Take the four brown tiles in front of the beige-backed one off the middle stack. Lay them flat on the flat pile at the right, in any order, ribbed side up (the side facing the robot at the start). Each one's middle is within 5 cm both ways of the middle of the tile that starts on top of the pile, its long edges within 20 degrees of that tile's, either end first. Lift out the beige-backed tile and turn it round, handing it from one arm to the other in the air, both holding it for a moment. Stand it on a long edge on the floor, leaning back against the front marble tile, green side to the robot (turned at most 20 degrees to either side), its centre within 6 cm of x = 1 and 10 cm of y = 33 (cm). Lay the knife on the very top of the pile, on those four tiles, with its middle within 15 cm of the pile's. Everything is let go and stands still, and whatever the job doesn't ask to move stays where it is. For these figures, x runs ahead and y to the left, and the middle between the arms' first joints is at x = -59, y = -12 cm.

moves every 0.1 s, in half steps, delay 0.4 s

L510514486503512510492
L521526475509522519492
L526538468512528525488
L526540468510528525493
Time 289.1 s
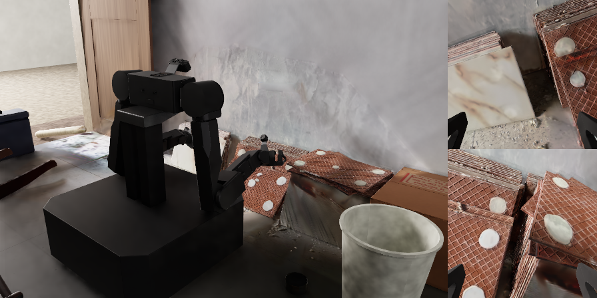C520 R559669672563536569578470445099e496665570 L469670748561536571565529430099e376665671

L524540468510528527489
L526538470510530525493
R517490508491488493500 L529532476512530525488
R535480515482478488500 L529528480513528522492
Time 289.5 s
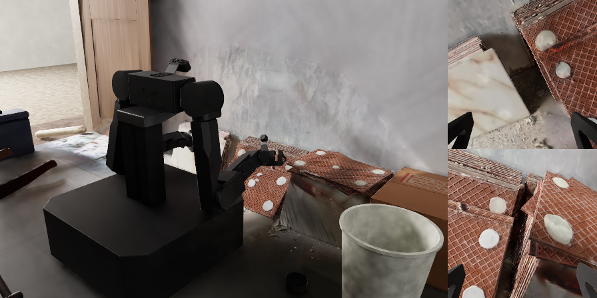C520 R559669672563536569578470445099e496665570 L474678740568542560544543421083e373663675

R550466523480476485500 L529528478511528523488
R545466532480476485500 L528534474512528525493
R513486547478472491500 L527532478514528524488
R501500550475472494500 L529532476511528523492
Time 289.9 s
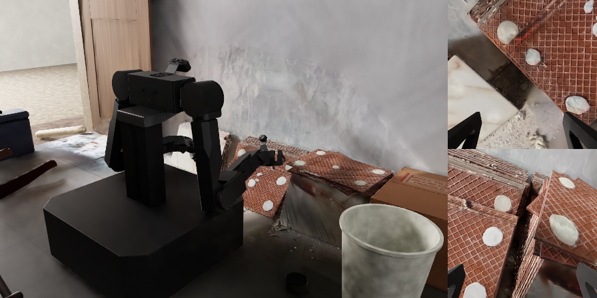C520 R561667674557539572582463456099e503663570 L479686732571550548518554418067e373661682

R492514556473474494500 L527532478511528523488
R485520561475476494500 L527530478512528525493
R476536558473476496500 L527530480511526523489
R474544554473478498500 L528528482513526520493
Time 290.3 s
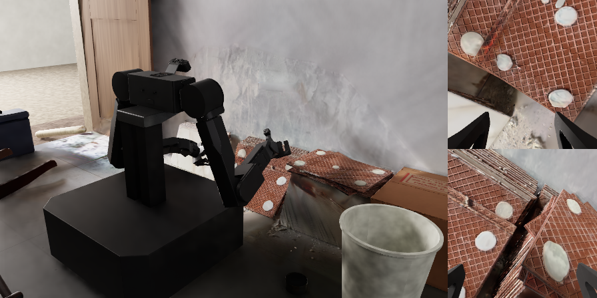C520 R563665683545548575585452479099e518658574 L485693725571559537492560421052e376659689

R485532537481486497500 L517518491508516515500
R483534539483486496500 L519518489508518515492
R472544546479482497500 L524522484511522517492
R476536544484486498500 L523516489508518513500
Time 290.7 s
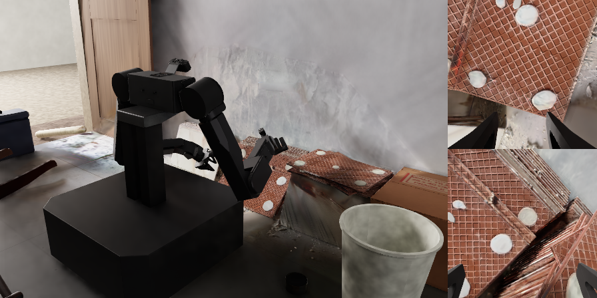C520 R559670692535559573586449500099e526655582 L489699720568567530470562428039e380658695

R480536541481484497500 L522518487508518515493
R479550539475480494500 L529526478509524519493
R489536534481488495500 L530516483506516511500
R483534537483488496500 L530512485508516511492
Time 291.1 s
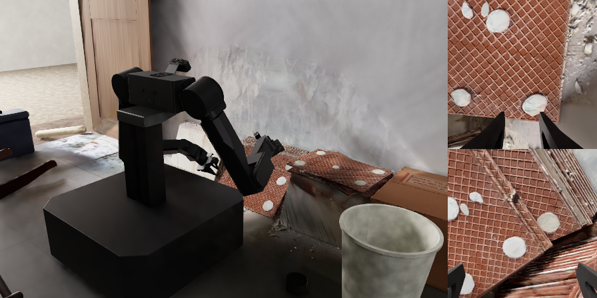C520 R555676700529566569584448515099e530653590 L491704716564573524454561436031e385657699

R481548535475480494500 L525526480511524519492
R478558542471478494500 L536532472511530523489
R478552546473478492500 L540528472511528523494
R477550536473478492500 L540538472511526521493
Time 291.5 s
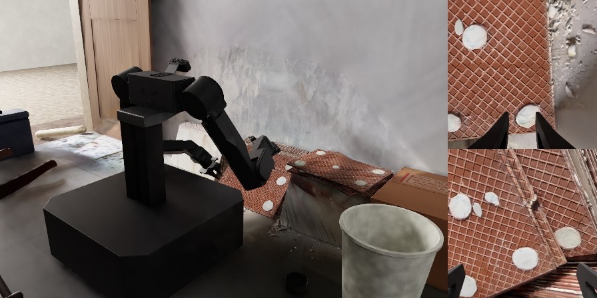C520 R551683705525574563579448531099e533650600 L494709711558579520440558445020e393656703

R478548529473480494500 L538550470509522519500
R487532522481488495500 L527544478506516513500
R491528524483488494500 L526546484505510507496
R493530521483486494500 L525550490505504505500
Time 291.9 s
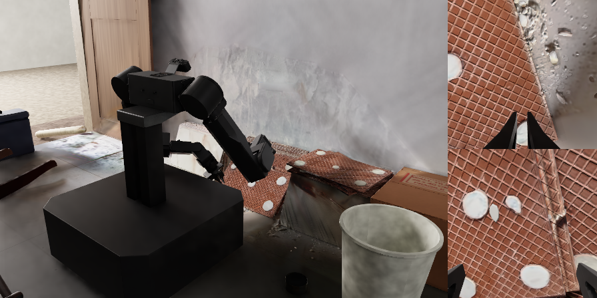C520 R546694712519584551570452553099e535646611 L500716704549586515422550463006e404655706

R493528523483488494500 L523554491503502508500
R496514517489494496500 L519530493
R504510514493498497500 L516522502
R510510511 L517520508
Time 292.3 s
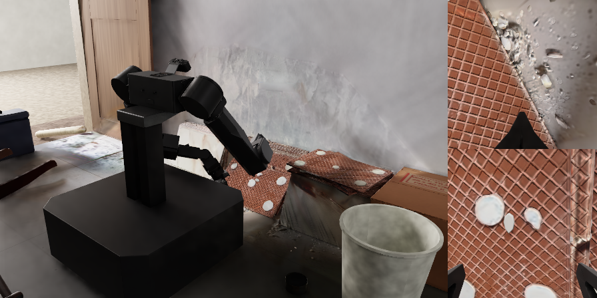C520 R544700716517589542562457566099e536642621 L504727699544589513416546471000e414654705

R512508512 L515524504
R508504513 L518516497
R506502511 L516512502
R503502510 L513508506
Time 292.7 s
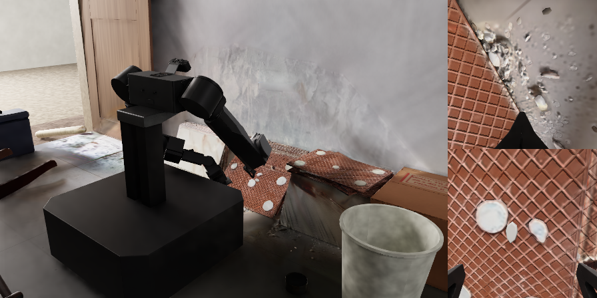C520 R544703718517591537560460569099e535639627 L507733697542590513415544472000e420655702

R504500512 L513508508
R504500512 L515506504
R504498514 L517506504
R503498510 L515502504
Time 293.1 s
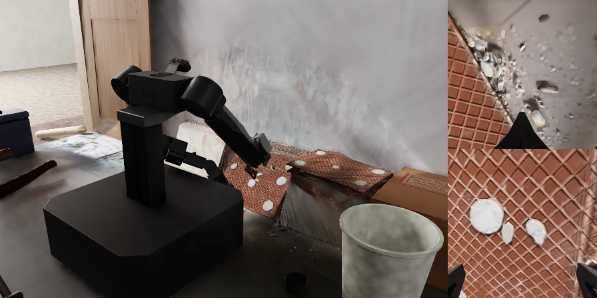C520 R545705720517591537560460569099e535638630 L508737695542590512415544472000e423655700

R501498508 L511498508
R501498506 L510494511
R499496506 L512492510
R499496506 L512490510
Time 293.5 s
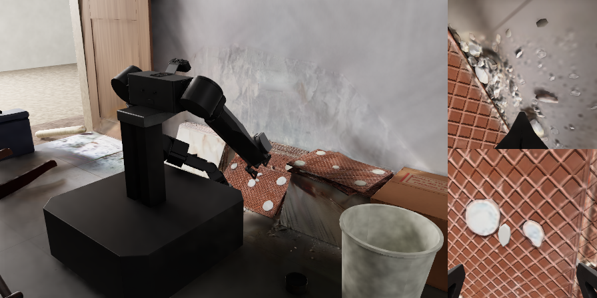C520 R546705721517591537560460569099e535637631 L509740694542590512415544472000e425656699

R499496508 L511490508
R499496506 L509492507
R501496504 L506496501
hold
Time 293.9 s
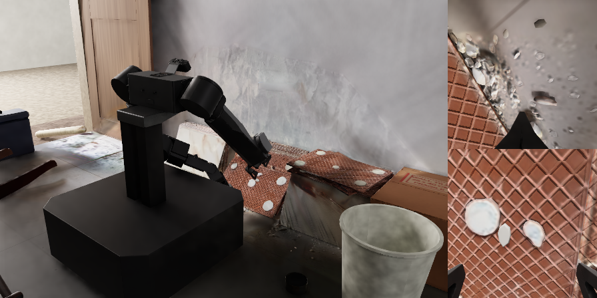C520 R546705720518591537560460570099e535637631 L509740695542590513414543472000e425655699

hold
Re521476505
Re536452513
R515500492497496494500e543436518
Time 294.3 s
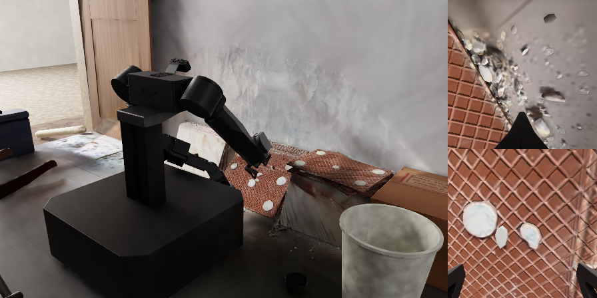C520 R546705721518591537559460570099e536636632 L510739695542590513415544472000e426655699

R522502485e541432518
R516506486e532430526
R508502497e522426539
R510496501e519418546
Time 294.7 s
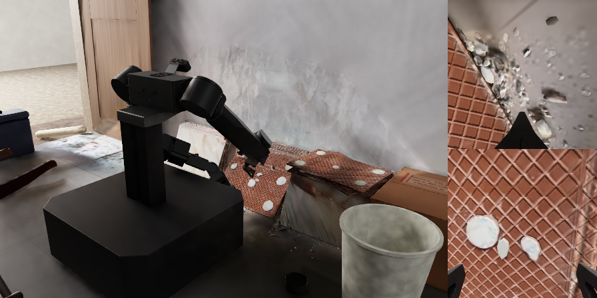C520 R543704723516591539559459570099e538630635 L510739695542590513415544472000e426655699

R519496495e515412550
R519502489
R518506485498506498500
R516506487498508500500e508446529
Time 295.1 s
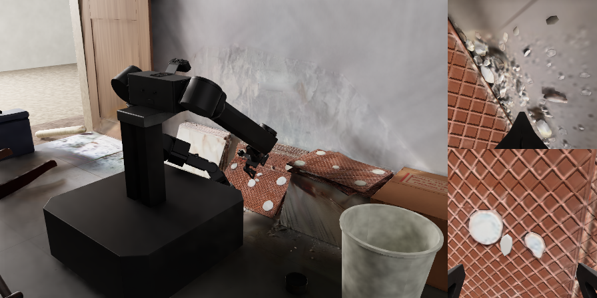C520 R543704723517591538557459571099e542622638 L510739695542590513415544472000e426655699

R515504490500508502500e507446531
R519502489
R519500491
R514504488498506500500e506470513
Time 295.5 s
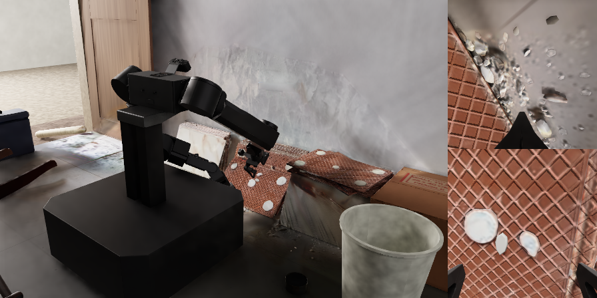C520 R543705723517591538557460571099e543618640 L510739695542590513415544472000e426655699

R512504488e504472514
R511498494
R504500497
R497506494
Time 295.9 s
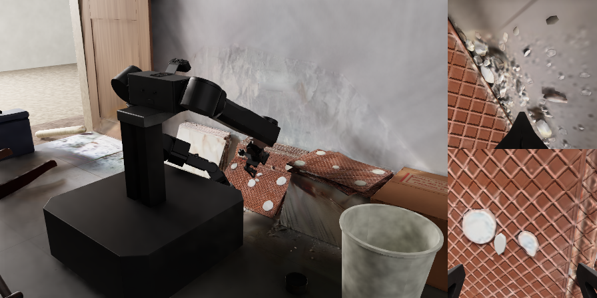C520 R545705722517591537558460571099e544615643 L510739695542590513415544472000e426655699

R497504496
hold
hold
hold
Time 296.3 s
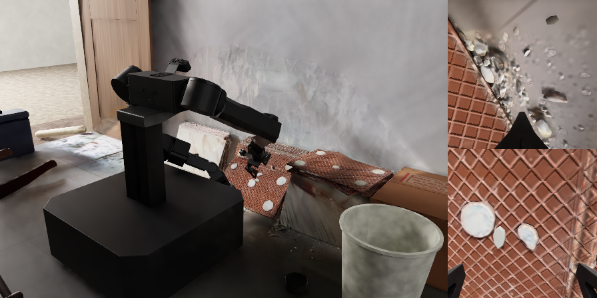C520 R546705722518591537558460571099e544613644 L510739695542590513415544472000e426655699

hold
hold
hold
L503504504
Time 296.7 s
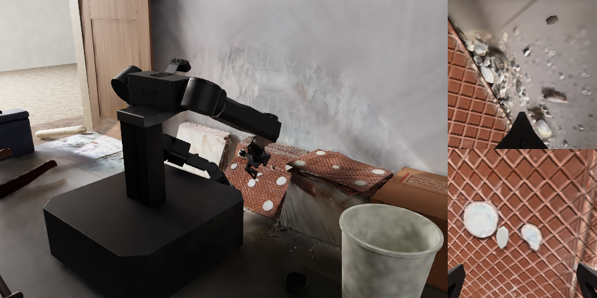C520 R546705722518591537558460571099e544613644 L510739695542590513415544472000e426655699

L505508507
L505506507
L508506503
L512506500
L510506501
L508506503
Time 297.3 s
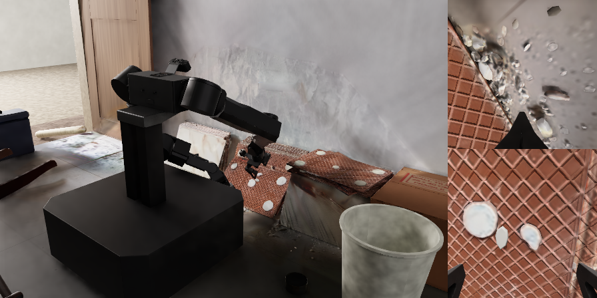C520 R546705722518591537558460571099e544612644 L510740698542590514415544472000e427654699

L508508503
L508506503
L508506501
L508504499
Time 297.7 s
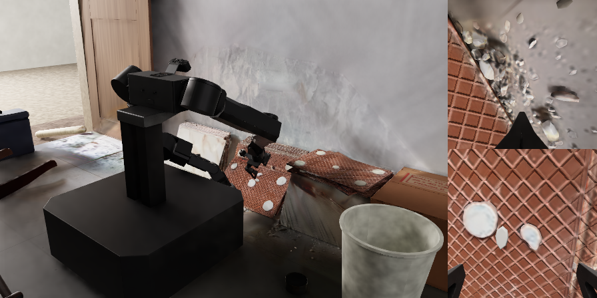C520 R546705722518591537558460571099e544612644 L512741699542590514415545472000e430654699

L506506497
L506504497
L505502495
L505500495
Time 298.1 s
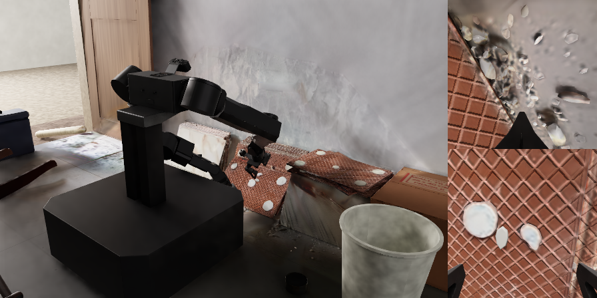C520 R546705722518591537558460571099e544612644 L513742700542590514415544472000e432653699

L505500495
L507500495
L508500497
L506500497
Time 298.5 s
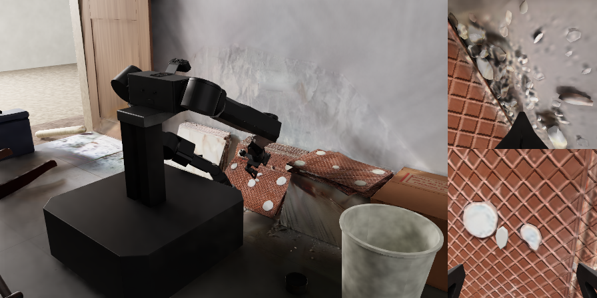C520 R546705722518591537558460571099e544612644 L513743700542590514415544472000e433653699

L504502497
L502502498
L504502497
L504502497
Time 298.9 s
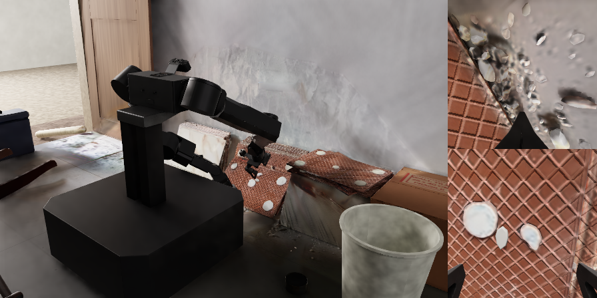C520 R546705722518591537558460571099e544612644 L513743700542590514415544472000e433653698

L500500500
L500500500
hold
hold
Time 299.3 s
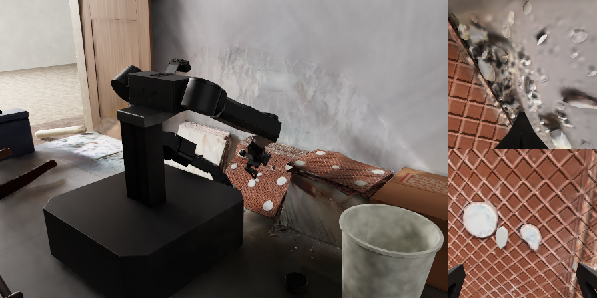C520 R546705722518591537558460571099e544612644 L514744701542590514415544472000e434652698

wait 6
R505502505
R507504509
R511504506
R510504511
R504502516
R504502514
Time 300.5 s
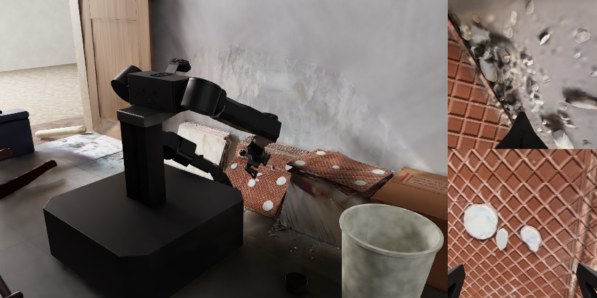C520 R547705722517591537559460570099e544612644 L514744701542590513415545472000e434652698

R508502513
R510504513
R512504512
R508502513
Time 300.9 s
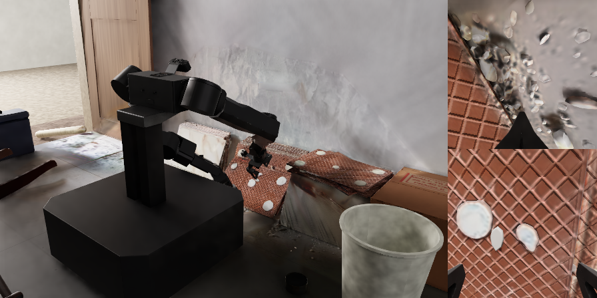C520 R547706723517591537559460570099e542613646 L514744701542590513415545472000e434652698

R505502509
R505500509
R503500508
R503500508
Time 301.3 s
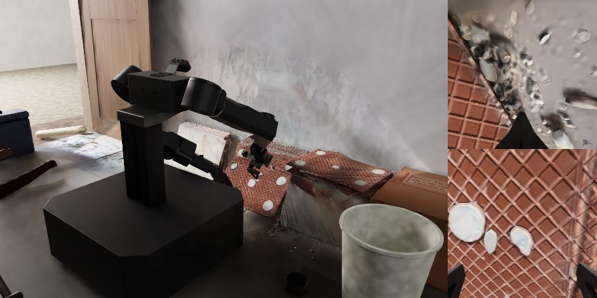C520 R548707724517591537560460570099e541613648 L514744701542590513415545472000e434652698

R501500508
R501500508
R501500508
R501500508
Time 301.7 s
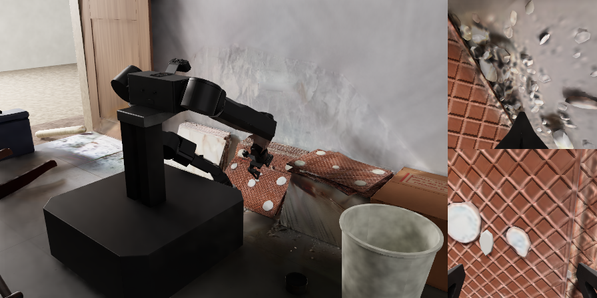C520 R549707725517591537560460570099e539613649 L514744701542590513415545472000e434652698

R503500506
R501500508
R501500508
R501500508
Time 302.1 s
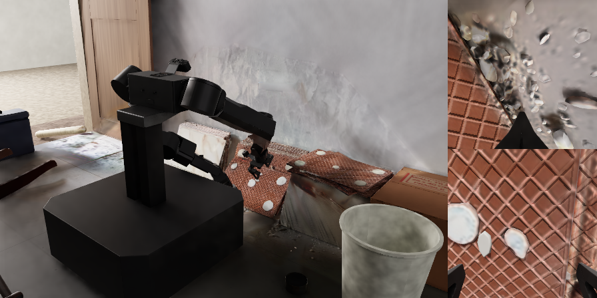C520 R550708725517591537560460570099e539613649 L514744701542590513415545472000e434652698

R501500506
R503500506
R501500508
R501502508
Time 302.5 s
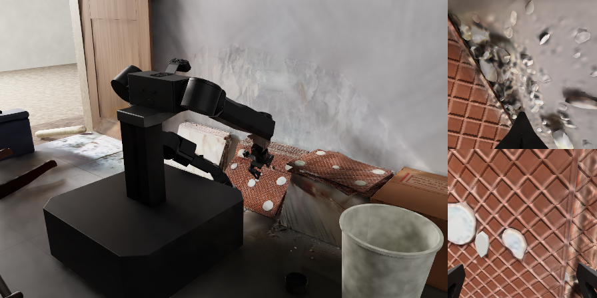C520 R550708726517591537560460570099e538613650 L514744701542590513415545472000e434652698

R499502506
R503502504
R505502503
R503502504
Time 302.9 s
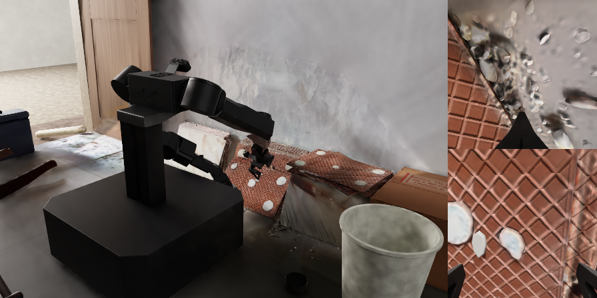C520 R550708727517591537559460570099e537613651 L514744701542590513415545472000e434652698

R500500500
hold
hold
hold
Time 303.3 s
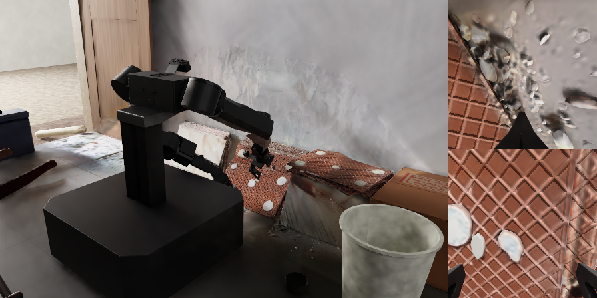C520 R550708727517591537559461570099e537613652 L514744701542590513415545472000e434652698

hold
hold
hold
hold
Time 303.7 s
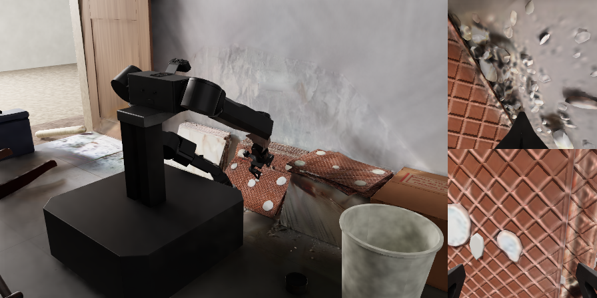C520 R550708727518591537559460570099e537613652 L514744701542590513415545472000e434652698

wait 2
R498504498500500502500 L500498500
R495506495 L502496502
R495508493 L504496501
R493512493 L507496503
R498516486 L505498503
R498518484 L503500504
R495520482 L500504500
R493520483 L502504498
R489524479 L504502497
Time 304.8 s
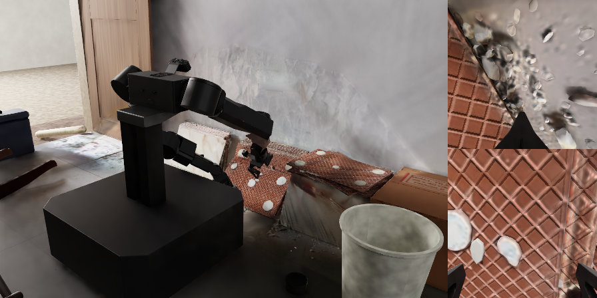C520 R549708727518591538558459570099e537613652 L514743701543589514415545473000e434652699

R483530478 L503500495
R476538473 L503500495
R471542470 L503500495
R460550463495500507500 L503500495
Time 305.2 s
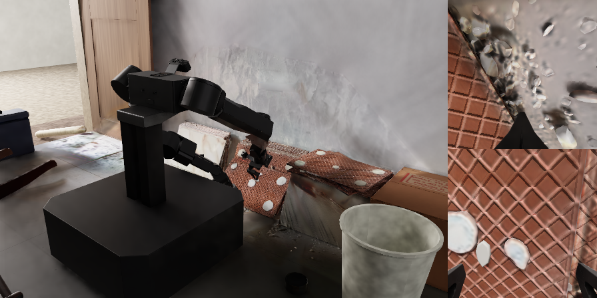C520 R548710726518591539558459570099e537614651 L514744702542590514415544472000e434652699

R451558455491500509500 L503500495
R444562452490498512500 L503500495
R440564446488496512500 L503500495
R442562446486496512500 L503500495
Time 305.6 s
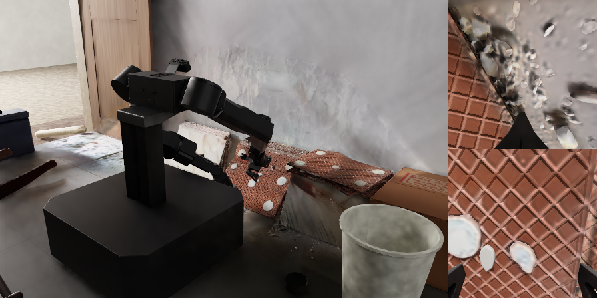C520 R547711726521589541559455567100e537616649 L514744702542590514415544472000e435652699

R441562444486494512500 L503500495
R439560444486494512500 L503500495
R439556442486494512500 L503500495
R438554438486494512500 L503500495
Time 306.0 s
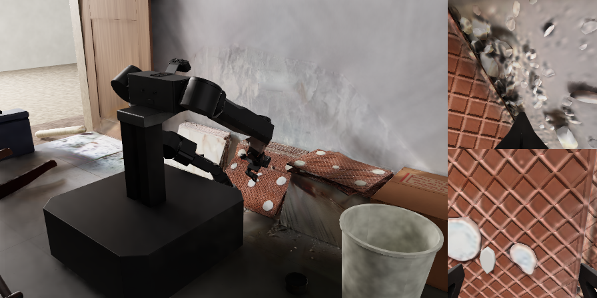C520 R547711726522588541559454566101e538616649 L514744702542590514415544472000e435652699

R436552437486494514500 L503500495
R434546433486494514500 L503500495
R431544429488494512500 L503498495
R428540426489492510500 L503498495
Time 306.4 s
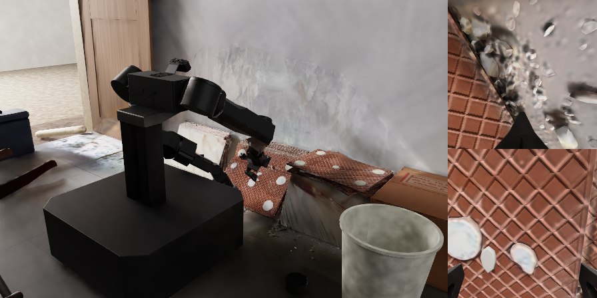C520 R546710726523588541559454566101e539616647 L514744702542590514415544472000e435652699

R426538422491492509500 L503498495
R426534420493492507500 L503498493
R428530420495492505500 L503498495
R427526416496492503500 L501496494e501494508
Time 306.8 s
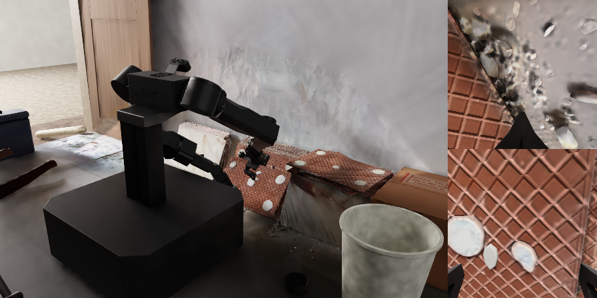C520 R544705722524587543559452565101e544616641 L514744702542590513415544472000e435652699

R428524411498492502500 L501494494e499494508
R430524409498492502500 L472484500
R432524411496494501500 L442474506
R445534425492494503500 L442482506
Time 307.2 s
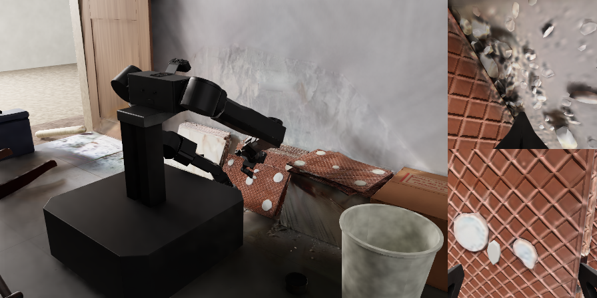C520 R540700717528584548557446562101e549616634 L514744701542590514415544472000e434652700

R451536428492494503500 L430494494
R451534424494496499500 L430488490494498501500
R451534426494496501500 L445480494495500497500
R458532431494496501493 L434488520
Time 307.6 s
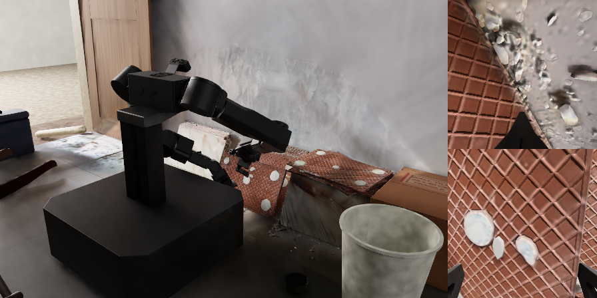C520 R534695709530579554554439559101e553617625 L508738704542589516415545475000e425652704

R462530435494496499493 L431490526
R462530433494496499500 L424490531
R464530435496498499486 L418494536
R467528438498498498486 L420492532
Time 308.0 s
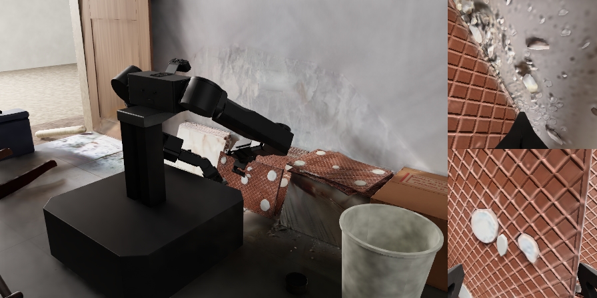C520 R530692705533575557551435556098e554618621 L500735705543589515415546475000e414652708

R467528438495498497492 L421492530
R465532438495498497487 L424488531
R467530442497498496487 L424486535
R467530442497498496493 L427484537
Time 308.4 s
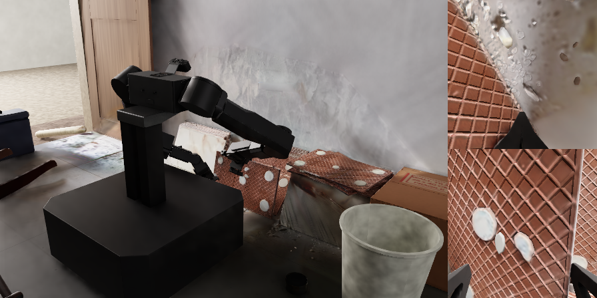C520 R525689700535570562548430552080e554620618 L487733713543589515415546475000e402649713

R465532440497500496489 L431480538
R470530444499500496489 L431478540
R472530447499498496493 L435474542
R472530447497498496494 L438470543
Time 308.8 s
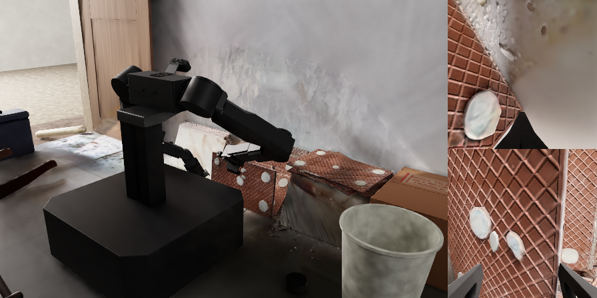C520 R521688694539565566544424548067e554623615 L475729721543589515415546475000e391644718

R477528453495500497494 L444464547
R482524458497500496500 L449460550
R487522466 L449458552
R492516471492500499500 L452454558
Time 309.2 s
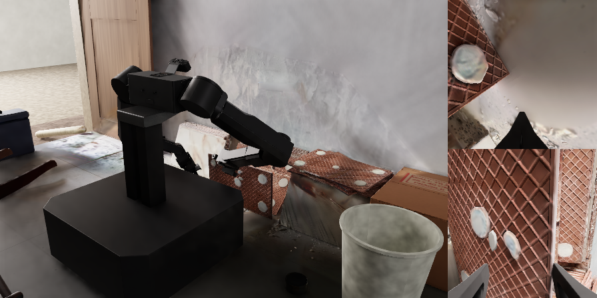C520 R516687689542558570540419543054e552627612 L464725730543589514414545474000e382638722

R497508478494502499500 L456452561
R502508484 L474464542
R507504491 L477470534
R507500495 L478470529
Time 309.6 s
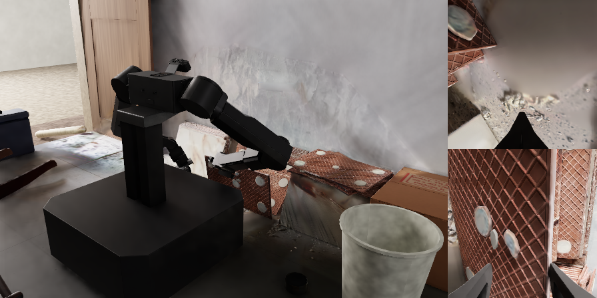C520 R513688685543557570538418543051e551629611 L453718739542590513414544474000e373630725

R500500500500500500500 L500500500500500500500
R500500500 L500500500500500500500
L506502487
L495498497
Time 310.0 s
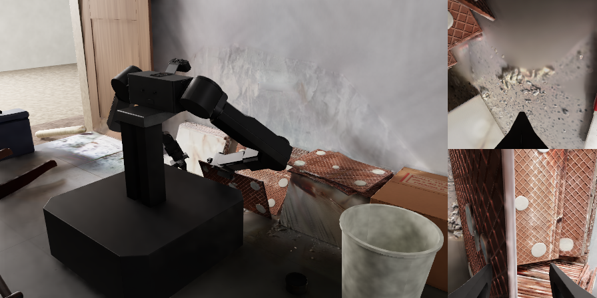C520 R512689683543558569538419545051e551629610 L449714744542590513414544474000e370626727

L494500501
R507496503 L482488515
R509492505 L472480526500496500500
R509490505 L465474537
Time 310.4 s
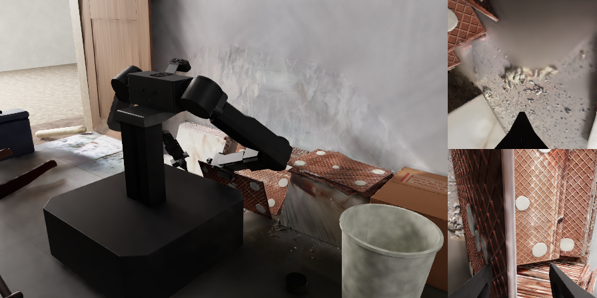C520 R512688683543558569538419545051e551629610 L450714743543590512414544474000e370625727

R511488506 L471472535
R511486508 L486472526
R513484508 L491476522
R516484510 L490480518
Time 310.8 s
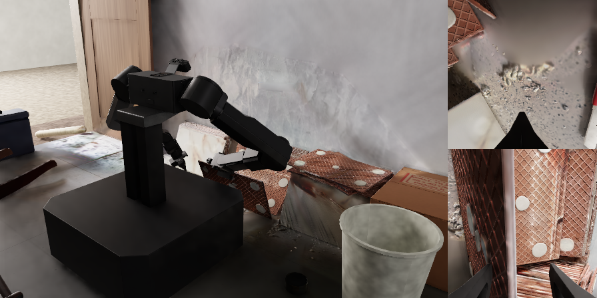C520 R512688683543558569537419545051e551629610 L445713746541590512414543473000e368623728

R518480512500502500500 L492484513
R522478513 L496486511
R524472515 L499488508
R524474513 L499488508
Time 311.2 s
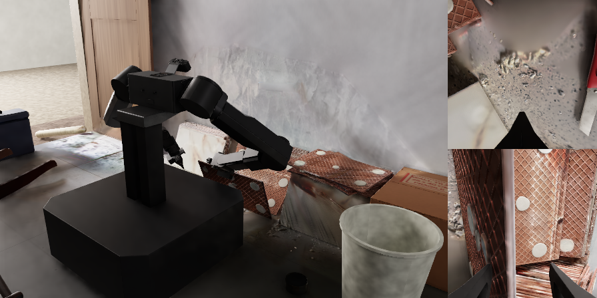C520 R512688683542559569537419546051e552628610 L444711749541590512414543474000e366621728

R518482510 L499490508
R515488506 L499496504
R513490506
R513490506
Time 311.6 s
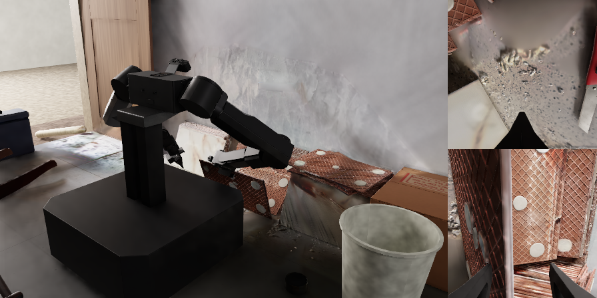C520 R514685684542559569537419546051e553627611 L444710750542590513414544473000e365620729

R513490506
R513490504
R513492504
R506496501
hold
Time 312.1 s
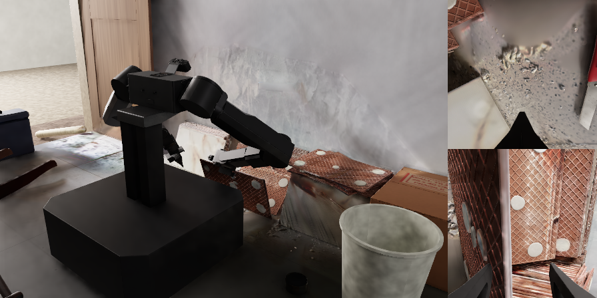C520 R514685685542559569538420546051e553626611 L443709750542590513414544473000e365619729

hold
hold
R502506502487502506500
R503514504476504514500
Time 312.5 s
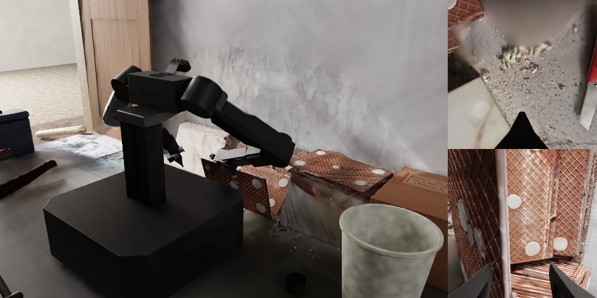C520 R516684685543558569538419545051e554625611 L443709750542590513414544473000e365619729

R502504516478504513495
R501504520476504516495
R497510521476502516494
R498510525478502513500
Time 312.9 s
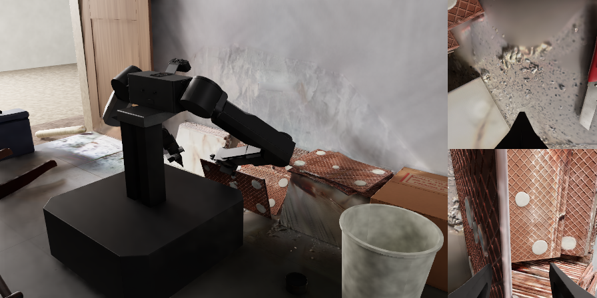C520 R516686684540568561543427553051e554623612 L444709750542590513414544473000e365619729

R494514525476502514494
R492516525476502514495
R490518528476504514492
R490520528478504513495
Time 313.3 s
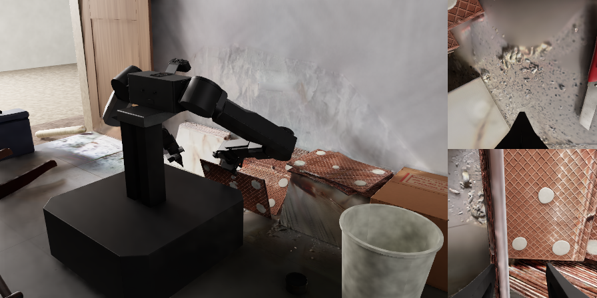C520 R516689685532583545553445564043e556619615 L444709750542590513414544473000e365619729

R496514525489502506500
R497514519496502501493
R493516509496500501493
R487520508
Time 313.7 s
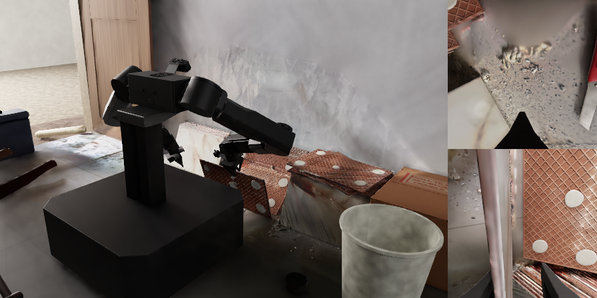C520 R513692686522594527559465572033e555617621 L444709750542590513414544473000e365619729

R485522506494500503500
R482524503495500505500
R480526501495500505500
R484522500e488504518
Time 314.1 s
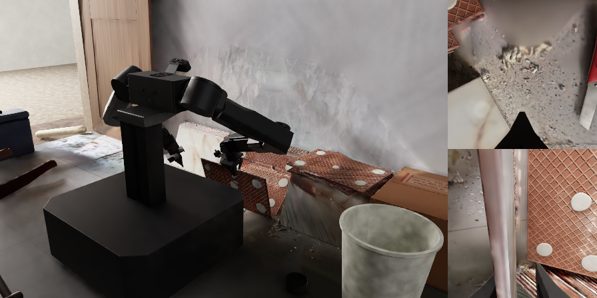C520 R514694688522594525560467573026e553617624 L444709750542590513414544473000e365619729

R484518500e490504518
R485516496
R492508501
R492508501
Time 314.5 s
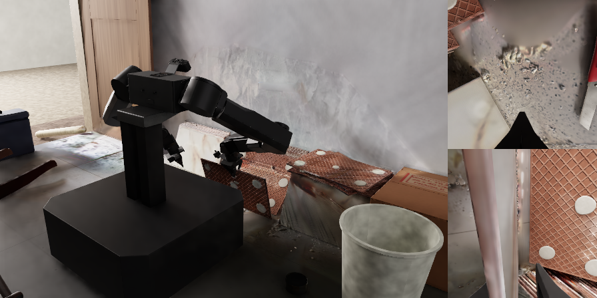C520 R513695690520595523563470572026e553618625 L444709750542590513414544473000e365619729

R494508501498498498474
R494506501498498500474
R496504503500500500487
R498502502500500500495
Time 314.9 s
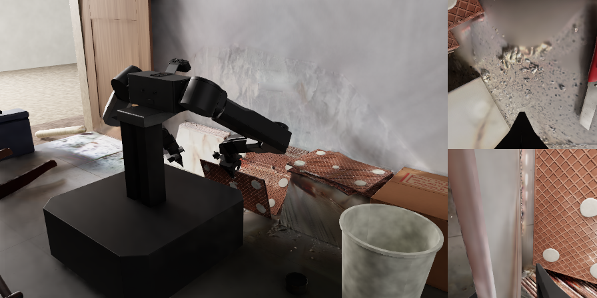C520 R512696689519596522562470573026e552618626 L444709750542590513414544473000e365619729

R496502501500498500494
R496502503500498500494
R496502501
R498502502
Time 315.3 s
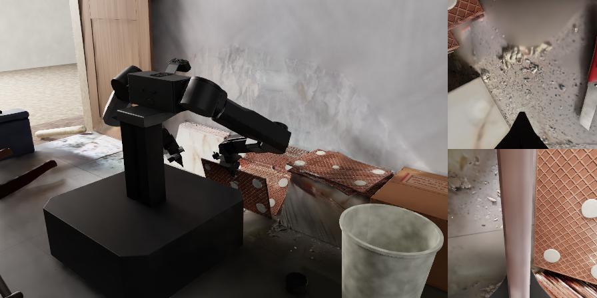C520 R511697689519596522562471573007e552618627 L444709750542590513414544473000e365619729

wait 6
R496492503
R494480501
R488456500500502502494
R483432496500504502495
R487420508506514511494
R497416523511526519494
R512416529511532519494e525460488
R520420523509532519494e525454488
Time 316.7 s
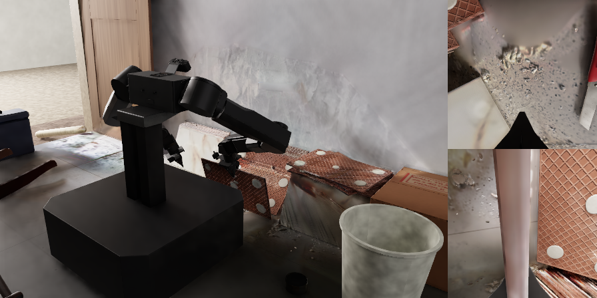C520 R510695686520597516564474573007e552617626 L444709750542590513414544473000e365619729

R524420515508528515494
R528424510508532515494
R529424506507532517494
R531424506507532517494e526452472
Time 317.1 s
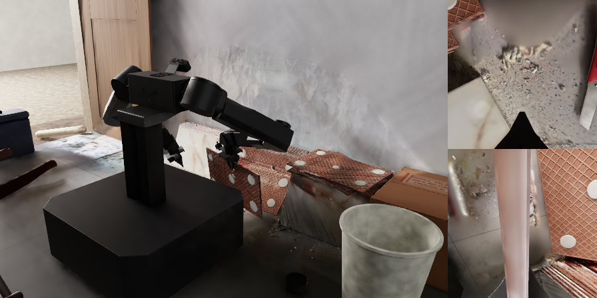C520 R510685687510599512581485556007e555614623 L444709750542590513414544473000e365619729

R533426505508532515494e526446474
R539424506510528511494
R541426504510530515494
R536428501509532517494
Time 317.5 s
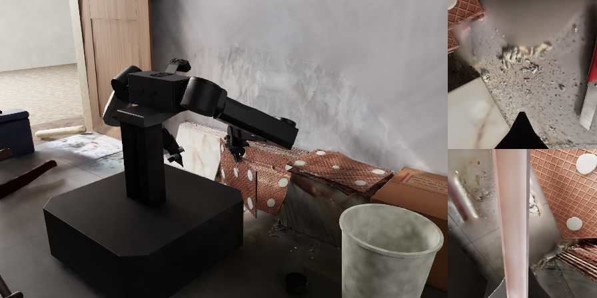C520 R516676685500600508595497532007e559609618 L444709750542590513414544473000e365619729

R536428501511532517494e522456458
R535428501513530516494e520452459
R540422498512528510494
R542422500514532512494
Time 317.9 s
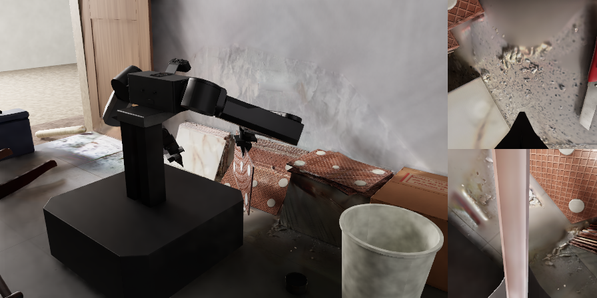C520 R524668683493599509599507508007e563603612 L444709750542590513414544473000e365619729

R541420502516532514494
R536420501518530515494
R536422499518530515494e510470446
R535426493516532516494e508470446
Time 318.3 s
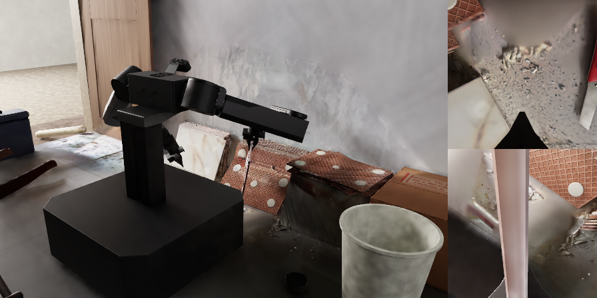C520 R532660681484598513597518483007e566599604 L444709750542590513414544473000e365619729

R541424490514530512494
R546414499520532509494
R547414503524532509494
R544422498522530509494
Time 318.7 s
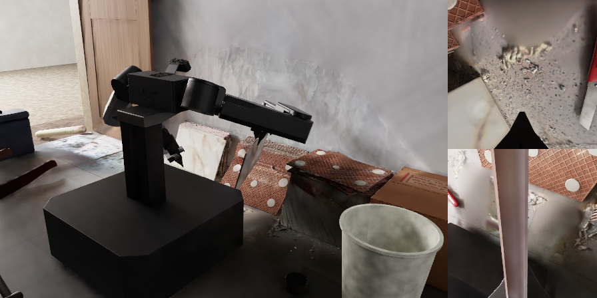C520 R539650678475594523585533458007e567595593 L444709750542590513414544473000e365619729

R544432494520532509494
R547436493520532509494
R550432495521532507494
R556430496523534507494
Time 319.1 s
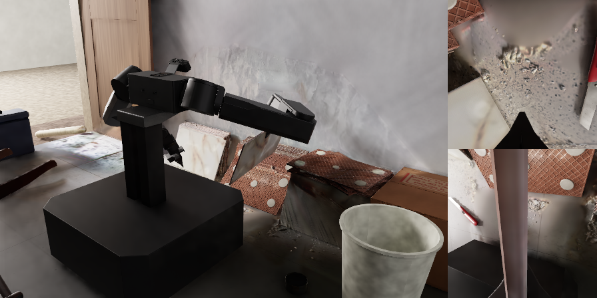C520 R548640677475590536571542444007e567594585 L444709750542590513414544473000e365619729

R564432495525536504494
R566434492523536503494
R567436490522536501494
R567436490522534501494
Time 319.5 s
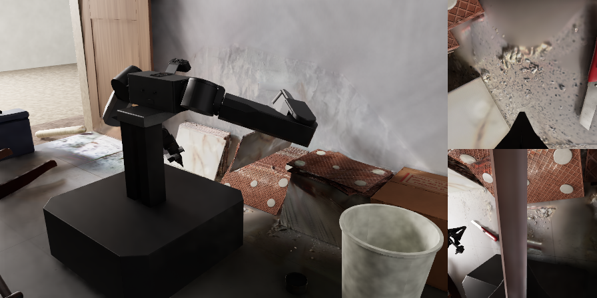C520 R556633675478585549552552432007e566595578 L444709750542590513414544473000e365619729

R569440486522534501494e484540476
R572444483522536501494e483550482
R573454487524538499494
R562454493524534500494
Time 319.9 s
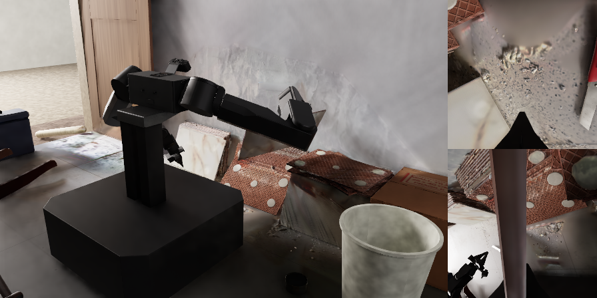C520 R570627672490579561528561426007e564600571 L444709750542590513414544473000e365619729

R560458493524534499494
R565462490522534499494
R567464490522536497494e482554517
R569464490522536497494e481556525
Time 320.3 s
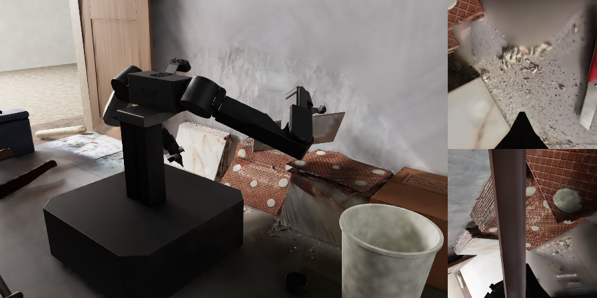C520 R584625668507573568505567426007e561608569 L444709750542590513414544473000e365619729

R568466496523536495494
R566466494523534495494
R572468492521536491494
R570470492521536491494
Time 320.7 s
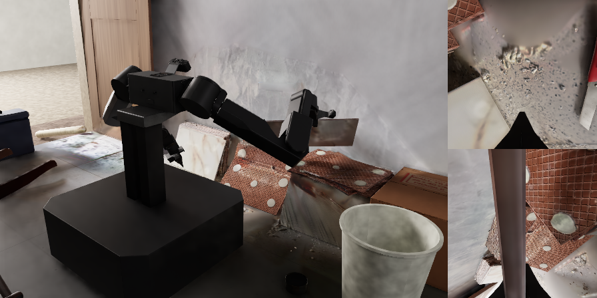C520 R595626665523569568487572431007e558616571 L444709750542590513414544473000e365619729

R569474490519538491494
R565474490519538491494
R559476489517538493494
R559476487517538491494
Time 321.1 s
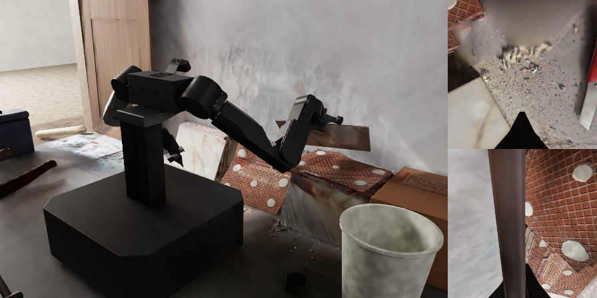C520 R609630663542564564468577444007e553628580 L444709750542590513414544473000e365619729

R542484494515524490494
R526482500514510488494
R514482500510504486494
R514476498508504489494
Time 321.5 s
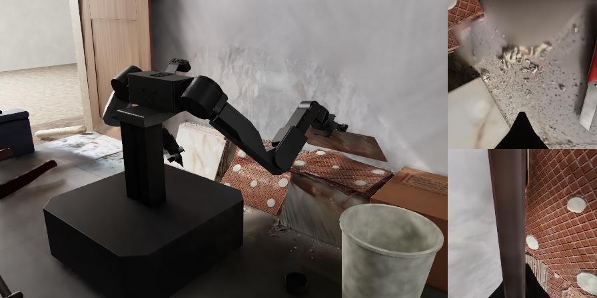C520 R618636660555563554455577456007e549635587 L444709750542590513414544473000e365619729

R514468496508502487494
R516470496508502487494
R513474494506502489494
R512472496504502489494
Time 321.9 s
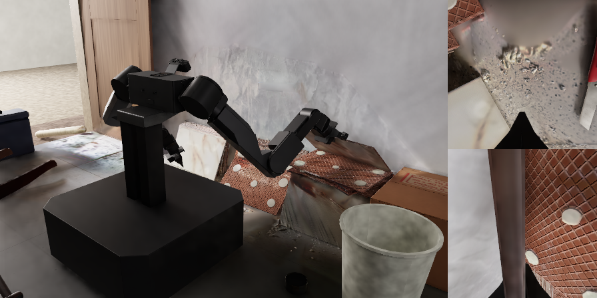C520 R620642661557562553453578460007e546639590 L444709750542590513414544473000e365619729

R510476497505502491494
R510482497505502491494
R509486495505502491494
R509488493503502492494
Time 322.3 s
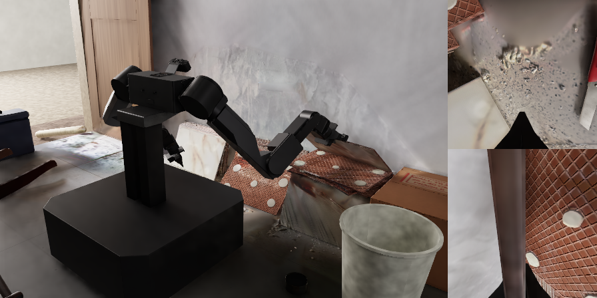C520 R621643661558560554454580461007e545640590 L444709750542590513414544473000e365619729

R509484493503502492494
R509484495503502493494
R509484495503502493494
R509482495501502494494
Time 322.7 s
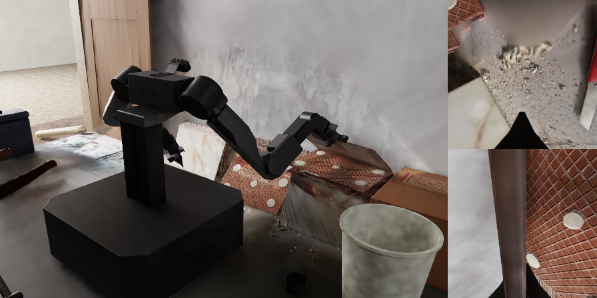C520 R621643661559559555455581462007e544641590 L444709750542590513414544473000e365619729

R509482493501502494494
R509482495501502494494
R507482495501502494494
R507482495501502494494
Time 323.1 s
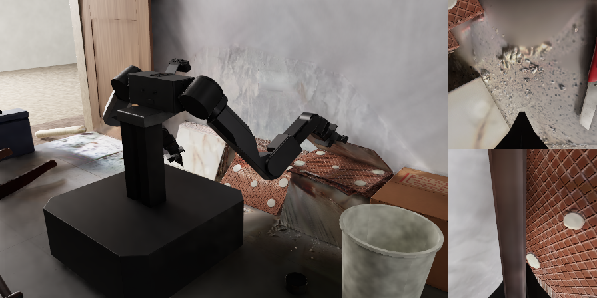C520 R621644661559559555455581462007e544641589 L444709750542590513414544473000e365619729

R502498488501502494516
R495514482501502494516
R482532470501502494518
R470544460501502496506
R463538457
R462528459503500492500
R478496477504500489500
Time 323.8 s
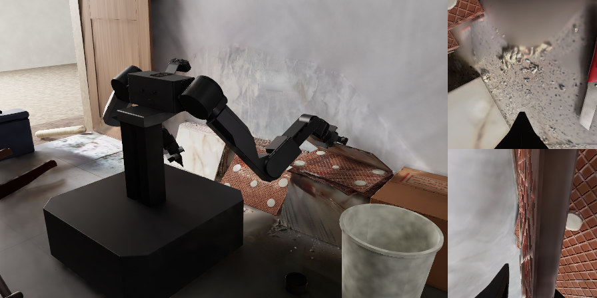C520 R618650658560559555455581462025e539645586 L444709750542590513414544473000e365619729

R481502481503500492500
R481510481505500491500
R474528474503500493500
R471542470
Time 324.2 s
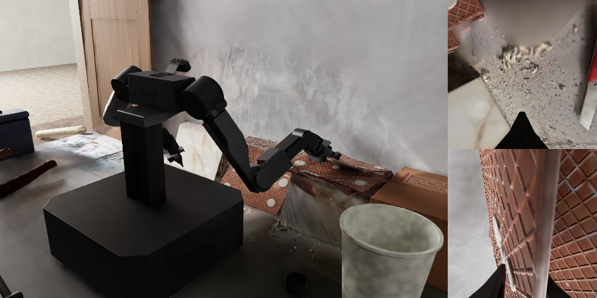C520 R612661652560560554454580462027e531652579 L444709750542590513414544473000e365619729

R476528475503500493500
R483512480503500492500
R474482472503500492500
R455476458
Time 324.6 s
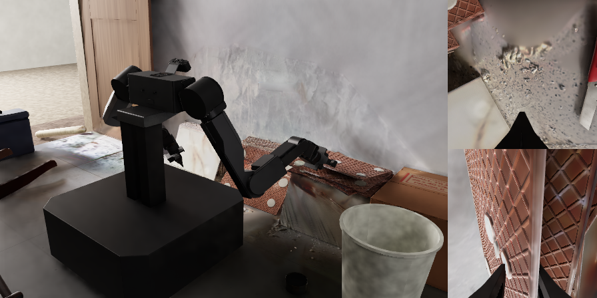C520 R607670647560560553454580462027e525655575 L444709750542590513414544473000e365619729

R455458458500498498516
R466436475500498498516
R482410485503498493510
R495424491503498490500
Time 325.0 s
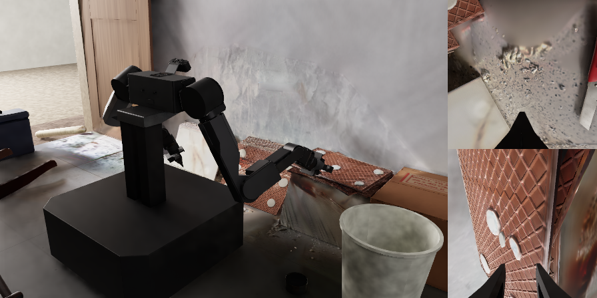C520 R603669643562556554457583464027e520657571 L444709750542590513414544473000e365619729

R505430507495488482509
R501438524485476480509
R500444538480470475510
R498454545480470473505e556456482
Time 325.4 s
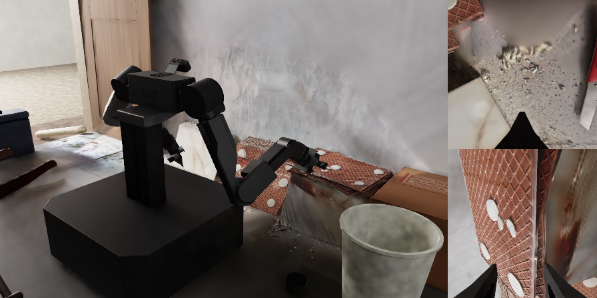C520 R597659639561557555457582462043e520655566 L444709750542590513414544473000e365619729

R489478548480470477508
R485482553481468479506
R489486546478470477508
R491486546480470477505
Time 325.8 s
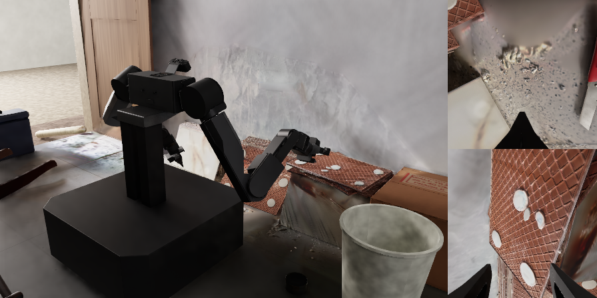C520 R597651645559556558474581448054e528649563 L444709750542590513414544473000e365619729

R485500547479470479508
R484506545479470479506
R482506545479470479508
R484508541479472479506
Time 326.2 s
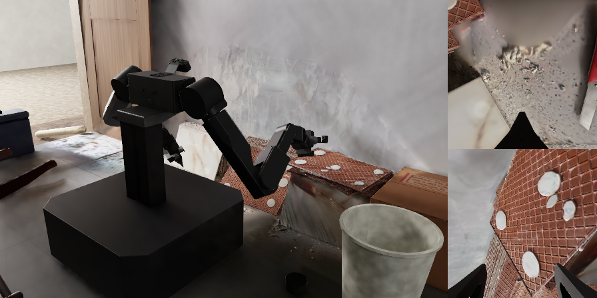C520 R594648656553554565498577437062e537641563 L444709750542590513414544473000e365619729

R482508543481470479508
R482510541481470479506
R481514539479472479508
R481514539478472477506
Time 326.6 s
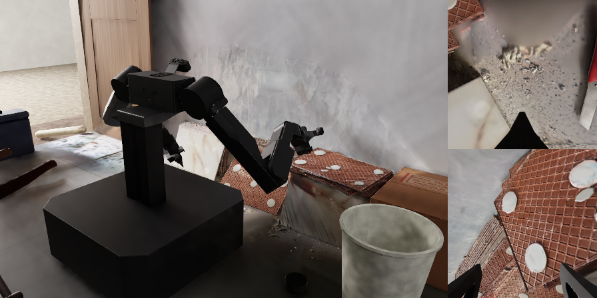C520 R590648666547556568523567429072e545634564 L444709750542590513414544473000e365619729

R481512539480472477508
R481514535481472479505
R481516533481472479508
R483516533481472479506
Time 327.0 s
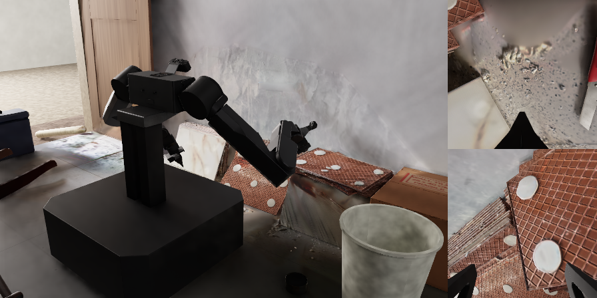C520 R585650677541557571550551430082e552627570 L444709750542590513414544473000e365619729

R483516533479472479508
R483516533480472477505
R479516537483472478507
R477522536481472481505
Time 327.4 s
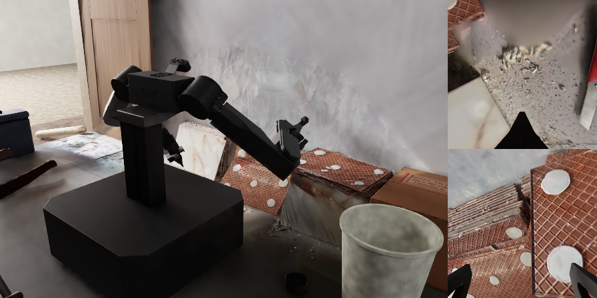C520 R580652685535560572568537437090e556623575 L444709750542590513414544473000e365619729

R472522541481472479500
R470522541483472478500
R469526539483470480500
R471532537481470481500
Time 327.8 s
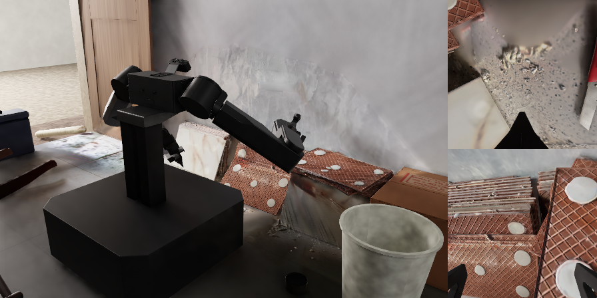C520 R577654691531563571584517448098e559618582 L444709750542590513414544473000e365619729

R473538534481472479500
R471544535481472479500
R470546527481476483500 L523504480
R475542522484480486500 L545510461
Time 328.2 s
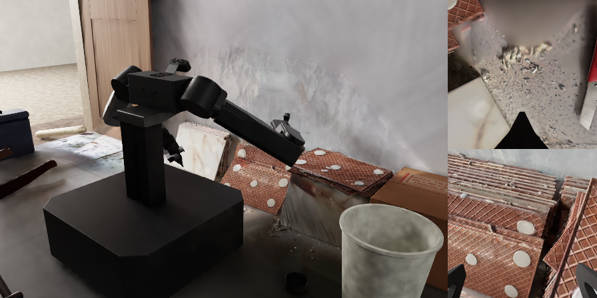C520 R571657699526567569594498466098e561616590 L444709750542590513414544473000e365620729

R478536517486482488500 L567510444
R482536517486482486500 L578508436495502495500
R479538519486480486500 L569508445
R479538519486480486500 L563508450
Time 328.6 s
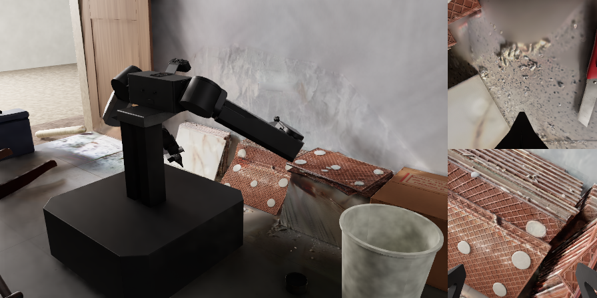C520 R565665706523572566597482486098e561615599 L447711748540590515414543472000e368622728

R480538517488480486500 L565508448
R480538517488480486500 L567508446
R482538515486482486500 L563508446
R480536517486480486500 L563510446
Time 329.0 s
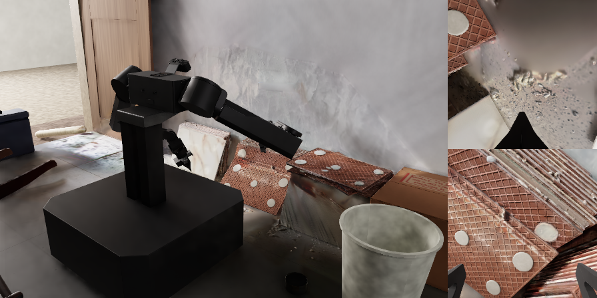C520 R562671710522575563596473499098e560614605 L458712740541590515414544472000e374629727

R480534517487480484500 L561512449
R484534514488482486500 L559514449
R482538513486480486500 L556520451
R482538515486478484500 L554524454
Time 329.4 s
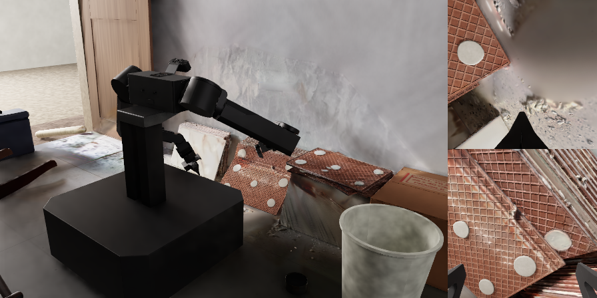C520 R558678713521578559592463517098e559614613 L471714729542589514415545473000e384636724

R484532514488480486500 L550524458
R484534514488480486500 L553530462
R484536513486478484500 L554536466
R485532510486482486500 L544536471
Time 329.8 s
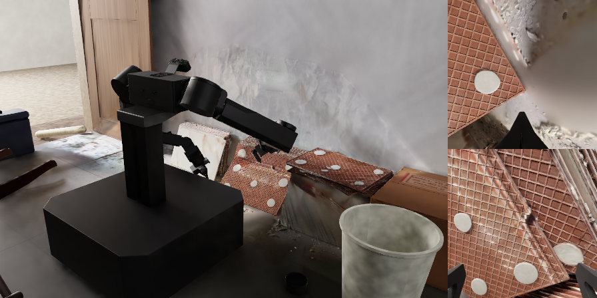C520 R555684716520581555585458531098e557613619 L481716721543589514415546472000e392642721

R484532513488482486500 L547538475
R484534513487478482500 L551540487
R485530508488482486500 L545534489
R486530512488482486500 L549532489
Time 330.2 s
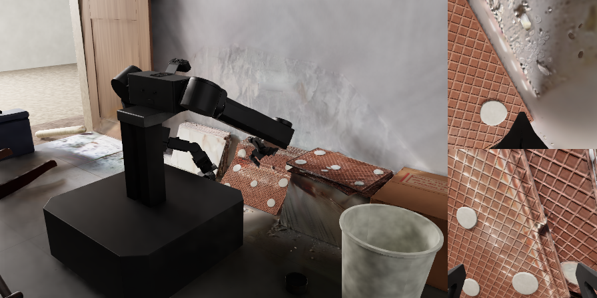C520 R551690719521583551576453546098e554613627 L491722713543590512415544471000e403647716

R494528513487480484500 L546534493
R494528513488482486500 L543534492
R497516507493490491500 L527520494
R507512507495496497500 L520516501
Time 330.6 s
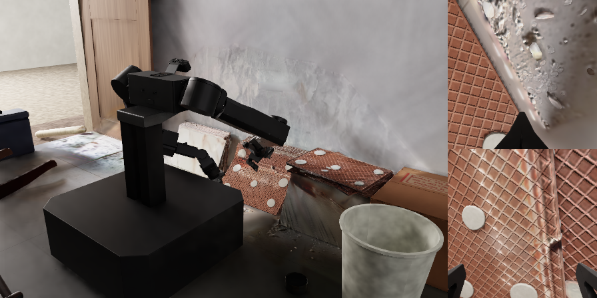C520 R548696722523585547562450560098e550612635 L501730709543589512415545471000e414650711

R513512506 L523516503
R514510510 L523516503
R507510507 L523510495
R505508505 L520508497
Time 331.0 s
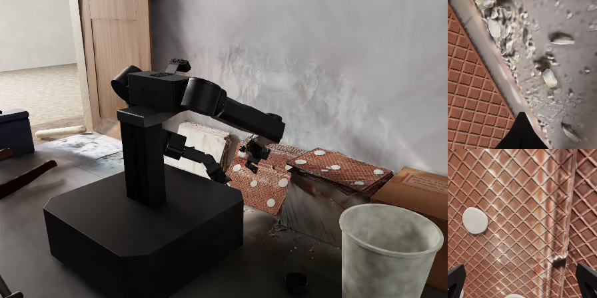C520 R547699724523586545556450566098e547612641 L506734707542590512415544471000e422650708

R507508503 L517508504
R507508503 L517506506
R505508503 L517504504
R503506504 L516504502
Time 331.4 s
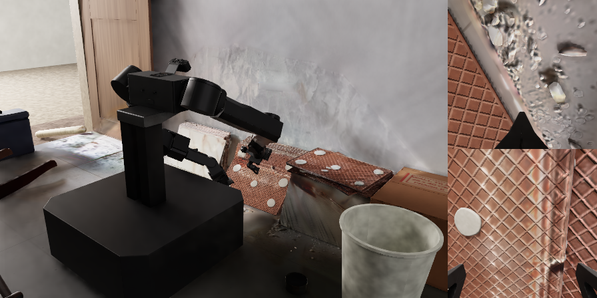C520 R549700726523586545557450566098e545612643 L509737705542590512415544471000e426650706

R502506502 L512502502
R500504500 L509498505
R500504498 L507496507
R498502498 L507494507
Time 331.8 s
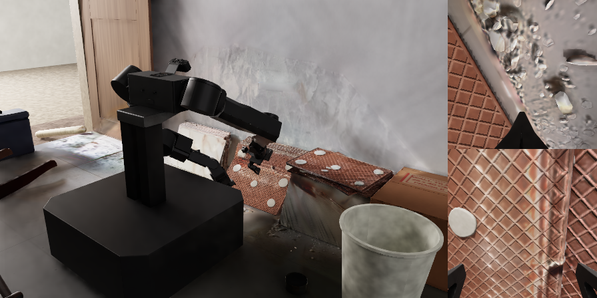C520 R550701727523586545557450566098e544612644 L511739705542590512415544470000e429650705

R498502498 L507496505
L507494505
L507496503
L506498501
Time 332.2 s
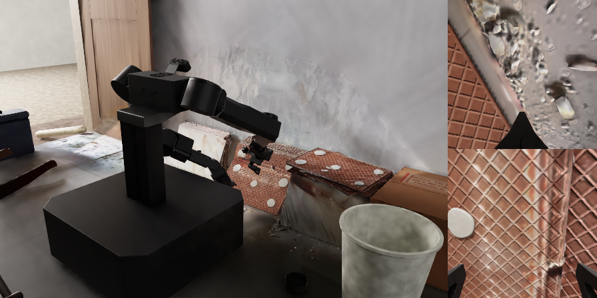C520 R550701727523586545557450566098e544612644 L511739705542590512415543470000e430650704

L502500500
hold
hold
hold
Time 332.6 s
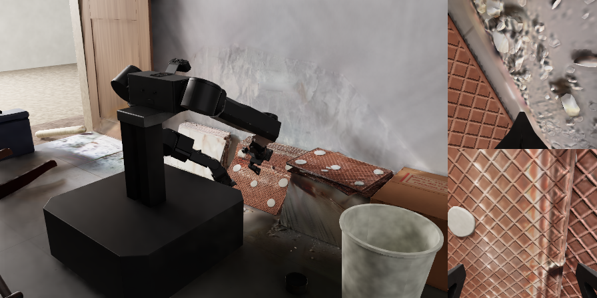C520 R550701727524586545556450566098e544612644 L512738705542590513415544472000e431650705

L501504506
L501508510
L501510510
L503508508
L505510507
L503510508
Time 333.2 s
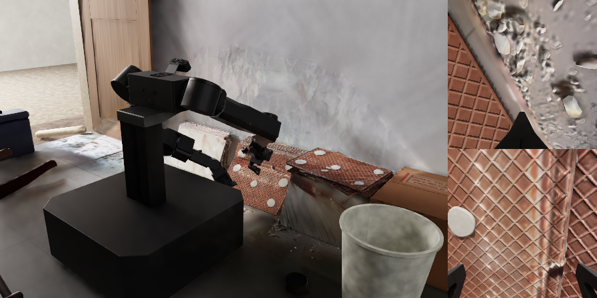C520 R550701727524586545556450566098e544612644 L513739706542590513415544472000e432650704

L503510510
L503510510
L503510508
L503508508
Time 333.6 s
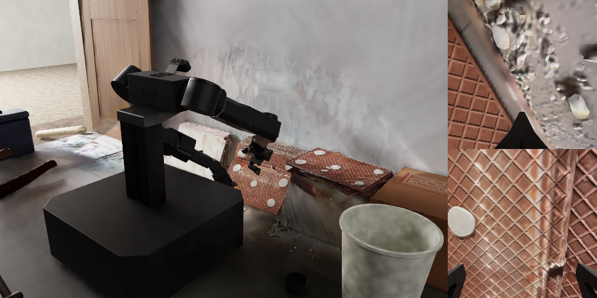C520 R550701727524586545556450566098e544612644 L513741708542590513415544472000e434649704

L503508506
L502508502
L502504502
L502504500
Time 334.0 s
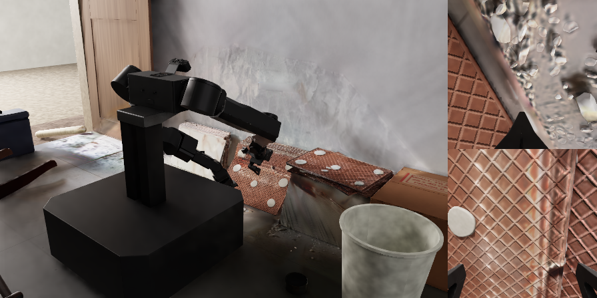C520 R550701727524586545556450566098e544612644 L514742710542590513415544472000e436648703

hold
hold
L504500499
L504502499
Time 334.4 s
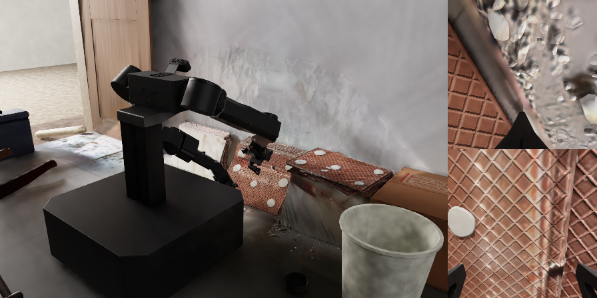C520 R550701727524586545556450566098e544612644 L514743710542590513415544472000e438648703

L504502501
hold
L500504500
L500504500
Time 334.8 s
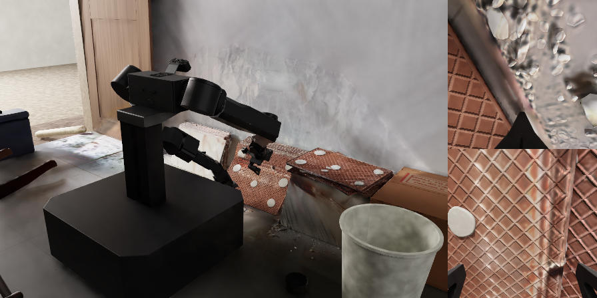C520 R550701727524586545556450566098e544612644 L514744710542590513415544472000e438647703

L500500500
L500500500
hold
hold
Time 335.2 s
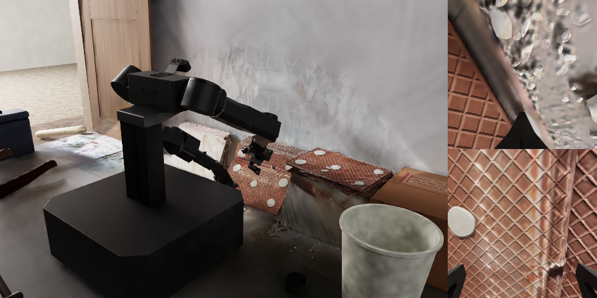C520 R550701727524586545556450566098e544612644 L515744711542590513415544472000e439647702

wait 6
R503504504
R505506507
R509506509
R513508506
R517508506
R515506504
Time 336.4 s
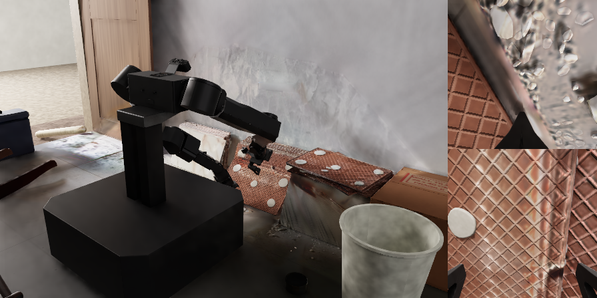C520 R550702728523586545555450567098e543612645 L515744711542590513415544472000e440647702

R513506506
R515508508
R515506506
R515506504
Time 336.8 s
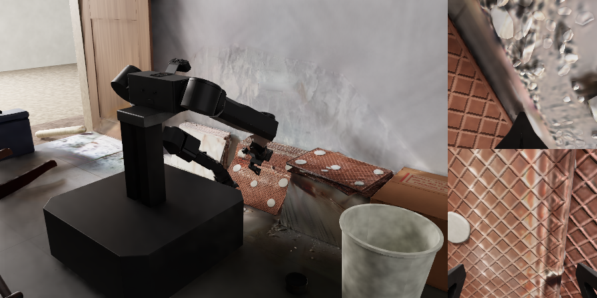C520 R551703730523586545555450567098e541612648 L515744711542590513415544472000e440647702

R514506502
R512506500
R508504501
R506504499
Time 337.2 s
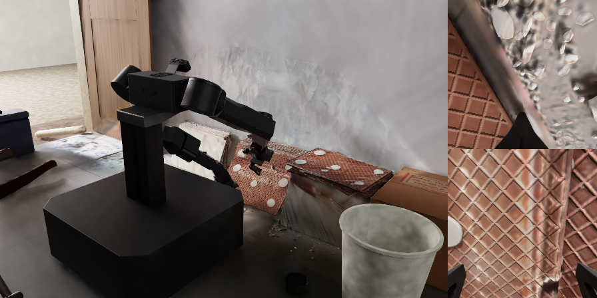C520 R552704731523586545555450567098e538613650 L515744711542590513415544472000e440647702

R506504501
R506504499
R506504499
R508504499
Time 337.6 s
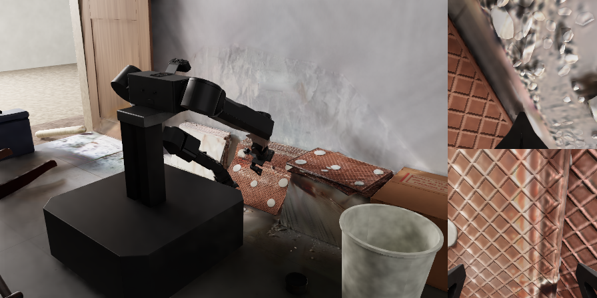C520 R553704732523586545555450567098e537613651 L515744711542590513415544472000e440647702

R508504499
R506504499
R506504499
R506504499
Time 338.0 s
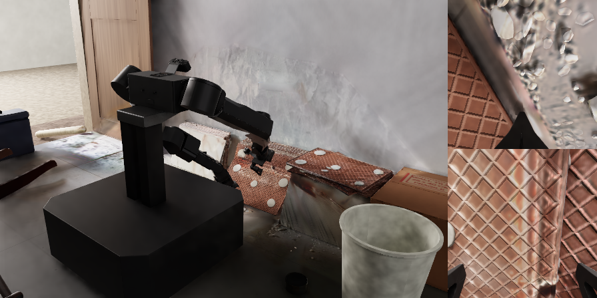C520 R553704732523586545555450567098e536613652 L515744711542590513415544472000e440647702

R506504499
R500500500
hold
hold
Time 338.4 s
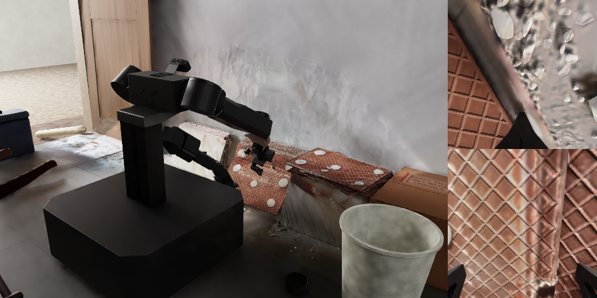C520 R554704733523586545555451567098e536613653 L515744711542590513415544472000e440647702

hold
hold
hold
hold
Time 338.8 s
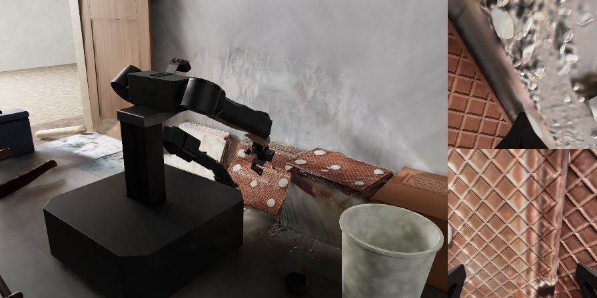C520 R554704733523587544555451567098e536613653 L515744711542590513415544472000e440647702

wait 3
R497504494 L500498500
R495506491502498502500 L502494502
R490514489 L505494503
R493522483 L505494507
R497530478 L505498507
R494540473 L505500505
R487546469 L505502505
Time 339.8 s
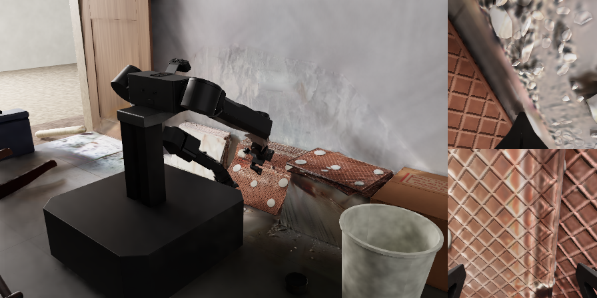C520 R552704734523585547555449566098e536613652 L515743711542590513415544472000e440647702

R484546474 L503502506
R478544473 L501500506
R475548467 L503500506
R464556461492500503500 L503500506
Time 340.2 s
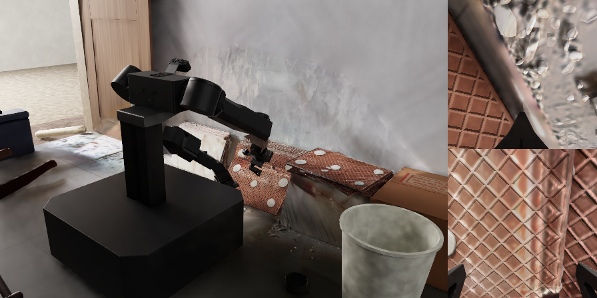C520 R551707732523585547555449566098e536615652 L516744711542590512415544471000e441646702

R451562455489498508500 L501500506
R446566449487496510500 L501500506
R442570446486494512500 L503500504
R440568446486494512500 L503500506
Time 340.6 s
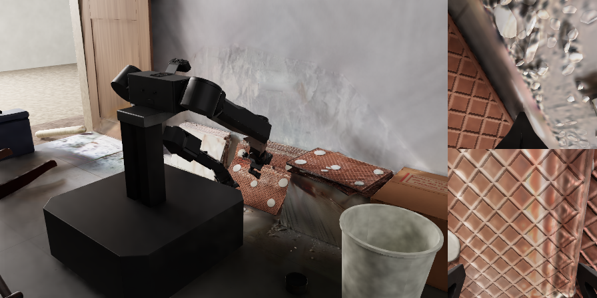C520 R551709732526583549555445563100e535617651 L516744711542590512415543471000e441646702

R441566444486494512500 L503500504
R439564442486494512500 L501500506
R439562442486494512500 L503500506
R436560439486494512500 L501500504
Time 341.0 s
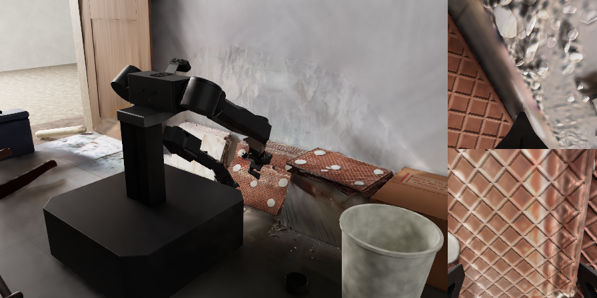C520 R551709732528583549555445563101e535617650 L516744711542590512415543471000e441646702

R436558437486494512500 L503500504
R434552433486492514500 L503500504
R431550429486492512500 L501500506
R426546424488492512500 L501498504
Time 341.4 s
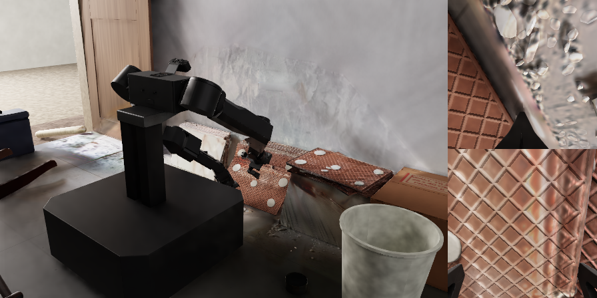C520 R550707731528582549555444562101e537617648 L516744711542590512415543471000e441646702

R423546418489492510500 L503498504
R425540416491492509500 L503498504
R427536416491492507500 L501498504
R426534412493492505500 L474486504
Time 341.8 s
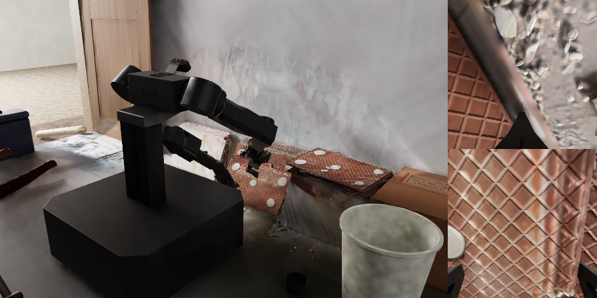C520 R548704728529582550555443561101e542616643 L516744711542590512415543471000e441646702

R428532409495492505500 L446474504
R436538418491492507500 L446476502
R442538422491494505500 L430492494
R444536419492494501500 L431490484494500499500
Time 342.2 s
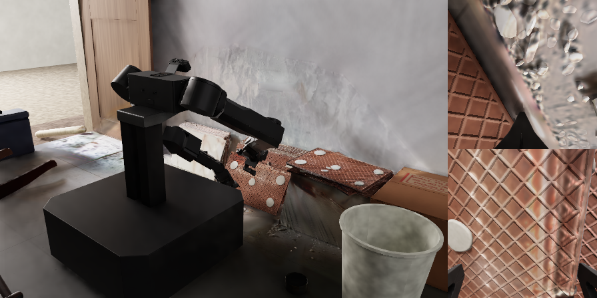C520 R543699722532578553553439559101e548616636 L515742711540590514414543472000e438647704

R444536419492494503500 L442480488495502495500e419502528
R451534424492494503493 L431484514e424492531
R455534428492494501493 L425490527
R457532427492496501500 L425490527
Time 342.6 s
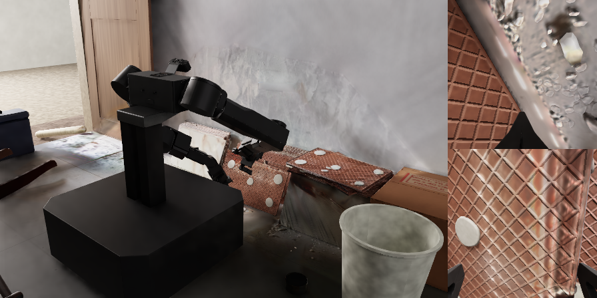C520 R537694715533575557550435556101e551617629 L504736715543589514415545472000e422647712

R464538436492496501500 L442498506
R467538440492496501486 L440498505
R467534440494498499486 L435494512
R464534435494496499492 L424490521
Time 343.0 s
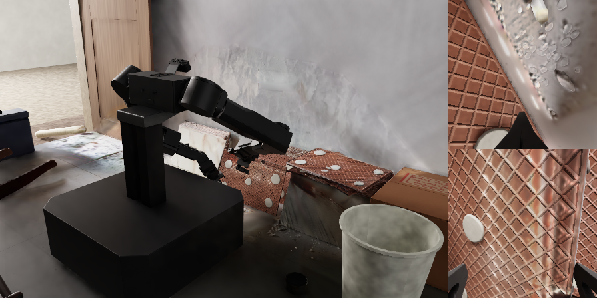C520 R533692710534573560549432555095e553618624 L494732722544588516416547473000e412646717

R467542440492496501500 L434498522
R472538444492498499487 L440492515
R470534444495498497487 L443484510
R467536438497498496493 L436476517
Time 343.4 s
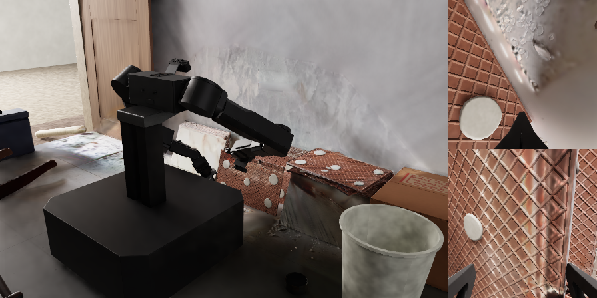C520 R530689707536569563546428552080e554619621 L484730727544589515415547474000e402643720

R469540442494498499500 L438488521
R472538446494496499489 L442484519
R474534447495498497488 L445478512
R469536440495498497494 L438470519
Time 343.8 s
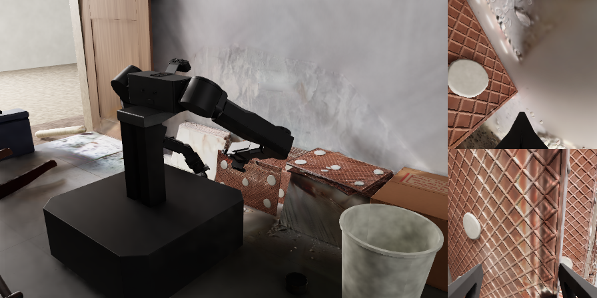C520 R527688703539564566544424548067e554621618 L475726732544589514415546474000e393638724

R474538447494498499500 L443482523
R479536453494498499494 L446480520
R479530455495498495493 L450474515
R477530451495498497500 L441464523
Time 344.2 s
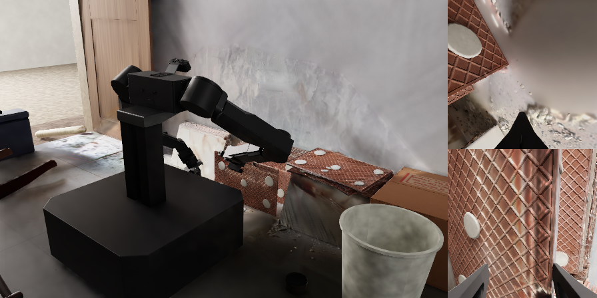C520 R524687699541559569541420544056e553624616 L466721738544589514415546474000e385633727

R481532456494500499500 L445476526
R489526465492500499500 L451474525
R494522471490500501500 L462472516
R496518472492500501500 L458470518
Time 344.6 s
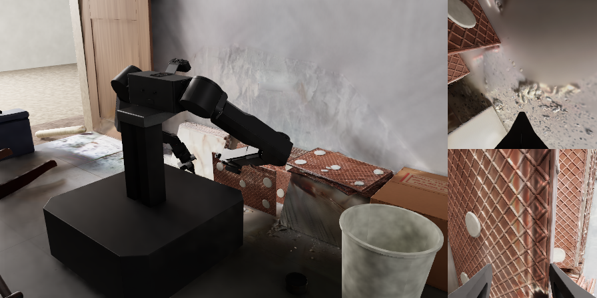C520 R520687695542555572538417542051e552626614 L455715745543589514415545473000e376626729

R496516474492500501500 L451476525
R499514476494500501500 L466482515
R506506483 L486490502
R509500491 L495494497
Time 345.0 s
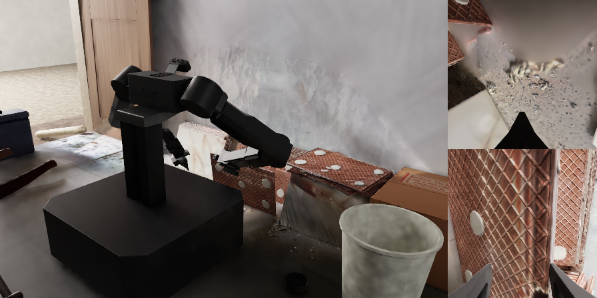C520 R519687694542556571537417542051e552627613 L448712748543589513415545473000e370621730

R509494495 L497496494
R512494496 L497496494
R512490498 L495496497
R514486500 L495498497
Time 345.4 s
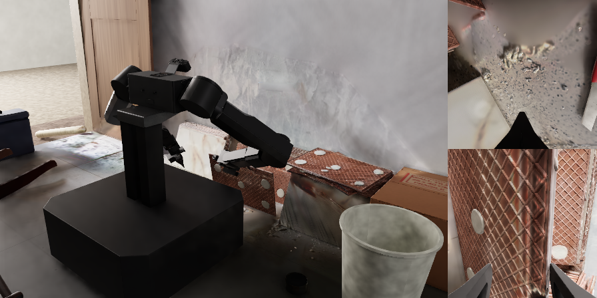C520 R519687692542557571538418544051e552626613 L445710751542590514415544473000e367618730

R512482502 L494498499
R517478506e511480504 L496500499
R517480506
R513486504
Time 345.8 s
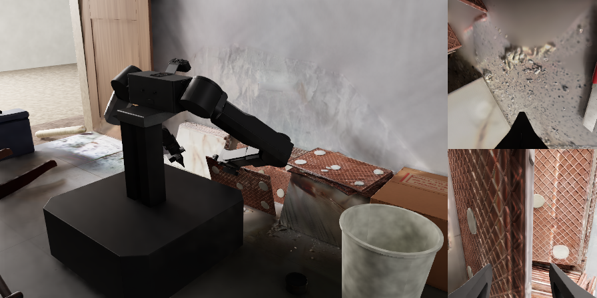C520 R518687691541559569538420546051e553625613 L445709751543589514415545473000e367618730

R508494499
R508496497
R508496497
R508496499
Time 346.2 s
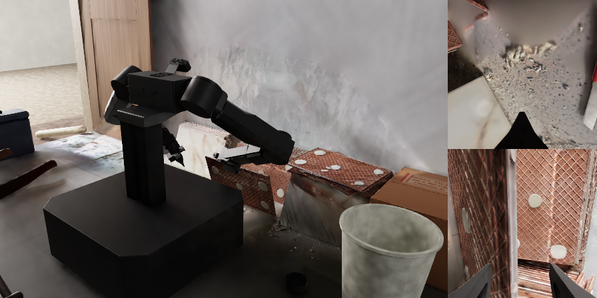C520 R519685693542558570538419545051e554624613 L445709751543589514415545472000e366618730

R508498499
R508498501
R506500499
R504500499
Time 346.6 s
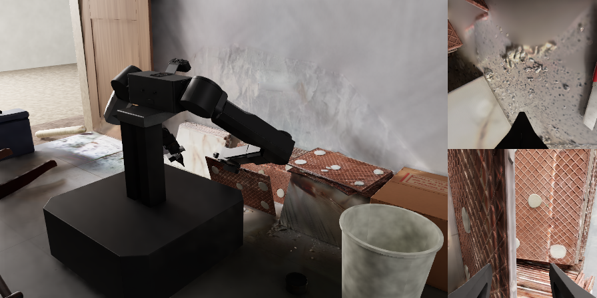C520 R519685692541559570538419546051e554624613 L445709751543589514415545472000e366618730

hold
hold
R502506502487502506500
R503510506476502514500
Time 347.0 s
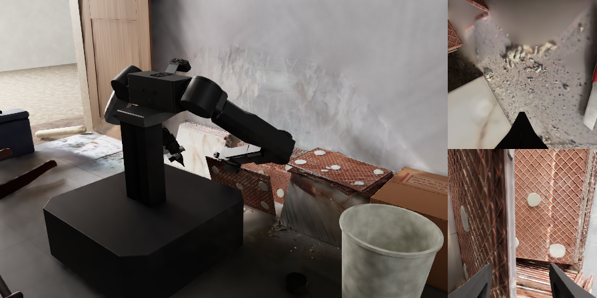C520 R520685692542559570537419546051e554623613 L445709751543589514415545472000e366618730

R503502518478502515495
R503500524478504515495
R501504522478502513494
R498506525478502513500
R494512525476504516494
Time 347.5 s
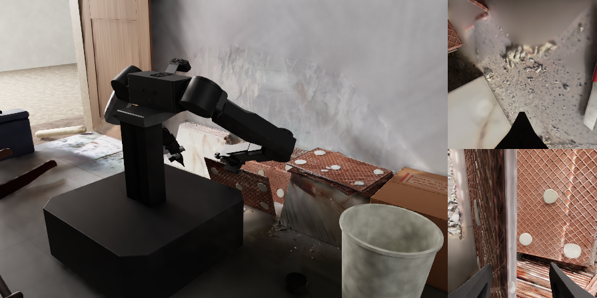C520 R521688691536574556547433558047e555619615 L445709751543589514415545472000e366618730

R490514528476502516495
R490516528478502513492
R490516528478504513495
R492512525487502508500
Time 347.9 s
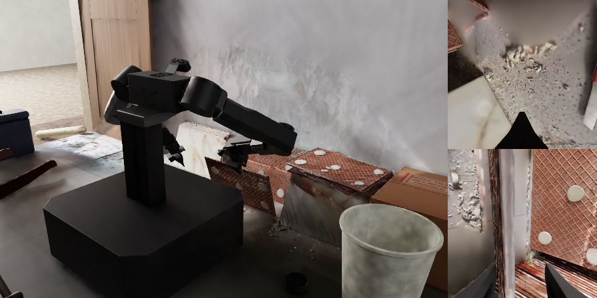C520 R520691691527588539555453569040e556616620 L445709751543589514415545472000e366618730

R493510521496500503493
R490512514498500502493
R485516510
R481518509496500503500
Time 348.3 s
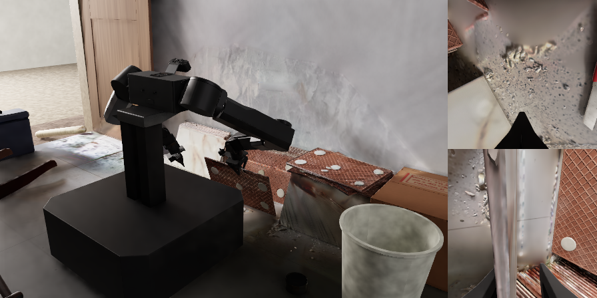C520 R519694694520594526559467574032e554614625 L445709751543589514415545472000e366618730

R477520505495500505500
R475522506495500505500
R479518505
R480516503
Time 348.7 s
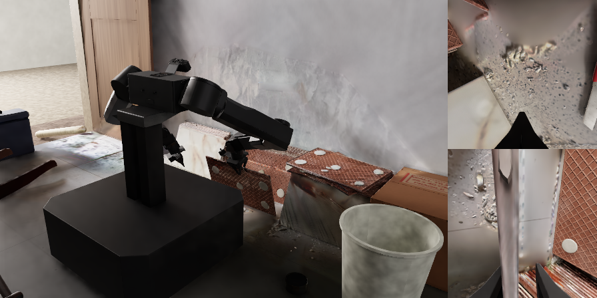C520 R520695695520595525560468573026e553615627 L445709751543589514415545472000e366618730

R480514499
R480514499
R480514499
R480514499499498504474
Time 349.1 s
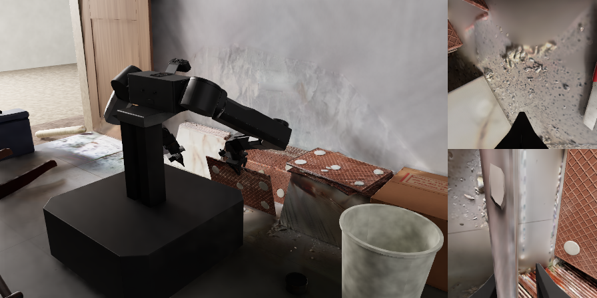C520 R519696696520595523560469573026e552615628 L445709751543589514415545472000e366618730

R484510500498498502474
R494502501500498500487
R494500503500498500491
R494502503500498500491
R494500503500498500491
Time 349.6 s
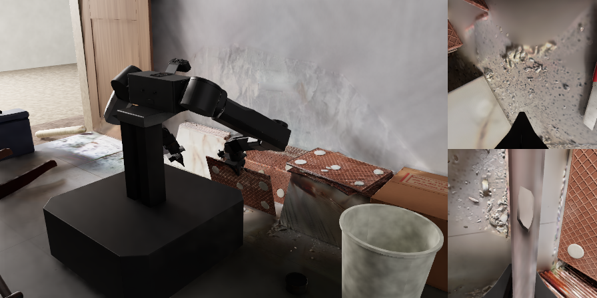C520 R517697695518596523561471574010e552616629 L445709751543589514415545472000e366618730

R494500503
R496500503
R494500503
R494502503
R494502503
R494500503
R494500503
R496500503
R492490503
R490478501
R484454498500502502491
R479432497501506506491
R481418507506514513491
R493410523513526518491
R508410527513532518491
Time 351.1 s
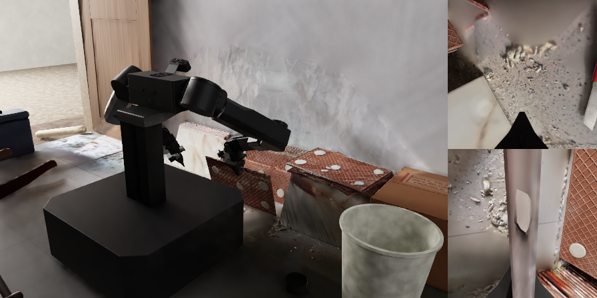C520 R516696693519597518563474573010e552616628 L445709751543589514415545472000e366618730

R513416518509532519491
R517420508507530517491e525462478
R521420505507532517491e527456478
R527416504508528513491
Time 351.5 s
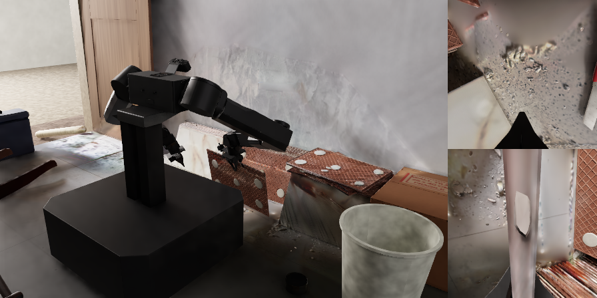C520 R514687693511598515577482561010e554615625 L445709751543589514415545472000e366618730

R531414506510530515491
R533416503511532517491
R532420499508530515491e528448468
R532424497508530515491e528444468
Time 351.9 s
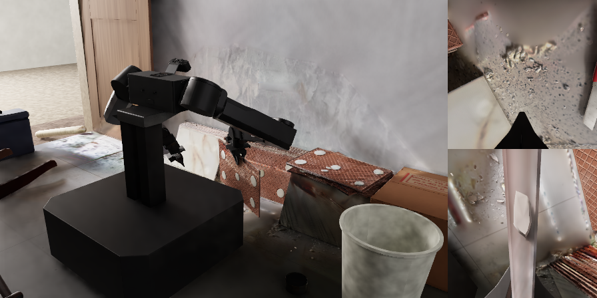C520 R518679690502599510592494540010e558611620 L445709751543589514415545472000e366618730

R536420497510528511491
R538420498512530514491
R536420497513530516491
R534422497514532516491e519456453
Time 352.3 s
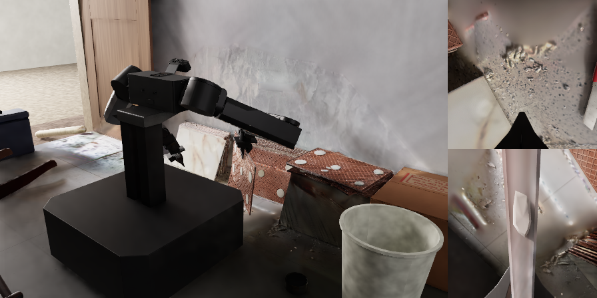C520 R524670686491599509599508512010e562607612 L445709751543589514415545472000e366618730

R532424495514530516491e517454453
R537418493512528510491
R542412498516532512491
R543406502520532511491
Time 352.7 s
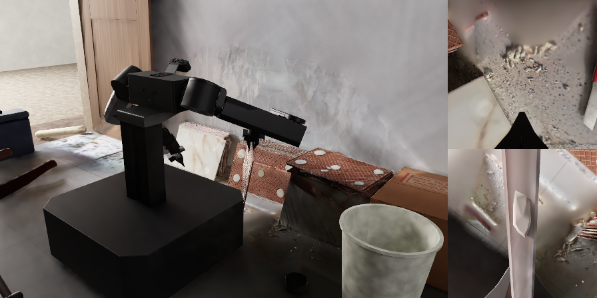C520 R531662683481597515597521486010e565602603 L445709751543589514415545472000e366618730

R538408500520530511491
R538416496520530511491
R540418494520530511491e504474447
R544420494520532511491e502476447
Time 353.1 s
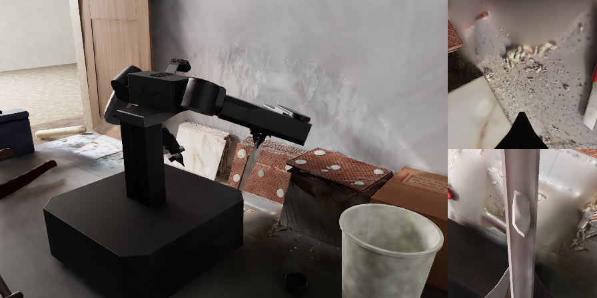C520 R538653680476595521589530466010e567598595 L445709751543589514415545472000e366618730

R550416495519532507491
R555410502523532505491
R552416498523532505491
R552426494523532507491
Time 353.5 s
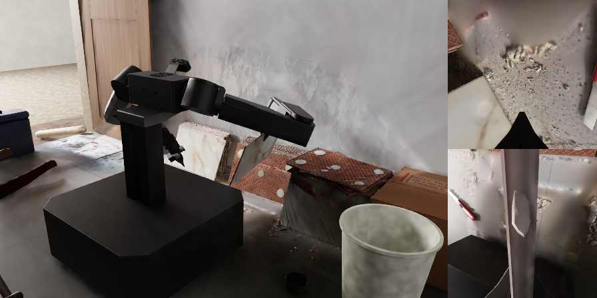C520 R546643677473590534572543445010e567596585 L445709751543589514415545472000e366618730

R555426492523534505491
R560424493523534503491
R566420494524534500491
R568422492524536500491
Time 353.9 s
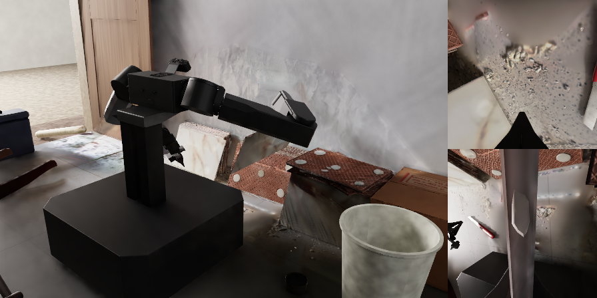C520 R555635675476585547556551435010e566595579 L445709751543589514415545472000e366618730

R569428488524536500491e488528471
R573434485524536499491e484538476
R571438488524536499491
R568444492524534499491
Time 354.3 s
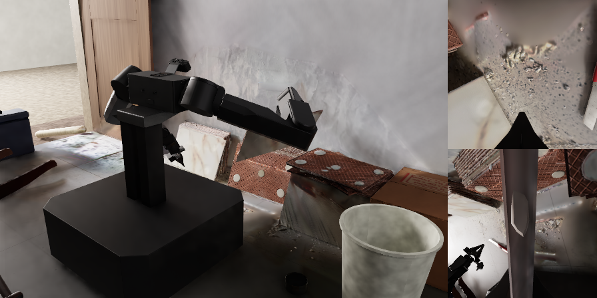C520 R567627672487579560533561427010e564599572 L445709751543589514415545472000e366618730

R564446493524534499491
R565452488522536497491e485552506
R567456488522536497491e484554514
R568456496525536494491
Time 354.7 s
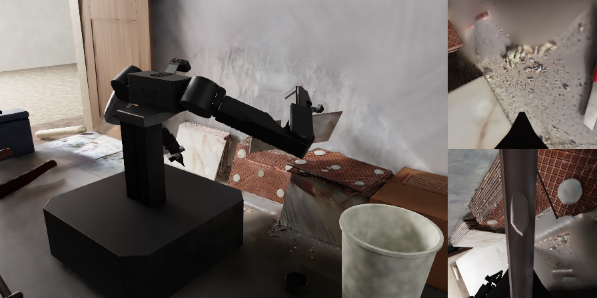C520 R581624668503574567511567426010e561606569 L445709751543589514415545472000e366618730

R566454494523534495491
R570458494523534493491
R574460493523536491491
R574462493521538491491
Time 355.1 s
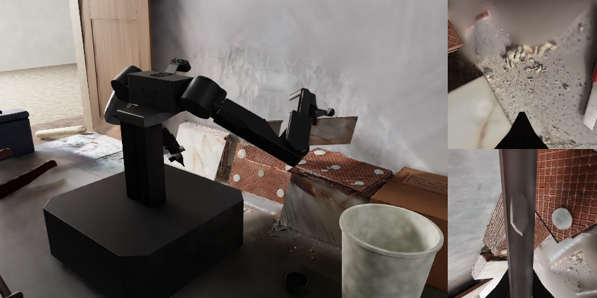C520 R592625664518570569492571430010e559615570 L445709751543589514415545472000e366618730

R572464496521538491491
R564464499521536491491
R563466499519536491491
R560468497517536491491
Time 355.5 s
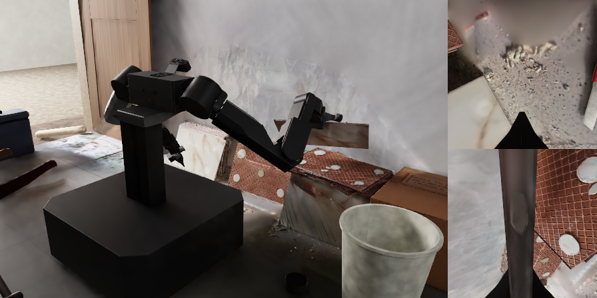C520 R606627662537565566474575440010e555624576 L445709751543589514415545472000e366618730

R560466495517538491491
R544468498517526489491
R527464506516510487491
R519460507514504484491
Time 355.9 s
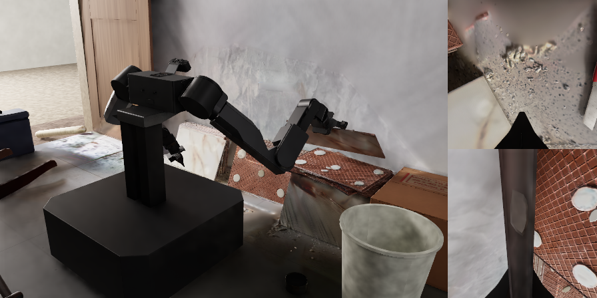C520 R616634661552564557459577452010e551633585 L445709751543589514415545472000e366618730

R516462502510504484491
R516462498508502485491
R516466496508502487491
R516470496506502489491
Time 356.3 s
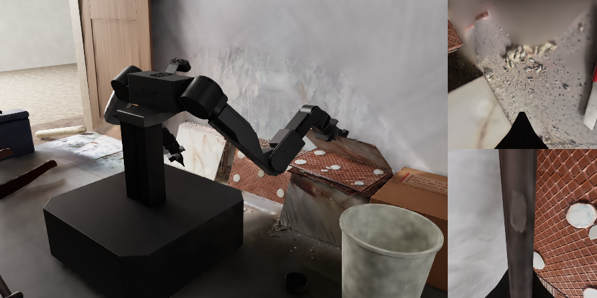C520 R620640661558563552452578460010e547638591 L445709751543589514415545472000e366618730

R514468496506502489491
R512472498505502491491
R510476497505502491491
R510482499505502491491
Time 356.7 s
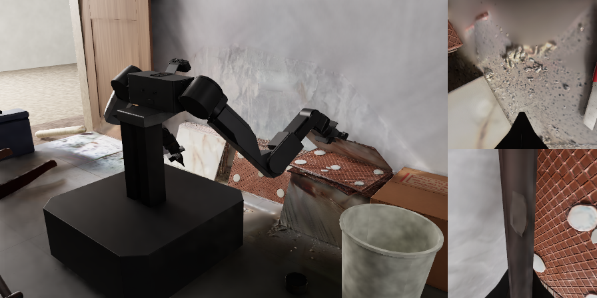C520 R621641661559561553454580461010e545640591 L445709751543589514415545472000e366618730

R512484496505502491491
R512482496503502492491
R512480496503502493491
R511478494501502494491
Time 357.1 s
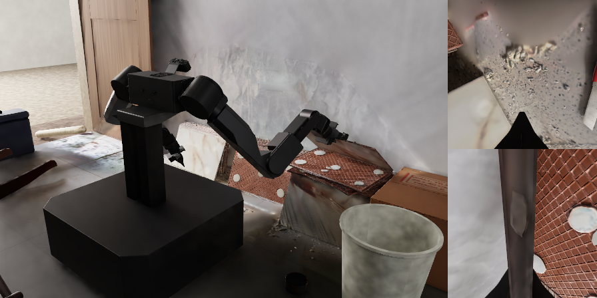C520 R621642661560559554455581462010e545640590 L445709751543589514415545472000e366618730

R511478494501502494491
R510478497503502493491
R510478499503502493491
R510478497501502494491
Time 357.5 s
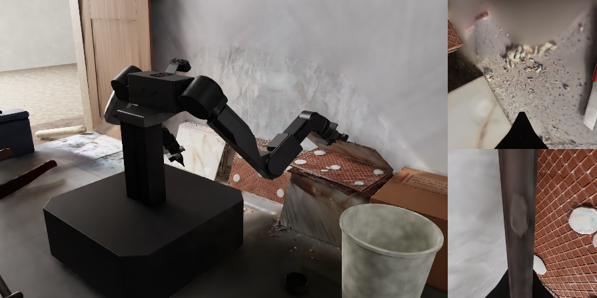C520 R621642661560559554455581462010e544641589 L445709751543589514415545472000e366618730

R511478494501502494491
R504494489501502494514
R496510486503502493512
R480530475501502496516
R467534466501500496506
R459530468503498493500
R461524467505498493500
R475502481505500493500
R478506485503500493500
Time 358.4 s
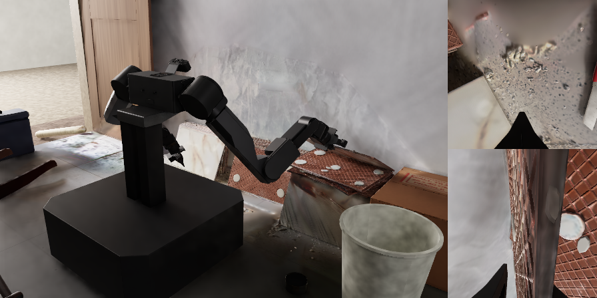C520 R618651656561559552454580462027e539645586 L445709751543589514415545472000e366618730

R478508487505498491500
R469528480503498493500
R468544476
R473530484
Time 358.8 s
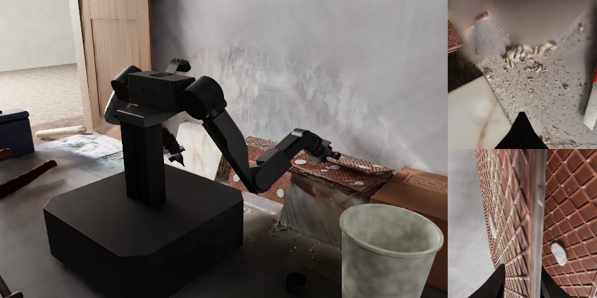C520 R612659650562558552455581463027e529652578 L445709751543589514415545472000e366618730

R480512487505498495500
R466494477
R445498457
R444452464500498500515
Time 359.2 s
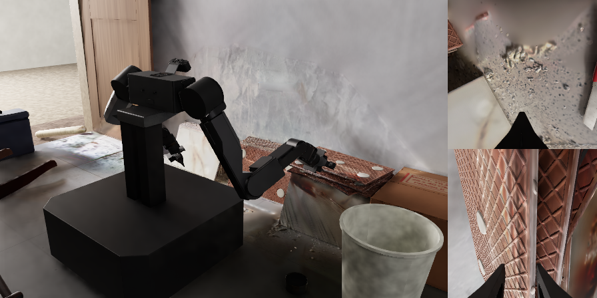C520 R607669646562558552456581463027e523655574 L445709751543589514415545472000e366618730

R458400476502498498515
R486380512497486482518
R507386537491478469510
R508428551482472470510e567456490
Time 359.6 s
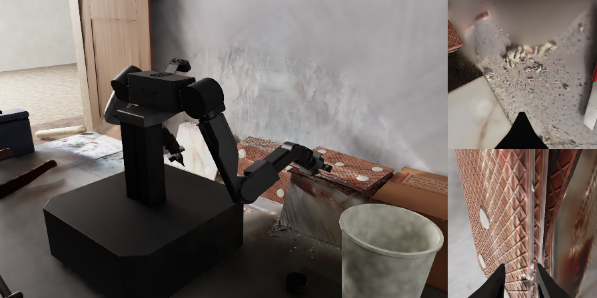C520 R598666639561560552453580462036e521656569 L445709751543589514415545472000e366618730

R500458559480472475506
R493478562480472477508
R496482557480472475505
R495496549476474477508
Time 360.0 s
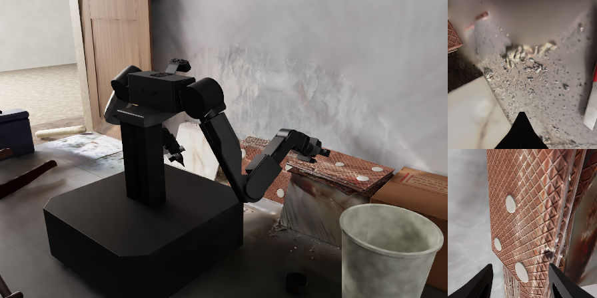C520 R599649643564554555470583454051e526652567 L445709751543589514415545472000e366618730

R493504550477474479506
R489506552477472479508
R491510548476474477506
R491510546476474477508
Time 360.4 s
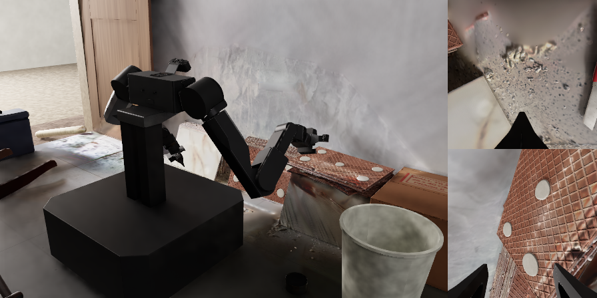C520 R597645656561550562497579439061e536644566 L445709751543589514415545472000e366618730

R490514544477474479506
R490514542476474477508
R492514540476476477506
R490518540476476477508
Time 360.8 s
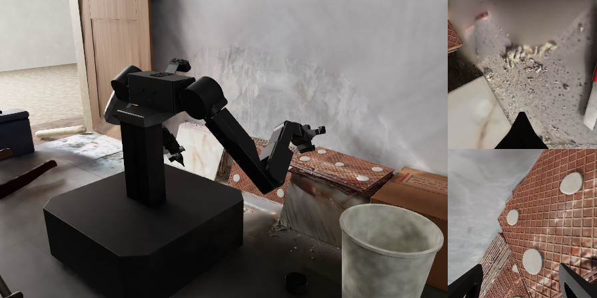C520 R595646667557549566521569431071e544636567 L445709751543589514415545472000e366618730

R490516540478476477505
R489518536478476477508
R491518534476476477506
R491518534476476477508
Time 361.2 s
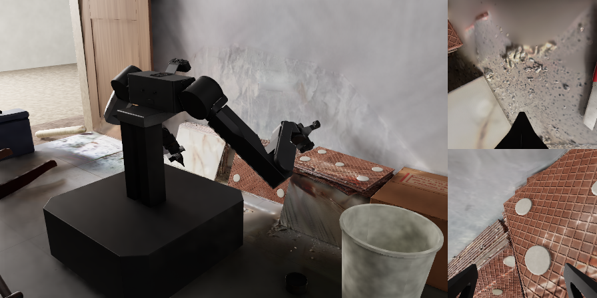C520 R593647675553549569542555428079e549631570 L445709751543589514415545472000e366618730

R493516533478476477505
R492518531478476477508
R494520529476476477506
R494520529476476477507
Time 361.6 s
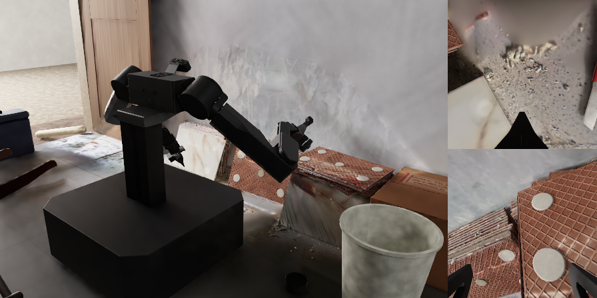C520 R589649684549550572563537431088e554625575 L445709751543589514415545472000e366618730

R494518529478478477500
R490520532478478477500
R487520534478476477500
R481518539481474479500
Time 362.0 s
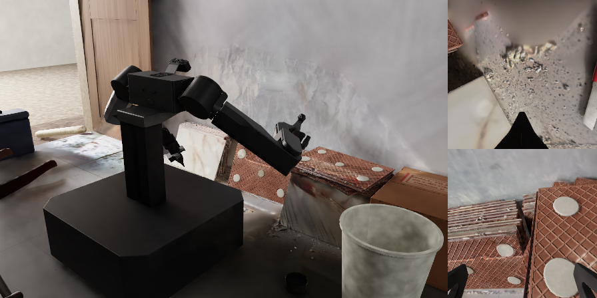C520 R586652692544552574579516441096e558621581 L445709751543589514415545472000e366618730

R481518539481476479500
R485520535478476477500
R485520537479476479500
R485522537481476479500
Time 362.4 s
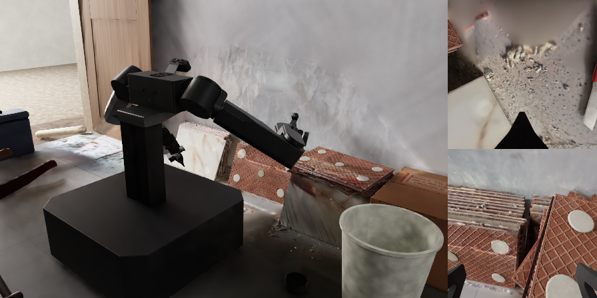C520 R584654698540555574590495456098e560616587 L445709751543589514415545472000e366618730

R485522537480476477500
R483530533478478477500
R482534531478478477500
R480538529479476479500
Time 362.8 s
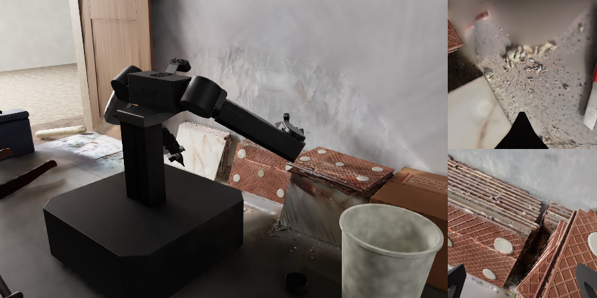C520 R580657705536558573593475474098e562613595 L445709751543589514415545472000e366618730

R480542527479476479500
R484540527478476477500
R482540529478476477500
R482538529478476477500
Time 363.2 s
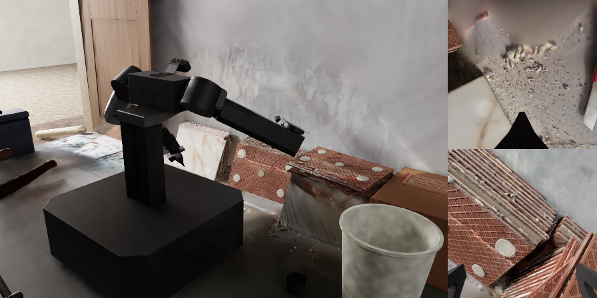C520 R576663712533563571591458496098e562611603 L445709751543589514415545472000e366618730

R482538527478476477500
R483538525478476477500
R483538525478476477500
R485536524478476477500
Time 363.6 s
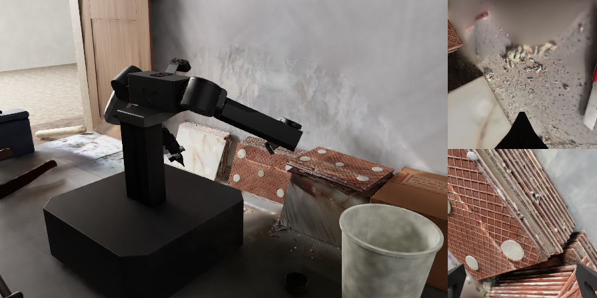C520 R571672718530569566580444521098e561609614 L445709751543589514415545472000e366618730

R485534524478476477500
R487534524480478477500
R489532524480478477500
R503532524486484484500
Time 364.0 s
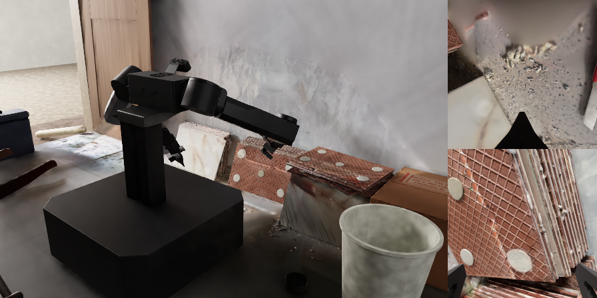C520 R566679722530574561565438544098e557607625 L445709751543589514415545472000e366618730

R518524526495494493500
R529520520497500494500
R527514508497502494500
R519512507497502494500
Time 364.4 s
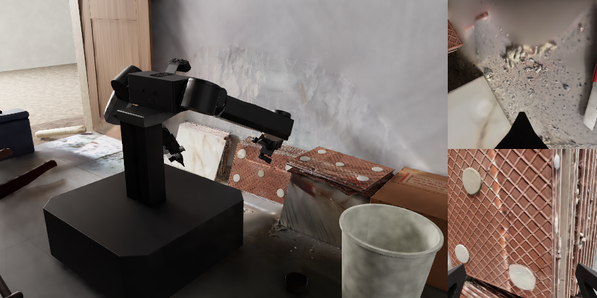C520 R563685728529576558551436558098e553606634 L445709751543589514415545472000e366618730

R513510508
R510512511
R511512508
R513512506
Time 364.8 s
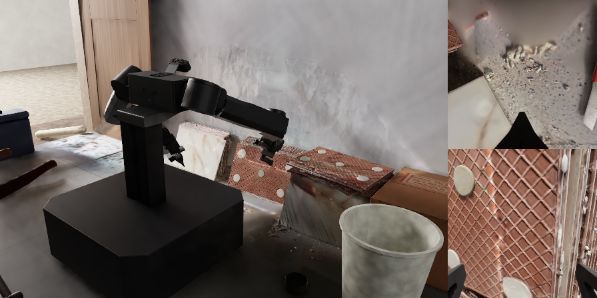C520 R567688730531576557550436558098e550607639 L445709751543589514415545472000e366618730

R513514504
R508512503
R504508499
R500506498
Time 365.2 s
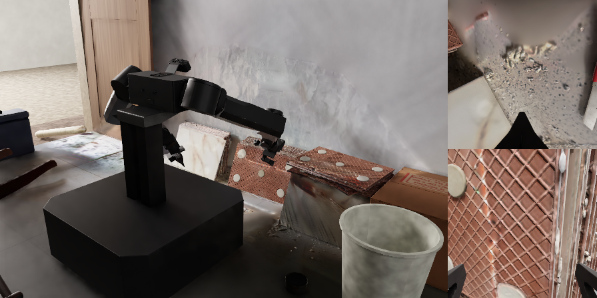C520 R568689732531576557550436558098e548607642 L445709751543589514415545472000e366618730

R499506496
R499508496
R499508496
R500504498
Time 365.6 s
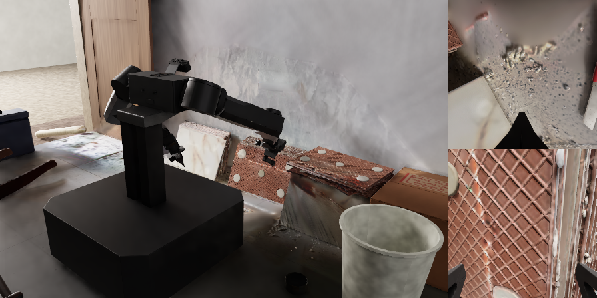C520 R569690733532576557550436558098e547607644 L445709751543589514415545472000e366618730

hold
hold
hold
R498504498
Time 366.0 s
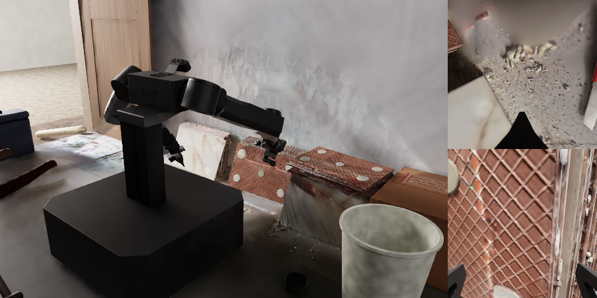C520 R570690733532576556549436559098e547607644 L445709751543589514415545472000e366618730

R495506495
R495508493
R494514489
R492520487
R489524483
R489524483
R489522483
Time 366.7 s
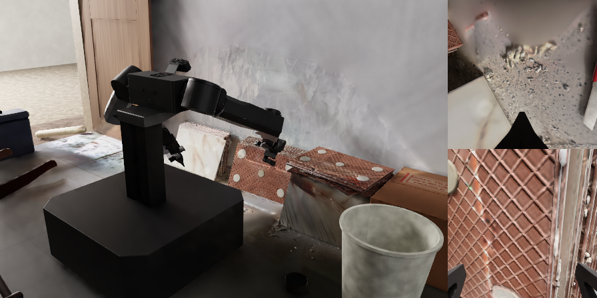C520 R569690733532575557549435558098e546608644 L445709751543589514415545472000e366618730

R495522481
R495524481
R494532475
R492538471
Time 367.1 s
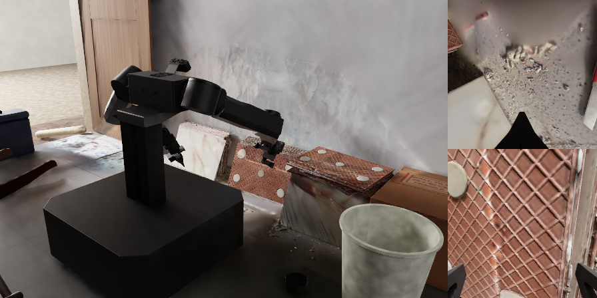C520 R567692732532576557548435559098e546609643 L445709751543589514415545472000e366618730

R487548464
R481560456493500505500
R476568449489500508500
R472576444487500508500
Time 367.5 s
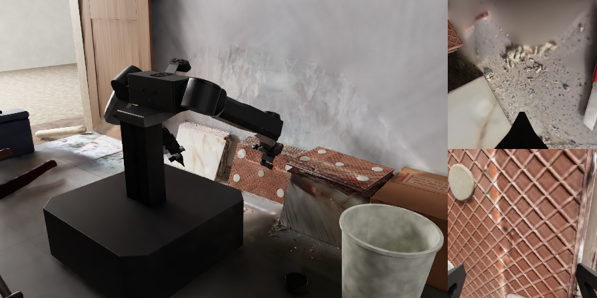C520 R566694732533574559548433557099e546611643 L445709751543589514415545472000e366618730

R471576442485500508500
R469574440485498508500
R469572438485498508500
R466570436485498510500
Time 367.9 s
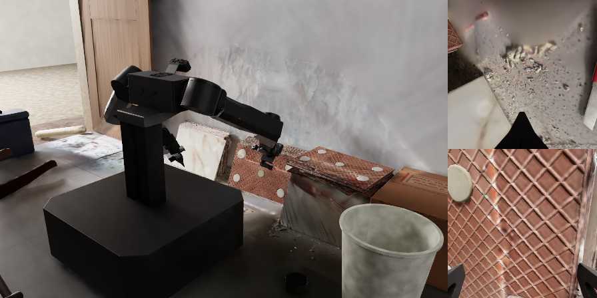C520 R566694732534572560548432555100e546611642 L445709751543589514415545472000e366618730

R464568433485500510500
R461566429485500508500
R459560427487498508500
R459554427487498508500
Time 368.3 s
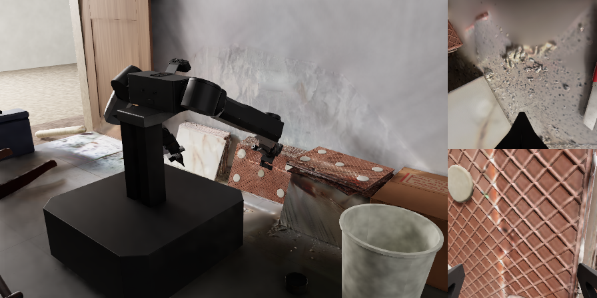C520 R565694731534572560547432555100e547612640 L445709751543589514415545472000e366618730

R459546425489498508484
R459536427491500505484
R452532420498498498477
R447530415505498493486
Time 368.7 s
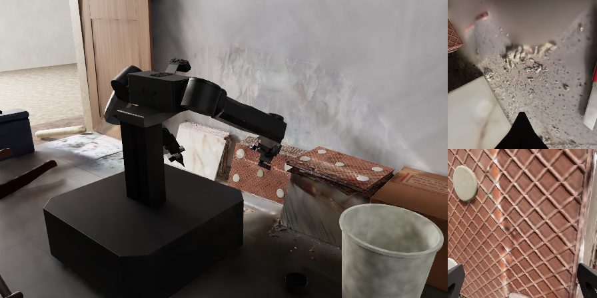C520 R562692727534572560547431555097e550611635 L445709751543589514415545472000e366618730

R445528411507498493479
R445526417509498491487
R455526428505498493487
R462526437502498498494
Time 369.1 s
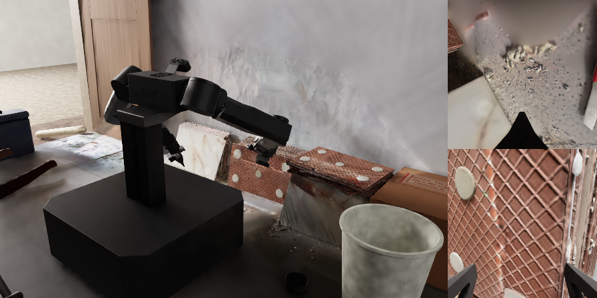C520 R558688721539566565543425550070e553613628 L445709751543589514415545472000e366618730

R475516451498498500494
R482510458
R497496476494500503500
R509484491
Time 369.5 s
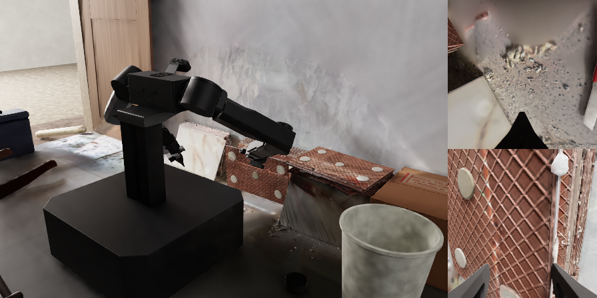C520 R550687712543556571537417543050e556617619 L445709751543589514415545472000e366618730

R516472498
R516466500
R514472500
R512480500
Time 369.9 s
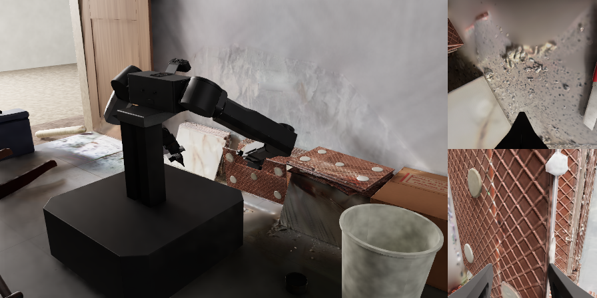C520 R548687709541559570537419546049e557616617 L445709751543589514415545472000e366618730

R517480504
R517480504
R517480504
R517480504
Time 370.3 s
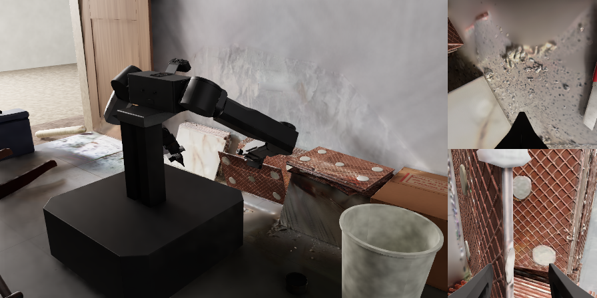C520 R547686708541560569537420548049e558615616 L445709751543589514415545472000e366618730

R515480504
R512486502
R506494501
hold
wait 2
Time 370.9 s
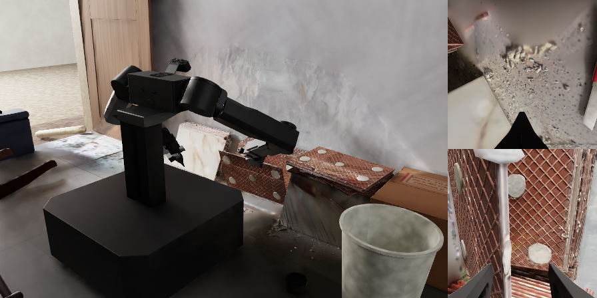C520 R549683708542559569537419546049e558614616 L445709751543589514415545472000e366618730

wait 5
R499508504489502506500
R497516508476504514500
R497508523476502514500
R503502534480502513500
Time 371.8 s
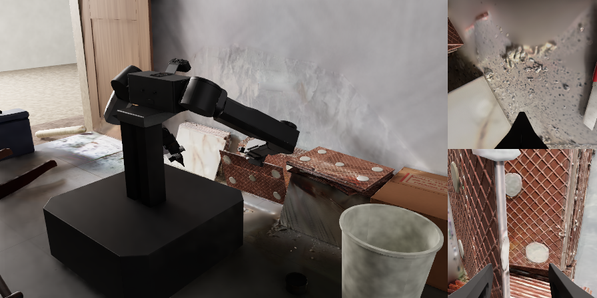C520 R550683709542559569537419546049e558613616 L445709751543589514415545472000e366618730

R497504537478504513493
R489508536476504514493
R478510542478502513493
R474508544478502513500
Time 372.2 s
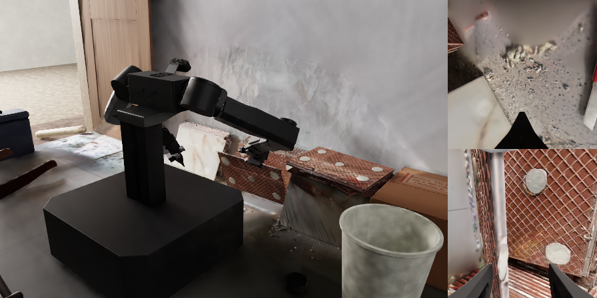C520 R549688708534578553549437561048e558610621 L445709751543589514415545472000e366618730

R472510546478502513493
R475510548478504513495
R474510542485504508493
R479510535494502503500
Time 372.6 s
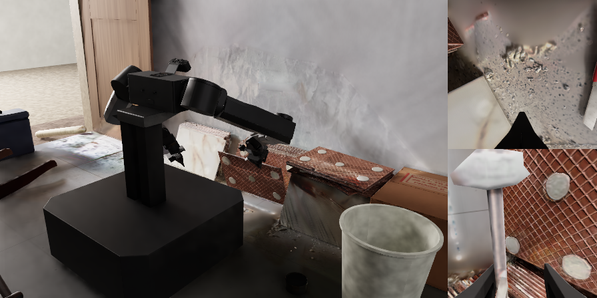C520 R544692712525590536556457571038e554608632 L445709751543589514415545472000e366618730

R477514524496500503500
R482510517
R480512515
R475514512498500502500
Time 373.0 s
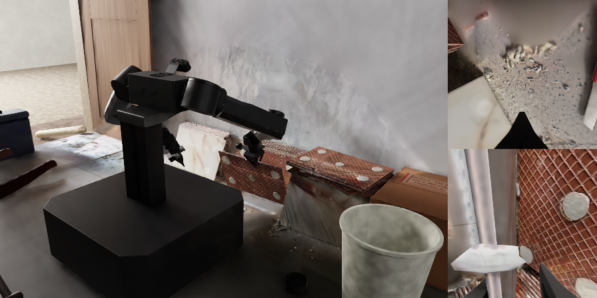C520 R541694717520594526559467574030e549608640 L445709751543589514415545472000e366618730

R471516512496500503500
R469516513
R469516513497498505500
R469518509
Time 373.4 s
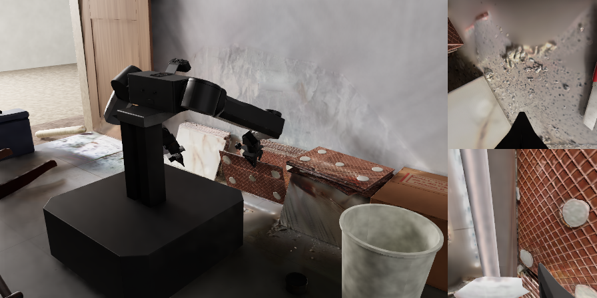C520 R540694719520595525560468573030e547608643 L445709751543589514415545472000e366618730

R475516508
R478514503
R480514503
R482514501
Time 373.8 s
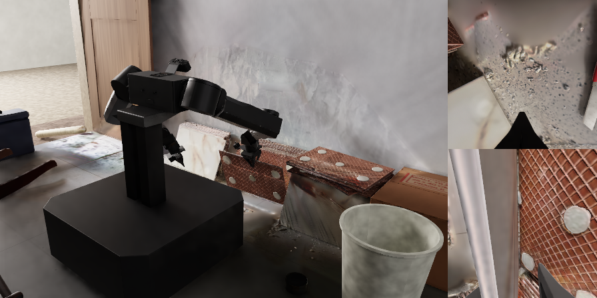C520 R537695721519595523561470574030e545608645 L445709751543589514415545472000e366618730

R482512501
R482512501498498502470
R484510500498498500470
R492504503500500500484
R496502503500500500495
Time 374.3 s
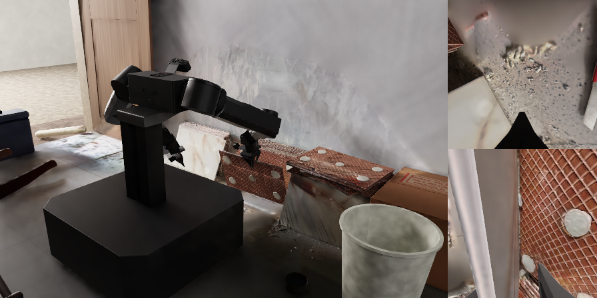C520 R537696721519595523561470574030e544609646 L445709751543589514415545472000e366618730

R496502503500500500494
R496502503500500500494
R496502503
R496502503
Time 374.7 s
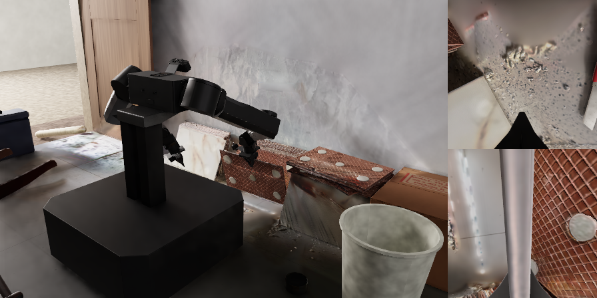C520 R535697721518596523561471574007e543610647 L445709751543589514415545472000e366618730

R496502503
R496502503
R496502503
R496502503
R496502503
R496502503
R494492503
R492482501
R486458498
R481438493500500502494
R478424491506512511495
R483416496509528517494
R486412498509532519495
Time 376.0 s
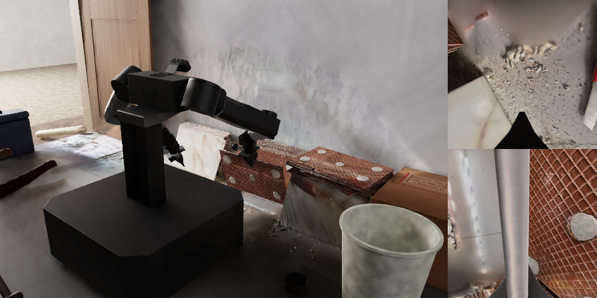C520 R534696720519596520562472573007e544610645 L445709751543589514415545472000e366618730

R481416493507528519494
R482418486507528521494
R485418482505528521494
R497416480507528521494
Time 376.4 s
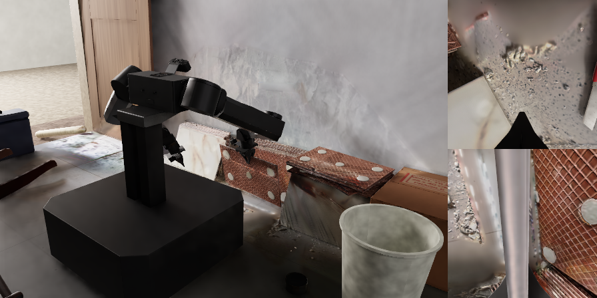C520 R530687714513598515576480562007e549610639 L445709751543589514415545472000e366618730

R505414481507528519494e536464456
R513416476507530519494e538456456
R523414474506526513494
R529410478508528515494
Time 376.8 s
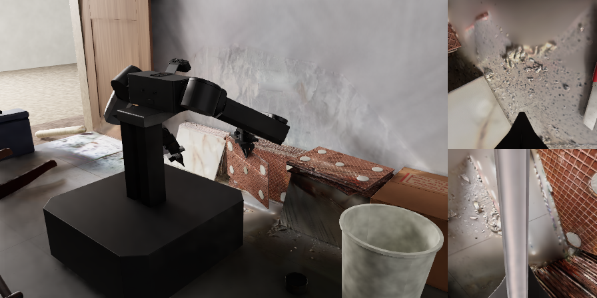C520 R528677707499599510592497538007e554610630 L445709751543589514415545472000e366618730

R529408480511530517494
R527410480513530516494e533448447
R523416476511528517494e533442447
R528414472510526513494
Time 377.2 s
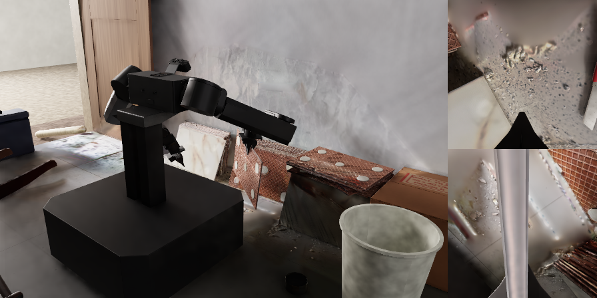C520 R531669699489599509598510515007e559606620 L445709751543589514415545472000e366618730

R533410479514530514494
R534406481516530514494
R529410480516530514494e519456439
R527416478516530514494e517454437
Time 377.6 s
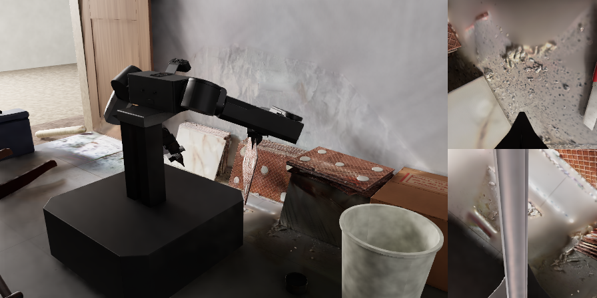C520 R536660692478597513597523490007e564602610 L445709751543589514415545472000e366618730

R535412475514528510494
R544408485520532509494
R547404489522532509494
R545410487521532507494
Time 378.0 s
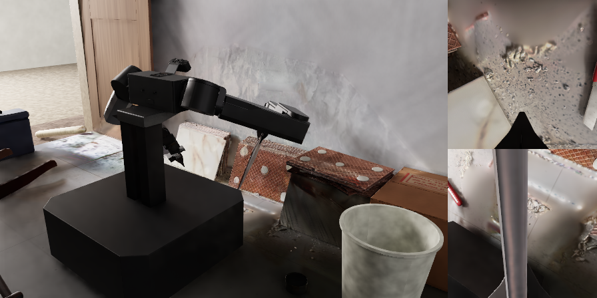C520 R541651685471593522587536467007e566598598 L445709751543589514415545472000e366618730

R544422481518532510494
R546426483519532507494
R550422485521532505494
R553416486523534503494
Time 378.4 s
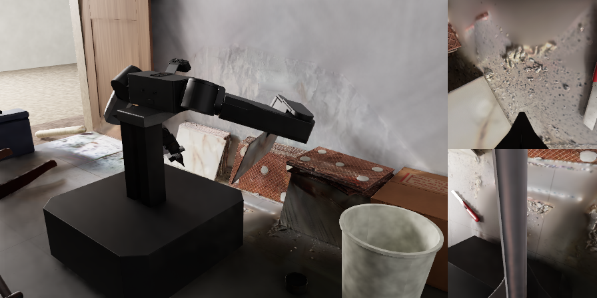C520 R549641682471589535575544450007e567595589 L445709751543589514415545472000e366618730

R552416484523534503494
R554418484523532503494
R554418482523532503494
R560420483524534500494
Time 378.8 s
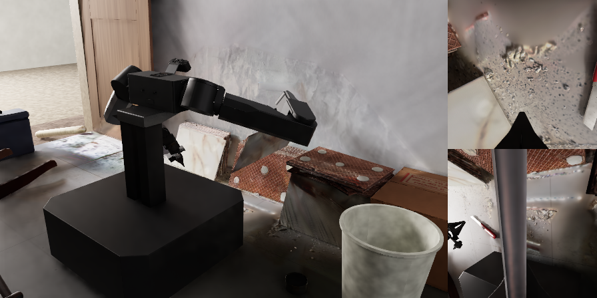C520 R558634677475584547556553436007e567594580 L445709751543589514415545472000e366618730

R562420483524534499494
R564426479524536499494
R567434476522536497494e485540478
R571442473520536497494e484554486
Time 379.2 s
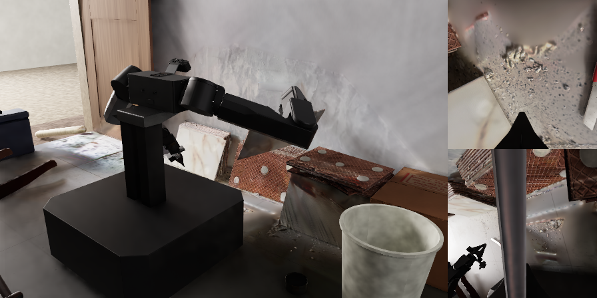C520 R569626674484579560535561429007e565596572 L445709751543589514415545472000e366618730

R568448482524538497494
R557448492524532499494
R561450489524534497494
R569454488521536495494e486548516
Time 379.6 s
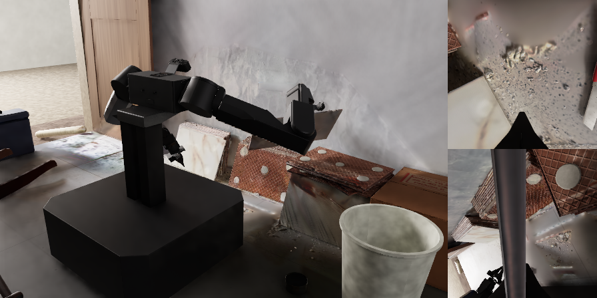C520 R582623667502575567513566426007e563601567 L445709751543589514415545472000e366618730

R573456487521536493494e485552524
R570458498523536493494
R564458499523534493494
R570462498523538491494
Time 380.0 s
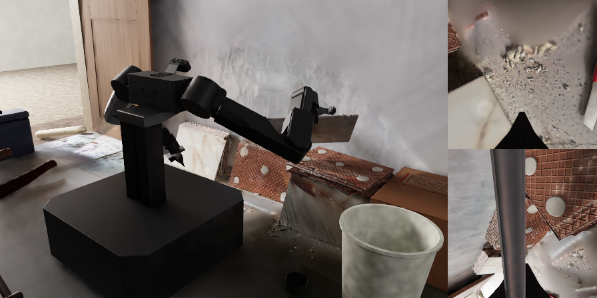C520 R595623662520569569490572431007e559613569 L445709751543589514415545472000e366618730

R570464498521538491494
R568464498519538491494
R564464499519536491494
R559460501519536489494
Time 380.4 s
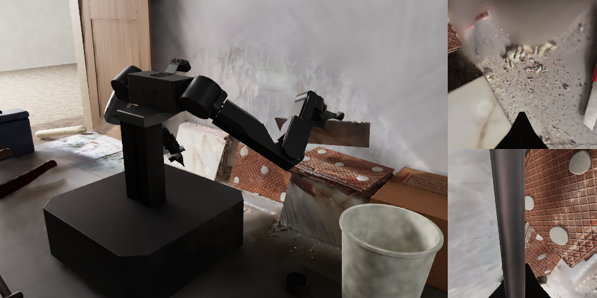C520 R607626662538565566472576441007e555624577 L445709751543589514415545472000e366618730

R557456502519538489494
R541462504516524487494
R527462508516510487494
R521460505512504484494
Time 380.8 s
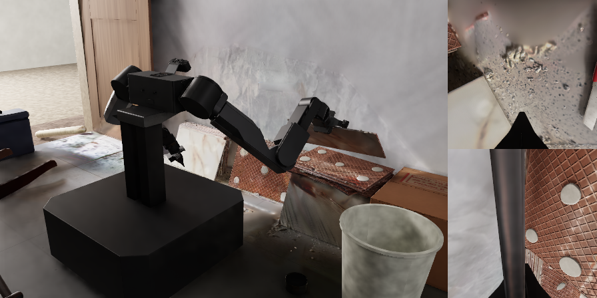C520 R617632660552564557458577452007e552631585 L445709751543589514415545472000e366618730

R518460499510506484494
R518464495508504487494
R516466496508502489494e503496490
R515470494506502489494
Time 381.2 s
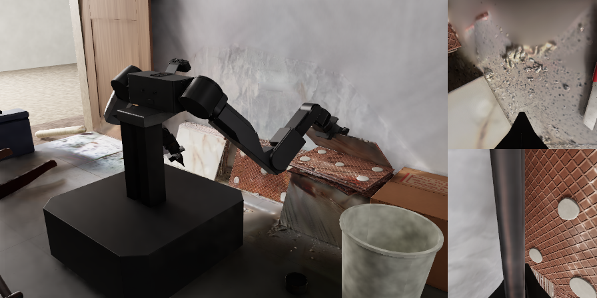C520 R621637661558562553453578459007e548637592 L445709751543589514415545472000e366618730

R515470490504502489494
R515472490504502489494
R515476490503502492494
R513482492503502492494
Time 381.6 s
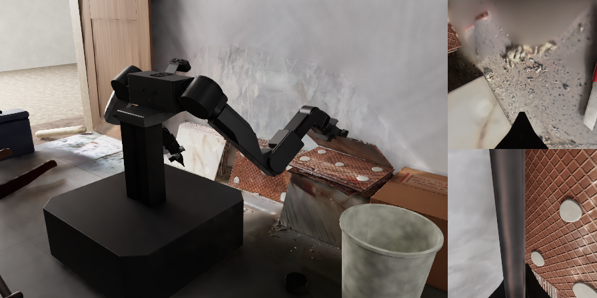C520 R621638662560560553454580462007e546639592 L445709751543589514415545472000e366618730

R513484492503502492494
R511482492503500493494
R511480494503500493494
R511478492501502494494
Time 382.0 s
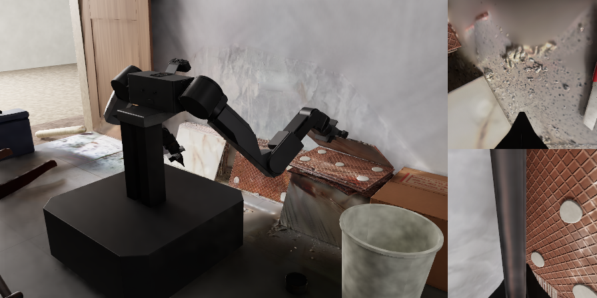C520 R621639662560559554455581462007e546639591 L445709751543589514415545472000e366618730

R511478492501502494494
R511478494
R511478494
R509478495
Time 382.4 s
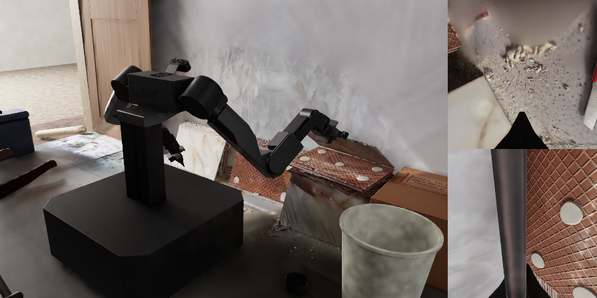C520 R622640661561558554455581462007e545640591 L445709751543589514415545472000e366618730

R509478495
R504494489501500496515
R497510482501500496515
R485526470501502494518
R472536464501502494507
R467526464505500493500
R465516467505500491500
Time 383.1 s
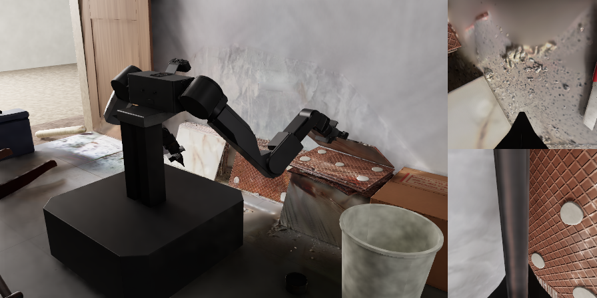C520 R621641661561558554455581462020e543642589 L445709751543589514415545472000e366618730

R479488483506500489500
R484492488507498491500
R484500486506498489500
R477520479505498491500
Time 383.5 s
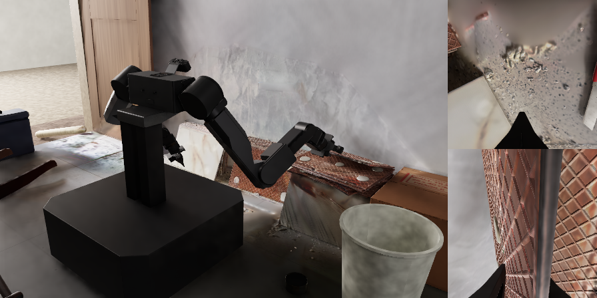C520 R614656652560561552453579461027e536648582 L445709751543589514415545472000e366618730

R472534478503498495500
R477522483503500495500
R486502488505500491500
R474480477505498491500
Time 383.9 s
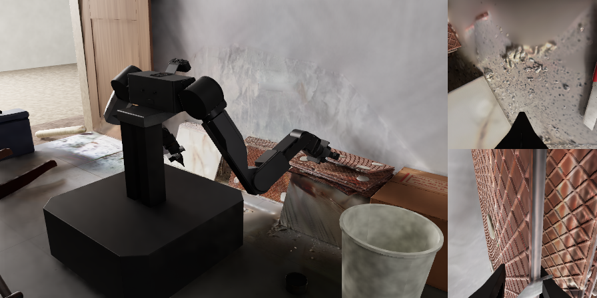C520 R609664648561559552455580462027e528653577 L445709751543589514415545472000e366618730

R452486461
R452444463500498498516
R462392477503498495516
R485374510499486482518
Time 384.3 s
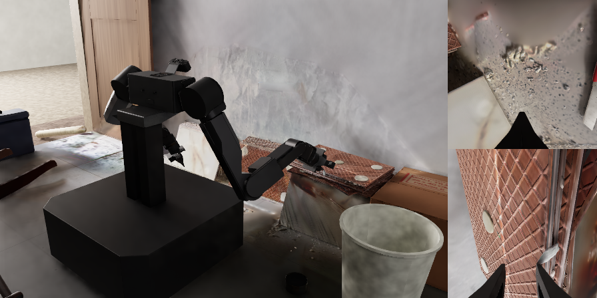C520 R606665645563556553457583464027e522656572 L445709751543589514415545472000e366618730

R502386528491476469510
R502426540482472470510
R493458548480470475506e556454482
R492466554480470475508
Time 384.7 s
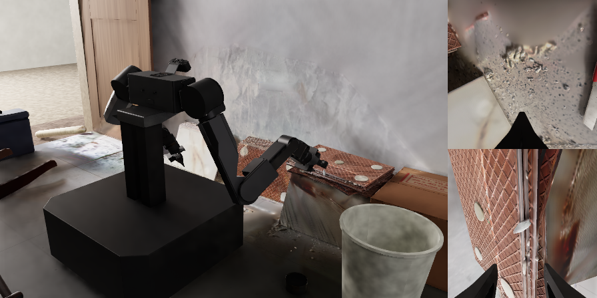C520 R597656639561558554456581462045e521655567 L445709751543589514415545472000e366618730

R495468549480470475505
R495472549480470475508
R495478547480470475506
R491488550478470477508
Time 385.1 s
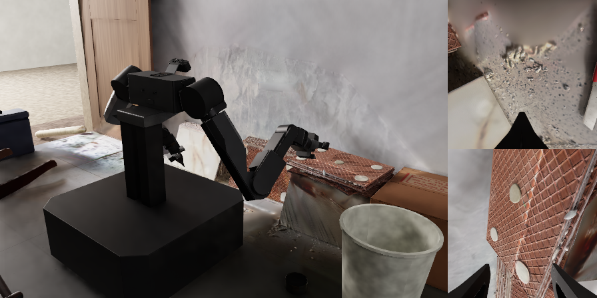C520 R596648647559556558478581445056e531647564 L445709751543589514415545472000e366618730

R493494546476472477506
R494496545478472475508
R494498545478472477506
R492504544478472477508
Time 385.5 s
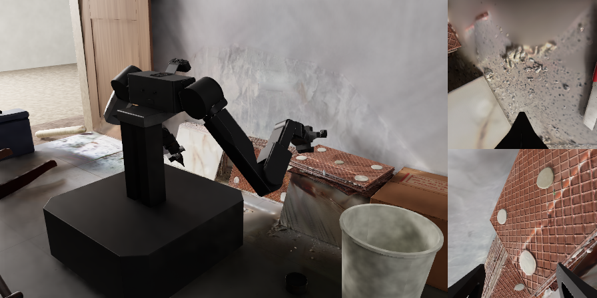C520 R593644659554554564506573432066e542637563 L445709751543589514415545472000e366618730

R494500543480472477505
R492504540478474477508
R494506539478474475506
R492506542478472477508
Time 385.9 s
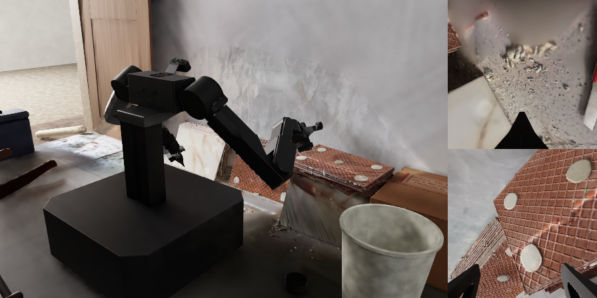C520 R591644668551554567528563428074e549629565 L445709751543589514415545472000e366618730

R493508537478474477505
R495508535478476477508
R493508535480474477506
R493510535480474477508
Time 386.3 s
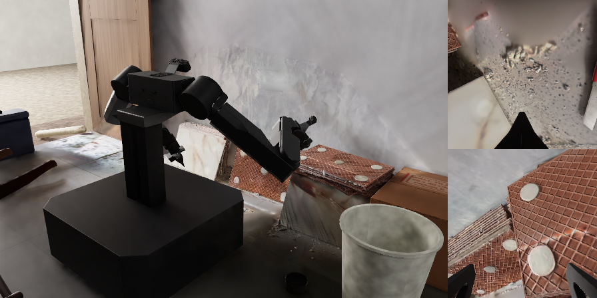C520 R587646677545556569552547428083e555623570 L445709751543589514415545472000e366618730

R493512535478474477505
R491514538480474477507
R490512540482474476505
R484516543480474477500
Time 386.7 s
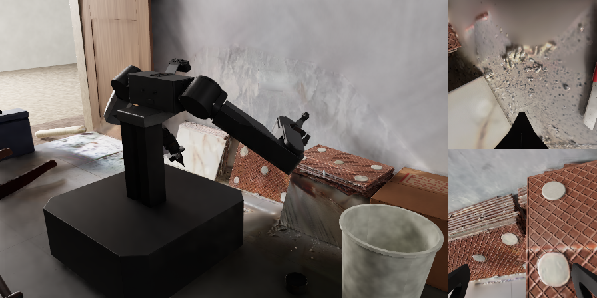C520 R585648685541558570571528435092e559618577 L445709751543589514415545472000e366618730

R484516543480474477500
R484516543482474476500
R488518540482474476500
R487522538480474477500
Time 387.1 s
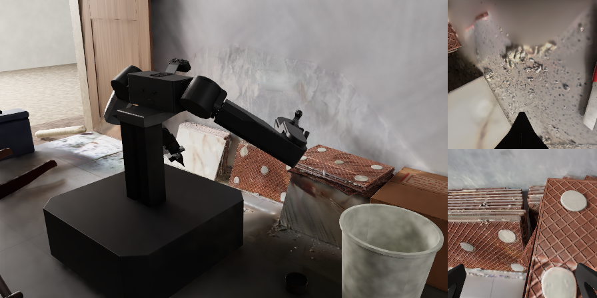C520 R582650692538561570585507447098e561614583 L445709751543589514415545472000e366618730

R489520538480474477500
R487524538480474477500
R487530536480474477500
R487536534480474477500
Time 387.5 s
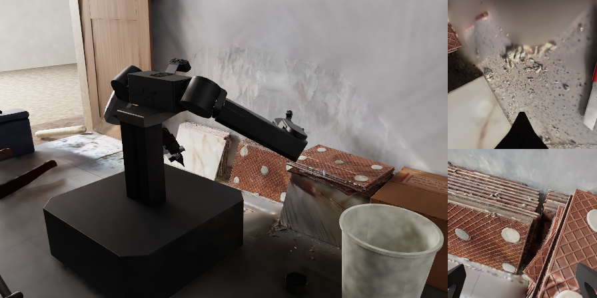C520 R578655702534564569593485468098e563611593 L445709751543589514415545472000e366618730

R489536532480476475500
R490536530480476475500
R490536532480474477500
R492536531482474476500
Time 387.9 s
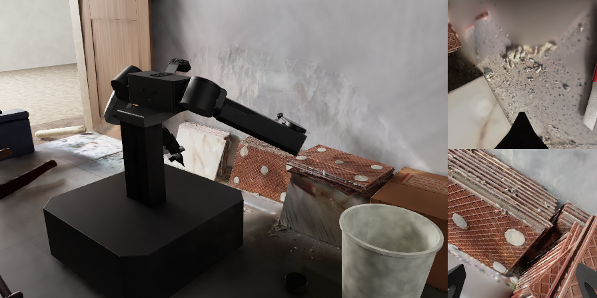C520 R574660708532567568594469486098e563609601 L445709751543589514415545472000e366618730

R496536529482476474500
R494536527480476475500
R494534529480474477500
R494530529482474476500
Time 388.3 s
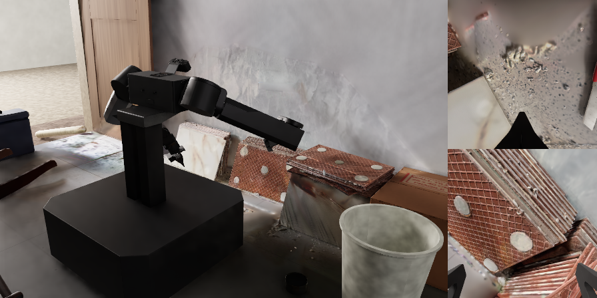C520 R571668714530570565588454508098e562608610 L445709751543589514415545472000e366618730

R500530526482474474500
R500532524482474474500
R500532524482476474500
R500528526480476475500
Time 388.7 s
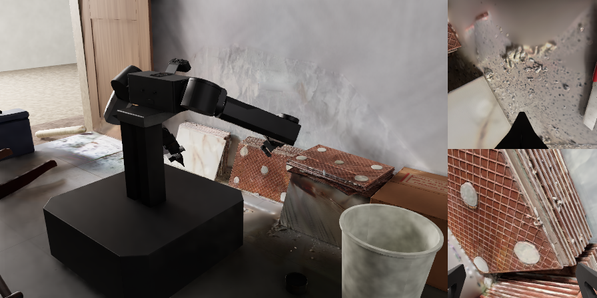C520 R567676721529573562575442533098e559606622 L445709751543589514415545472000e366618730

R502528528480474475500
R517522530489484481500
R528518524494496489500
R536516513495500493500
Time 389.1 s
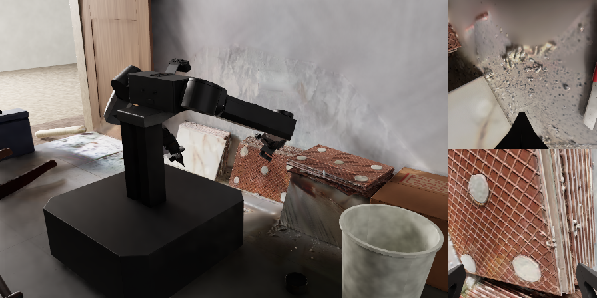C520 R564684726529576558556437554098e554605633 L445709751543589514415545472000e366618730

R529512506497500494500
R525510506497500494500
R517510506
R515510506
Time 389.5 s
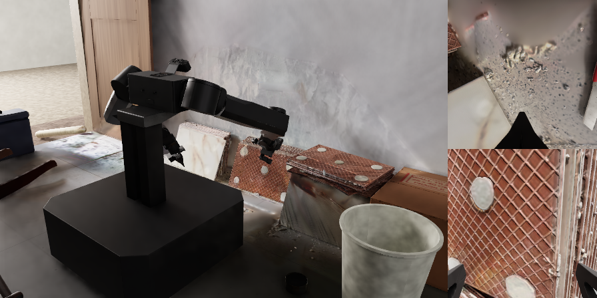C520 R566687731530576557550437559098e550605640 L445709751543589514415545472000e366618730

R515510506
R519512503
R517512504
R512510500
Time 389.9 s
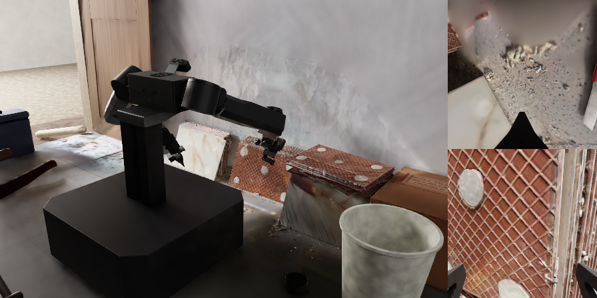C520 R568688733530576557550436559098e547605644 L445709751543589514415545472000e366618730

R507508495
R505508493
R503508492
R503508492
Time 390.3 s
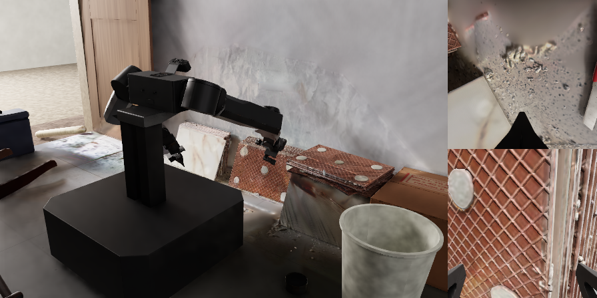C520 R571689735531576558550435558098e545605647 L445709751543589514415545472000e366618730

R501508492
R501506494
R501504496
R501504496
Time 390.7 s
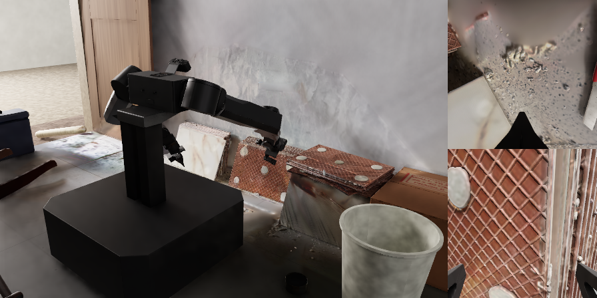C520 R571689735531576557549435558098e545606647 L445709751543589514415545472000e366618730

R501502496
hold
hold
hold
R500504498
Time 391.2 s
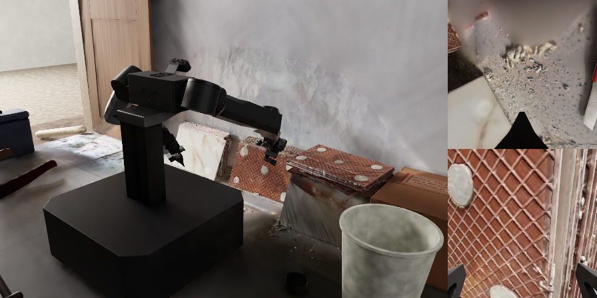C520 R571690735531576557549436559098e544606647 L445709751543589514415545472000e366618730

R499508496
R499512492
R499512492
R499510492
R497510492
R495514491
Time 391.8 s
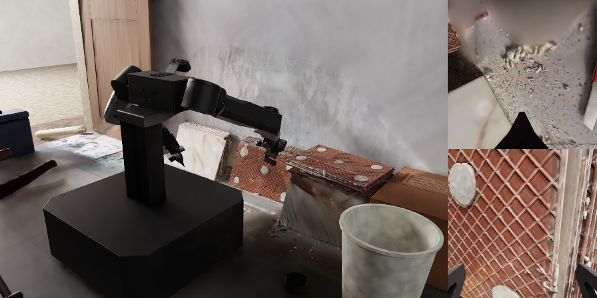C520 R570691734531576556549436560098e544606647 L445709751543589514415545472000e366618730

R496516488
R496518486
R496516486
R493526481
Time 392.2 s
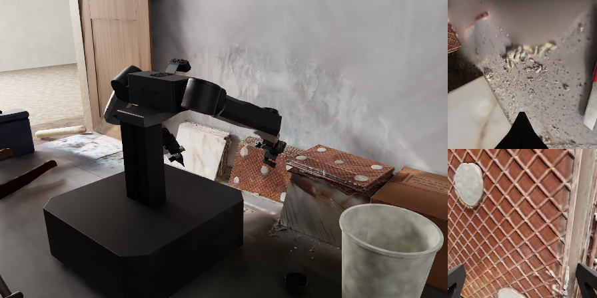C520 R569693733531576557549436559098e544608646 L445709751543589514415545472000e366618730

R488536475
R483548468
R476560461493500505500
R471568454489500508500
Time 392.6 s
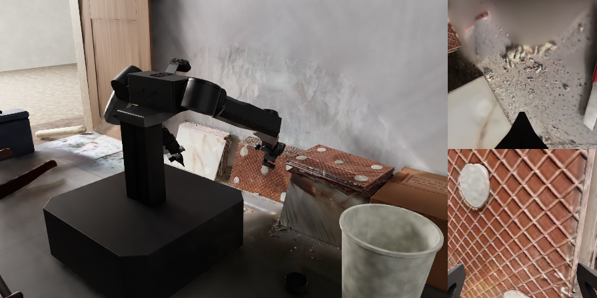C520 R569694733533574558548434558099e544609646 L445709751543589514415545472000e366618730

R466578446487500508500
R466576446487500508500
R464574445485498510500
R463572443485498510500
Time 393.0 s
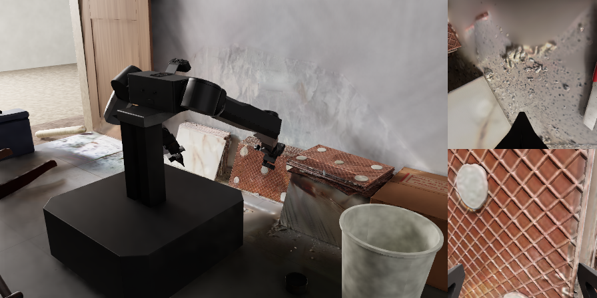C520 R569695733534573560547432556100e544610645 L445709751543589514415545472000e366618730

R461570441485498510500
R458570435485498508500
R456568434485498508500
R454560432485498510500
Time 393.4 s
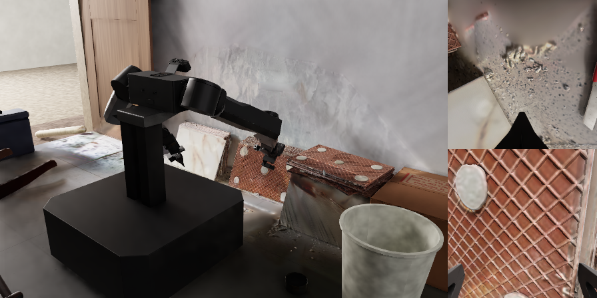C520 R569694733534572560547431555101e545610644 L445709751543589514415545472000e366618730

R453554430485498510500
R453546430489496508484
R454536432491498505484
R449532425498498498477
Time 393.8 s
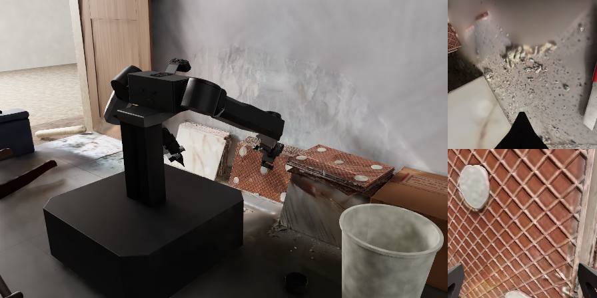C520 R566693730535572560547431555101e548610640 L445709751543589514415545472000e366618730

R444530419505496493485
R443530415507496493478
R444528421507496493486
R451528430505498493487
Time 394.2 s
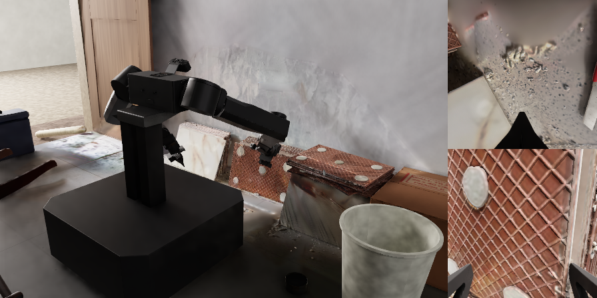C520 R562689725538569562546428552078e552610633 L445709751543589514415545472000e366618730

R457528438501498496495
R469520454496498501494
R479512465494498503500
R493498481494500503500
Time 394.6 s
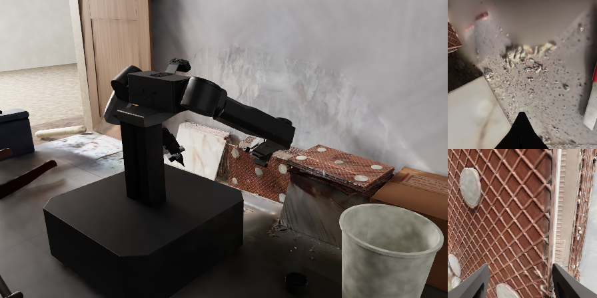C520 R554687715543556571537418543053e556614623 L445709751543589514415545472000e366618730

R503486493
R510476501
R513468504
R515470506
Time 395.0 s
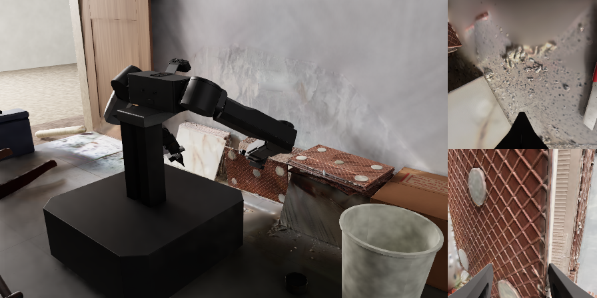C520 R550687710542557570537418544049e557614620 L445709751543589514415545472000e366618730

R513474508
R512480510
R512478510
R512478510
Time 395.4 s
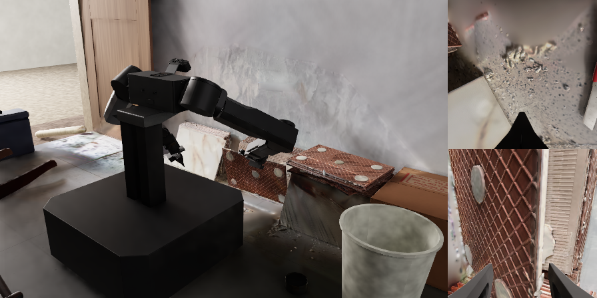C520 R550687709541560568537420548049e557613619 L445709751543589514415545472000e366618730

R514480510
R511482508
R507490503
hold
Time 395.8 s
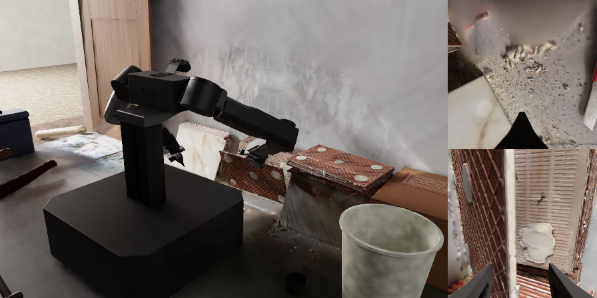C520 R550686709541560568538420547049e558613618 L445709751543589514415545472000e366618730

hold
hold
R501508504489500506500
R499516508478502513500
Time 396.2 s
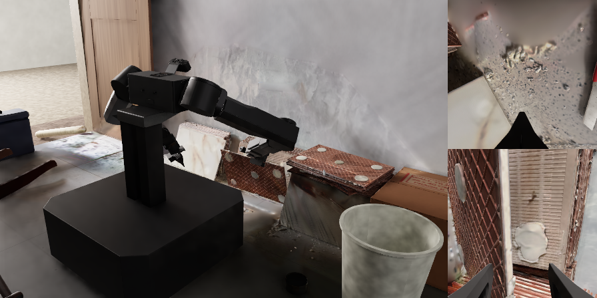C520 R551684710542559569537419546049e558611619 L445709751543589514415545472000e366618730

R499512520476502514500
R502512528476504514500
R492514531476502514494
R487516532474502514494
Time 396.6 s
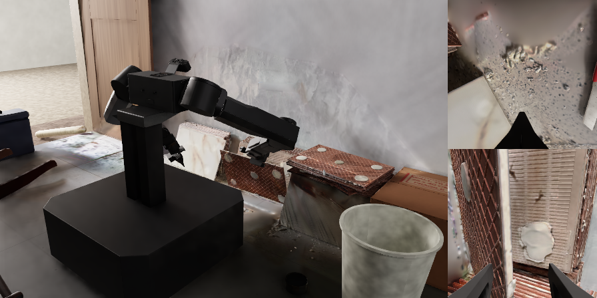C520 R551686709538567563542426553049e558610620 L445709751543589514415545472000e366618730

R479516535474502514492
R476514542476502514500
R472514545478504513493
R472514545478504513500
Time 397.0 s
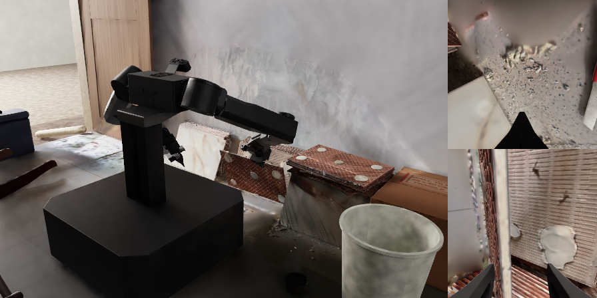C520 R550690711531583547552444565043e556607628 L445709751543589514415545472000e366618730

R469518537483502509494
R476518532492502503500
R475518522494502503500
R479516511
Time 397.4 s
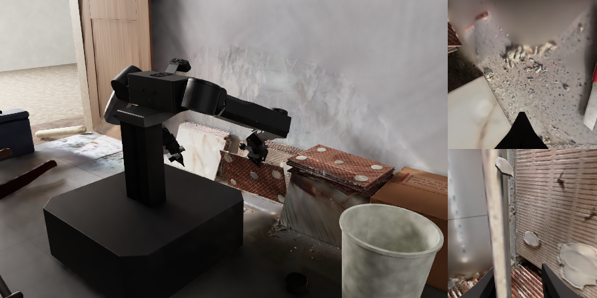C520 R544693716521593529558464573034e551605638 L445709751543589514415545472000e366618730

R475518510
R473518508496498503500
R471520508
R469520511497498505500
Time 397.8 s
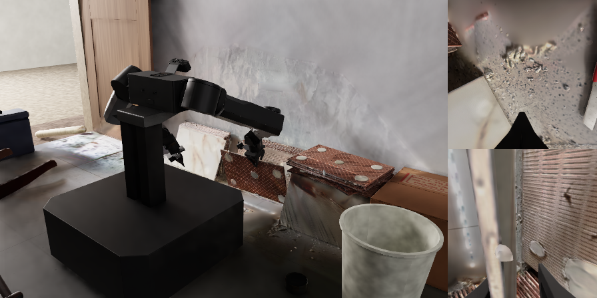C520 R542694720520595525560468573031e546606645 L445709751543589514415545472000e366618730

R467522507497498505500
R467524507
R470522502
R474520500
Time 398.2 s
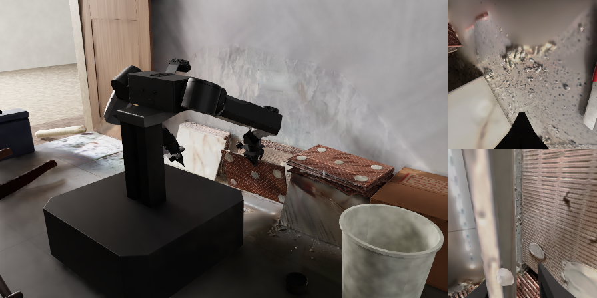C520 R541695722520595524560468574031e544606647 L445709751543589514415545472000e366618730

R480518499
R480516499
R480518499
R480518499496498503470
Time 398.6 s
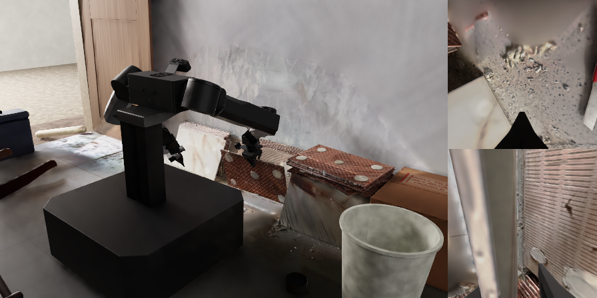C520 R539696723520595524560469574031e543607649 L445709751543589514415545472000e366618730

R484514498496498503470
R492506499498500502483
R496502501500500500493
R496502501500500500493
R498502500500498500493
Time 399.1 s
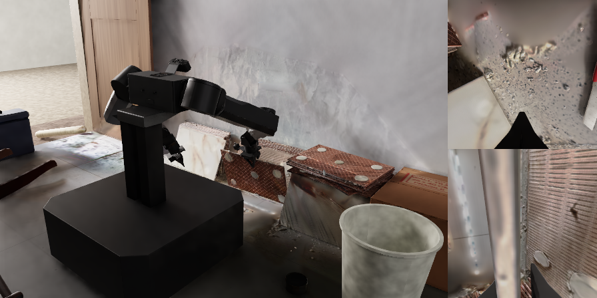C520 R537697723518596523560471574008e542607649 L445709751543589514415545472000e366618730

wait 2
R496502501
R496502501
R496502501
R496502501
R496502501
R496502501
R494492501
R494482499
R489458496500502500493
R479436493500502502493
R479422495505512509493
R482414505511526517493
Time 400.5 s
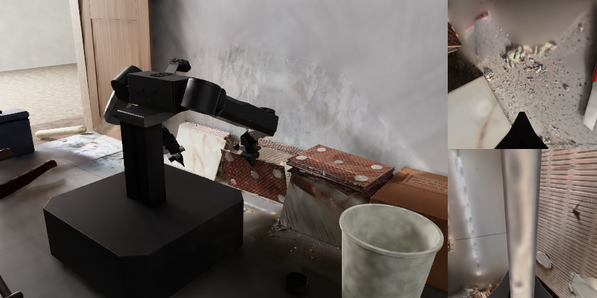C520 R537697722518596522561471574008e542608649 L445709751543589514415545472000e366618730

R485410506511532519493
R482414499507530519493
R482418488505528519493
R486418488505528521493
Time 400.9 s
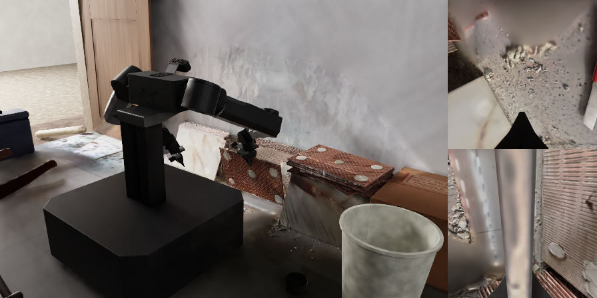C520 R532689717514598516574479564008e547608643 L445709751543589514415545472000e366618730

R496416484507528521493
R506416483507528519493
R513418476507528519493e536464454
R517420475507528517493e537456452
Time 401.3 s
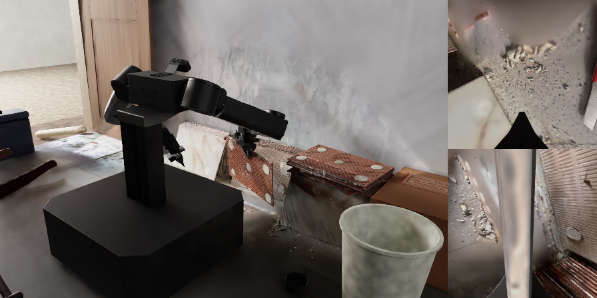C520 R530680713505599511588490546008e552607636 L445709751543589514415545472000e366618730

R525414474506526513493
R529408480510528515493
R530404482513530516493
R527408478513530516493e532450443
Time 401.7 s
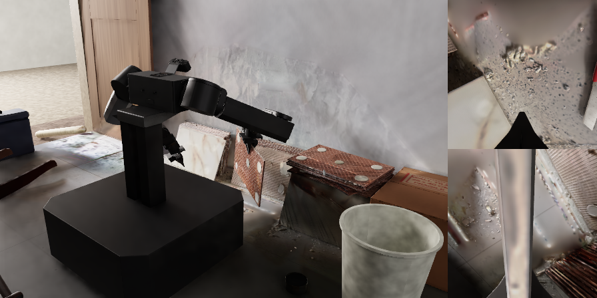C520 R531672705492599509597505523008e557606627 L445709751543589514415545472000e366618730

R525416474513528516493e530446443
R528412474512526510493
R533408479514530512493
R532406481518528514493
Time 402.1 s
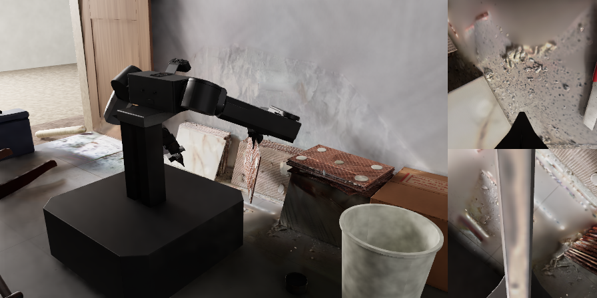C520 R536663698481597513598520496008e562602616 L445709751543589514415545472000e366618730

R532406481518528514493e517460435
R531414479518530514493e515460435
R539414478516530510493
R548406485519532507493
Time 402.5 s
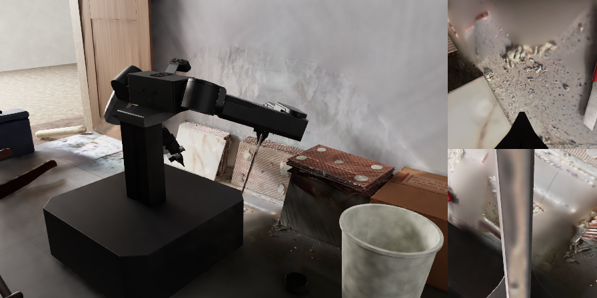C520 R542652690473594521590532472008e566597603 L445709751543589514415545472000e366618730

R549402489523532507493
R547406487523532507493
R546414483521532507493
R548420481519532507493
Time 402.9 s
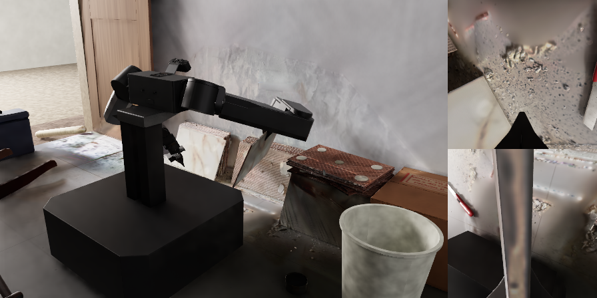C520 R549643684470590532577542452008e568594592 L445709751543589514415545472000e366618730

R550420481521532505493
R552414482525534502493
R554414482524534500493
R554414480524532500493
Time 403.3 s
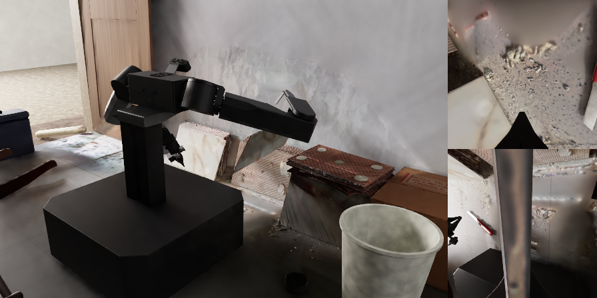C520 R558634679473585545558552437008e567592582 L445709751543589514415545472000e366618730

R556416480524532500493
R558418479524532499493e487526464
R561426477524534497493e485538470
R562434481526536496493
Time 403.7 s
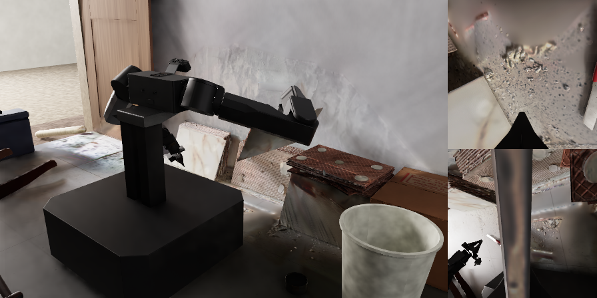C520 R567627675481580557540559430008e566593574 L445709751543589514415545472000e366618730

R556440482524534499493
R560444479522534499493
R570450480522536497493e486552500
R570454484522536497493e484560513
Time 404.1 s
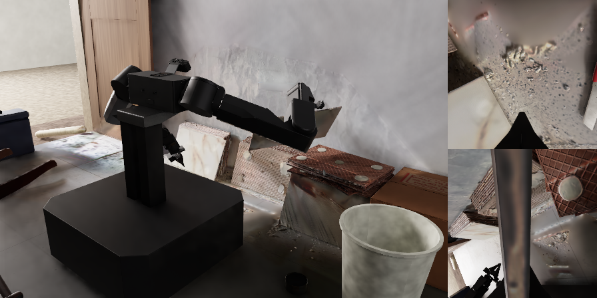C520 R580621668498574567516567427008e563600567 L445709751543589514415545472000e366618730

R568458494523536495493
R564456493523534495493
R572456494523536491493
R576458493523538491493
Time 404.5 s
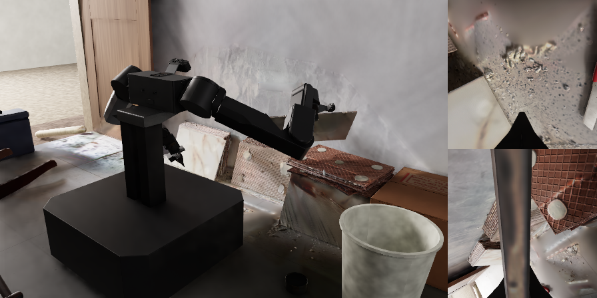C520 R592620663514570570497571429008e561607566 L445709751543589514415545472000e366618730

R572462497521538491493
R571464500521538489493
R565466505519536491493
R559468505519536491493
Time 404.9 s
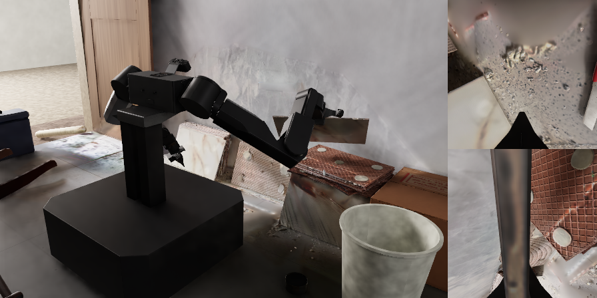C520 R604622661531565569479575438008e557618572 L445709751543589514415545472000e366618730

R555466504517538491493
R553456502517538491493
R539462504517524489493
R527458508516510486493
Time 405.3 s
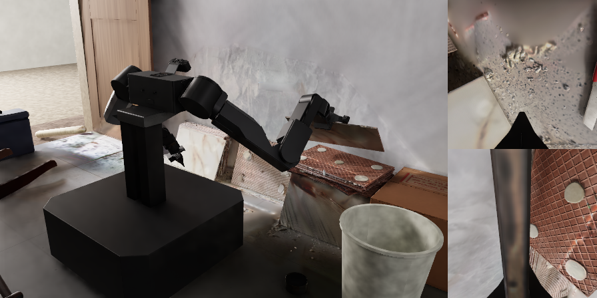C520 R615628661549563560463577449008e554628582 L445709751543589514415545472000e366618730

R519460505514504484493
R518464497510506486493
R518466495508504487493
R518464497508502487493
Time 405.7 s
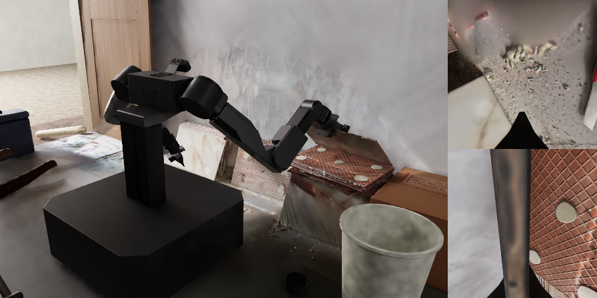C520 R621634661557563553453578459008e550635591 L445709751543589514415545472000e366618730

R516468496506502487493
R514466496504502489493
R514470496504502489493
R514474496504502489493
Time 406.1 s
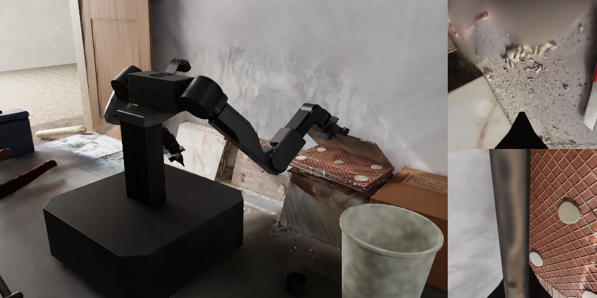C520 R621637661559561553453579461008e548637591 L445709751543589514415545472000e366618730

R512480496505502491493
R512482496505502491493
R511480494505502491493
R511476494503502492493
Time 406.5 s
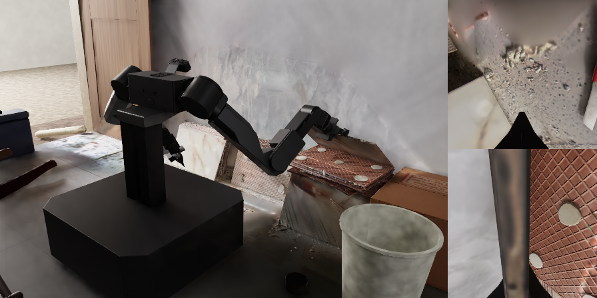C520 R622638661560560554454580461008e547638590 L445709751543589514415545472000e366618730

R511476494503502493493
R512474496503502493493
R512476496503502493493
R512474496503502493493
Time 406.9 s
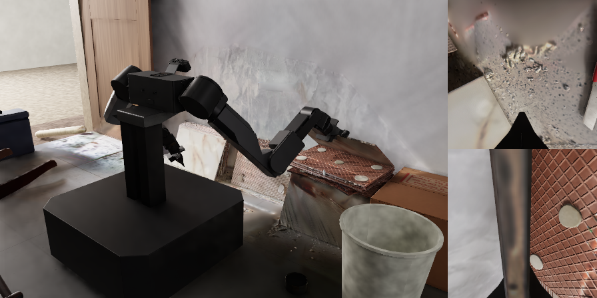C520 R622638661560559554455581462008e546638590 L445709751543589514415545472000e366618730

R510476499503502493493
R510476499503502493493
R503492492503502493514
R496508486501502494514
R478530475501502496517
R465548467500500498507
R458550462
R454548464
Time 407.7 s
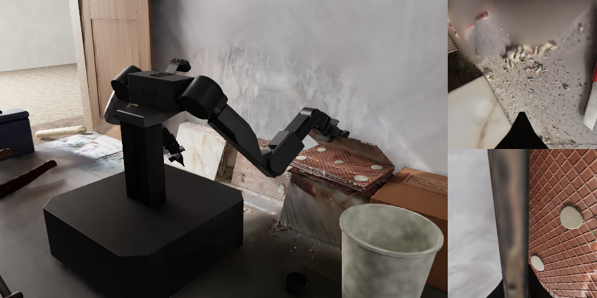C520 R622638660562557554456582463020e544640588 L445709751543589514415545472000e366618730

R469522480
R472522486
R472530486
R463550479
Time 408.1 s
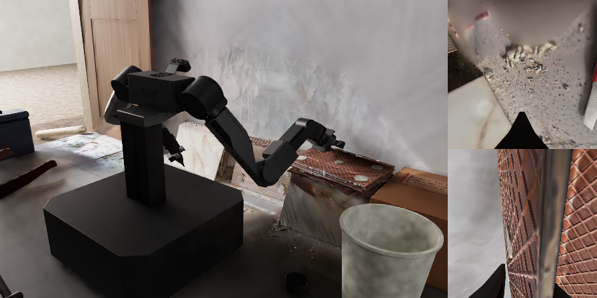C520 R615651652562558553455581463027e537647582 L445709751543589514415545472000e366618730

R460564478
R465550483
R472530488
R462502477
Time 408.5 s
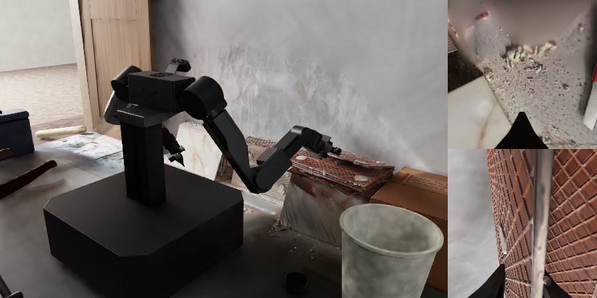C520 R611659648563557553457582463027e530652577 L445709751543589514415545472000e366618730

R449482467
R449434469502498498515
R452420473498496502515
R475408506494488487518
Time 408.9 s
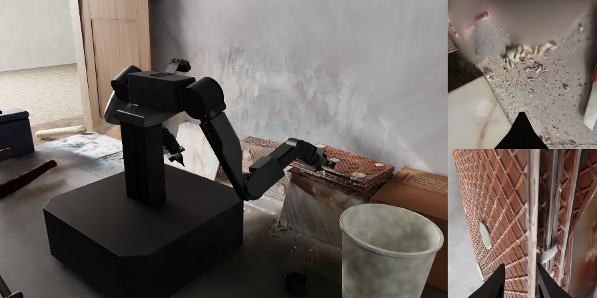C520 R606665644563557553456582463028e523655572 L445709751543589514415545472000e366618730

R494412531488480475510
R496446557482472476510
R495472561478472477506
R492494558475472479508
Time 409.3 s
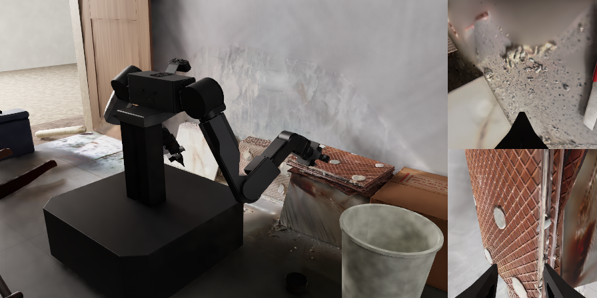C520 R599651639564555554459583463045e524654569 L445709751543589514415545472000e366618730

R490502558475472479506
R491514552475476479508e542460498
R489524550473476482506
R485530551473474484508
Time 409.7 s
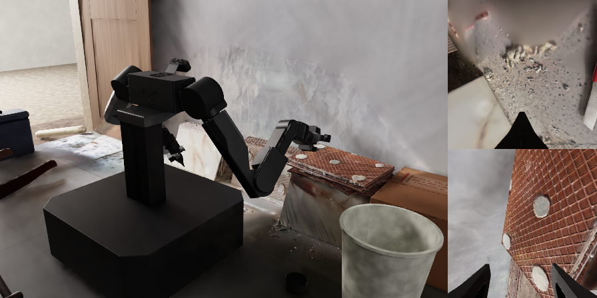C520 R599639651564548560484585449056e534646567 L445709751543589514415545472000e366618730

R491528548473474482506
R492530542473476482508
R490534542473478482505
R490536540473478482508
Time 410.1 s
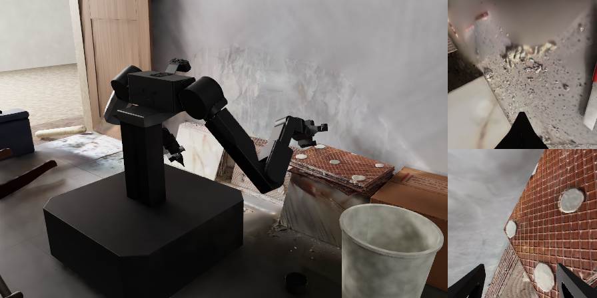C520 R597638662561546565508578437065e542638567 L445709751543589514415545472000e366618730

R490536540473476482506
R491536538473476480508
R493536535473478480505
R493538533473480482508
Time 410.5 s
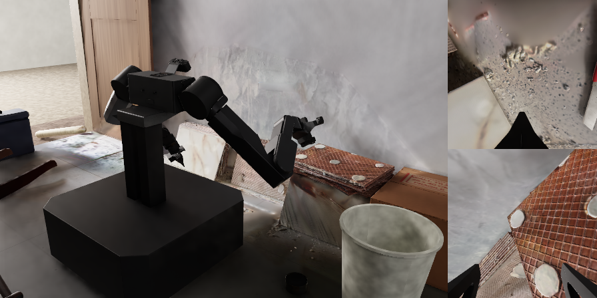C520 R594639674556545570535563431075e550629570 L445709751543589514415545472000e366618730

R492538531473478480506
R492538531473478480508
R496540527473480480505
R494538529475480479508
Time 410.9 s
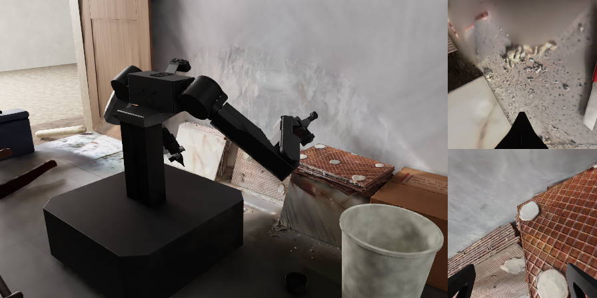C520 R592641682552546572554548431083e555623574 L445709751543589514415545472000e366618730

R492540529475480479506
R492540531475478479507
R490540532475478479500
R489538534475480479500
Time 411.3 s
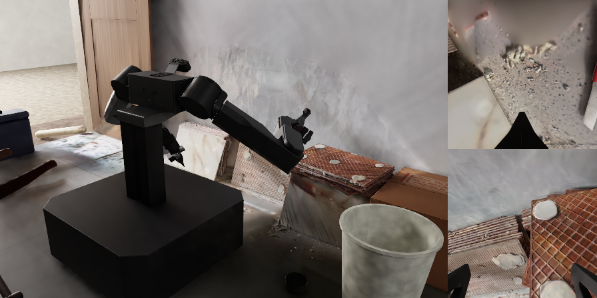C520 R589643690547548574572527437092e559618579 L445709751543589514415545472000e366618730

R485538537477478481500
R485538537477478481500
R491538534475480479500
R491538534476480477500
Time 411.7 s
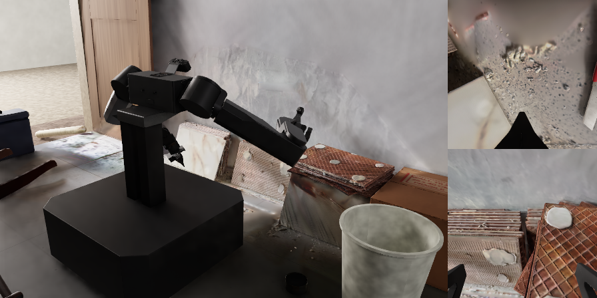C520 R587646697543551575585505448098e562614585 L445709751543589514415545472000e366618730

R489536536476480477500
R487542532477480479500
R489542532477480479500
R488548528475480479500
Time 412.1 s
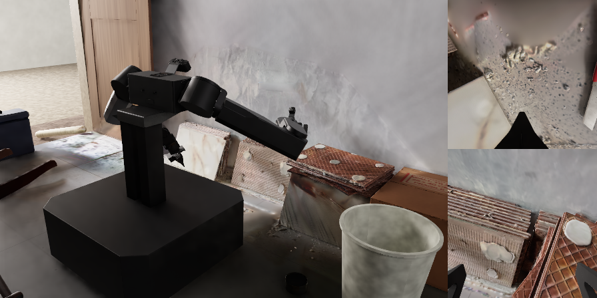C520 R584649706538554575592481467098e563610594 L445709751543589514415545472000e366618730

R488554528474480477500
R486558526475480479500
R483564525475478479500
R485562524474478477500
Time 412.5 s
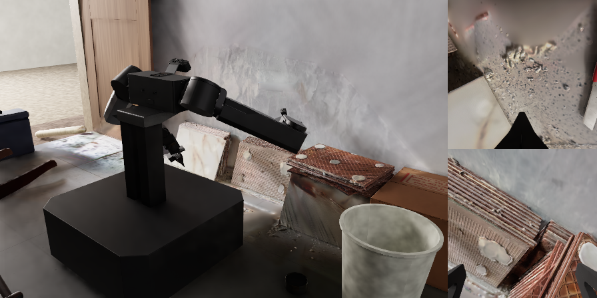C520 R581653712535558573592465484098e564607602 L445709751543589514415545472000e366618730

R487562522475480479500
R487558522477480479500
R487558522476480477500
R489558520476480477500
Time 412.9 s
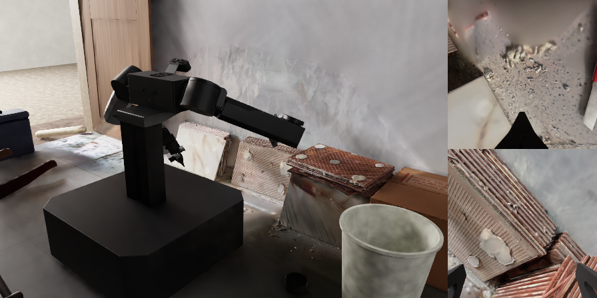C520 R576662718532564570586450507098e562605611 L445709751543589514415545472000e366618730

R487556520476478477500
R488554518476478477500
R490550518476480477500
R491550520476480475500
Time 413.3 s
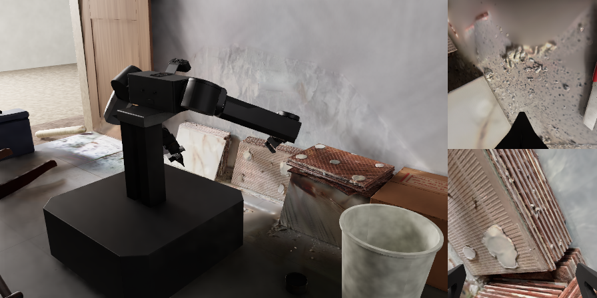C520 R572671723530570565575440529098e560604622 L445709751543589514415545472000e366618730

R491548522476478475500
R505544523486488484500
R521536521493498491500
R534532511495502493500
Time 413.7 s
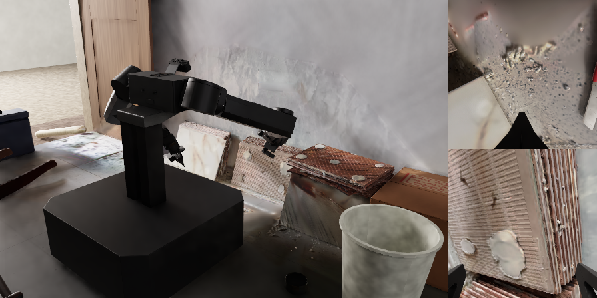C520 R568679728531574559558436550098e555603633 L445709751543589514415545472000e366618730

R531528502495502495500
R522526499495504497500
R514526502
R510526503
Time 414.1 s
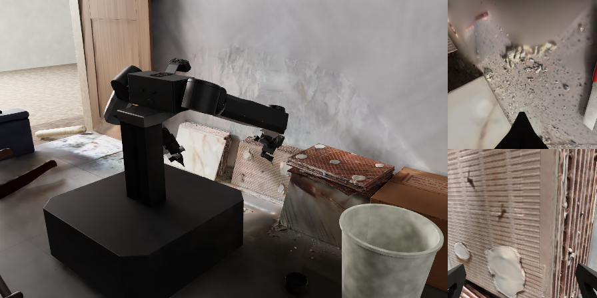C520 R569685734531576557550436558098e549603642 L445709751543589514415545472000e366618730

R510524503
R514526500
R514528498
R509528495
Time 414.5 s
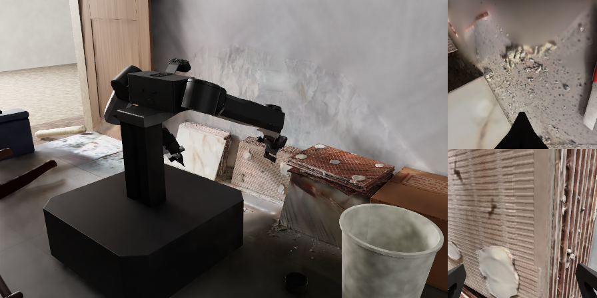C520 R571685736531576557550436558098e546603646 L445709751543589514415545472000e366618730

R503526490
R500526488
R498526486
R498526486
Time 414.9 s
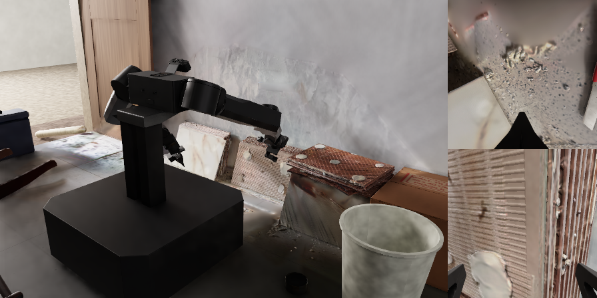C520 R573686738532575557550435557098e544604649 L445709751543589514415545472000e366618730

R496526488
R497520490
R499508496
hold
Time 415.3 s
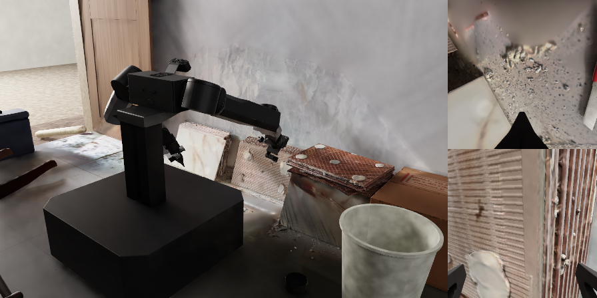C520 R573688737532576556550436558098e543604650 L445709751543589514415545472000e366618730

hold
R500502498
R498504498
R495508495
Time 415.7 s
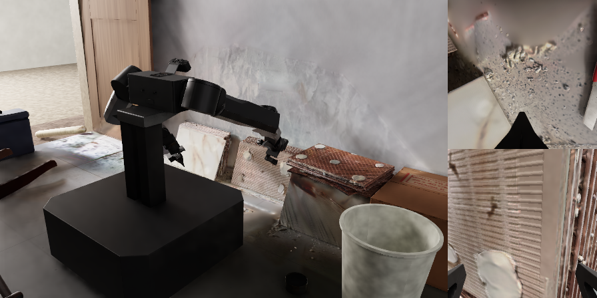C520 R573690736532577556550436559098e543605650 L445709751543589514415545472000e366618730

R495512493
R492518489
R490520487
R488520488
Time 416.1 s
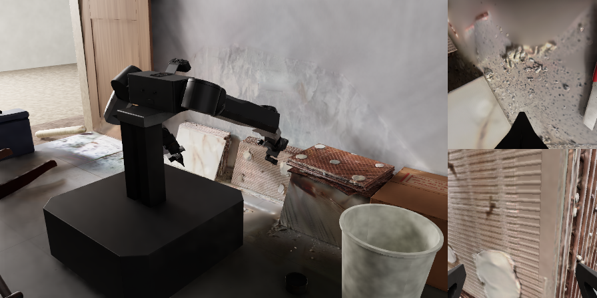C520 R573689736533576556550436558098e542606649 L445709751543589514415545472000e366618730

R490518487
R494520485
R495522482
R495530477
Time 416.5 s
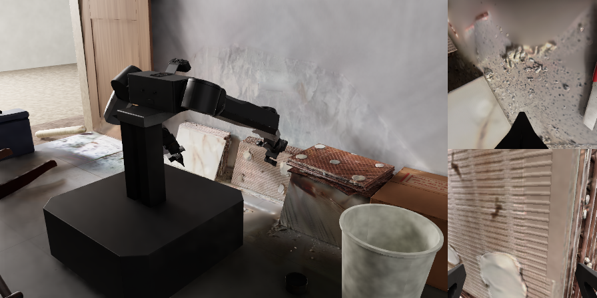C520 R571692735533576556550436558098e542607649 L445709751543589514415545472000e366618730

R492540471
R485552464
R479562457493500505500
R473572451489500508500
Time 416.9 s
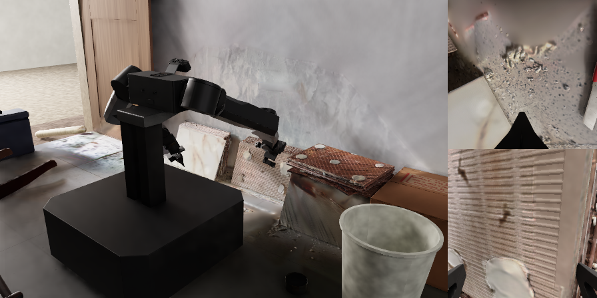C520 R570693736533575558549434557098e542608649 L445709751543589514415545472000e366618730

R470582444485498508500
R467580442485498508500
R467578440485500508500
R465576438485498510500
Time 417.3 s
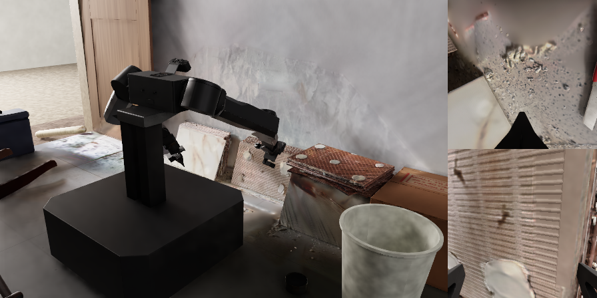C520 R570693736535572560549432555100e542609648 L445709751543589514415545472000e366618730

R462576437485498510500
R460572433485498510500
R457572429485498510500
R455566428485498510500
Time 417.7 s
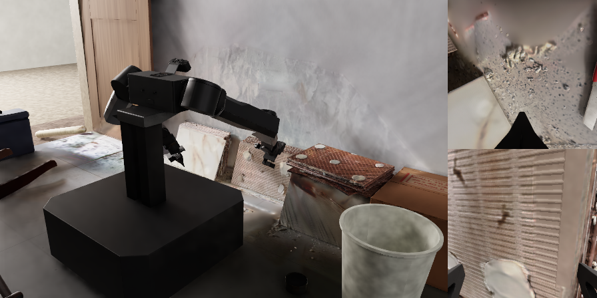C520 R570693735535572560548431554100e543609647 L445709751543589514415545472000e366618730

R453560428485498508500
R453552426491498505484
R453544428496498503484
R453540430500496500477
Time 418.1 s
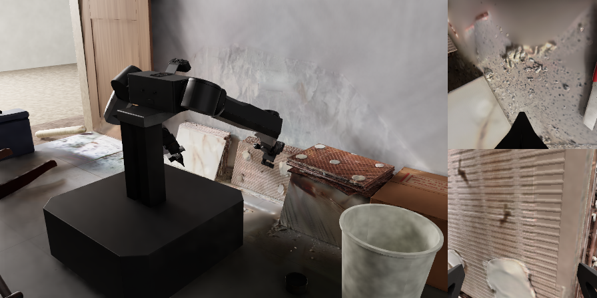C520 R568692733536572560548431554100e546609643 L445709751543589514415545472000e366618730

R456536432500496498486
R453532426503498495478
R448530423507498491486
R451530426503498495487
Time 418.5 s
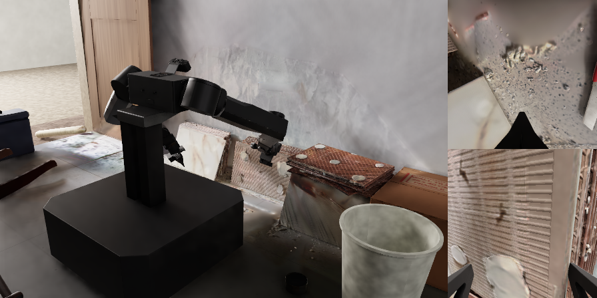C520 R564689728539567563545426550079e551610636 L445709751543589514415545472000e366618730

R455530438502498498495
R469520452498498500494
R476514459494498503500
R492500475492498503500
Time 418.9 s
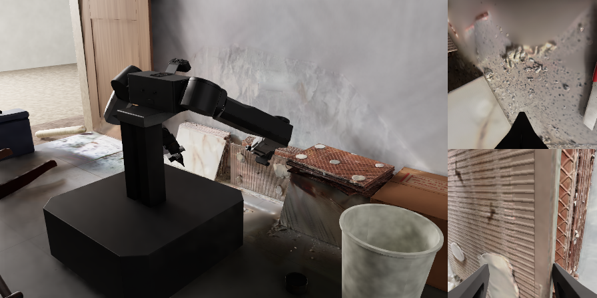C520 R557687720544557569538418543055e554613628 L445709751543589514415545472000e366618730

R503488490494500503500
R510476497
R510470499
R512470500
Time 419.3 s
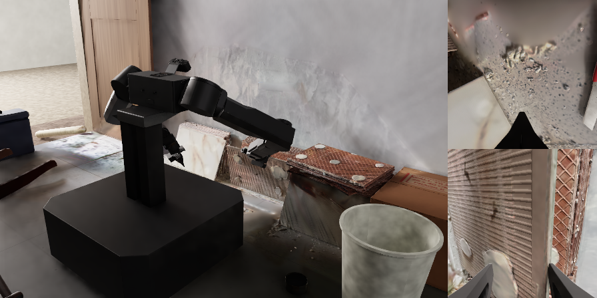C520 R553687715543557570537418544049e555614624 L445709751543589514415545472000e366618730

R512476502
R513478506
R517478506
R517478506
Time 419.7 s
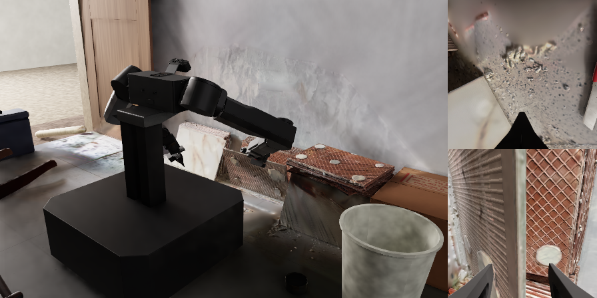C520 R552687713542560568538420547049e556612623 L445709751543589514415545472000e366618730

R515480506
R513484504
R507492503
hold
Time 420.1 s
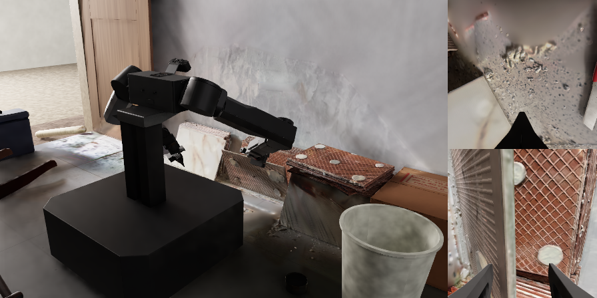C520 R552686713542560568538420547049e557612623 L445709751543589514415545472000e366618730

hold
hold
R499508504489500508500
R497516508478502513500
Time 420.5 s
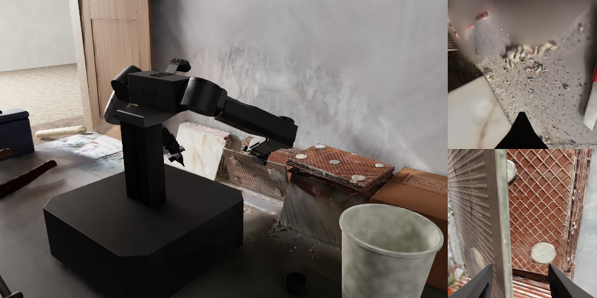C520 R554684714543559568538419545049e557611622 L445709751543589514415545472000e366618730

R499512520476502514500
R504512528476504514500
R496514531476504514494
R490516532476504514494
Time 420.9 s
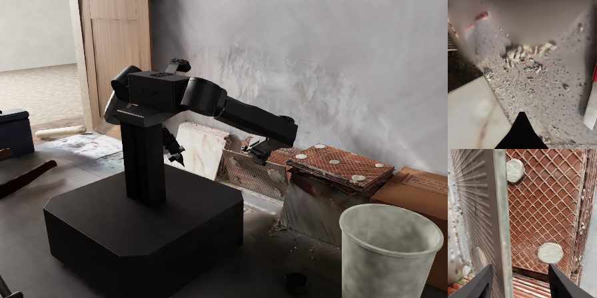C520 R553686713539567563543426552049e557609624 L445709751543589514415545472000e366618730

R481516537476502514493
R476514540476502514500
R474512542478504513493
R472512543478504513495
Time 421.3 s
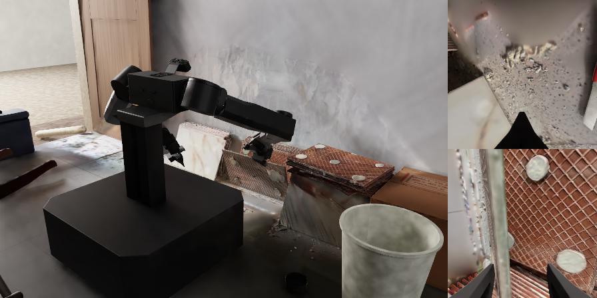C520 R553690716532583546553444564043e555606632 L445709751543589514415545472000e366618730

R473516538485502510493
R477516534492502503500
R477516522494502503500
R480514513
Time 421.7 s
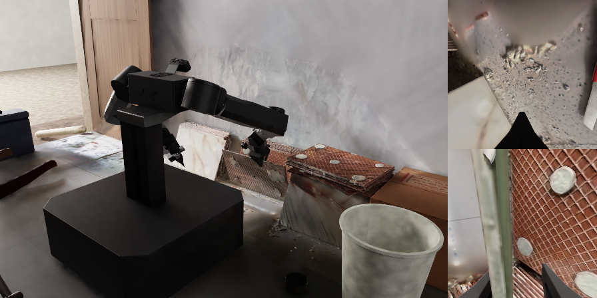C520 R547693720522593529559464572035e548605642 L445709751543589514415545472000e366618730

R477516509
R473518508496500503500
R469522509495498505500
R467520511
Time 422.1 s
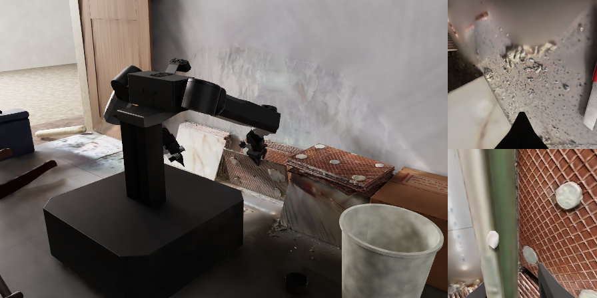C520 R545694725521595525561467572031e543605650 L445709751543589514415545472000e366618730

R469520511
R469524507496500503500
R470524502
R472522500
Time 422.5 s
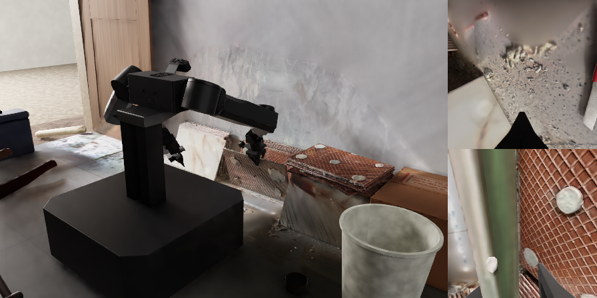C520 R544695726520595524561469573031e540605652 L445709751543589514415545472000e366618730

R479518497
R481516497
R481516497
R482516499498498502470
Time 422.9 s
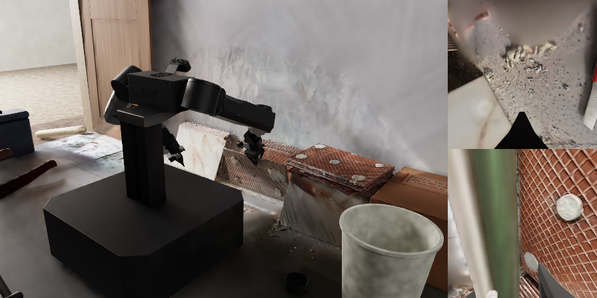C520 R542696727520595523562470573031e538606654 L445709751543589514415545472000e366618730

R484514498498498502470
R490508499498498500484
R494506499500500500493
R494506501500500500493
R494506501500500500493
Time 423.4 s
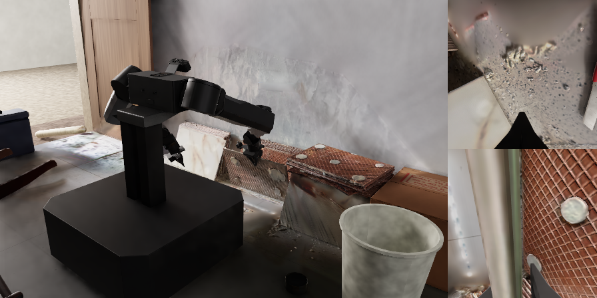C520 R541697727519596522562471573008e538606654 L445709751543589514415545472000e366618730

R494506501
R494506501
R494506501
R494506501
R494506501
R494506501
R494506501
R494506501
R494496501
R492486501
R488466500
R483450496
R465432507504500512493
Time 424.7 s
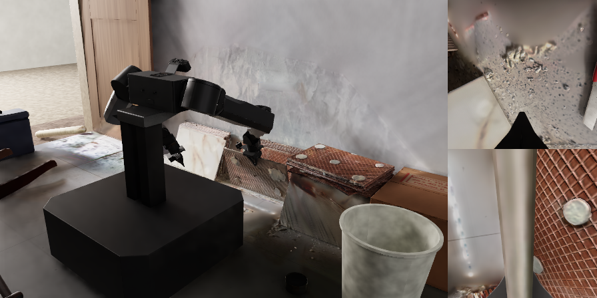C520 R540697727519596522562471573008e538607653 L445709751543589514415545472000e366618730

R453418523509508519493
R459416534513508516493
R457410535511510521493
R459406524508516525493
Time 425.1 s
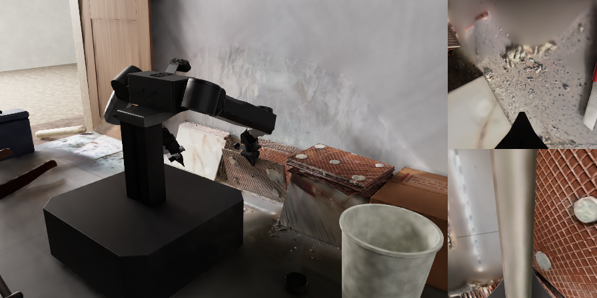C520 R536696722517597516564477573008e540607651 L445709751543589514415545472000e366618730

R474404518508520525493
R487410510506522525493
R494422501504522526493
R492430499504522528493
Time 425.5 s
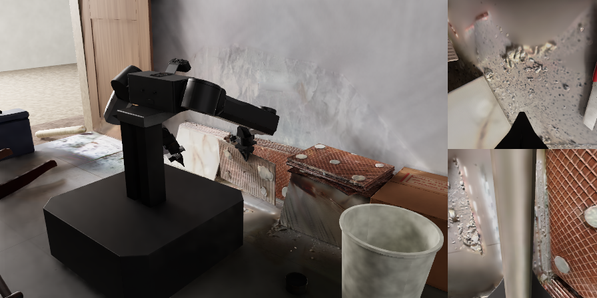C520 R526687723503599515575488565008e544606648 L445709751543589514415545472000e366618730

R485436496504520530493
R479438495504518530493
R481438495504518530493 L505470505496510488514
R482434499506518529493 L509440509493520477510
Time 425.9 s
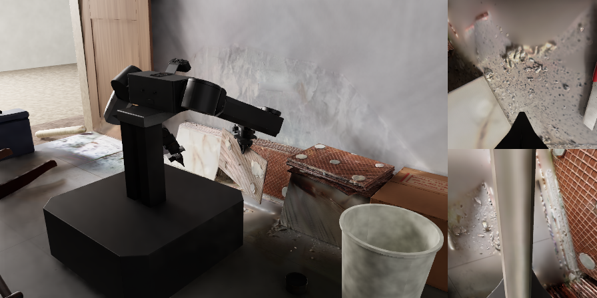C520 R524678721487598513587505549008e548607642 L445709751543589514415545472000e366618730

R489442508509510517493e519480481 L497452519500512486508
R493442505509510519493e519478481 L499446522502512486510
R494436501507514523493 L520430513496520474510
R495436507510506515493 L516444516499514482506
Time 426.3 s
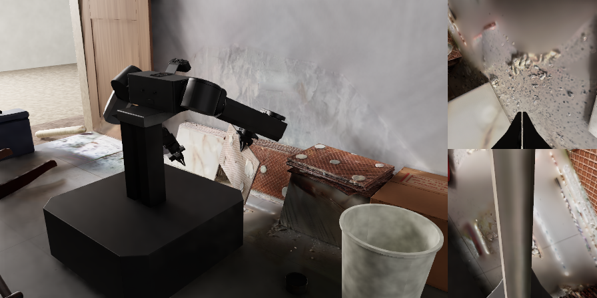C520 R520673717470595512591525532008e551609636 L446705749551586505417551476010e365616730

R493436507513508516493 L504444528504510483511
R490438501510514525493 L513430520498518474511
R483440507511508521493 L507446523500512484507
R489438506513508520493e517484477 L503442534502510484511
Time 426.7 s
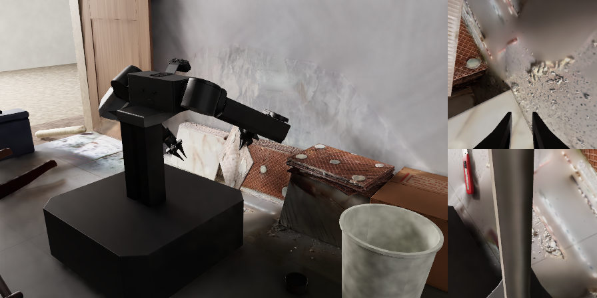C520 R520670714459590515590537523008e553610632 L446695751561579498422560482019e360610731

R492432503512516527493e520486469 L512430525498518474510
R492436503513506516493 L504448530502508484506
R496440503513508516493 L502446538504508485512
R492434501512516527493 L510430525499516476511
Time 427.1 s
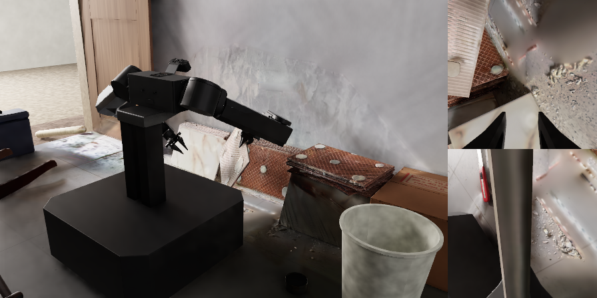C520 R518667713448583519586550512008e555611627 L448686750571569486430570488033e358606731

R487434506515508520493 L508444529501508482507
R488430504515506520493 L505442534499508482511
R489422506516512526493 L507430523494516475510
R489428506517508520493 L511444531501508482506
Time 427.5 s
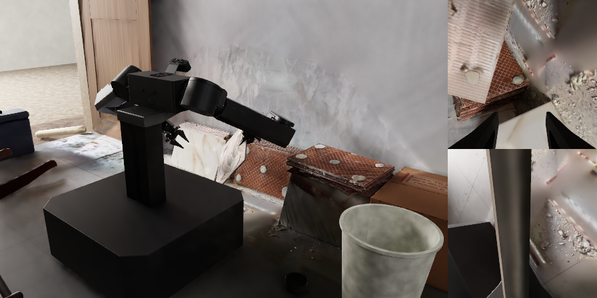C520 R519663710440575526578562501008e557611622 L450675752578557475439579494048e356604731

R494428503517508518493 L516446528501508482510
R496424501516514526493 L518436512496518474510
R492412497521518531493 L532426513495518468513
R491410495520516529493 L542428512495518468508
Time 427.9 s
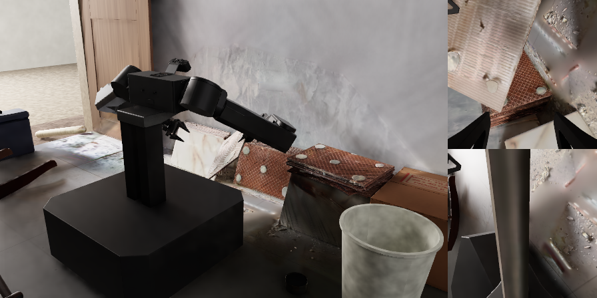C520 R517659709433566533569572496008e558615615 L450665755582546467450586496058e357603731

R493408493520516529493 L552438496493520469509
R493408493520516529493 L559442489493520469505
R493408491522514529493e485540452 L566452478495520468500
R495408491522514527493e477550455 L569460474496518470500
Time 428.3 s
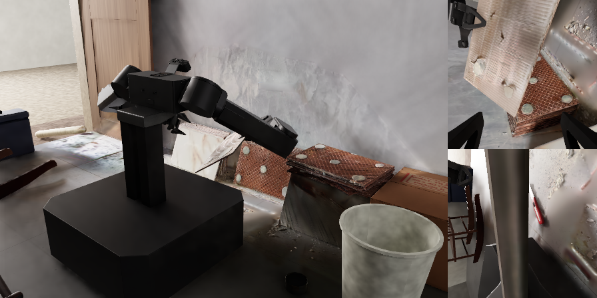C520 R518653707427552545552584487008e558618608 L453653755583530452466594498073e360604733

R492418497523510519493 L552472482495510481500
R488414498523506517493 L548474483497510482500
R487406496525506517493 L546472483497510482500
R493408491524508515493e470544476 L550472485497510482500
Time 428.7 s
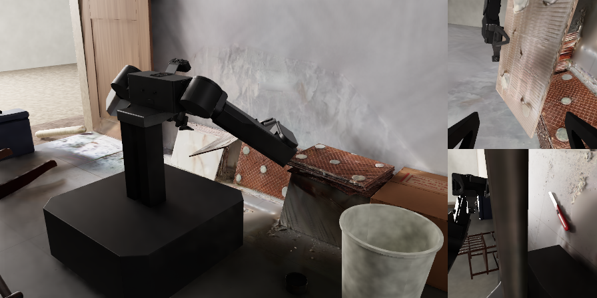C520 R520647704427536558532593482008e556624599 L464646749579511439484599497077e368610734

R497426492519504507493e468548487 L536478487498508486500
R492430499522504509493 L530482496499504490500
R484424502522500509493 L524482499499502490500
R486418500523500507493e474532504 L526480498501504490500
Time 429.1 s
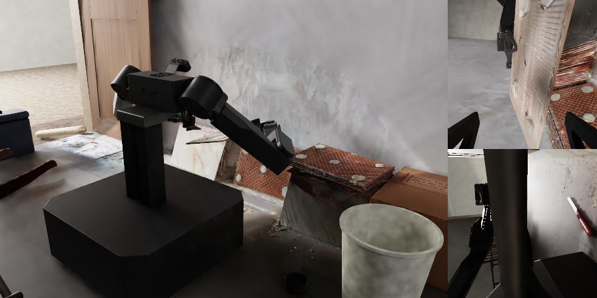C520 R520642702428526565519597483008e553630593 L472643744574502433494600495077e374614735

R488422500523500505493e467538507 L527480492499506490500
R484426504523502507493 L524482497501504492500
R484428500521498503493 L520484497501502492500e520490509
R488428498520498501493e475526512 L520482499499502492500e520488511
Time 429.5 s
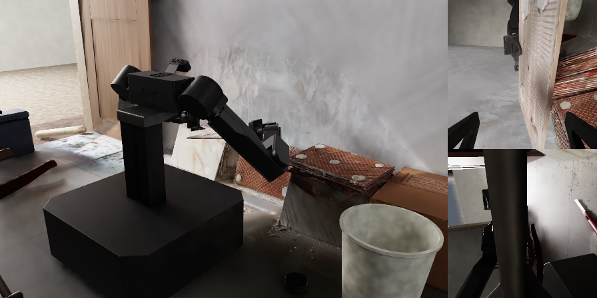C520 R521641700431520569511598483008e547638590 L476642741571496430499600494077e379617735

R490428497521500503493e466534513 L519490495499504496500
R486430502523502505493 L516492498
R484432502522496499493 L514494496
R488434502519496495493 L508494499
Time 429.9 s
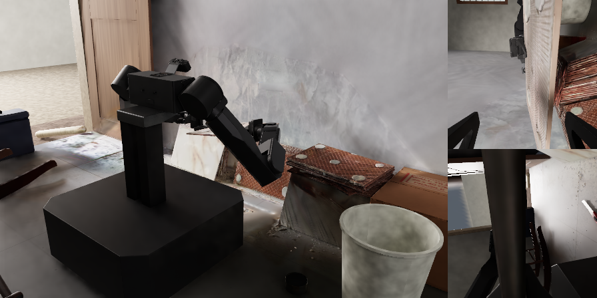C520 R521639699431517571507598483008e543642589 L479640740570493429503600493077e382618736

R490436503519496495493e496504515 L508494499
R490436503519496495493e496504515 L508494499
R488436504519496495493 L508494499
R488450502516496496493 L506492501
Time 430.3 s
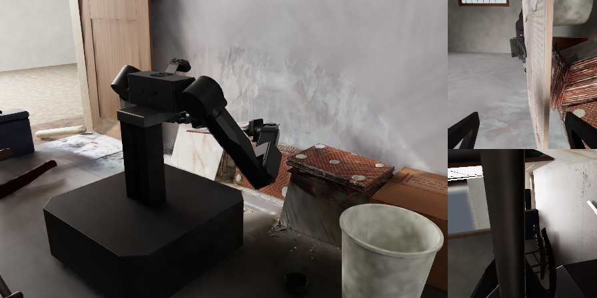C520 R521639699433514573503599484008e539646590 L480640740569492428504600493077e383617736

R494468503510498497493 L504494501
R503482504
R502492502
R502496502
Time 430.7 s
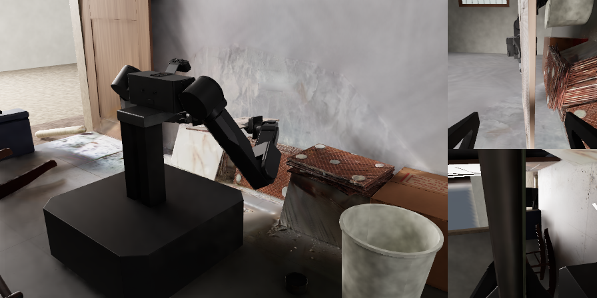C520 R520633699432510572505599491009e538647590 L481639740569492428505600493077e384617736

hold
hold
L519494481500500498491
L541488460500500498491
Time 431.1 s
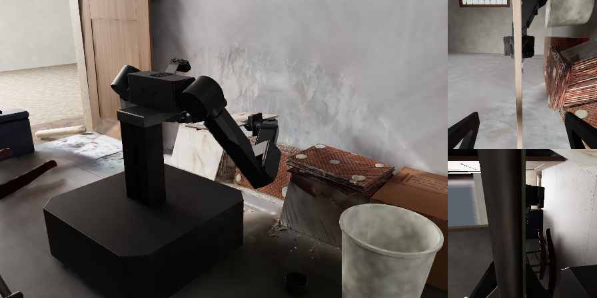C520 R520631700432509573505600493009e538646591 L481639740569492428505600493077e384617737

L550484440502506498482
L545484437504508499488
L526486460502506500494
L518490469502504498487
L518496473502502500487
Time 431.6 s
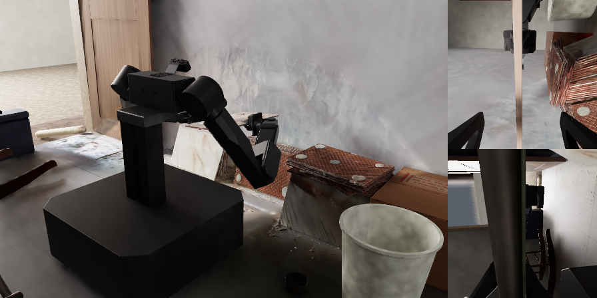C520 R520631700432509573506600493009e538646591 L487638736571491430505600492063e386618737

L519498467502504500493
L512498474
L509496480502504500488
L508498483502502500488
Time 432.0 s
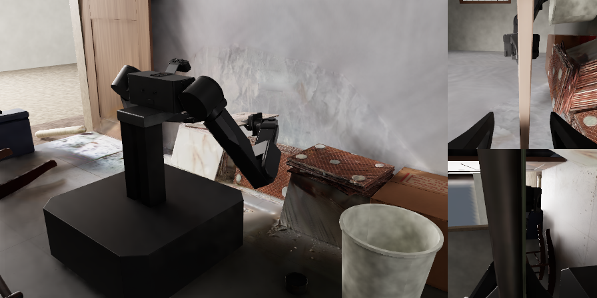C520 R520631700432509573506600493009e538646591 L493636730570491430506600492042e389619737

L509496480502502500493
L509498478
L509498478
L511498478
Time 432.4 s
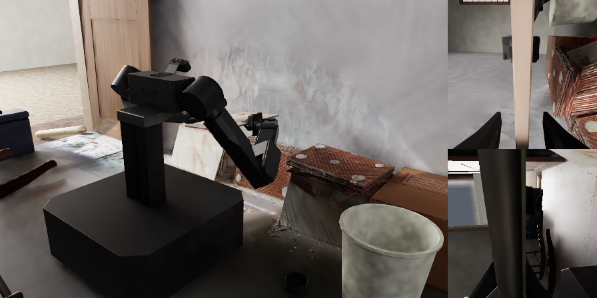C520 R520631700432509573506600493009e538646591 L495636727570490429506600492029e390619737

L508496483
L502496488
L499498492
L497500494504502499470
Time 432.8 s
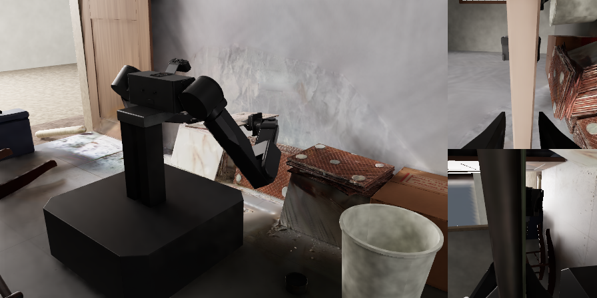C520 R520631700432509573506600493009e538646591 L497636725570490429505600492029e391620736

L497500494504502499470
L497500494502502500484
L497500494502502500492
L499500494502502500492
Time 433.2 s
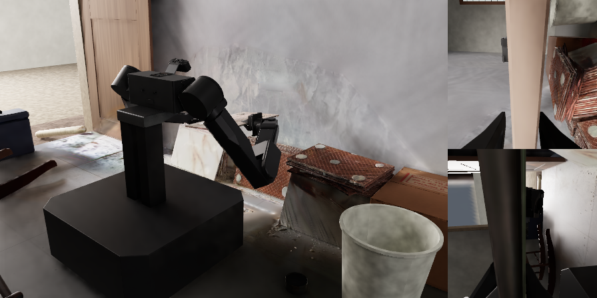C520 R520631700432509573506600493009e538646591 L498635724570490429505600492016e392620736

L499500496502502500492
L497500496
hold
L499500496
L499500496
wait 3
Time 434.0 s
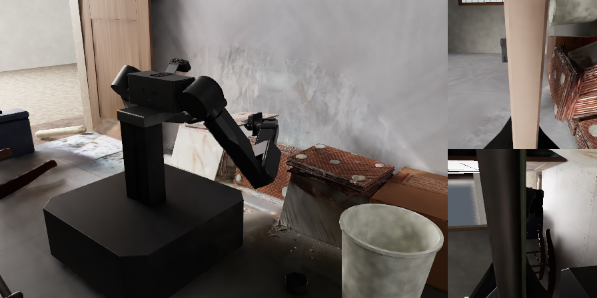C520 R520631700432509573506600493009e539646591 L498635724570491429506600493008e392620737

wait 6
R498502500498498502514
R500504500500498500514
R500506500500500500533
R502514502498502500521e477520507
R502520502496502503532e471524508 L502496498
R504522501495504507521 L502492502
R501534496493502505532 L481494519
R503540495490502503522 L462492542
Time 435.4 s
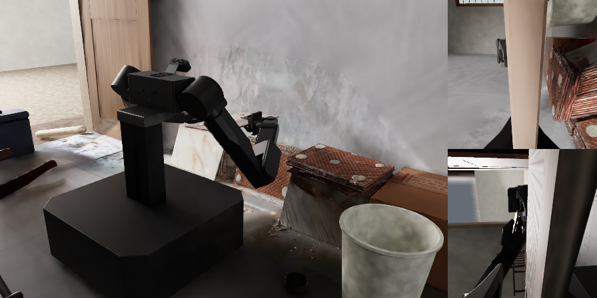C520 R519628700431508571508600496047e538647592 L497636724569493428504600494008e392620737

R505544495488504504512 L468488543
R511548494486504504500e480516491 L465482564497490496492
R511548492486504504500e480516491 L459478577497488496492
R511546494487506506500 L464478574499486496492
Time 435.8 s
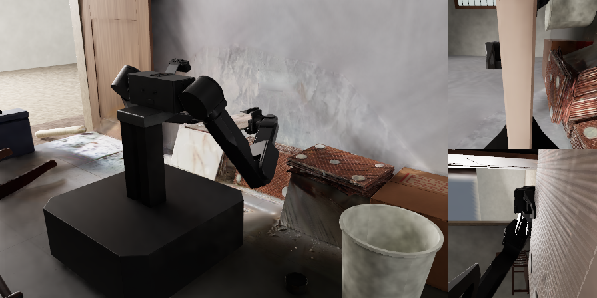C520 R518626701430506571508600499083e536649594 L494638723566493425503600494008e391619737

R513550492486504504500 L472474585503476508492
R513544490488502504500 L479466590502468516492
R509530495492502501500 L477454594507464519492
R504514497 L475440595513464516492
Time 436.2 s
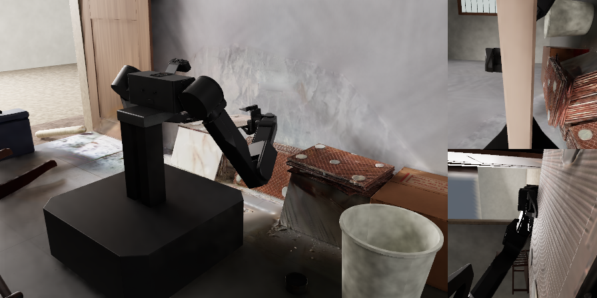C520 R518626701431506572507600499085e534650595 L487638730565494425502600493008e386617737

R500514498 L485424575514470510492
R500512498 L493418560511474508492
R500508500 L492422554512474510492
Re491506505 L486426559512472510492
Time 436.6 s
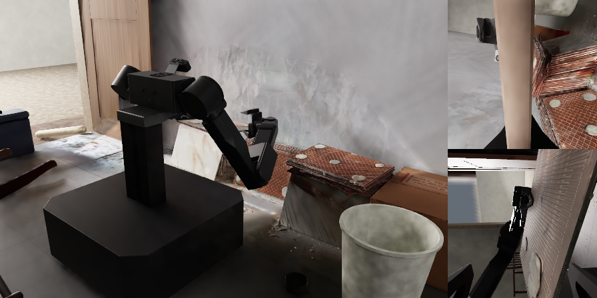C520 R519630700431507572506600496085e534651594 L480642746581514443477597492008e377609738

Re491506505 L479426564512472510492
L480424568512470510492
R492498503 L479422564513470508492
R494500503 L480420559513472508492
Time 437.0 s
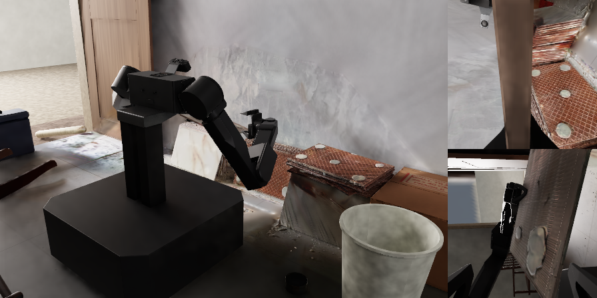C520 R520632700431509572507600494085e533651594 L477641752585530456463592491008e370601738

L478424558511472508492
L479426562511470508492
L475426562513470508492
L471426565513470508492
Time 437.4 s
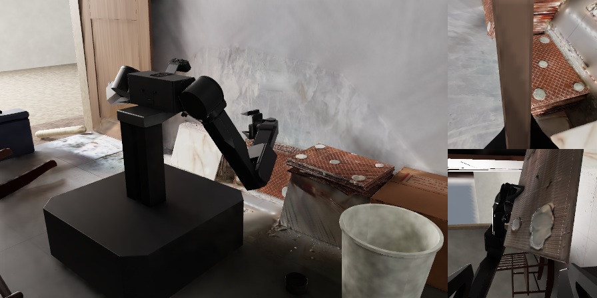C520 R520631700432509573507600495085e533651594 L469641762584549475447584486008e365594738

L469428565513470508492
L469432567514468510492
L462440572512466512493
L459442577512466510492
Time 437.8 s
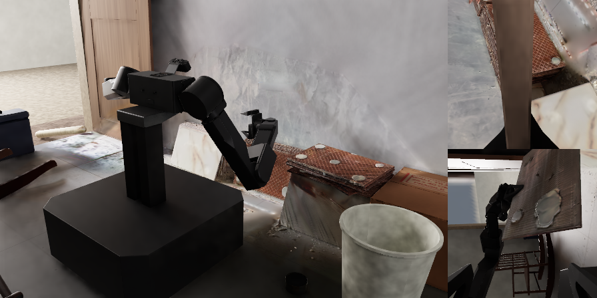C520 R520631700432508572506600495085e532651594 L461641769576564492436573477008e361589737

L454454584512464510492
L458452587512464510492
L465466582507466509492
L476482572505468505492
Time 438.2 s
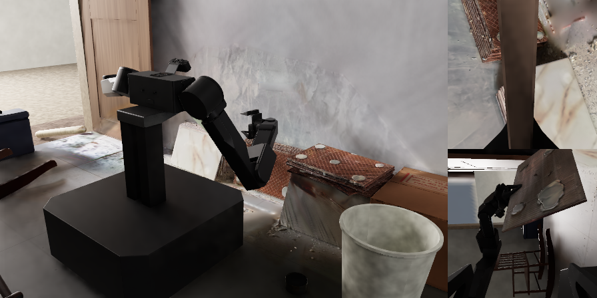C520 R520631700431508572506600495085e532651594 L452642777560579509427559466008e360586737

L492482556504478501492
L496498541500484500492
L491516536499482504492
L483538537497478508492e521528505
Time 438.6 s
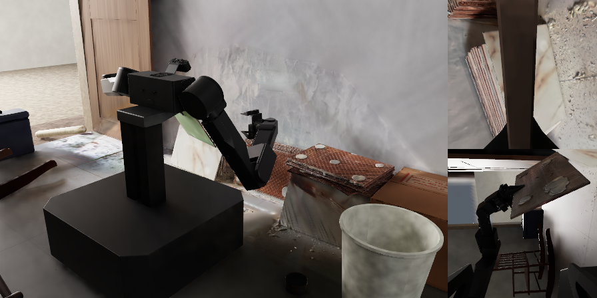C520 R520631700431508572506600495085e532651594 L442646786545587520426549453008e361586737

L484524531496484503492e510522503
L492522529498484500492
L501516536502484500492
L502530538501482504492
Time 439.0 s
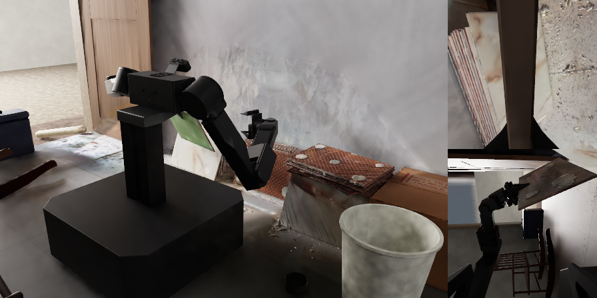C520 R520631700431508572506600495085e532651594 L440656788535592518426539445008e366589739

L500520528500486502492
L501528522500486502492
L500534524501484504492
L496548527499482506492
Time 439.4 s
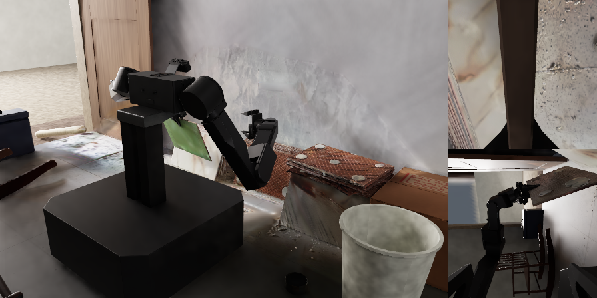C520 R520631700431508572506600495085e532651594 L439665789529594518428533440008e370594740

L494530525498484502492
L495530523500486502492
L496530527503486504492
L496536527503486504492
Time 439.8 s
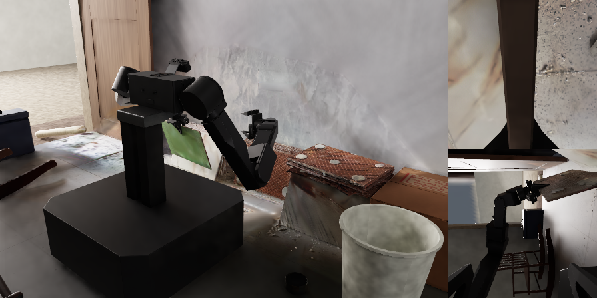C520 R520631700431508572506600495085e532651594 L439678788520597516429526435008e377600741

L491522522502488502492
L491516522502492500492
L494508527504492497492
L494506531508492499492
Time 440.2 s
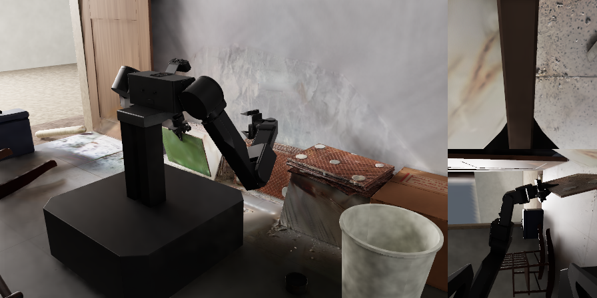C520 R520631700431508572506600495085e532651594 L439687788517597515431522431008e381604741

L494498527506492497492
L491494524504494499492
L492492525504494499492
L494492527506494497492
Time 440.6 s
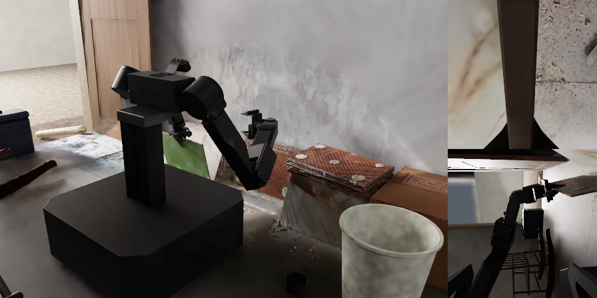C520 R520631700431508572506600495085e532651594 L440693788516598514431521431008e384607741

L498492527505492495492
L496496527506494497492
L493498523504494499492
L491500524504492499492
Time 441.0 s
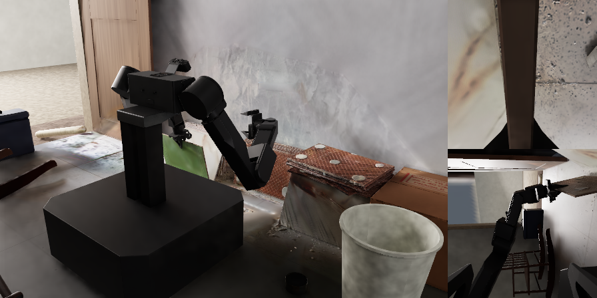C520 R520631700431508572506600495085e532651594 L439695788515598514431521431008e385608741

L490502526506492497492
L486500526506492499492
L485502524504492499492
L483502521504492501492
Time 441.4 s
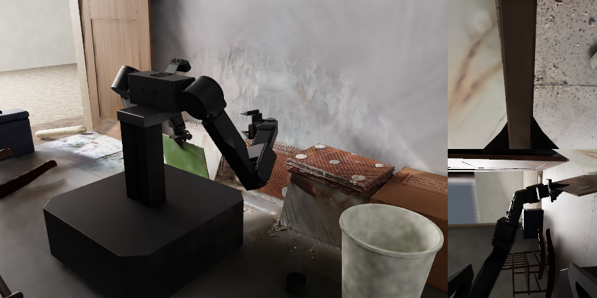C520 R520631700431508572506600495085e532651594 L440696788516598514431521431008e386608741

L483502523504492501492
L483502521504492501492
L483502521504492501492
L483502521504492501492
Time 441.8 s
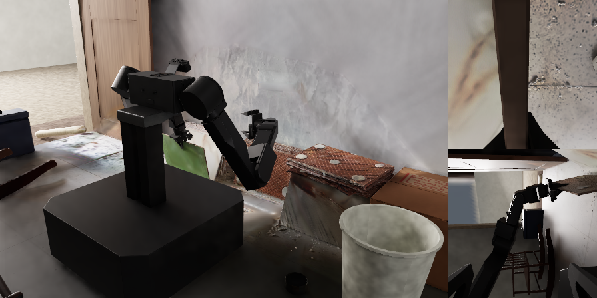C520 R520631700431508572506600495085e532651594 L440696788517597515431523431008e386608741

L483502521504492501492
L483502521504492501514
L483502521504492501512
L483502519502492502510
L485502508498494502500
L493500507
hold
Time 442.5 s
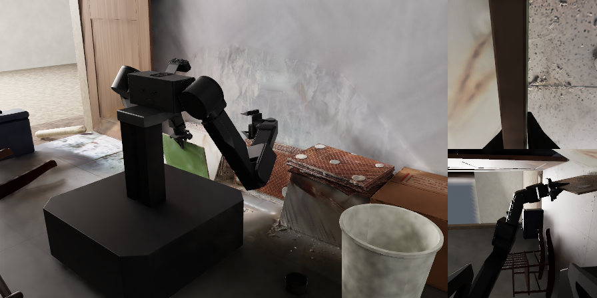C520 R520631700431508572506600495085e532651594 L440696790517597517432524430019e386608741

L509498491500504498500
L519496481498508498500
L531484487498504500500
L536474501498498502500
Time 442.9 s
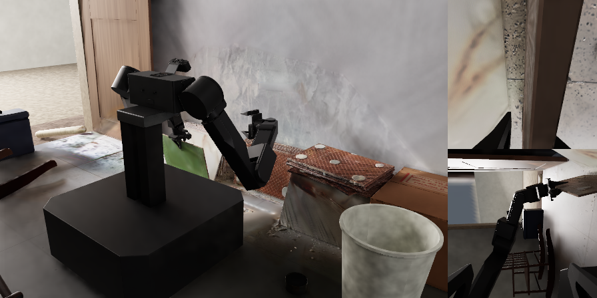C520 R520631700431508572506600495085e532651594 L438696791516597517433523429019e386608741

L558472512502496498500
L575472517505498493500
L576482507507500493508
L567492500507500495508
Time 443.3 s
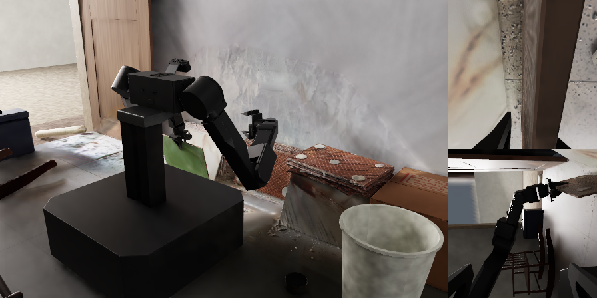C520 R520631700431508572506600495085e532651594 L440695790512598517432520429019e389608741

L560498495507498495510
L560498495507498495506
L565502488509500493510
L563508487511500492507
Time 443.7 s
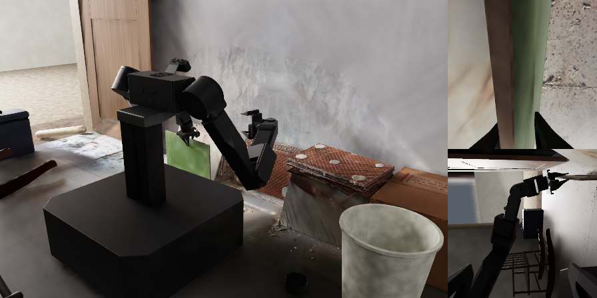C520 R520631700431508572506600495085e532651594 L452692792515596522433526430026e395609741

L560512485509500493511
L556520480507500495507
L551530478509500493513
L542538480509500493510
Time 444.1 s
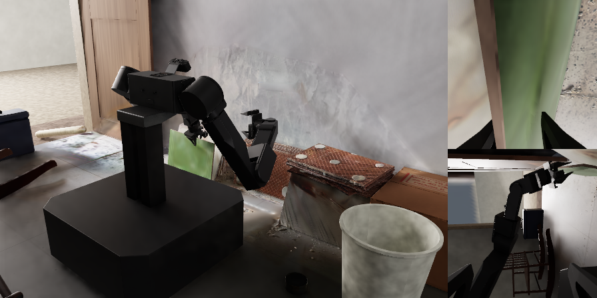C520 R520631700431508572506600495085e532651594 L464690795519592533437537432037e401612741

L521544489509502493516
L514538502509502491511
L505536507507500493515
L503540504507500495510
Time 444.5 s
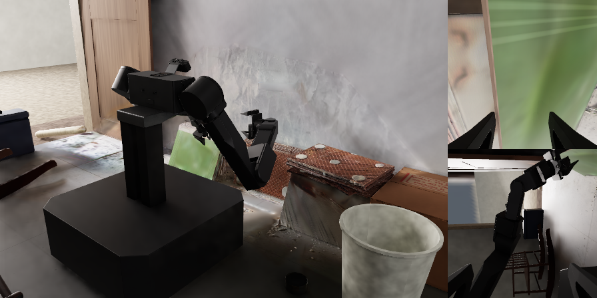C520 R520631700431508572506600495085e532651594 L476690794525587542440548436052e406615739

L503544495504502497513
L503546492502502500509
L502538498504500499506
L502534498504500497500
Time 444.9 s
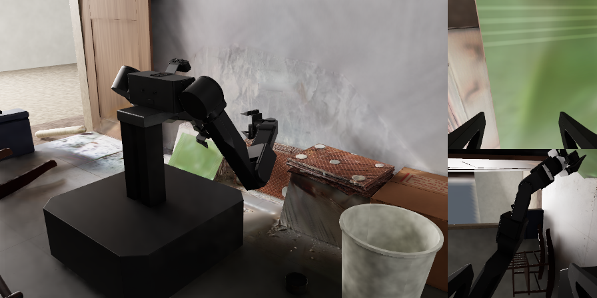C520 R520631700431508572506600495085e532651594 L481693799534579551446560441073e409618737

L497530494
L495528493500502502500
L497520490
L496516486
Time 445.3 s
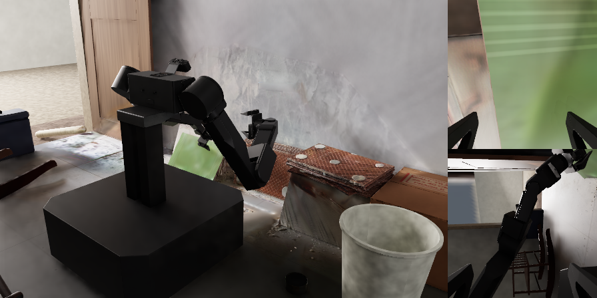C520 R520631700431508572506600495085e532651594 L484695801537575554449565444080e412620736

L495510482497502505500
L493504483
L497494478
L489490479
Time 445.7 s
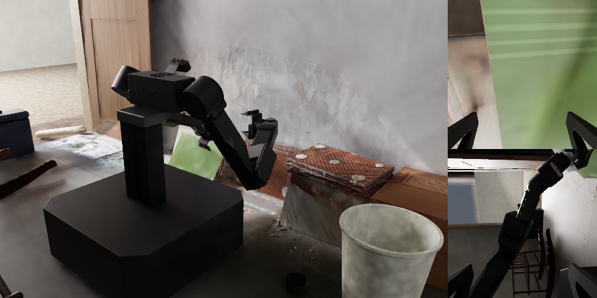C520 R520631700431508572506600495085e532651594 L484696802537574556450567445080e413621736

L476482475
L473472468
L474464461
L480460460
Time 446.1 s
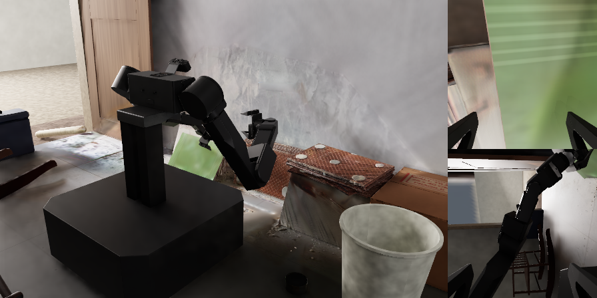C520 R520631700431508572506600495085e532651594 L484693799536575556448565445080e408620737

L484460458498504498500
L482462458
L487480469498506498500
L491500481
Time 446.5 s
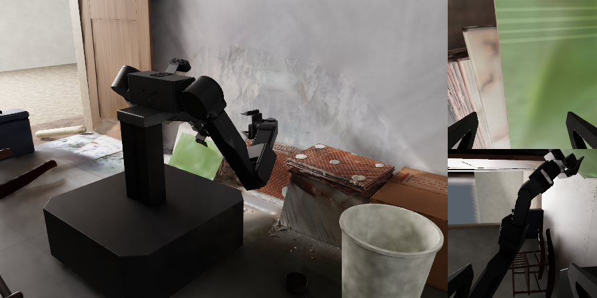C520 R520631700431508572506600495085e532651594 L479685796535575556448565444080e400619737

L494512487
L492514487
L492514489
L492514489
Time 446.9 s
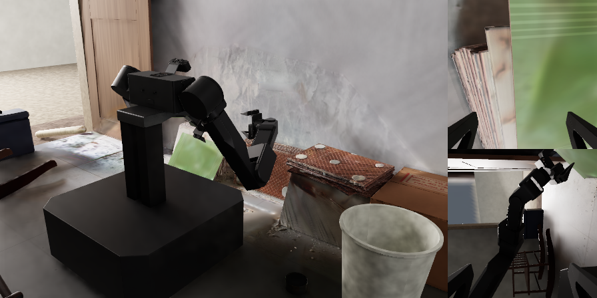C520 R520631700431508572506600495085e532651594 L478679792537575555448566445080e393618737

L493512491
L495508495
L499504496
hold
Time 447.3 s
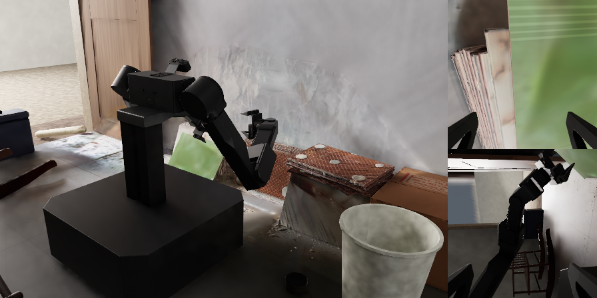C520 R520631700431508572506600495085e532651594 L477680791537575555448566445080e393619737

hold
L481512479495506507500
L461522457490512516500
L448528447489514520500
L471518466494510513500
L476514463496510511500
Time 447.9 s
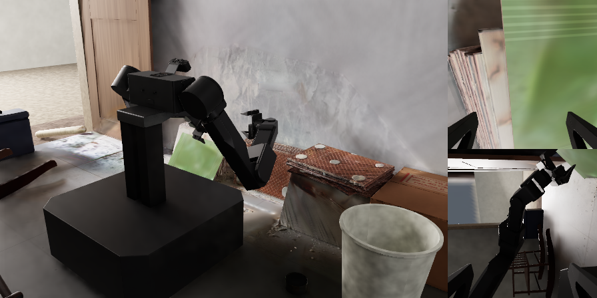C520 R520631700431508572506600495085e532651594 L476681789536577553446564445080e391619737

L469518454492514515500
L455526444491516520500
L469520466496510513500
L474518463494510511495
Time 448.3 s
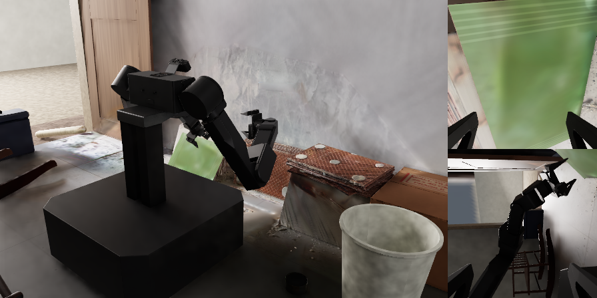C520 R520631700431508572506600495085e532651594 L468685781531583545436554445080e386617737

L465520455492514515495
L454526446490516518500
L467520464494510513500
L472518464494510511500
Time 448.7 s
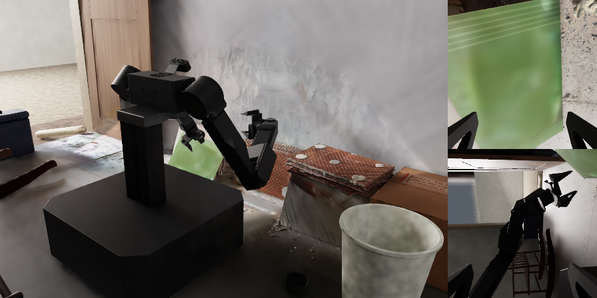C520 R520631700431508572506600495085e532651594 L461689773526589538426543448078e382616736

L469520454492512515500
L453526444489516520500
L468520464492510511500
L471516468494510511500
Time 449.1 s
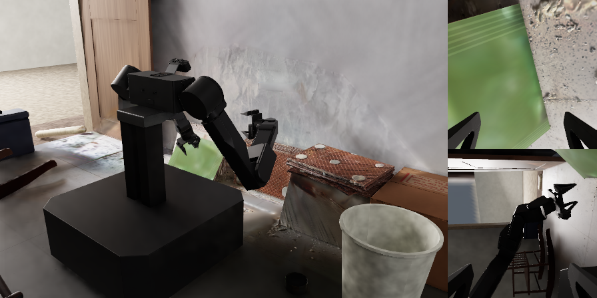C520 R520631700431508572506600495085e532651594 L454693765519593532419533452075e379615736

L464520459494512515500
L453528444491516520500
L468522462494510513500
L473526470496510511495
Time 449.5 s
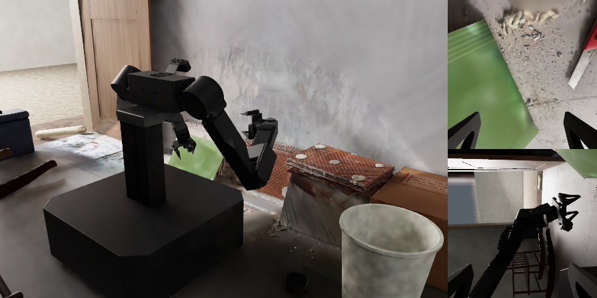C520 R520631700431508572506600495085e532651594 L447697757512596524412522457075e377615736

L469534466494510511495
L459544457494512515500
L460556459496510513500
L471562468497508508500
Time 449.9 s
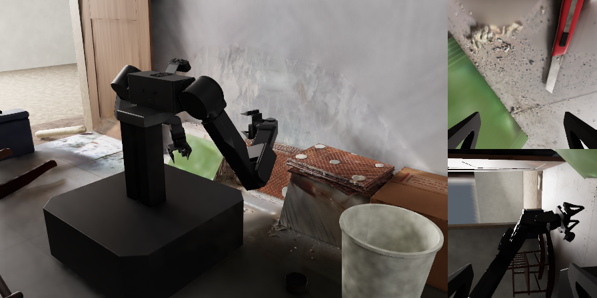C520 R520631700431508572506600495085e532651594 L440701749505598518408511463073e376616735

L478556473497504507500
L483560480
L492560487
L488560488
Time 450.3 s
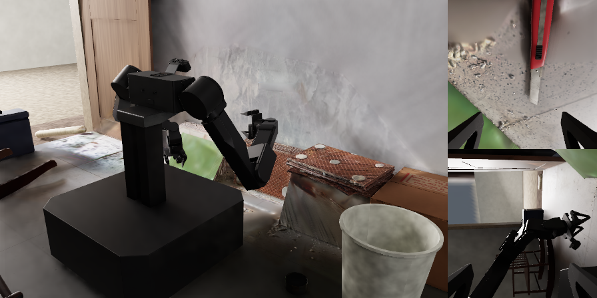C520 R520631700431508572506600495085e532651594 L433711742498599514405503469070e376618734

L491538491
L493530495
L500530500
L497534494
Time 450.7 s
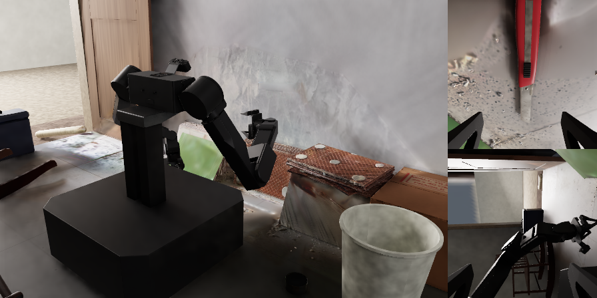C520 R520631700431508572506600495085e532651594 L430721738498599514405502470070e377622732

L495530491
L495524495
L498522498
L500522498
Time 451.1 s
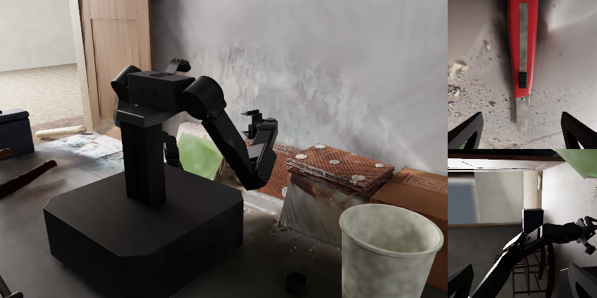C520 R520631700431508572506600495085e532651594 L429726738497599514405501469070e378624731

L497522496
L497520496
L500514498
L502508498
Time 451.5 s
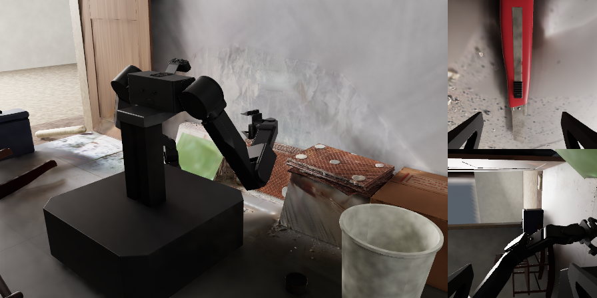C520 R520631700431508572506600495085e532651594 L428729737497599513405501469070e379626730

L504506499
L504506499
L504506499
L504506499
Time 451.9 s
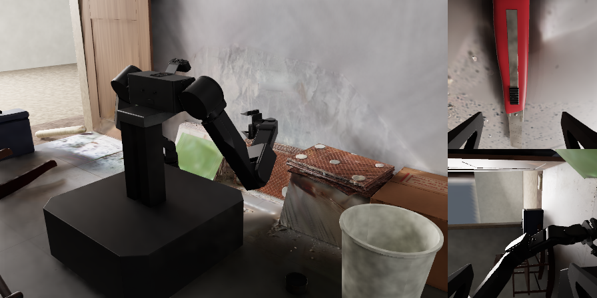C520 R520631700431508572506600495085e532651594 L428731737496599513405501469070e380627730

L504504497
hold
hold
hold
hold
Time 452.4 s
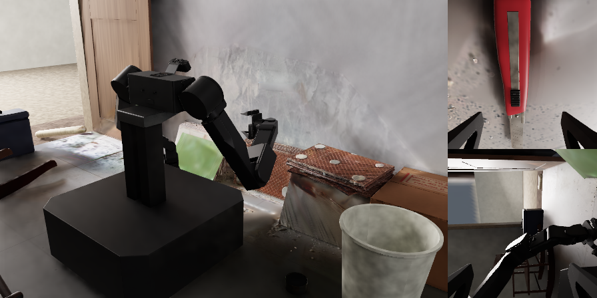C520 R520631700431508572506600495085e532651594 L428732736496599514405501470070e381628730

L510514497500502500493
L518524495500504500493
L513520494
L508518499
L501518508
L499514506
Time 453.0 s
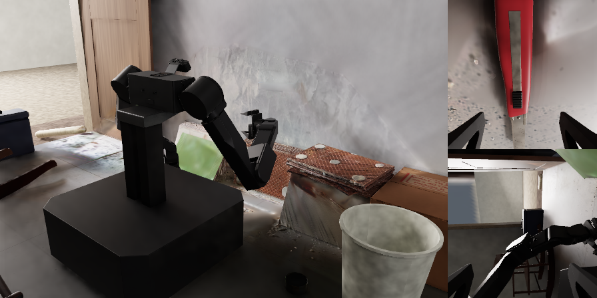C520 R520631700431508572506600495085e532651594 L429734736496599514404501471063e382629729

L500512502498500502494
L500512502500502500494
L499512506
L501512504
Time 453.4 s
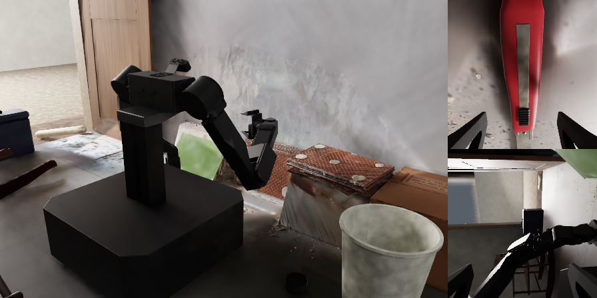C520 R520631700431508572506600495085e532651594 L431737736496599514404500471063e386631729

L499514504
L498514502
L496508501
L496502501
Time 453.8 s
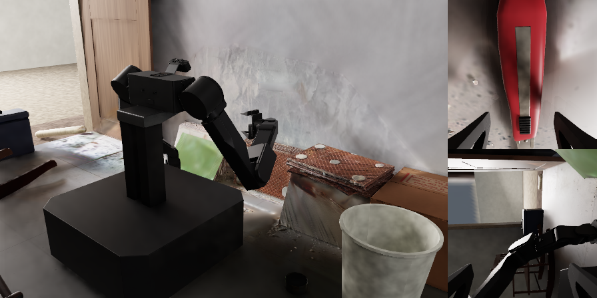C520 R520631700431508572506600495085e532651594 L431740736497599514404501472057e387632728

L498500498498498500460
L500500500498498500460
L500500500500498500460
L500500502500500500472
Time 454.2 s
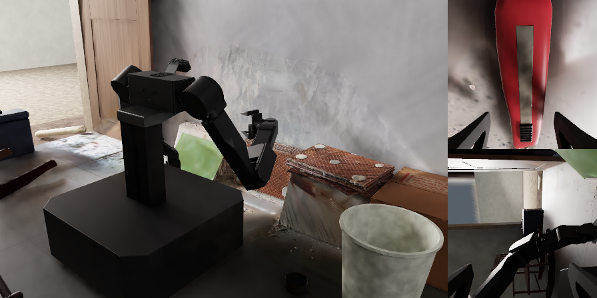C520 R520631700431508572506600495085e532651594 L431742736497599514404501472057e388633728

L500500500500500500472
L500498500500500500472
hold
hold
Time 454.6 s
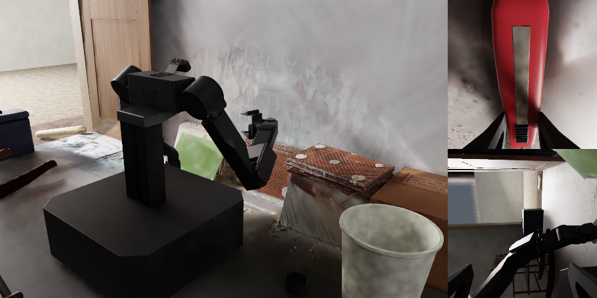C520 R520631700431508572506600495085e532651594 L431742736496599514404500472028e388633728

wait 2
L505478503
L505458507
L516434512
L518420524
L529410532503498493490
L541406532503500490490
L540408526502504488490
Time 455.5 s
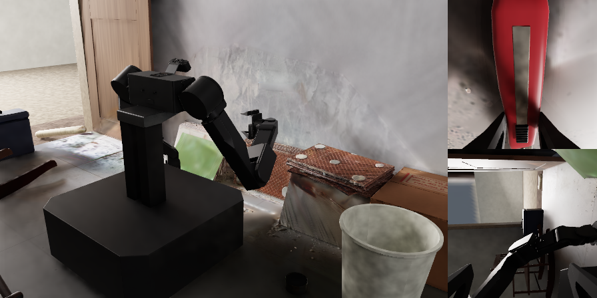C520 R520631700431508572506600495085e532651594 L429738734493599512404497473028e386631729

L536410523502504488490
L529434522503502492490
L541436516500506484490
L548430507497510478490
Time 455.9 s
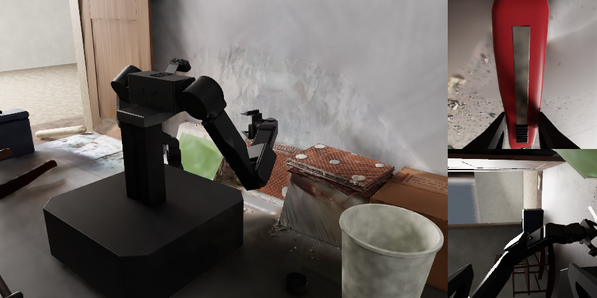C520 R520631700431508572506600495085e532651594 L432723736495599511404498473028e381625732

L550418511499512476490
L558422510498514472490
L565428505497516468490
L545444504499512476490
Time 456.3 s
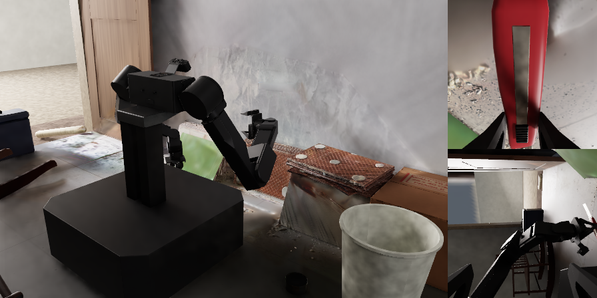C520 R520631700431508572506600495085e532651594 L437713736503600508403505476028e378619734

L541446504499514476490
L548442499496516472490
L539448502499512480490
L543448502499512478490
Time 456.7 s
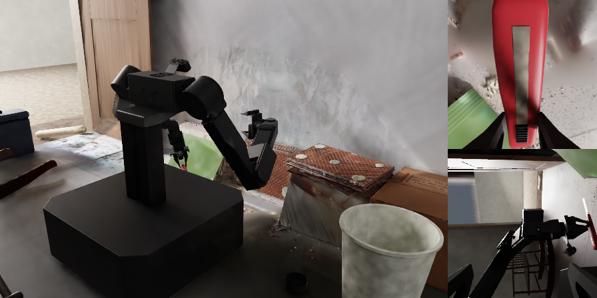C520 R520631700431508572506600495085e532651594 L447702735522598502404522484028e376613736

L550444497496516472490
L537450503499512478490
L539448504499512478490
L546442499496514474490
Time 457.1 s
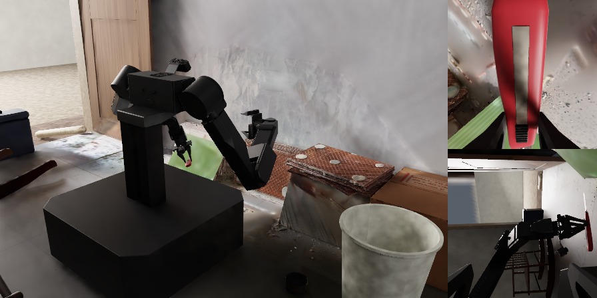C520 R520631700431508572506600495085e532651594 L456693732539592493408539492028e374609737

L539448504499510478490
L541446504499512478490
L549440501496514472490
L542446508500510476490
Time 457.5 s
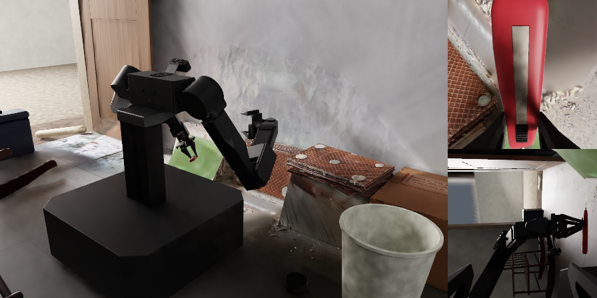C520 R520631700431508572506600495085e532651594 L463686730551585485414551497028e373608737

L544446510500510476490
L553440500496514472490
L544450512499508478490
L548446511499508476490
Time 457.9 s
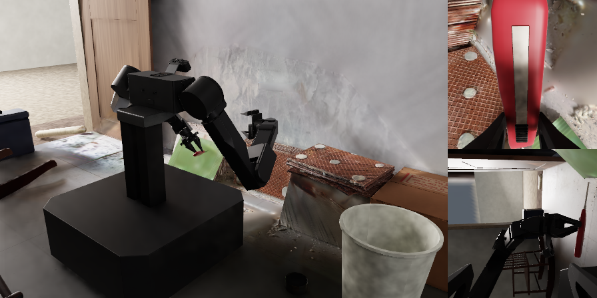C520 R520631700431508572506600495085e532651594 L471679728562576477423563502028e373607738

L555440502496514472490
L548450507499510478490
L550448507499510476490e518514499
L553438504496512470490e520516499
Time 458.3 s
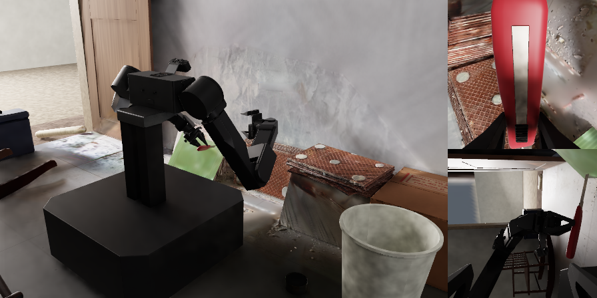C520 R520631700431508572506600495085e532651594 L479670725571562466436576504028e375608738

L545450506497506476490
L540464496495510481490
L546452495494514475490
L543458502495508479490
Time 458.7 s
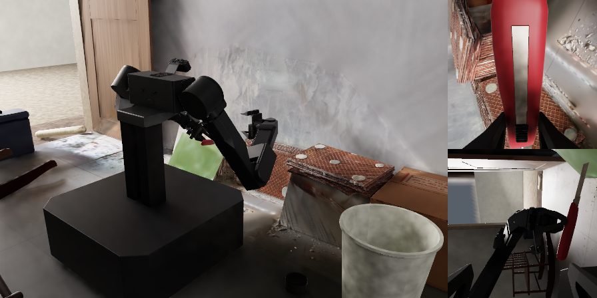C520 R520631700431508572506600495085e532651594 L487660725577549459450586507028e378609738

L544454500495508477490
L546446499494512473490
L543456502495508479490
R489504494503504504490 L544458498493510481490
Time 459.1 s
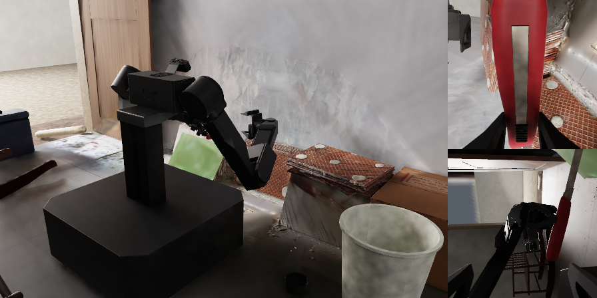C520 R520631700431508572506600495085e532651594 L495654722579536450463592507028e383613738

R480506491505506505490 L541450502495510477490
R474508486505504507495 L546448507497506476490
R480498491505502503500 L531460508498504484490
R489492494506502501491 L524464511498504488490
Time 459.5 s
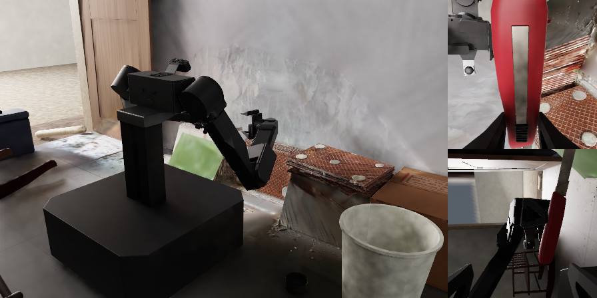C520 R520632700433508573506600494080e531652593 L501648719578521441477597504028e389616738

R489492494506502501491 L524462511498504488490
R487498492505502503495 L527460508498502486490
R487498494505502503500 L525460506500502486490
R489496496 L519468507501502490490
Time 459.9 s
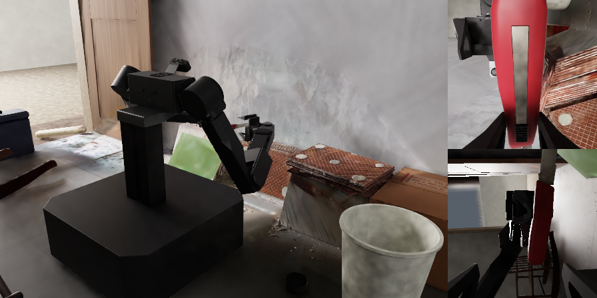C520 R517633698434505575503600496070e527655591 L506643718576511436487599502028e395619737

R489494496504502501500 L518470510499502490490
R491496495 L520466509499502490490
R491496493504502501500 L520466509501502490490
R493496495 L516468510501502490490
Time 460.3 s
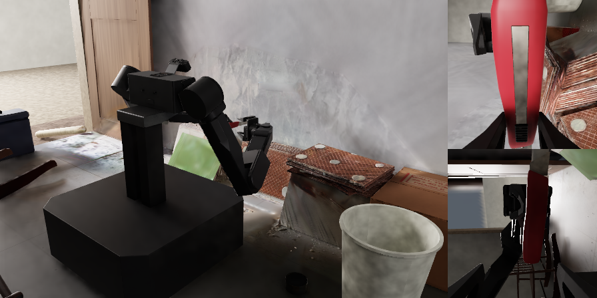C520 R515634698435502576501600498064e525656590 L510640717575505434493600500028e398620737

R493494497 L512472510501500494490
R496494499 L510478511
R498492498 L507478509
R498494498 L507478509
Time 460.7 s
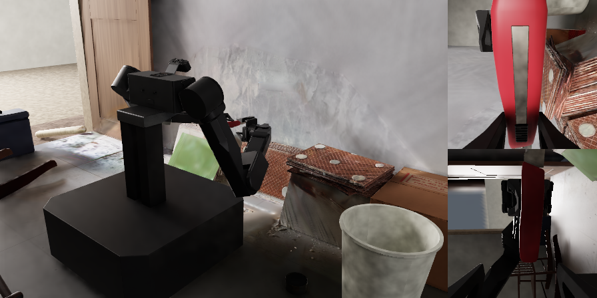C520 R514635697436501577500600499064e524657589 L511638717573501432497600499028e400621737

R498494498 L505478509
R498496498 L507478509
L505482507
L503492504
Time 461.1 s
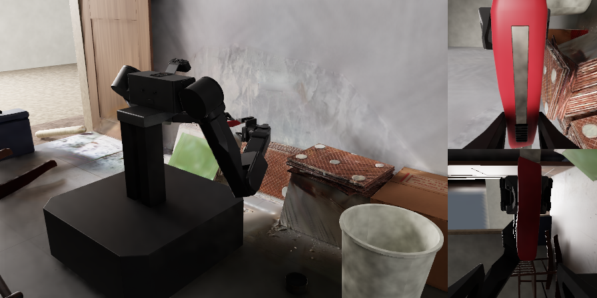C520 R513634697436501577500600499064e523657589 L512637717573501432498600499028e401620737

hold
R485500520
R468500541
R471500535
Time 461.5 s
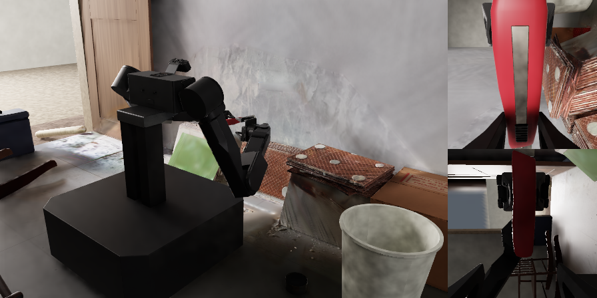C520 R513634697436500577500600500064e523658589 L512635718574501432499600500028e401620737

R472498532
R485500533
R481502535
R482500527
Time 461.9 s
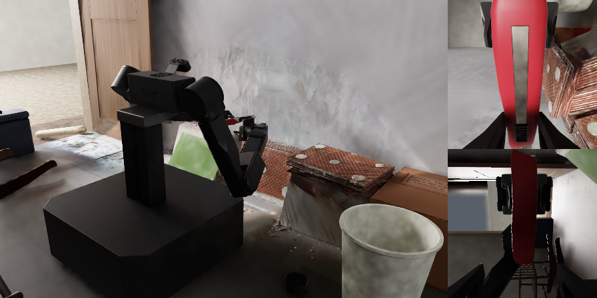C520 R508633701437498577499600501064e521659592 L512635718574501432499600500028e401620737

R487502524498498500496
R493502521
R489500524
R490500518
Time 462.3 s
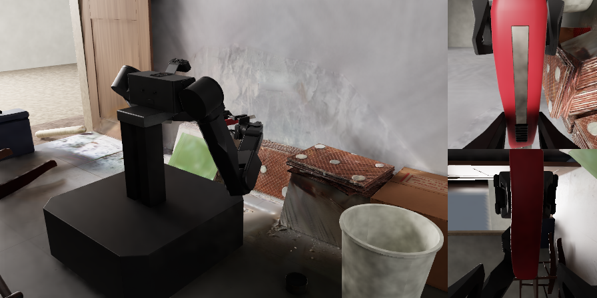C520 R505633705437498577499600501064e519660596 L512635718574501432499600500028e401620737

R492500517
R492502517
R491500520
R493500519
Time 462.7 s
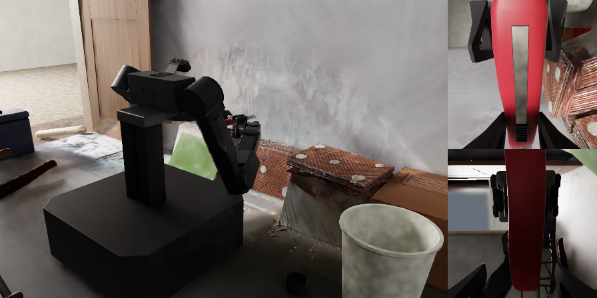C520 R503633708437498577498600501061e518660599 L512635718574501432499600500028e401620737

R496500515
R499502510
R501502506499500496460
R501502506499500496460
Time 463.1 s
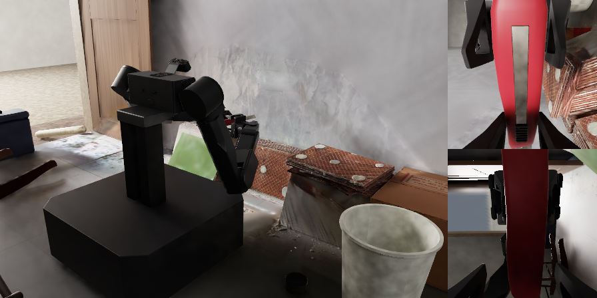C520 R501633710437498577498600501061e518660601 L512635718574501432499600500028e401620737

R501502506500500498460
R501500506500498498472
R499498504500498498472 L500504498
R501498504500500498472
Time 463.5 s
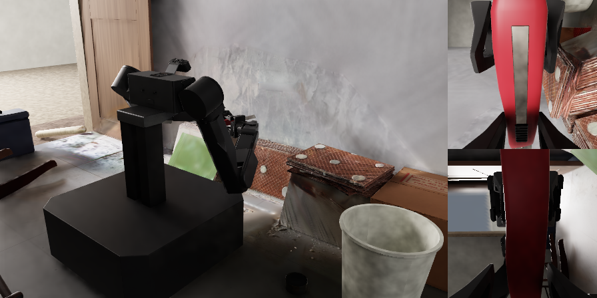C520 R501634710437499578499600500030e518660601 L513634718574500433499600499028e401620737

L499502496
L500504498
L498502498
L500502498
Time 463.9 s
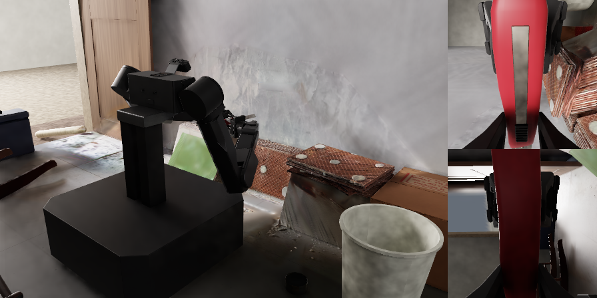C520 R501634711437499578499600500029e518660602 L513634718574500433500600499028e401620737

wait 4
L500502498500500500517
L500502498500500500517
L499502496500500500516
R504500499
R504500499
R504500497
hold
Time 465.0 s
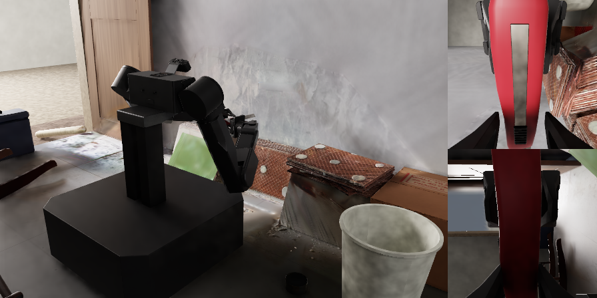C520 R501634711436500577500600500029e518659602 L513634718574500433499600499043e401620737

L498502500500500500518
L498502500500500500518
L498502500500500500511
hold
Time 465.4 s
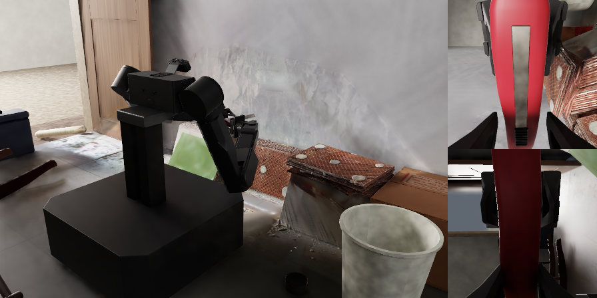C520 R501634711436500577500600500029e518659602 L513634718574500433500600499047e401620737

hold
hold
hold
R517498477
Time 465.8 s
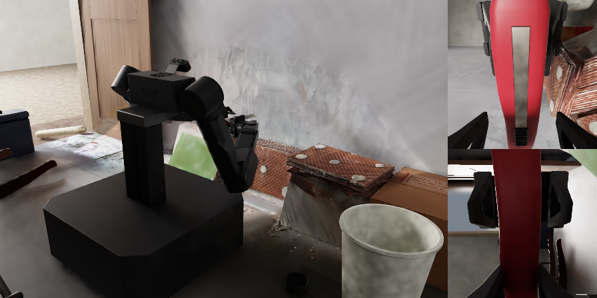C520 R501634711437500577500600500029e519659602 L513634718574500433500600499061e401620737

R536498456
R554504444499500496490
R563514444495498491490
R543508463497498492490
R549508479495498482490
R558512483492494475490
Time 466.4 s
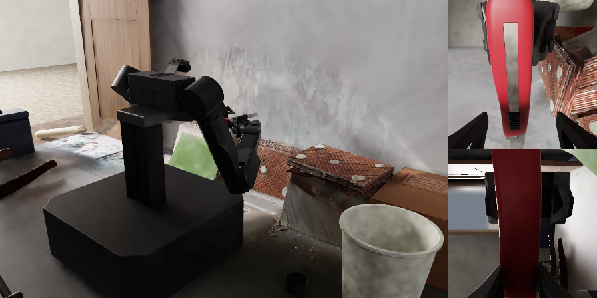C520 R508634704436501577501600500029e521658597 L513634718574500433500600500061e401620737

R559512491492496475490
R567512490490496475490
R561518487488494471490
R555516490491496477490
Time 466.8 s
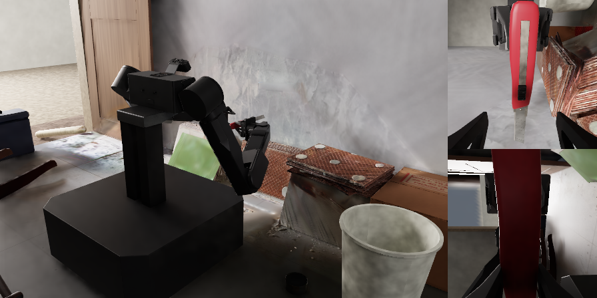C520 R516635699434509575511599498029e528655591 L513634718574500433500600500061e401620737

R564510485490498475490 L491486509
R564514483488494473490e558442481 L483472519
R558510485491496477490e556442482 L481472519
R570508480488498475490 L480460527
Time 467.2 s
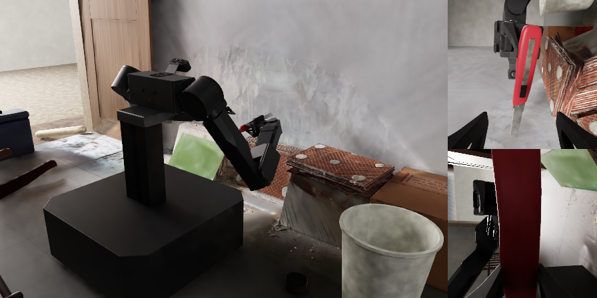C520 R528636696435524572529596494029e538646589 L513634718574500433500600500061e401619737

R565512476488496473490 L480450527
R554512484489496477490 L483456525
R564506479489498477490e544436481 L482456527
R569510476488496471490e547426479 L479456525
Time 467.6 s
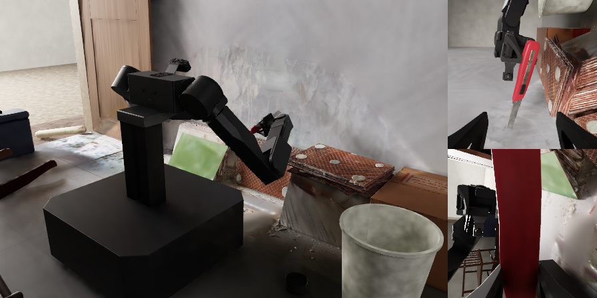C520 R540638692438540568547588490029e548636586 L509631720574501432498600499061e398617738

R565508474488498475490 L481458525
R567508476489500477490 L482454527
R565512472488496473490 L479454525
R555510478489498479490e529442488 L481460523
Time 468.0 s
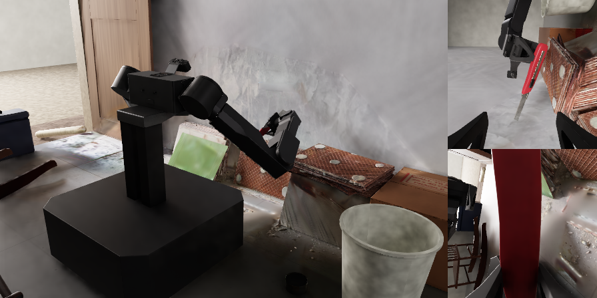C520 R548639689443553563560579488029e553629584 L506627723573501432498600499061e395614739

R567506472489500477490e530432482 L490470518
R573512463483498470490 L499482508
R563512473487500478490 L501486504
R558512471489498479490 L501486504
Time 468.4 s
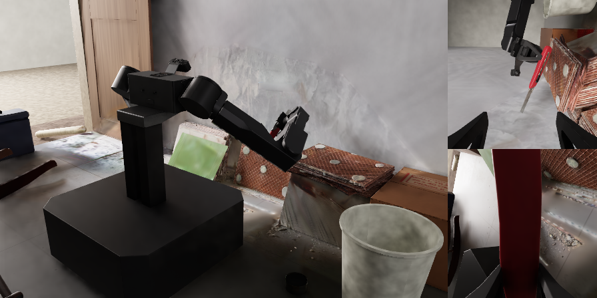C520 R559640685451564559572568486029e559619582 L502621727574501433498600500061e392611740

R566516468486498474490e517446491 L501486504
R562512469487502480490e519442491 L501486504
R569508462486500476490 L501488504
R569514464486496474490 L501492504
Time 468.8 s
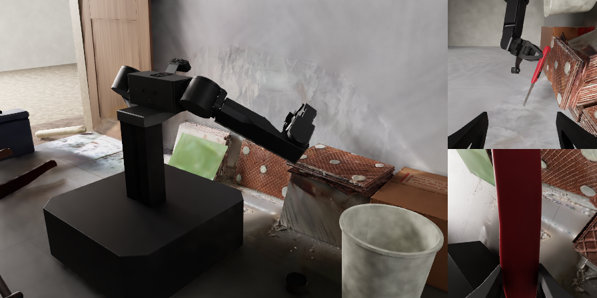C520 R570641680462576553584553485029e563610579 L502620727574501433498600500061e391610741

R558514469487500480490
R564510466487502480490e510458499
R571510459484498474490e512452498
R567508462485500478490
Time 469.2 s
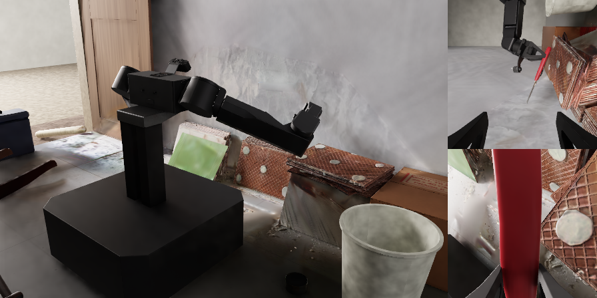C520 R581644674474585545592536485029e565602579 L502619728574500433499600500061e391610741

R563508462485500480490
R567514458482496474490
R558508465487500482490
R561504463485502482490e507466503
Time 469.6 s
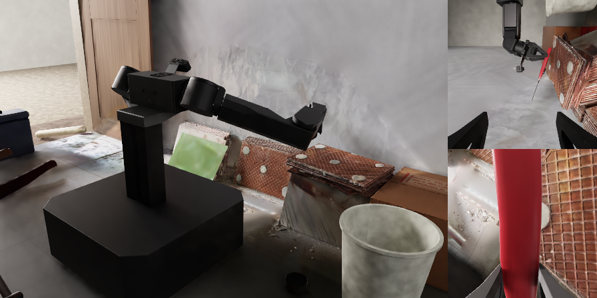C520 R591645669486592538597521484029e566597579 L502619728574500433499600500061e391610741

R570508455480498475490e507462507
R561504459485500478490
R558510455485500482490
R563520448477496479490
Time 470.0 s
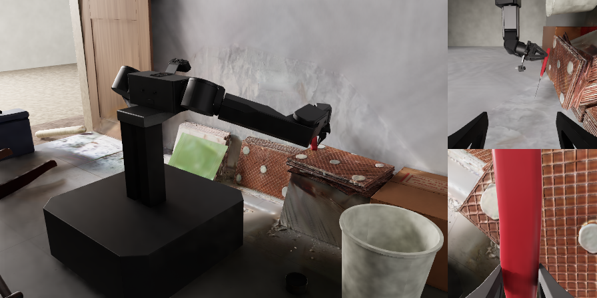C520 R601648663499596529599505487029e567593580 L502618728574500433500600500061e391610741

R552516458482500485490
R551516460482500486490
R549524459477494483490
R545522463482498486490
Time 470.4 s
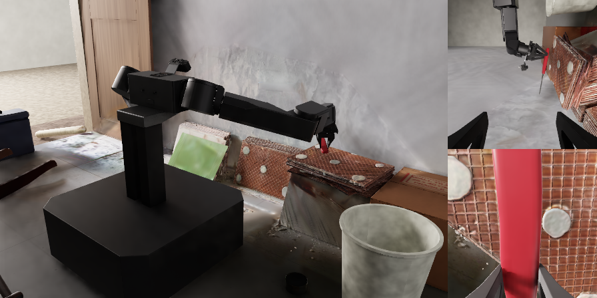C520 R612650655514598517599487492029e568590581 L502618728574500433500600500061e391610741

R528530474487500492490
R522534485491498493490
R515536490491498495490
R507536491493500497490
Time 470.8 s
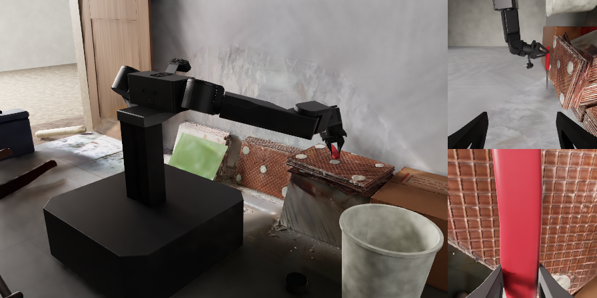C520 R621654647523597505597477497029e568589583 L502618728574500433500600500061e391610741

R503534492
R499536490
R499534492494502503490e500504514
R499528494e500502514
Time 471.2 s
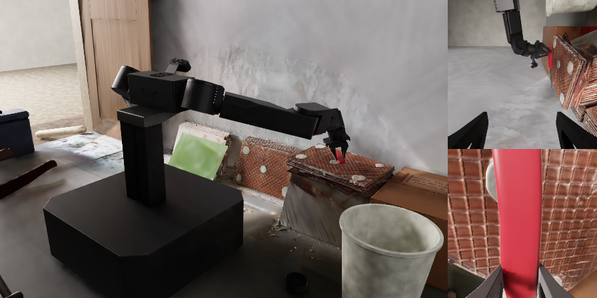C520 R624658646528596503596472500029e568589585 L502618728574500433500600500061e391610741

R499524496
R500518498
R499522496
R499518496
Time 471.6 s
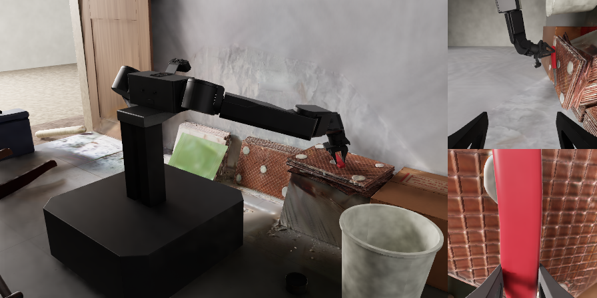C520 R624664645527596501596473500029e568590586 L502618728574500433500600500061e391610741

R499516494
R499514492
R499512494
R499514494
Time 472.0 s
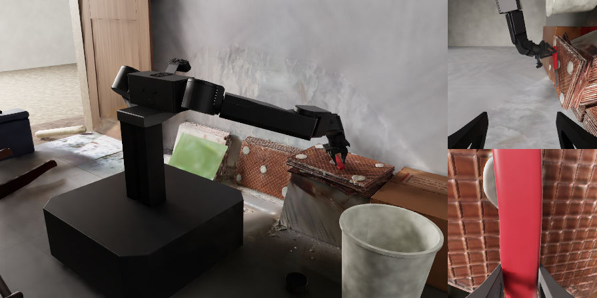C520 R624665646527596503596473499029e568591587 L502618728574500433500600500061e391610741

R499512494
R499510494
R499506496
R499504496
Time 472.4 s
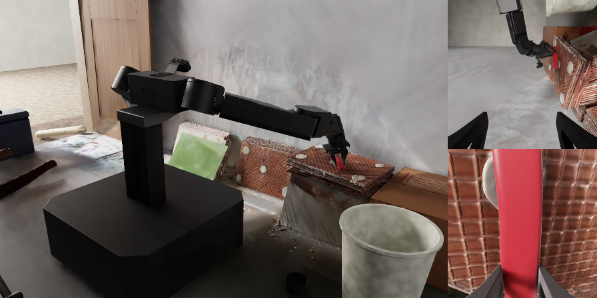C520 R624665646527596502596473499029e568591587 L502618728574500433500600500061e391610741

R500504498
R499504496
R500504498
R500504498
R500504498
R500502498498500500514
R500502498498500500512
R500498498500500500521
R500490502502500500512
R494476503502498500510
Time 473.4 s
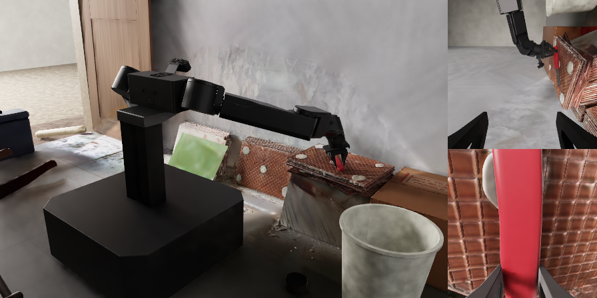C520 R624666645527596501596473499030e568591588 L502618728574500433500600500061e391610741

R490464503502498500505
R487452508504498499505
R490444503
R482422499508500499500
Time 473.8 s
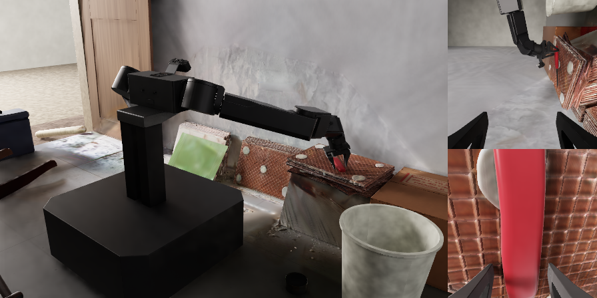C520 R624666644527596499596473499050e568591587 L502618728574500433500600500061e391610741

R473400496510500499500
R467386493510496497500
R462386491510496497500
R474422504510496497500
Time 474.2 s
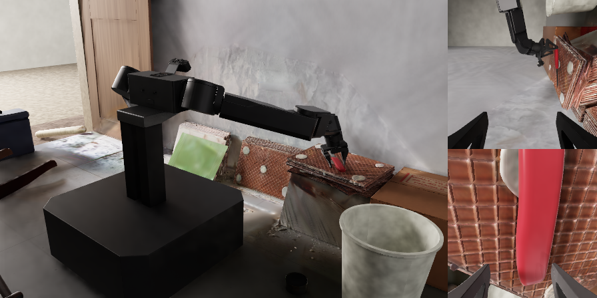C520 R619660642526597496597474499054e568588581 L502618728574500433500600500061e391610741

R490456512508496497500
R499478510
R499480510
R499480510506498497500
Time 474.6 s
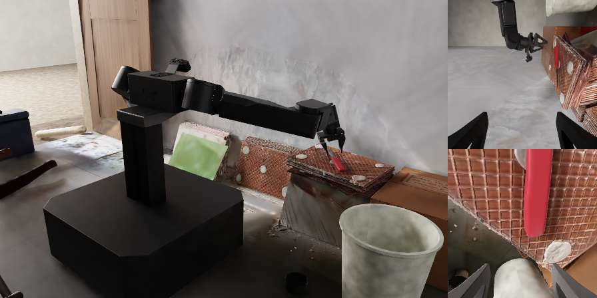C520 R614646639526596498596474500054e567584573 L502618728574500433500600500061e391610741

R499480510506498497500
R501480508
R501486506
R500492502
hold
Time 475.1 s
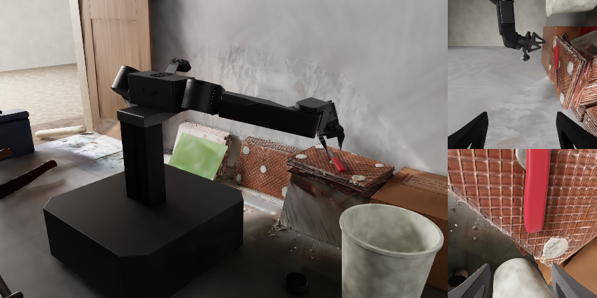C520 R614645639527596498596473500054e567583572 L502618728574500433500600500061e391610741

hold
hold
hold
hold
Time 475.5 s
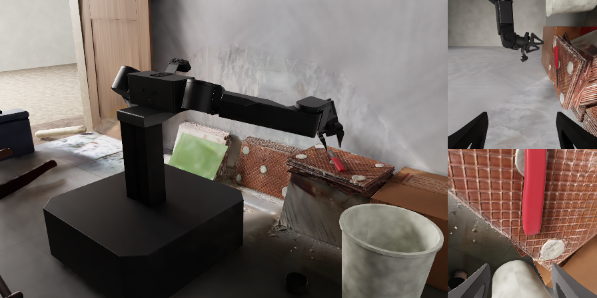C520 R614644641528596500596472500054e567583572 L502618728574500433500600500061e391610741

hold
hold
hold
hold
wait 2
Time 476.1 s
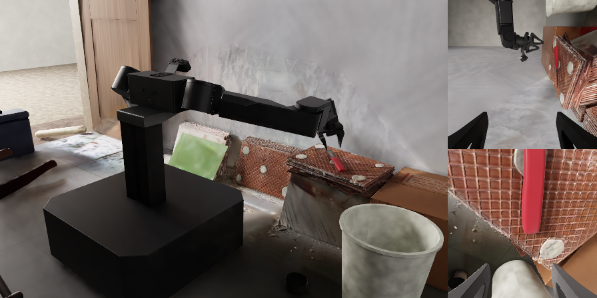C520 R614643640528596500596472500054e567583571 L502618728574500433500600500061e391610741

hold
hold
hold
hold
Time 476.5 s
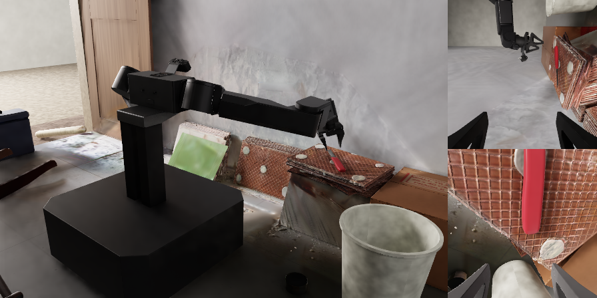C520 R614643640528596500596472500054e567583571 L502618728574500433500600500061e391610741

done
